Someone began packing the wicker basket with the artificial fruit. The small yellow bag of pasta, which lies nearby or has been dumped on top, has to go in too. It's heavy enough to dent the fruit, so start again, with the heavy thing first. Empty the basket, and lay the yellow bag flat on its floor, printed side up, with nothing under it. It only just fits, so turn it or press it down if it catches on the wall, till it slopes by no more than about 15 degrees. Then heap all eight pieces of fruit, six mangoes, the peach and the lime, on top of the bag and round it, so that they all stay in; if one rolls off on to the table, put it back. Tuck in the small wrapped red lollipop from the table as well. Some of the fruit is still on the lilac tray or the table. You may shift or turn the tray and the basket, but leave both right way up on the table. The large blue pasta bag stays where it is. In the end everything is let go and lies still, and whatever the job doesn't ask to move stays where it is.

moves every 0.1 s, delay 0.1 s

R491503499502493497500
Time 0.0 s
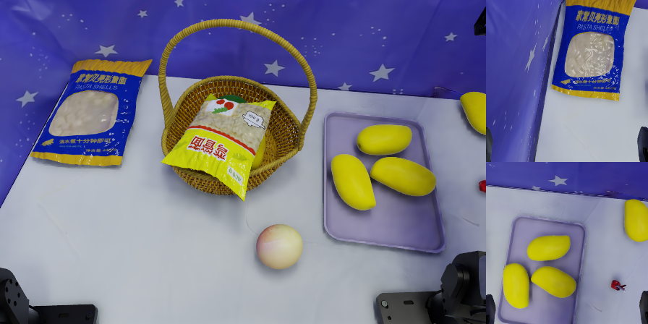C556 R583564343497588548600502503098 L405565339496587548600500507098

R483505497504486495500
R476505495507479493500
R474500493509477491500
R473500493509476491500
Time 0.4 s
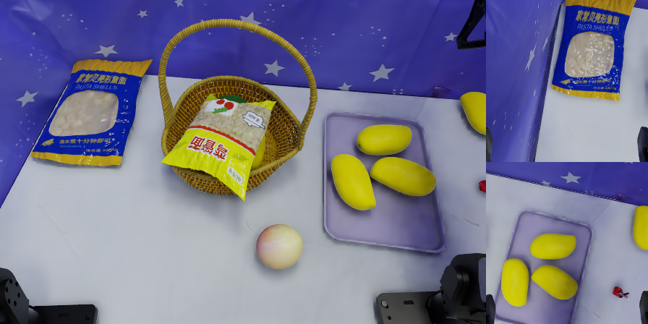C556 R578568342494587549599498517098 L405565339496587548600500507098

R473501494509476491500
R474503494508476491500
R474503494509476491500
R474503494509476490500
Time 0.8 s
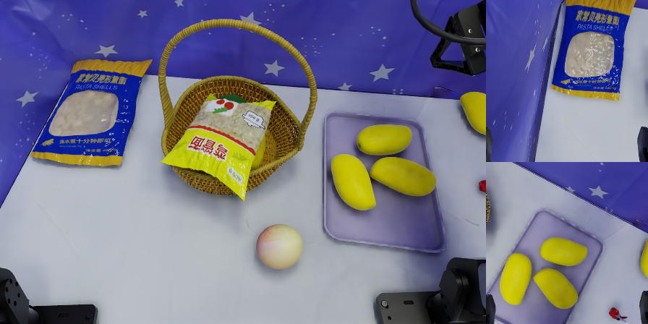C556 R569571341487584553591488540098 L405565339496587548600500507098

R474504493509476490500
R475504494509476490500
R476504494509476491500
R475504494509476491500
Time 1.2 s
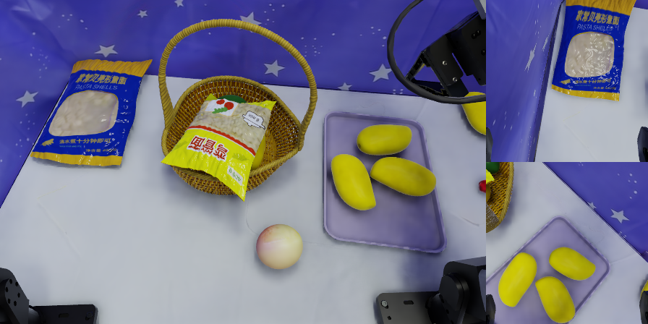C556 R560574339480581555576478561098 L405565339496587548600500507098

R475504493510476491500
R475504493510477491500
R475504493510477491500
R475504494510477491500
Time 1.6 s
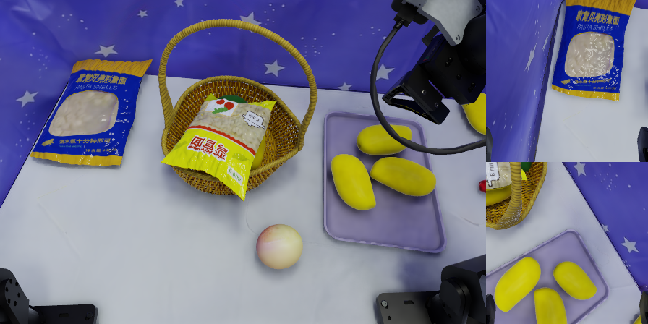C556 R551577337472579555556467576098 L405565339496587548600500507098

R475505494510477491500
R475505494510477491500
R475505494510477491500
R475505494510477491500
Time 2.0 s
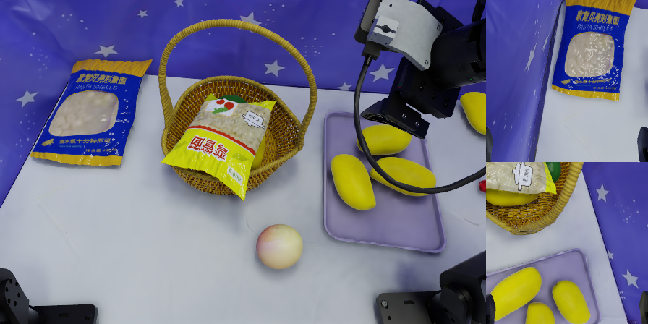C556 R542580335465577553532457584098 L405565339496587548600500507098

R475505494510476491500
R475507495510476491500
R474509496510476491500
R473512496509476491500
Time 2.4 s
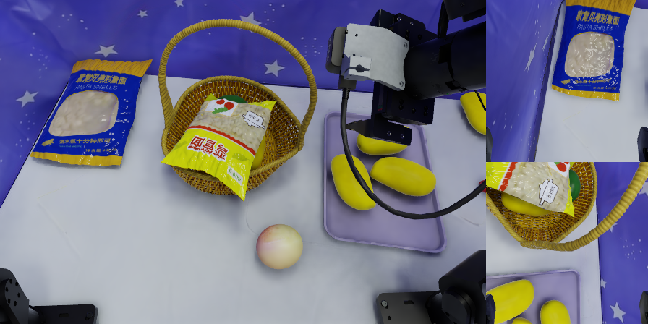C556 R534583333459576551507447585098 L405565339496587548600500507098

R473512496508476491500
R472512497508476491500
R471513498509476492500
R470514499509475492500
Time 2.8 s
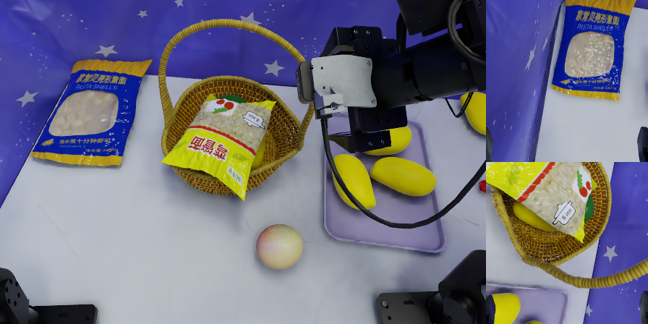C556 R525587333454576546482441579098 L405565339496587548600500507098

R471516499508475492500
R470517501508474492500
R470518502507474492500
R470518502507474492500
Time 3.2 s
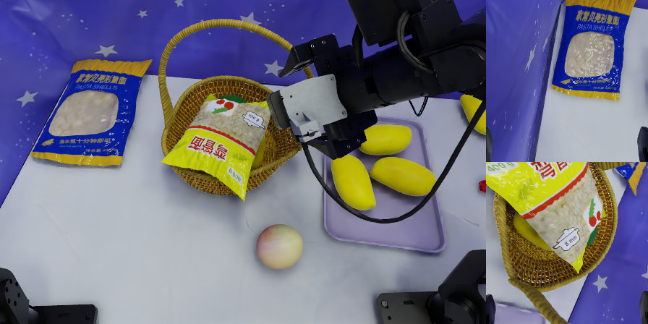C556 R517593335451577541459438567098 L405565339496587548600500507098

R472515503507476493500
R476508503507480496500
R479502504506484499500
R481498505505487500500
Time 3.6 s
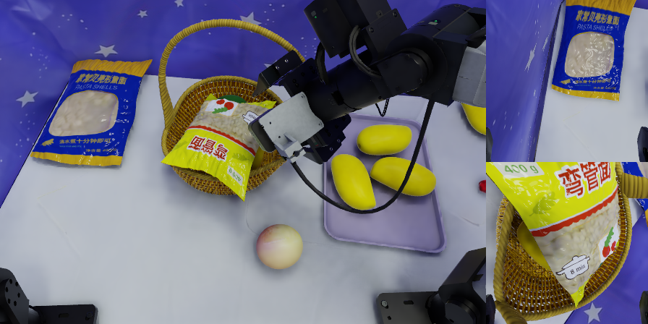C556 R511601336451580533441441554098 L405565339496587548600500507098

R482497505504489501500
R483494506504491502500
R483491506505493503500
R483490506505493503500
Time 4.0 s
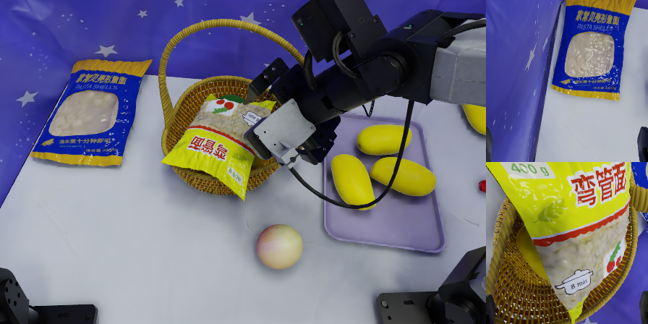C556 R508605337450581530434442548098 L405565339496587548600500507098

R484491506504494503500
R484492506503494503500
R485489505503495503500
R487487504503496504500
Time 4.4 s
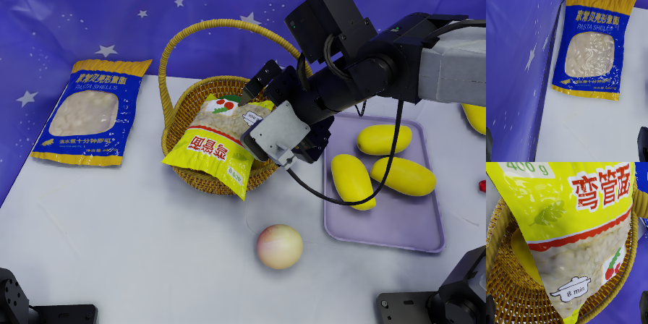C556 R507607338450582529432442545098 L405565339496587548600500507098

R488485503503497504500
R488486503503497504500
R489486503503497504500
R489486503503497504500
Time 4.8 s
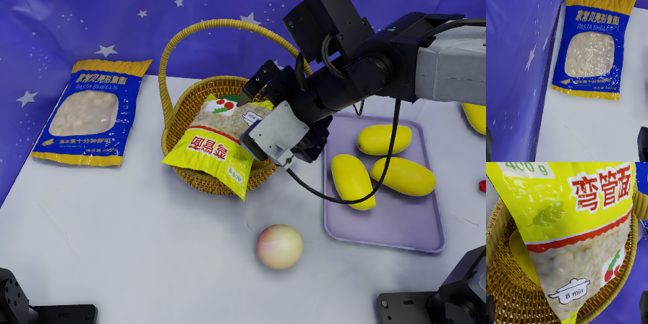C556 R506607338450581529431442544098 L405565339496587548600500507098

R491489502502498503500
R494494500
R497497500
hold
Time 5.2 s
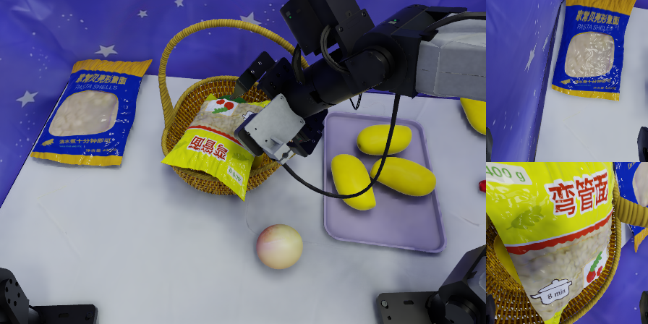C556 R503604339447579530432439541098 L405565339496587548600500507098

hold
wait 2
R498507503498502499500
R496515505497503499500
R493520507497503499500
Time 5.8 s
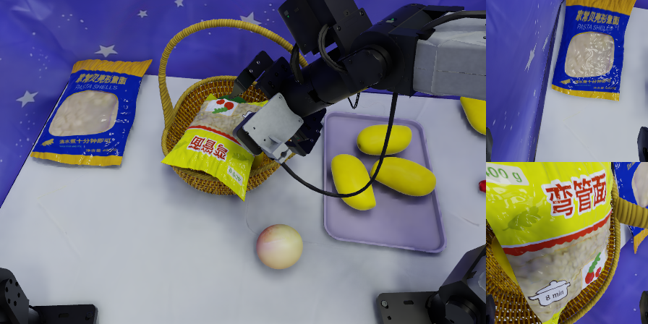C556 R503604340447579529432439541098 L405565339496587548600500507098

R492521506497503499500
R492522505498503498500
R492523504498503498500
R493523505498503498500
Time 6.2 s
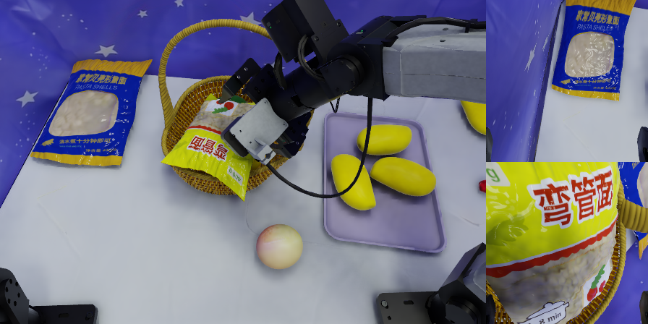C556 R498610342446579529432439542098 L405565339496587548600500507098

R494525505498503498500
R500522501498503498483
R506517497498503498483
R511514494498503498479
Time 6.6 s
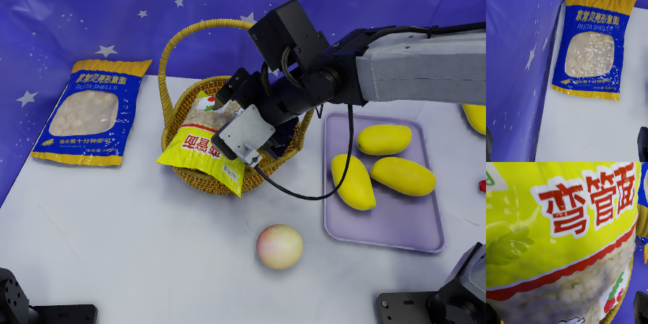C556 R495614344446579529432439542086 L405565339496587548600500507098

R513516491498503498487
R512512493498503498494
R510508494498503499500
R506503497502503505490
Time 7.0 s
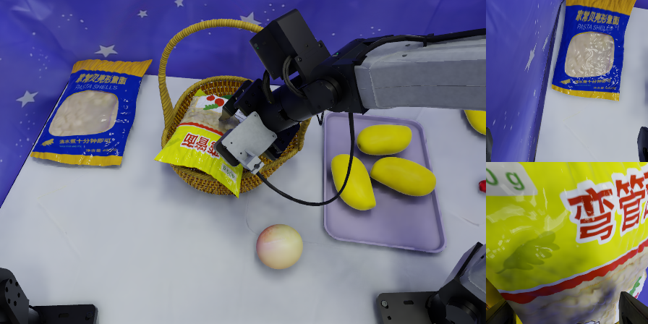C556 R496617343447580528432440542070 L405565339496587548600500507098

R504501498505503510490
R504499498507503513488
R504496497507503515493
R504495497506503516492
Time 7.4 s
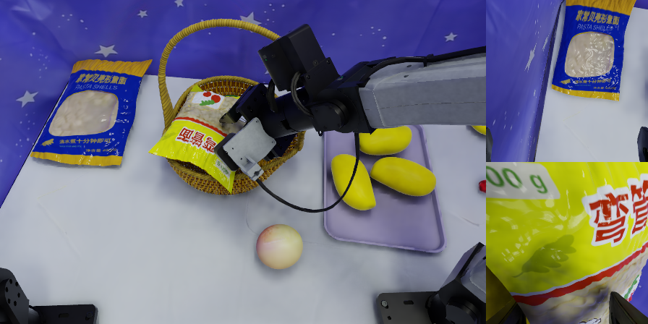C556 R494618345439570536440429536055 L405565339496587548600500507098

R505496496505503516494
R505498495505502516493
R505496496505502517500
R505496495502502512460
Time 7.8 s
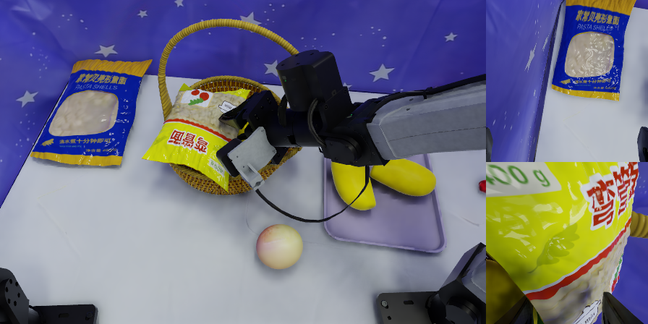C556 R493617345428553544454415527047 L405565339496587548600500507098

R505498496499501506460
R504497498498501504477
R505499498498501502500
R506500498498502502500
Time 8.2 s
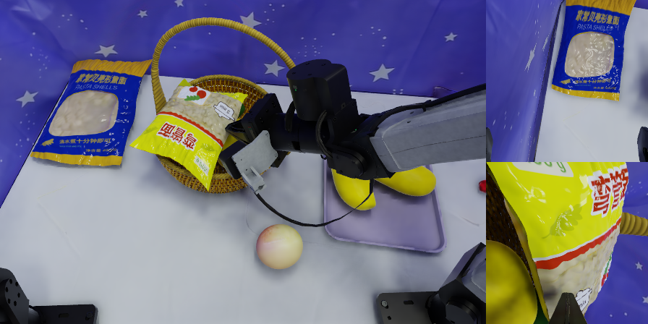C556 R493616345424547545460412525000 L405565339496587548600500507098

R507500499498502501500
R507498498
R506494498
R505486499
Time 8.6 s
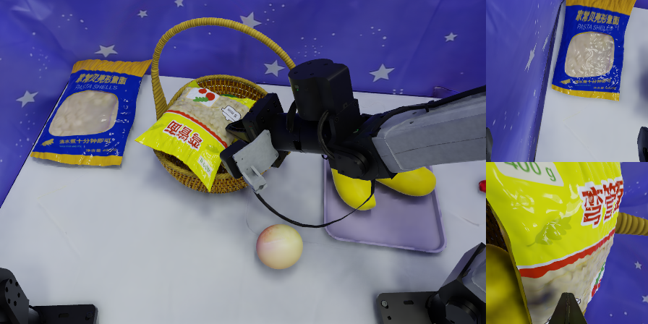C556 R493615344424547545461412527000 L405565339496587548600500507098

R504480500
R501467503
R498455506503501503500
R497461508504501504500
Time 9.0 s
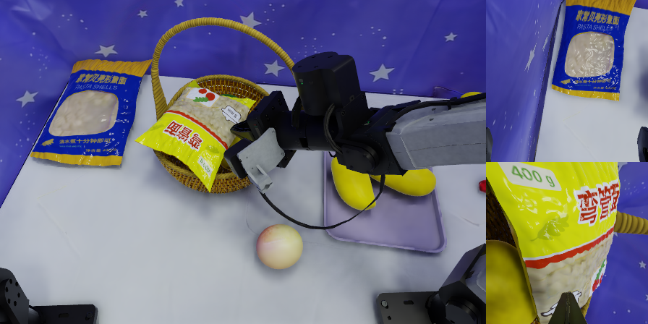C556 R495612342425551543459414530000 L405565339496587548600500507098

R497473507504501503500
R499488505
R499492505
R499490506
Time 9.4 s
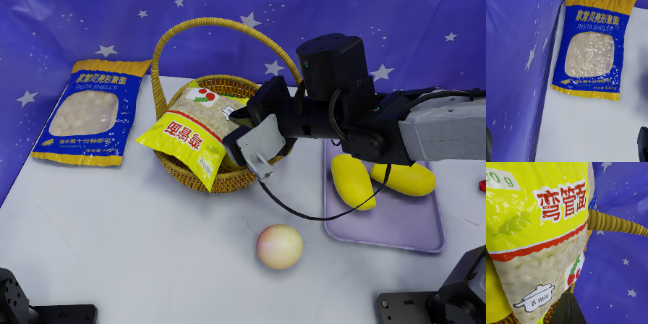C556 R494606343424548544460413528000 L405565339496587548600500507098

R499490506
R499492505
R500496503
R501498502
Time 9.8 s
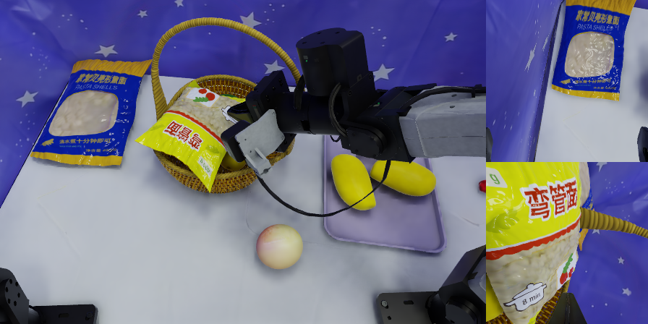C556 R494604344424547544461412528000 L405565339496587548600500507098

R501499501
R501499501
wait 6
R501501498496502504540 L514506499500495496500
R502503497493505508540 L527513499501491492500
R502505496492505508540 L527511499502490492500
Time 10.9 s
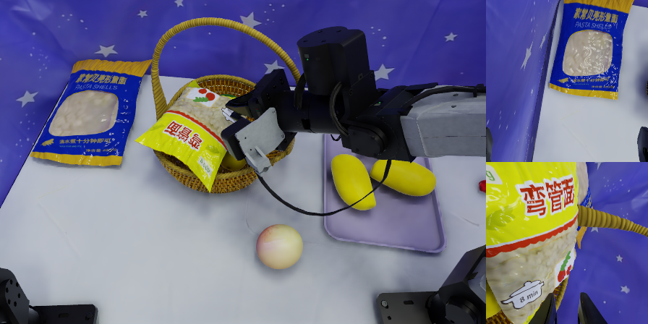C556 R494602344424545546464411527028 L408567339497588547600499508098

R506515492488506508540 L527508496503486491500
R507520490486506508531 L530509496504483490500
R507520490487506507511 L529510496503484490500
R507519490486506508500 L529511496502482490500
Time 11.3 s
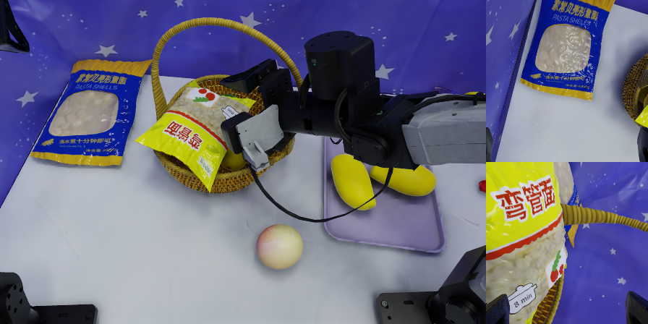C556 R494601344422540548475410534079 L419572339502588547598490516098

R507518489486506509500 L531512497503481489500
R506519489486506508500 L527511497503482490500
R506520489486506508500 L527512496503481489500
R506519489485506509500 L529513497503480488500
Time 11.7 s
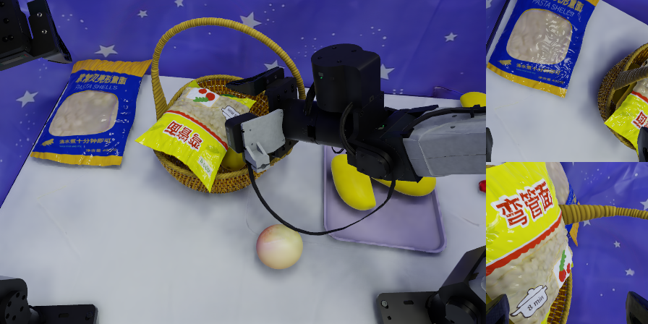C556 R495602343421536549486411543079 L431578338504588548594480528098

R507520490486506508500 L526512497503481489500
R506519491488504504500 L526512497503480489500
R505517492491502501500 L528512497503480488500
R504516493494501500500 L526511497503482489500
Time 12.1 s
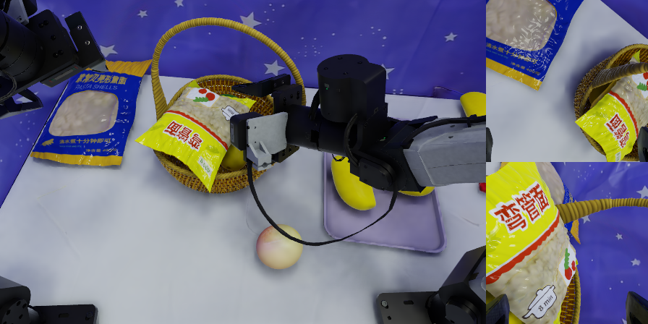C556 R496603342420533550496414551079 L442583337506587549587471541098

R503516493495501499500 L526512497503481489500
R503516492495500499500 L528514498504480488500
R502512494496500499500 L525513498503482489500
R500508495 L525516498502481490500
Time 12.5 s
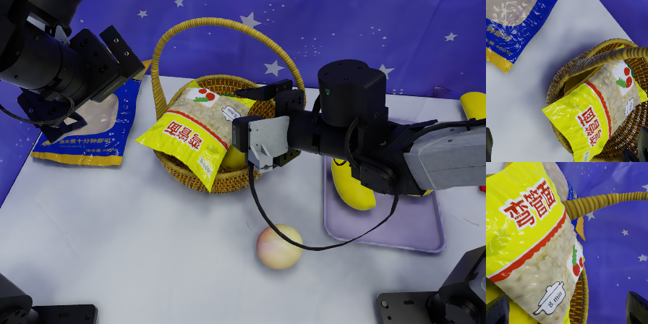C556 R497606342421535550497416554079 L453588335509585552576460551098

R499505497 L528518500502480489500
R499503498 L526518500502482490500
R499502499 L521518500501482491500
R499502499 L518515501502484492500
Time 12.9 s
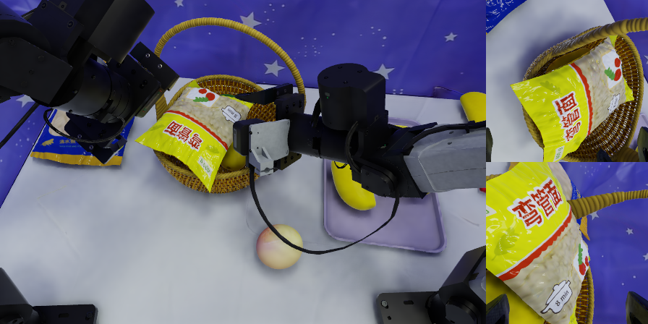C556 R497607341421536550497416555079 L463593334510583555565453559098

R499502499 L517514502502486493500
R500502500 L513513502502488495500
R500502500 L507508502502491497500
R500502500 L504508503502493498500
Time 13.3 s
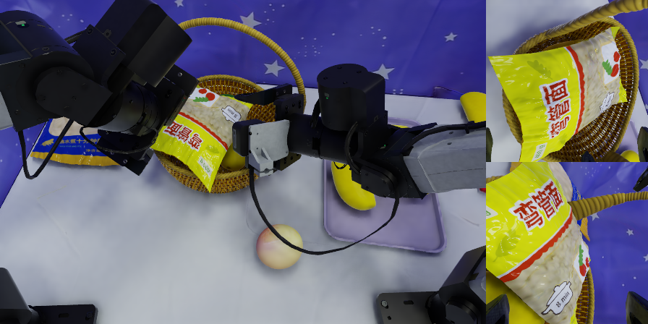C556 R497607341421536549496416555079 L470599334510582557553448567098

R500502500 L503507505502494498500
L503509505501496499500
L503509504501497500500
L503509504501497500500
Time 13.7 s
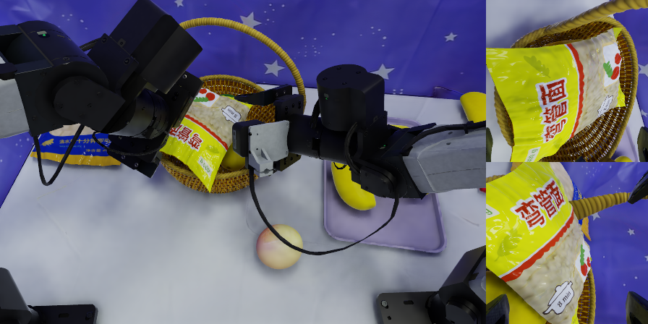C556 R497607341421536549496417555079 L472601335509581558548446569098

L503509504501497500500
L503508503501497500500
L502506502
L500503501
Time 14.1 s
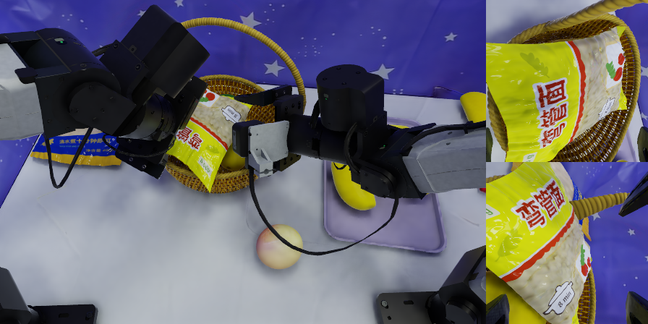C556 R497607340421536549496417555079 L473603336509581558547445570098

L499502501
hold
L499502501
hold
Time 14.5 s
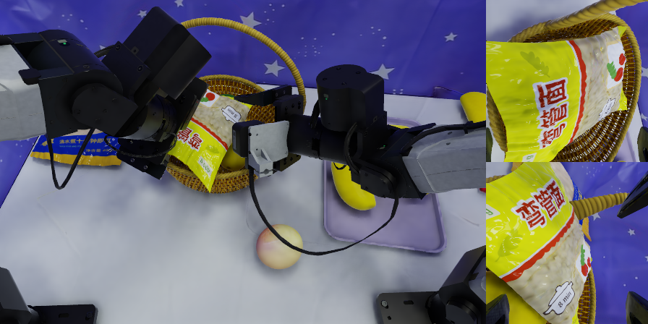C556 R497607340421536549496417555079 L473603336509581558546445570098

hold
hold
hold
hold
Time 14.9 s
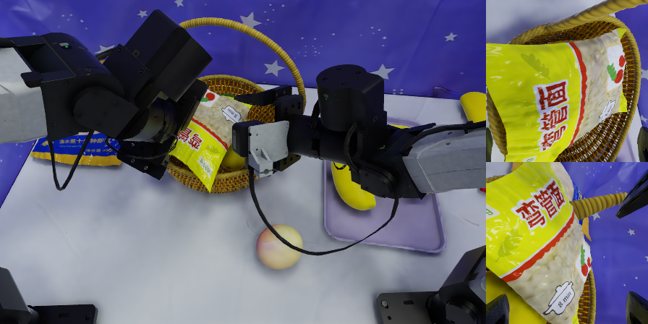C556 R497607340421536549496417555079 L473604337508581559546445570098

L504506505498500500500
L508513509495500500500
L508518513495500499500
L508513514497500497500
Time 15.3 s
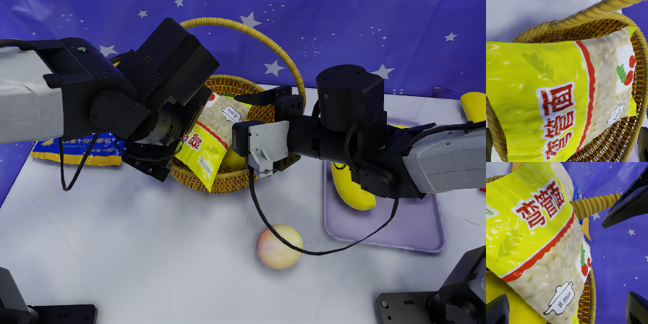C556 R497607340421536549496417555079 L474607337506582557547447571098

L505505512499500497500
L503505509
L503507509
L502507509
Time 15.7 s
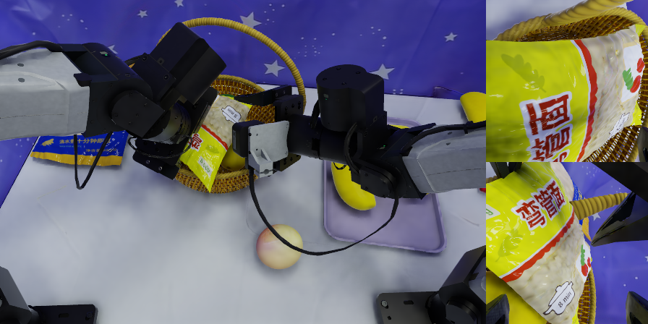C556 R497607340421536549496417555079 L476611341506583556545448572098

L500508507
L499506504
L499507503
L500508504
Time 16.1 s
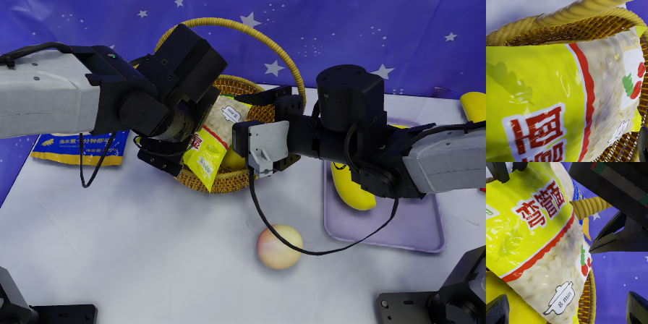C556 R497607340421536549496417555079 L476613343507582556545447572098

L500509505
L499508504
L499505503
L499503501
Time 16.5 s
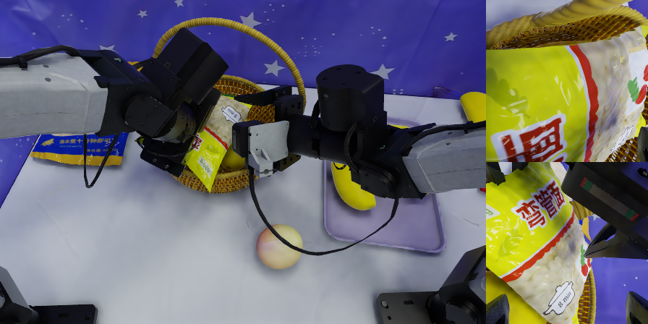C556 R497607340421536549496417555079 L477615344507582556545447572098

L499502501
L499502501
hold
hold
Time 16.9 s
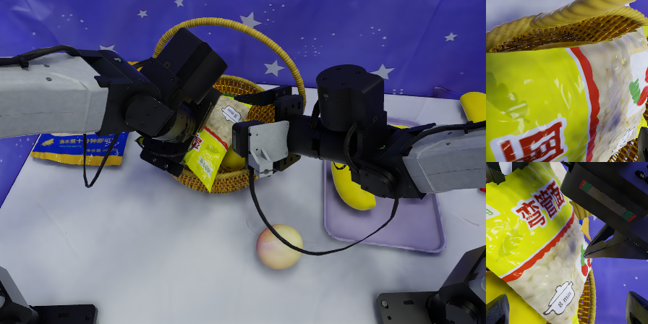C556 R497607340421536549496417555079 L477616345507583556545448572098

hold
hold
hold
hold
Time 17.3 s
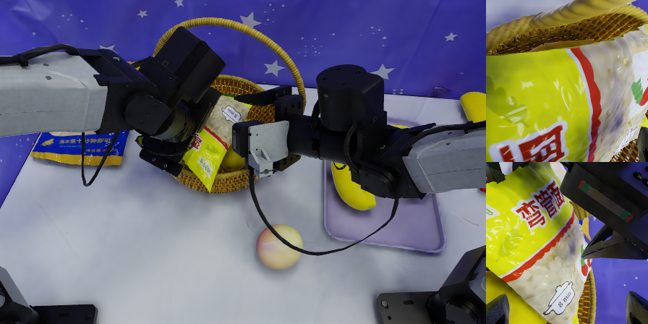C556 R497607340421536549496417555079 L477616345508583555546448572098

L499498501501500498495
L499497501502501497495
L498494500504502494494
L498489499507503492494
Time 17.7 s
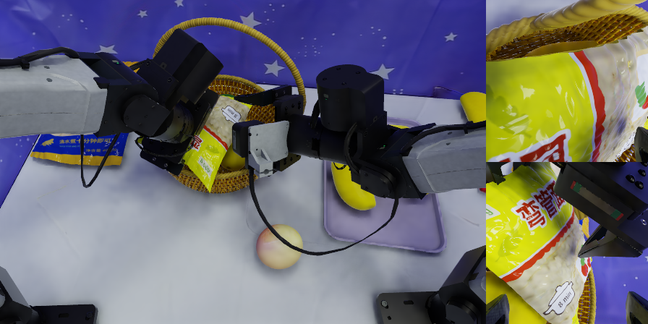C556 R497607340421536549496417555079 L476617345509583555545447572093

L498484497509503490494
L498483496510503489494
L498484497509502490494
L497486497507501491494
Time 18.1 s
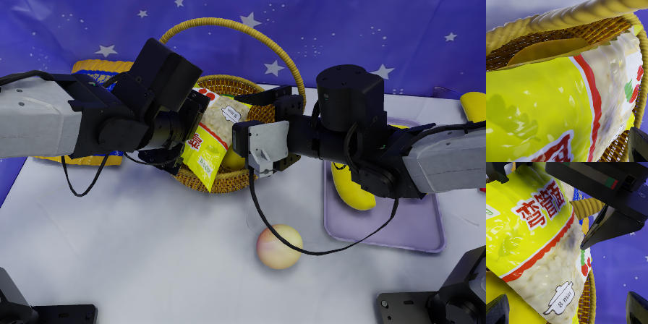C556 R497607340421536549496417555079 L476616345519576562541436565084

L499485499506501491494
L499485499505500491494
L500485501503500492494
L501483502501499493494
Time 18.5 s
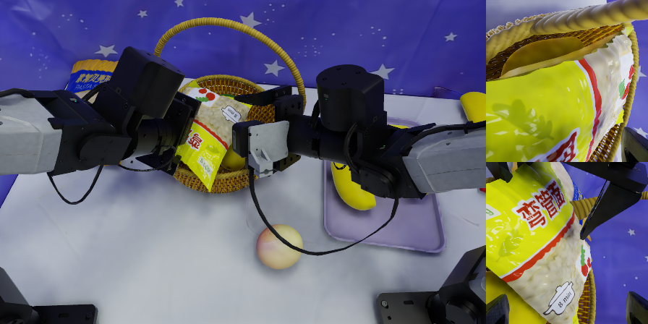C556 R497607340421536549496417555079 L475615344525572565537431562075

L502483502502499494494
L503483502502499494494
L503483502503499495494
L502483503503498495494
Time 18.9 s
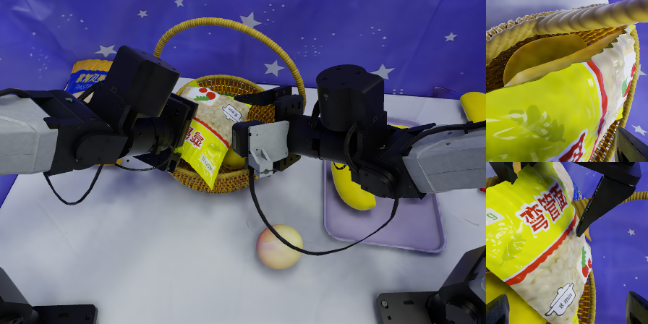C556 R497607340421536549496417555079 L474615344526572564536431563066

L502483503503498495494
L502483503503498495494
L502485503503498496494
L502489503502499497494
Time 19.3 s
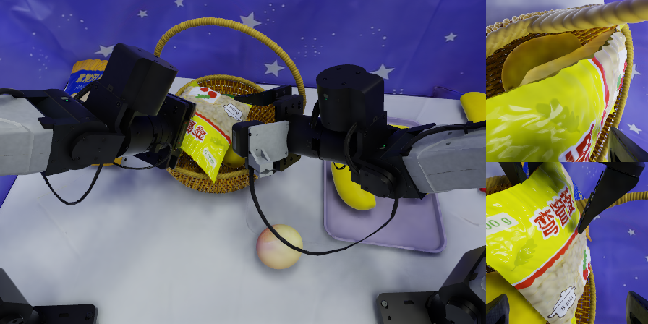C556 R497607340421536549496417555079 L475613344528571565534430563057

L502492503501499499494
L502494503501500499494
L502492503502500499494
L502493503502500499494
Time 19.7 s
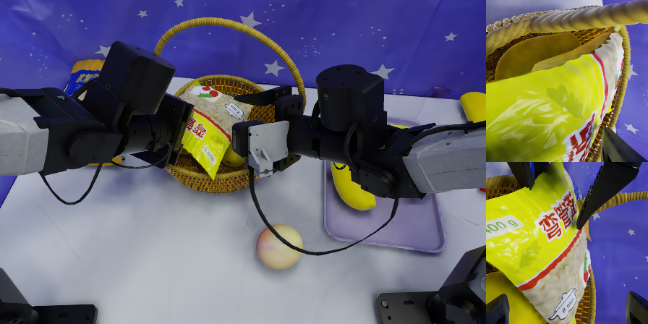C556 R497607340421536549496417555079 L474612344528571565533430563049

L502493503
L502494503
L501496502
hold
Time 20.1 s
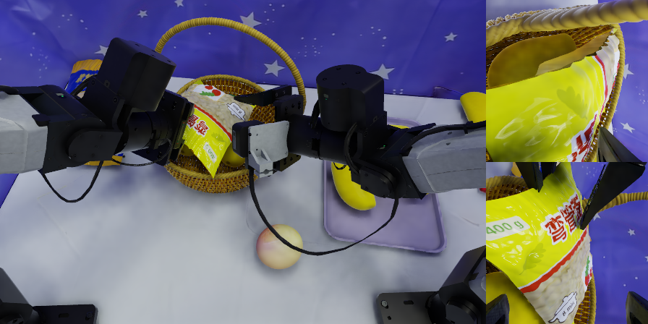C556 R497607340421536549496417555079 L475611344528570566532429562044

hold
hold
L500500499508502500500
L500500499516503499500
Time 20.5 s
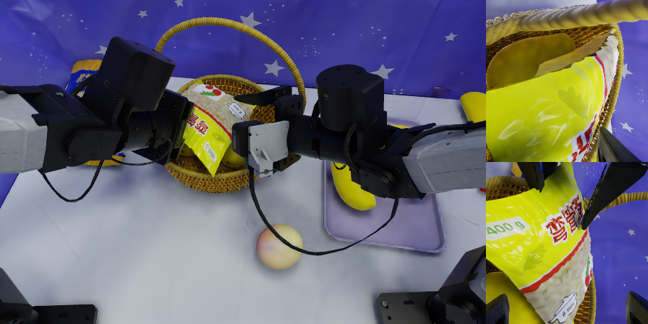C556 R497607340421536549496417555079 L475610345529568567531427561044

L497507494520504502500
L492523487517505507500
L491529485516505509495
L490529486517505510495
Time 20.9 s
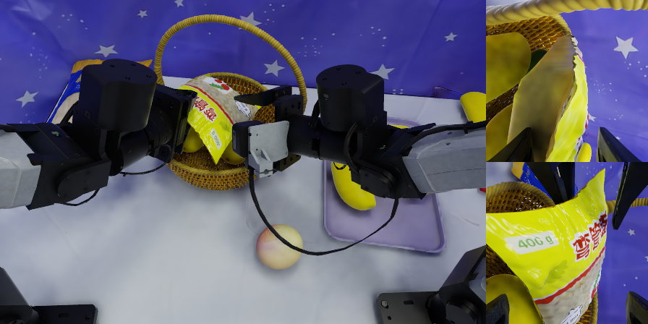C556 R497607340421536549496417555079 L477604347537544582524411537043

L491529487510504511490
L491535488501502513490
L493534490496502511490
L495529490496502509490
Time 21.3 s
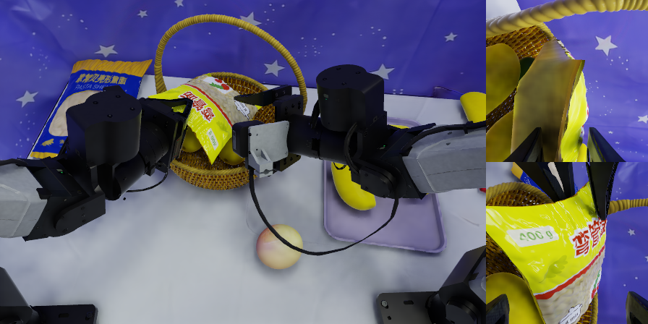C556 R497607340421536549496417555079 L476605346537532587527406523030

L496526491496502507490
L496526491495501507491
L496525492492501505494
L496523493490500503500
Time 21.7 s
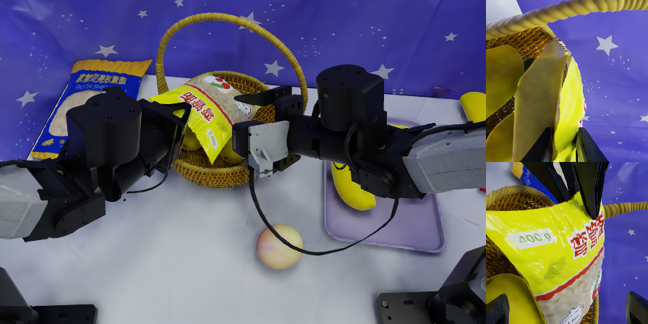C556 R497607340421536549496417555079 L475606346537532587528407522017

L497518495488500500500
L499507498488499495500
L501497502489498492500
L505488504490498489500
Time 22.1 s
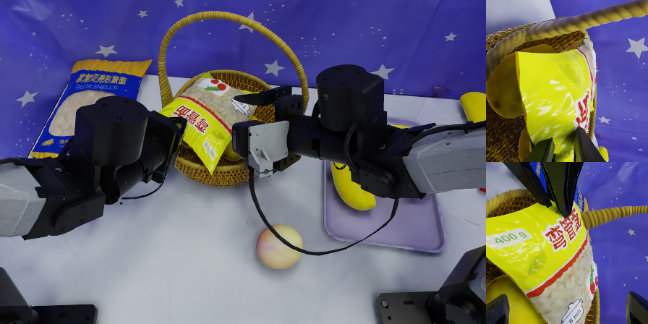C556 R497607340421536549496417555079 L473612344533544583531412535015

L506487504491498488500
L505487504492498488500
L505490503494499490500
L504491502495499492500
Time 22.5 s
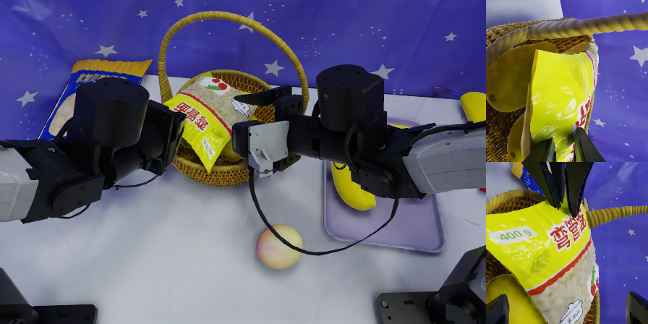C556 R497607340421536549496417555079 L473610345534550580523413544015

L504492502496500494500
L504493501498500495500
L503493501499500496500
L503494501499500496500
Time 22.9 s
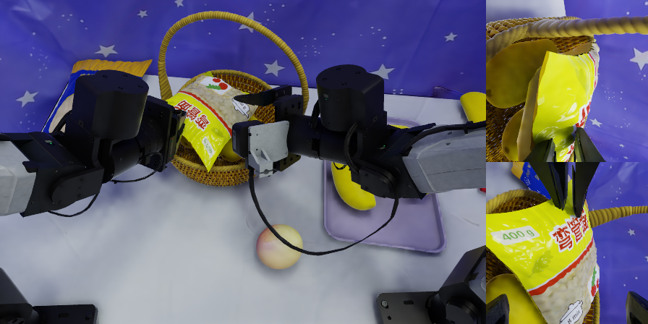C556 R497607340421536549496417555079 L473609346534551579520414547015

L503494501500500497500
L503495501
L501498500
hold
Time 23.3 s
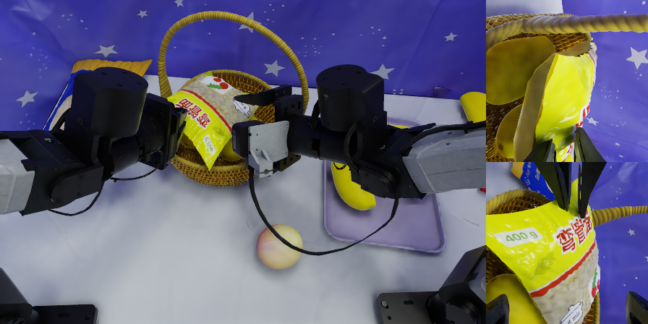C556 R497607340421536549496417555079 L474608346536551579518414547015

hold
hold
hold
R497502504497498495515
R494505507495496491515
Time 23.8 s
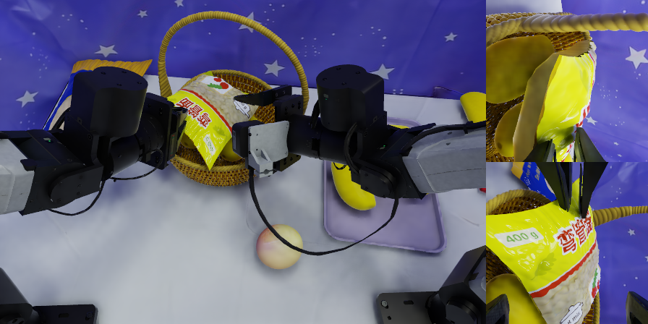C556 R497607340421536549496417555079 L474608346536550579517414547015

R490499513495494490507
R486492515496492492500
R487492515496491491500
R487493516496491491500
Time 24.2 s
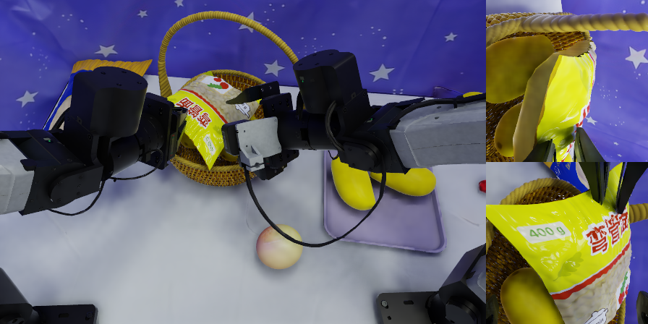C556 R495613341426555539479426564094 L474608346536550579517414547015

R484492516499493496500
R482493517502496501500
R481496515504498505500
R480497514505500507500
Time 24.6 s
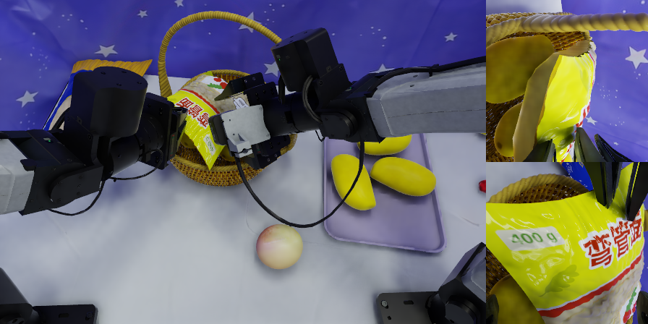C556 R491615345428561534471430565094 L474608346536550579517414547015

R485496511503500506500
R487499507501501505500
R488499507501501505500
R488500506500502504500
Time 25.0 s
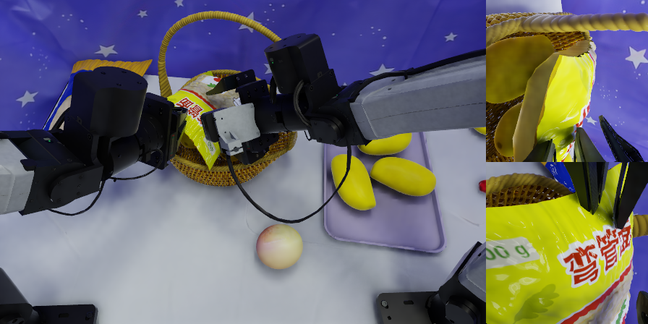C556 R487615349425555537475425561094 L474608346536550579517414547015

R490501506500502504500
R492498505500502503500
R493498505500502503500
R492498506500502504500
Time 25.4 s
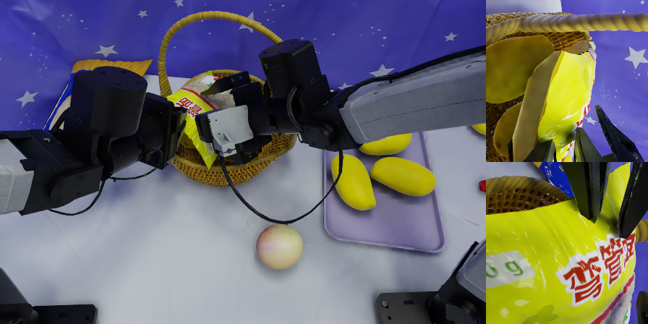C556 R485616350424553538477423560094 L474608346536550579517414547015

R490500506500502504500
R492499505500502503500
R495497504499502503500
R497496504
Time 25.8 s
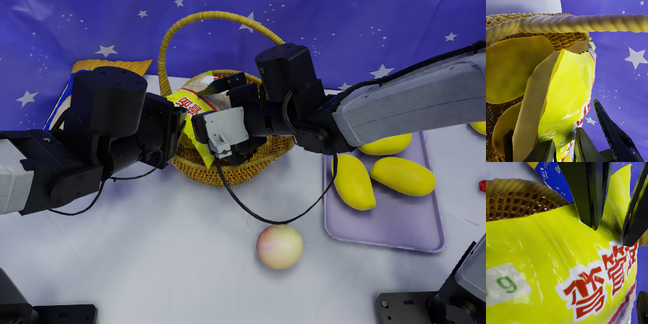C556 R483617351423550539479422559094 L474608346536550579517414547015

R497496503
R497497503
R498497503
R498496503
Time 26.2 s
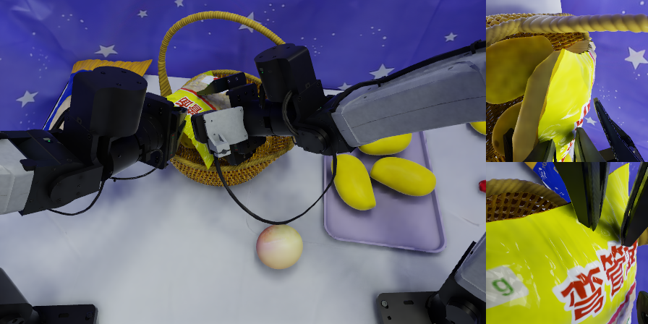C556 R482617351423550539480422559094 L474608346536550579517414547015

R498496503
R498496502
R498496502
R498496502
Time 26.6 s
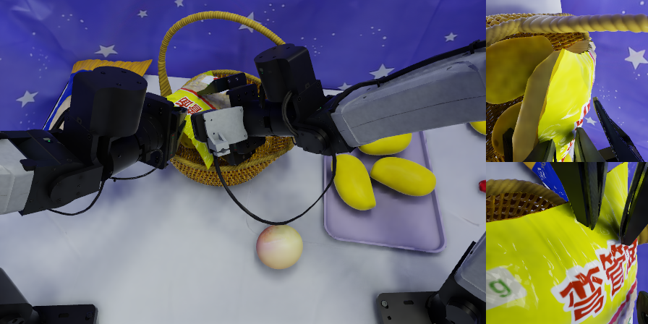C556 R482618351423550539481423561094 L474608346536550579517414547015

R498496502
R498496502
R499496502
R499496501
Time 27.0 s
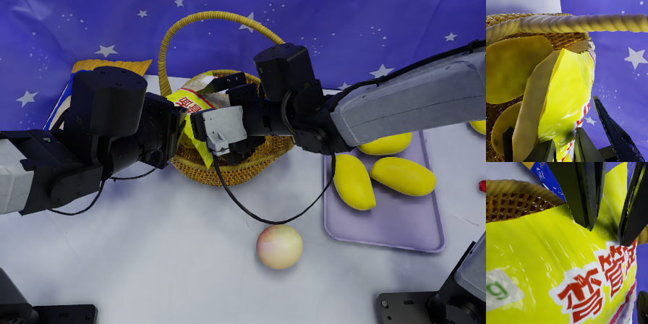C556 R482617351423550540481423561094 L474608346536550579517413547015

R499497501
R499497501
R500498501
hold
hold
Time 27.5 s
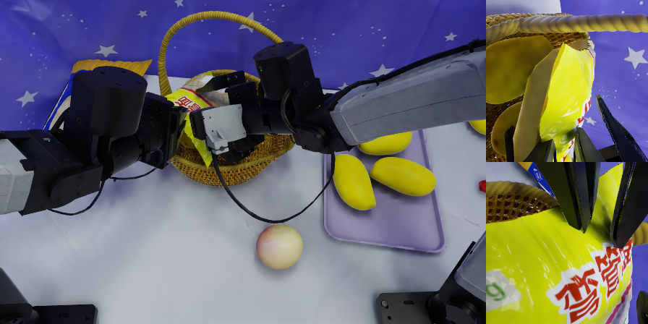C556 R482617352423549540482422560094 L474608346536550579517413547015

hold
R500499500 L498498496
R500498500 L496496492
R500498500 L491492486
L488489482
R501499498 L483488480
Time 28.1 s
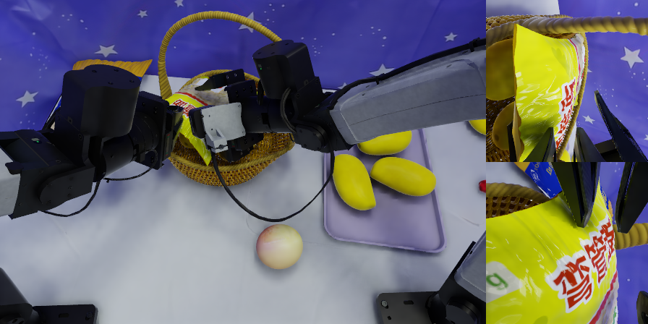C556 R482616352422549540482422560094 L472605344536549579517413546015

R501498499501500499500 L478492479
R501497498503500498500 L475494484
R501495498505500498500 L476496490
R501494497506501497500 L478500494497500502500
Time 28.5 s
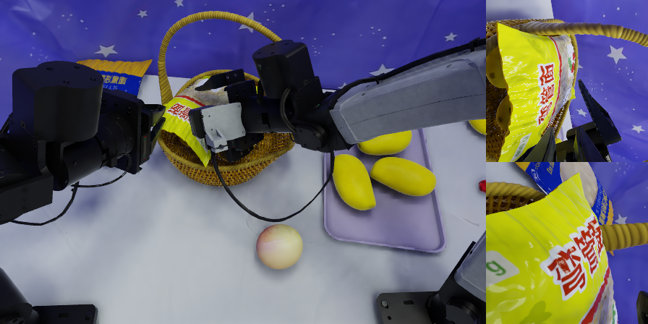C556 R482616352423549540481422560094 L466598338537548580516412545015

R501494497505500498500 L487505496497501502500
R501493497507501498496 L490504497498501502500
R502491496509501497500 L490504498498501502500
R502491495510501497500 L488503498498500502500
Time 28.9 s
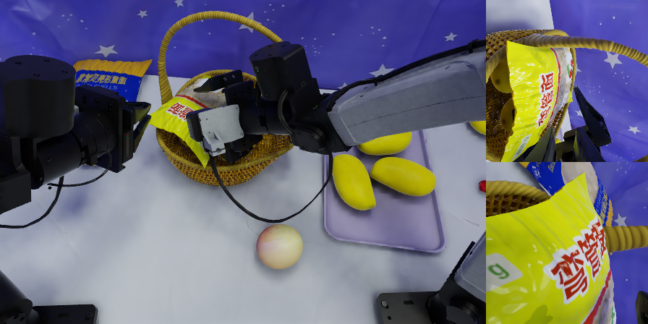C556 R481616352424549542480420557092 L462596338537548580516412546015

R503491495510501497500 L489503498498500502500
R505492496508501498500 L492504498498500502500
R506493495511502497493 L495504498
R506493493514503496493 L496505499498500502500
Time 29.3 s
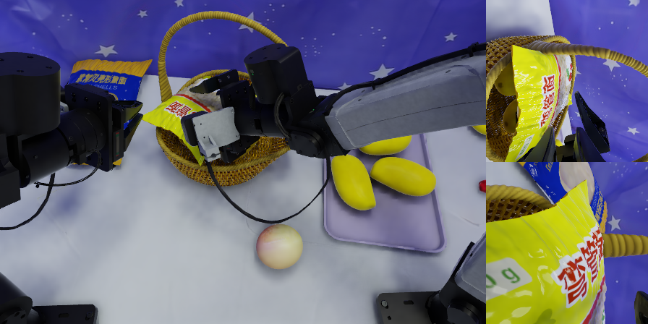C556 R480615351425548546478417551089 L459596337537548579516412546015

R506494493516504495490 L496505499498500502500
R507494493517504494493 L496505499
R508494494515504494493 L497505499
R509494495513503495495 L497503500
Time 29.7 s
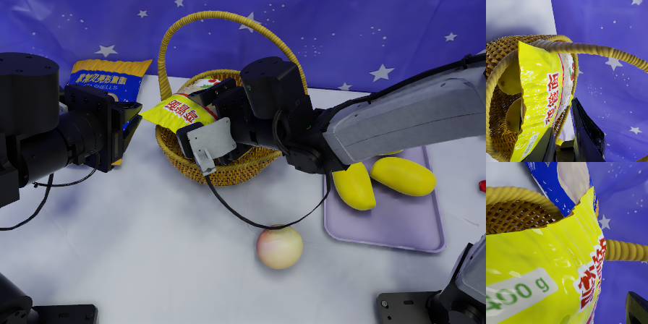C556 R479615350428544553475412540078 L459596337537549579517413546015

R509494496510503496500 L498502500
R508494497507502498500
R508494498505502499500
R508494498504501499500
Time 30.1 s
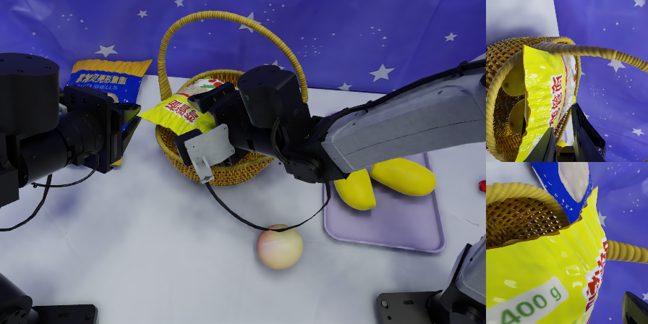C556 R479615349430542557473410534075 L458597337537550579517413547015

R508495498503501499500
R507494497503501499500
R506496498
R503498498
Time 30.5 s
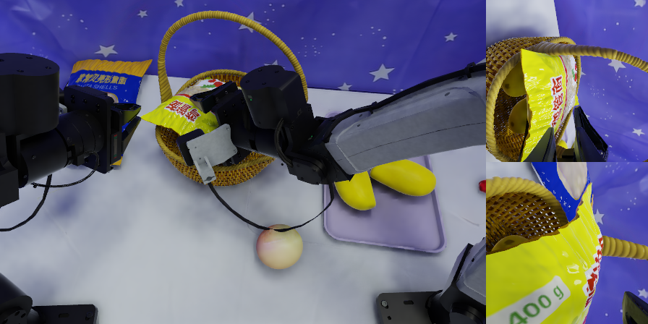C556 R481613349430541559473409532075 L458597337537550578517413547015

R501500498
hold
hold
hold
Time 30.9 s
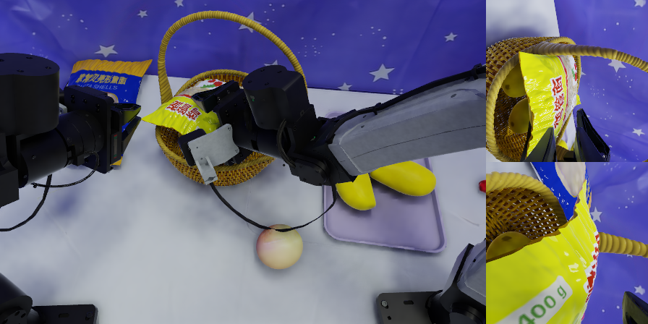C556 R481613349431541559473409531075 L458597337537550578517413547015

hold
R501503498500501501486
R502505497500501503486
R503506497499502504479
R503508498498503504485
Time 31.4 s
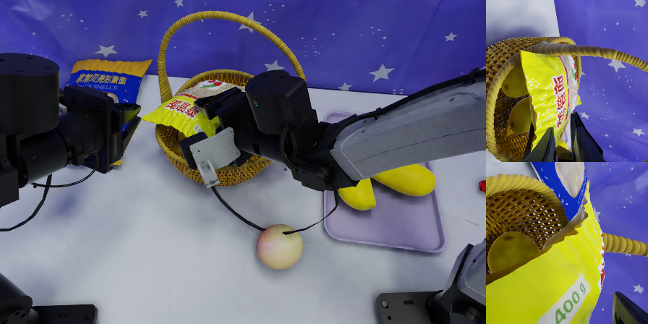C556 R482613348430539560474408530058 L458597337537550578517413547015

R502509499498503503460
R500510499498502502460
R498509499498501501463
R498508500498501501464
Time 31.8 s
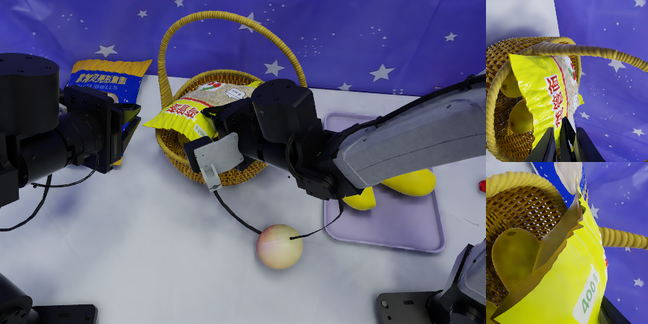C556 R483614347431537562477407530037 L458597337537550578517413547015

R497508501498500500464
R497508501
R498505500
R498502500
R500495499
R501487497
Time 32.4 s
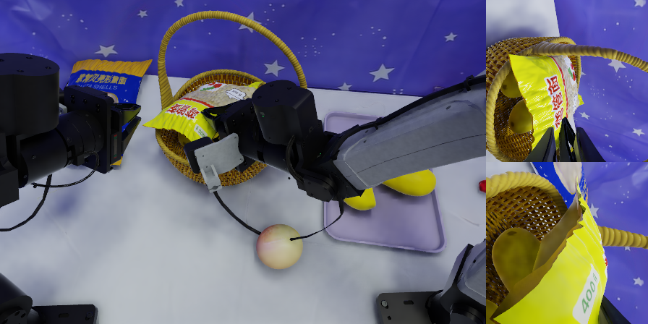C556 R484614347431537562478407530037 L458597337537550578518413547015

R503477495
R503469495
R499471498500500504490
R495474501502500506490
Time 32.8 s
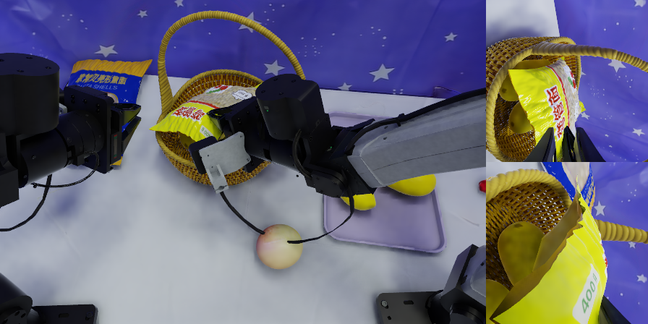C556 R487612345433542561473410534037 L458597337537550578518413547015

R493477503502500506490
R493478504503500506490
R493478504503500505490
R493478504503500505490
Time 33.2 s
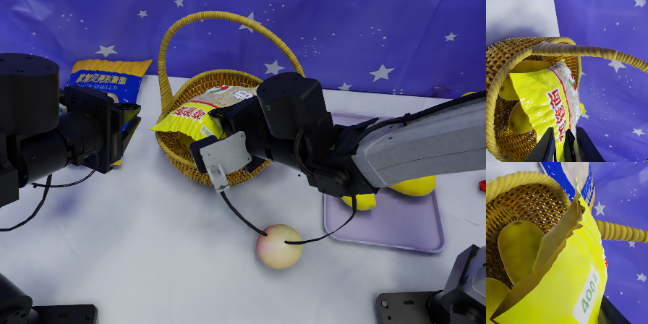C556 R487612344433543561474410534037 L458597337537550578518413547015

R493478504503500505490
R494480504503500505490
R496484504502500504490
R498492502
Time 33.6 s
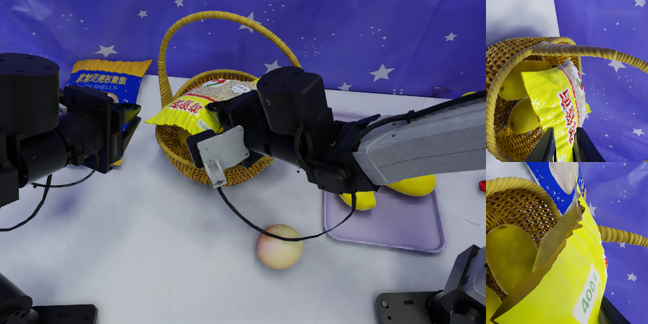C556 R486608345431539561477408533037 L458597337537550578518413547015

R499497501
hold
hold
R502490498500500499490
R504479495500500498490
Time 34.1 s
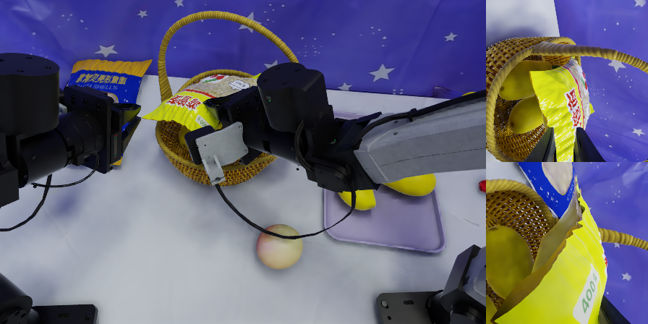C556 R485607345431539561478408533037 L458597337537550578518413547015

R505478491500500498490
R503480490501501499490
R503491490500501498490
R505500492499502496490
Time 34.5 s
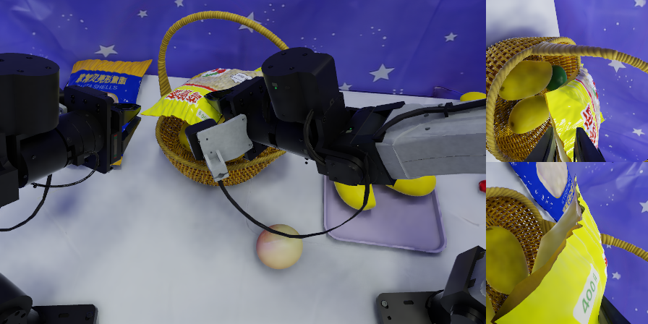C556 R486600342431540560476409533036 L458597337537550578518413547015

R507503494499503496490
R506501494499503496490
R506499494500503497490
R506499495500503497490
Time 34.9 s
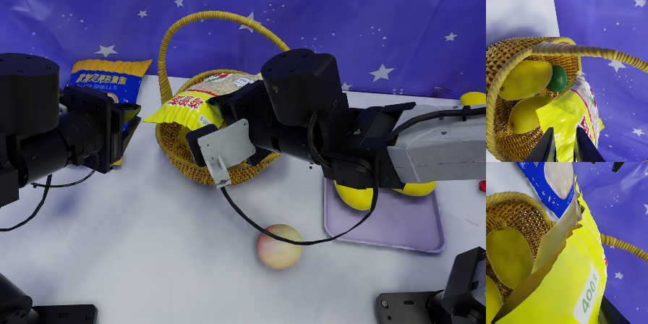C556 R487600339433543560473410535036 L458597337537550578518413547015

R505500498500503498490
R504502500500502498490
R503504501500502498490
R503504501500502498490
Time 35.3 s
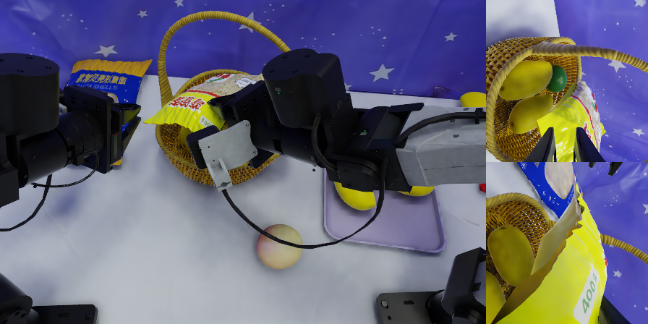C556 R488598338433544560473410535036 L458597337537550578518414547015

R503505501500502498490
R503504501500502498490
R503504501
R502504501
R501502500
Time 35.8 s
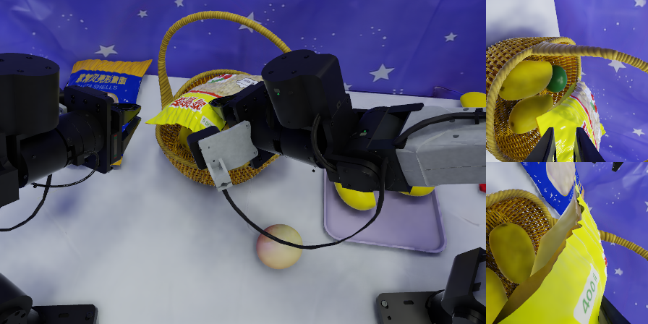C556 R489599338434544561472410535036 L458597337537550578518414547015

R501502500
R500503500
R500502500
R500502500
R500502499
R500502500
R500502500
R500502500
R500502500
R503503485498500496490
R506504470496500493490
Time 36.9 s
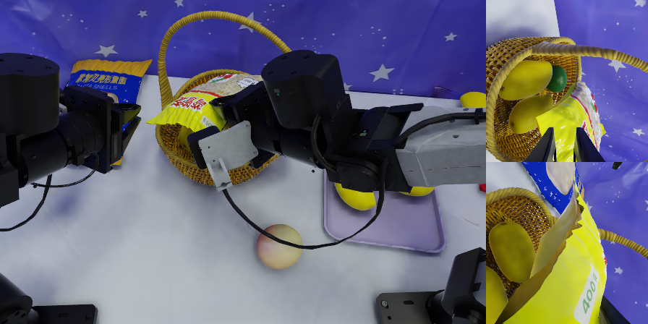C556 R489599337435545561471411535036 L458597337537550578518414547015

R505499472497500495490
R504488473499502498490
R507487471499504497490
R506488471499504497490
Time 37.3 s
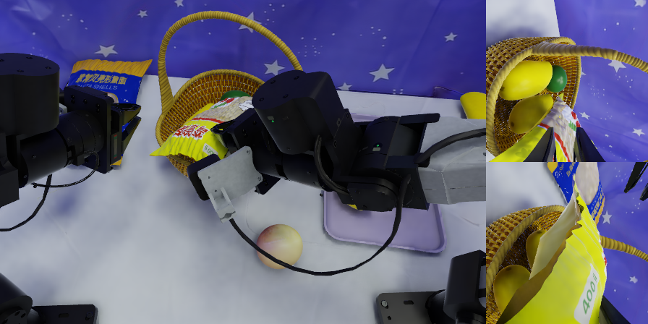C556 R490601327438553557463416538036 L458597337537550578518414547015

R508480474499506500490
R514476475499509501490
R517478478499509502490
R520479480499511502490 L505502501500504504540
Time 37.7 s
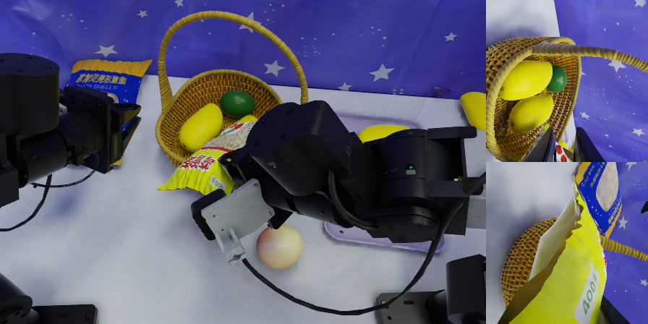C556 R494600312443562554455421542036 L458597337537550578518414547015

R525482481498512501490 L509504502501509509540
R523484485499511501490 L510504502501511510537
R526485491500512502490 L513504502502514513519
R530486494500513501490 L516505502503517515509
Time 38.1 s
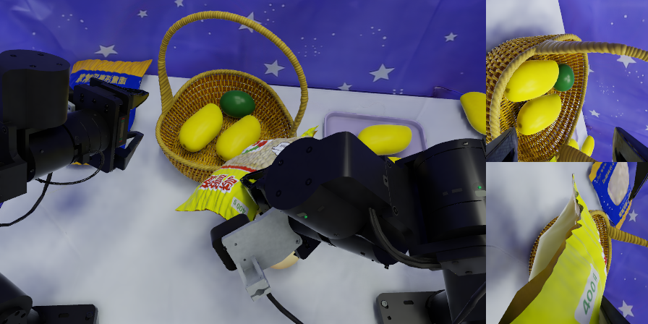C556 R502597303448566554454425548036 L460599338538554576527416547068

R537491503500514499490 L518506502504520517500
R537493512501514500490 L520507501504521518500
R537497523503514499490 L520506500504521518500
R538503528504513497490 L518505501504520516500
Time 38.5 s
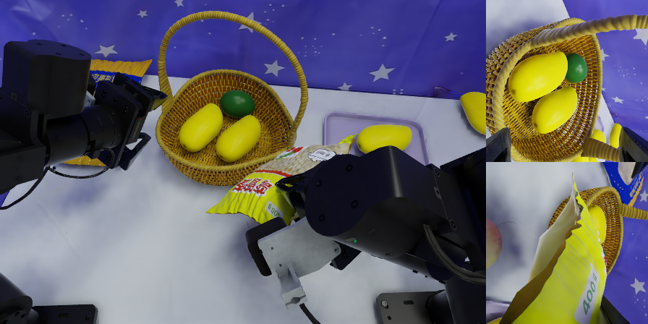C556 R513595301454568556458427554036 L465602339541559569547421540073

R537511529504511494490 L515503501504517514500
R539520528504509490490 L515504500504516513500
R540524528504507488490 L515504500504517513500
R536523525503505487490 L513505500504515512500
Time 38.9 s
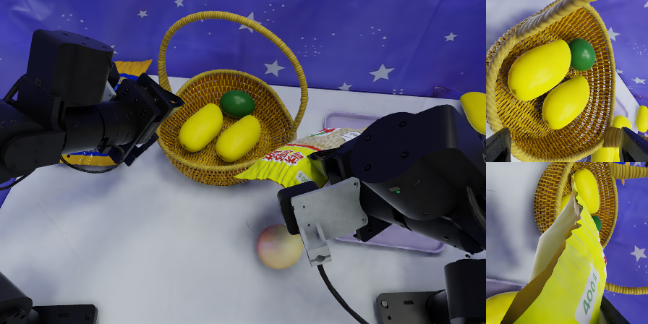C556 R524594310460566564468425557036 L469604340542564564564429529073

R535523525503504488490 L514505501504516512500
R534523525504504489490 L515505501503516513500
R533524522503503489490 L514504501503516512500
R532526523504503489490 L514504501504516512500
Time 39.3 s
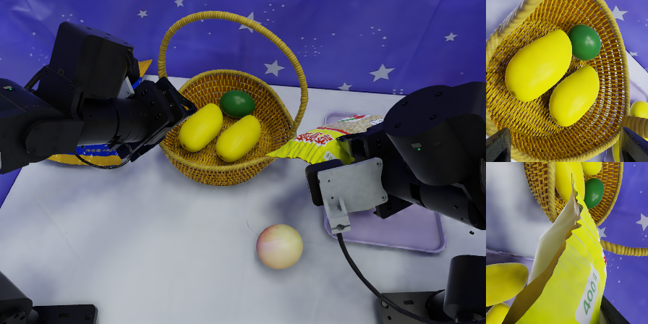C556 R534596319468564570471423557036 L473606341543569559576437519073

R531527525505502491490 L515505501504517513500
R526526520504501491490 L514506501503515512500
R520526520503500491490 L514506502504517513500
R513526524503500493490 L515507502504519515500
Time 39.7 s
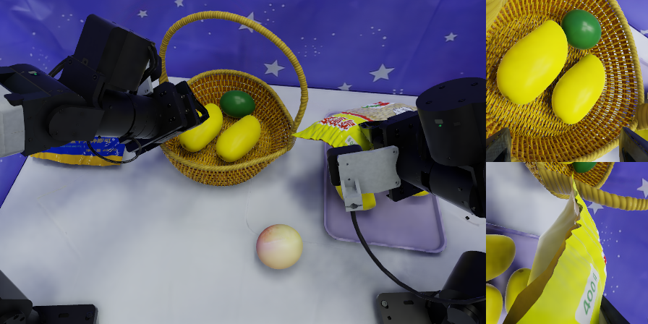C556 R544599328475558577475419553036 L477608342542573554585447506073

R510524517501500493490 L518508502504521516500
R507524505497498492490 L518509503504522517500
R503522498495497493490 L518509504505522517500
R502518499496498494490 L517509505505522517500
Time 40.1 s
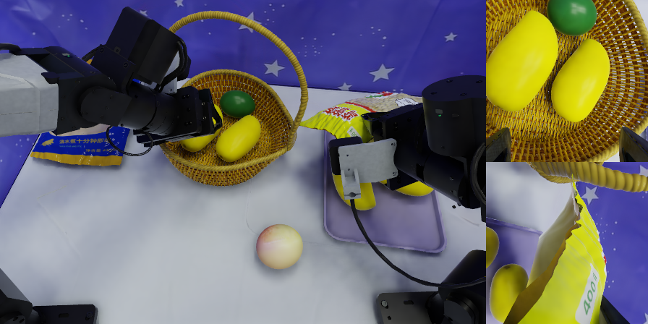C556 R546601333477555580474417549036 L482611342540579546591461488073

R503517499496499495490 L517510505505522518500
R503517500496499495490 L516510506505522518500
R503514500497499496490 L516510508506522518500
R502508500 L514509509506520517500
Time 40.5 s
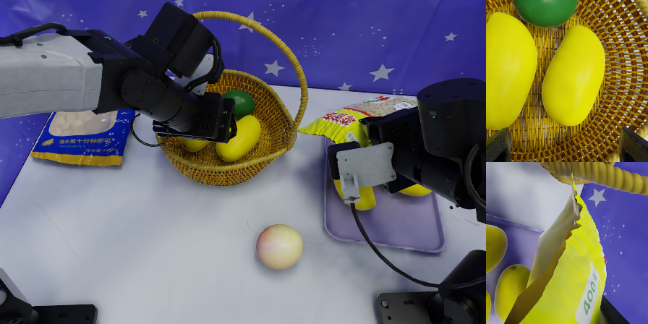C556 R546604333478558579471419551036 L488614344535585539592477467073

R500503500 L510507507505516513500
L507507507504511510500
L505507507503508507500
L506507507502506506500
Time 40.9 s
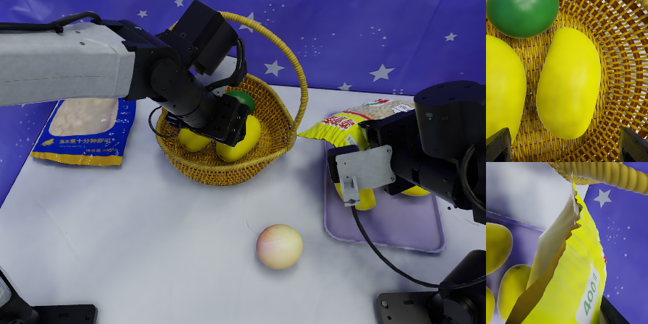C556 R546605333478558578469420551036 L491617346531588537588489453073

L505508506502506506500
L505507505502505505500
L505507505502505505500
L504507504501504505500
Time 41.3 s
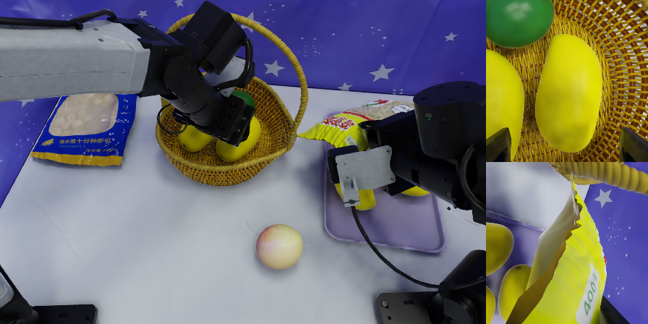C556 R546606333478559578469420551036 L493618348529589536586492449073

L503505503501503504500
L501504501501502503500
L501503501501502502500
L501502500
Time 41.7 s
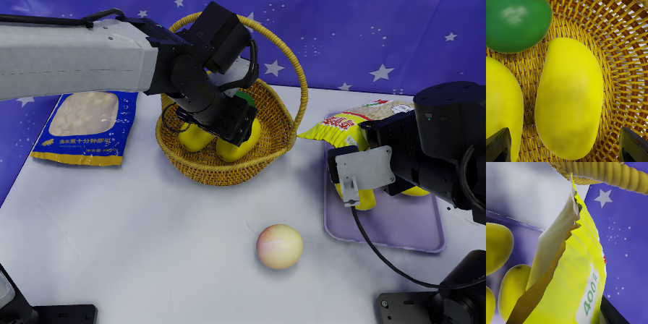C556 R546606333478559578469420551036 L494619349528589536585494447073

L501502500
L501502500
hold
hold
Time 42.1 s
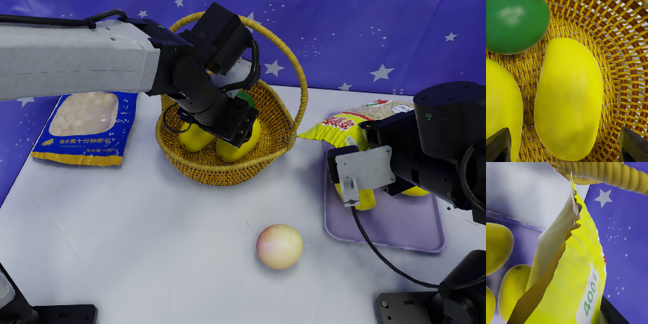C556 R546606333478559578469420551036 L494620349528589536584496446073

hold
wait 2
L508512506498497501500
L516523511497495503500
L514524509496494503500
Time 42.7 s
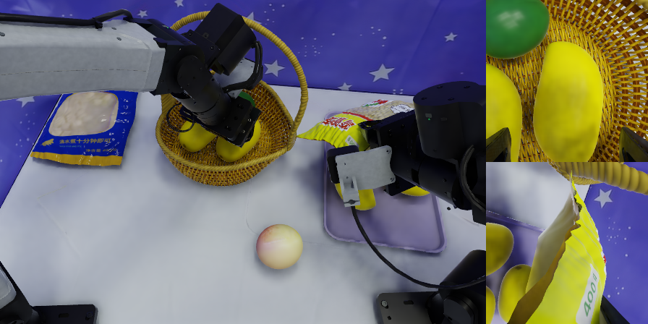C556 R546606333478559578469420551036 L496621350527590536584497446073

L508525507497495502500
L506522510500495499500
L506521511501496498500
L504521509500497499500
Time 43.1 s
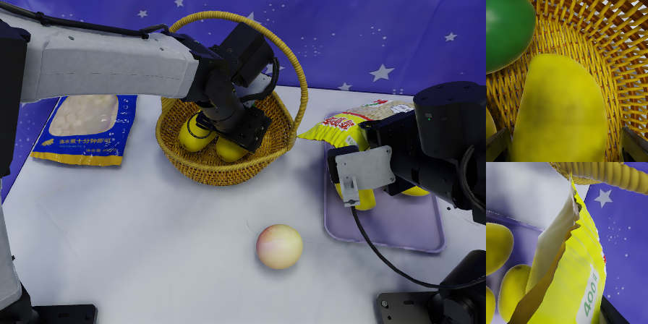C556 R546606333478559578469420551036 L499629352523591534585498447073

L500514505
L498507504
L497501504500497499495
L497500504500497499495
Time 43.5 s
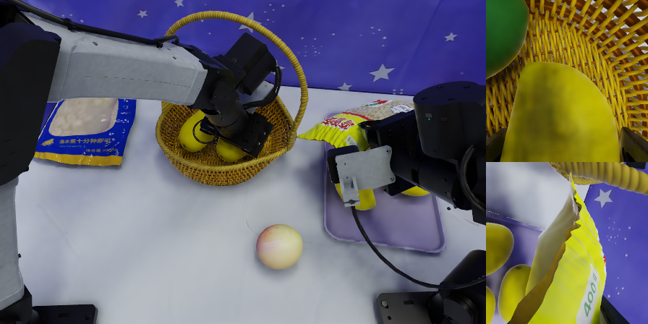C556 R546606333478559578469420551036 L500635354523591534585498448073

L498500503500497498490
L498500503500498498490
L498500502500498498490
L498500502500498498490
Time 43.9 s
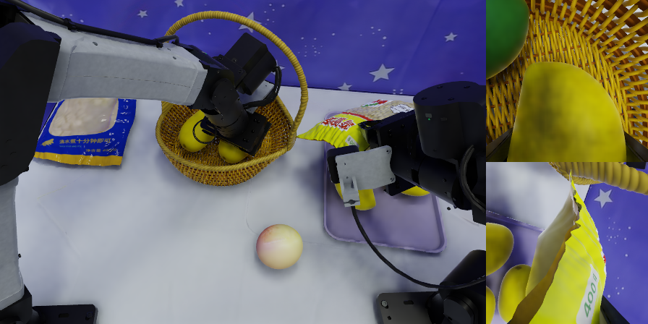C556 R546606333478559578469420551036 L500634354523591534585498448063

L497490499500498498490
L496481497500498498490
L493464492504496497495
L491446489509494494495
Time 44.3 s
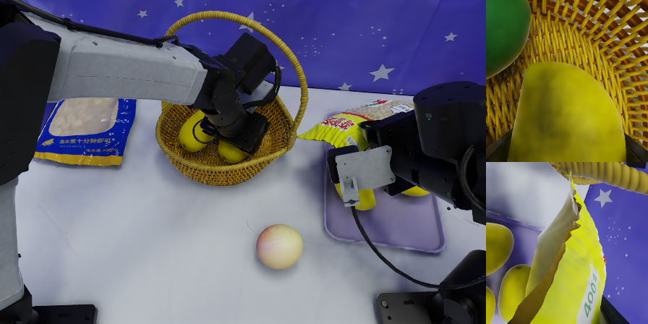C556 R546606333478559578469420551036 L500634354522591534586498449061

L493451491509495494495
L495469493506496497505
L495492493
L495501493
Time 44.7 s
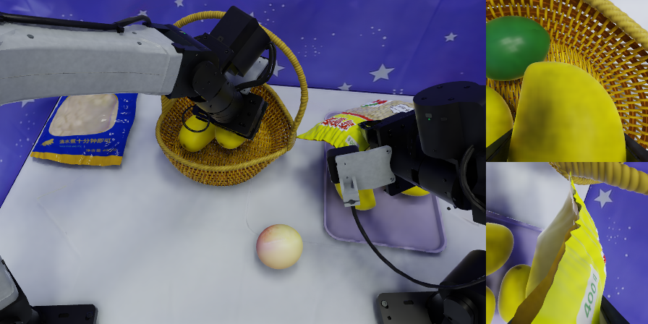C556 R546606333478559578469420551036 L499621353526587543588496453061

L495501493
L495501493
L497499494
L499495497
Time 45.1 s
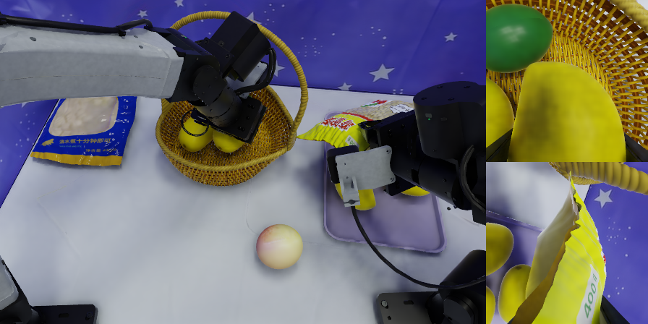C556 R546606333478559578469420551036 L498622352524588542589498454061

L500493499
L500494500
L499498500
hold
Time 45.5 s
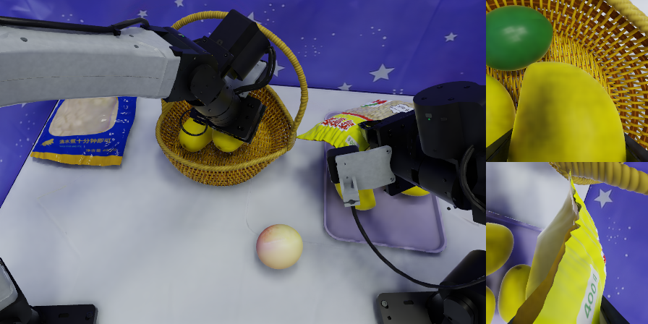C556 R546606333478559578469420551036 L498621352524587543589498454061

hold
hold
hold
L488493495503500501500
L476485490506499502500
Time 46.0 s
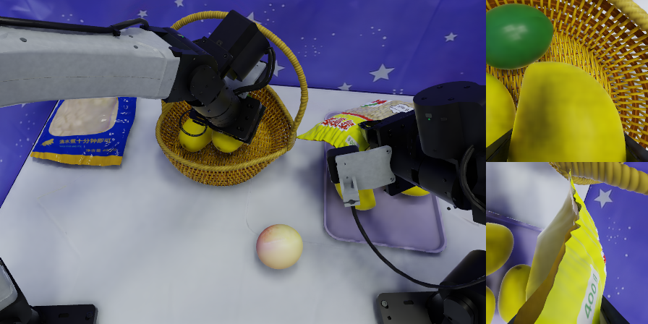C556 R546606333478559578469420551036 L497621351524587543589498454061

L477482492507499501500
L480473491505499502500
L479472485502499504500
L478479475498498506500
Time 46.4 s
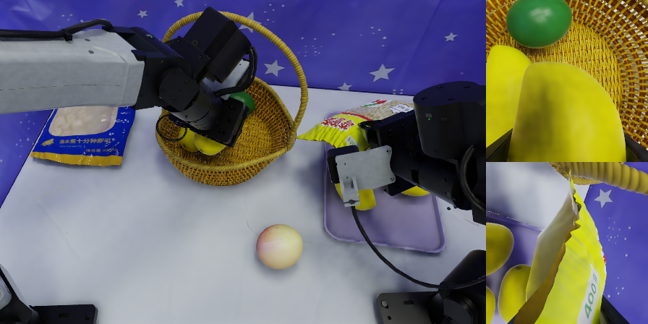C556 R546606333478559578469420551036 L491616347523586546589501455061

L483483469496497505500
L490493477496497503500
L492500476495496502500
L489505470493496504500
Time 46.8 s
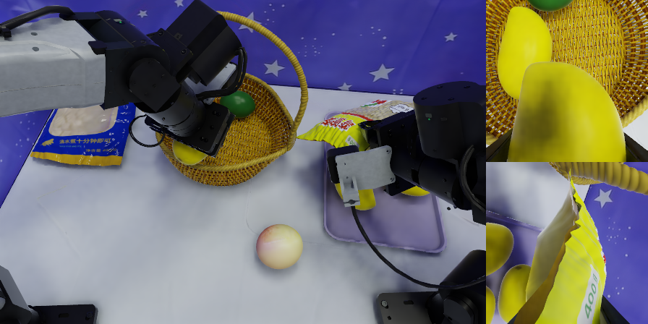C556 R546606333478559578469420551036 L483609336516589542590505456061

L487507462492496505500
L493503476495496502500
L493505476495495502500
L491509470493495503500
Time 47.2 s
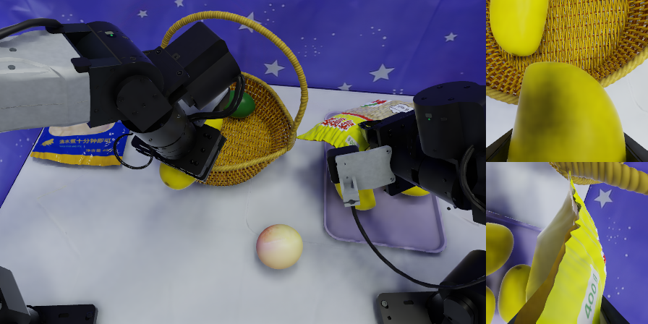C556 R546606333478559578469420551036 L479610325510593535590506458061

L489513462491495505500
L493509474494495502500
L494512475494495502500
L492517471492495503500
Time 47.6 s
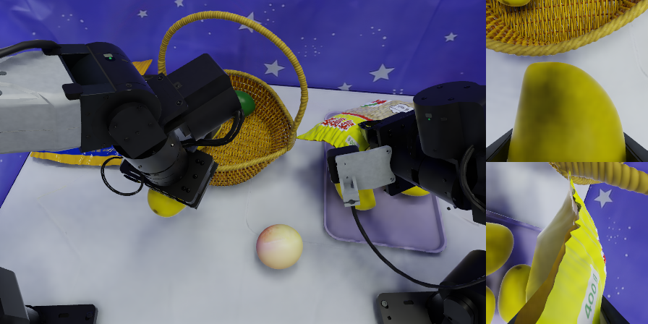C556 R546606333478559578469420551036 L476613315504596529591508460061

L493517473492496503500
L495523479493495502500
L496530482494496502500
L498539488495497501500
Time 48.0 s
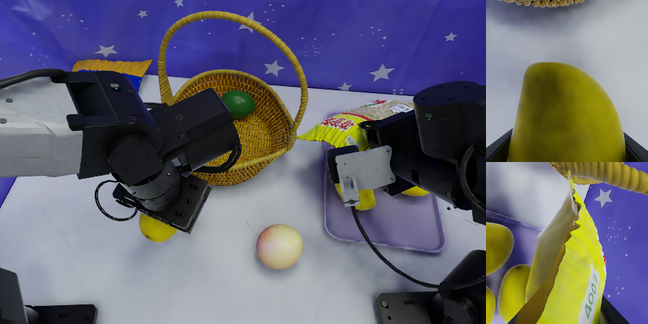C556 R546606333478559578469420551036 L473619307499597523592510463061

L500544494495497501500
L500534496496498502500
L498531497496499503500
L500529500497499501500
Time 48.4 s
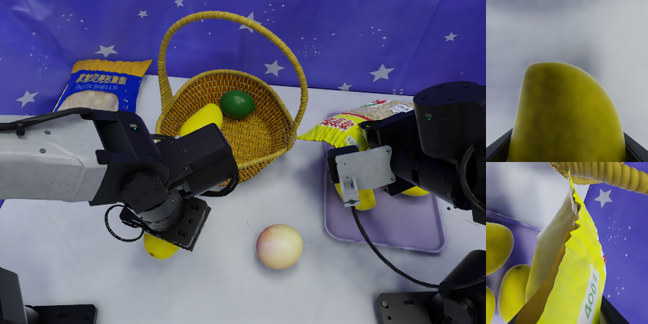C556 R546606333478559578469420551036 L472629306499598521593509464061

L500529500497499502500
L498527498496500503500
L499518499497500502500
L499512499497500502500
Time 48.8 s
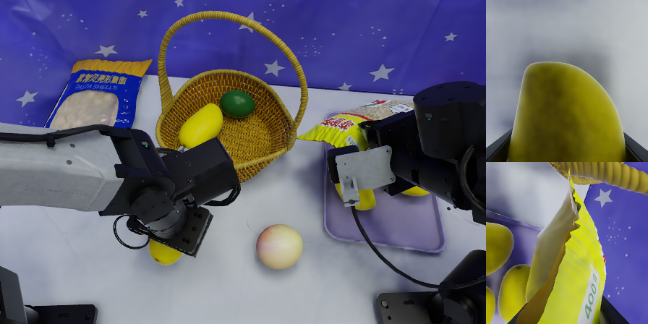C556 R546606333478559578469420551036 L473636306499598521593509464061

L499509499497500501515
L499508499497500501515
L499508499497500501509
L499508499497500501500
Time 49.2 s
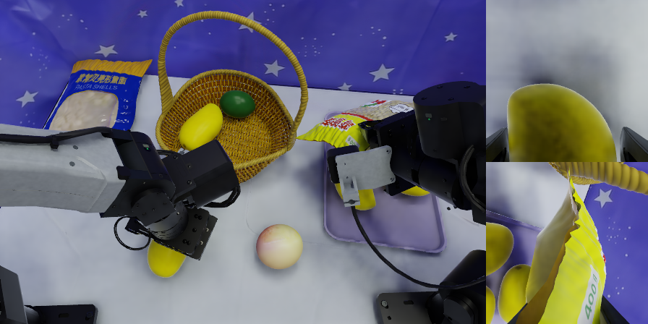C556 R546606333478559578469420551036 L473637306499598521593508464075

L499499498
L499489497
L501473496
L507459498
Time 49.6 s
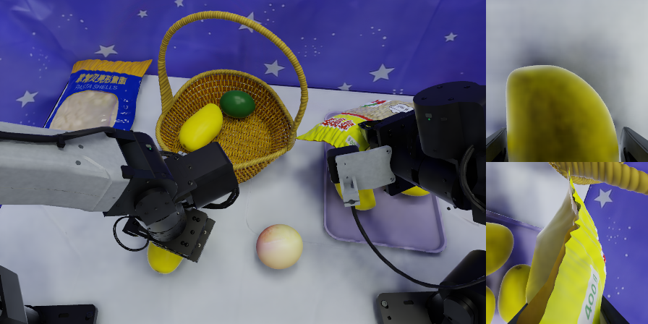C556 R546606333478559578469420551036 L470638304495598517593511464075

L514462503504500494500
L515475505504500494500
L509487502502500497500
L507490502
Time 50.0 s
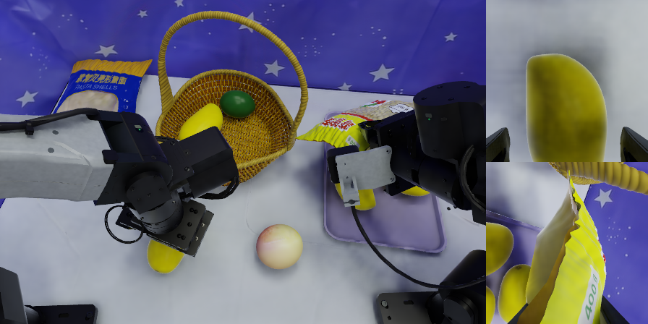C556 R546606333478559578469420551036 L471630304496598517593510464075

L508489502502500497500
L508490502502500497500
L506492502502499497500
L504494501
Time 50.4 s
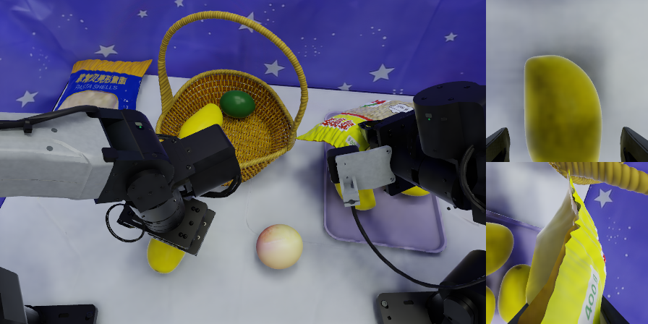C556 R546606333478559578469420551035 L472629304497598518593509464075

L502495501
L501497501
hold
hold
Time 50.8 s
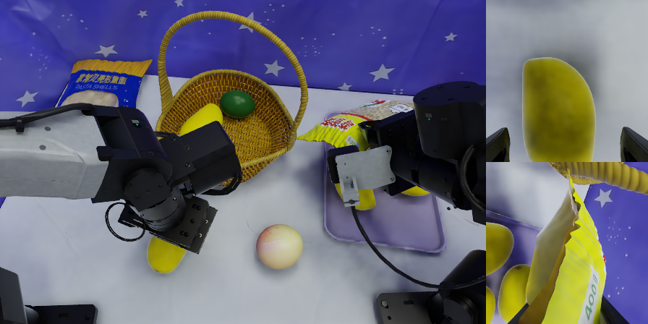C556 R546606333478559578469420551035 L473628304499598519593508465075

hold
L501489505501501501500
L501478510502502501500
L505474524505503500500
L506477534507505500500
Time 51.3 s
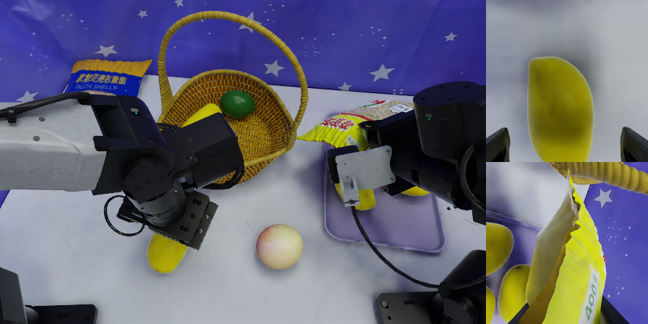C556 R546606333478559578469420551035 L473625305498598518593509465075

L503484534507505502500
L501489535506507504500
L500493538505507506500
L500493543506508506500
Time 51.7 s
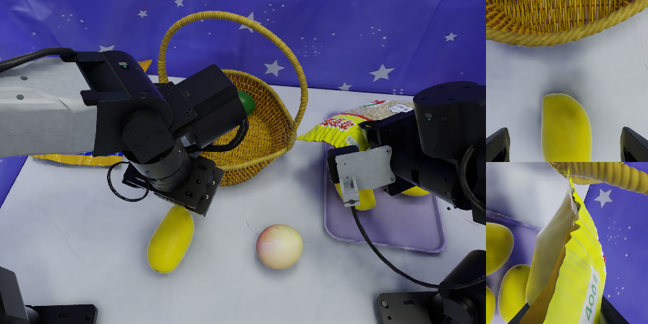C556 R546606333478559578469420551035 L476615316502596527593509463075

L500497532504507506500
L501500533505508506500
L503501538505508505500
L503501542506507505500
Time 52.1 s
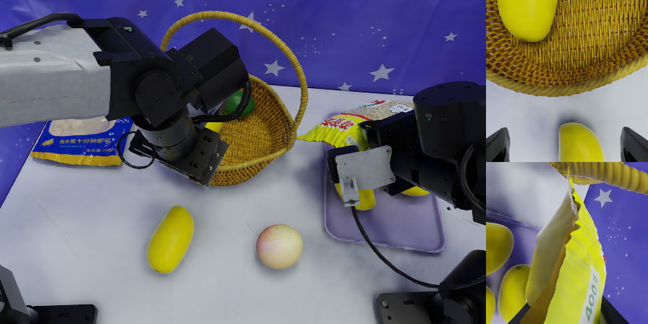C556 R546606333478559578469420551035 L477612327501595532590513459075

L503506543506507506500
L504512541506507506500
L502515537505506506500
L500515530503506506500
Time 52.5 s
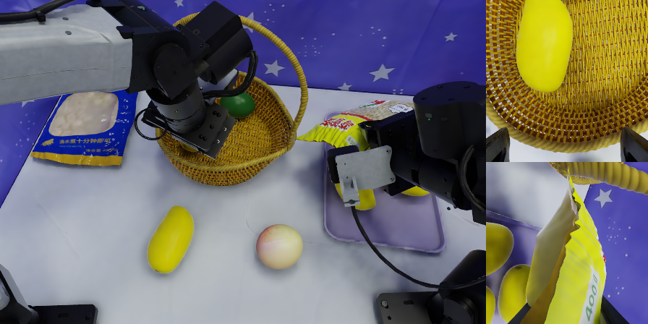C556 R546606333478559578469420551035 L480612340501592539588517456075

L499512523502505505500
L499512520502504504500
L499513518501503503500
L499514517500502503500
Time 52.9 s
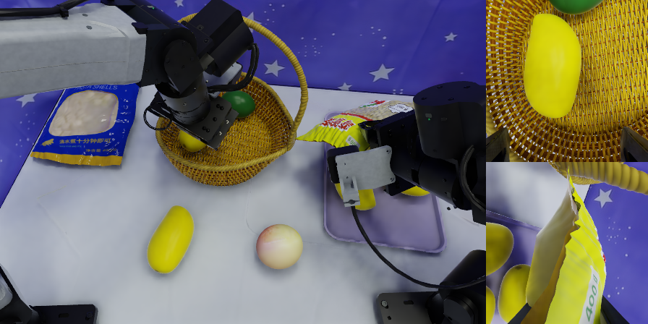C556 R546606333478559578469420551035 L481613346501591542586520454075

L498514515500502503500
L499513514500502503500
L499513513500502503500
L498514514
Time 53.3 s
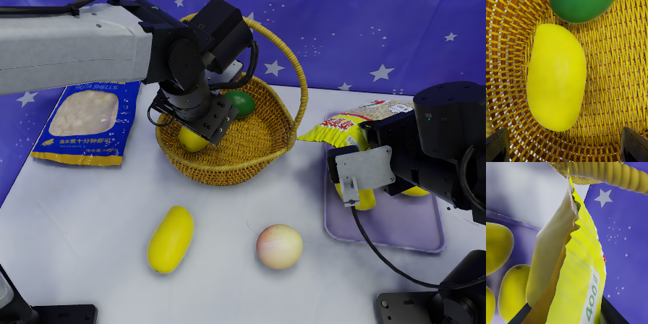C556 R546606333478559578469420551035 L481615349501590543586521453075

L498513513
L498511510
L499510508
L499509507
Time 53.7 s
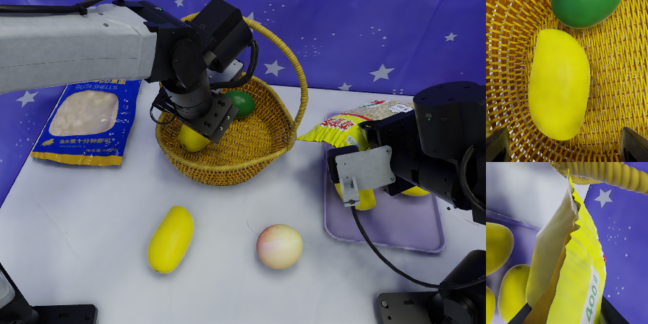C556 R546606333478559578469420551035 L481616350500590543585522453075

L498509507
L498509507
L498509506
L498508504
L499505502
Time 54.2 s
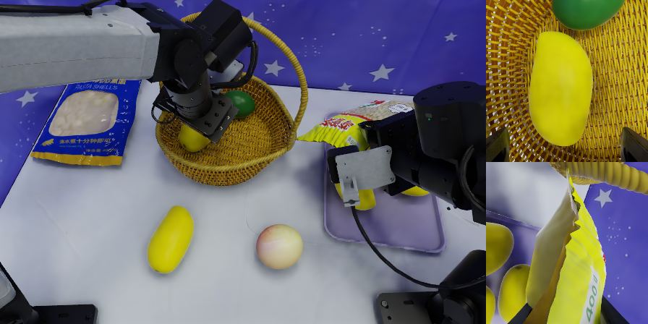C556 R546606333478559578469420551035 L480618352500590543585523452075

L500502501
L499501501
hold
L498514505504499502500
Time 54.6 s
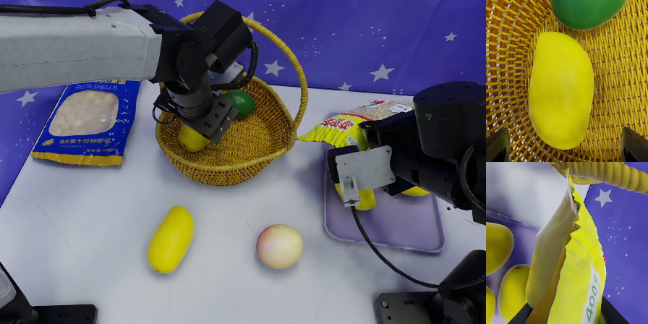C556 R546606333478559578469420551035 L480618352499591543584523452075

L498528510509498503500
L493532503505498506500
L487538497499498508500
L490533502498499505500
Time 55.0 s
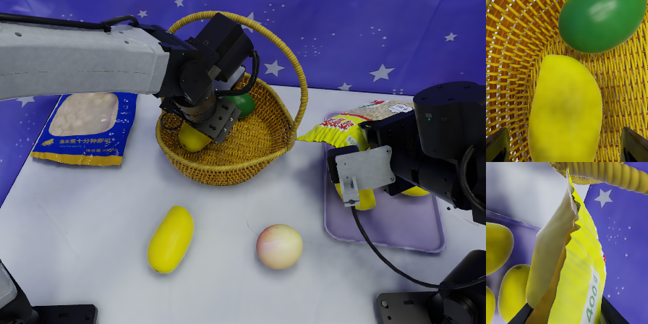C556 R546606333478559578469420551035 L481623357499586551586527456075

L493530503498500503500
L491529502497500504500
L491522497497500503495
L492515494497501503495
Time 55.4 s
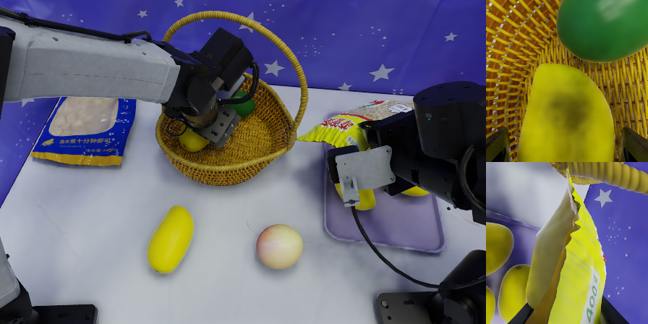C556 R546606333478559578469420551035 L481630361498585552586529457075

L493510492497501503490
L493509493497500502490
L494509492497500502490
L494509492497500502490
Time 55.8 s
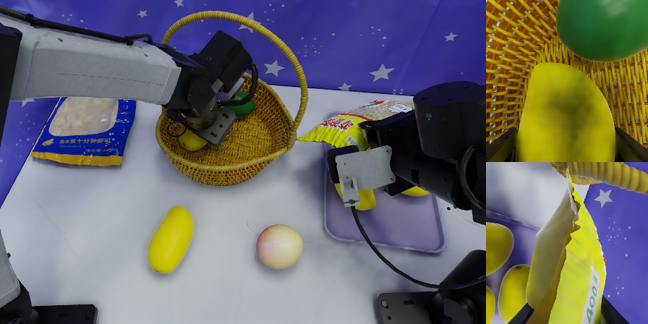C556 R546606333478559578469420551035 L481631361497586552585529456062

L494508493497500502490
L494508493497500502490
L496498489497500502490
L498487486498499501495
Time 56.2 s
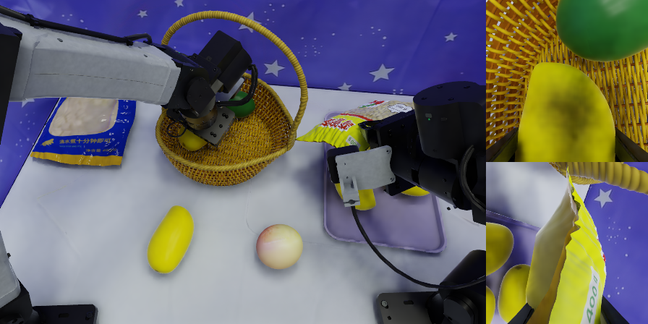C556 R546606333478559578469420551035 L481631361497586552585529456058

L502471477499496500495
L508456472502493497495
L515456483505494493505
L516460499509495491500
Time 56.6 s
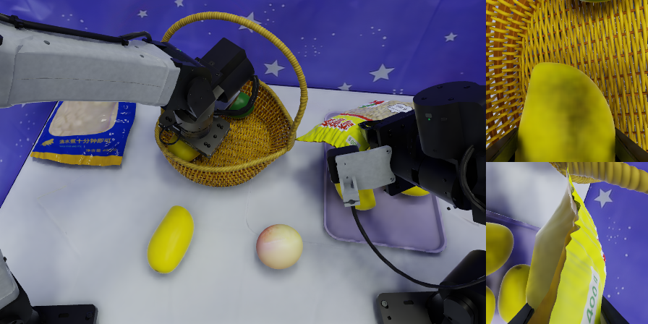C556 R546606333478559578469420551035 L478629351490589544584532455058

L512469507508496492500
L510473508507497494500
L510473508507498494500
L510473509507498494500
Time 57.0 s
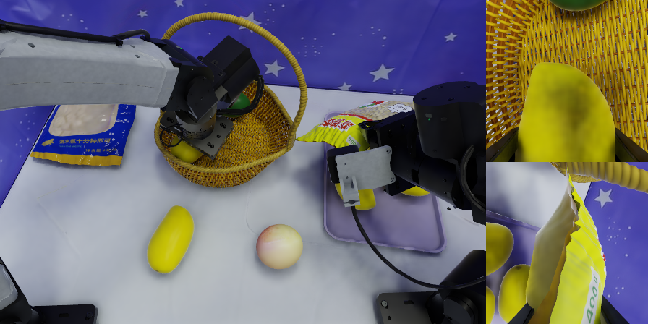C556 R546606333478559578469420551035 L478627350490589546585531458058

L510475509506499494500
L508481506505499496500
L504491502
L502499500
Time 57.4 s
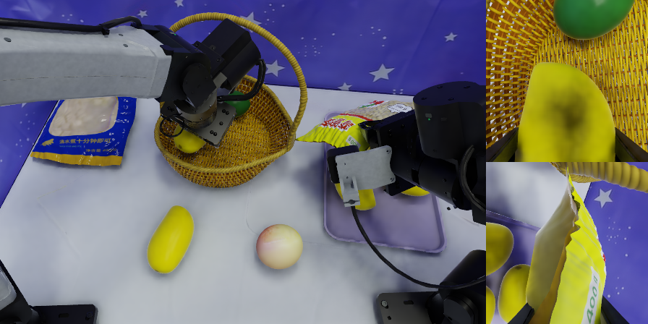C556 R546606333478559578469420551035 L481620352494586551588529462058

hold
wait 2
L506492494504498499500
L512482489508496498500
L509472484509493497500
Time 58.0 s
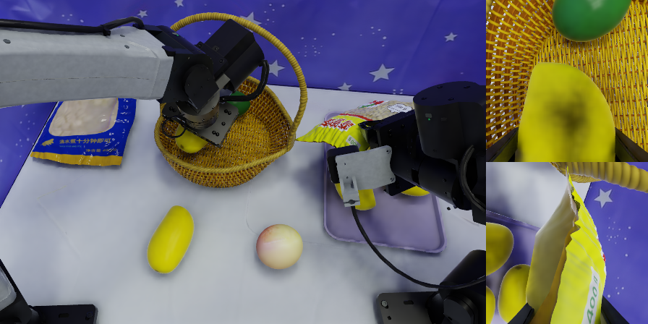C556 R546606333478559578469420551035 L482619351494585552588530462058

L501466485508490497500
L489467486504486497500
L483472484501484496500
L476483480497482496500
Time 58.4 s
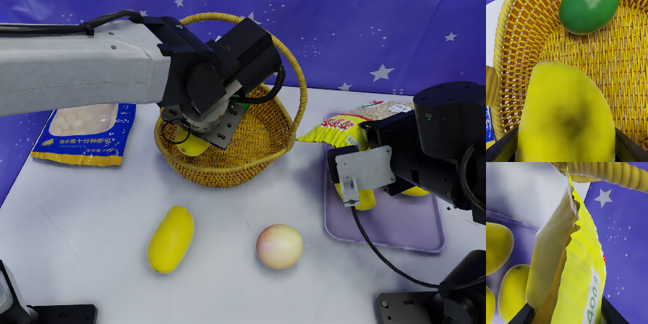C556 R546606333478559578469420551035 L482610344489583555590531470058

L473491476494481496500
L481496483495485496500
L482502482494485495500
L477507477491484496500
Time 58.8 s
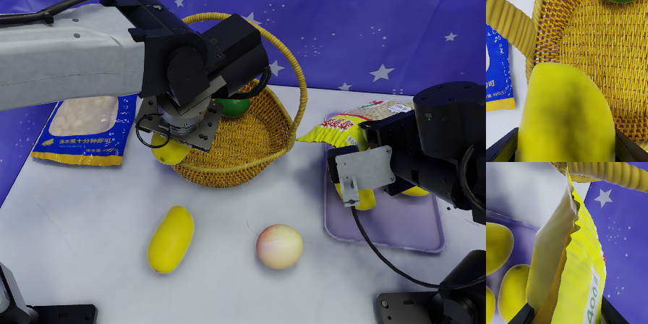C556 R546606333478559578469420551035 L474606337481586548594530484058

L478509477491486497500
L474515475490485498500
L469521471488484499500
L471521474488486500500
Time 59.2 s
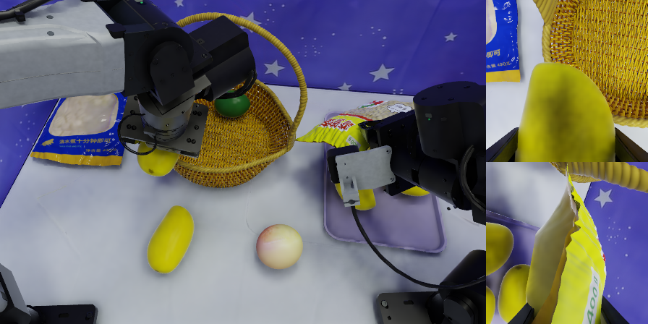C556 R546606333478559578469420551035 L469605332478589541596527493058

L471524475488486500500
L470529474488485500500
L473527476489488501500
L476532480490489501500
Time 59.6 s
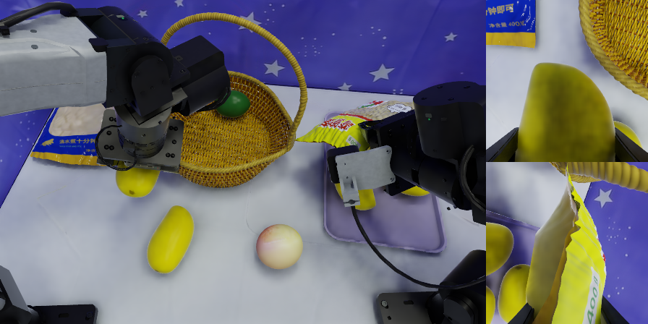C556 R546606333478559578469420551035 L459611324472592527596527505058

L477538483491491500500
L480533486492493501500
L483535490493495500500
L485540495495497500500
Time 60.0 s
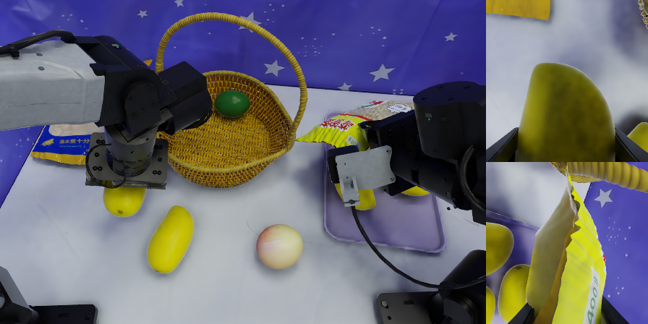C556 R546606333478559578469420551035 L453620321470593520595528511058

L484542494495498501500
L485539492494499503500
L487534492493500503500
L488532491493501503500
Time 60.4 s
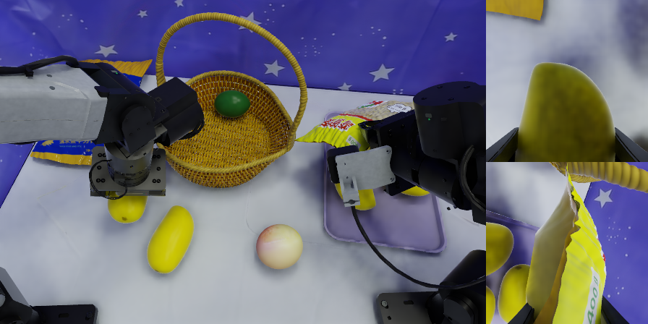C556 R546606333478559578469420551035 L451628322472594521596525515058

L489524490493501503500
L490519490493501503500
L491515491493501503515
L491515491494501503515
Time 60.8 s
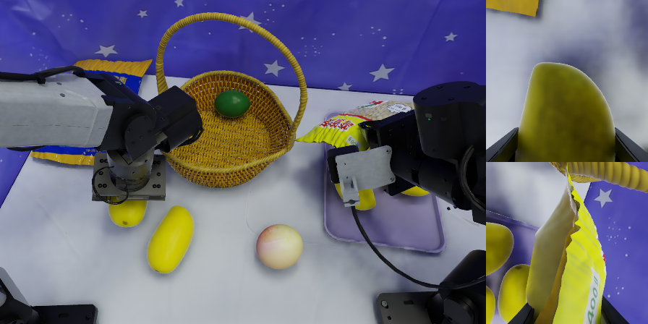C556 R546606333478559578469420551035 L451632322472594520595526514061

L491514491494500503508
L491514490494500503500
L495504491495500502500
L500492493497501501500
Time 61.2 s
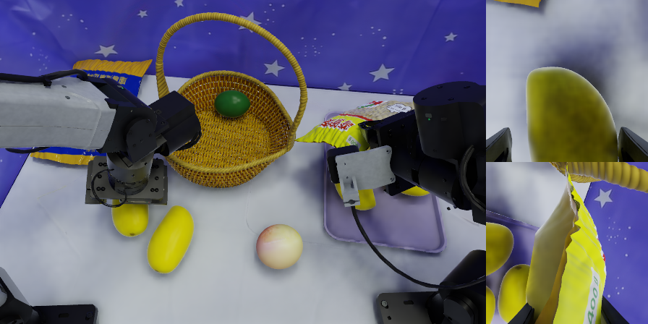C556 R546606333478559578469420551035 L449634321470594517595528514072

L506476495
L512463498
L516467504504500496500
L514478506505499495500
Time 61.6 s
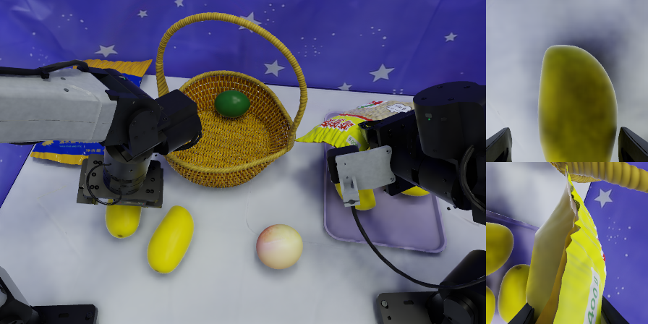C556 R546606333478559578469420551035 L448629318466593512594533511072

L508489503503498496500
L506491502503498497500
L506491502503499497500
L506491502503499497500
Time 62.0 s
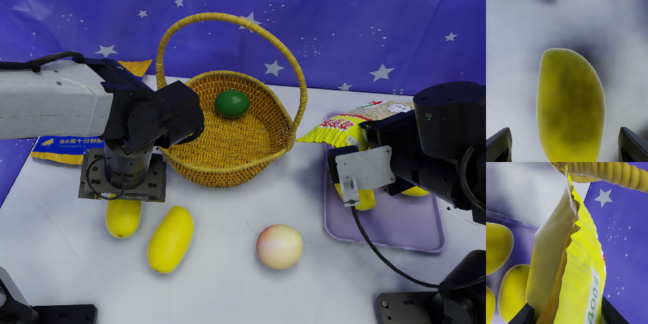C556 R546606333478559578469420551035 L450627319467594513594531511072

L505492502502499497500
L504494502
L502498500
hold
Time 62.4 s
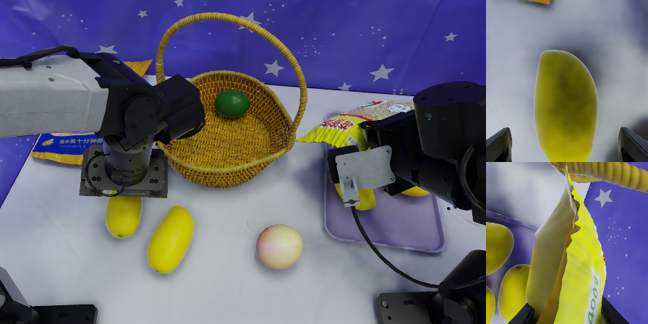C556 R546606333478559578469420551035 L451625319469594515595529513072

hold
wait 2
L504490503501505501500
L509480505502510502500
L514476513504516502500
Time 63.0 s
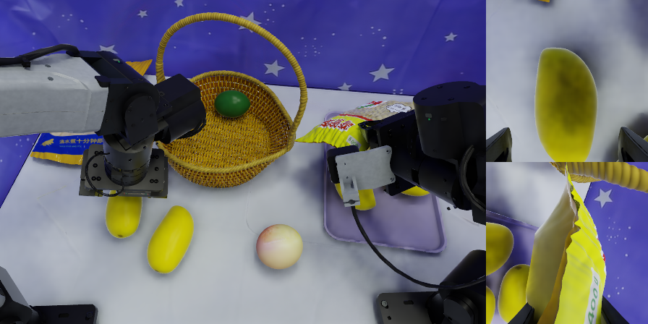C556 R546606333478559578469420551035 L452623319469594515595529511072

L514478518506521503500
L512482520506525506500
L511484521505527507500
L512484523506528507500
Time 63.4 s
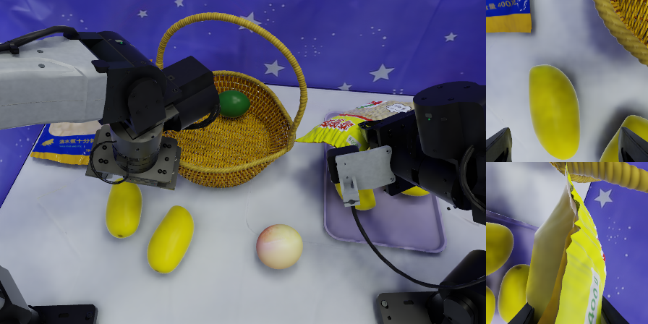C556 R546606333478559578469420551035 L457617322473593524595529495072

L512485524506528508500
L514487524506528508500
L515488525506528508500
L515491525506528509500
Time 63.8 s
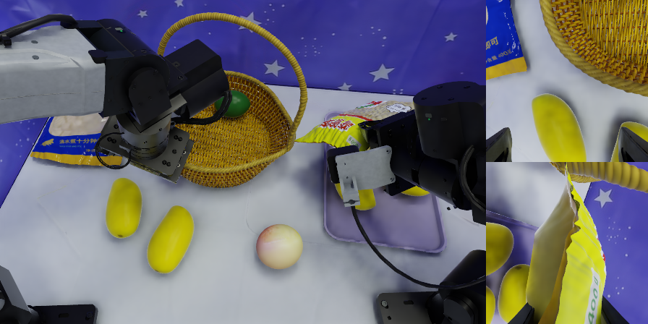C556 R546606333478559578469420551035 L462612328478591536590533472072

L515493524506528510500
L515496524506528511500
L516498524505528511500
L516501525505528512500
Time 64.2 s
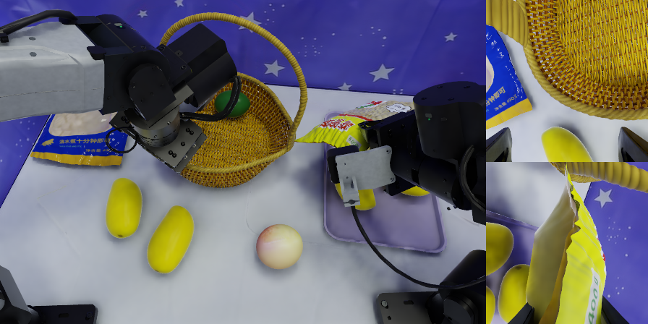C556 R546606333478559578469420551035 L468609335486587547579539453072

L516504525505528512500
L515506524505528513500
L513509523504528514500
L511514522503527515500
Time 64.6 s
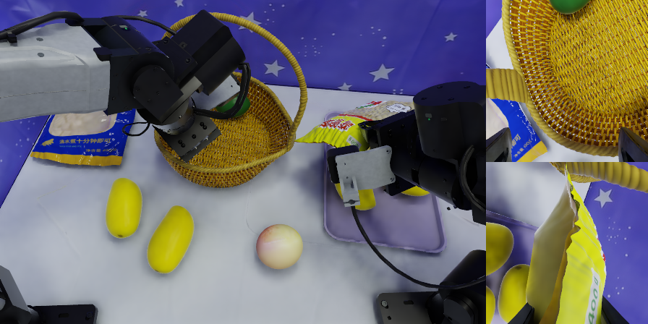C556 R546606333478559578469420551035 L475608341495583556565545439072

L510518522503526515500
L510521520502527515500
L509524518501527516500
L509527517501527516500
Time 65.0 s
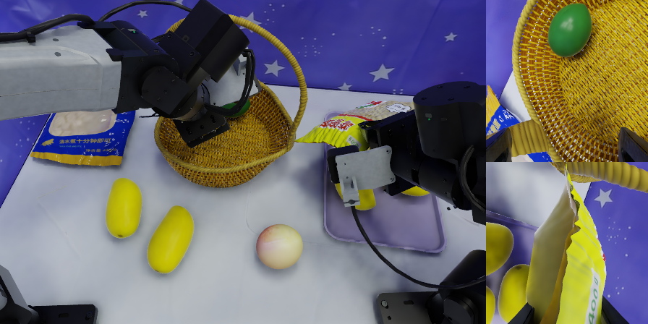C556 R546606333478559578469420551035 L482606350506576564542556429072

L510528517501527515500
L510529517501527515500
L509530515500525514500
L506529511499521512500
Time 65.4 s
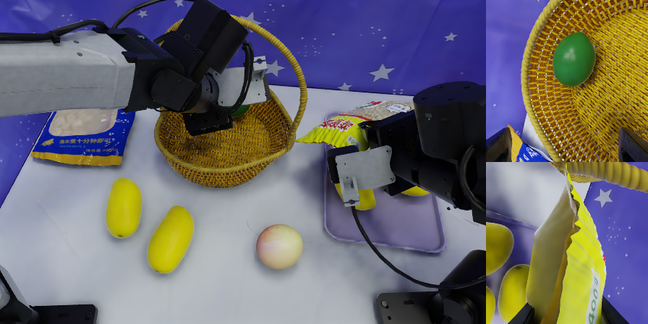C556 R546606333478559578469420551035 L487608357515573567519564426072

L503529509498516510500
L502527508498512508500
L501527507498509507500
L500525507498507505500
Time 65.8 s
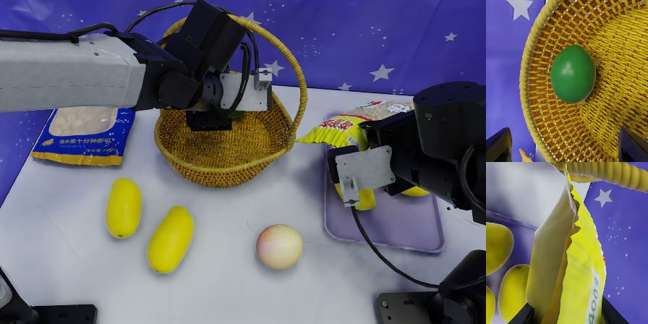C556 R546606333478559578469420551035 L490612360520573565504566425072

L500523507498506504500
L499522507498505504500
L499523507498505504500
L499520506498504504500
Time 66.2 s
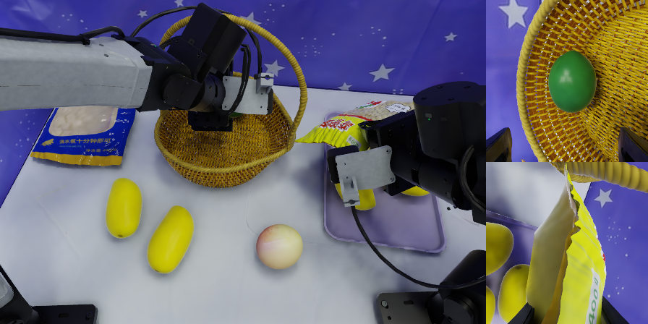C556 R546606333478559578469420551035 L491614362522573565499567425072

L498518504498503503500
L498516503498502503500
L497514503498501502500
L497515503498501502500
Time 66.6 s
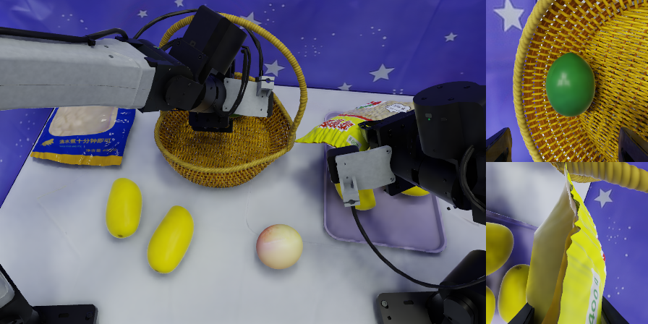C556 R546606333478559578469420551035 L491615362523573564497566425072

L497515503498501502500
L497513502
L498508500
L499505499
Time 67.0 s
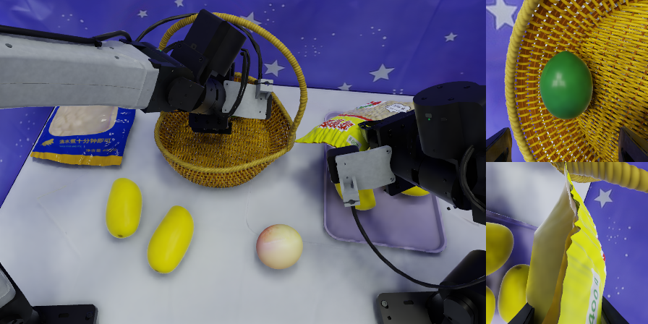C556 R546606333478559578469420551035 L491618363522574563495566425072

L499504499
L499503499
L498503499
L498503499
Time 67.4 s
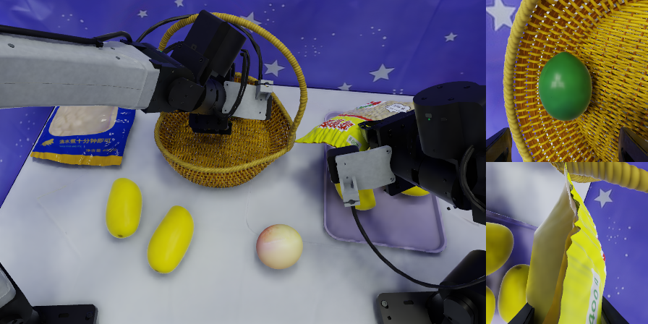C556 R546606333478559578469420551035 L491618364522574563495565425072

L498502499
hold
hold
hold
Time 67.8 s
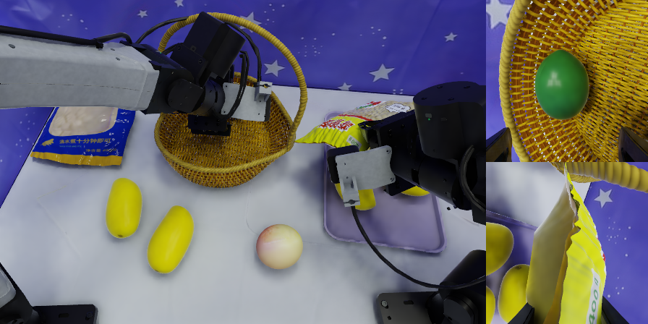C556 R546606333478559578469420551035 L490619363522575563495565424072

L503510511500500497495
L505521521500500494495
L504524520498500494500
L506525516497501497500
L511520517
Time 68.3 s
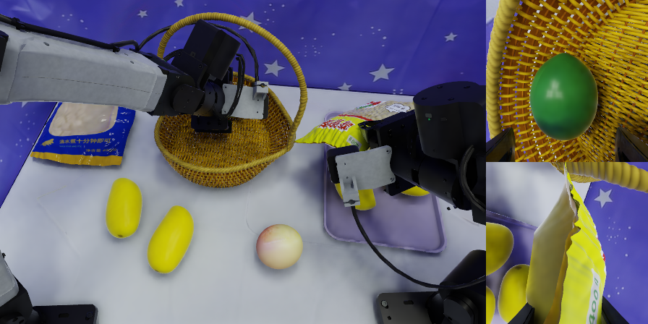C556 R546606333478559578469420551035 L490626369524574563499565424068

L513515519
L513507520502501498500
L510504512
L507503507
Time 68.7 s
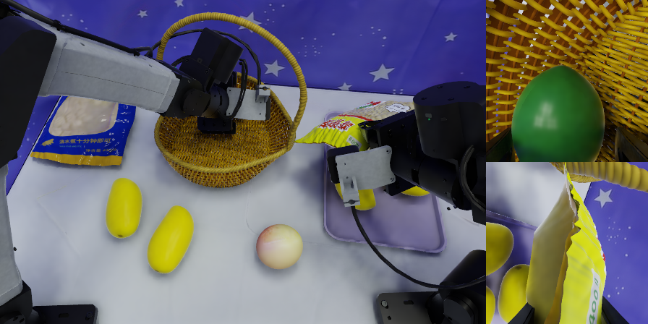C556 R546606333478559578469420551035 L492632373526574562499565424068

L504503504
L504503503
L504502503499501500495
L504502503499501500495
L502501501500501500490
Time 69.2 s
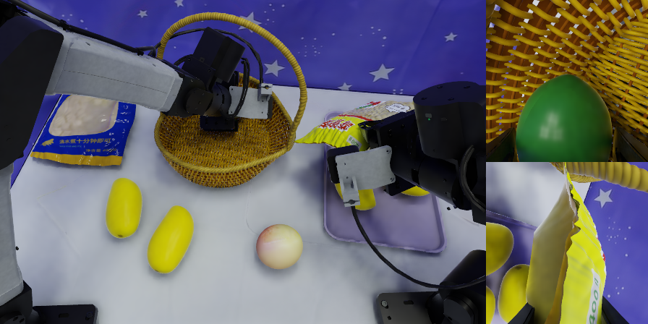C556 R546606333478559578469420551035 L494632375527573563499565424064

L501500500500500500490
L500499500500500500490
L500498500500500500490
L498490494500500500495
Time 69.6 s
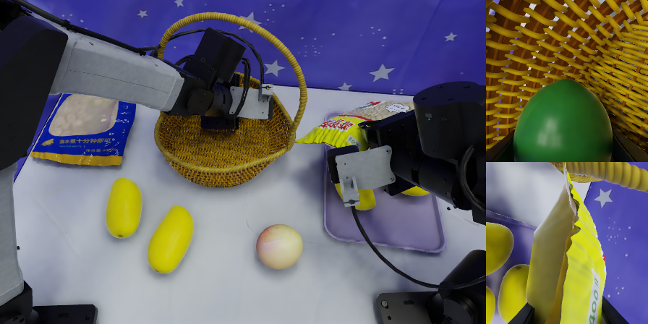C556 R546606333478559578469420551035 L494633375527574562499565424056

L496482489501499500495
L487472475501498499495
L480463462501496499505
L485464472503496498500
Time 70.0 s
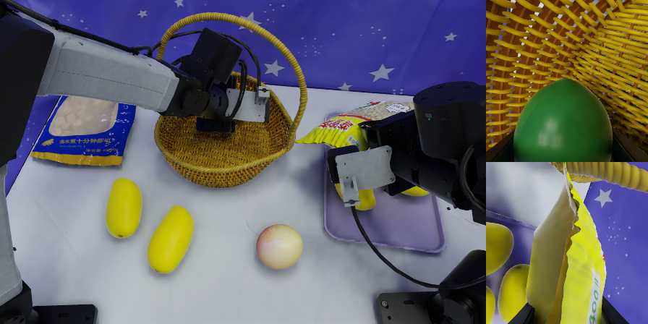C556 R546606333478559578469420551035 L491632371525576560497562422056

L496470487505497496500
L498482496504497497500
L497489495503497498500
L498487497503497498500
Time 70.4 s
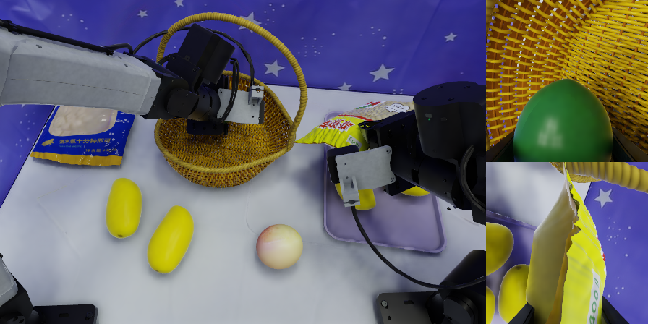C556 R546606333478559578469420551035 L489627366526576560499563422056

L498486497503497498500
L500485499504498498500
L501488499503499498500
L500495499
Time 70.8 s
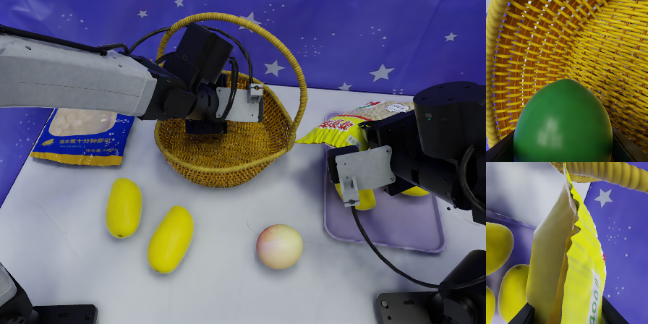C556 R546606333478559578469420551035 L488625366525574562501564423056

hold
hold
hold
hold
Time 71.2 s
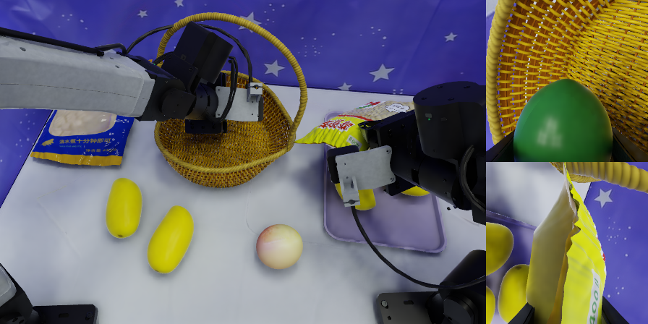C556 R546606333478559578469420551035 L488623365525574563502565424056

L490489486498498499500
L480479472495497499500
L475473466494496498500
L477472470495495497500
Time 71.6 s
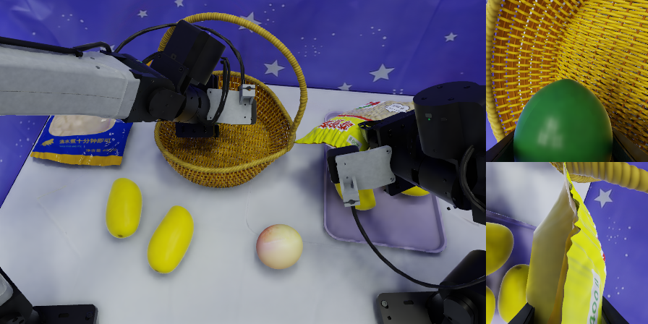C556 R546606333478559578469420551035 L484620359523576561503562422056

L477480471494495498500
L484492480494497499500
L482493482495497499500
L476494479493496499500
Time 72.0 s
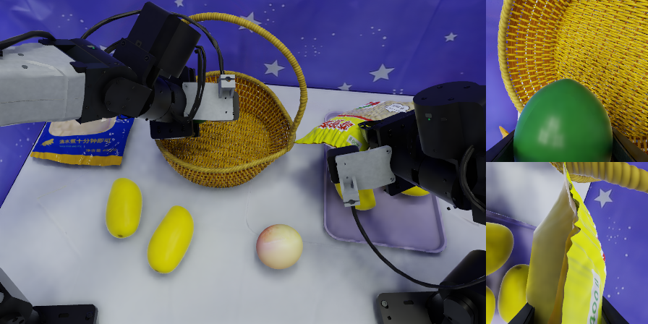C556 R546606333478559578469420551035 L477611351522577559507559420056

L470491473492496498500
L479492484495496497500
L478497484494497498500
L473504479492497499500
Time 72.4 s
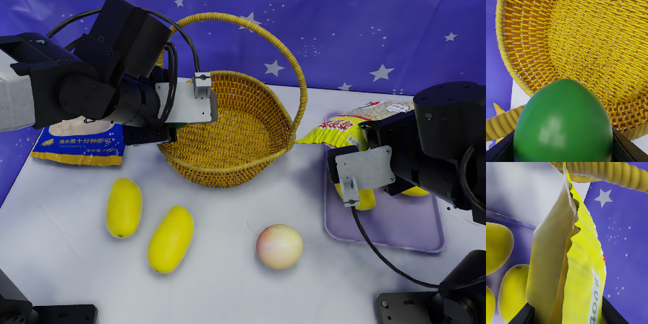C556 R546606333478559578469420551035 L469606344521579557511556418056

L465504474491496499500
L477501483494497498500
L478503483493497498500
L474509479491497499500
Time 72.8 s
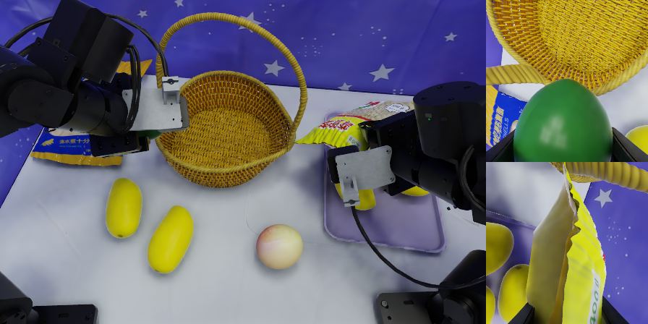C556 R546606333478559578469420551035 L460605338519582555516553416056

L466510474490496499500
L478506482493498498500
L479507482494499498500
L475510478492499499500
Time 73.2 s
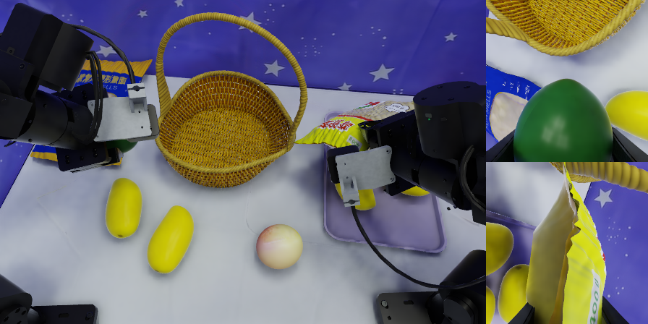C556 R546606333478559578469420551035 L449605331516584551523547415056

L468512473491498500500
L480508482493501499500
L481510481493501499500
L477513477492501499500
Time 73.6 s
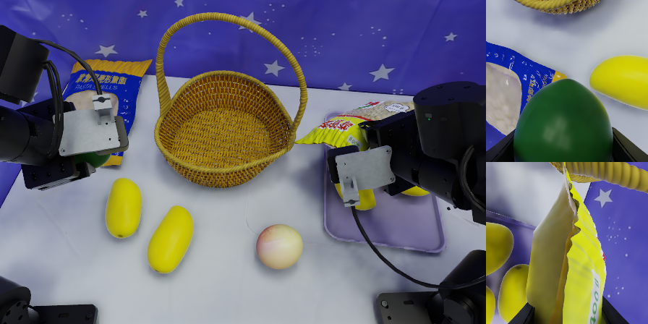C556 R546606333478559578469420551035 L439607325514587548528543414056

L471515472491499499500
L482510481493502499500
L484514482493502499500
L481520479492502498500
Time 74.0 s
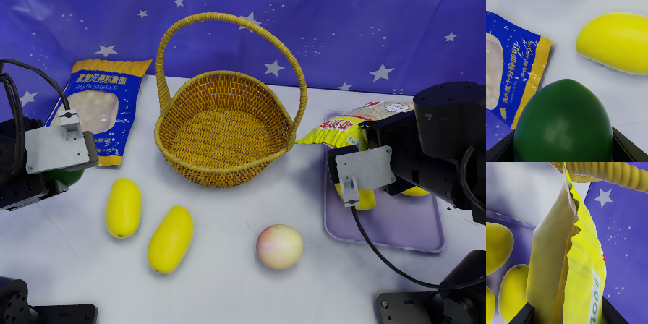C556 R546606333478559578469420551035 L430610318511589544533538414056

L483519480492502498500
L489522486494504498500
L492528490494504498500
L496537495495504498500
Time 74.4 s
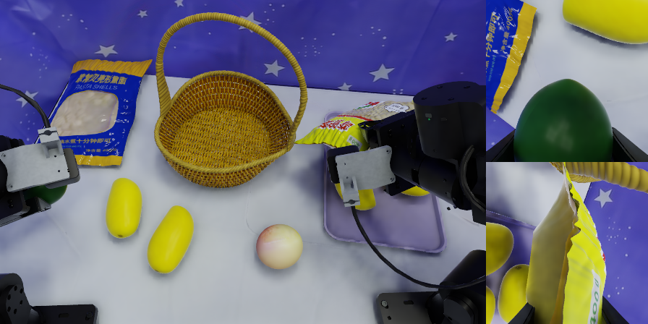C556 R546606333478559578469420551035 L423615313509591540537534414056

L500540502496504497500
L504538502496504497500
L506534500495503497500
L506526499496503497500
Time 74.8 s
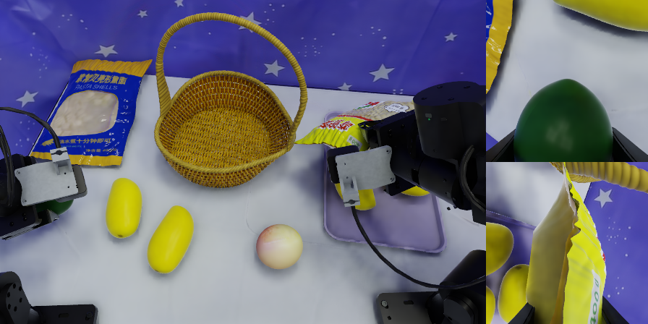C556 R546606333478559578469420551035 L421627315509591540536534413056

L505522498496502497500
L506515497496502497500
L506509496496502497500
L505505497496502497515
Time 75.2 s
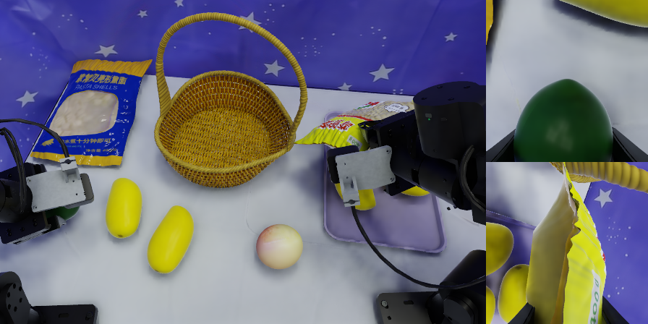C556 R546606333478559578469420551035 L421632315509591539536534413056

L504504497497502497515
L504504498497502497509
L505504498497502497500
L503495496497502498500
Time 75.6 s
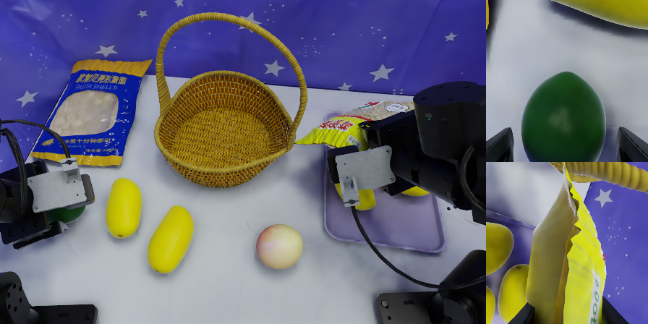C556 R546606333478559578469420551035 L422633315511592538536532412070

L501486495
L499471494
L496456498504501500500
L496464504506501500500
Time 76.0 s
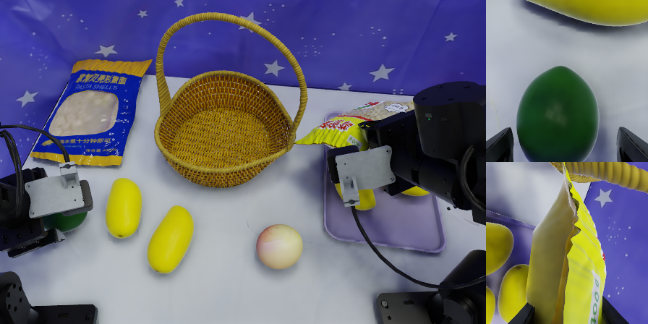C556 R546606333478559578469420551035 L422631310513594531536525410070

L497478507506501501500
L499489504503501500500
L499492503
L499492503
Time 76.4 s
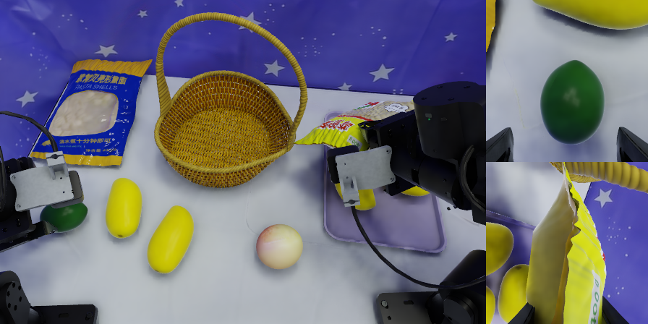C556 R546606333478559578469420551035 L422625311513593535535529411070

L498492503
L498493503
L499495502
L500497501
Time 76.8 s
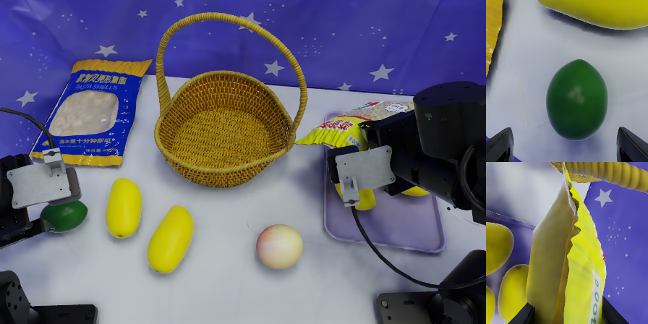C556 R546606333478559578469420551035 L422624311513592536535530411070

hold
hold
hold
R497493487498502499490 L501487500500498498500
R494486475497503498490 L502475499501496495500
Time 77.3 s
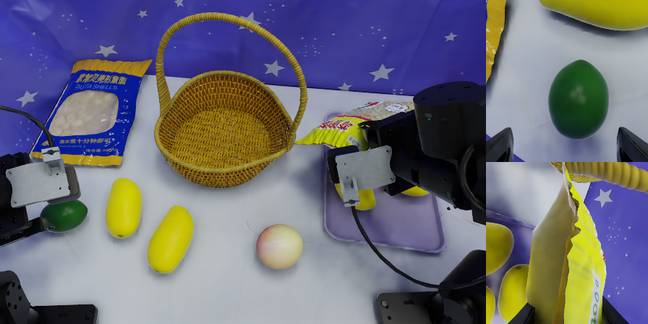C556 R547606333479560577468421552035 L422623311513592536535530411070

R485475472498506500490 L505467506503492489520
R479461480503510504490 L509468510504490485520
R485464491504513506490 L510477509503491486509
R484472494504515505490 L511480508501490485500
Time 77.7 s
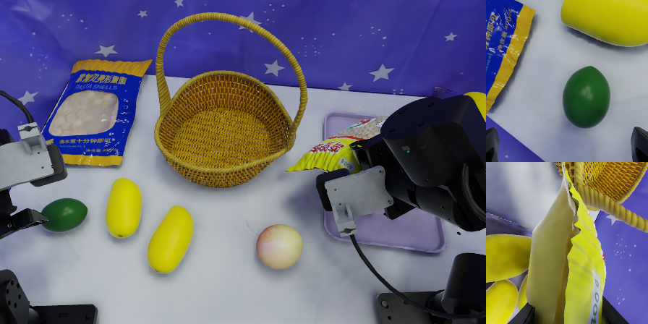C556 R541603322479566572460427556035 L422613312517590539542529414089

R481478492503515503490 L511481508500489483500
R478476493503514505490 L510482508500490484500
R474475494504514506490 L511480509500489483500
R473475494505514506490 L512479509500489482500
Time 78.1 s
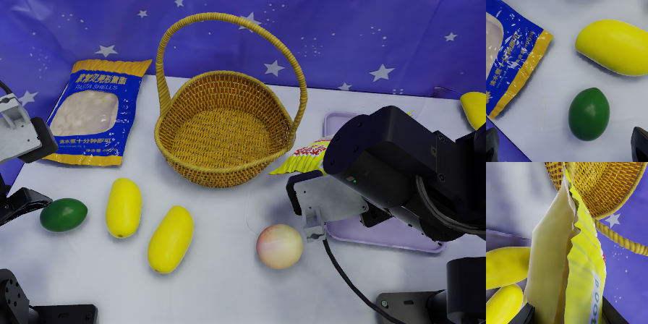C556 R532598316486569571463430561035 L425605315527586544554524419089

R474478495505513505490 L510481509500489484500
R472479495505513505490 L510480508500489483500
R470479494506513504490 L510479509500489482500
R471481495507511505490 L510480509500490483500
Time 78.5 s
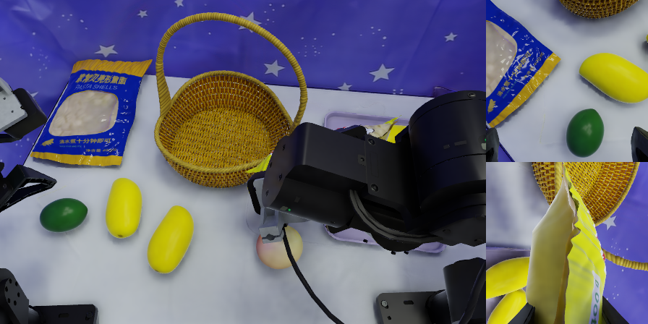C556 R521594312491570571469431565035 L427598318535580549565517426089

R470482496507511505490 L510480508500490482500
R469481497507511503490 L510478509500489481500
R470482499508510503490 L508480508500490482500
R468485502508509503490 L509477510500489481500
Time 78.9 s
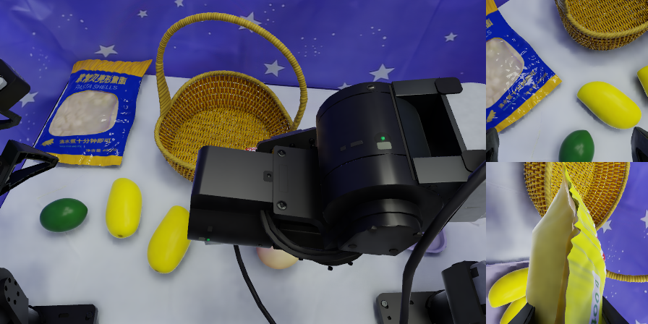C556 R510590309496570571475430567035 L430591320542573554573508433089

R467485506509509502490 L509474511500488479500
R475487508509508501490 L507478510500490483500
R476491515510507500490 L506476510500490481500
R476492521510507499490 L506472511500489479500
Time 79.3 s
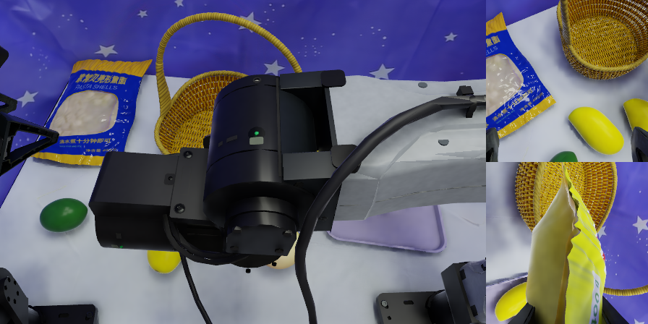C556 R498588309500569573483429568035 L432584323548565560580496440089

R476495533511508497490 L506468513501488477500
R481499541511509496490 L507468512500488476500
R490498538511507495490 L506476508499491480500
R493500538511506495490 L504486504498494486500
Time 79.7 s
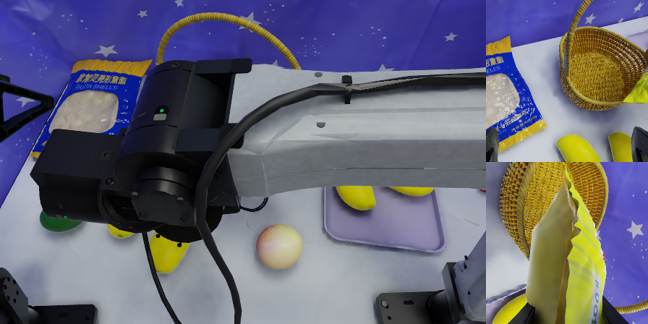C556 R489590316505567574488426567035 L433575327552553567584482449089

R493501540511505494490 L502494502498496491500
R495502539510505493490 L501497502499498495500
R499506541510505491490 L500498502499499497500
R499509541510504492490 L500498502
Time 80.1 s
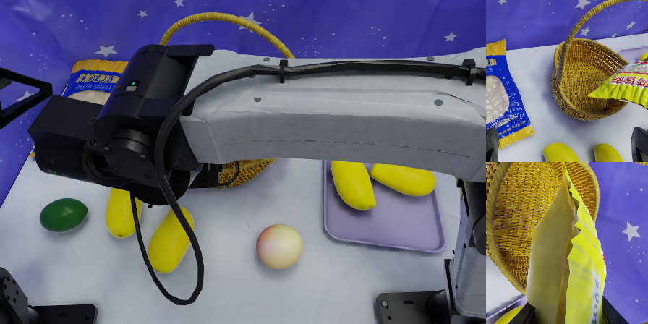C556 R485593327510564576492424565035 L433573327554550567584473452089

R500508537509503492490 L500498502
R503511537508503491490 L500499502
R503514537508503491490
R503513533508502492490
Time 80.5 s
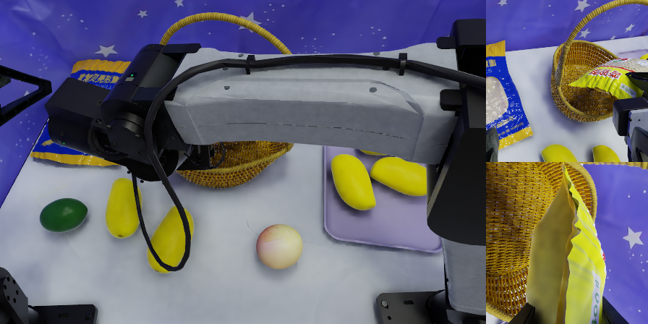C556 R482600337514562577495423563035 L433572327554550568584472453089

R505516530507502490490
R507516525506501490490
R508518522506501490490
R510514517505501490490
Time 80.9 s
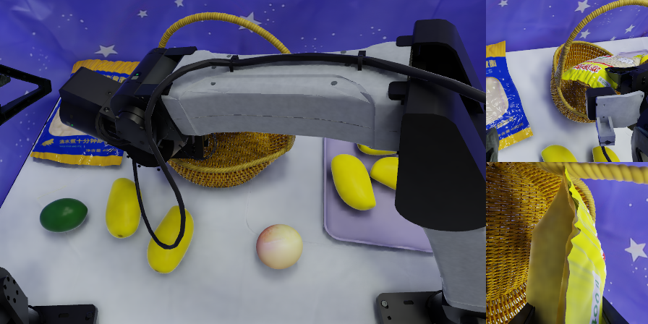C556 R480605346514560579497421561035 L433572328554550568584472453089

R512514512504501489490
R512514511504501489490
R512516511504501489490
R513518510503501489490
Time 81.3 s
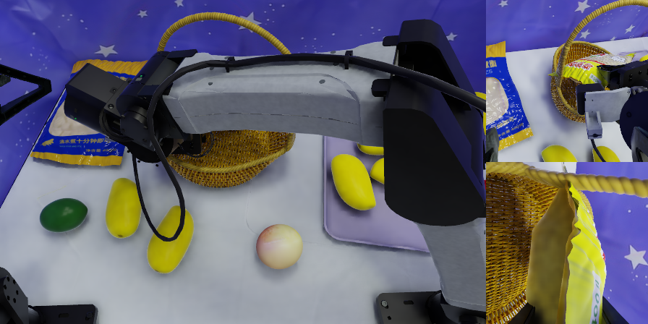C556 R479607349513559580497420560035 L433572328554549568584472453089

R513519507502501489490
R513520507501501489490
R514521507501501489490
R514522508501501489490
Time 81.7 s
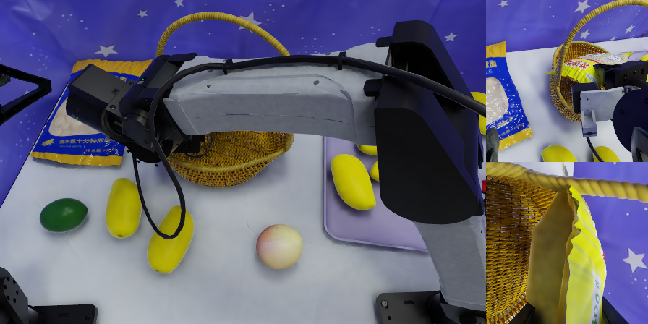C556 R478608351513558581497419558035 L433572328554549568584472453089

R514523507500501488490
R515522505500501488490
R515522503499501488490
R515522503499501488490
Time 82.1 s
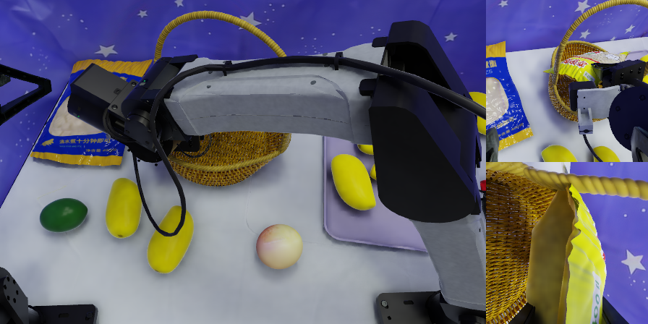C556 R478609352513556582497418557035 L433572328554549568584472453089

R515521503499501488490
R515521503499501488490
R515521503499501488490
R514521502498501489490
R511519501497501492490
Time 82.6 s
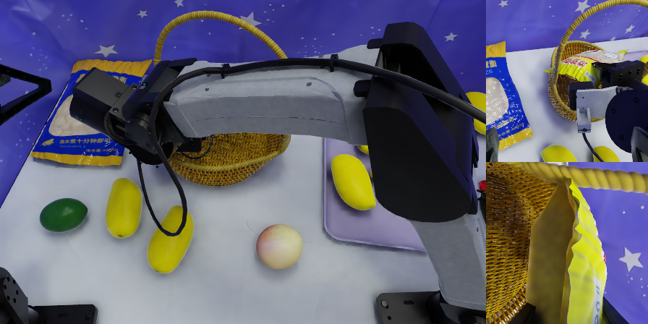C556 R479609353516553583495416555035 L433572328554549568584472453089

R506517499496500494490
R502515496495498497490
R500514495494498498490
R500513495494498498490
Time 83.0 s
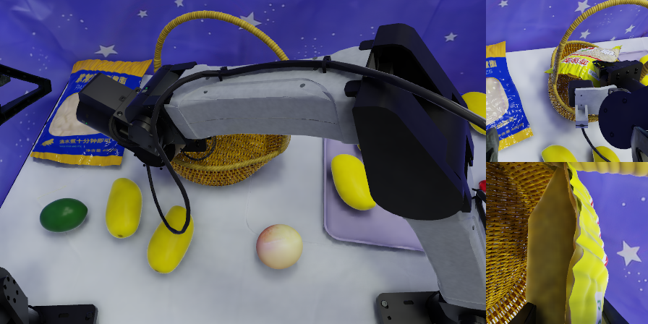C556 R481610354520550584493415552035 L433572328554549568584472453089

R499512495494498498490
R499512495494498499490
R498512495494498499490
R498511495495498499490
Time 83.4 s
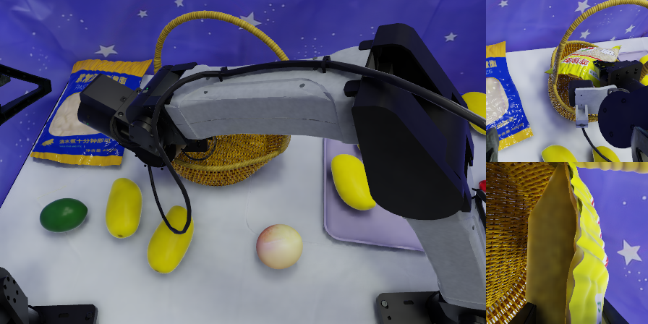C556 R482610354520550584492415553035 L433572328554549568584472453089

R498511495495498499490
R498511495495498499490
R498511496495498499490
R498511495495498499490
R498511495495498499490
R498511496495498499490
R494508493495501498490
R491504491495503498490
R486507489497505499490
R484511488499506501490
R485511489500504503490
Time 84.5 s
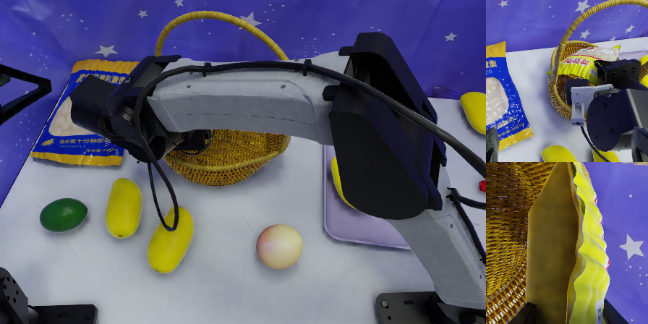C556 R483610354529551581490417556035 L433572328554549568584472453089

R483514489499502504490
R483516490498501505490
R482517490497501505490
R483519491497500505490
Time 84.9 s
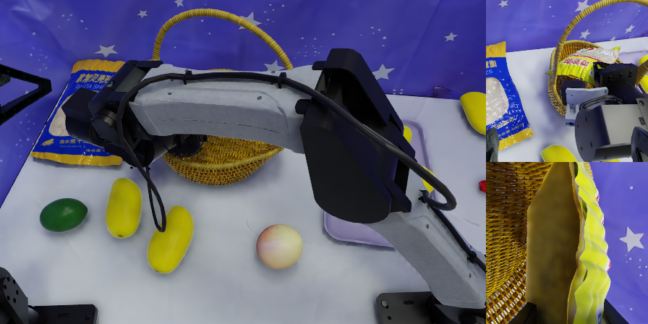C556 R482611354534548581491416553035 L433572328554549568584472453089

R484521490496498505490
R485520490495497504490
R486521489494497503490
R487522488493497502490
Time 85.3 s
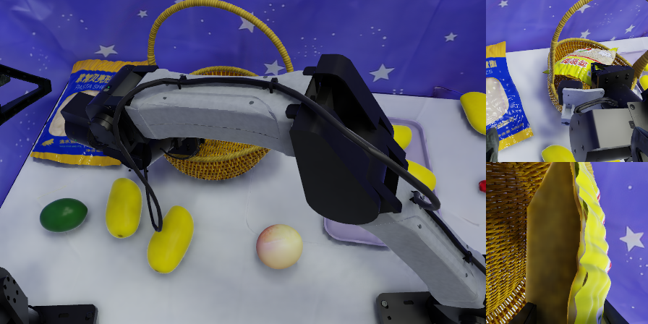C556 R481612354535546582493414551035 L433572328554549568584473453089

R487522488493497502490
R487522488493497502490
R487521488492497502490
R487521488492497502490
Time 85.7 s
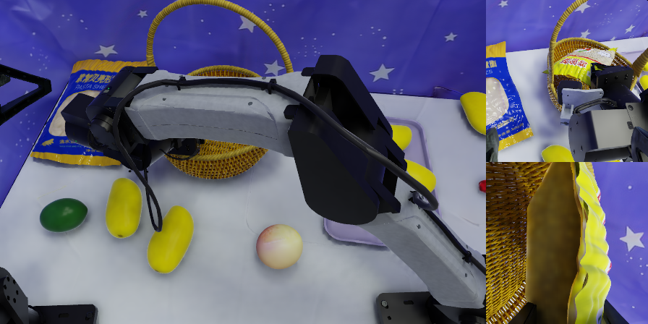C556 R481612355535546582493414551035 L433572328554549568584473453089

R487521487492497503490
R486520488492497503490
R487521487492497502490
R487520487492497503490
R486520487492496503490
R486520487492496503490
R487520487492496502490
R487520487491497502490
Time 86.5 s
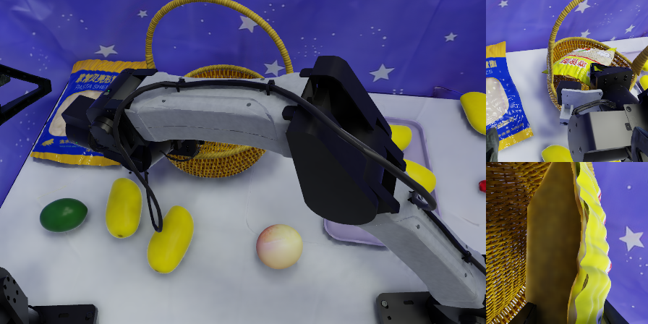C556 R481612355535545582493413550035 L433572328554549568584473453089

R487520487491497502490
R486519487491497503490
R500500500500500500490
hold
R498501499
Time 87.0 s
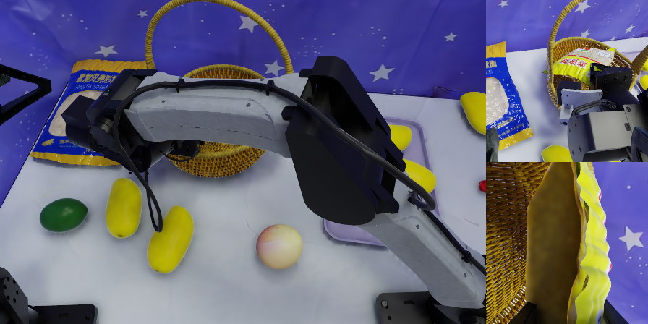C556 R481612355535544582493413550035 L433572328554549568584473453089

R496501497
R496501497
R496501497
R496501498
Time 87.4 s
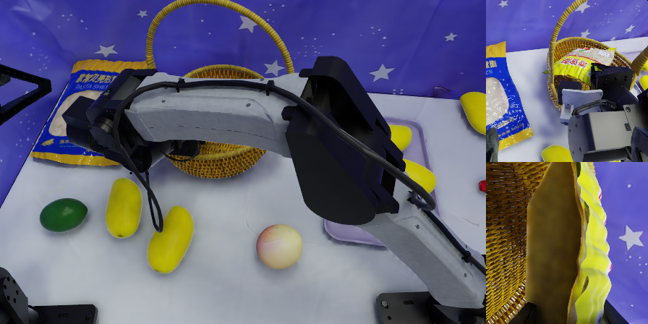C556 R482612355536544582493413550035 L433572328554549568584473453089

R496501498
R496501498
R496501498
R496501498
R497498495500500505490
R498494492501501508490
R501493488502502513490
R502491484503503516490
R502492485503504519490
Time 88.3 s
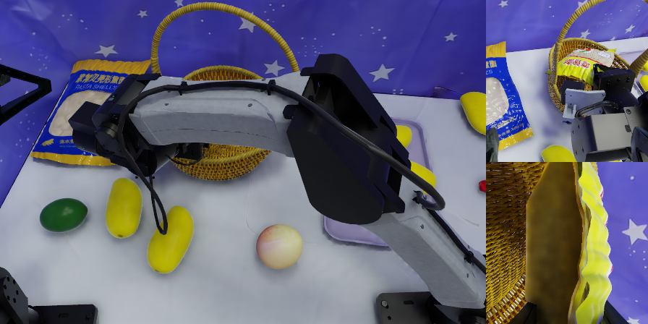C556 R484614354536543582496412548035 L433572328554549568584473453089

R498494486504504520490
R496493489503503518490
R494492493503502515490
R492489495503501513490
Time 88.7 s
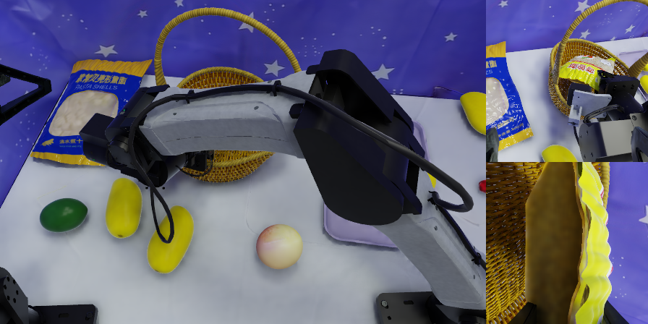C556 R487618351535547581507412547035 L433572328554549568584473453089

R491484499506501513490
R491485500506502513490
R491484500505502513490
R490486501505502513490
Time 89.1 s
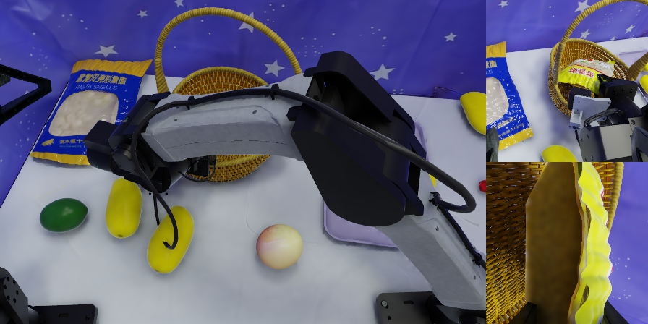C556 R487620350535547581506413548035 L433572328554549568584473453089

R490487501505501513490
R490487500505501513490
R490487500505501512490
R490487500505502512490
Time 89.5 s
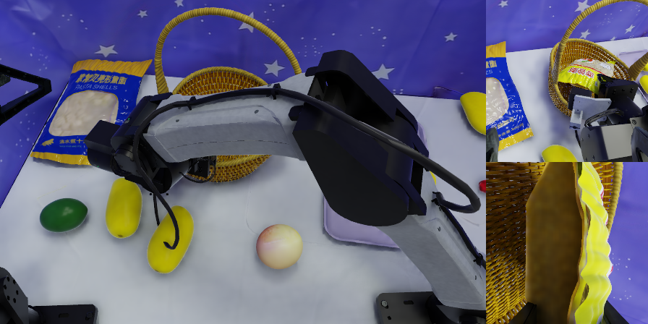C556 R487620350534547581506412548035 L433572328554549568584473453089

R490486500505502512490
R489486500505502512490
R489486500505502512490
R489487500505502512490
R489486500505502512490
R489487500505502512490
R489487500505502512490
R489486500505502512490
R489487500505502512490
R489487500505502512490
R490484501505502512514
R490482502505502512511
R491479503505502512520
R491481503505501511512
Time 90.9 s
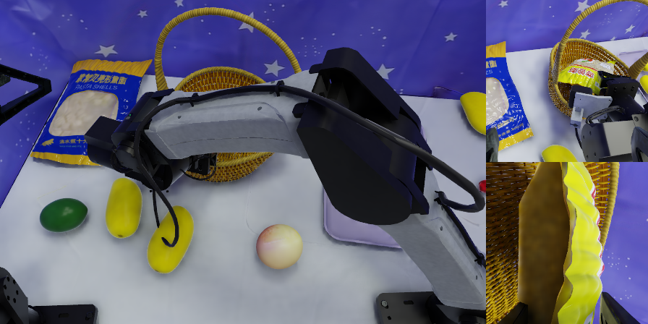C556 R487619351534547581508413548047 L433572328554549568584473453090

R488477495505501510507
R485475486505501509500
R482471481506501510500
R476467478509501513500
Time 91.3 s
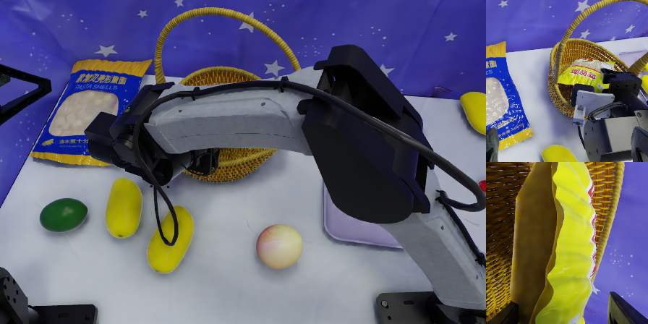C556 R489618349537551578507415552055 L433572328554549568584473453090

R472462476511498515500
R470457477512496517500
R475450480513491517500
R480442482513486518500
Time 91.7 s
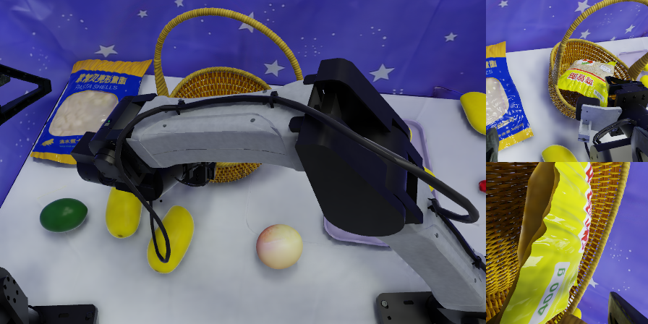C556 R486617343536551578503416553055 L433572328554549568584473453090

R495429483512482516500
R507417485511479512500
R507419493512486511500
R503430499513493509500
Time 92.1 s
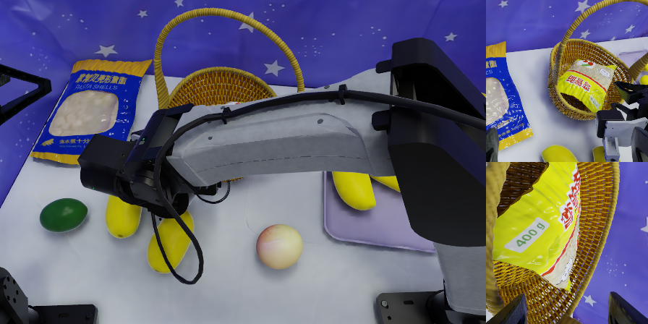C556 R486613337519554582500416555056 L433572328554549568584473453090

R497448502513498510500
R496457502513501511500
R495453502513502514500
R494452503513503516500
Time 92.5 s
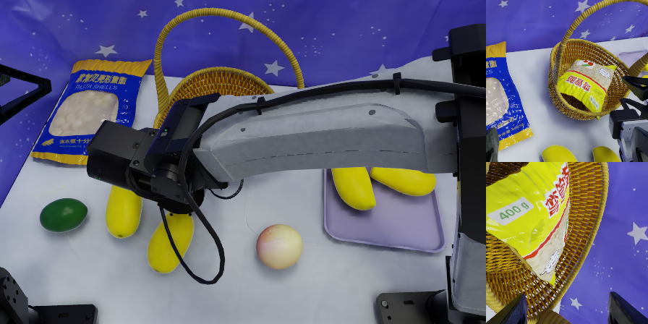C556 R488608336513554583491417555056 L433572328554549568584473453090

R496453503513503515500
R498459504511504512500
R500470504509504508500
R500482503506503505500
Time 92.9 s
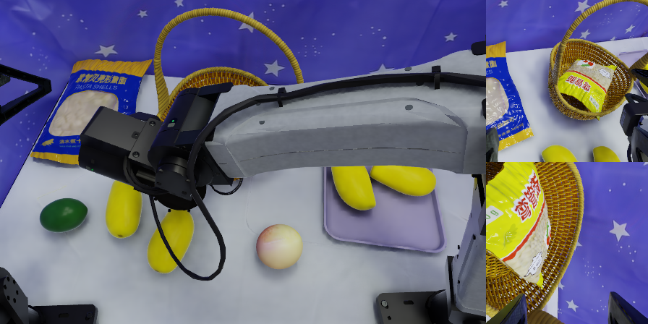C556 R487599337509549587500413549056 L433572328554549568584473453090

R501491502504501502500
R500495501
R500497500
hold
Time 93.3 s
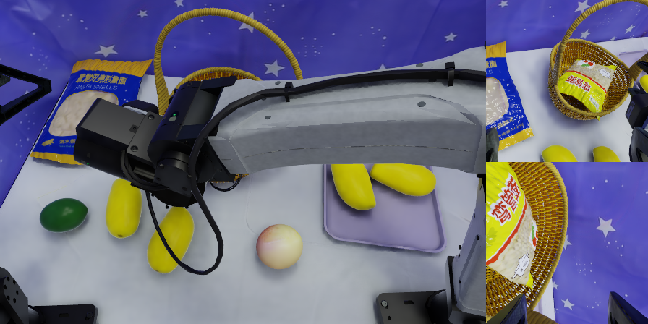C556 R487596337509545589504411545056 L433572328554549568584473453090

hold
hold
R498508504492500500460
R497515508484501501460
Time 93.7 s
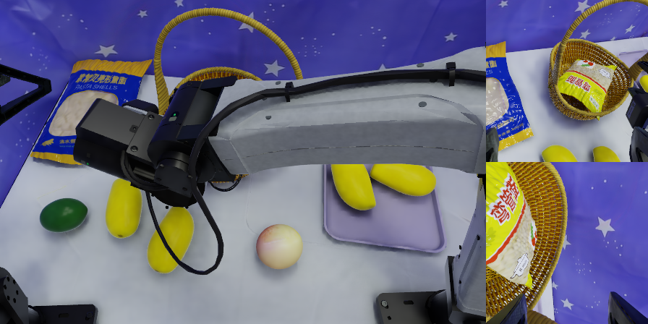C556 R487596337509545589504411545056 L433572328554549568584473453090

R495522512478501502466
R494531515474502502484
R494542513471501500500
R492547511470500499500
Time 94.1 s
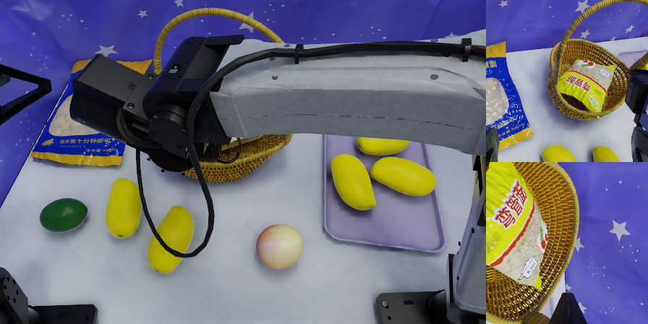C556 R486595340508560580509420559000 L433572328554549568584473453090

R492547509470500500500
R492545508470500501500
R492547507470500501500
R492550506471499500500
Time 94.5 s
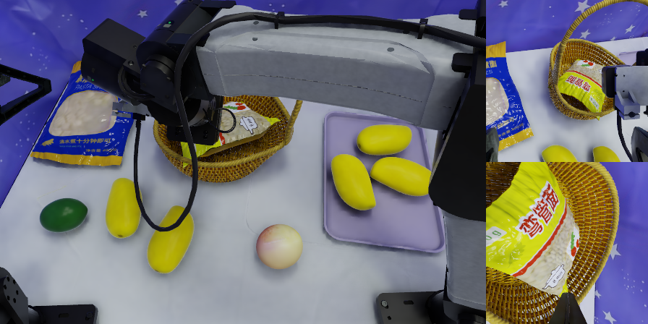C556 R485603344508578562512438577000 L433572328554549568584473453090

R493550503477499499500
R495548499483498499500
R497541496488498498500
R500537497491498498500
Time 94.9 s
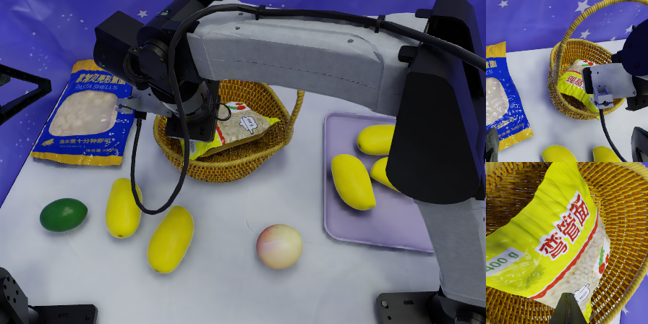C556 R482612346506587548514451586000 L433572328554549568584473453090

R505540497492499495500
R508542497492500494500
R509539501493500494500
R510538504493500494500
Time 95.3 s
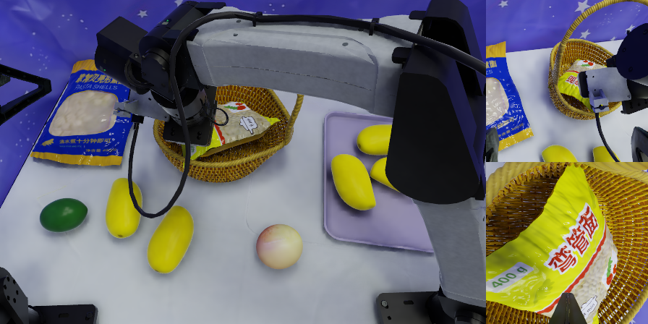C556 R481614346503588547515453587000 L433572328554549568584473453090

R512537507493500494500
R512537508493500494500
R512539506492499493500
R511540504492499493500
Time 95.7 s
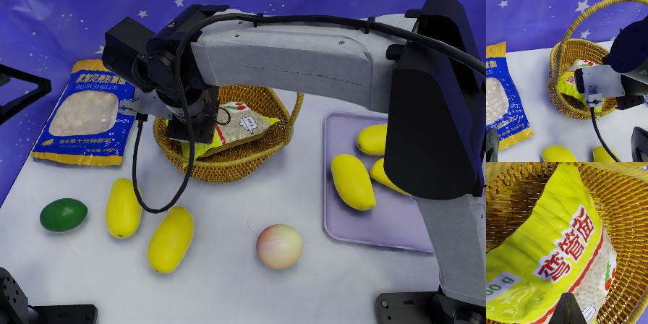C556 R481616349503588548516452586000 L433572328554549568584473453090

R510542501492499494500
R510543500492499494500
R510543499492499494500
R511543499492499494500
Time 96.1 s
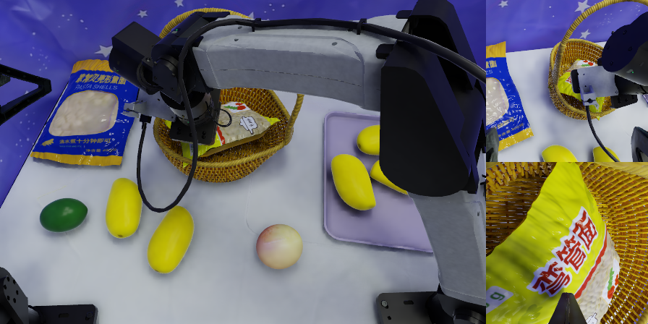C556 R482620351503588547515453587000 L433572328554549568584473453090

R511544499493500494500
R511544498492500493500
R513542497492500493500
R513539497492500493500
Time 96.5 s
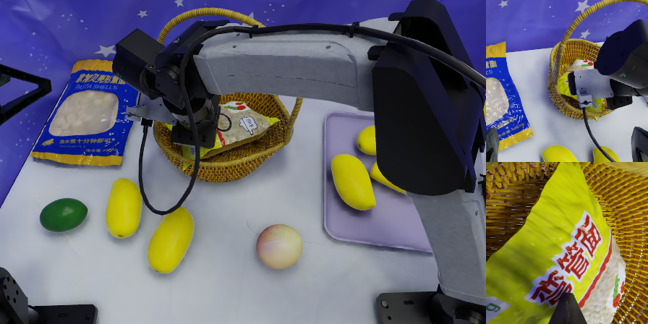C556 R481623352503588548515452587000 L433572328554549568584473453090

R513537497492500493500
R513535497492500493500
R512523497492500493500
R512510497492500493500
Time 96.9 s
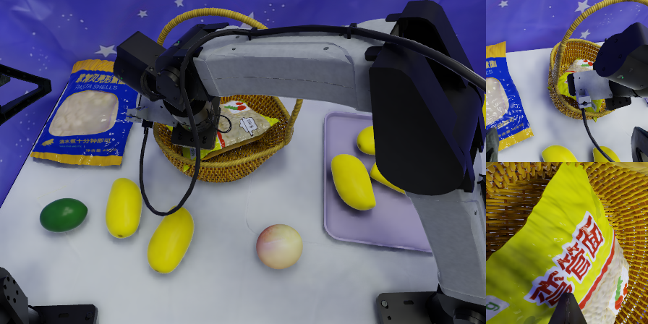C556 R481624352503588548515453587000 L433572328554549568584473453090

R509484492493500494500
R502461487495499497500
R493465493
R491480498500500504500
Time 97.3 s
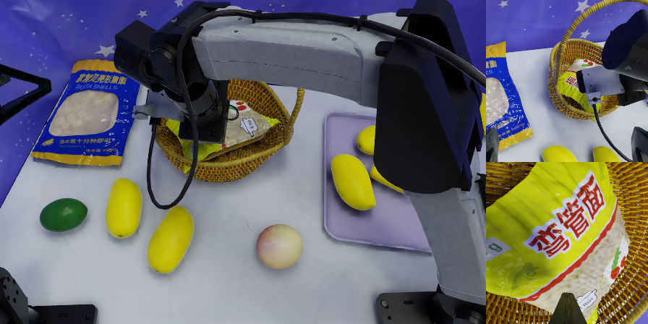C556 R486617349511590542511457589000 L433572328554549568584473453090

R494494496
R494496496
R494496496
R494496496
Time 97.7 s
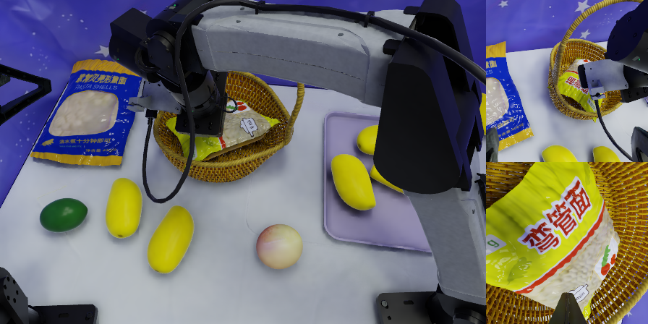C556 R486615349510590542512456589000 L433572328554549568584473453090

R495497497
R497499498
hold
hold
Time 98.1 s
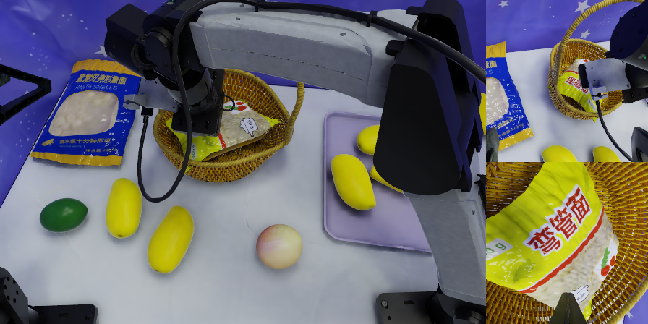C556 R485614349508590542512457590000 L433572328554549568584473453090

hold
R504511499501496500500
R508522497503492499500
R512527495501493497500
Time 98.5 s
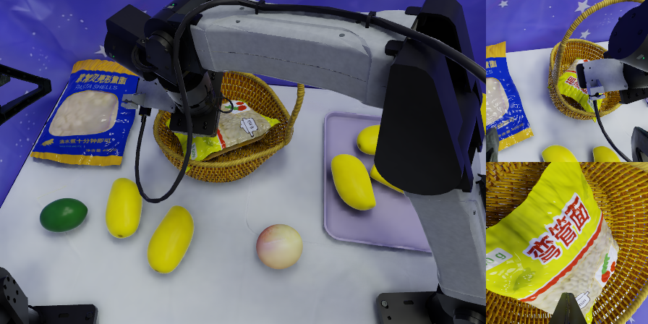C556 R483614349506590543514457589000 L433572328554549568584473453090

R512521495500494496500
R507511497501496498500
R507508498501497498500
R507507498501497498500
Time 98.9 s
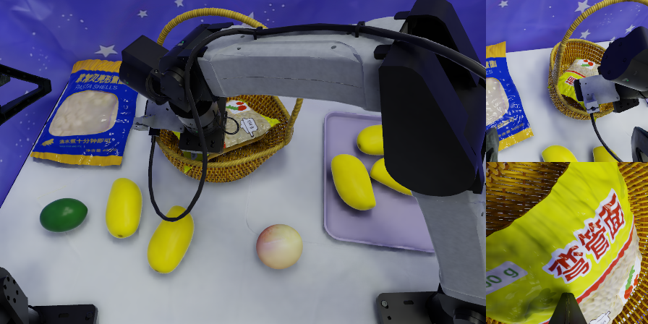C556 R485624348505590544509456589000 L433572328554549568584473453090

R507510498501498498500
R507512500500498497500
R508512503500498497500
R508513506499498496500
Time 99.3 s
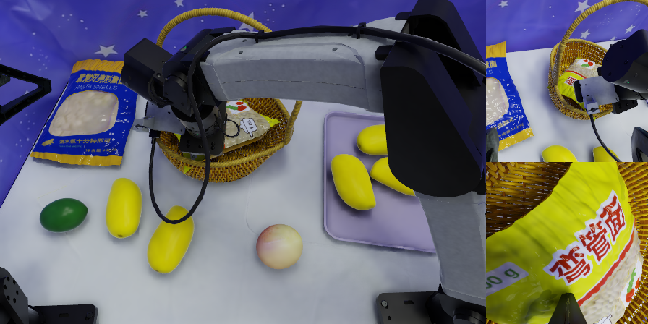C556 R484625348504589545510455589000 L433572328554549568584473453090

R509515509499498496500
R509517510499498496500
R508520511499499496500
R510524510498499496500
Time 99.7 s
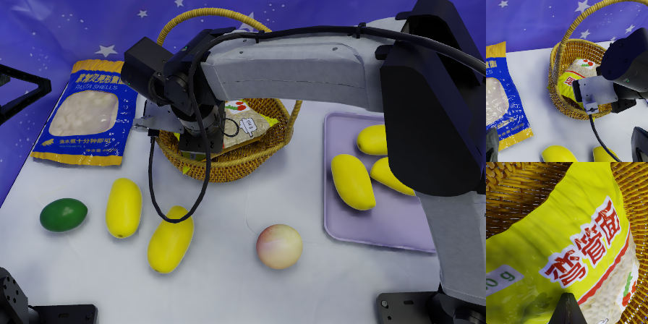C556 R484625349502589546508454588000 L433572328554549568584473453090

R510528509498499495500
R512532508497499494500
R514536505496500493500
R514534504496500493500
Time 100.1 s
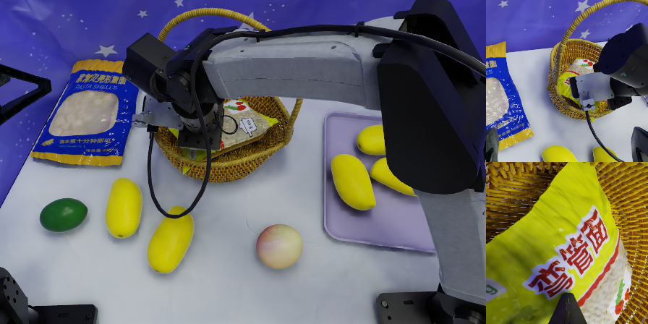C556 R482625352500588547509453588000 L433572328554549568584473453090

R515533502496500493500
R516532501496500493500
R516532501495500492500
R516519501495500492500
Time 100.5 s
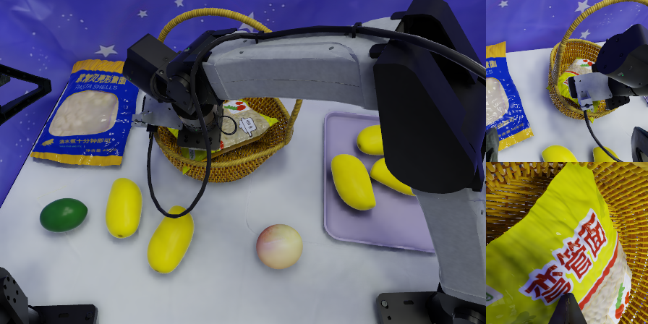C556 R482626352499588548509452587000 L433572328554549568584473453090

R516506501495500492500
R513481495496500493500
R510459489497500495500
R500463493
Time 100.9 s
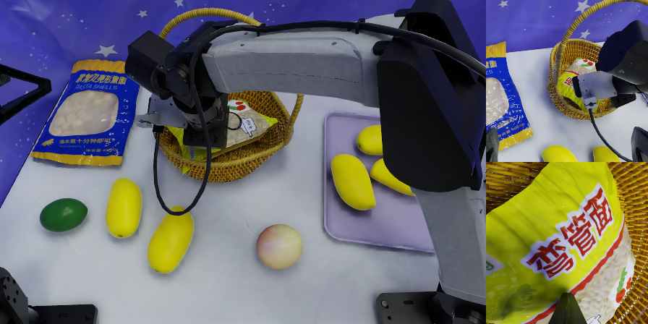C556 R486624351505589544507455589000 L433572328554549568584473453090

R493471502503500505500
R495481501503500504500
R497484500502500503500
R496484500503500503500
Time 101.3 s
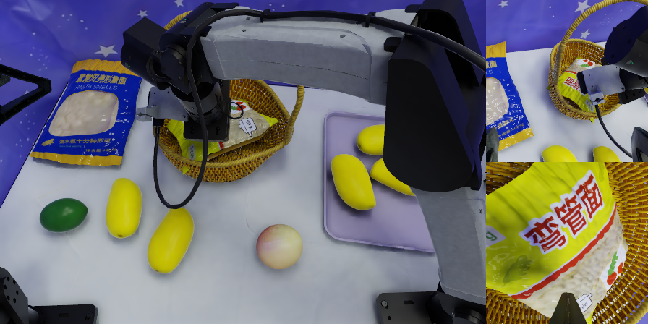C556 R487619350509590542505457590000 L433572328554549568584473453090

R496484500503500504500
R496485500503500504500
R497486500502500503500
R498488501502500503500
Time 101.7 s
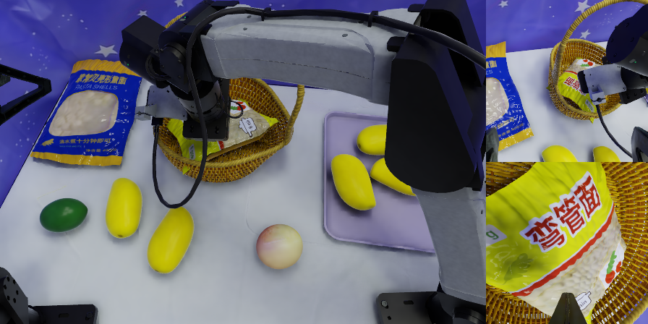C556 R487618350508590543505457590000 L433572328554549568584473453090

R499493501
R500497500
hold
hold
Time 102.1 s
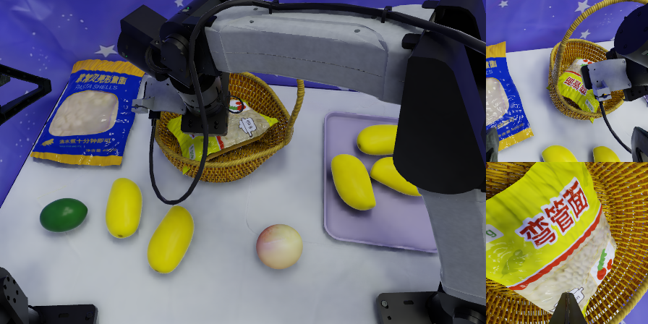C556 R486615350505590544506456589000 L433572328554549568584473453090

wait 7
R509495495498504505540 L505514496496495503500
R517488490497507510540 L509528492491491505500
R519488488496507511540 L507531491488489504500
R521486487495509513540 L503536492486485505500
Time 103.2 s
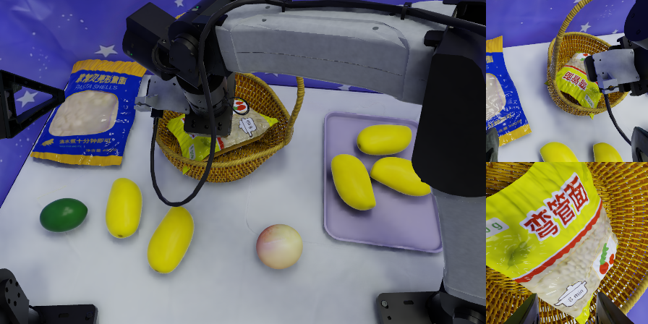C556 R488612348501590544511456589044 L437576326552553567585475454090

R524490487493510513540 L503540493485483506500
R525496489492510511521 L501541493485483506500
R523494489492510512506 L497541493486480507500
R523494487492510513500 L498543493486479507500
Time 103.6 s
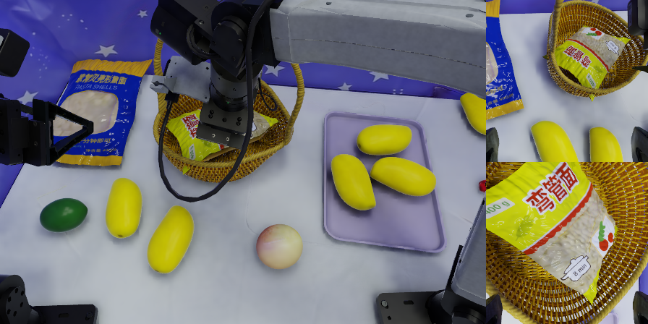C556 R493606345493590542523460589089 L441585322545563563589475462090

R523496487493509512500 L497540493487480507500
R523494487493509513500 L496540494488478508500
R523495487492509513500 L497541493489478508500
R522497487492509513500 L498541493489478508500
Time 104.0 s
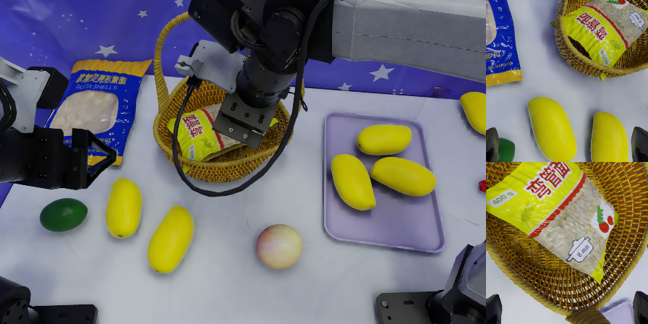C556 R500600341482590540538469587089 L446598318532575558594479475090

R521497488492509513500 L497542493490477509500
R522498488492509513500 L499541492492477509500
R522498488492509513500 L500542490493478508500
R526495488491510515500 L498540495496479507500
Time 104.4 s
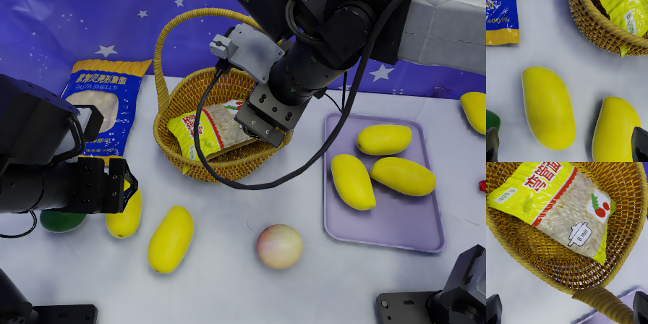C556 R507596338473588539550478584089 L449611313518585550598486489090

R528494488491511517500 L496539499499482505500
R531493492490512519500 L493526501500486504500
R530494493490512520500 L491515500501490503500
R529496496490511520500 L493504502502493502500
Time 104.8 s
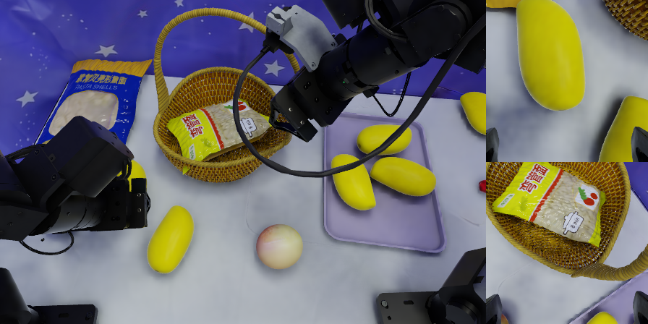C556 R517589336462583541564492576089 L450622312507588547600491503090

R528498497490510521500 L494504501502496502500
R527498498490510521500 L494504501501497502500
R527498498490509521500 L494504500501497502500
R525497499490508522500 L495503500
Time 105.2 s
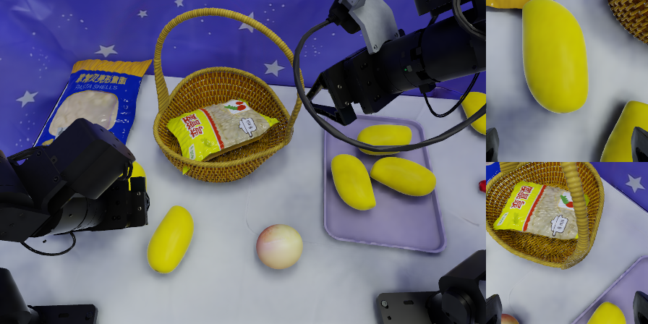C556 R529584337451575545575510565089 L450623312505587549599491506090

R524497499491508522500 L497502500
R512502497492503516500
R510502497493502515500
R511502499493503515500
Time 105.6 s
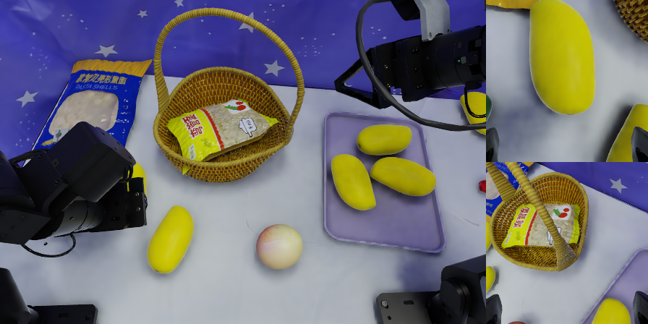C556 R538581338443566548579527556089 L449623312503587549599492508090

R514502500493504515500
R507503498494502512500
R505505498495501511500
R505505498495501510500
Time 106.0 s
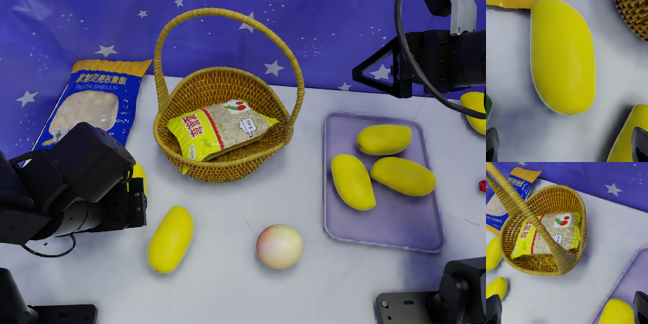C556 R543578339438560551578538550089 L449623312503587549599492508090

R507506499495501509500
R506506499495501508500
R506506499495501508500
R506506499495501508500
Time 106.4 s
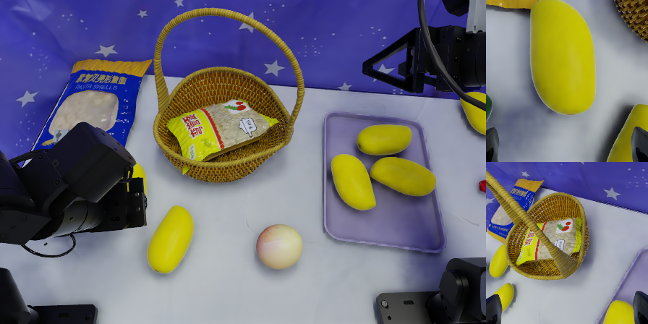C556 R545577339436556553577543547089 L449623312503587549599492508090

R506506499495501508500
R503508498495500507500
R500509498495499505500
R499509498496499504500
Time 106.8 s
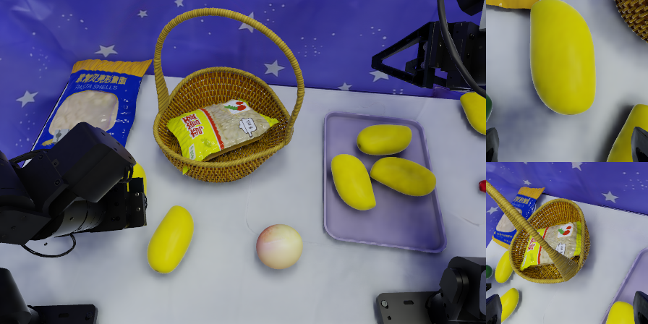C556 R547576340435554554576548544089 L449623312503587549599492508090

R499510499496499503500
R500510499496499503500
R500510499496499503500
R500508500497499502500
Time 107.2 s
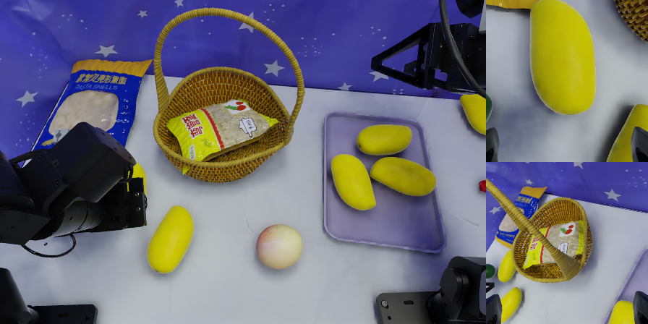C556 R547577339434553553575549544089 L449623312503587549599492508090

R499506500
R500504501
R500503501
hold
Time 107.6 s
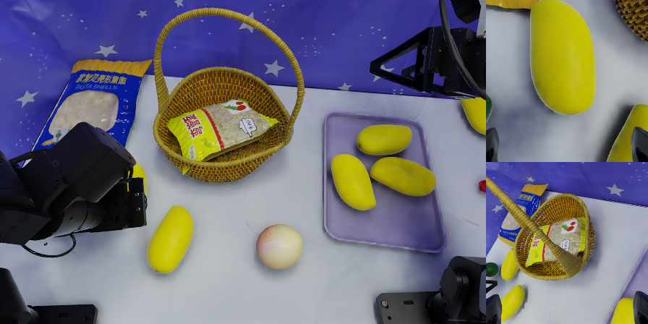C556 R547578339433553551574552543089 L449623312503587549599492508090

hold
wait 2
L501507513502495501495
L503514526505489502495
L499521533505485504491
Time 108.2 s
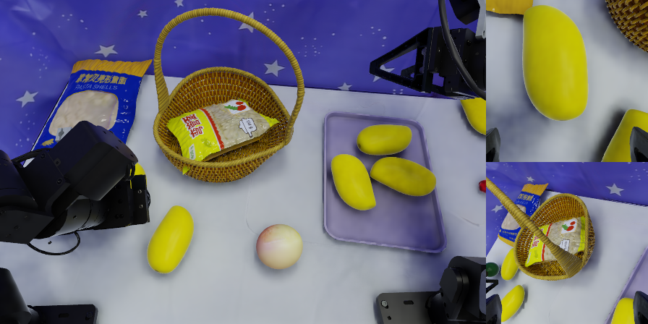C556 R547578339433553551574552543089 L451624315505585552599489509087

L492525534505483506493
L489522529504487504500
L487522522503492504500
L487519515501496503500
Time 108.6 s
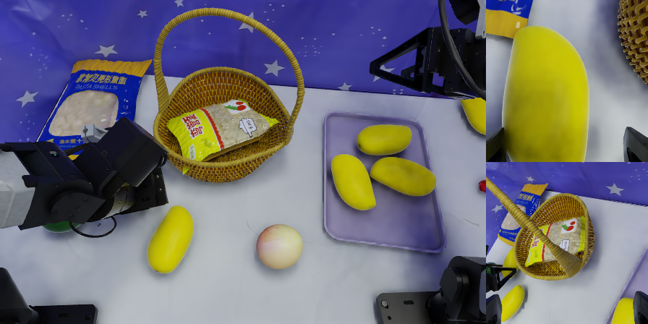C556 R547578339433553551574552543089 L452633325496583555597491521079

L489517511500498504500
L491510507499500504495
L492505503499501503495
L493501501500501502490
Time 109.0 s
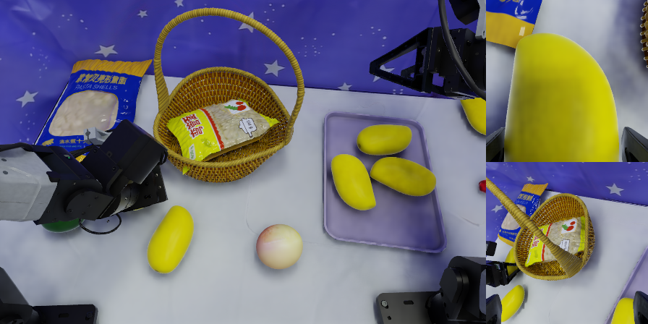C556 R547578339433553551574552543089 L451638328493583555597492524076

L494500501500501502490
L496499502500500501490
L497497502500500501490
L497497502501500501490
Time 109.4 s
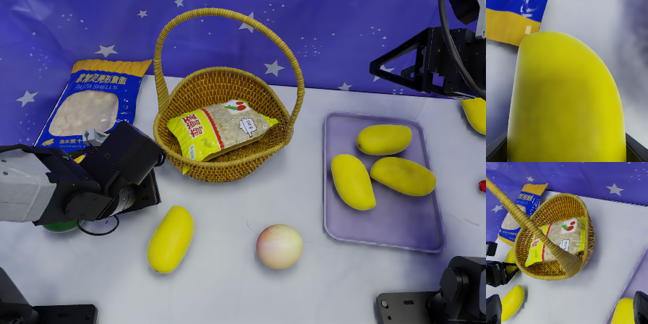C556 R547578339433553551574552543089 L449638328492583555597493524061

L497497502501500501490
L498488501501500500490
L500480499501500500490
L507465499503501498495
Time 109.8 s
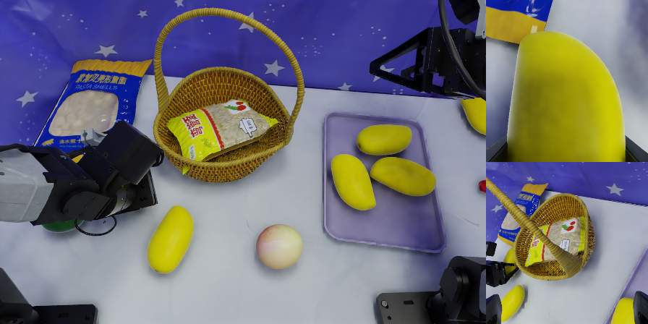C556 R547578339433553551574552543089 L448638327491584554597495524058

L516453503506501495495
L517460508507500493495
L513474509506499494505
L507488505503498497500
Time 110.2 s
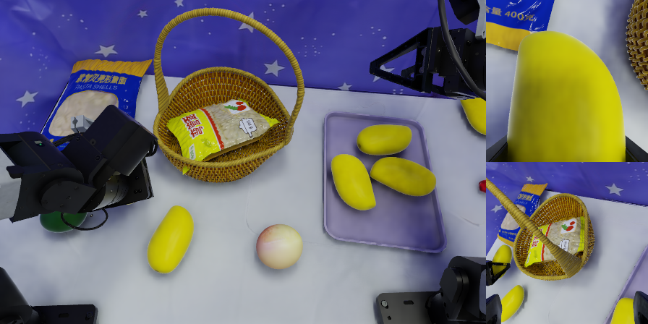C556 R547578339433553551574552543089 L449628326494583555597492522058

L505491504502499498500
L506490504503499498500
L506490504503499498500
L505491504503499498500
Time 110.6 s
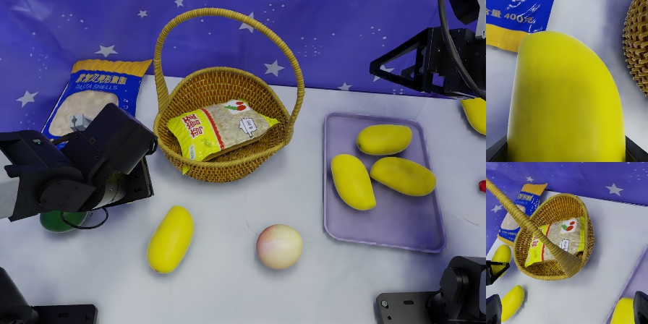C556 R547578339433553551574552543089 L450628326494583556597492522058

L502493504
L501496502
L500498501
hold
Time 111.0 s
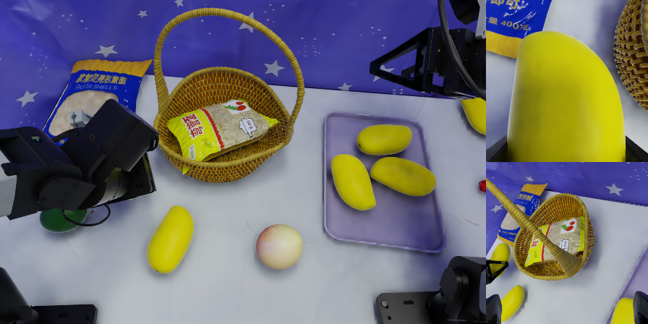C556 R547578339433553551574552543089 L451626327495582557597490523058

hold
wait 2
L507484501502502497500
L515468503504503494500
L526460508506504490500
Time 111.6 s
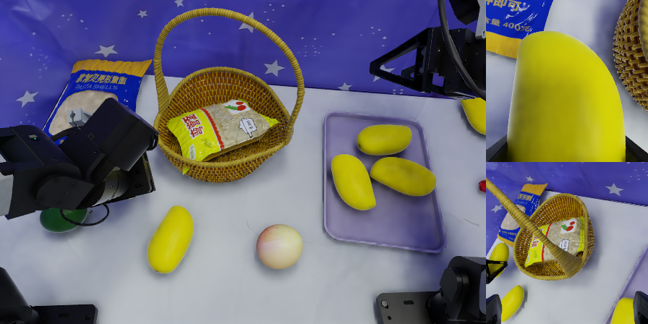C556 R547578339433553551574552543089 L451623327496581558597489522058

L532464511506505489500
L535478512503505490500
L538487513501506491500
L538494514500506491500
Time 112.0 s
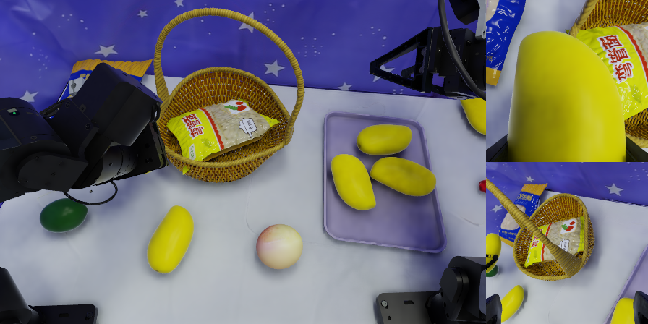C556 R547578339433553551574552543089 L461611332507576565596477517058

L539497514500506491500
L541499515500506491500
L544499516500507491500
L544501516500507492500
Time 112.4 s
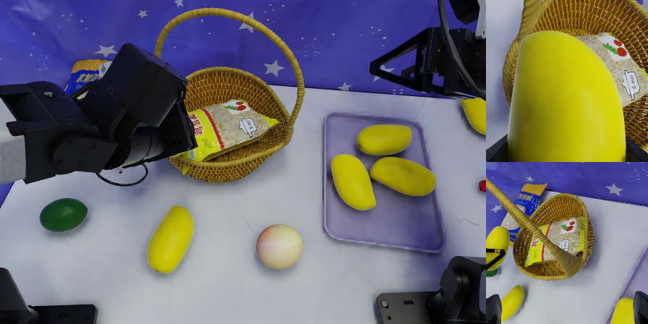C556 R547578339433553551574552543089 L473608338517572567594467511058

L544501517500507492500
L544502517500507492500
L543505519500507493500
L542507520500507493500
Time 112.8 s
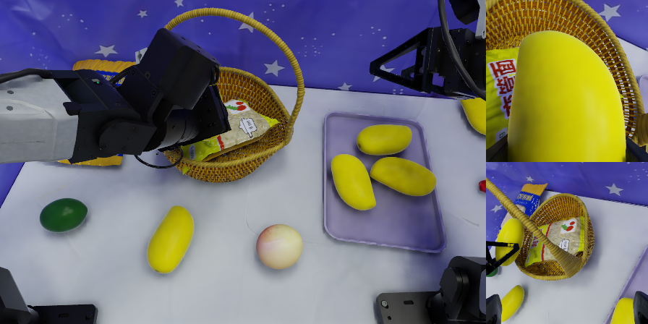C556 R547578339433553551574552543089 L486606345527568569591459506058

L541509520500507494500
L538513523499507496500
L535516526499507497500
L529516523499507498500
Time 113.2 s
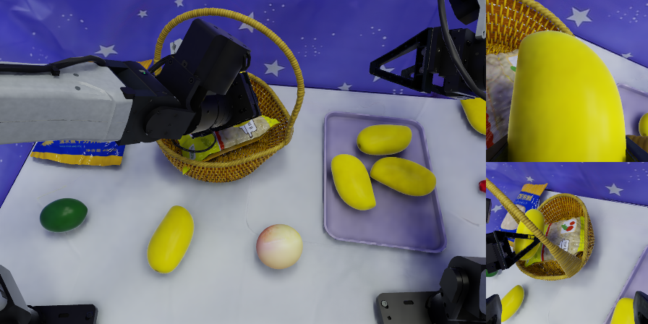C556 R547578339433553551574552543089 L499607353534564569588452502058

L523522522498506499500
L519526525498505500500
L515530522498504501500
L511532517498504501500
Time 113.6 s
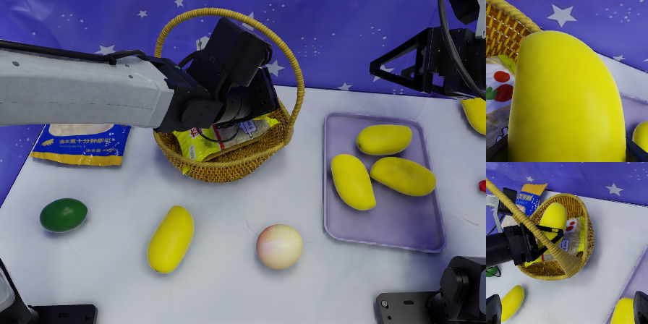C556 R547578339433553551574552543089 L507612360537564568587450499058

L507528511499503501500
L505523509499503501500
L503517506499503501500
L502512505499503501500
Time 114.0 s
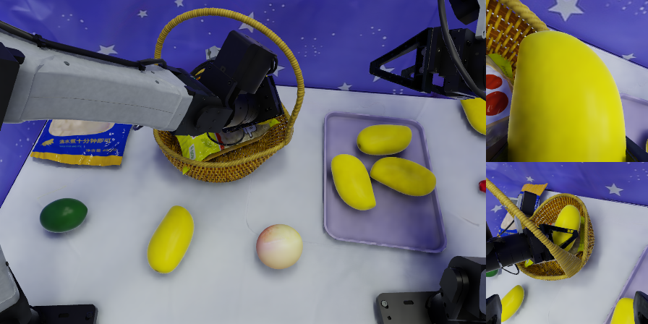C556 R547578339433553551574552543089 L509619363537564567587451499058

L502509504499503500515
L502508504500503500515
L501508503499503500509
L501510503499503501500
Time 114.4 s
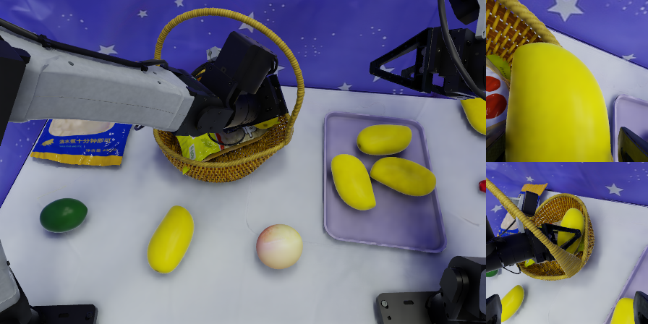C556 R547578339433553551574552543089 L509619363537564567587450499072

L498504497
L496495491
L491481484
L487470476
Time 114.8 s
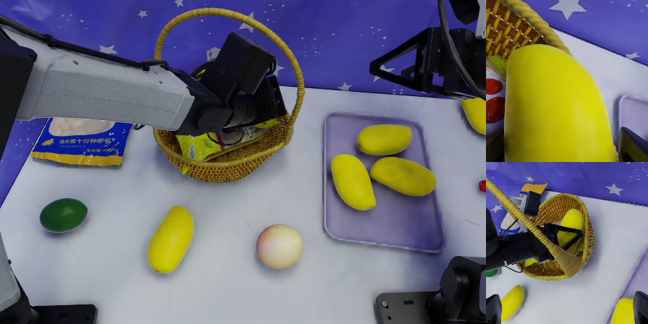C556 R547578339433553551574552543089 L508620364537565566588452498072

L489471480
L493481486
L495498488
L495505489
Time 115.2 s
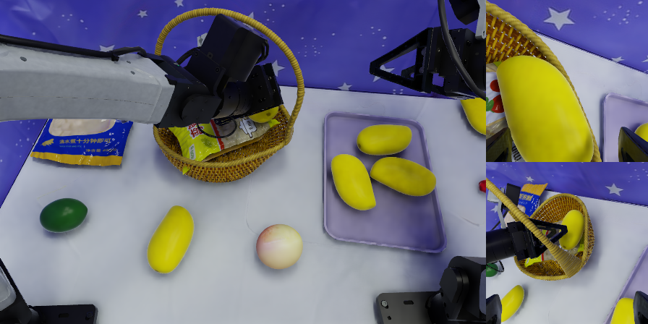C556 R547578339433553551574552543089 L506612361539563567586450497072

L495504489
L496504489
L497501492
L498497496
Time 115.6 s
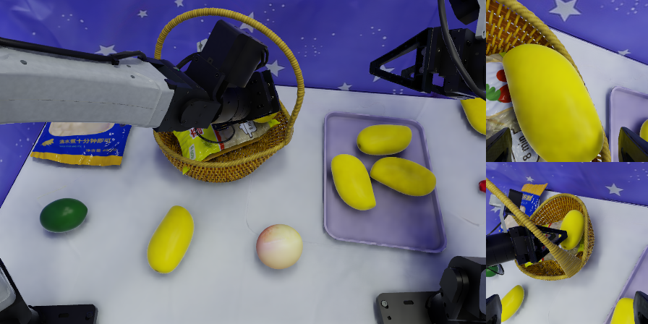C556 R547578339433553551574552543089 L506614359538565565587452497072

L498496499
L499498500
L499501500
hold
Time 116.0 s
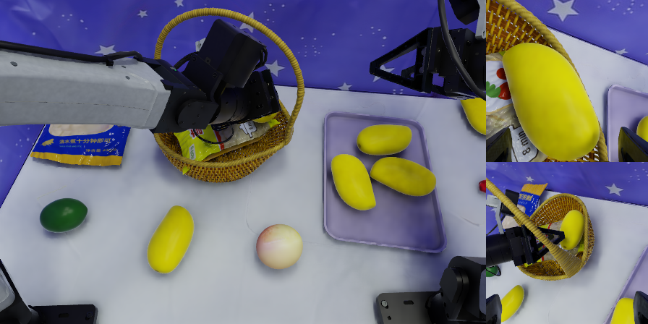C556 R547578339433553551574552543089 L505613358539565566587451497072

hold
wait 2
L494496490499500501500
L489492479499501502500
L484490470499502504507
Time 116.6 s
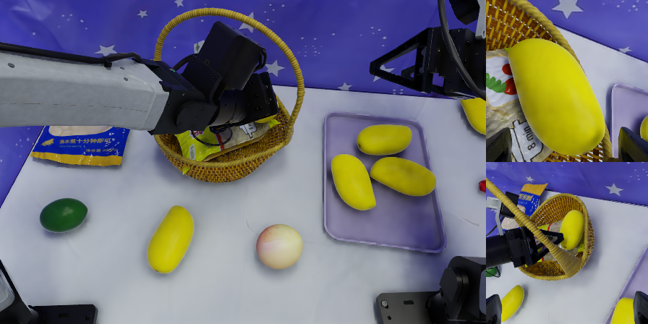C556 R547578339433553551574552543089 L504613356537566565588453498072

L483490467499503506507
L482495466499503508500
L481500466498503509500
L480501466498503509500
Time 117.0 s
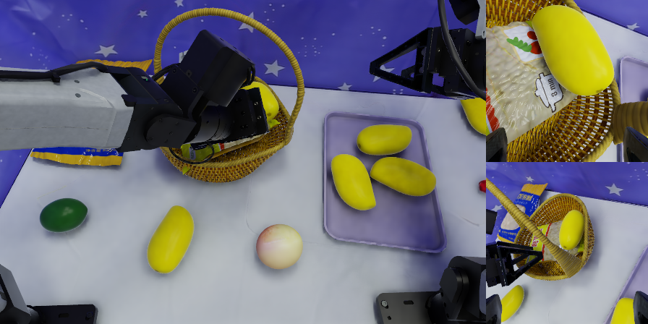C556 R547578339433553551574552543089 L498611344535571561591459496079

L479501466498504509500
L487500479500502506500
L487501479500503506500
L484505474499503509500
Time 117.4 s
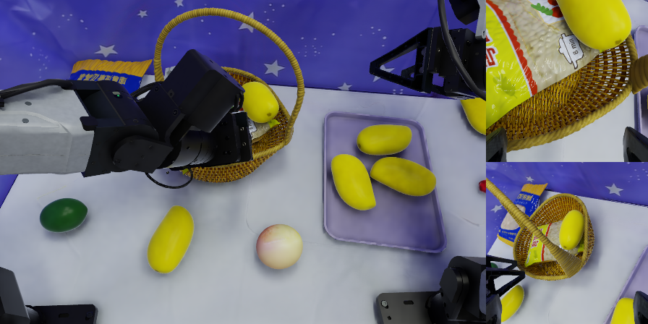C556 R547578339433553551574552543089 L492610333531575558594467493079

L479507467497504510500
L487502480499502506500
L487503480499502506500
L483507474498502508500
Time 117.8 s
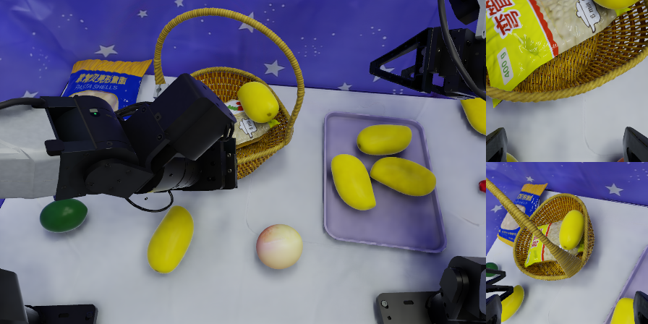C556 R547578339433553551574552543089 L486612323526580554596476489079

L479509467498503509500
L487504479499501505500
L487504480499501505500
L483507475498501507500
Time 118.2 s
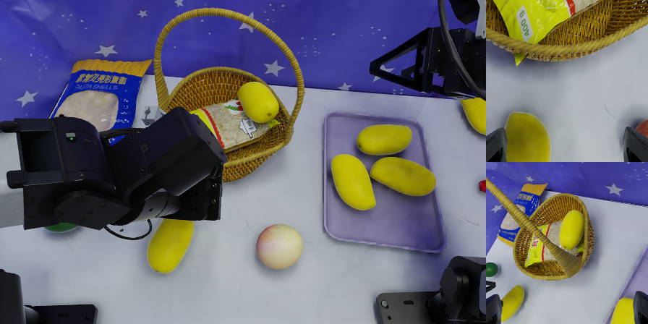C556 R547578339433553551574552543089 L480613313522583551598484485079

L479509469498503509500
L486506480499501505500
L488506484499500505500
L487507484499500506500
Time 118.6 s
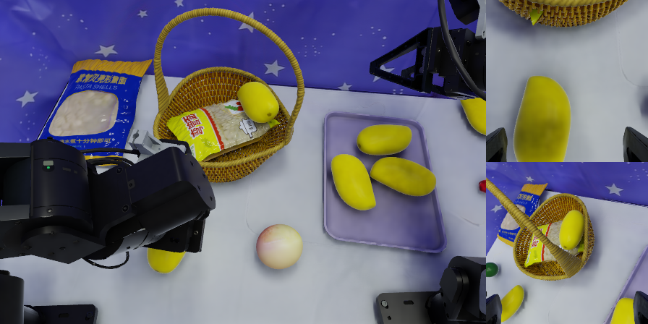C556 R547578339433553551574552543089 L474615304517586548598492481079

L487508482499501506500
L490507486499500504500
L492505490499499503500
L493507494500499503500
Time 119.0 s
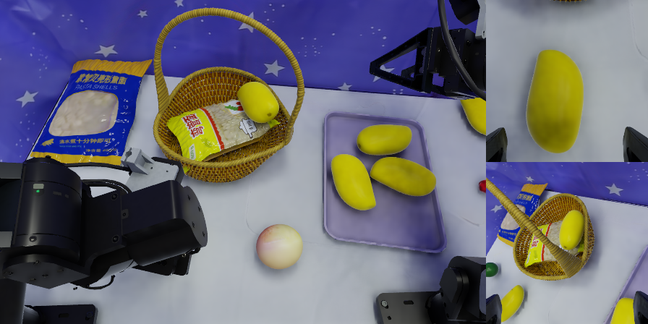C556 R547578339433553551574552543089 L471617298513588546598497478079

L495509497
L495510498500499503500
L497509499
L498509499500500502500
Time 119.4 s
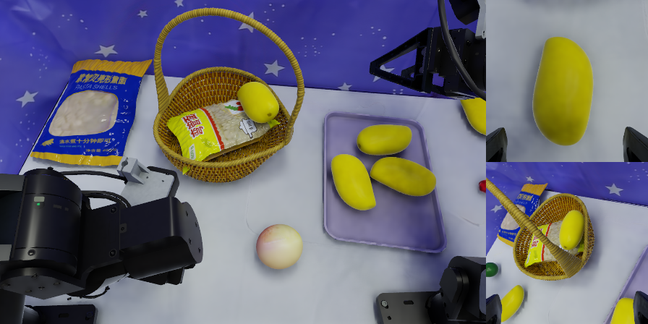C556 R547578339433553551574552543089 L469619296511588546598499478079

L498510499
L499508499
L501505500
L502502501
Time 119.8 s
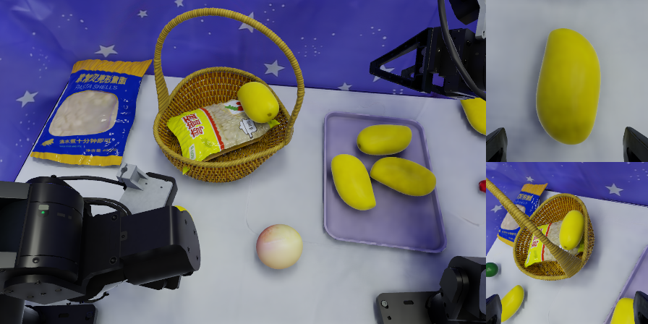C556 R547578339433553551574552543089 L467622295510589545597501478079

L502502501
L502502501
L502502501
L501502502
L500502501
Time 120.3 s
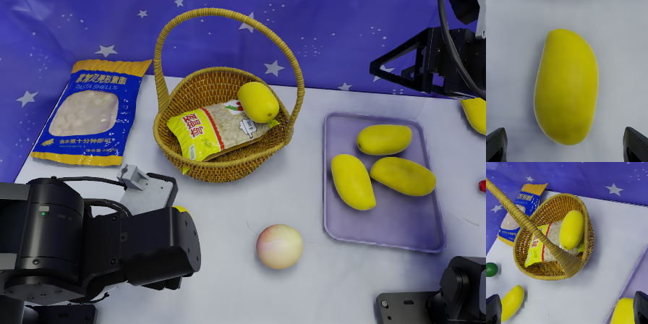C556 R547578339433553551574552543089 L468622295511589545598500478079

hold
hold
hold
hold
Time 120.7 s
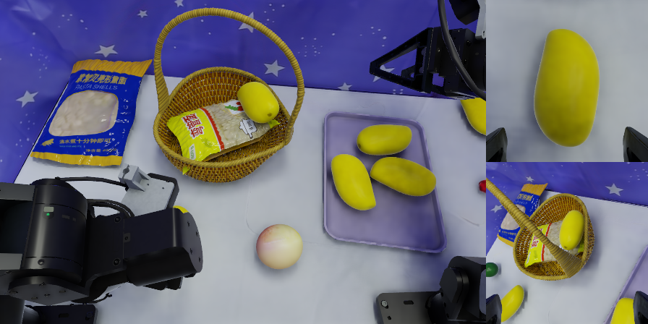C556 R547578339433553551574552543089 L468622295510588546598501478079

hold
L503512509500501502500
L506524518500502504500
L501527519499503507500
L498529516499505507500
L500529514499505504500
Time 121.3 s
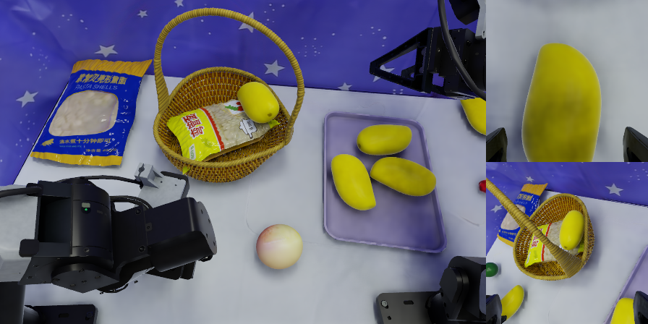C556 R547578339433553551574552543089 L470629301508588547598502480079

L498528510498505504500
L496525507497504504500
L498515503497504503495
L499508500497503502495
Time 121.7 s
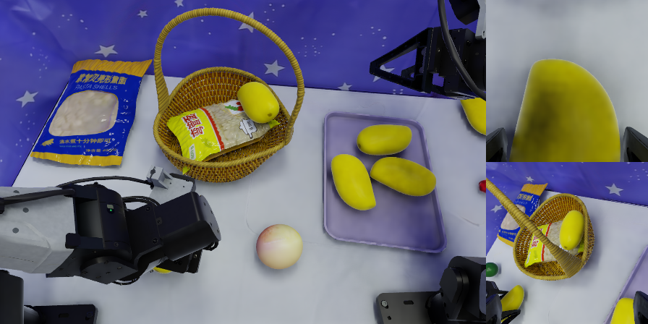C556 R547578339433553551574552543089 L471637305507588547597504478078

L500503499498503501490
L501501499498502500490
L500501498498502501490
L500501498498502500490
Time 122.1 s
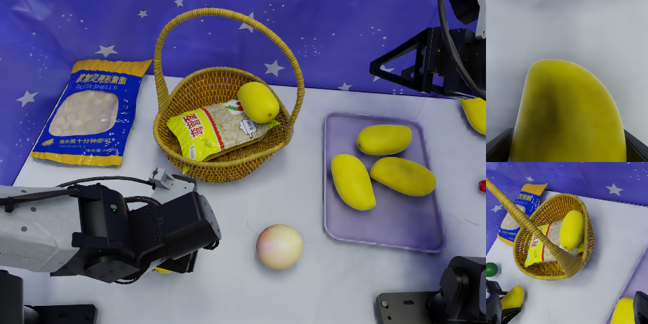C556 R547578339433553551574552543089 L470638305507588547597505477065

L500501499498502500490
L500501499498501500490
L500490498499501501490
L500479499499501502495
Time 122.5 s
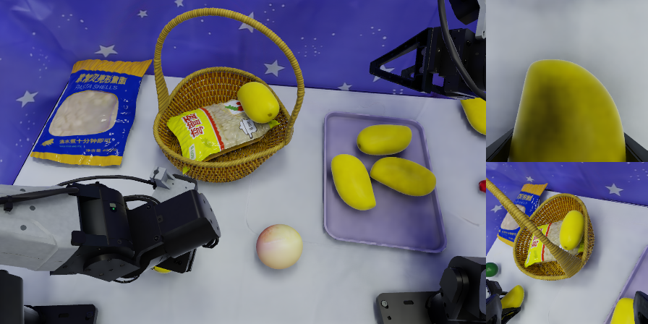C556 R547578339433553551574552543089 L470638305507588546597505475061

L503463509503505504495
L513449523508508504495
L516456523509508501505
L512471517508505500500
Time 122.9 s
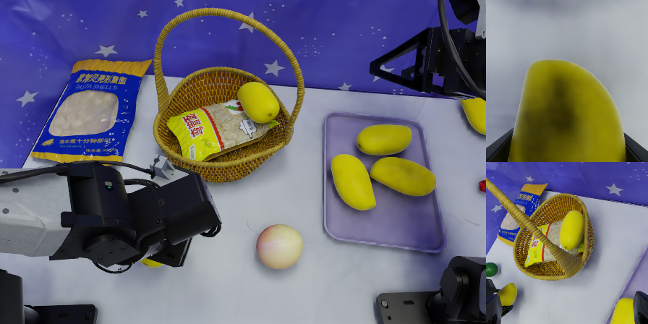C556 R547578339433553551574552543089 L469631306501590544595513471061

L505483509506503500500
L505486508505501499500
L506486508505500498500
L506486508505499497500
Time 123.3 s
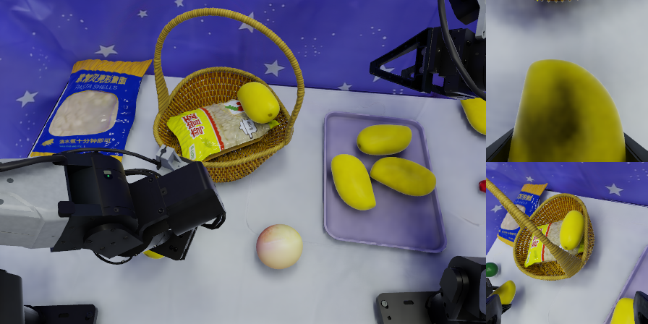C556 R547578339433553551574552543089 L470629307502589546593515467061

L505487507504499498500
L502491504503499498500
L501495502
hold
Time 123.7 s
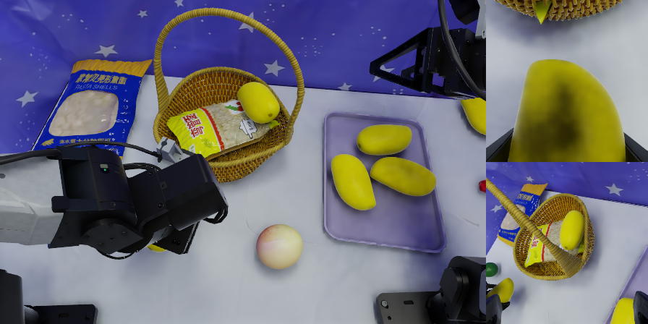C556 R547578339433553551574552543089 L471625309503587549594515468061

hold
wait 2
L502488511503503505500
L503476523507507511500
L506468535510511515500
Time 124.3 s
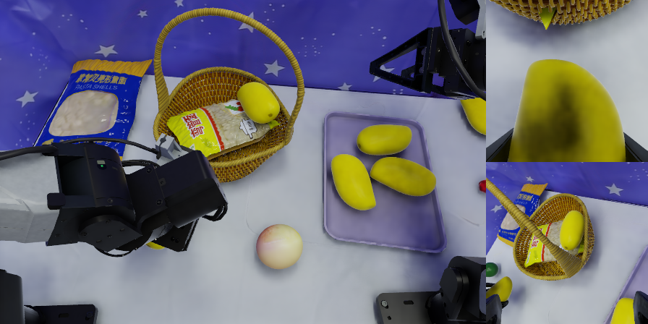C556 R547578339433553551574552543089 L471624310502587549593516468061

L505469539511513519500
L504476541511514522500
L505482541510514522500
L502490532508512519500
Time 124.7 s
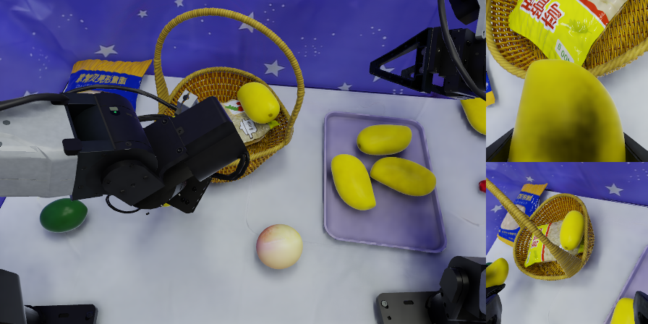C556 R547578339433553551574552543089 L474612323496580560586533462061

L503492534507511519500
L506492538508511519500
L507494536507510516500
L506500536506510517500
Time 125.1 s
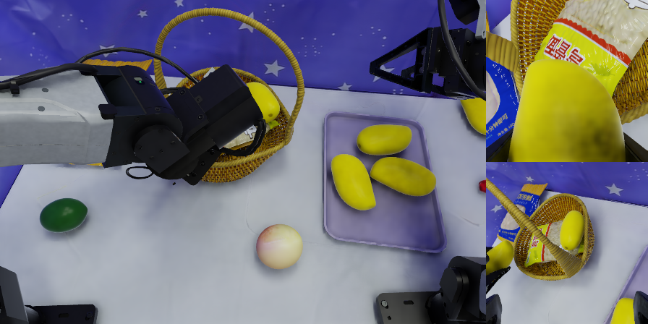C556 R547578339433553551574552543089 L475608333490574566577548458061

L507504539506510518500
L506506537506509518500
L505510537505509518500
L506510539504508517500
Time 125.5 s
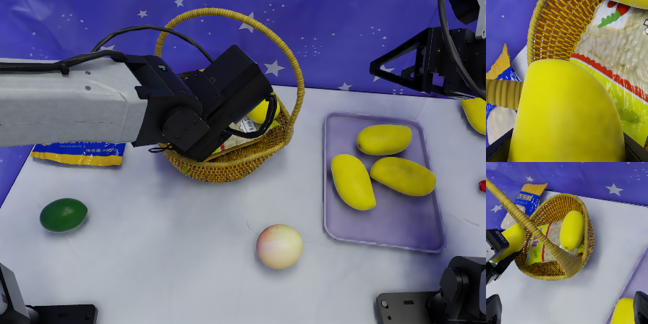C556 R547578339433553551574552543089 L478608347486566574565562457061

L507512543504508517500
L504511529502506514500
L504510528500505512500
L507508534500504509500
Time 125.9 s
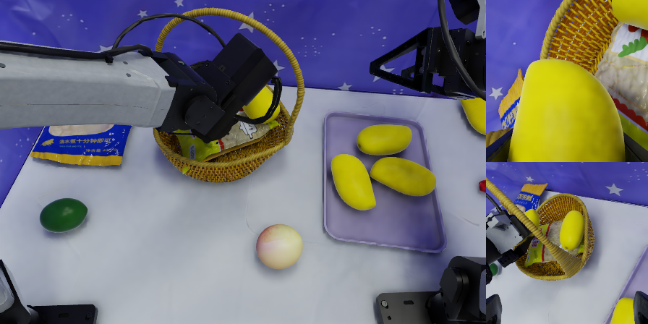C556 R547578339433553551574552543089 L480611358482560578554572457061

L509508539500503507500
L504516535499503506500
L502523531498503504500
L500528524497503503500
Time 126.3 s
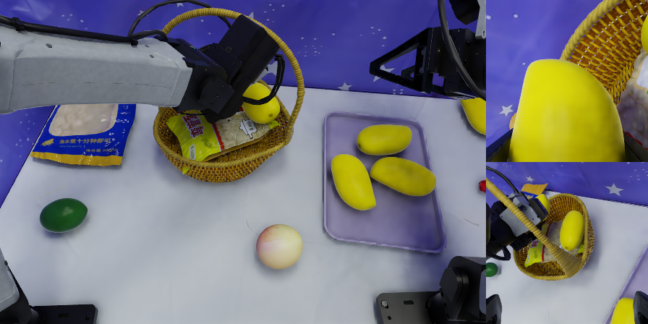C556 R547578339433553551574552543089 L481611370480557579551575458061

L500532519496503503500
L503530512497503502500
L504528508497503501500
L504521504497503501500
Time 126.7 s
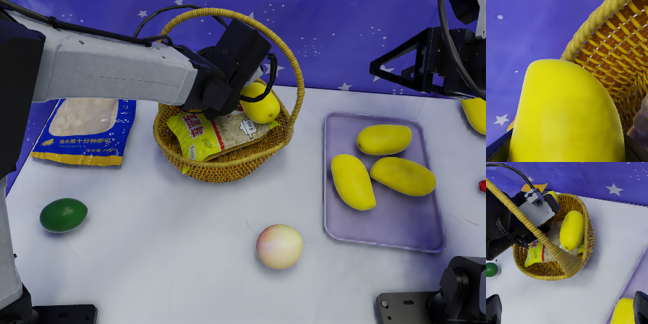C556 R547578339433553551574552543089 L480617376479557579549576458061

L503517501497503501500
L502515500497502500515
L502515500497502500515
L502515499496502500509
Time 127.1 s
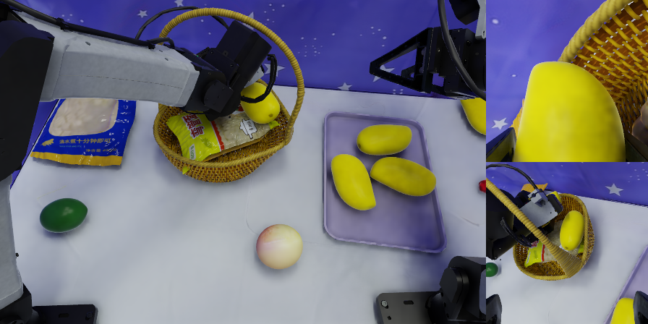C556 R547578339433553551574552543089 L481618377480557580549576458070

L502515499496502501500
L502508494497502501500
L503499489
L505485480
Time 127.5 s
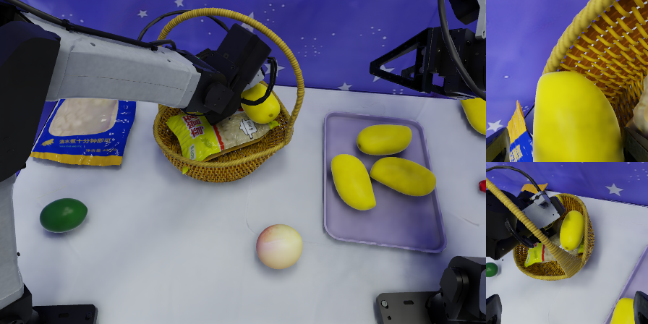C556 R547578339433553551574552543089 L481620377480558579548576456075

L507475472
L507474476
L508479487503500497500
L503484495503498496500
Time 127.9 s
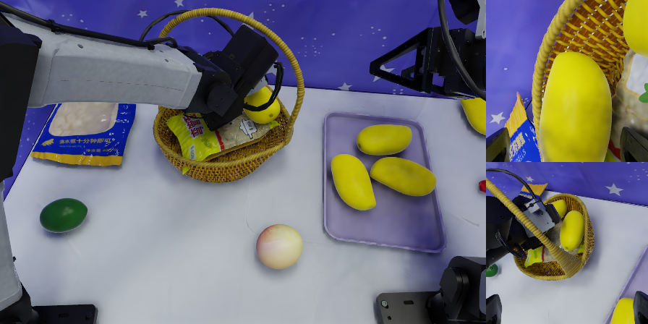C556 R547578339433553551574552543089 L482618371480561577545575452075

L500485496503498497500
L501484497503498497500
L501484498503499497500
L502485498503499497500
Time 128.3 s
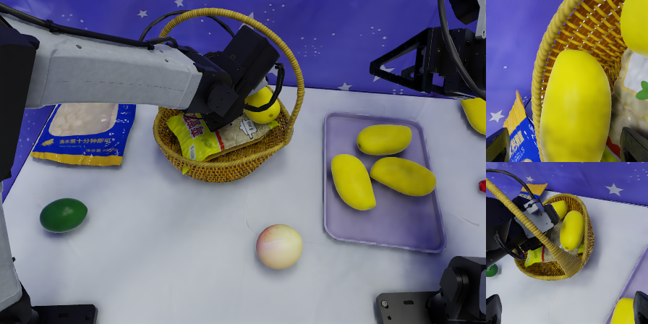C556 R547578339433553551574552543089 L482618371479561576546575452075

L502489499503499498500
L502494499
hold
hold
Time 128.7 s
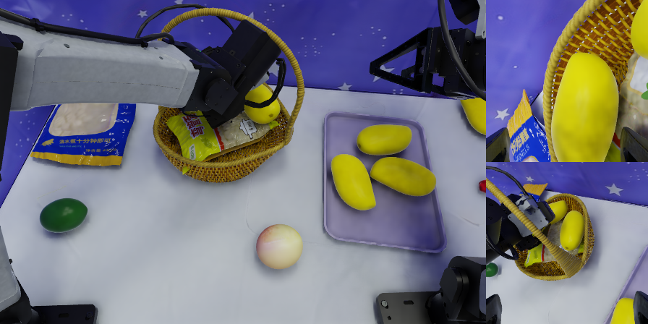C556 R547578339433553551574552543089 L482614370480559578548575455075

hold
hold
hold
hold
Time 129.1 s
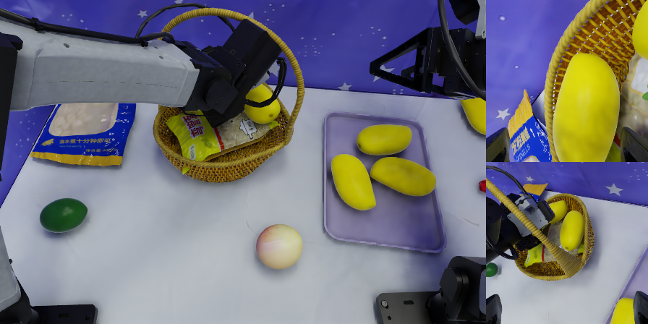C556 R547578339433553551574552543089 L482614370480559578548576455075

hold
R505505503494505501500 L496498489500501498500
R510511505488511502500 L491494477500502496500
R513515507484514502500 L485490466499502491515
R515515508483516502500 L483490462498502486515
R514511507486514502500 L485495466496502485507
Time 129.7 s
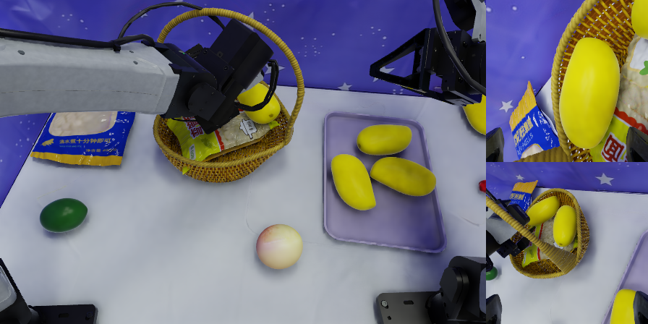C556 R548581340435557550576556535089 L480610365482559579550575456083

R515510508486515502500 L483495469494502483500
R516509509485516502500 L481495470492503481500
R513506508488514502500 L484500475492502485500
R514505509488514502500 L480499479492502484500
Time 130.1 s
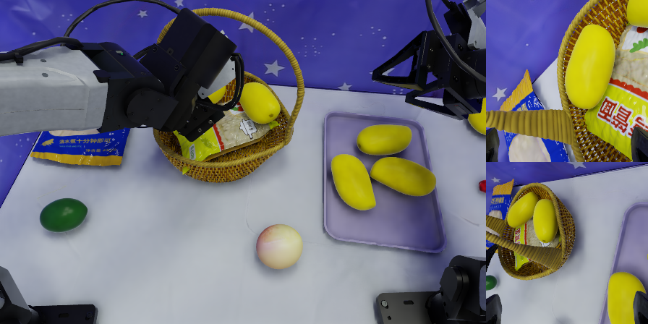C556 R553588342441565547578562512089 L474600354496561579563563455089

R515506509487515502500 L476501479491502483500
R513505509489513501500 L479505482491502486500
R513506508488514501500 L481500483492503484500
R515506509487516501500 L479502481490504483500
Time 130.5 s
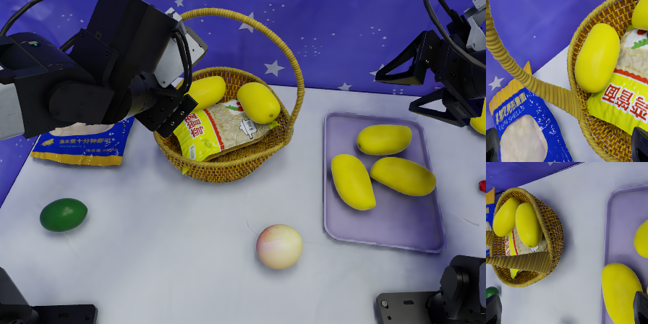C556 R556592343445571545577563494089 L466594349507563578574549454089

R513504509489514501500 L481506483490503486500
R514506509488514501500 L484500482492504484500
R515507509487515501500 L482501480491505482500
R513505508490513501500 L485505483491504485500
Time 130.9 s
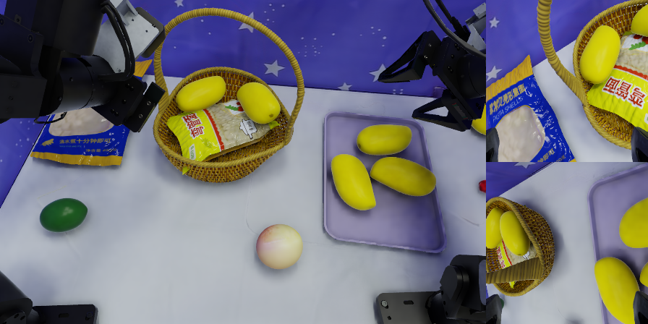C556 R559596345450576540574562475089 L457588345516563575581535453089

R514506508489514501500 L487501482492505483500
R515507508487516501500 L486502480491506481500
R513505508489514500500 L489503483492505484500
R514507508488515500500 L492499481493507482500
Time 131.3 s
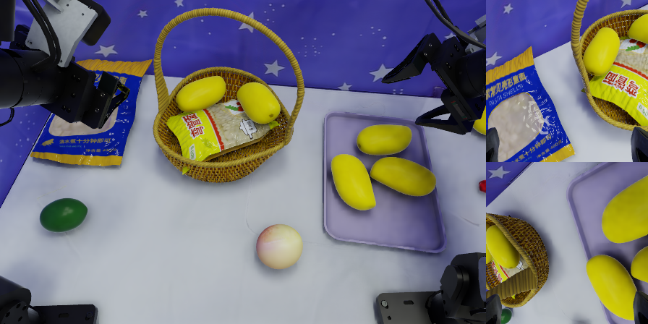C556 R562600346453581535569559458089 L447582341526562574587519454089

R515508509487516501500 L489499480492507480500
R514506509490513501500 L493499484494506483500
R514509508488514501500 L496491483496508481500
R515509508486516500500 L492488481496508479500
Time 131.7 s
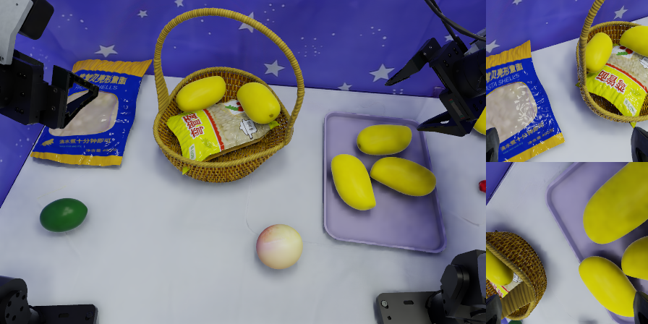C556 R565604348456585530562553442089 L440580336534560572590501456089

R513506508489513500500 L495487486498508483500
R514508508488515500500 L498479486502509481500
R515509509487516500500 L494477483502509479500
R513507508490513500500 L497482488503508483500
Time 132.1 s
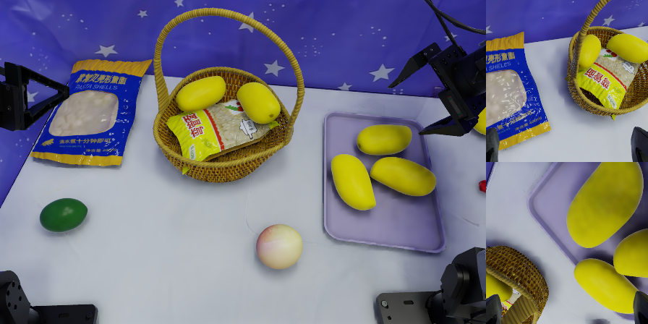C556 R568607349458588523554544428089 L433577330543558570590481460089

R513510507488514500500 L507484496506510490500
R514511508486516500500 L512491499505510494500
R516515510484518500500 L508495500503507496500
R515516509484518500500 L505497501502506497500
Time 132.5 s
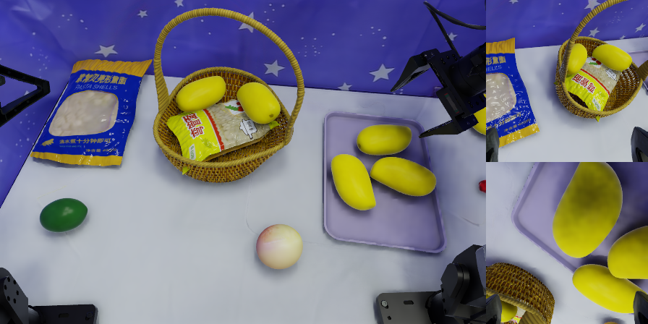C556 R571612351459590515543534416089 L432573327550552570587474457089

R513512507487515499500 L504498501502505497500
R509509506491511499500 L503499501501504498500
R507508505494509499500 L502500501
R505508505495507499500
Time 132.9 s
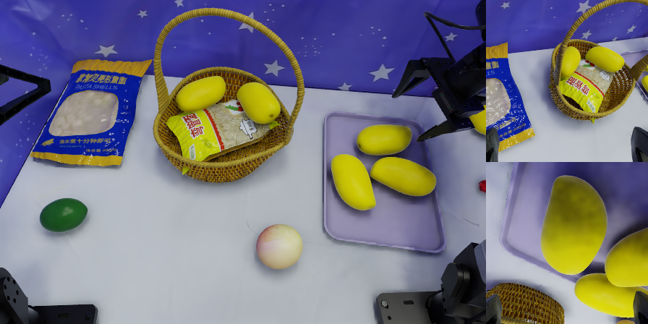C556 R573617353460591508532523408089 L433572327554549568584474453089

R505508504496506499500
R505508505496505499500
R504508505497505498500
R504509505496505498500
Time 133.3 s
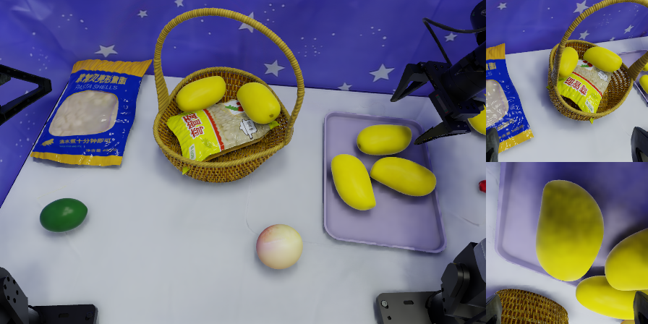C556 R573619353459591506528519406089 L434572328555549568583473452089

R504506504497504498500
R504504503498503498500
R504502503
R504501503
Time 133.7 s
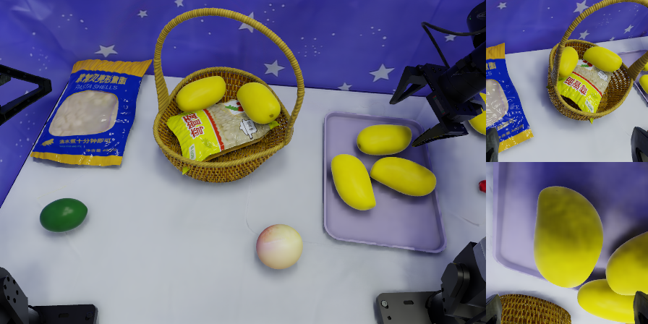C556 R573621353459591505525517405089 L434572328555549568583473452089

R503501503
R503501503
R503501503
R502500503
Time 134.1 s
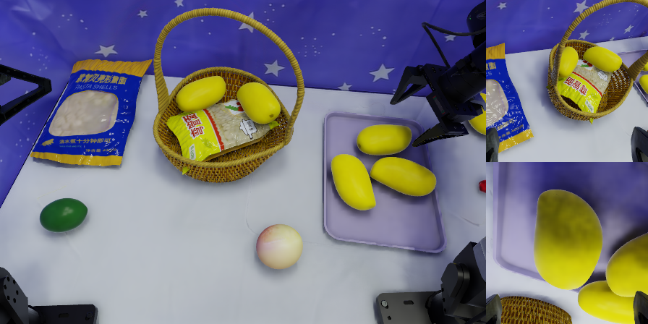C556 R574621353460592505525516404089 L434572328555549568583473452089

R501499503
R501499502
hold
hold
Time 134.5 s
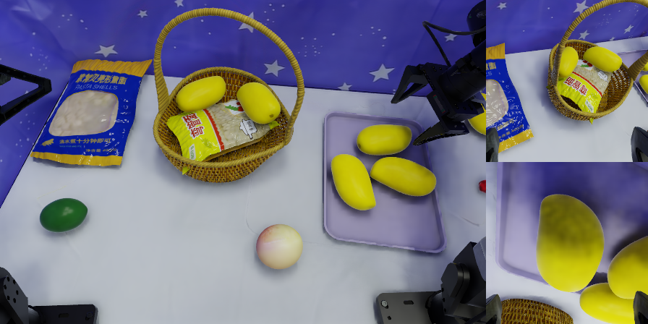C556 R574621354461592505524516404089 L434572328555549568584473452089

hold
R496514502498501502495
R493529503497503503495
R492530499495503504492
R486532490493502504494
R481532490495500503500
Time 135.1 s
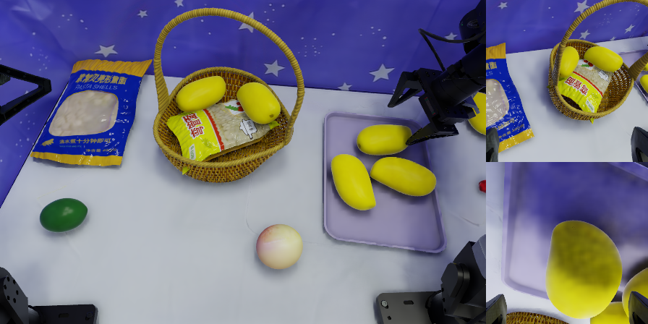C556 R575628358461592507521517404082 L434572328554549568584473452089

R479530489495500503500
R481527487494500503500
R487518486495500503495
R490511486496500503495
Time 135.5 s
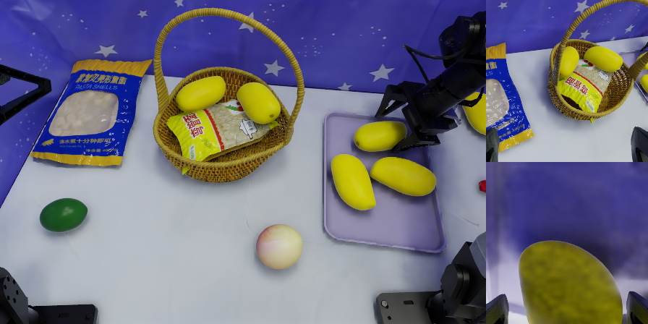C556 R571636358461592507521516404079 L434572328554549568584473452089

R492507486496500503490
R492505487497500503490
R493504487497499503490
R493504488497499503490
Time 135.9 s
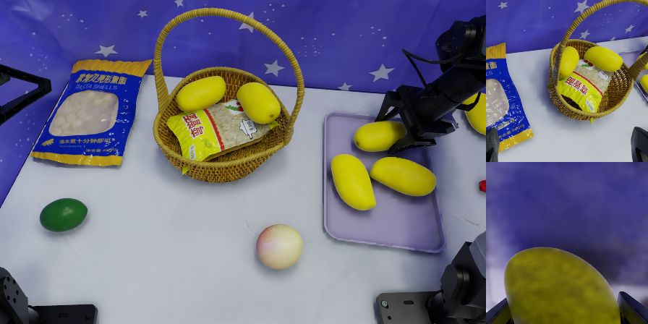C556 R571637357461592506521515403066 L434572328554549568584473452089

R493503489497499503490
R493503489497499503490
R493494490498499503490
R494485492498498502490
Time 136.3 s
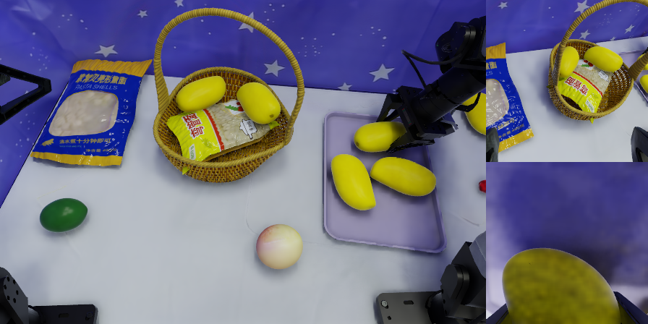C556 R570637357460592506520515403059 L434572328554549568584473452089

R487474500501495501495
R480462513507491501495
R484464520510493500495
R491472517510495500505
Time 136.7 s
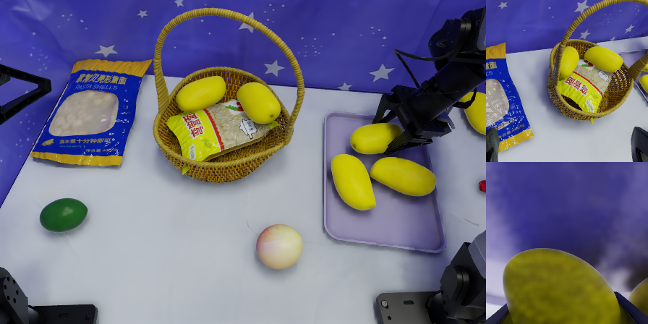C556 R566634355459591499524510404058 L434572328554549568584473452089

R497482509507498500500
R498485506505498500500
R498485506505498500500
R498485506505498500500
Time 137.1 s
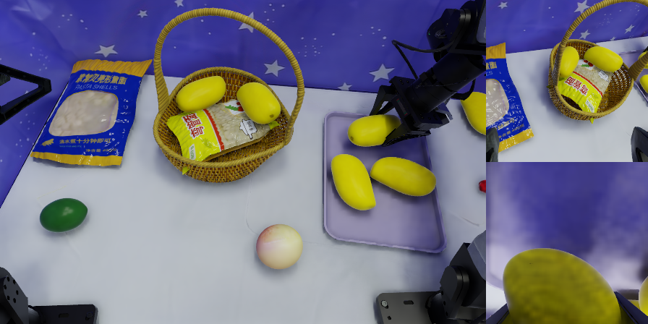C556 R565631356459591501525513404058 L434572328554549568584473452089

R498487507505498500500
R499491505504499500500
R499496502
hold
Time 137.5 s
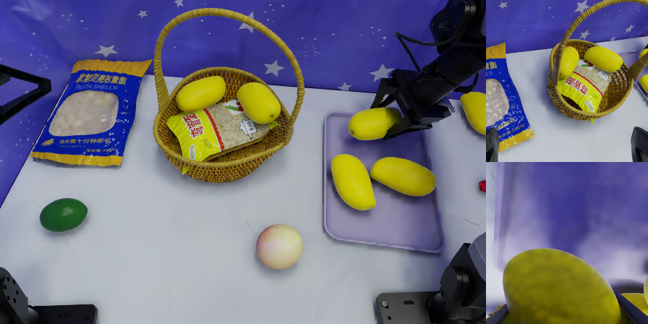C556 R565628358459591504527517405058 L434572328554549568584473452089

hold
hold
R484490506504494500500
R469480513507488500500
R456471519511483500500
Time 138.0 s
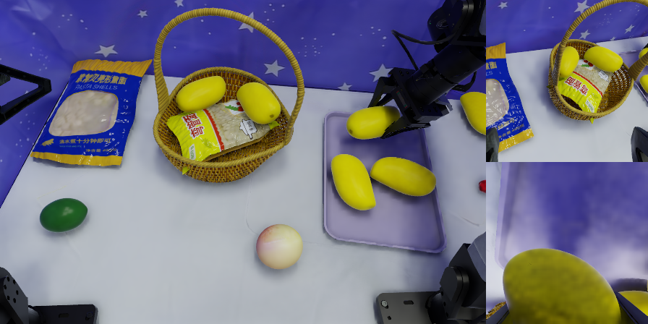C556 R562627359459591505530518406058 L434572328554549568584473452089

R453468521513481500500
R452468520513481500500
R452470519513481500500
R458476517511483500500
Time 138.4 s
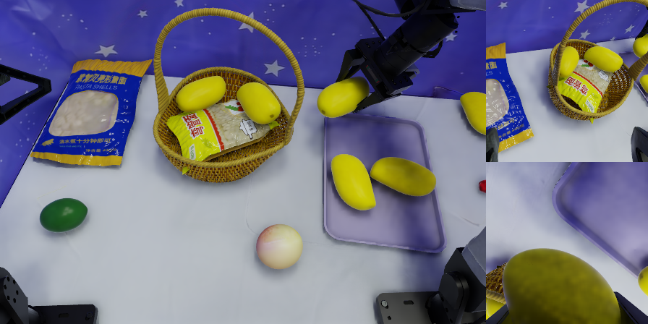C556 R545614365457590509550532419058 L434572328554549568584473452089

R463483514508485499500
R469492513506488498500
R469497513505488498500
R469498512505488497500
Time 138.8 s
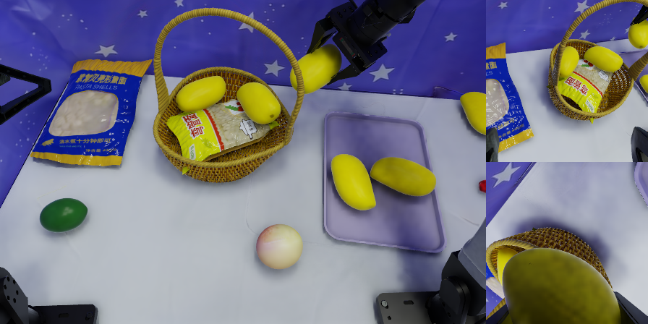C556 R531603370453587514562543435058 L434572328554549568584473452089

R470498512505488497500
R468499513506488496500
R467501513507488496500
R468503513506488496500
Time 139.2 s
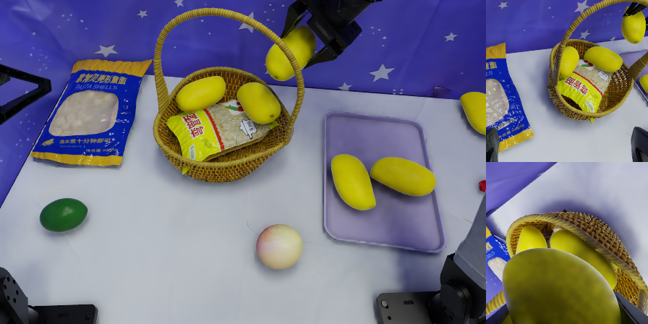C556 R520597372451586515569549447058 L434572328554549568584473452089

R467508513506488495500
R465512515506489495500
R474517512504492495500
R476526511502494495500
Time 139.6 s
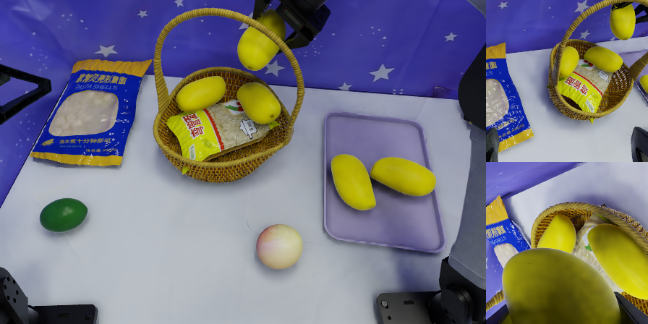C556 R506593375449584516577553465058 L434572328554549568584473452089

R475532513502495495500
R474542514501496495500
R476550512500497495500
R484551510499500496500
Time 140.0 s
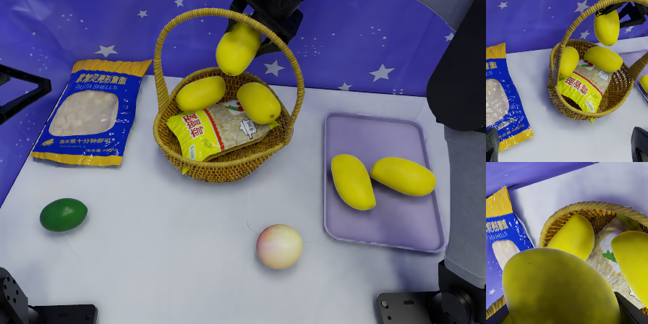C556 R496597377448584516580554473058 L434572328554549568584473452089

R492550508498501495500
R499550503495502494500
R501550502494503494500
R503544501494503494500
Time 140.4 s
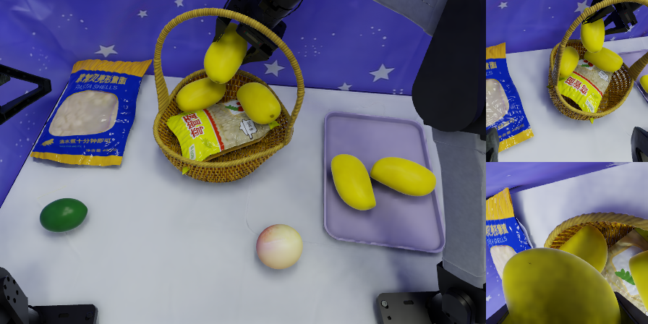C556 R492603380447583518580556477058 L434572328554549568584473452089

R504537501494503495500
R505532501495503495515
R505532501495503495515
R505532500495503495509
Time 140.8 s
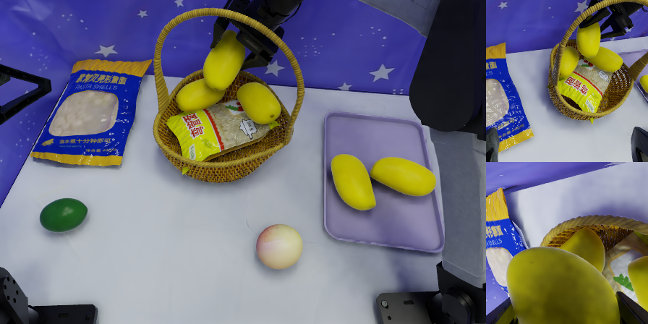C556 R491606380448583518580555476068 L434572328554549568584473452089

R505531500494503495500
R507520499495502496500
R508507497495501498500
R512486495497501499500
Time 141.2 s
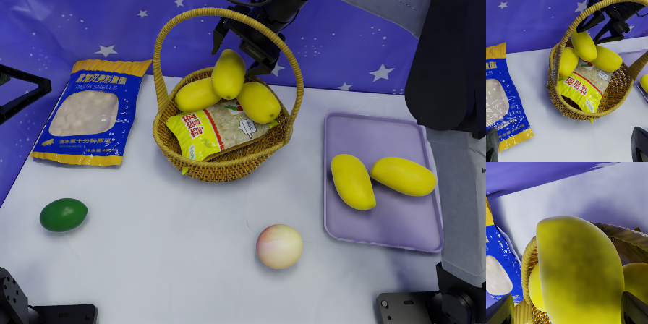C556 R493611380452586517582551474072 L434572328554549568584473452089

R516469496
R510466501502500503500
R505466507505500504500
R504470507506500504500
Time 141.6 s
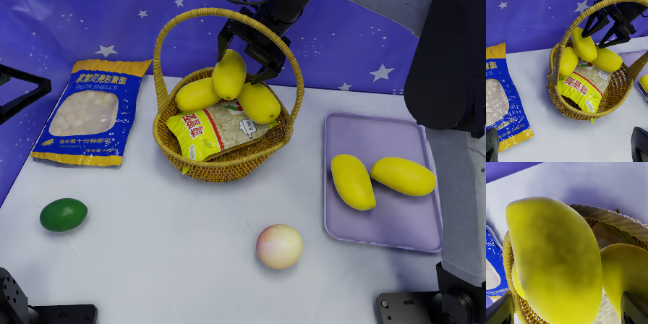C556 R495611376455589510584546470072 L434572328554549568584473452089

R502472506506500504500
R503474506505500504500
R503474506505500504500
R502475505505500504500
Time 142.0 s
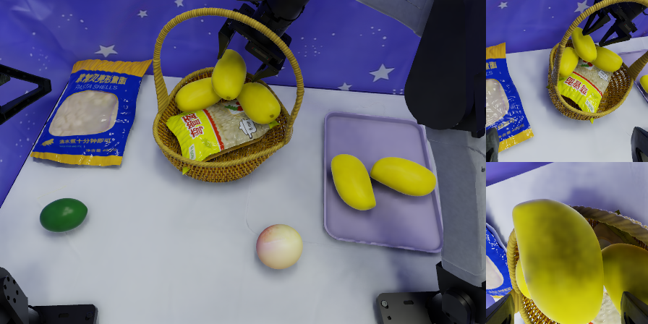C556 R496609377455588511583547470072 L434572328554549568584473452089

R501480502504499503500
R500486500503499502500
R500494500
hold
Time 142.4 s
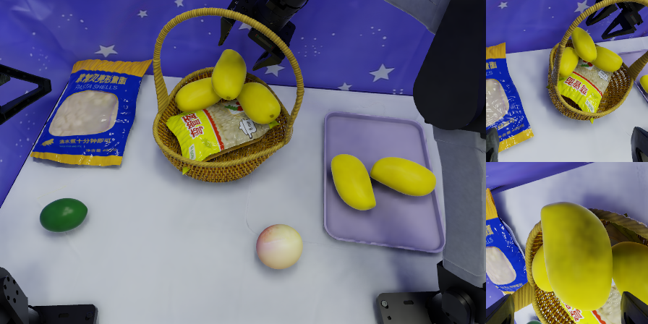C556 R496604378452586515582550472072 L434572328554549568584473452089

R500503500
R500503500
R500503500
R500503500
R500503500
R500503500
R500503500
R500502500
R500502500
R511499498500498499500
R522495496500496498500
R534497493501492497512
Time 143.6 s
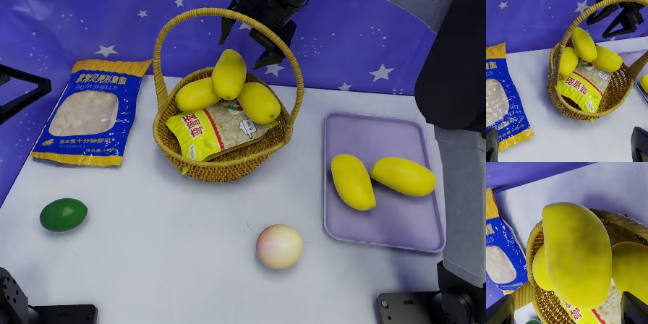C556 R496603378451586515582551473072 L434572328554549568584473452089

R541498489503488496512
R539501487503485496506
R538505485503482495500
R538509485503479494500
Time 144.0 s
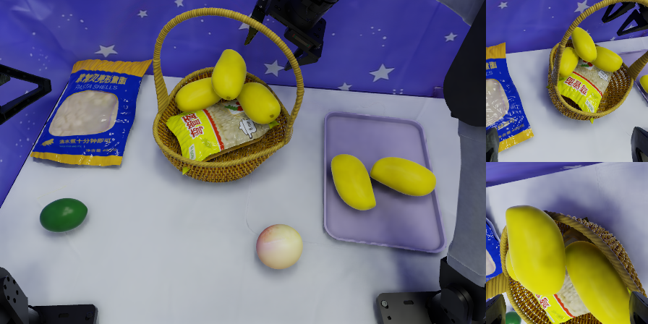C556 R511602376454588512586547481084 L434572328554549568584473452089

R531509486503481494500
R531508485504478494500
R533508482504476493500
R526506485504481495500
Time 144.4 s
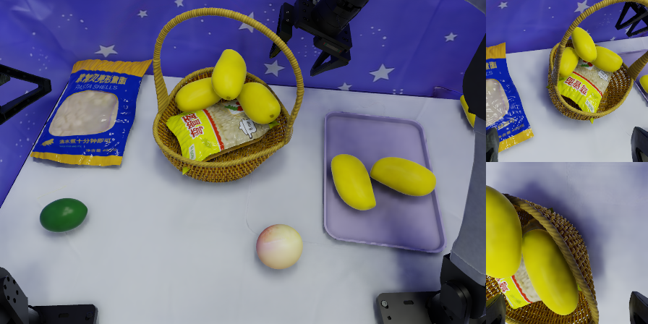C556 R521605374458590506590543495084 L434572328554549568584473452089

R527506484505480494500
R530507478505477492500
R535509473505475490500
R536509472505474489500
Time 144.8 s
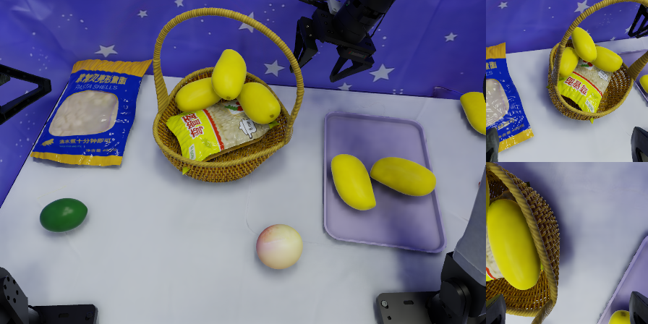C556 R531606368463593500591537517084 L434572328554549568584473452089

R535509470505473488500
R534510470505472488500
R535510469505472488500
R535510468504472488500
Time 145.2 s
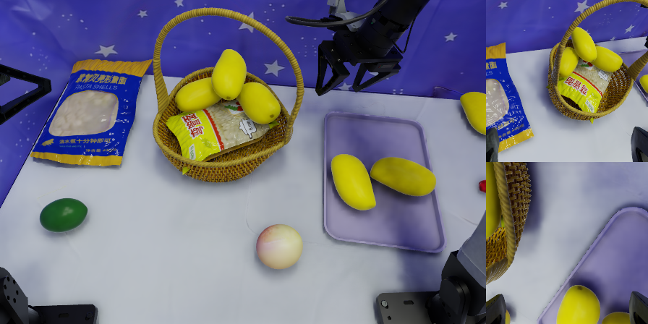C556 R540608360471596498588528538084 L434572328554549568584473452089

R534510468504472488500
R534511468503472487500
R534511468503473487500
R534511469503473487500
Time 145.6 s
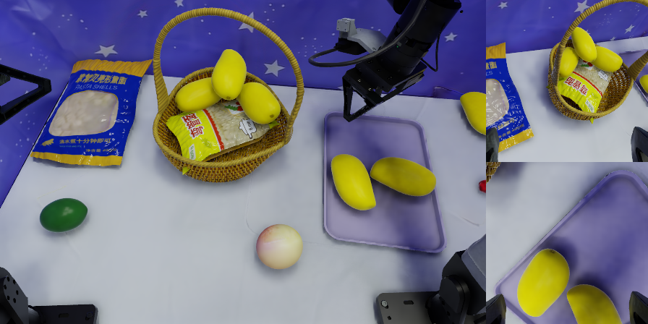C556 R552610349483598496575516564084 L434572328554549568584473452089

R534512470503473488500
R533512471503473488500
R524510479502480491500
R522510482501482491500
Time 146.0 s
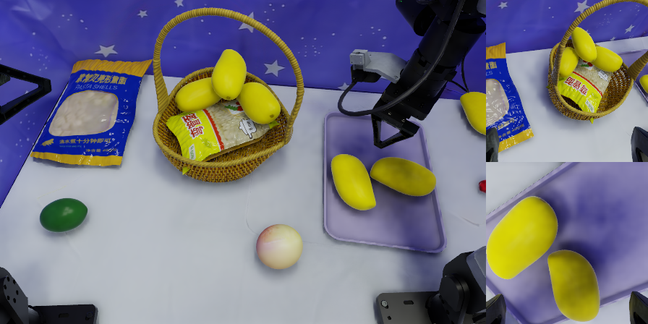C556 R561612340494600498558506581084 L434572328554549568584473452089

R520512483501483492500
R521513480500484492500
R517510484500487493500
R513511488499490494500
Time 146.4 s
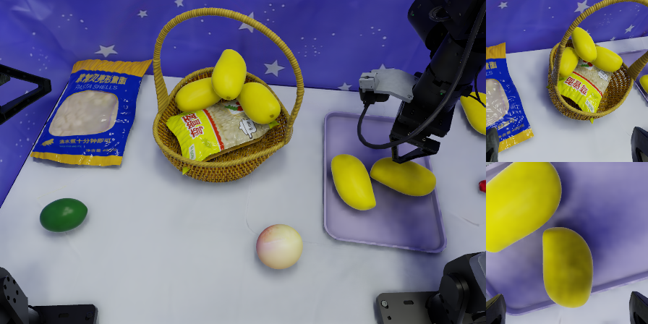C556 R566614336500600501545500589084 L434572328554549568584473452089

R510513490499493495500
R509515490498494496500
R509514490498495496500
R509513491498496496500
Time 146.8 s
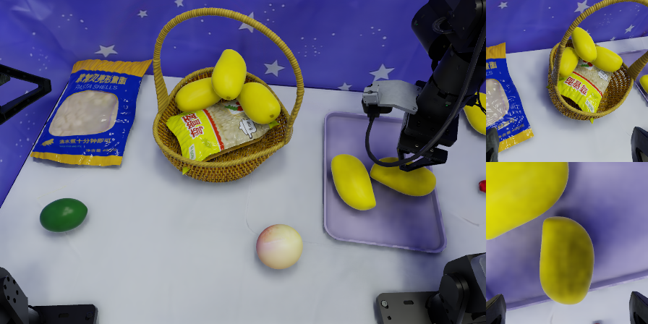C556 R569616334502600502538497593084 L434572328554549568584473452089

R508512490498496496500
R508512490498496497500
R507510492498497497500
R505508493498498498500
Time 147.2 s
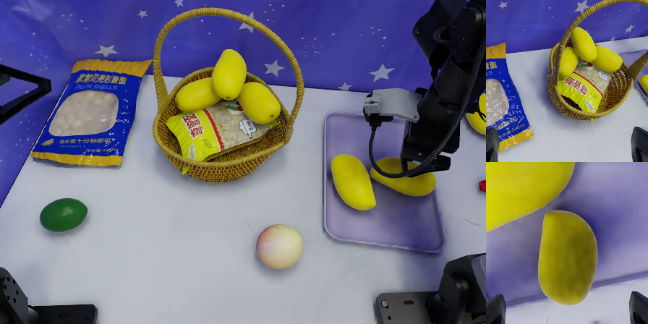C556 R570618333504600503534496594084 L434572328554549568584473452089

R504507494498499498500
R503507494498500498500
R503507494498500498500
R503506494498500498500
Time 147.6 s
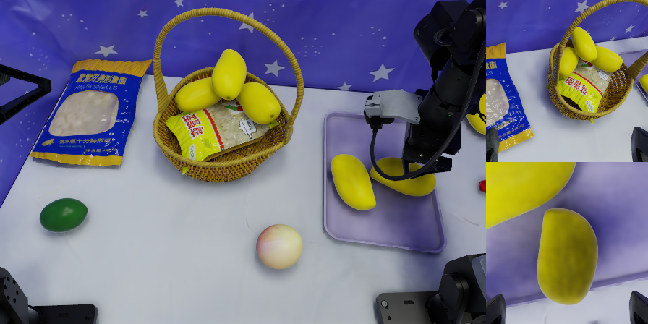C556 R570619333505600503533496594084 L434572328554549568584473452089

R503505495
R502503498
R501501499
hold
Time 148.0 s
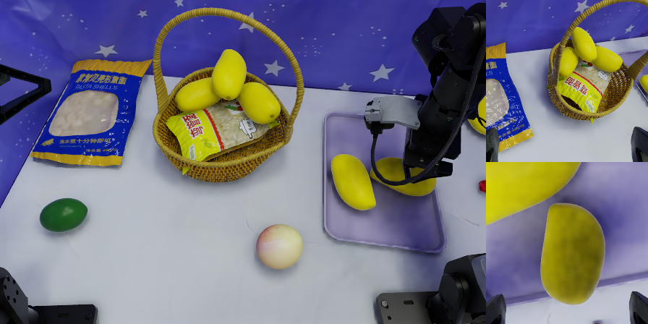C556 R571620331506600501533497594084 L434572328554549568584473452089

hold
R503515499498501502507
R506530498496501505507
R506532495494501505500
R501535494493499505500
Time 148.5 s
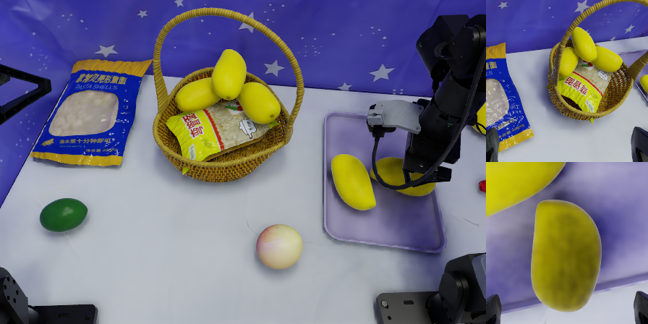C556 R574625332505600502535496594090 L434572328554549568584473452089

R496536496495498504500
R496534495495499503500
R496529493495499503500
R496518496496500503495
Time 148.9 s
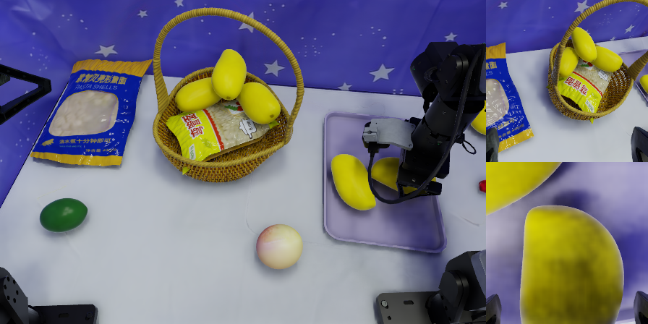C556 R574635332504600500534499594090 L434572328554549568584473452089

R497511498496500503495
R497506501497500502490
R498505502498500502490
R497504502498500502490
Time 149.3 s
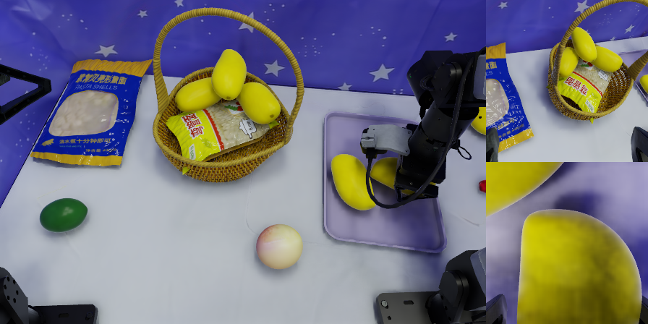C556 R574638331504600498534500594080 L434572328554549568584473452089

R497503502498500502490
R497503502498500502490
R497502502498500502490
R497492502498499502490
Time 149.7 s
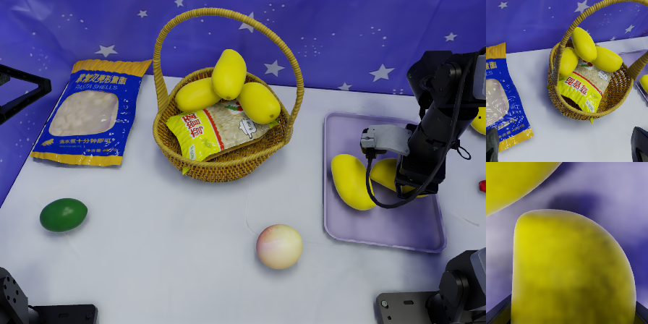C556 R574638331504600498534500594066 L434572328554549568584473452089

R496481503499498502490
R489465506501494501490
R483453510504490500490
R485461513506491500495
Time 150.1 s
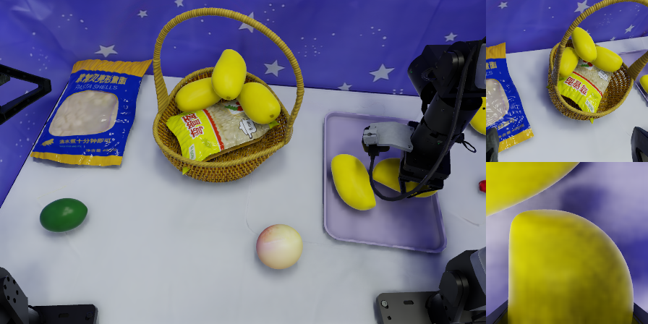C556 R574633330503600492532506595062 L434572328554549568584473452089

R490476513507494500495
R496489507504497500495
R497492504503498500505
R497492504503498500500
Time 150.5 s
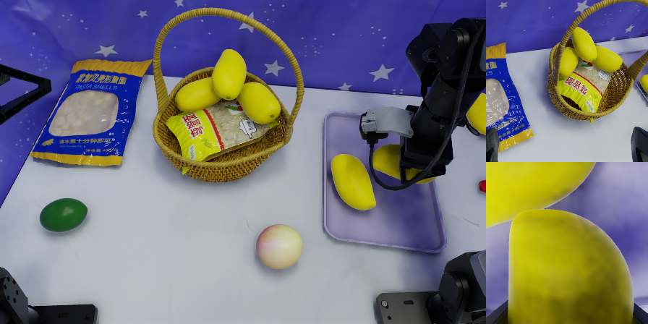C556 R571627332503600496527503596062 L434572328554549568584473452089

R497492504503498500500
R497492504503499500500
R498494503
R499497502
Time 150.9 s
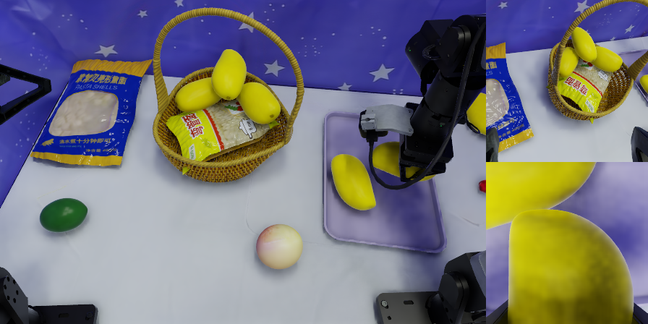C556 R571626333503600498526502597062 L434572328554549568584473452089

hold
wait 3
R488488500501495499500
R476475500502490499500
R466471502504488499500
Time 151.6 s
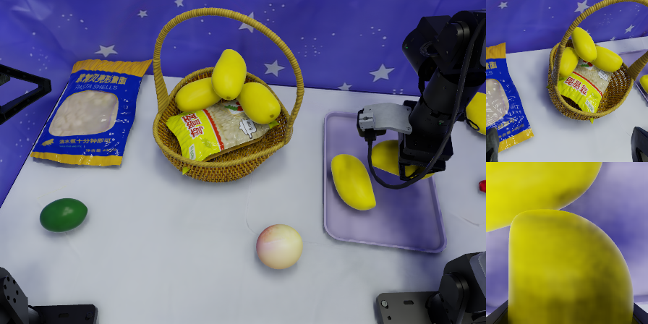C556 R568623332504600497521502598062 L434572328554549568584473452089

R464474503505489499500
R465480501503491499500
R465483500503492499500
R464485500503492498500
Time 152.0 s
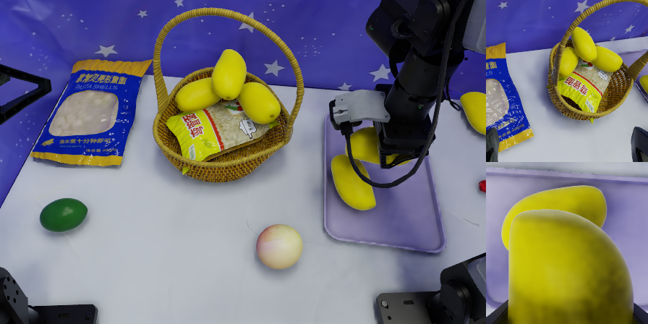C556 R555614332504600503504497600062 L434572328554549568584473452089

R464488499502492498500
R464491499501492497500
R463493499501492496500
R463493500501492496500
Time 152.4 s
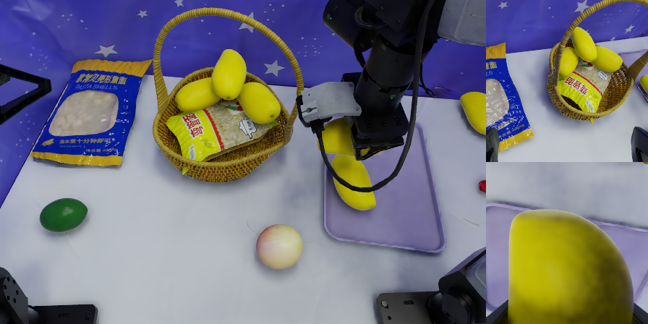C556 R541607331504600508490493599062 L434572328554549568584473452089

R462494501501492497500
R462494502501492497500
R462495502502491496500
R461497505502490496500
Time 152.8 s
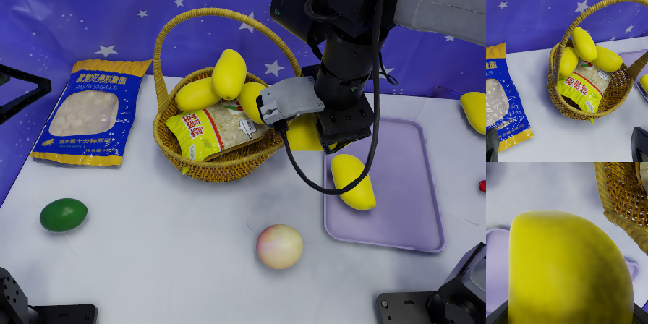C556 R528602331504599511476490597062 L434572328554549568584473452089

R461498508502490496500
R463500510502491496500
R464503514502490495500
R464505519502488495500
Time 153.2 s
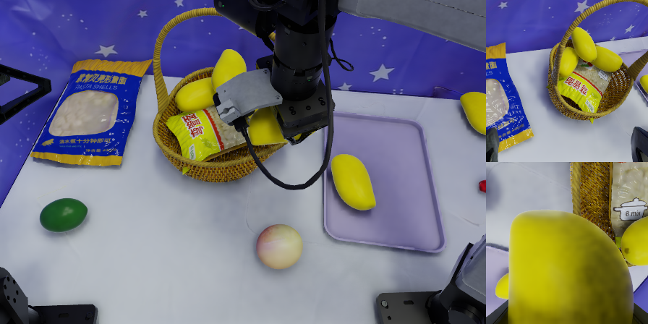C556 R514598333504599515465487593062 L434572328554549568584473452089

R471508518501489495500
R474514520501489495500
R474518523501488495500
R476527523500489495500
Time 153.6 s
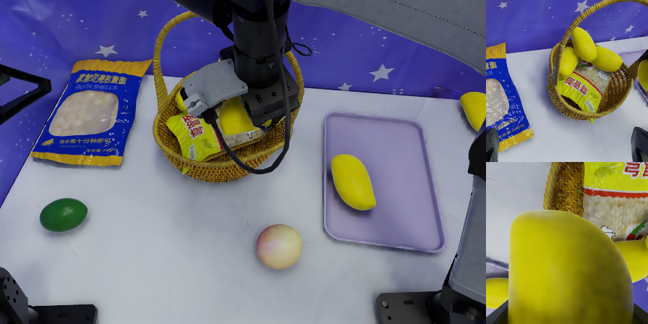C556 R503598338504598518455485588062 L434572328554549568584473452089

R481535521499490494500
R489543518499493495500
R494547515499495496500
R503546509498497495500
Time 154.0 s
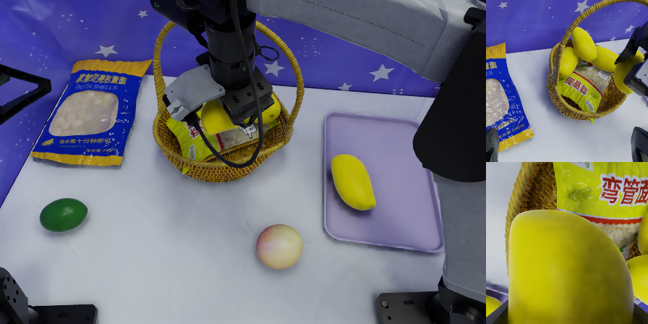C556 R496605345503598521447484583062 L434572328554549568584473452089

R509548504496499493500
R510544503496499494500
R510539502497500494500
R510531501497500494500
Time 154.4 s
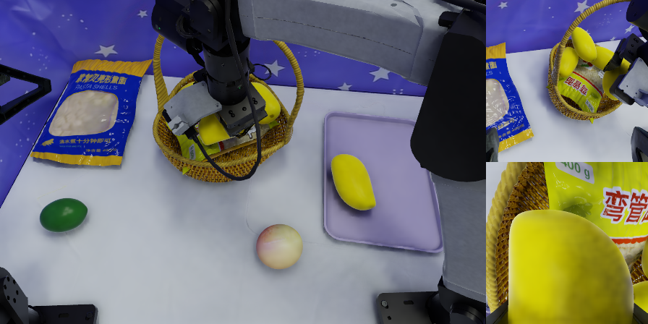C556 R494614346502598521445483582062 L434572328554549568584473452089

R510525501497501495500
R509521502497501495515
R510521501497501495515
R509520501497501495509
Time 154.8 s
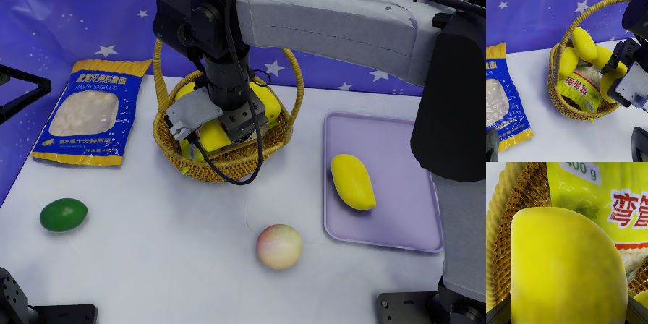C556 R494616346502598521445483582067 L434572328554549568584473452089

R509520501497501495500
R508510500497501496500
R506497500498500497500
R502478498
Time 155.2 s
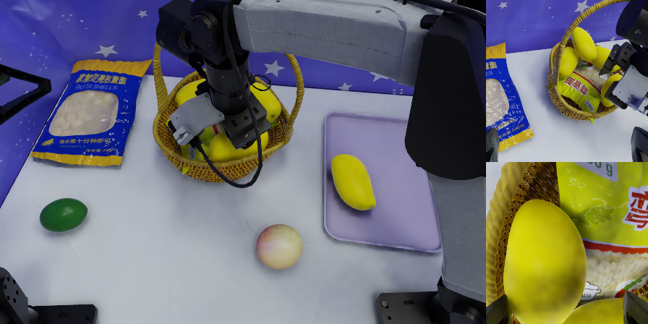C556 R496619345506598519445487583076 L434572328554549568584473452089

R497463498
R493468502502500503500
R492482503503500503500
R495492501
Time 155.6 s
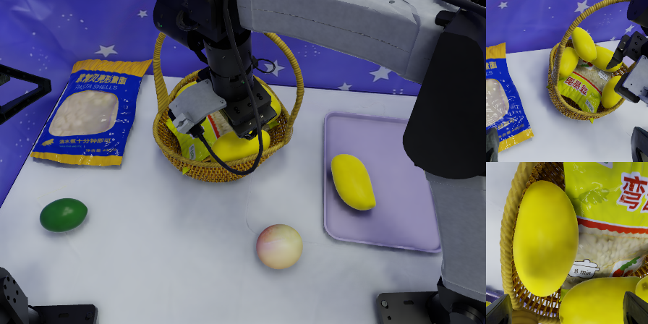C556 R497611345508598518445489583076 L434572328554549568584473452089

R497494501
R497494501
R496494501
R497495501
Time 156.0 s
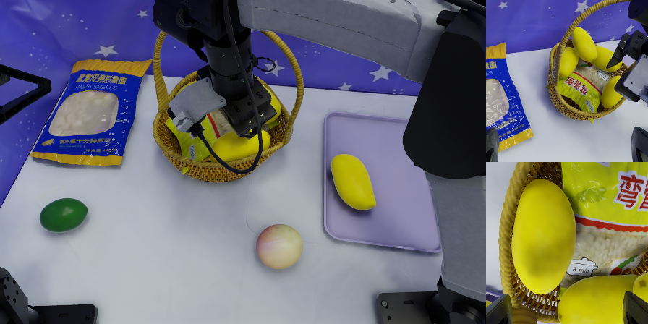C556 R497610345507598519445488583076 L434572328554549568584473452089

R497497500
hold
hold
hold
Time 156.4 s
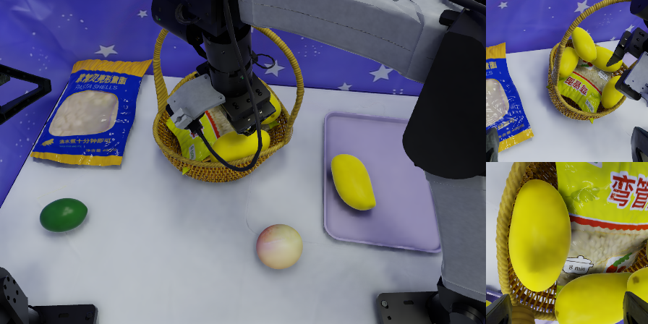C556 R497609346507598519445487582076 L434572328554549568584473452089

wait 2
R503493493500505502500
R507486487500510505500
R513485481501516508500
R519485476501521510500
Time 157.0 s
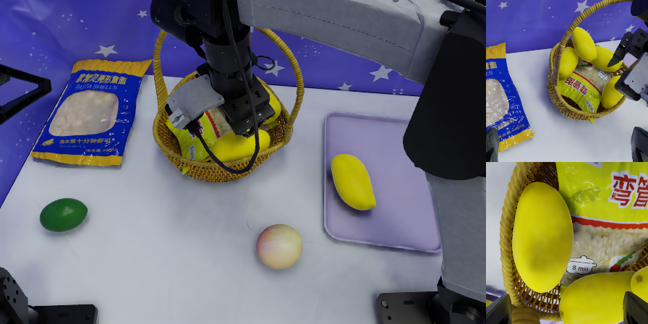C556 R498609344508598519449488585076 L434572328554549568584473452089

R520484475502524513514
R520488475501525514514
R521493475500526513507
R522496476500526513500
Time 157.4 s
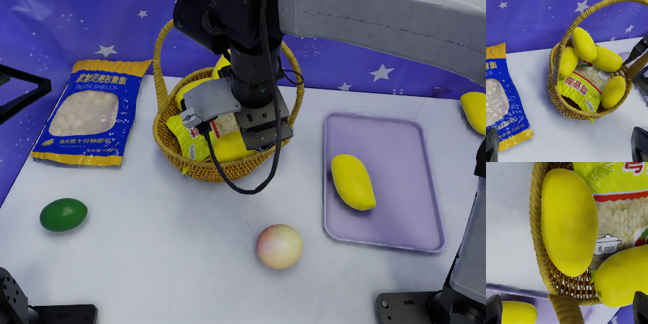C556 R503607339503598520468482593089 L434572328554549568584473452089

R522498478500526513500
R523498479499526514500
R524498482499526514500
R526500485499526514500
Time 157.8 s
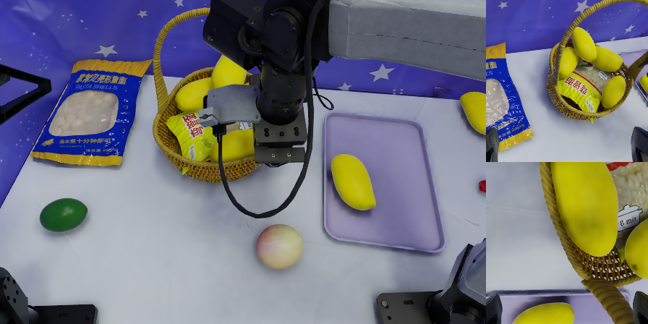C556 R511607332497598522497478597089 L434572328554549568584473452089

R527501487499526514500
R529503489498527513500
R529504490498527513500
R528505491498527514500
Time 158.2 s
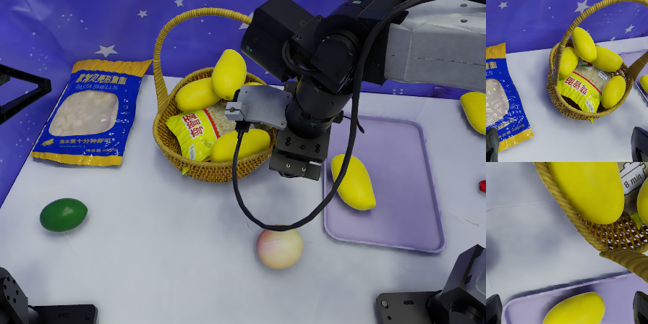C556 R518608328492597524524478595089 L434572328554549568584473452089

R529505492498526514500
R529505492499526514500
R528507492499525514500
R528508492498525513500
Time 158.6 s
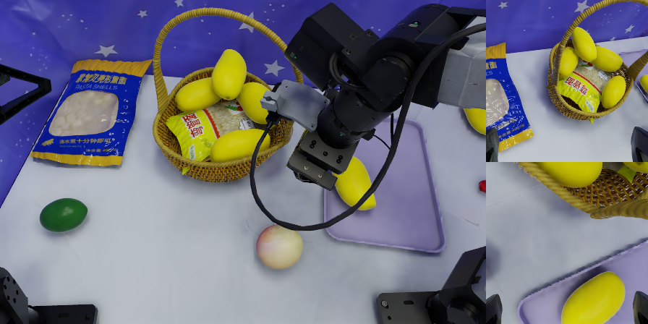C556 R527610327487595527550483585089 L434572328554549568584473452089

R528508492498525513500
R527509493499525514500
R526510493499525514500
R526510492499525514500
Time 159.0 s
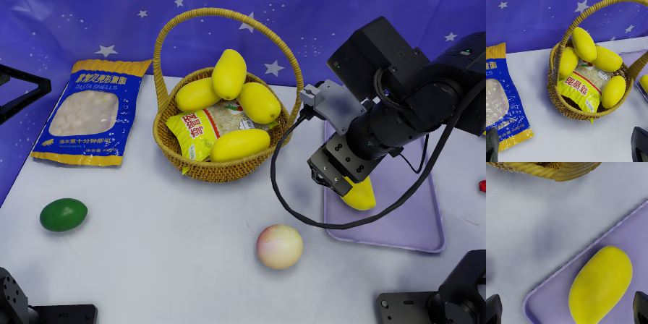C556 R536612325483593532572490569089 L434572328554549568584473452089

R526511492499525513500
R525512493499525513500
R523513494499523513500
R520513495499521512500
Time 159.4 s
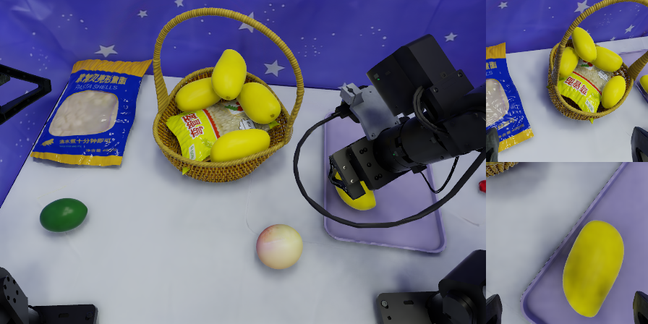C556 R543614324481591536586497551089 L434572328554549568584473452089

R516512495499517510500
R511513497499513508500
R507513498499509507500
R505514498499507506500
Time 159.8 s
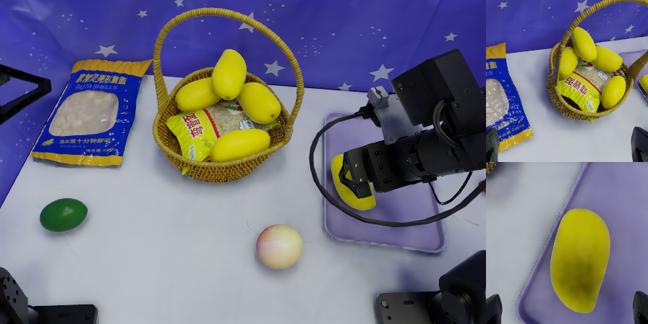C556 R549617324481590540594506532089 L434572328554549568584473452089

R505513498500506505500
R505512498500506505500
R505512498500506504500
R504510498500505504500
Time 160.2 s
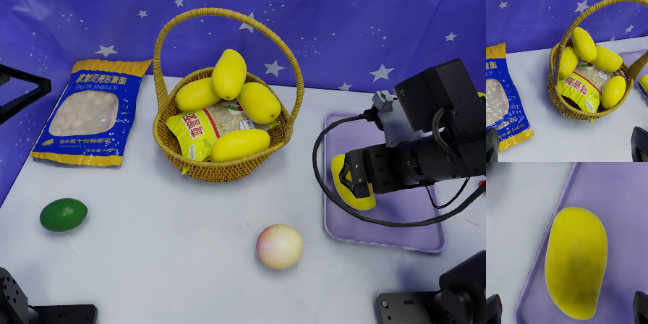C556 R550620325480589541596509526089 L434572328554549568584473452089

R504508497500503503500
R503506497500502503500
R502505497
R502505496
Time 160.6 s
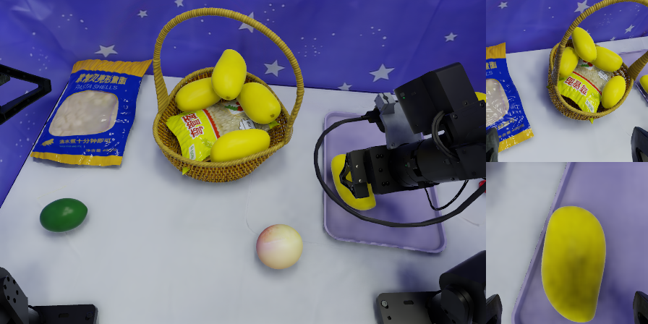C556 R550621325480589541597510524089 L434572328554549568584473452089

R502505496
R501504497
R501502499
hold
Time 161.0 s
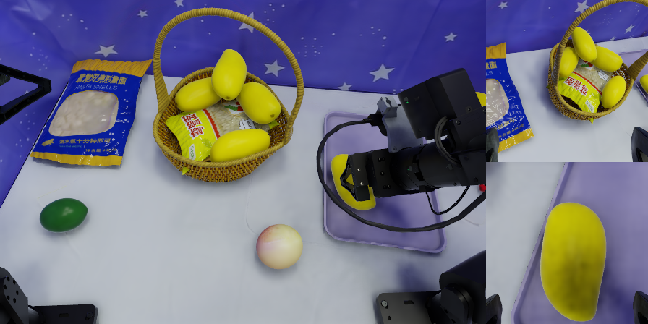C556 R550622324479588542597512523089 L434572328554549568584473452089

hold
hold
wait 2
R499515503502502499495
R499529506504505498495
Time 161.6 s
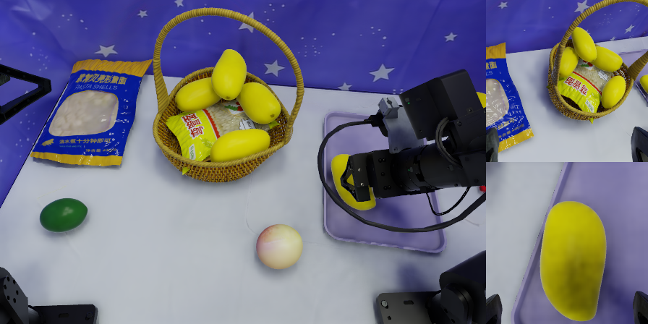C556 R550623325478588543596513523088 L434572328554549568584473452089

R502530502502506497495
R502529503499505496500
R499526510499503497500
R498526510498502497500
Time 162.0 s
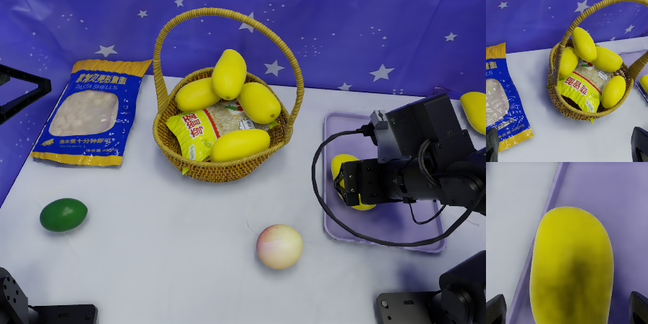C556 R549631328479585548597513520083 L434572328554549568584473452089

R500525506497501497500
R501515503498501497495
R503509500499501497495
R503504499499501498490
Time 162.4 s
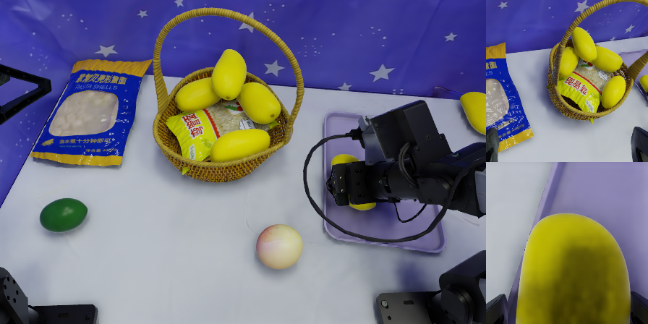C556 R548637330480586547597513519080 L434572328554549568584473452089

R503503499499501498490
R503502500499501498490
R502502499499500498490
R502502499499500498490
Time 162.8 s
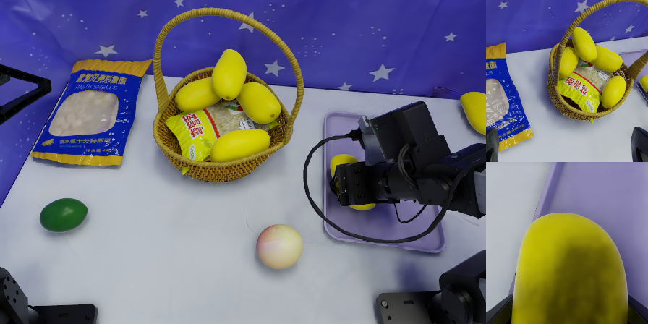C556 R548638330480586547597512519065 L434572328554549568584473452089

R502501500500500498490
R501492498500501498490
R500484497500501499490
R488471496501501500495
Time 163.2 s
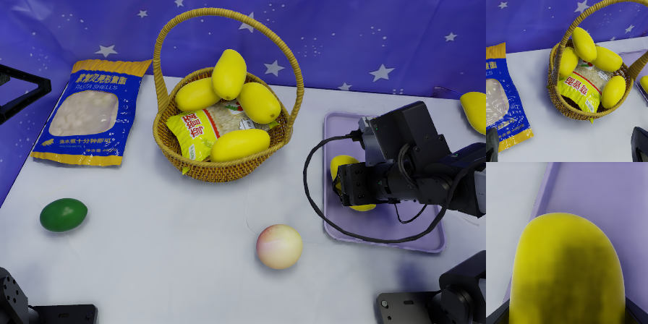C556 R549638329482588545598511518061 L434572328554549568584473452089

R474460499503501502495
R474462507506502505495
R483471512507504506505
R493483509505504504500
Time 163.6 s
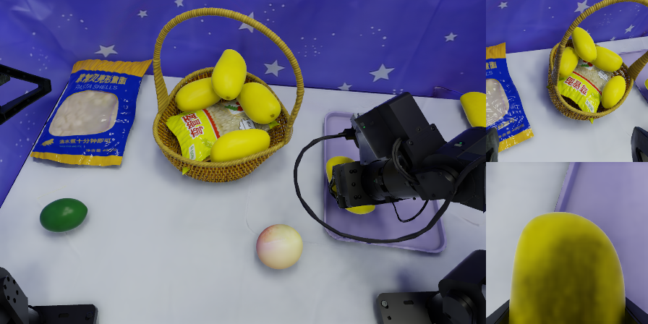C556 R545632326484589542598509519061 L434572328554549568584473452089

R493486507504502503500
R492485507504500503500
R492485507504500504500
R494488507504500503500
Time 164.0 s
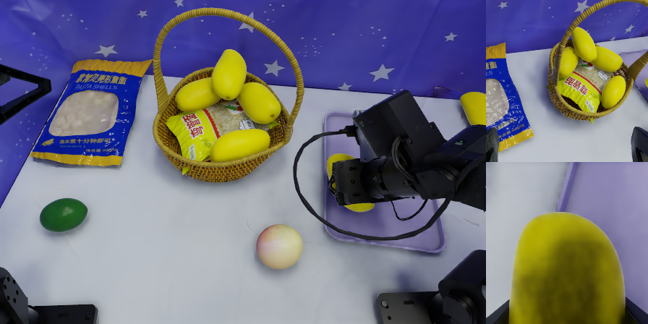C556 R545630326484589544598510517061 L434572328554549568584473452089

R496492504502500502500
R497496502
R498498501
hold
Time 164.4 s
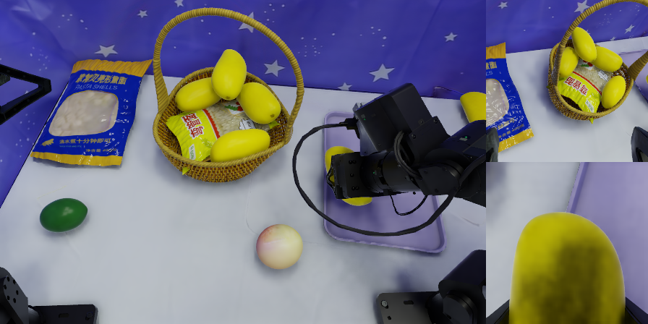C556 R543628328482587546598511517061 L434572328554549568584473452089

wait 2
R487493497500500501500
R474486494499501502500
R470482495499503503500
R471483496498506502500
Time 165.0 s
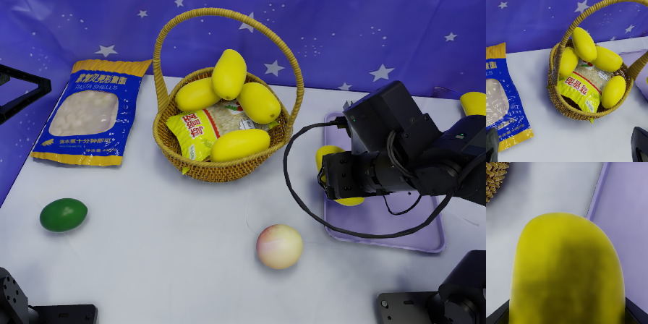C556 R537624326479587545597513520061 L434572328554549568584473452089

R471485496498508502500
R468484497498508502500
R480490499499507501500
R479491503499508501500
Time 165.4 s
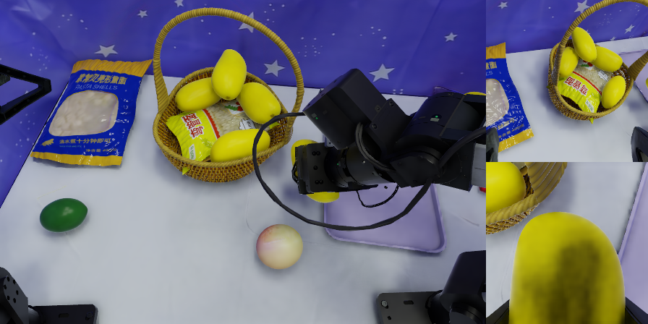C556 R527618324478587544597516518061 L434572328554549568584473452089

R476490504499507500500
R467487506499507501500
R465487509499507501500
R465489513499507501500
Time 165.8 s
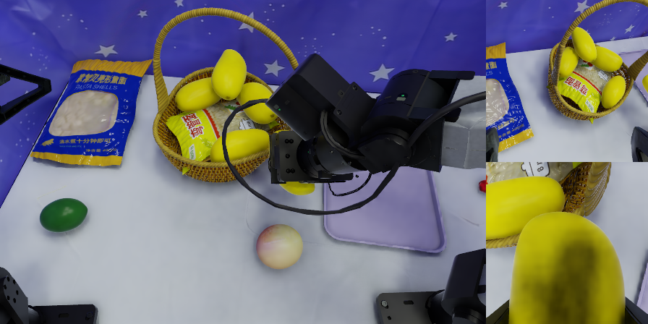C556 R517613324478587544597518514061 L434572328554549568584473452089

R466490515499507501500
R479496510499505500500
R479497511499505500500
R475497513499505499500
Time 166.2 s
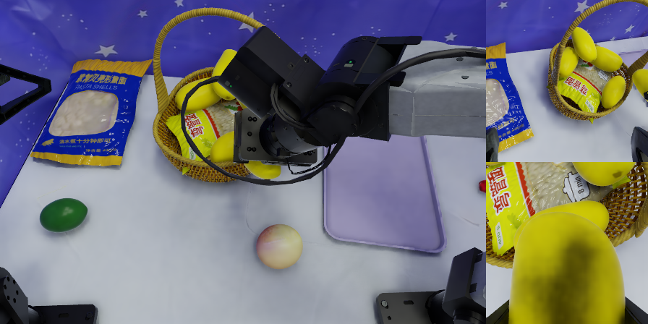C556 R504608328477587544597522508061 L434572328554549568584473452089

R466495517499505500500
R478499511499504499500
R478501512499504499500
R474501514499505499500
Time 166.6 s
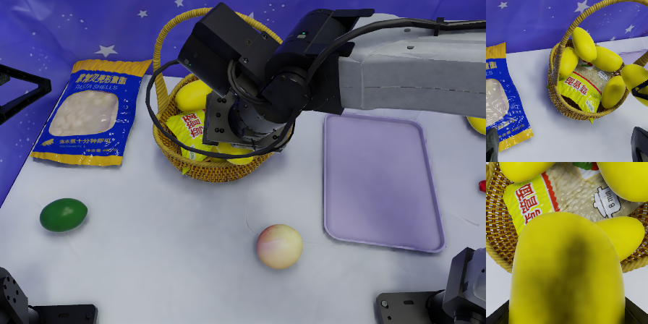C556 R494604333477587544597524504061 L434572328554549568584473452089

R465500519499505500500
R465506520499505499500
R465510521499505499500
R476512516499504498500
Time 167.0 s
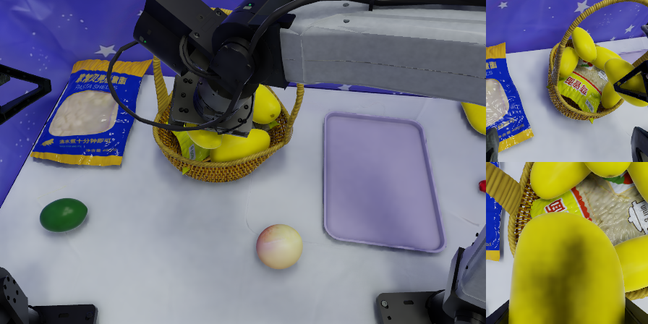C556 R482602338477586545597526500061 L434572328554549568584473452089

R480520516499504498500
R481526518499503498500
R483537521499503498500
R488545522499502497500
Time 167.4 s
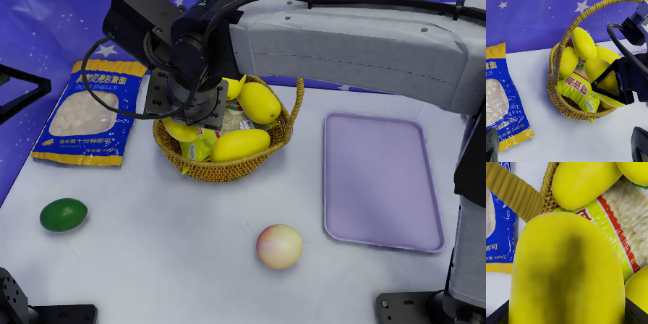C556 R473605343477586545596527498061 L434572328554549568584473452089

R495544518499502496500
R499539515499501496500
R504534512499501496500
R507533510499501496500
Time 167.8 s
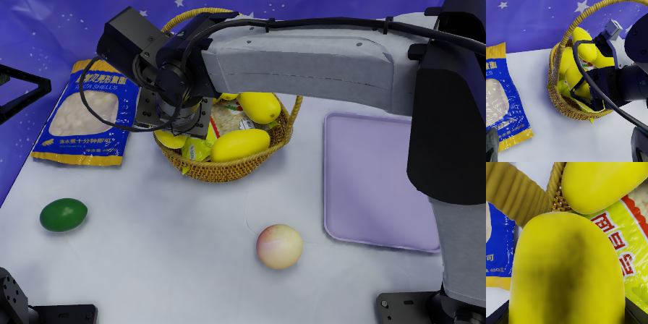C556 R468614347476586545596528497061 L434572328554549568584473452089

R510531506498501495500
R513530504497501493500
R513527503497500493515
R512525503497500494515
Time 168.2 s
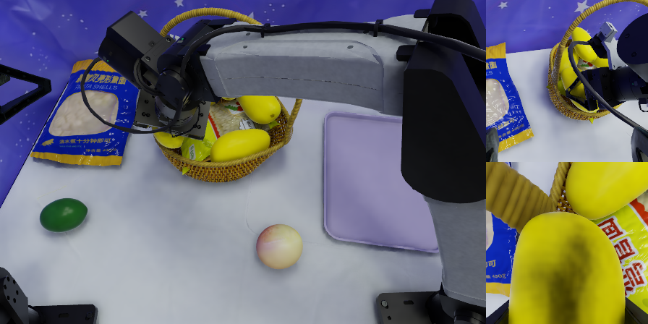C556 R467616348475585546595530497063 L434572328554549568584473452089

R512524503497500494509
R512524503497500494500
R511514499498500494500
R509500494498500496500
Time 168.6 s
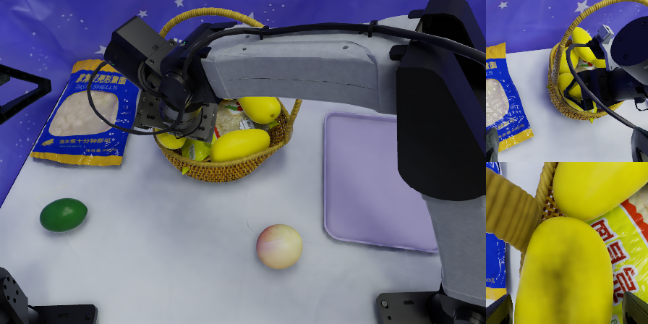C556 R469619349478586545596527496074 L434572328554549568584473452089

R507480489
R507465486
R502462491502500503500
R498464496504500505500
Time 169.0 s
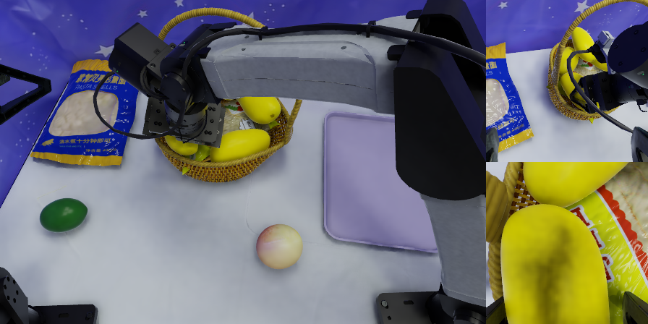C556 R473620346484590541598520495075 L434572328554549568584473452089

R495469500504501506500
R495472500504501505500
R495472500504501505500
R495472500504501505500
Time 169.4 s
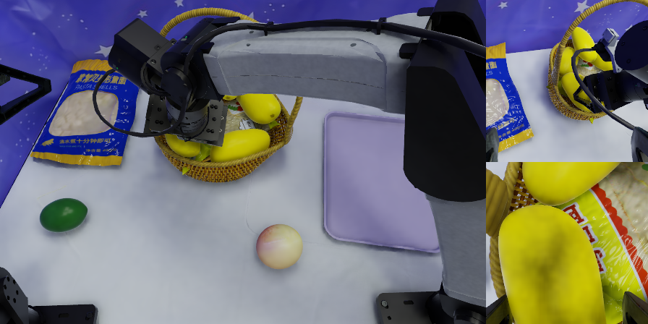C556 R474619346484590541598520495075 L434572328554549568584473452089

R495475500504501505500
R495481499503500504500
R498491499
hold
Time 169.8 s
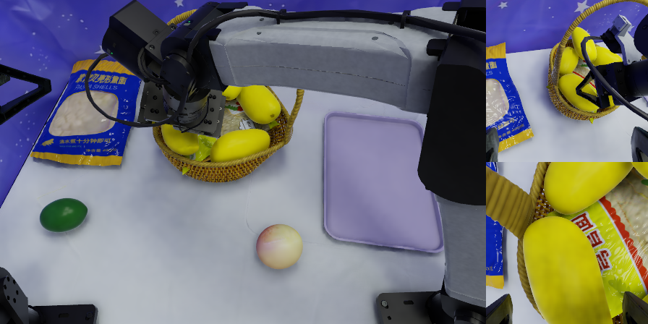C556 R472612346480587545597524496075 L434572328554549568584473452089

R500503500
R500503500
R500503500
R500503500
R500503500
R500503500
R500503500
R500503500
R500503500
R508495495
R516487491500499498500
R529483487501499497500
R538481486503498496500
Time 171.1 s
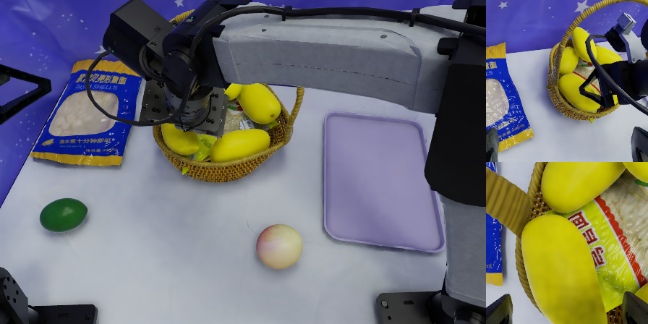C556 R475610345481588544597523495075 L434572328554549568584473452089

R541485487503498495500
R544491489503497493500
R547496491502497492500
R550497492502497491500
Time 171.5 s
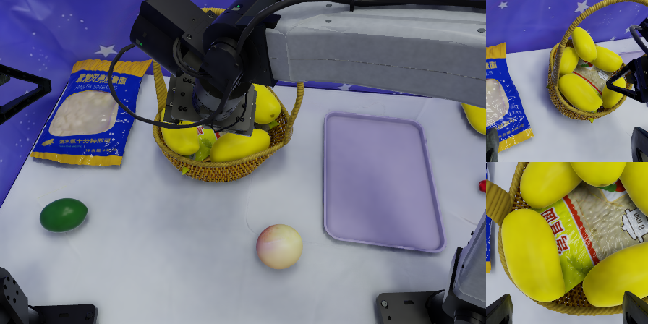C556 R484604340482587546597522497075 L434572328554549568584473452089

R538498496502497493500
R539500500501498493500
R543503500501497492500
R551504499500497491500
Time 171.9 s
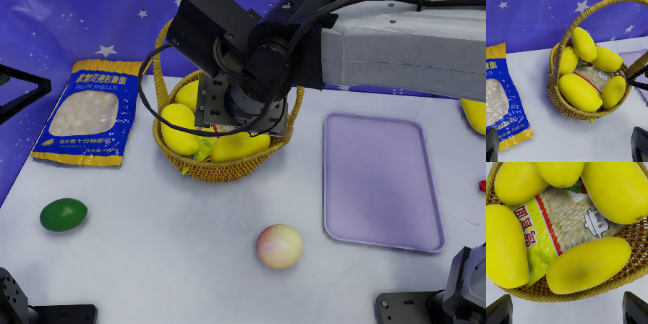C556 R495601338484587548598518501075 L434572328554549568584473452089

R539503499501497493500
R538504501500497494500
R542508502499497493500
R549508503499497492500
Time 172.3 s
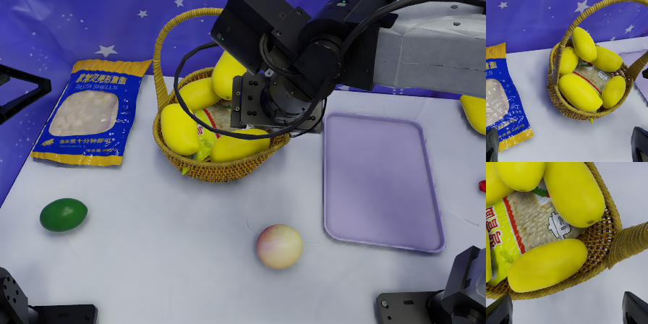C556 R509600338489587548599512502075 L434572328554549568584473452089

R535506501499496494500
R534508500498495494500
R538512501497495493500
R546514502497495492500
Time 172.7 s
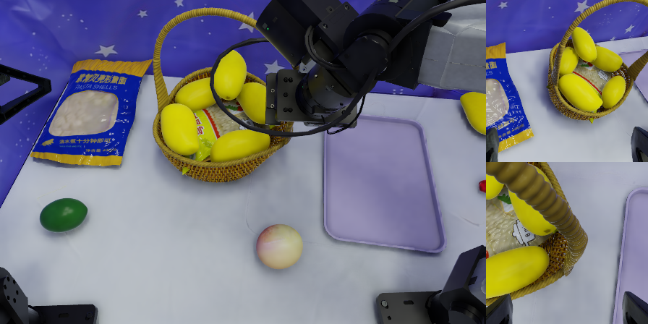C556 R522600340493587549600507502075 L434572328554549568584473452089

R533510501497495494500
R531511501497495495500
R535513502497495494500
R543514504497495494500
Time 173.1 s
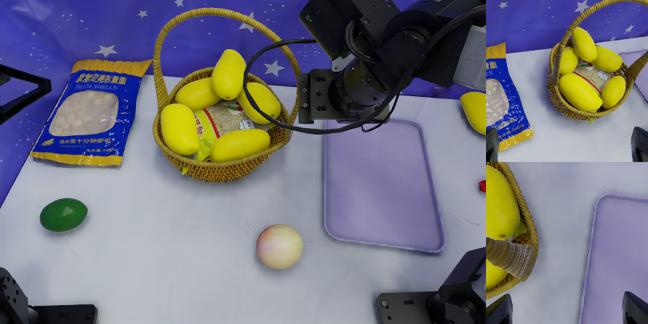C556 R532601341496587549600502503075 L434572328554549568584473452089

R530511502497494495500
R529512502497493495500
R533515503497494495500
R541516505497495494500
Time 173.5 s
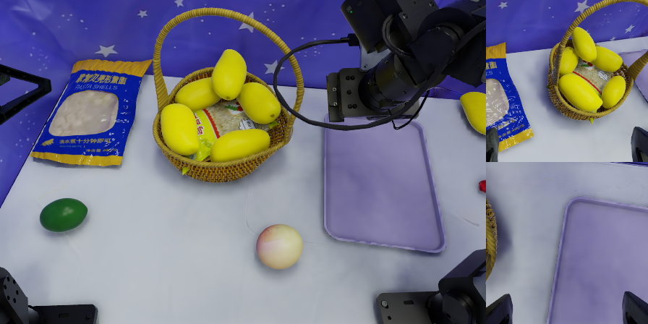C556 R545603344501587549600497504075 L434572328554549568584473452089

R529513502497494496500
R527513502496493496500
R531515503496493496500
R539516505496494495500
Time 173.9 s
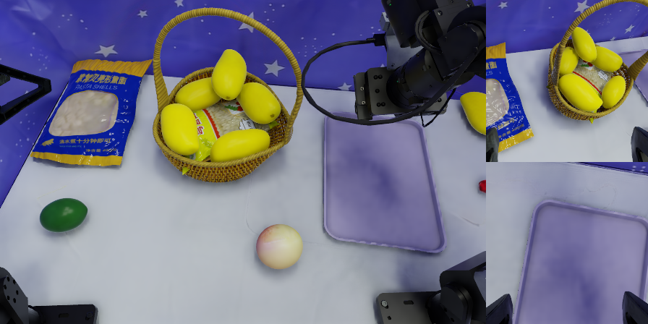C556 R555604347504588548600493505075 L434572328554549568584473452089

R527514501497493496500
R526514501497492496500
R530515503497493496500
R538517505497494495500
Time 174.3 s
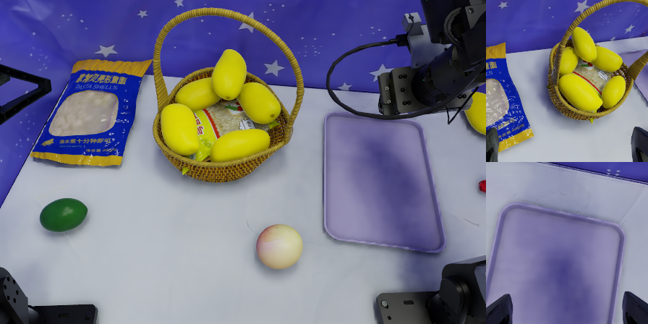C556 R568606350508587548599488506075 L434572328554549568584473452089

R525516501496494497500
R525519500495493497500
R529522503494493497500
R537524505494494496500
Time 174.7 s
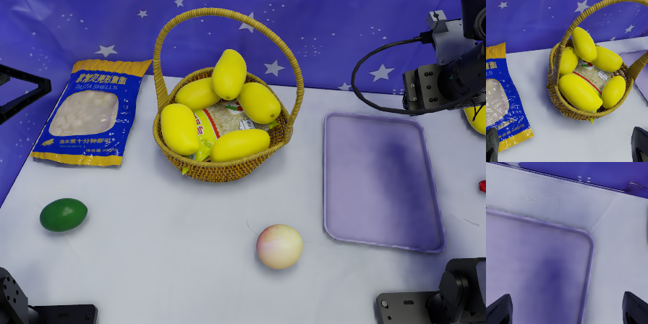C556 R579606353512586550598483507075 L434572328554549568584473452090

R524522501494493497500
R523520502495493498500
R527520504496493498500
R536523506496494497500
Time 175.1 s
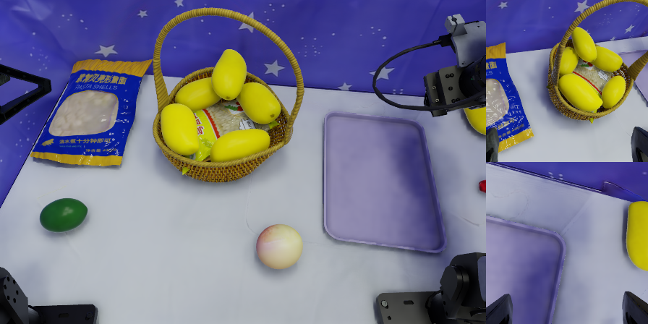C556 R590609356516586548597477508075 L434572328554549568584473452090

R524519503496494499500
R523518504496493499500
R527516508498493499500
R536517511498494498500
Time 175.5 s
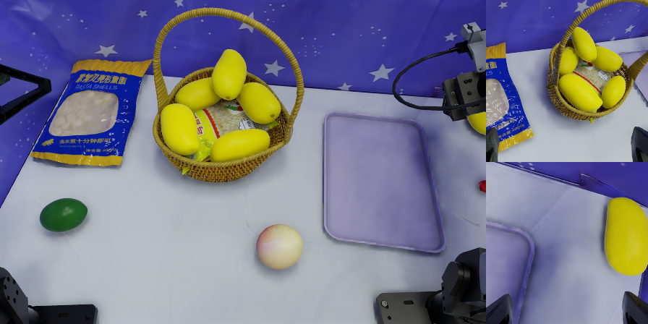C556 R601613358518587546596474511075 L434572328554549568584473452090

R525511509499494498500
R523509510500493498500
R524509511500493499500
R527511511500495499500
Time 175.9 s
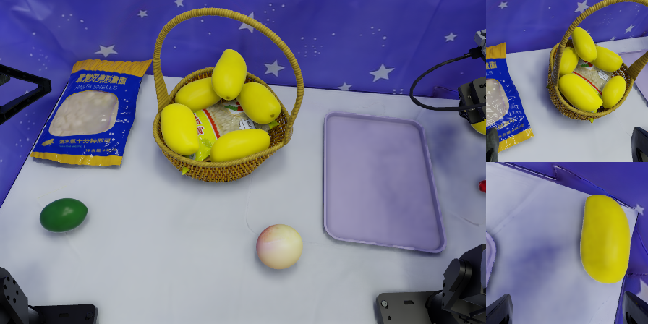C556 R611616360521586546595470513075 L434572328554549568584473452090

R522512510500495500500
R515509508500495500500
R511509508500495501500
R509509508501496501500
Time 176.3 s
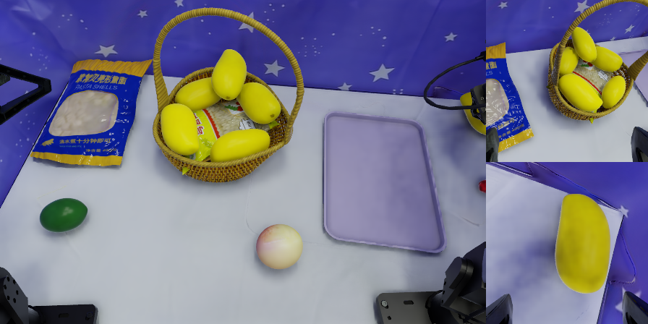C556 R618619362522586546594468515075 L434572328554549568584473452090

R508510508501497501500
R507510507500497502500
R507510506500497502500
R507510507501497502500
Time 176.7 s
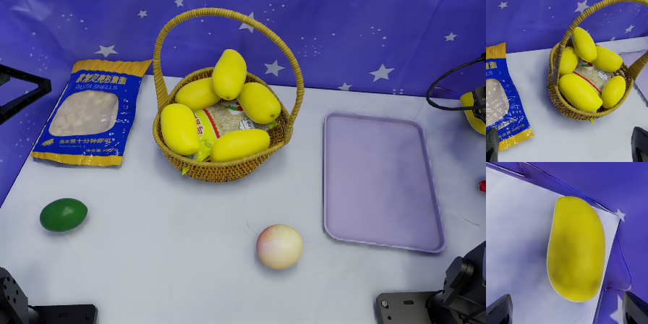C556 R621621364522586546593467516075 L434572328554549568584473452090

R507510506
R505508505
R503506504
R501505504
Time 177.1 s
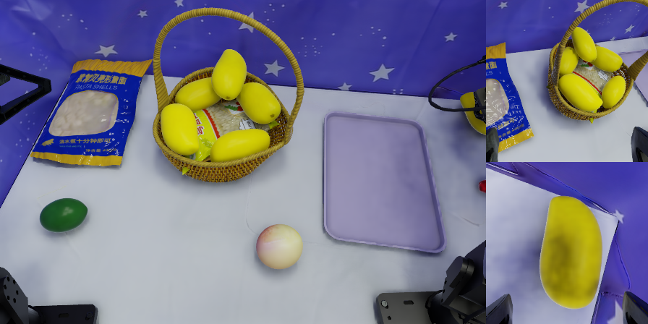C556 R623622365522586546593467517075 L434572328554549568584473452090

R501505504
R501505503
R501505503
R500504502
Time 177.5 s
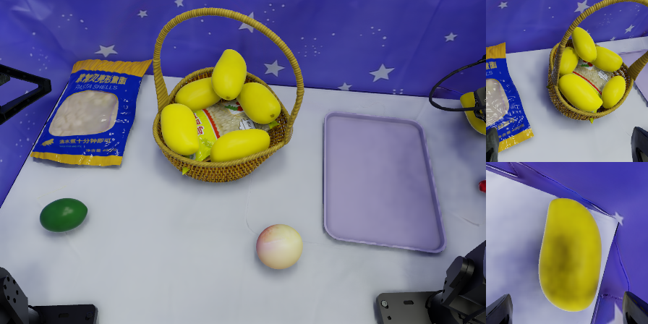C556 R623622365522586547593467517075 L434572328554549568584473452090

R500502502
hold
hold
hold
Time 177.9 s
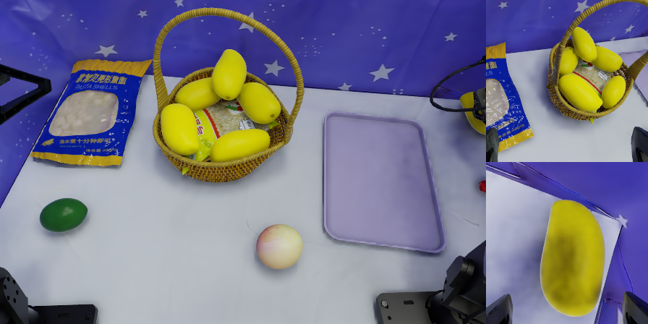C556 R623623366519586548593469518075 L434572328554549568584473452090

hold
R506512507499503498500
R511524514499506498500
R510526511498506498500
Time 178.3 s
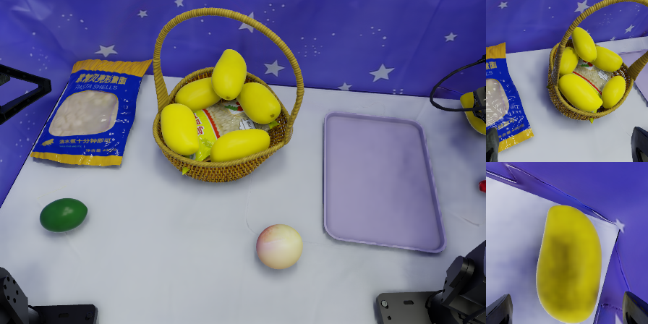C556 R623624367520585549593468518075 L434572328554549568584473452090

R508527507497506499500
R507523510499505499500
R506522510499504500500
R503521508498503500500
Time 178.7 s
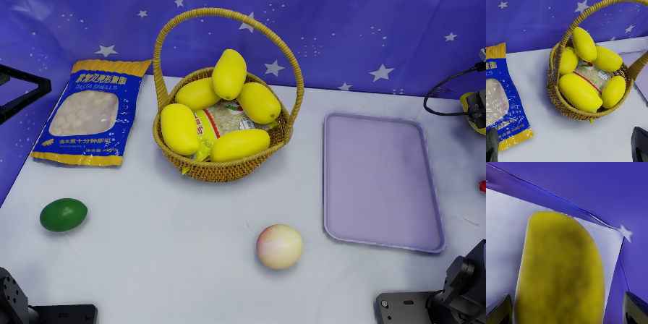C556 R628634372523585548593467515075 L434572328554549568584473452090

R501512505499502500495
R499505502499502499495
R498501501499502499490
R498500500500502499490
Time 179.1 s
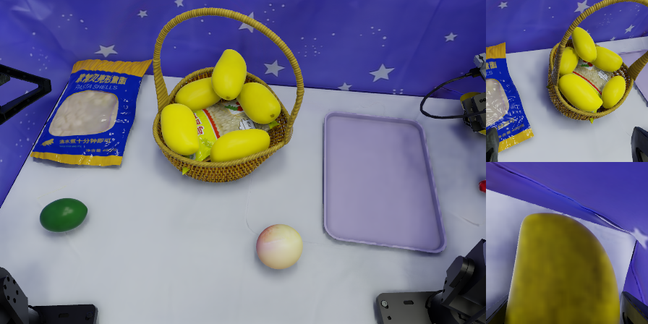C556 R629638373522586547593468515069 L434572328554549568584473452090

R497500501500502499490
R497501500499502500490
R496501499499502500490
R498501499499501500490
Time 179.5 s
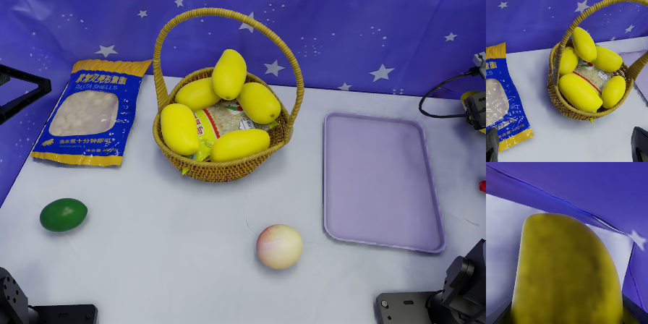C556 R629638374523585547593467514061 L434572328554549568584473452090

R496493496499501500495
R494485494499501501495
R482475490500501501495
R472466488502502501505
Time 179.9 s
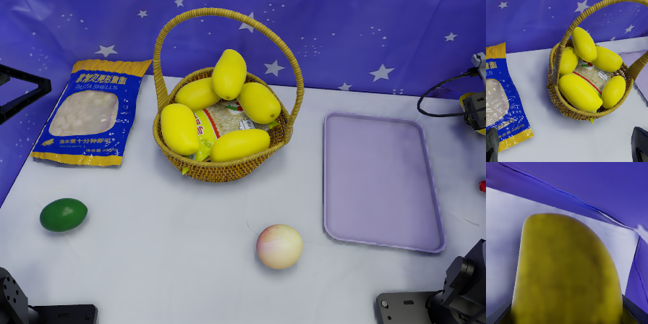C556 R627637372523587543594469513061 L434572328554549568584473452090

R478469492504501500500
R489481493503501500500
R498495492
R498500491
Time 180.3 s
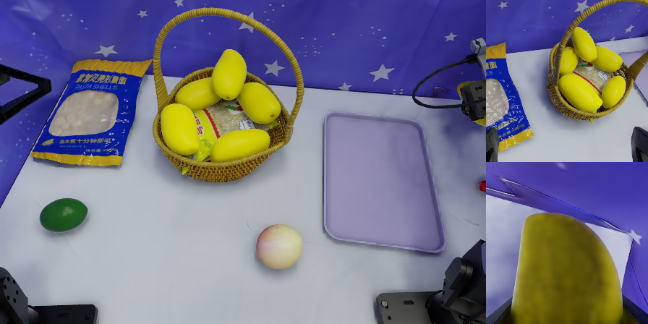C556 R621629372523586546594468512061 L434572328554549568584473452090

R498500492
R498500492
R499498494
R500495497
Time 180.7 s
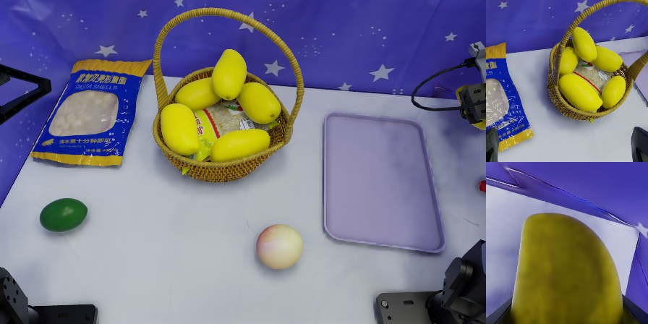C556 R621630370523587545594469512061 L434572328554549568584473452090

R501495499
R501498499
hold
hold
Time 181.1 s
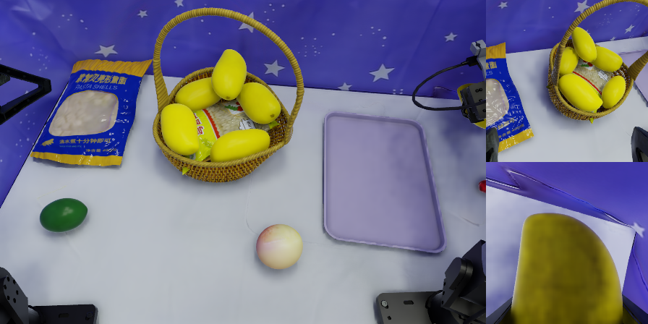C556 R620629370523586546594468512061 L434572328554549568584473452090

hold
R487496494499501502500
R473491489499502503500
R466486488500503503500
R463483490501503503500
R464485488500505503500
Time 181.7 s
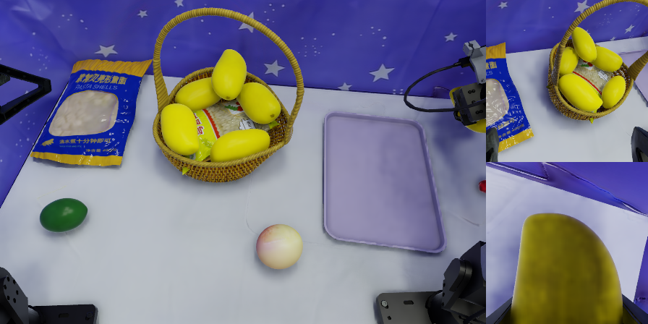C556 R612626366521588543595472512061 L434572328554549568584473452090

R463487487500505504500
R474491491500505503500
R474490491501505503500
R470490488500505503500
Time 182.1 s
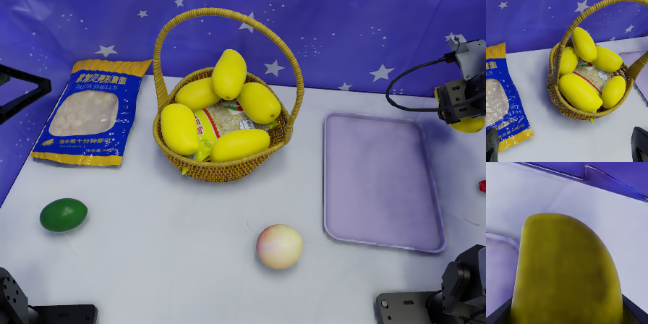C556 R601621361519589542596475510061 L434572328554549568584473452090

R463488486499505504500
R474490492500505503500
R475490492501505503500
R471490489500505503500
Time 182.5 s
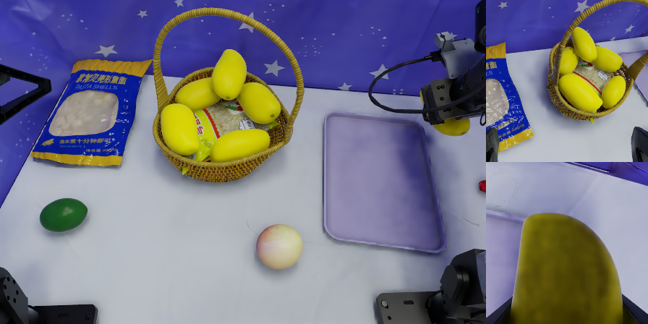C556 R590618356516590540597479508061 L434572328554549568584473452090

R464487486500505503500
R474490491501505503500
R475489492502506503500
R472488490501506503500
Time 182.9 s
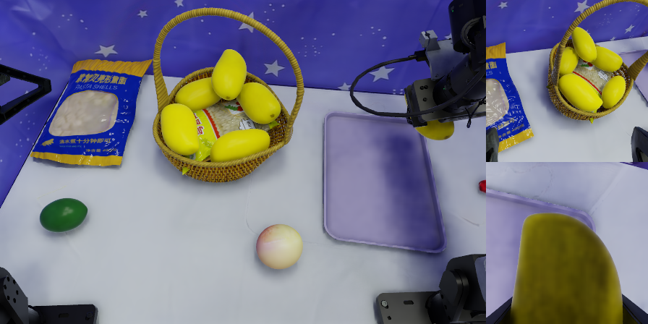C556 R580614351514591539598482506061 L434572328554549568584473452090

R465486488501505504500
R474486495502506503500
R474483497503506503500
R470480496504506503500
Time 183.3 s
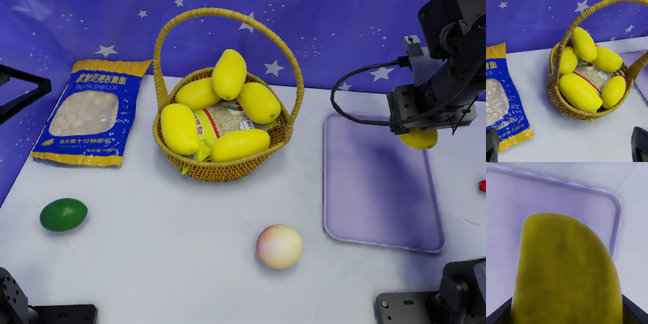C556 R570613345512593535599485505061 L434572328554549568584473452090

R463476495505506504500
R472478499505506504500
R472479500505507504500
R469480496504507504500
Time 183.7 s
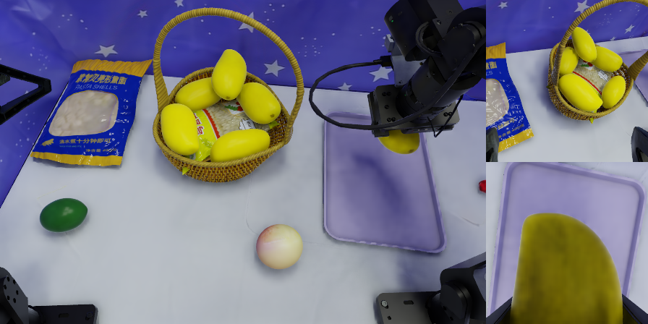C556 R561610340510593534599488504061 L434572328554549568584473452090

R462478494504506505500
R471481499505506505500
R470482499505507505500
R467483496503507504500
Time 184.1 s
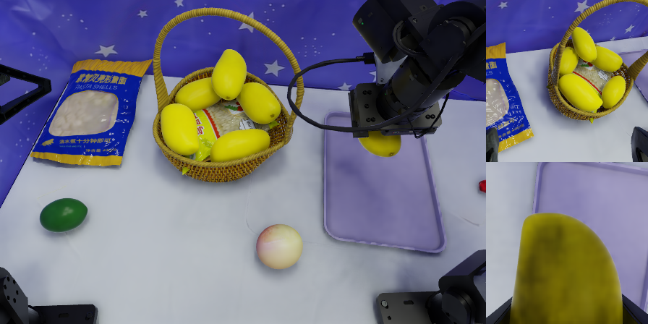C556 R550605335507593535600492500061 L434572328554549568584473452090

R460482494503506505500
R468487499503506504500
R468488499502507503500
R464487498502507503500
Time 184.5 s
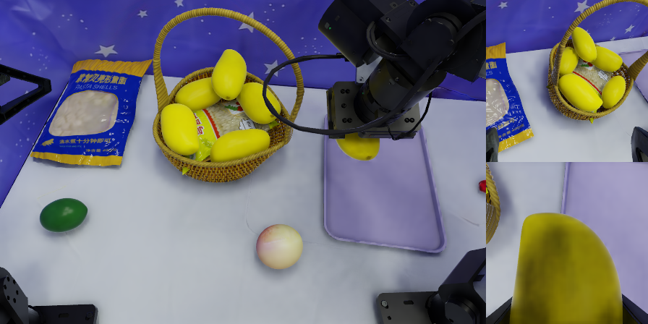C556 R540601331504593535600497498061 L434572328554549568584473452090

R456486498502506504500
R466489500502506504500
R465491503502506504500
R461491504502506503500
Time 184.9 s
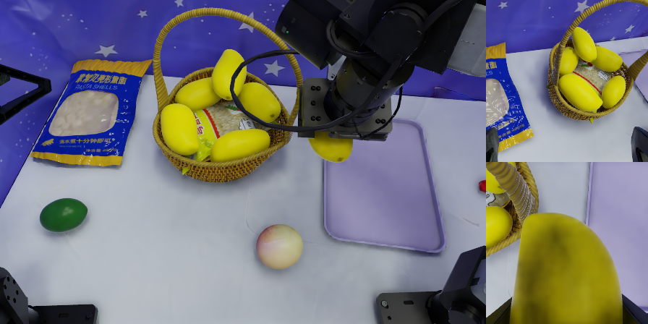C556 R529597328502594535600500495061 L434572328554549568584473452090

R453491504503506504500
R464494505502505503500
R465495508502505503500
R460496511502505503500
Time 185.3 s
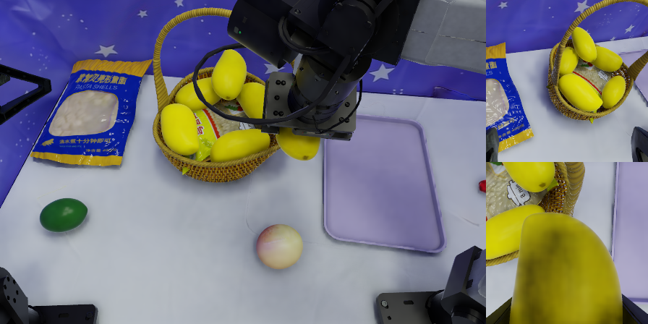C556 R517595328499594535600504491061 L434572328554549568584473452090

R452498513502504503500
R463500510502504502500
R464502512502504502500
R461503515502504502500
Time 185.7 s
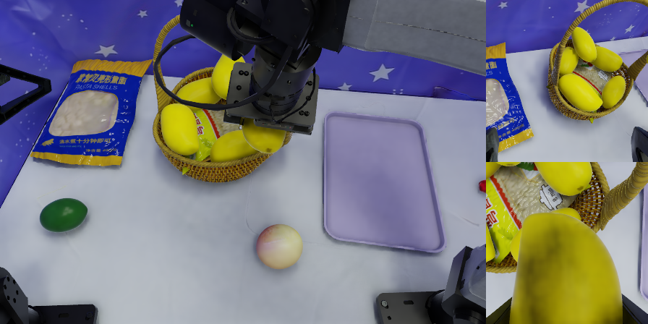C556 R505595330497593535599508488061 L434572328554549568584473452090

R454506517502504502500
R467508512502503500500
R470513513502502500500
R467516517502502501500
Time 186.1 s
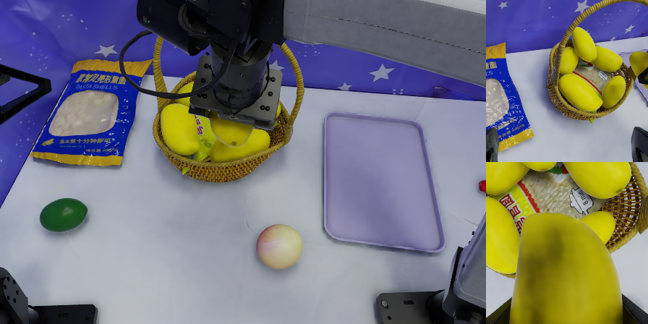C556 R495596334496593536598511484061 L434572328554549568584473452090

R471515516502502501500
R477525515
R481530516
R485535516
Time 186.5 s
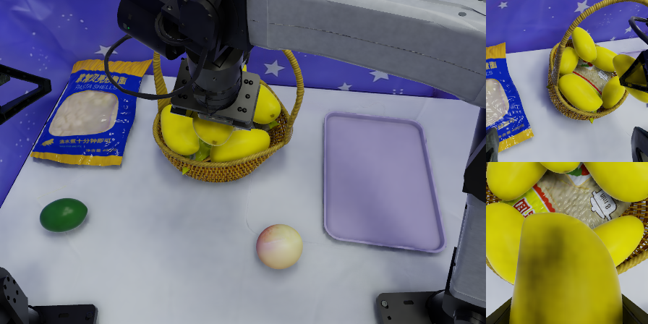C556 R487600338493593537598514483061 L434572328554549568584473452090

R494543513500501496500
R499541508499500495500
R501535508499500495500
R502525507499500496500
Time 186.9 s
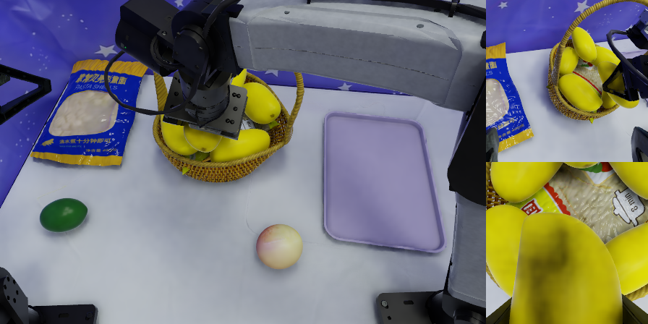C556 R484608340492592538597516483061 L434572328554549568584473452090

R501520506500500496500
R500517504500500496515
R500515504500499496515
R500515504500499496509
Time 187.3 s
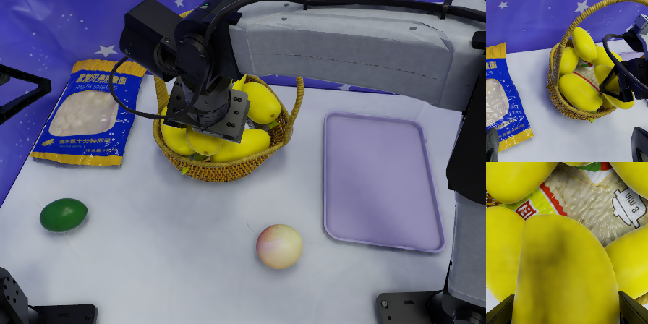C556 R484610341492592538597516482070 L434572328554549568584473452090

R500515504500499496500
R502506501499499496500
R502495498500500497500
R502475494
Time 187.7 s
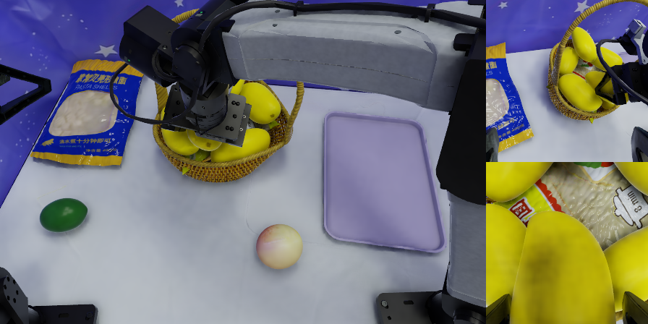C556 R485613341495593537598512482075 L434572328554549568584473452090

R498460493
R495463497503500503500
R492473499503500505500
R492481498503500505500
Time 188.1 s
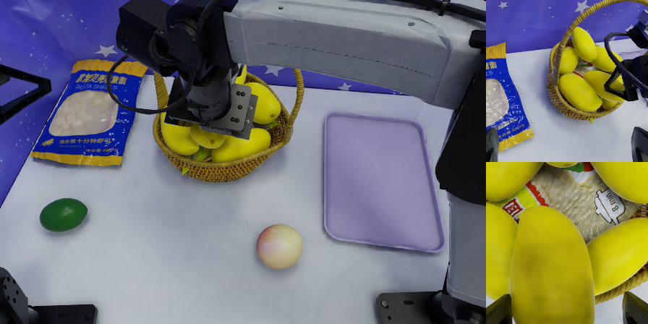C556 R487608340499593536598508482075 L434572328554549568584473452090

R493483498502500504500
R494483498502500504500
R493484498503500504500
R494487498502500504500
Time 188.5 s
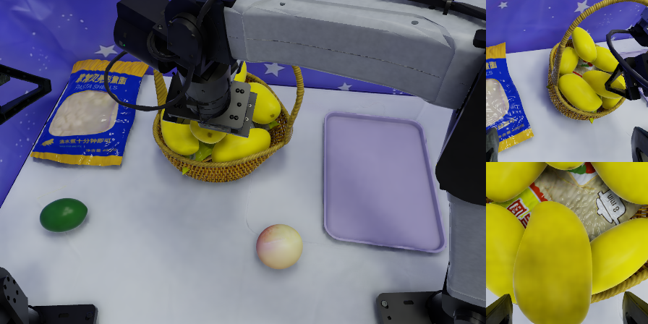C556 R486606339498593536598509482075 L434572328554549568584473452090

R497489499502501503500
R498490501501501503500
R500493500
R501495500
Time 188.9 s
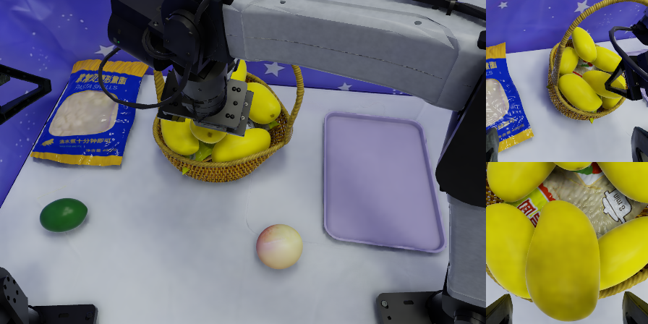C556 R485605339496593537598511482075 L434572328554549568584473452090

R501497500
hold
hold
hold
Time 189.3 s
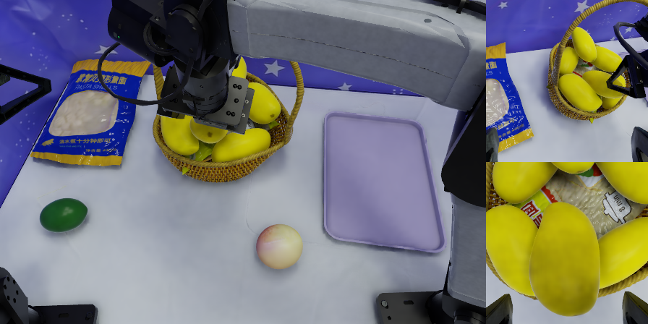C556 R485603339495592538598513482075 L434572328554549568584473452090

R506493498501499500500 L513508496497503502495
R511485497501498501500 L526515492494506504495
R513483496501497502500 L526519492492506504492
R523486498502494503515 L525522492490504505495
R531493499503492502515 L526524492489503506500
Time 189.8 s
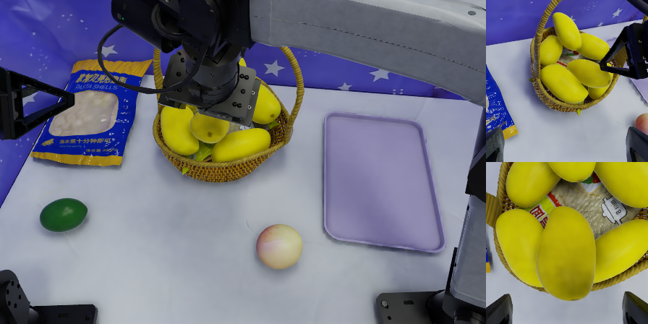C556 R487596338490591540597518483079 L442575325559554559579473445081

R537495501503490502507 L529526491488504507500
R540495502503488503500 L528527491488502508500
R541496502504487504500 L527527492489501508500
R542498501504485503500 L526528493489501508500
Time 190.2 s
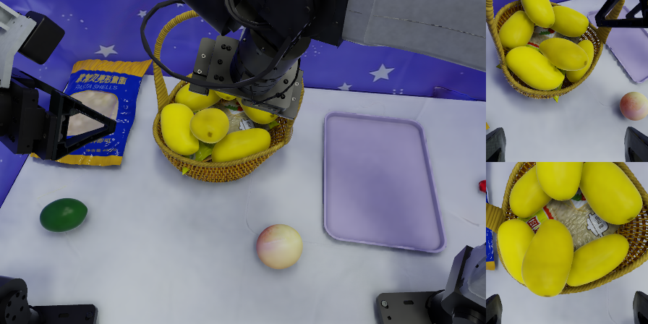C556 R496591339481587545596526490089 L453580321562562548574473439080

R529504499501487500500 L515523497491498507500
R527505498502487501500 L517522497491498507500
R528507499503486503500 L522523494492500507500
R538504498503485503500 L528525491491503507500
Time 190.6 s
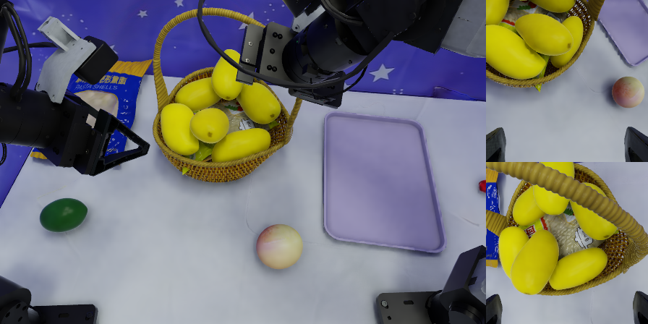C556 R508586340470582549594534501089 L462587318560571537573471437080

R526503497502487502500 L518520495493500506500
R523504496503485503500 L519521495493500507500
R525507497504485504500 L524521492494501507500
R534506496505484505500 L530524490492503508500
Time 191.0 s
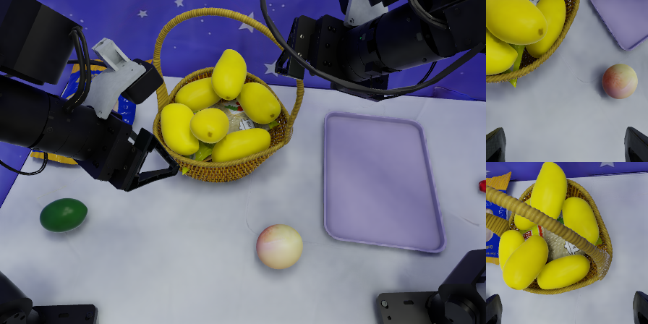C556 R522582341460575553591541511089 L472594314558578526569470434080

R532501495507483506500 L531523490492502508500
R529502493507481507500 L532521491493502507500
R527504493507480507500 L534515491495502506500
R524504492507480507500 L536512492496502505500
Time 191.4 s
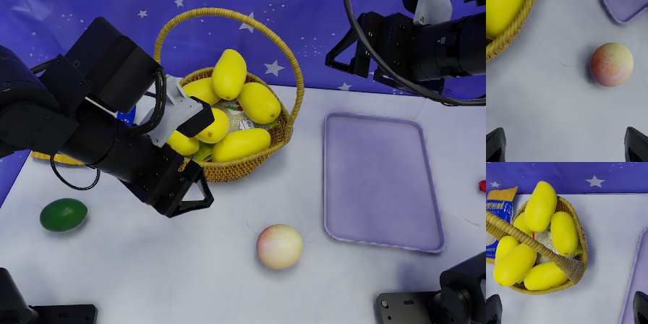C556 R536579342453567557587545519089 L481603309552585513567470432080

R521502491508479508500 L537512492496502505500
R519502490508479509500 L537514492496502505500
R507504491506482507500 L536515492496502504500
R495505492504484506500 L533513493497502503500
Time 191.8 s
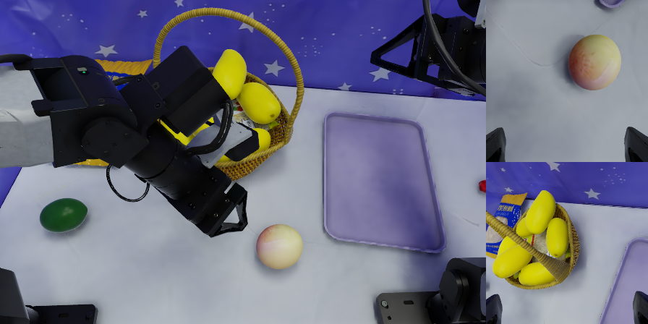C556 R549577341442558558581549532089 L494611303545589502564469430080

R490507494501488504500 L529511495498502503500
R493509496499492503500 L526507496499501502500
R495511497498494502500 L520503499
R497512498497496502500 L516503500500500500500
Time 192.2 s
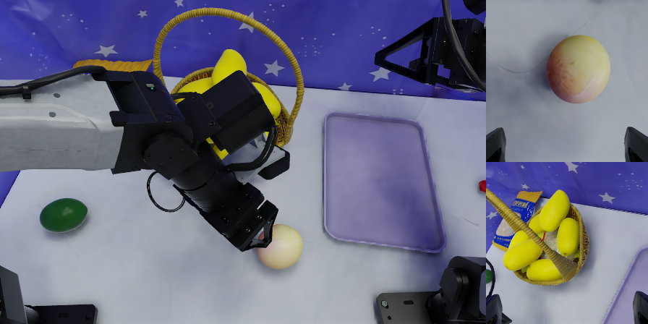C556 R548575340436554555577549541089 L501616300541591496563469429080

R498510499497497502500 L514504501
R499507501498498501500 L514505501
R499505501 L513504500
R500502501 L512504500500500500500
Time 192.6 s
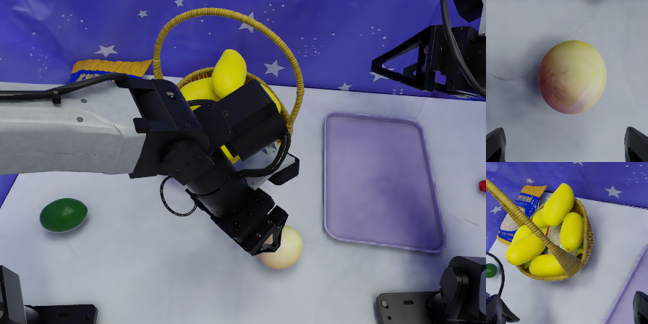C556 R547578339433553552574551543089 L504618299540591495563468429080

L511504500
L512504500
L512501500
L510499501
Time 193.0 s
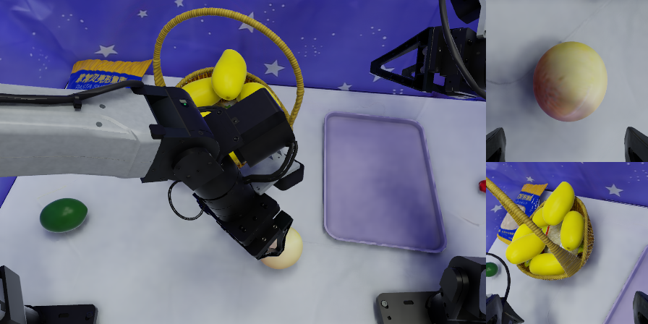C556 R547578339433553551574551544089 L506621299539592494563469429080

L508498502
L508497502
L508497502
L508497502
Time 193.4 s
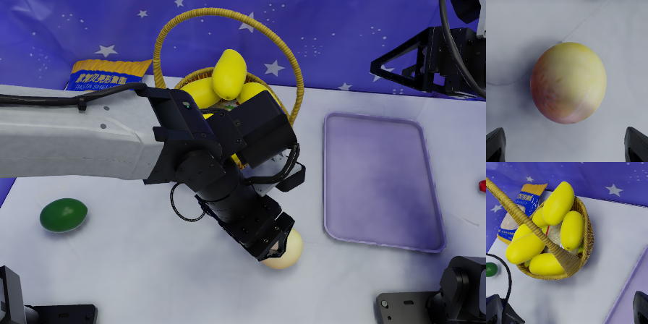C556 R547578339433553551574551543089 L507621298539592494563468429080

L505498502
L503499502
hold
hold
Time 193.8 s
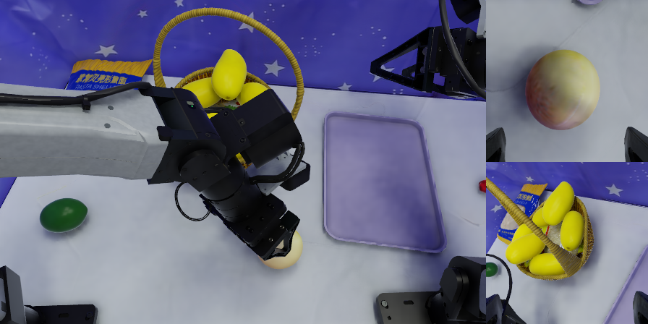C556 R547578339433553551574551543089 L508621299540591494562468429080

hold
hold
hold
hold
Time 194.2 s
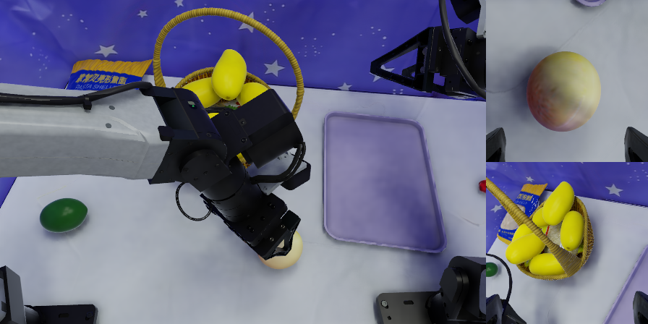C556 R547578339433553551574551543089 L508621299540591495563469429080

L506513499499504499511
L513527499499507497511
L509528496498508499505
L503531490497507502500
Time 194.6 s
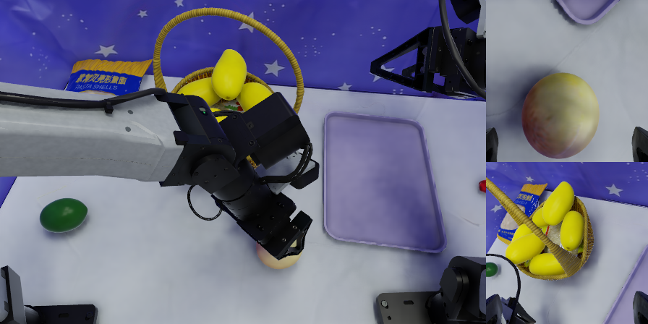C556 R547578339433554551574551543089 L512623301544590496561468428091

L502533488497505502500
L501534487497504502500
L496533487496503504500
L492523490496502504495
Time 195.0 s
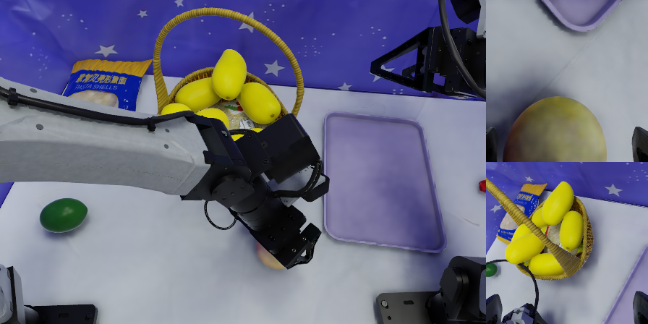C556 R547578339433554551574551543089 L518631300545589495557467425091

L491515492496501503495
L490510492497501503490
L490510493497501503490
L489510493497501503490
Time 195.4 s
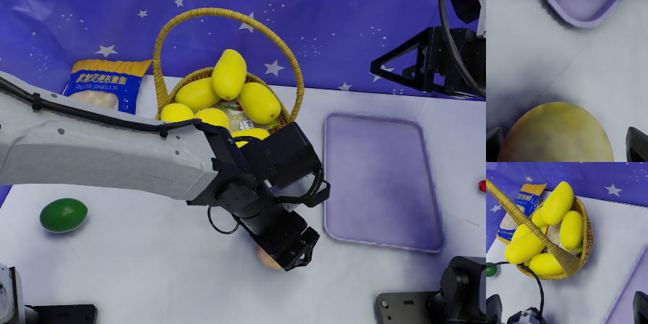C556 R547578339433554551574551543089 L518634300544589494557467425080

L489509493496501503490
L492507494497501502490
L495504496498501501490
L493493499499500501490
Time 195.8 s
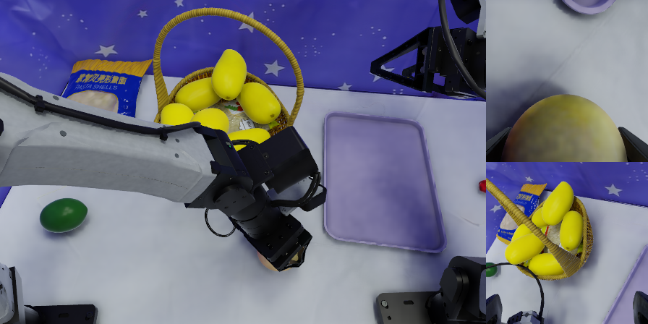C556 R547578339433554551574551543089 L517635299543590493557467425068

L492483501500500501490
L489469510507500502495
L491455522514501500495
L501456526515501496495
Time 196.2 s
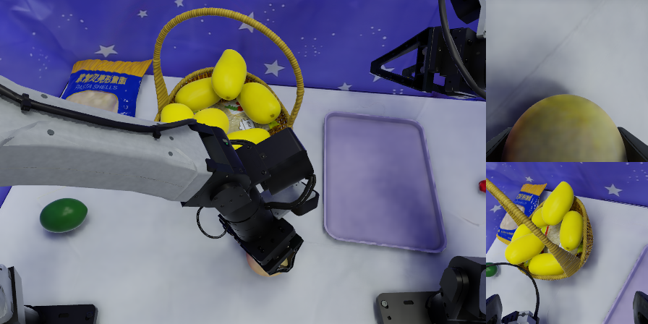C556 R547578339433554551574551543089 L512635296537592490559468426067

L509462525513500493505
L508474518509500494500
L506480514507500496500
L506480513507499496500
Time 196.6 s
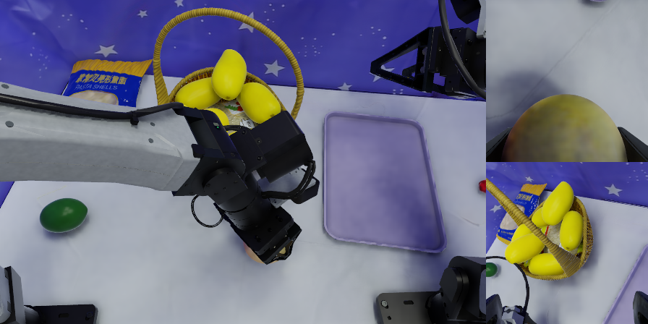C556 R547578339433554551574551543089 L511629300537593496557474422067

L507480512506499496500
L506481510505499496500
L505486508504500496500
L502494503
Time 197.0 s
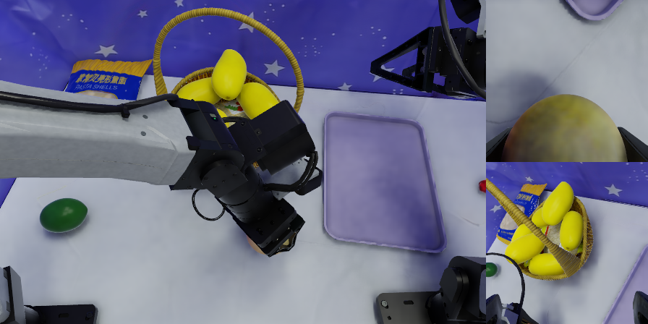C556 R547578339433554551574551543089 L512625302540592501557476422067

hold
hold
hold
L497491511507498501500
L493481521515497502500
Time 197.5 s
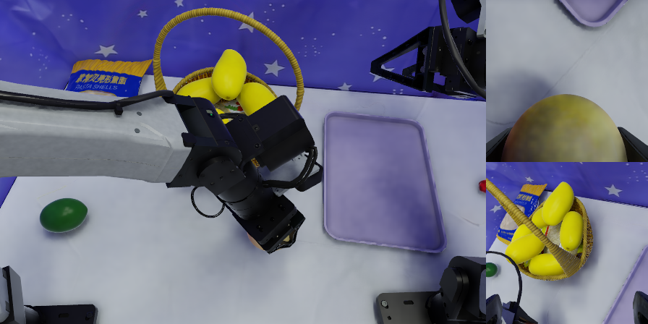C556 R547578339433554552574551543089 L512624303540591502557477421067

L490472531522495503500
L488468536525495503500
L486469537526494505500
L484471537527494506500
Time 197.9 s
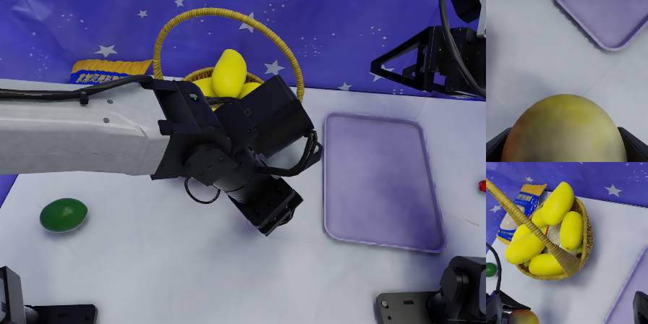C556 R547578339433554552574551543089 L510616311540589522560493420067

L484471538527493507500
L484469538527493506500
L485468540528493506500
L485467541528493506500
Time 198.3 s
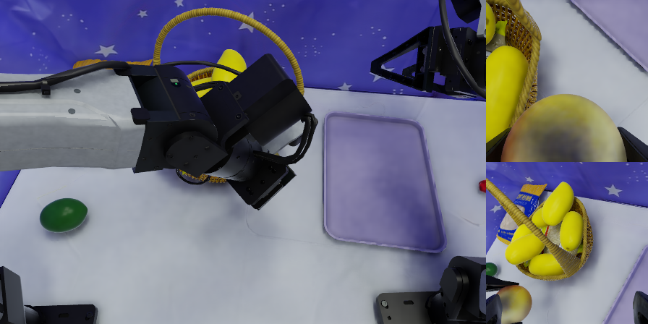C556 R547578339433554552574551543089 L506607322534582546564516425067

L484471543527493507500
L484475543526492507500
L485489543522493508500
L484503541517494509500
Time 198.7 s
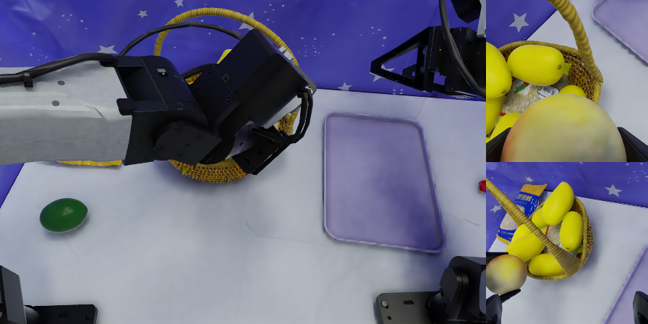C556 R547578339433554552574551543089 L505597335530566569568536436067

L486525537510496510500
L489546532504497511500
L493550520499499512500
L494549513497500511500
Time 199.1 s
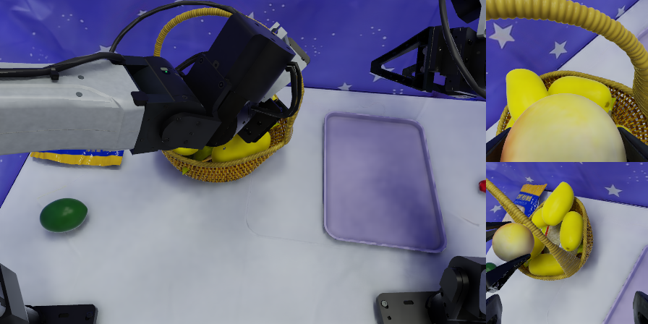C556 R547578339433554552574551543089 L503596348525555580571545446067

L498542512498500507500
L498541509497500506500
L497544505496501507500
L496537500496501506500
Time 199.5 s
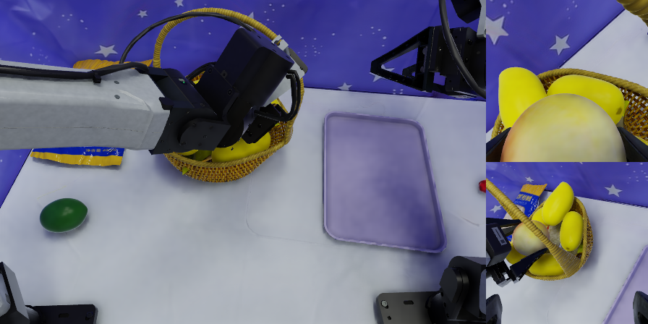C556 R547578339433554552574551543089 L503603353523554581570549448067

L496531498496501505500
L496526496495501504515
L496525496495501504515
L496525496496500504509
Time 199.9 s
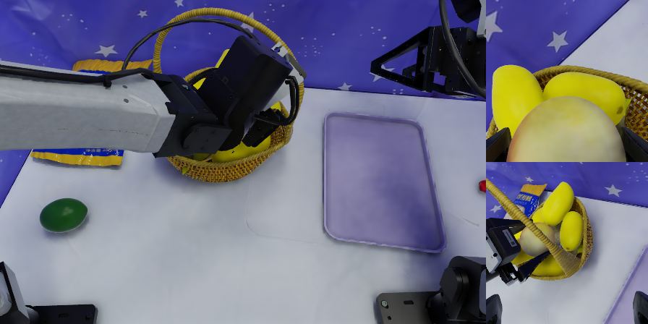C556 R547578339433554552574551543089 L503605354523554581569549447077

L496525496496500504500
L496516492496500504500
L496503487497500502500
L496485480
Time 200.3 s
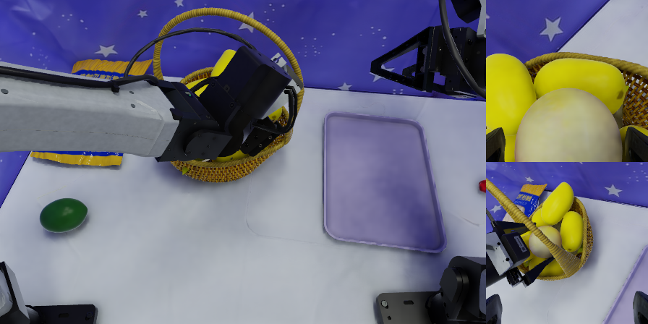C556 R547578339433554552574551543089 L502610353521557579567550446081

L494471474
L498468479502500496500
L499473490504498494500
L498486496503497497500
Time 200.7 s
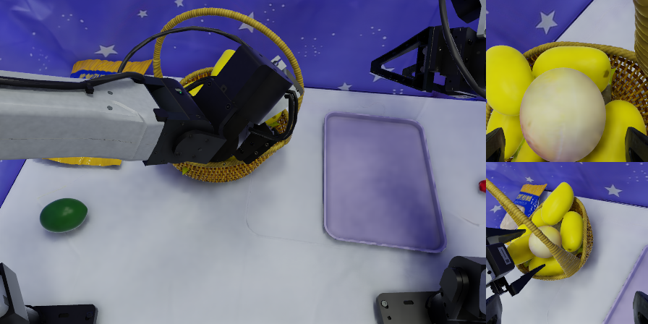C556 R547578339433554552574551543089 L501606347521560577565550443081

L498492497502498498500
L498492496
L498492496
L499491497
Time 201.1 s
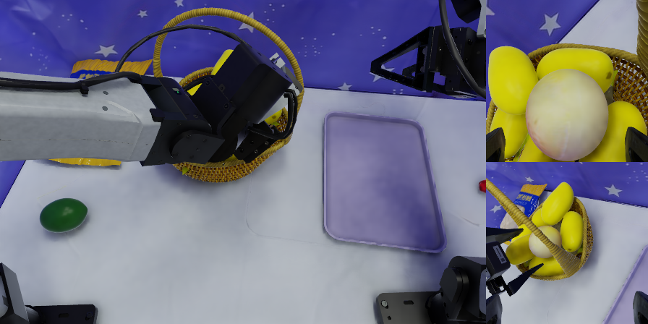C556 R547578339433554552574551543089 L500605347521559578566550444081

L499492498
L499496499
hold
hold
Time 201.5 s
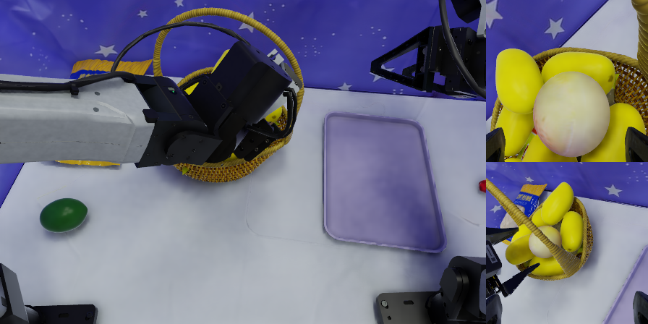C556 R547578339433554552574551543089 L500603346521558579568550446081

hold
L494496492498500502500
L487492484496500504500
L479492480494500506500
L473494481492500507500
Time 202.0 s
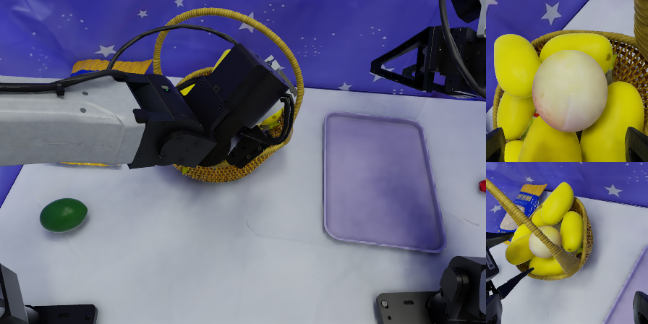C556 R547578339433554552574551543089 L497604343518562577565551443081

L480497488494500505500
L480501489493500505500
L475507486490500508500
L477508487490501507500
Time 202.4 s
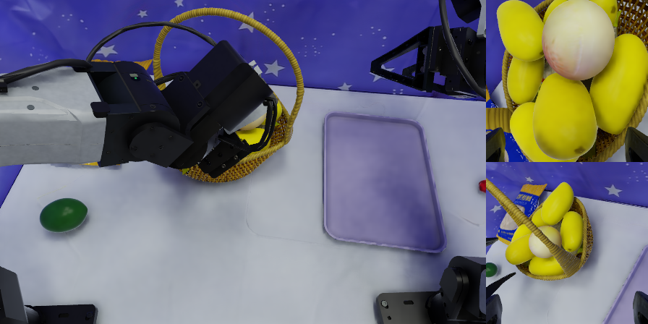C556 R547578339433554552574551543089 L487602336510570571558554439081

L475508488490500507500
L470511486489500509500
L474511488490501508500
L473511488489501509500
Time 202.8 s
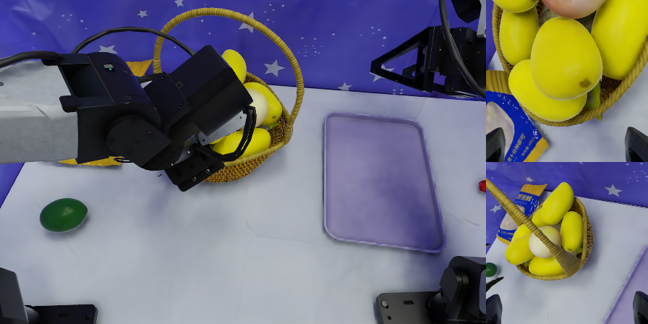C556 R547578339433554552574551543089 L477605330501578563552553434081

L469513485488501511500
L473512487489501510500
L473512487489501509500
L470512485488502511500
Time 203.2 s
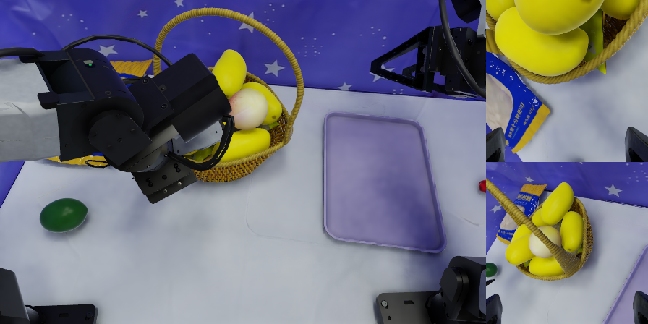C556 R547578339433554552574551543089 L466607325490584554547552428081

L473512487489502510500
L473512487488502510500
L469513484487501511500
L473512486488501510500
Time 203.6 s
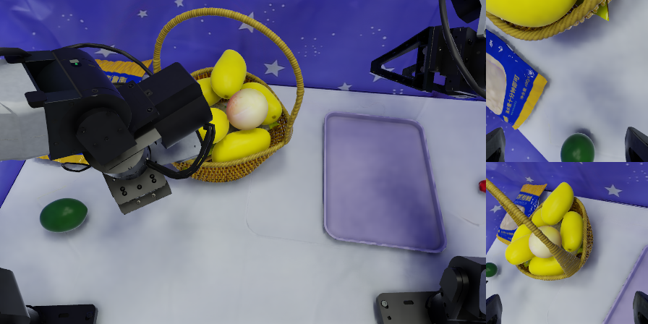C556 R547578339433554552574551543089 L456610321479587545541549423081

L473512486488501509500
L469513484487501511500
L472511485488501510500
L475511487489502509500
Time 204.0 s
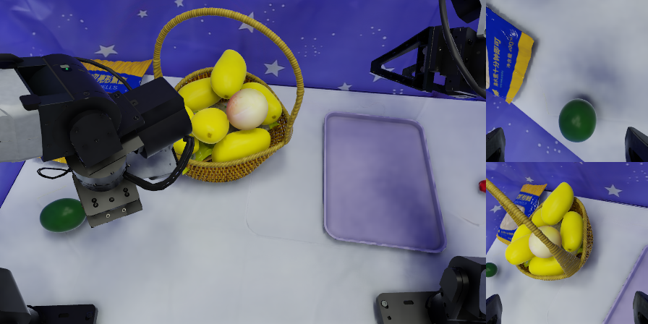C556 R547578339433554552574551543089 L447613316469588536536546419081

L477511489489501508500
L477511488489501508500
L481510490491501506500
L488508493493501504500
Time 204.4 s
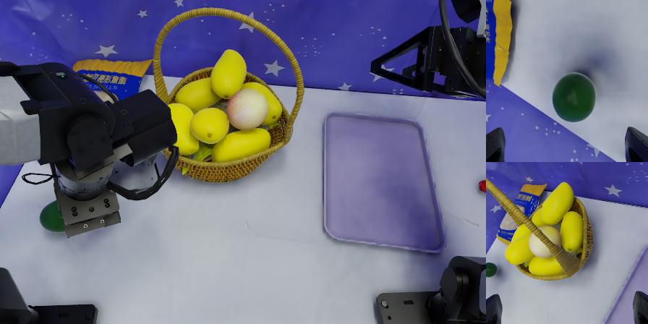C556 R547578339433554552574551543089 L438616312459587527531541414081

L490508496494501503500
L491509498495501502500
L490509498495501502500
L492509498496501502500
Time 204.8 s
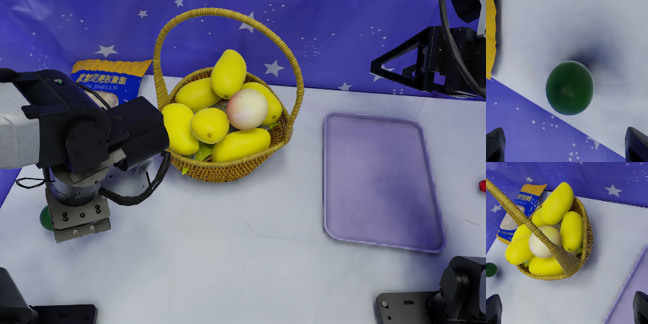C556 R547578339433554552574551543089 L434617311456587523530538413081

L494508500497501501500
L494508501497501501500
L493508501497501502500
L496506501
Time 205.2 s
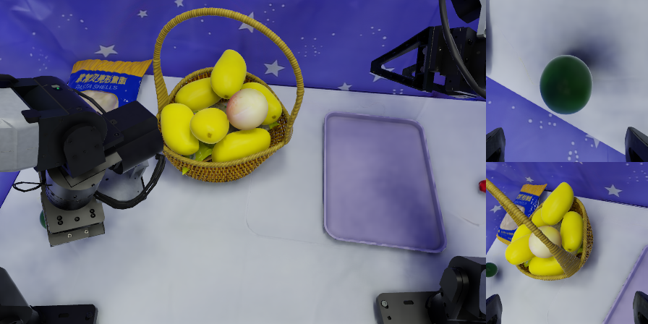C556 R547578339433554552574551543089 L432620310454587521529536412081

L498504502
L499503502
L499503502
L499503502
L499503502
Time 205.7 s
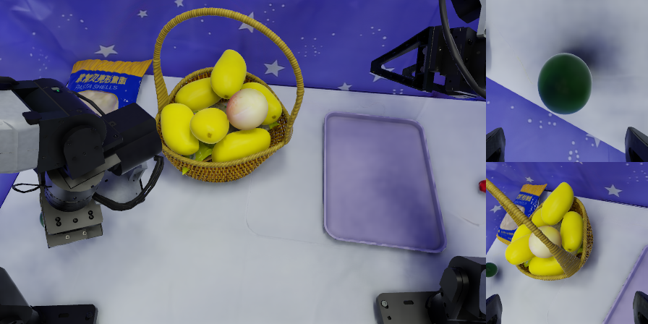C556 R547578339433554552574551543089 L431620309454586520529536411081

L499503501
L499503501
L499502500
hold
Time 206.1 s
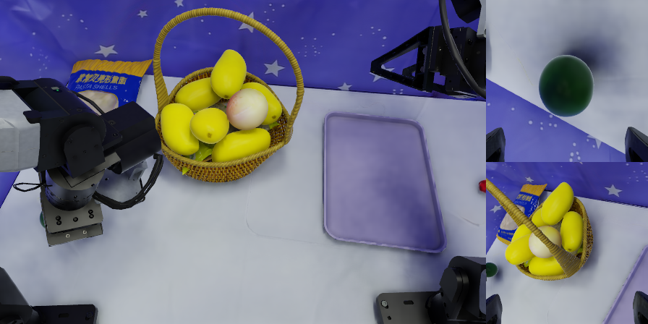C556 R547578339433554552574551543089 L431621310454587520528535411081

hold
hold
L493514501498502505500
L486527503495504510500
L484526501494505512500
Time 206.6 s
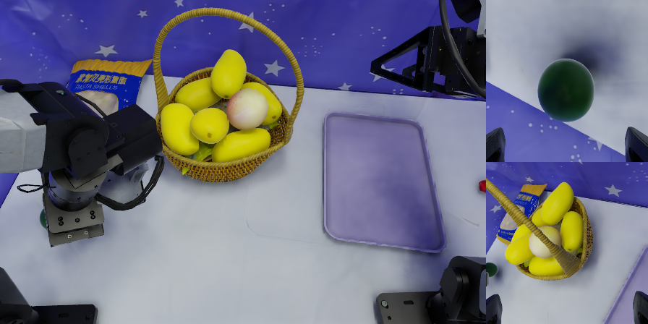C556 R547578339433554552574551543089 L430624310452586519527535410081

L482522502496504508500
L482521506499503504500
L481520505499502503500
L483517502498503503500
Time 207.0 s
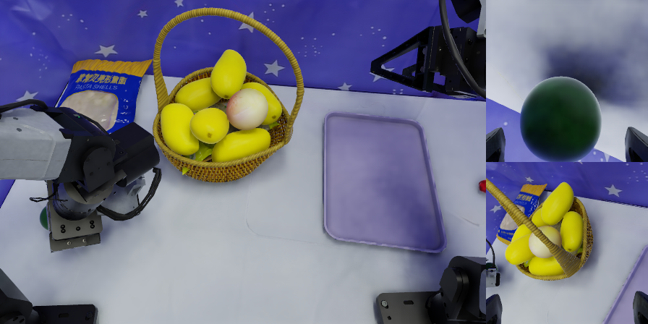C556 R547578339433554552574551543089 L424633312447583518523534409081

L490509501498503502495
L495503501498502502495
L499500501499502501490
L500499502500501500490
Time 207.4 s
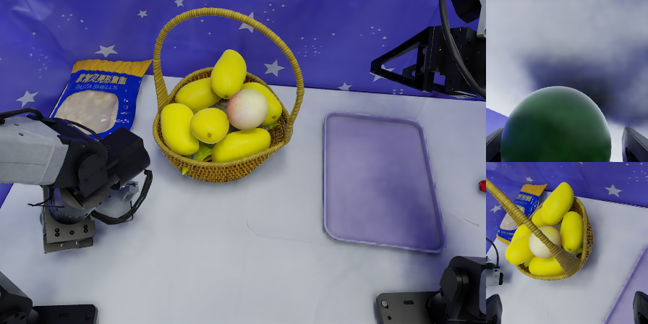C556 R547578339433554552574551543089 L421637312445582517521533408075

L501499502501500500490
L501499502501500500490
L501499502501500500490
L501499502501500499490
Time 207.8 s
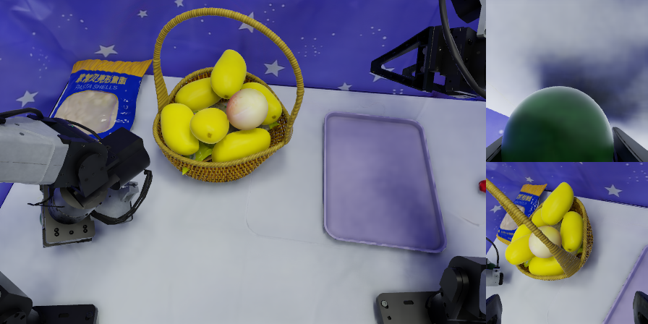C556 R547578339433554552574551543089 L421637312445582517520533408059

L504490502501501499490
L507482502501501499490
L517471510502505497495
L527464519505509494495
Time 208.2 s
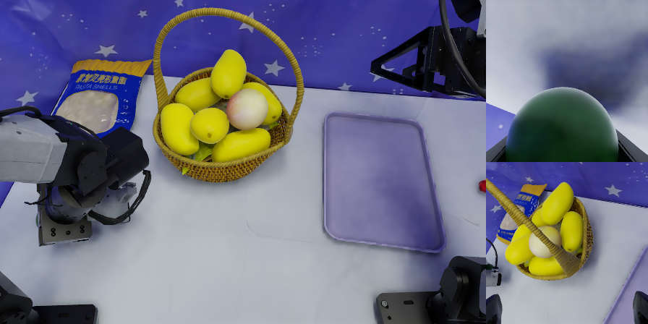C556 R547578339433554552574551543089 L421634311444581516519531407056

L524473517505507494495
L515485509502505495505
L507494503500503497500
L506495501500502498500
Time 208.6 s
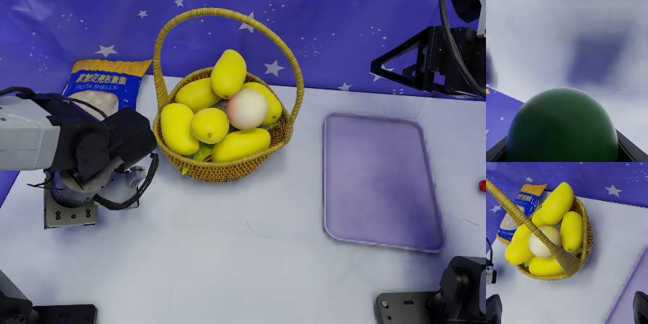C556 R547578339433554552574551543089 L425628316448582522515534407056

L506495501
L506495501
L506495502
L504497502
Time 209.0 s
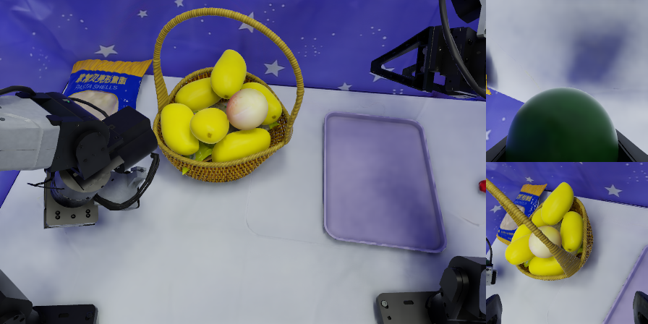C556 R547578339433554552574551543089 L426627315448583522513534407056

L502498501
hold
hold
hold
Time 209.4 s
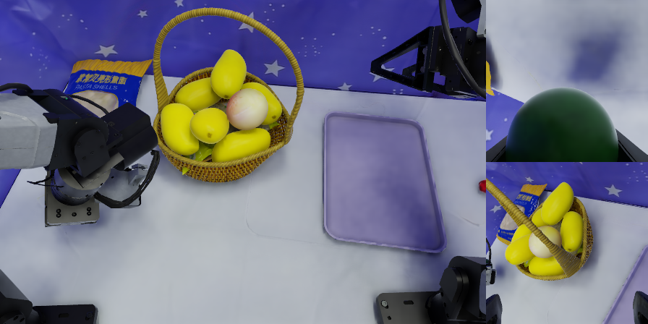C556 R547578339433554552574551543089 L427627316450583523514534407056

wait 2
L511492509502507498500
L523483518504513495500
L532476525505518494500
L534474527505521494500
L535475527505522494500
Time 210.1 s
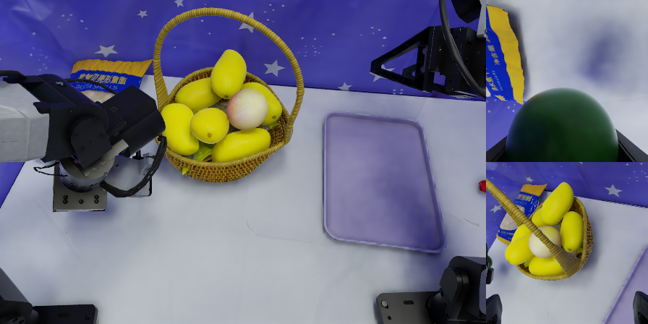C556 R547578339433554552574551543089 L434621321458584533504538408056

L536475528505523494500
L537474527505523495500
L538474527505524495500
L538474527505524495500
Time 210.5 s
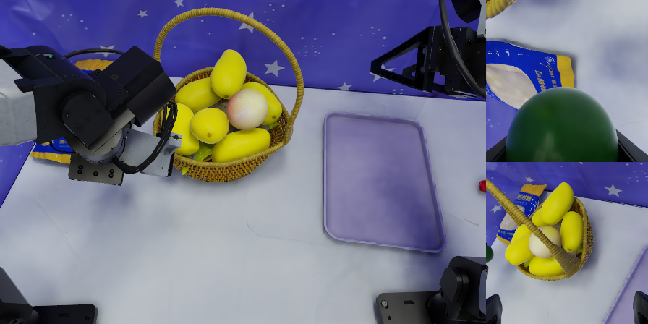C556 R547578339433554552574551543089 L446612331474584547487545412056

L538474526505524495500
L539475526505525496500
L540476526505525496500
L539482526504524497500
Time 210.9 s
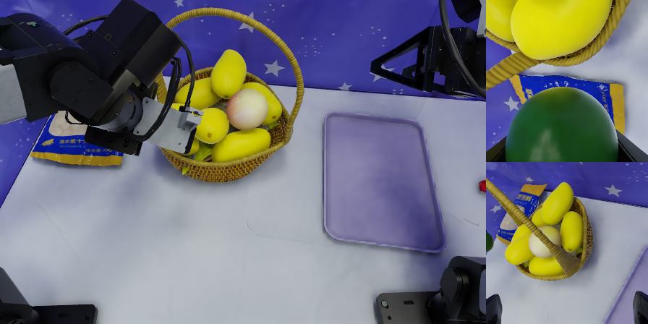C556 R547578339433554552574551543089 L458601340493581559472555421056

L537487526503522498500
L529494520502518499500
L526498524502516498500
L526500529502516498500
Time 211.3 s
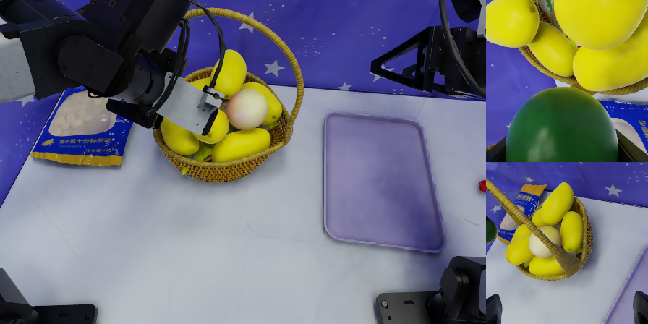C556 R547578339433554552574551543089 L470595347510577563458561433056

L525509533501514498500
L523518533500512499500
L517528530499509500500
L513533529499506500500
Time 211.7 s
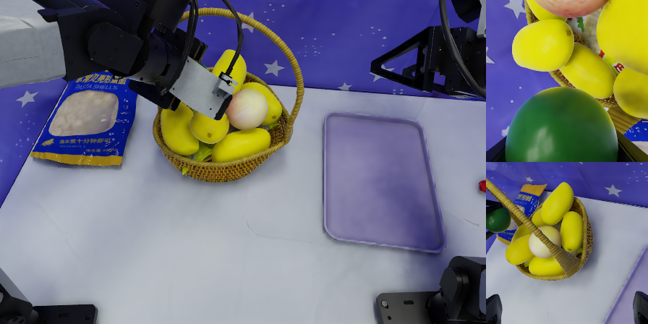C556 R547578339433554552574551543089 L477596357520574564452565440056

L508533522499504500500
L504534516498502500500
L501532509497501501500
L498535504495500502500
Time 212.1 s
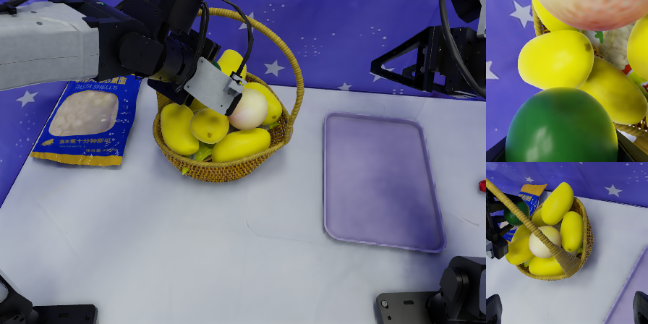C556 R547578339433554552574551543089 L481601364524572565451567444056

L496531501495500502500
L495526501496500502500
L494521500496500502515
L494520500496500502515
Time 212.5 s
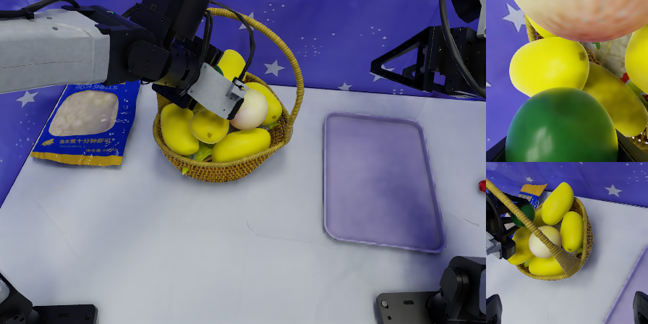C556 R547578339433554552574551543089 L482605365524572565451567444059

L494521500496499502509
L495520500496499501500
L494511495497500501500
L495498491
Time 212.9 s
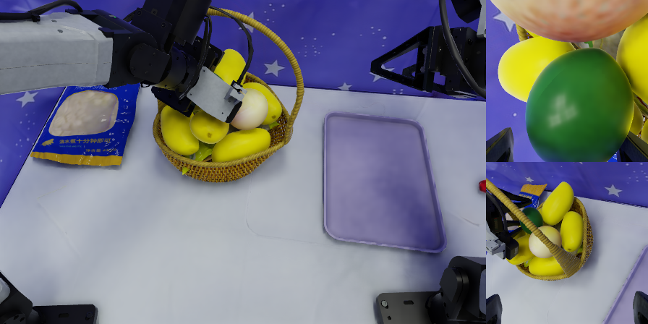C556 R547578339433554552574551543089 L481608365523574563450565442070

L495479485
L493465480
L497463486503500497500
L501469495505499496500
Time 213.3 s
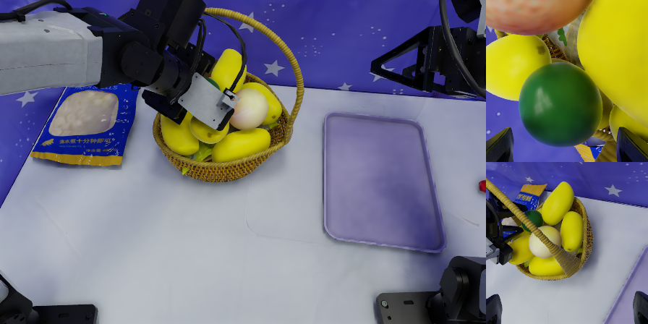C556 R547578339433554552574551543089 L478607361521578560448560439070

L504480499504499497500
L504484499503499498500
L504484499503499498500
L503484500503499498500
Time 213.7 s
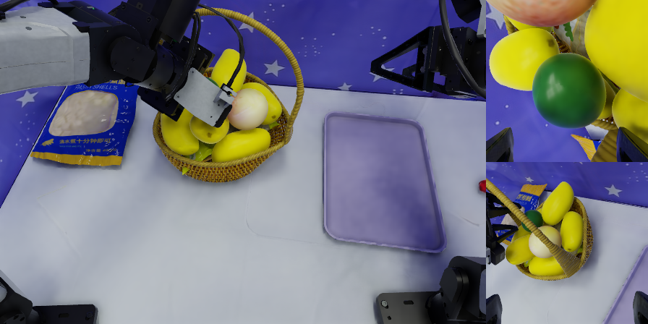C556 R547578339433554552574551543089 L478605360521577560448561440070

L503483501503499497500
L502485502503499498500
L501490501
L500497500
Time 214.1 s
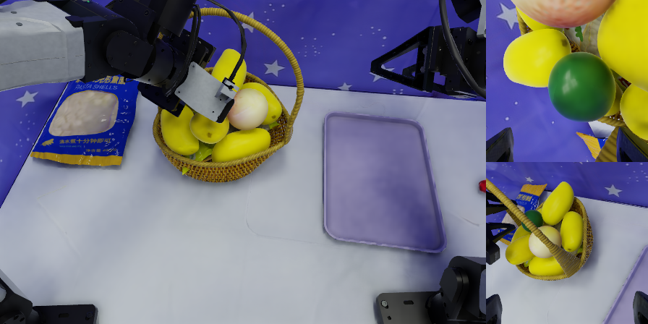C556 R547578339433554552574551543089 L479601360523575562450564441070

hold
hold
hold
R512510498496501494495 L496495491499498497500
R524520496493501489495 L492488483497496494500
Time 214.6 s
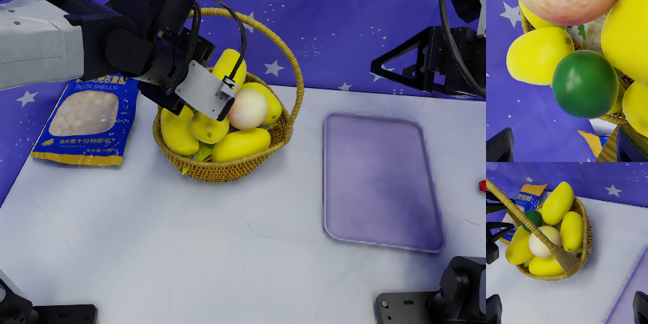C556 R548579339433554551574552542088 L478600360523575562450564441070

R523517499496500488490 L493488484498496494500
R526516501499499485490 L491493484496494490520
R530517499498498482490 L488501482492492488520
R528516500498498484490 L488507483491493489509
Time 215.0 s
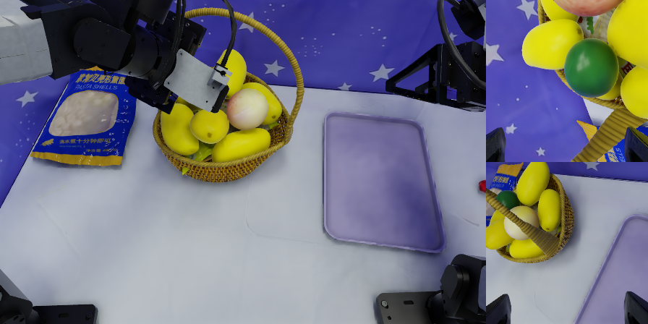C556 R555585337440566546580548535075 L476593355525572564459568439085

R531518500497497483490 L487507485491492487500
R534520498495497482490 L484508486489491486500
R531518498496497483490 L486510487489492488500
R533519498496496482490 L487508488490492487500
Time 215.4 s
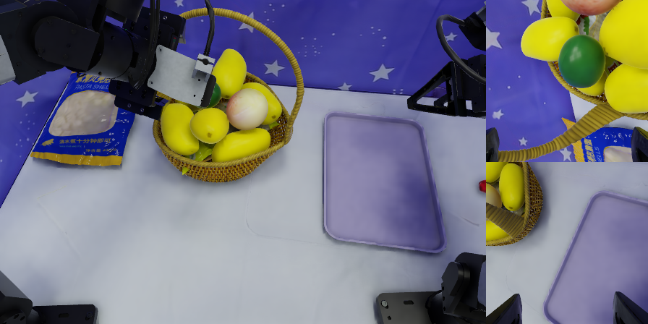C556 R565592336451577540587539531060 L472590351529572563474569433089

R536520496494496481493 L487509487489491485500
R533518496494497483500 L487510488489492487500
R535519495493497483500 L488509488489492486500
R538519494493497482500 L487509488489492485500
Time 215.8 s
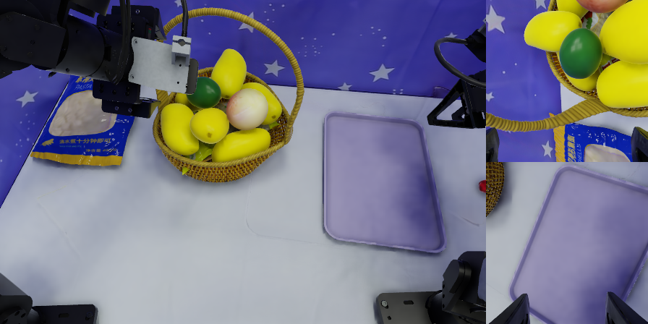C556 R575598335463587533591528530052 L467587349533571562490568427089

R534518495493497484500 L488510488489493487500
R536518493492496483500 L489509488489493486500
R539520492490496483500 L489509487489492485500
R536518493491497484500 L489510488489493487500
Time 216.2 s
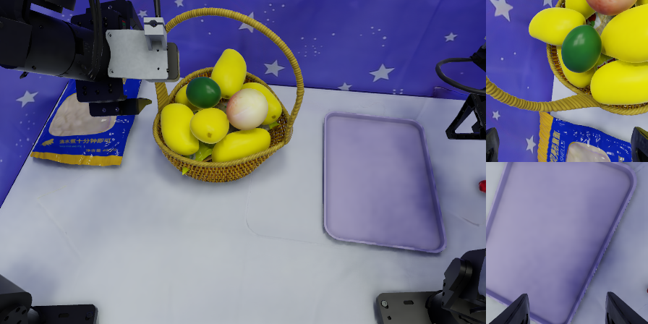C556 R585604333476594526594516529052 L463585347537570561507563423089

R537518493491496484500 L490509488489493486500
R540519493491496483500 L489509489489492485500
R538518493491497484500 L490510489489493486500
R538521491489497484500 L490509488489493486500
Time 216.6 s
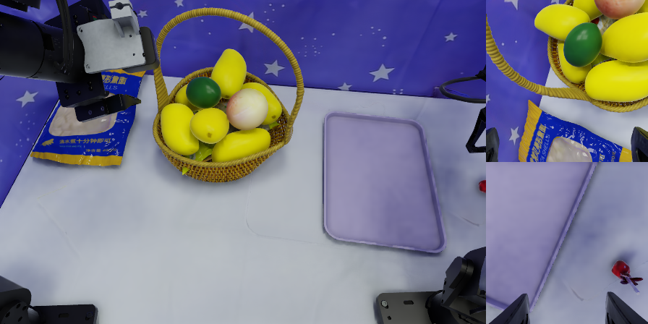C556 R596610332490598517596505529052 L458583344541568561523557421089

R538524490488497484500 L490508488488492485500
R533523489489497486500 L491509489489493486500
R526527488490497489500 L490508489489492484500
R521532487490497491500 L488508487488491482500
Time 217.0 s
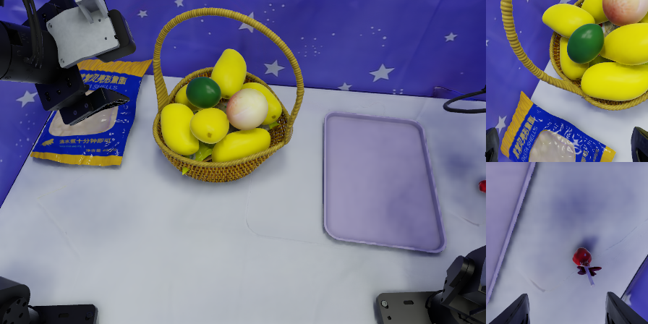C556 R607615332504599511595493530052 L454580342544566561538548421089

R512527487491498495500 L486506486487490480500
R505518487492498498500 L487504486487490479500
R502510490495499499500 L488504486487490478500
R501508492496499499500 L489505486487490477500
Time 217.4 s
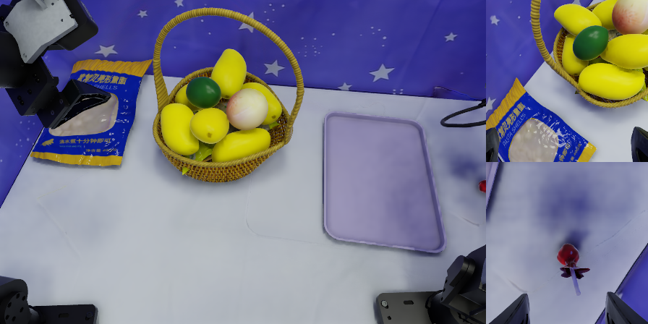C556 R611621330509599506594489531052 L447577338546562563557534425089

R500509492496499499500 L489505486487489477500
R500509492496499500500 L490504486487490477500
R500507494497499500500 L490503486487490477500
R500504496 L490503487487490477500
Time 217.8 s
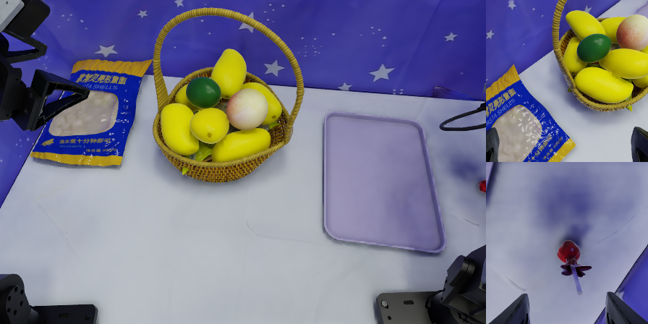C556 R611622329510599504594490532052 L441575334549558565573514433089

R500502498 L496505492490494482500
L497505493491495483500
L496506493492495484500
L495505493492495484500
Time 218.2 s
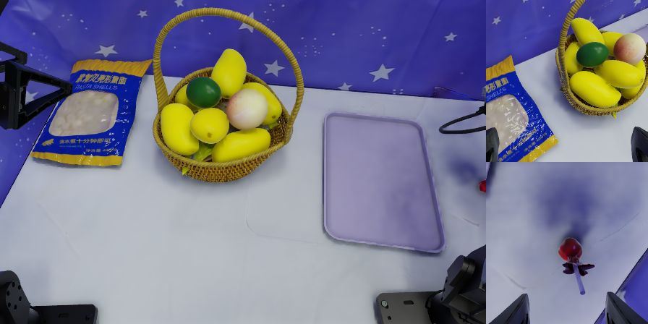C556 R611623328510599503594490533052 L437573332551554567581497441089

L499506495493498488500
L499507496494498489500
L498506496494498489500
L496505496494497489500
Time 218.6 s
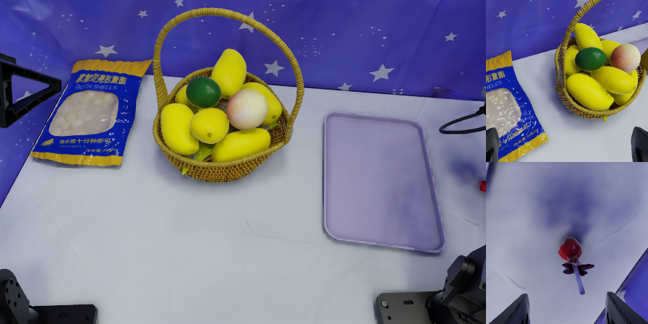C556 R612623328510599503594490533052 L435572330552552568584487447089

L496505496494497488500
L497503497495497489500
L499503498497499491500
L501504499498500493500
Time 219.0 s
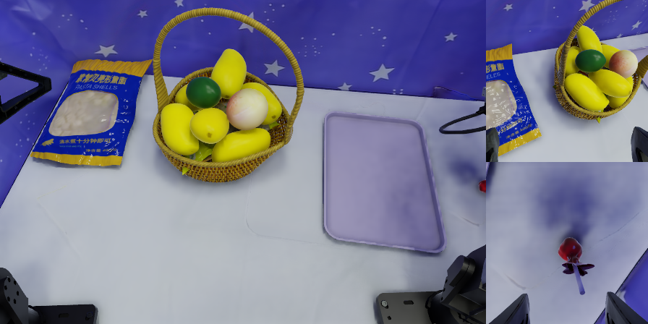C556 R612623328510599503594490533052 L433572328552551569585478453089

L502505500498501495500
L502507500498502496500
L502508501497502496500
L501508501497502496500
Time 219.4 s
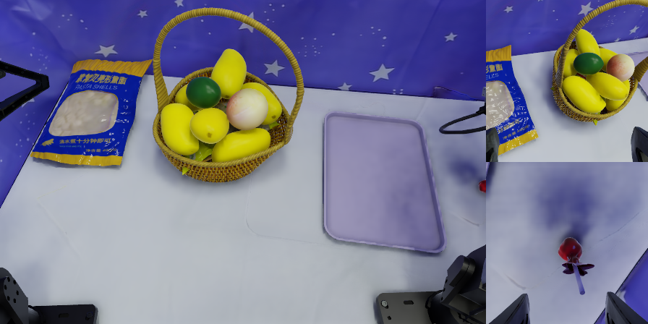C556 R612623328510599503594490533052 L433571328552549570585476453089

L501507501498501497500
L501506500
L500504501
hold
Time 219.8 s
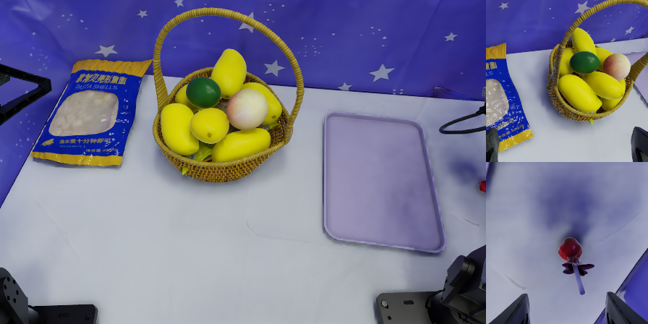C556 R612623328510599503594490533052 L434572328554549568584473453089

hold
hold
hold
hold
hold
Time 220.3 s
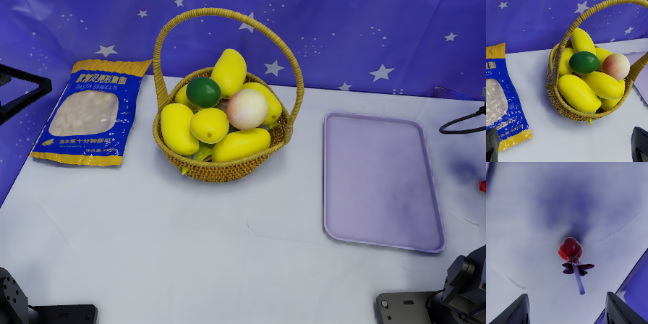C556 R612623328510599503594490533052 L434572328555549568584472453089

hold
R502515501498499502495
R504529502496497505495
R502530500494497505495
R499529499496497504500
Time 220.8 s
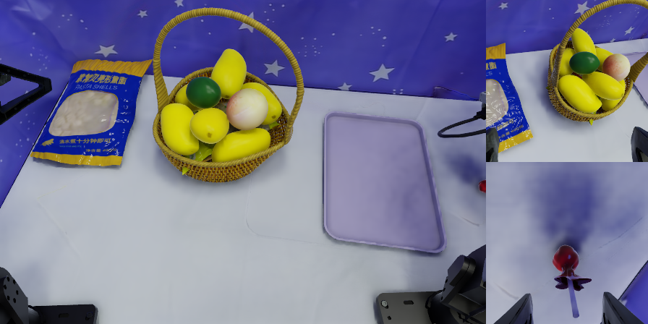C556 R613627329509600502594491533048 L434572328555549568584472453089

R499527502500497502500
R498526500
R497523498499498503500
R497513499500499502495
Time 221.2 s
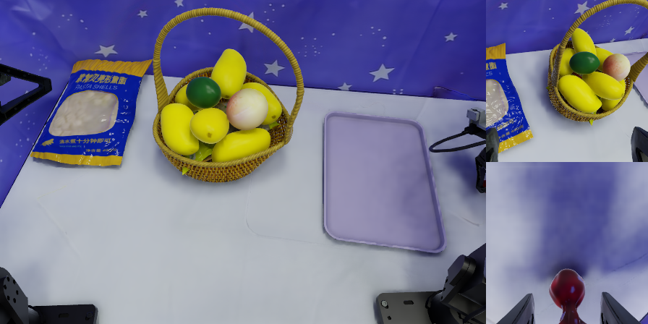C556 R614637329507600499594493535045 L434572328555549568584472453089

R497506500500499502495
R497501500500499502490
R497500501501499501490
R497500501501499501490
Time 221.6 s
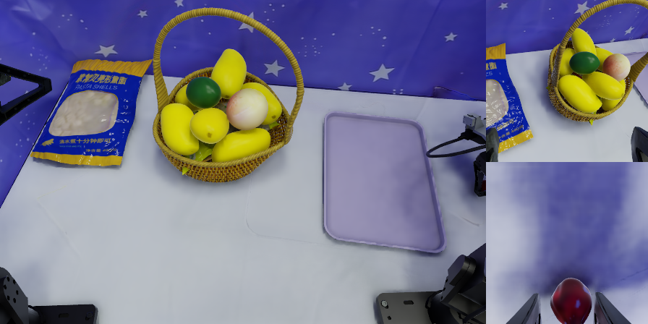C556 R614640329507600498594494535035 L434572328555549568584473453089

R497500501501499501490
R498499502501499501490
R499499502501499501490
R495488502501498501490
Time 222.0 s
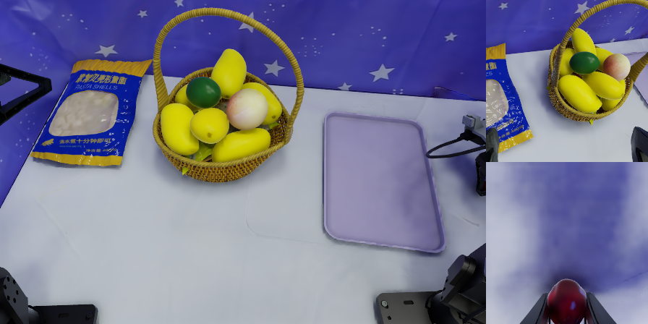C556 R613640329506600498593495535025 L434572328555549568584473453089

R491478503501498500495
R476466507504493499495
R467456516509488495495
R475464517510491495505
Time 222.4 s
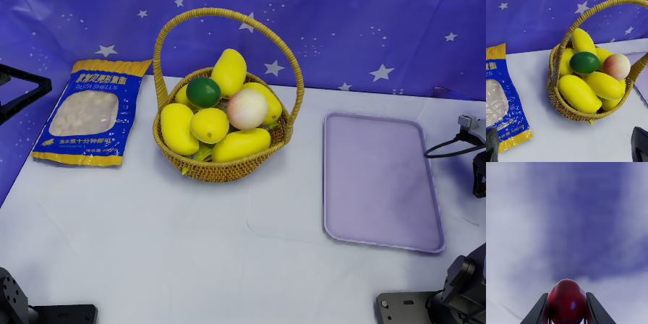C556 R608636327504600497591498541024 L434572328555549568584473453089

R489479512507498497500
R499491505503502498500
R500493504
R500493504
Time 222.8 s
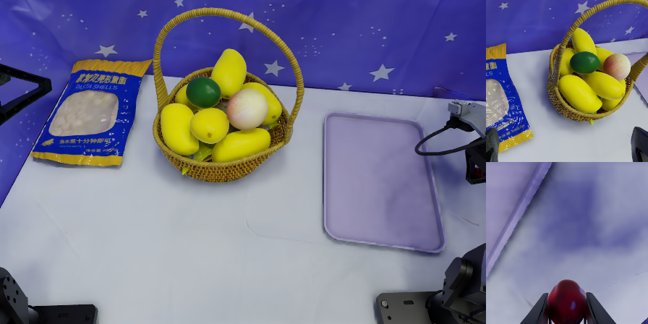C556 R603631329506600503588493546024 L433572328554549568584473453089

R500493504
R501493504
R502493504
R503494504
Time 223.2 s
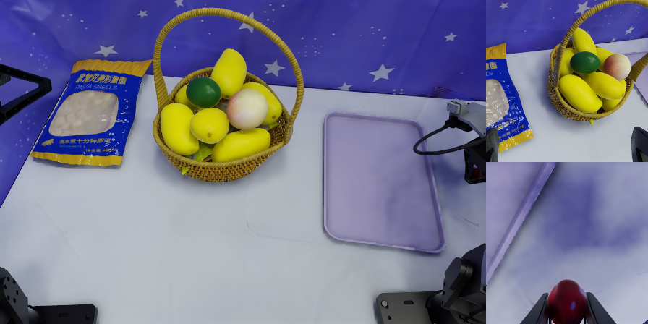C556 R603630329506600503589493545024 L433572328554549568584473453089

R503496503
R502498502
hold
hold
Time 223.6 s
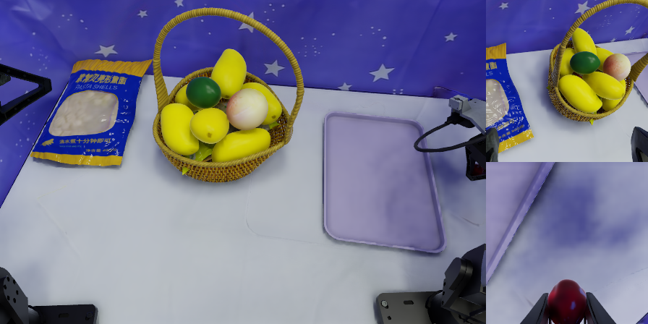C556 R603629330507600505589492545024 L433572328554549568584473453089

hold
hold
R486495501500495500500
R472489502500490500500
R465486504501488500500
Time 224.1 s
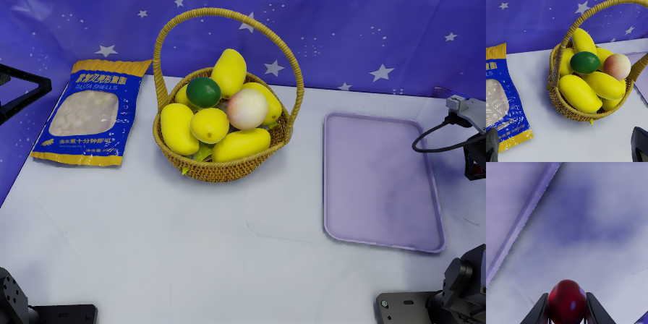C556 R600628330507600504587492548024 L433572328554549568584473453089

R464485505502489500500
R463485504502489500500
R462485504502489500500
R473489504502492500500
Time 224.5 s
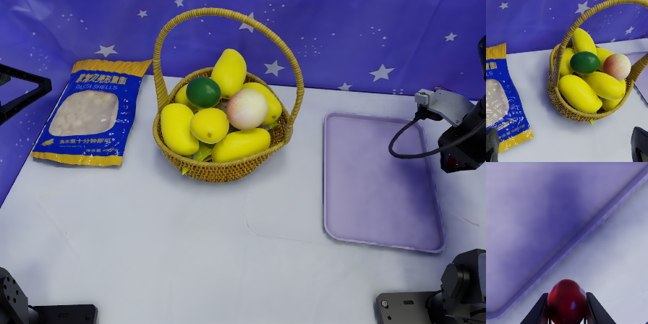C556 R587623331507600506578491562024 L433572328554549568584473453089

R474489504502493500500
R469488502501491500500
R463485503502489500500
R473489503502493500500
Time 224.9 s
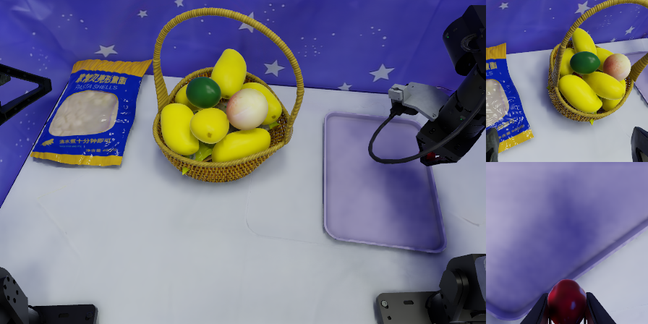C556 R576618332506600508569490572024 L433572328554549568584473453089

R474490503502493500500
R470489502501491500500
R463486502501489500500
R473490503501493500500
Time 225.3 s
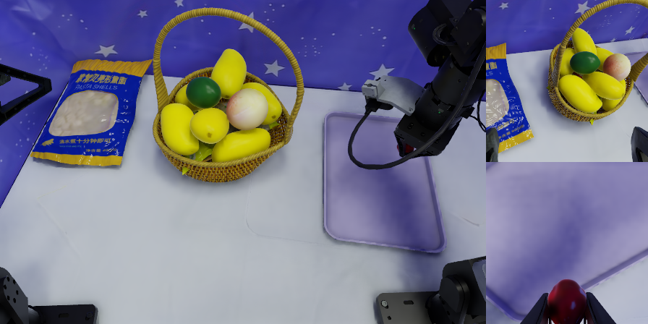C556 R565614332505599511559489580024 L433572328554549568584473453089

R473493503501493499500
R469494502499491499500
R462492502499489499500
R473496503499492499500
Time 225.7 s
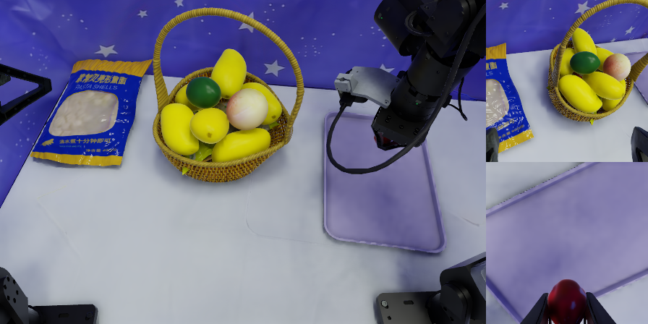C556 R554609333503599514549486586024 L433572328554549568584473453089

R473496503499492499500
R470495503499491498500
R462493504500489498500
R472497503500492498500
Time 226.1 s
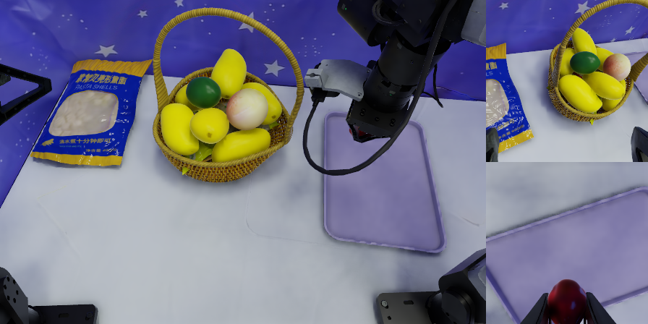C556 R543604334501599516538485591024 L433572328554549568584473453089

R472498504500492498500
R469497505499491497500
R461495506500489498500
R472499505500492498500
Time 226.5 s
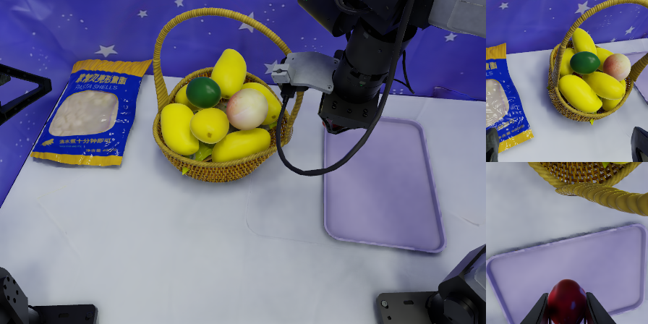C556 R532600335499598518526483595024 L433572328554549568584473453089

R472500506500491497500
R469499507500490497500
R460499509500487497500
R472503507499490497500
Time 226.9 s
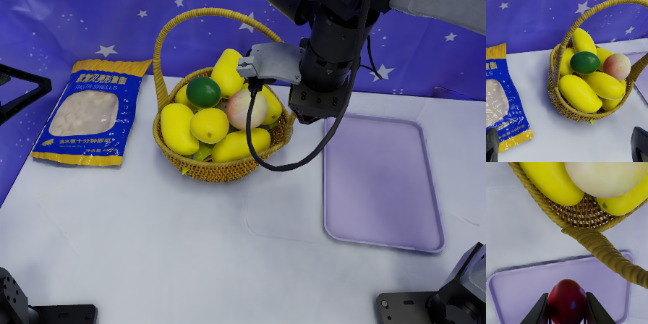C556 R522597336497598520518481596024 L433572328554549568584473453089

R471503509500489497500
R468503510500487496500
R459502512501485497500
R471506509500488496500
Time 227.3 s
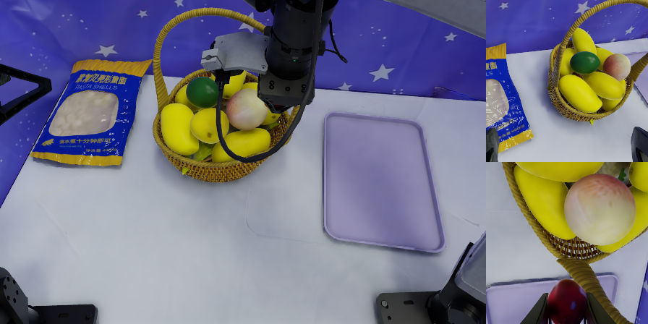C556 R509594339495598521506479598024 L433572328554549568584473453089

R471508510500488496500
R468507512501487496500
R459508514502485496500
R470511510500488496500
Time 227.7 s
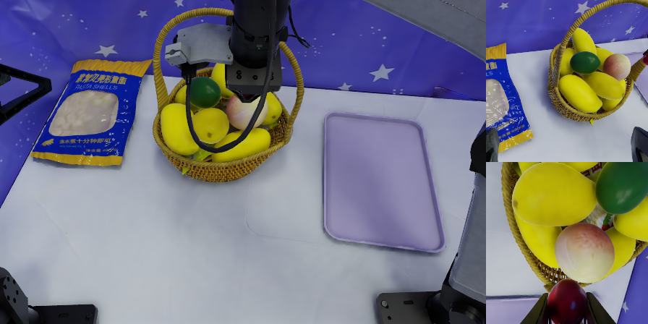C556 R498592342493597523495476597024 L433572328554549568584473453089

R470515512500488496500
R468516514501487496500
R463518515501487496500
R465528515500487495500
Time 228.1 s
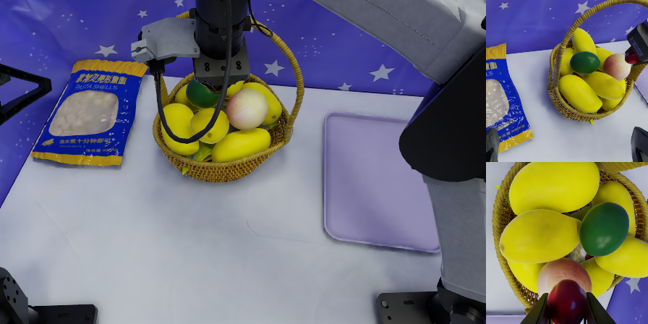C556 R487592346490596525484474595024 L433572328554549568584473453089

R466534518499489495500
R476541516499492495500
R481548515499494496500
R492544508498496495500
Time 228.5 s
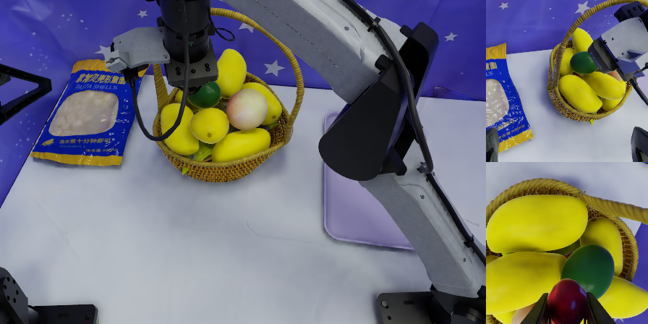C556 R476599352489596526476472593024 L433572328554549568584473453089

R499541504497497494500
R502535502497497495500
R504526501498497496500
R505514500499498497500
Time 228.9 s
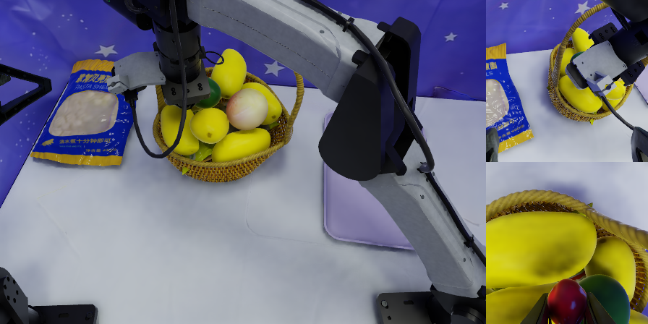C556 R474610353491597524473475593024 L433572328554549568584473453089

R505503500
R504499501500498500514
R504499501500498500509
R504499501
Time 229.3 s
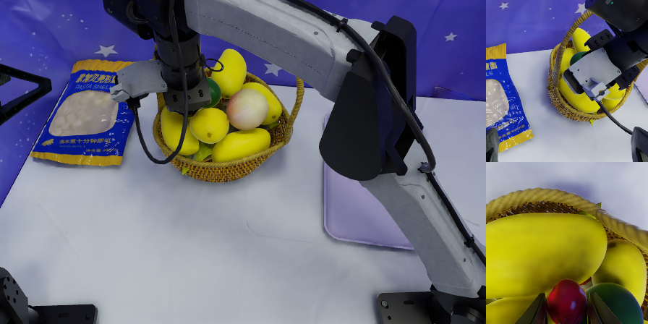C556 R474612353492597523472475593032 L433572328554549568584473453089

R505500500
R504497500
R503494499
R503487497499500500517
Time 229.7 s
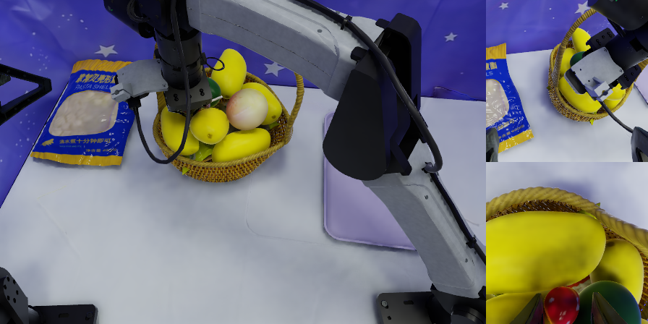C556 R475612353492597524471475592034 L433572328554549568584473453089

R502478497500500501517
R502473497503500502518
R500472498506501503511
R499469497510501505505
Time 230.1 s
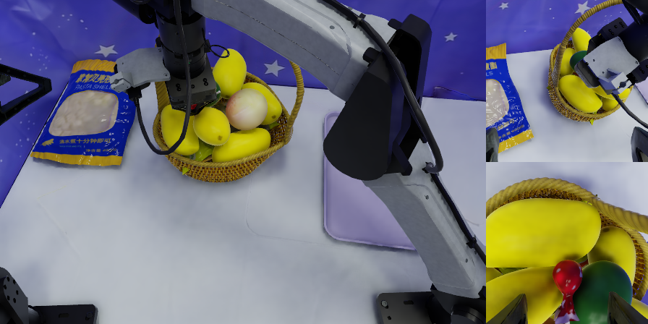C556 R477605352492597524471475592057 L433572328554549568584473453089

R499461495515500507500
R500471495512500505500
R503486496506501501500
R502502501502502498500
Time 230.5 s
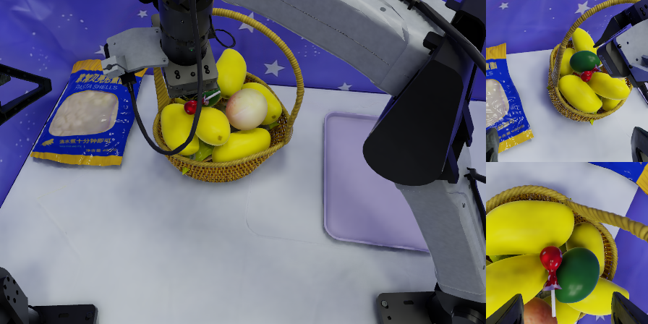C556 R476593351484592536472461588060 L433572328554549568584473453089

R500510501500502497500
R499510501
R498510501
R498510500
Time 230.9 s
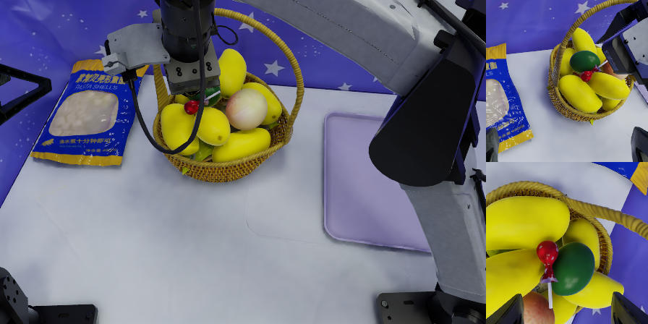C556 R477593351485591538472459587060 L433572328554549568584473453089

R498509500
R498509500
R498508500
R498504500
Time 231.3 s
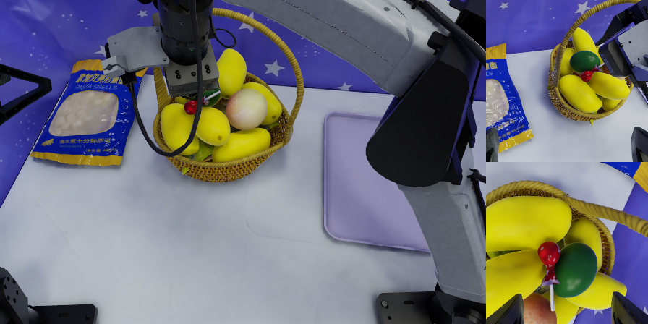C556 R477594351486592537473460588060 L433572328554549568584473453089

hold
R499497501
R499497501
R499497501
R499497501
R500497501
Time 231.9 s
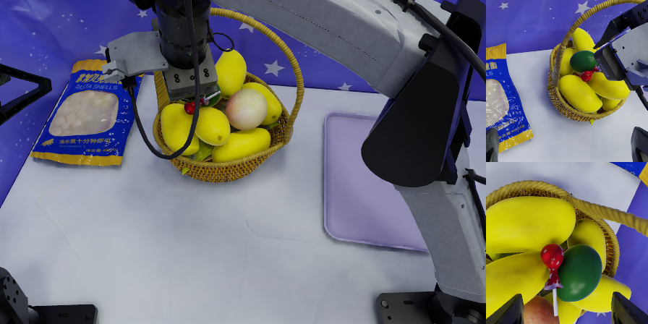C556 R476595351487592537473461588060 L433572328554549568584473453089

R500499500
hold
hold
R509493494498504504500
R517486489496508509500
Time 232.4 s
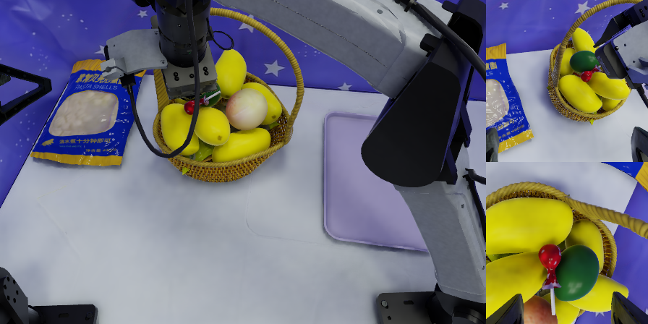C556 R476595351487592537473461588060 L433572328554549568584473453089

R527479484494513514530
R532467482493516520530
R536465483493518522514
R538471483491519522500
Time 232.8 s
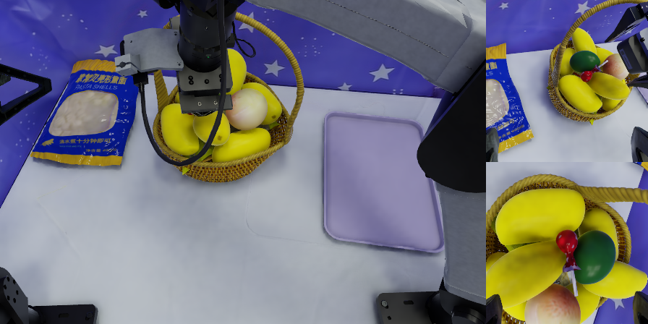C556 R483592346481592535487463592089 L433572328554549568584473453089

R537479482490519521500
R535483482489518521500
R535484482489518521500
R535483482489518521500
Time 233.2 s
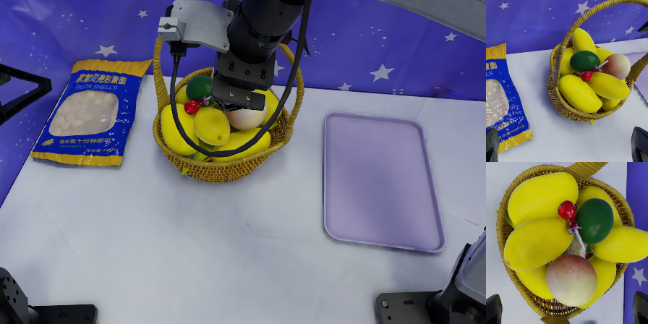C556 R495586342470589533512469594089 L433572328554549568584473453089

R535484483489518521500
R534486485490518522500
R534489488490518522500
R534491489489517521500
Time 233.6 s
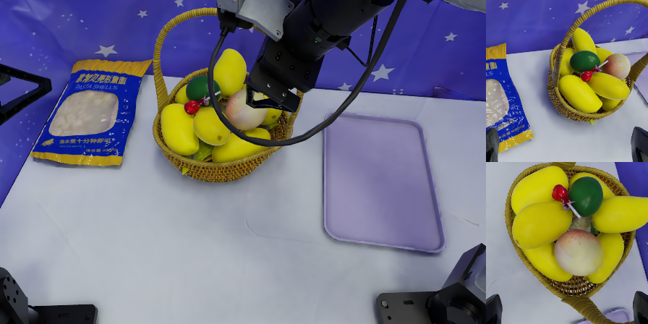C556 R506582339459585533536482592089 L433572328554549568584473453089

R534493491489516521500
R533495492490516522500
R533496492490516522500
R532496492490515522500
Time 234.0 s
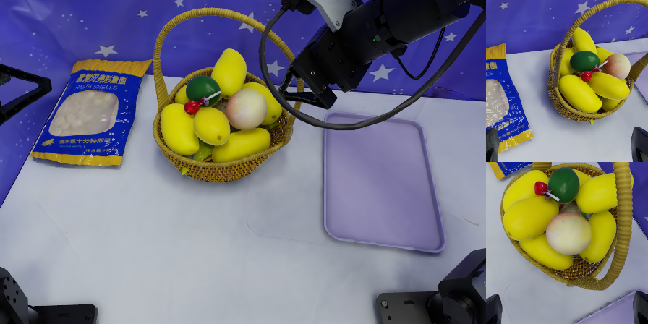C556 R518580339450579536556498583089 L433572328554549568584473453089

R531497493490515522500
R530498493491514522500
R529498493491514522500
R528498493492513522500
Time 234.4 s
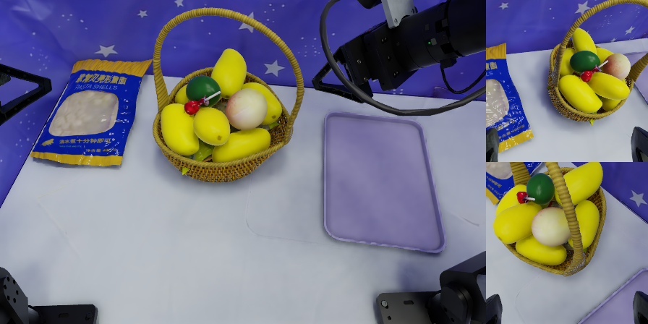C556 R531579340443571541570516569089 L433572328554549568584473453089

R516498493494508517500
R513499492495506516500
R513499494495507515500
R516500494495508514500
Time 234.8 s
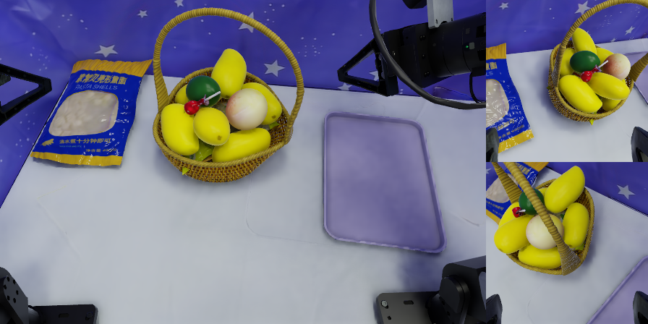C556 R539579340438564546575532557089 L433572328554549568584473453089

R509498494497504511500
R507499493498503510500
R507500494498503510500
R508500494499503509500
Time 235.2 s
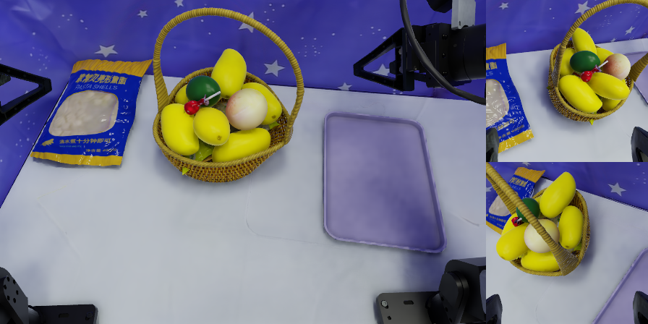C556 R543578340437561548576540551089 L433572328554549568584473453089

R506500494499503509500
R506500494499503508500
R506500495499503508500
R506500495499503507500
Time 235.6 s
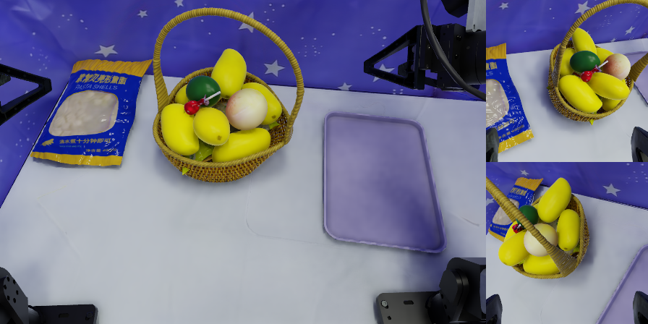C556 R546578341436557551576547545089 L433572328554549568584473453089

R503500495499501506500
R500500494500500505500
R499501494501499504500
R499501494501499503500
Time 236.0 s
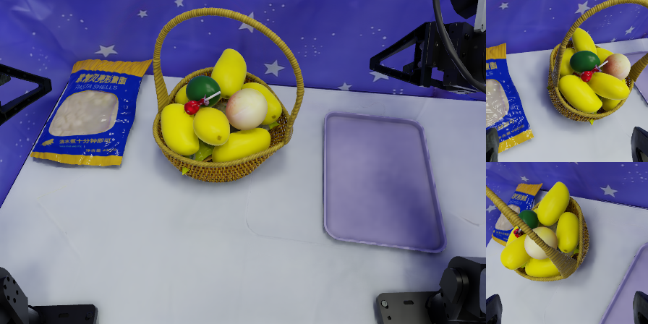C556 R548578341435556552576550542089 L433572328554549568584473453089

R499501495
R499501495
R499500496
R500500497
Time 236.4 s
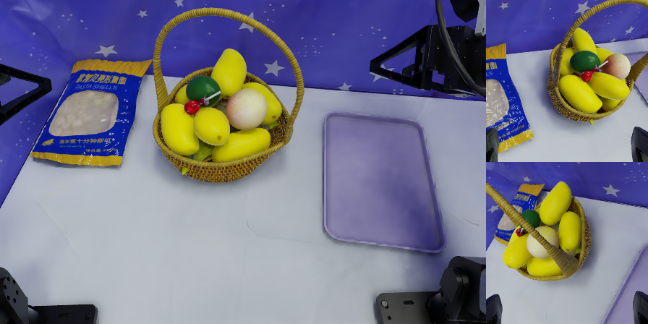C556 R547578340434554552575551543089 L433572328554549568584473453089

hold
hold
hold
hold
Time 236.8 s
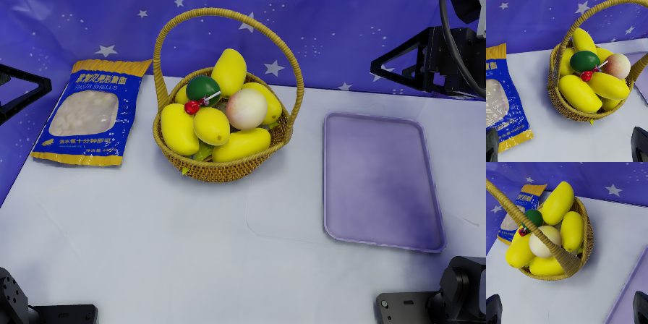C556 R547578339433553551574552543089 L433572328554549568584473453089

hold
hold
hold
hold
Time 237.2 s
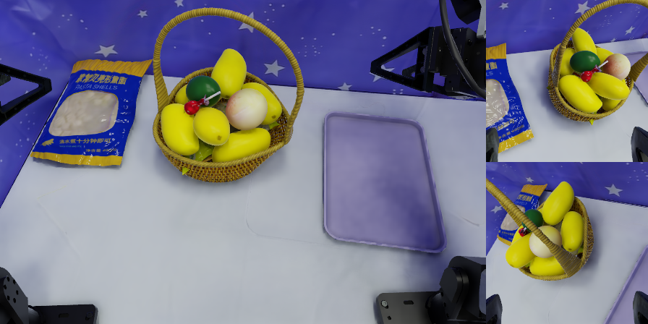C556 R547578339433553552574552543089 L433572328554549568584473453089

hold
hold
hold
hold
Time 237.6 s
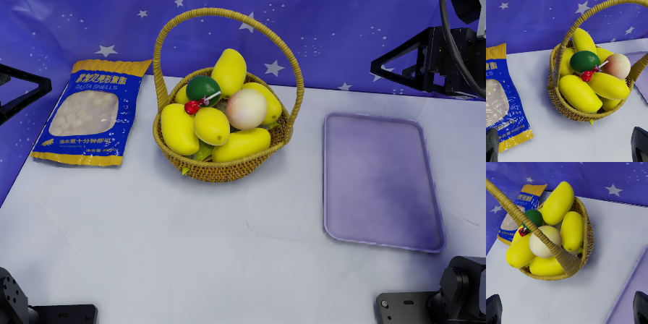C556 R547578339433553552574552543089 L433572328554549568584473453089

hold
hold
hold
hold
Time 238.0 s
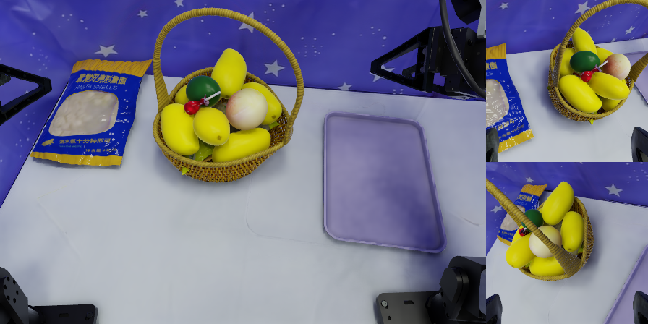C556 R547578339433553552574552543089 L433572328554549568584473453089

done
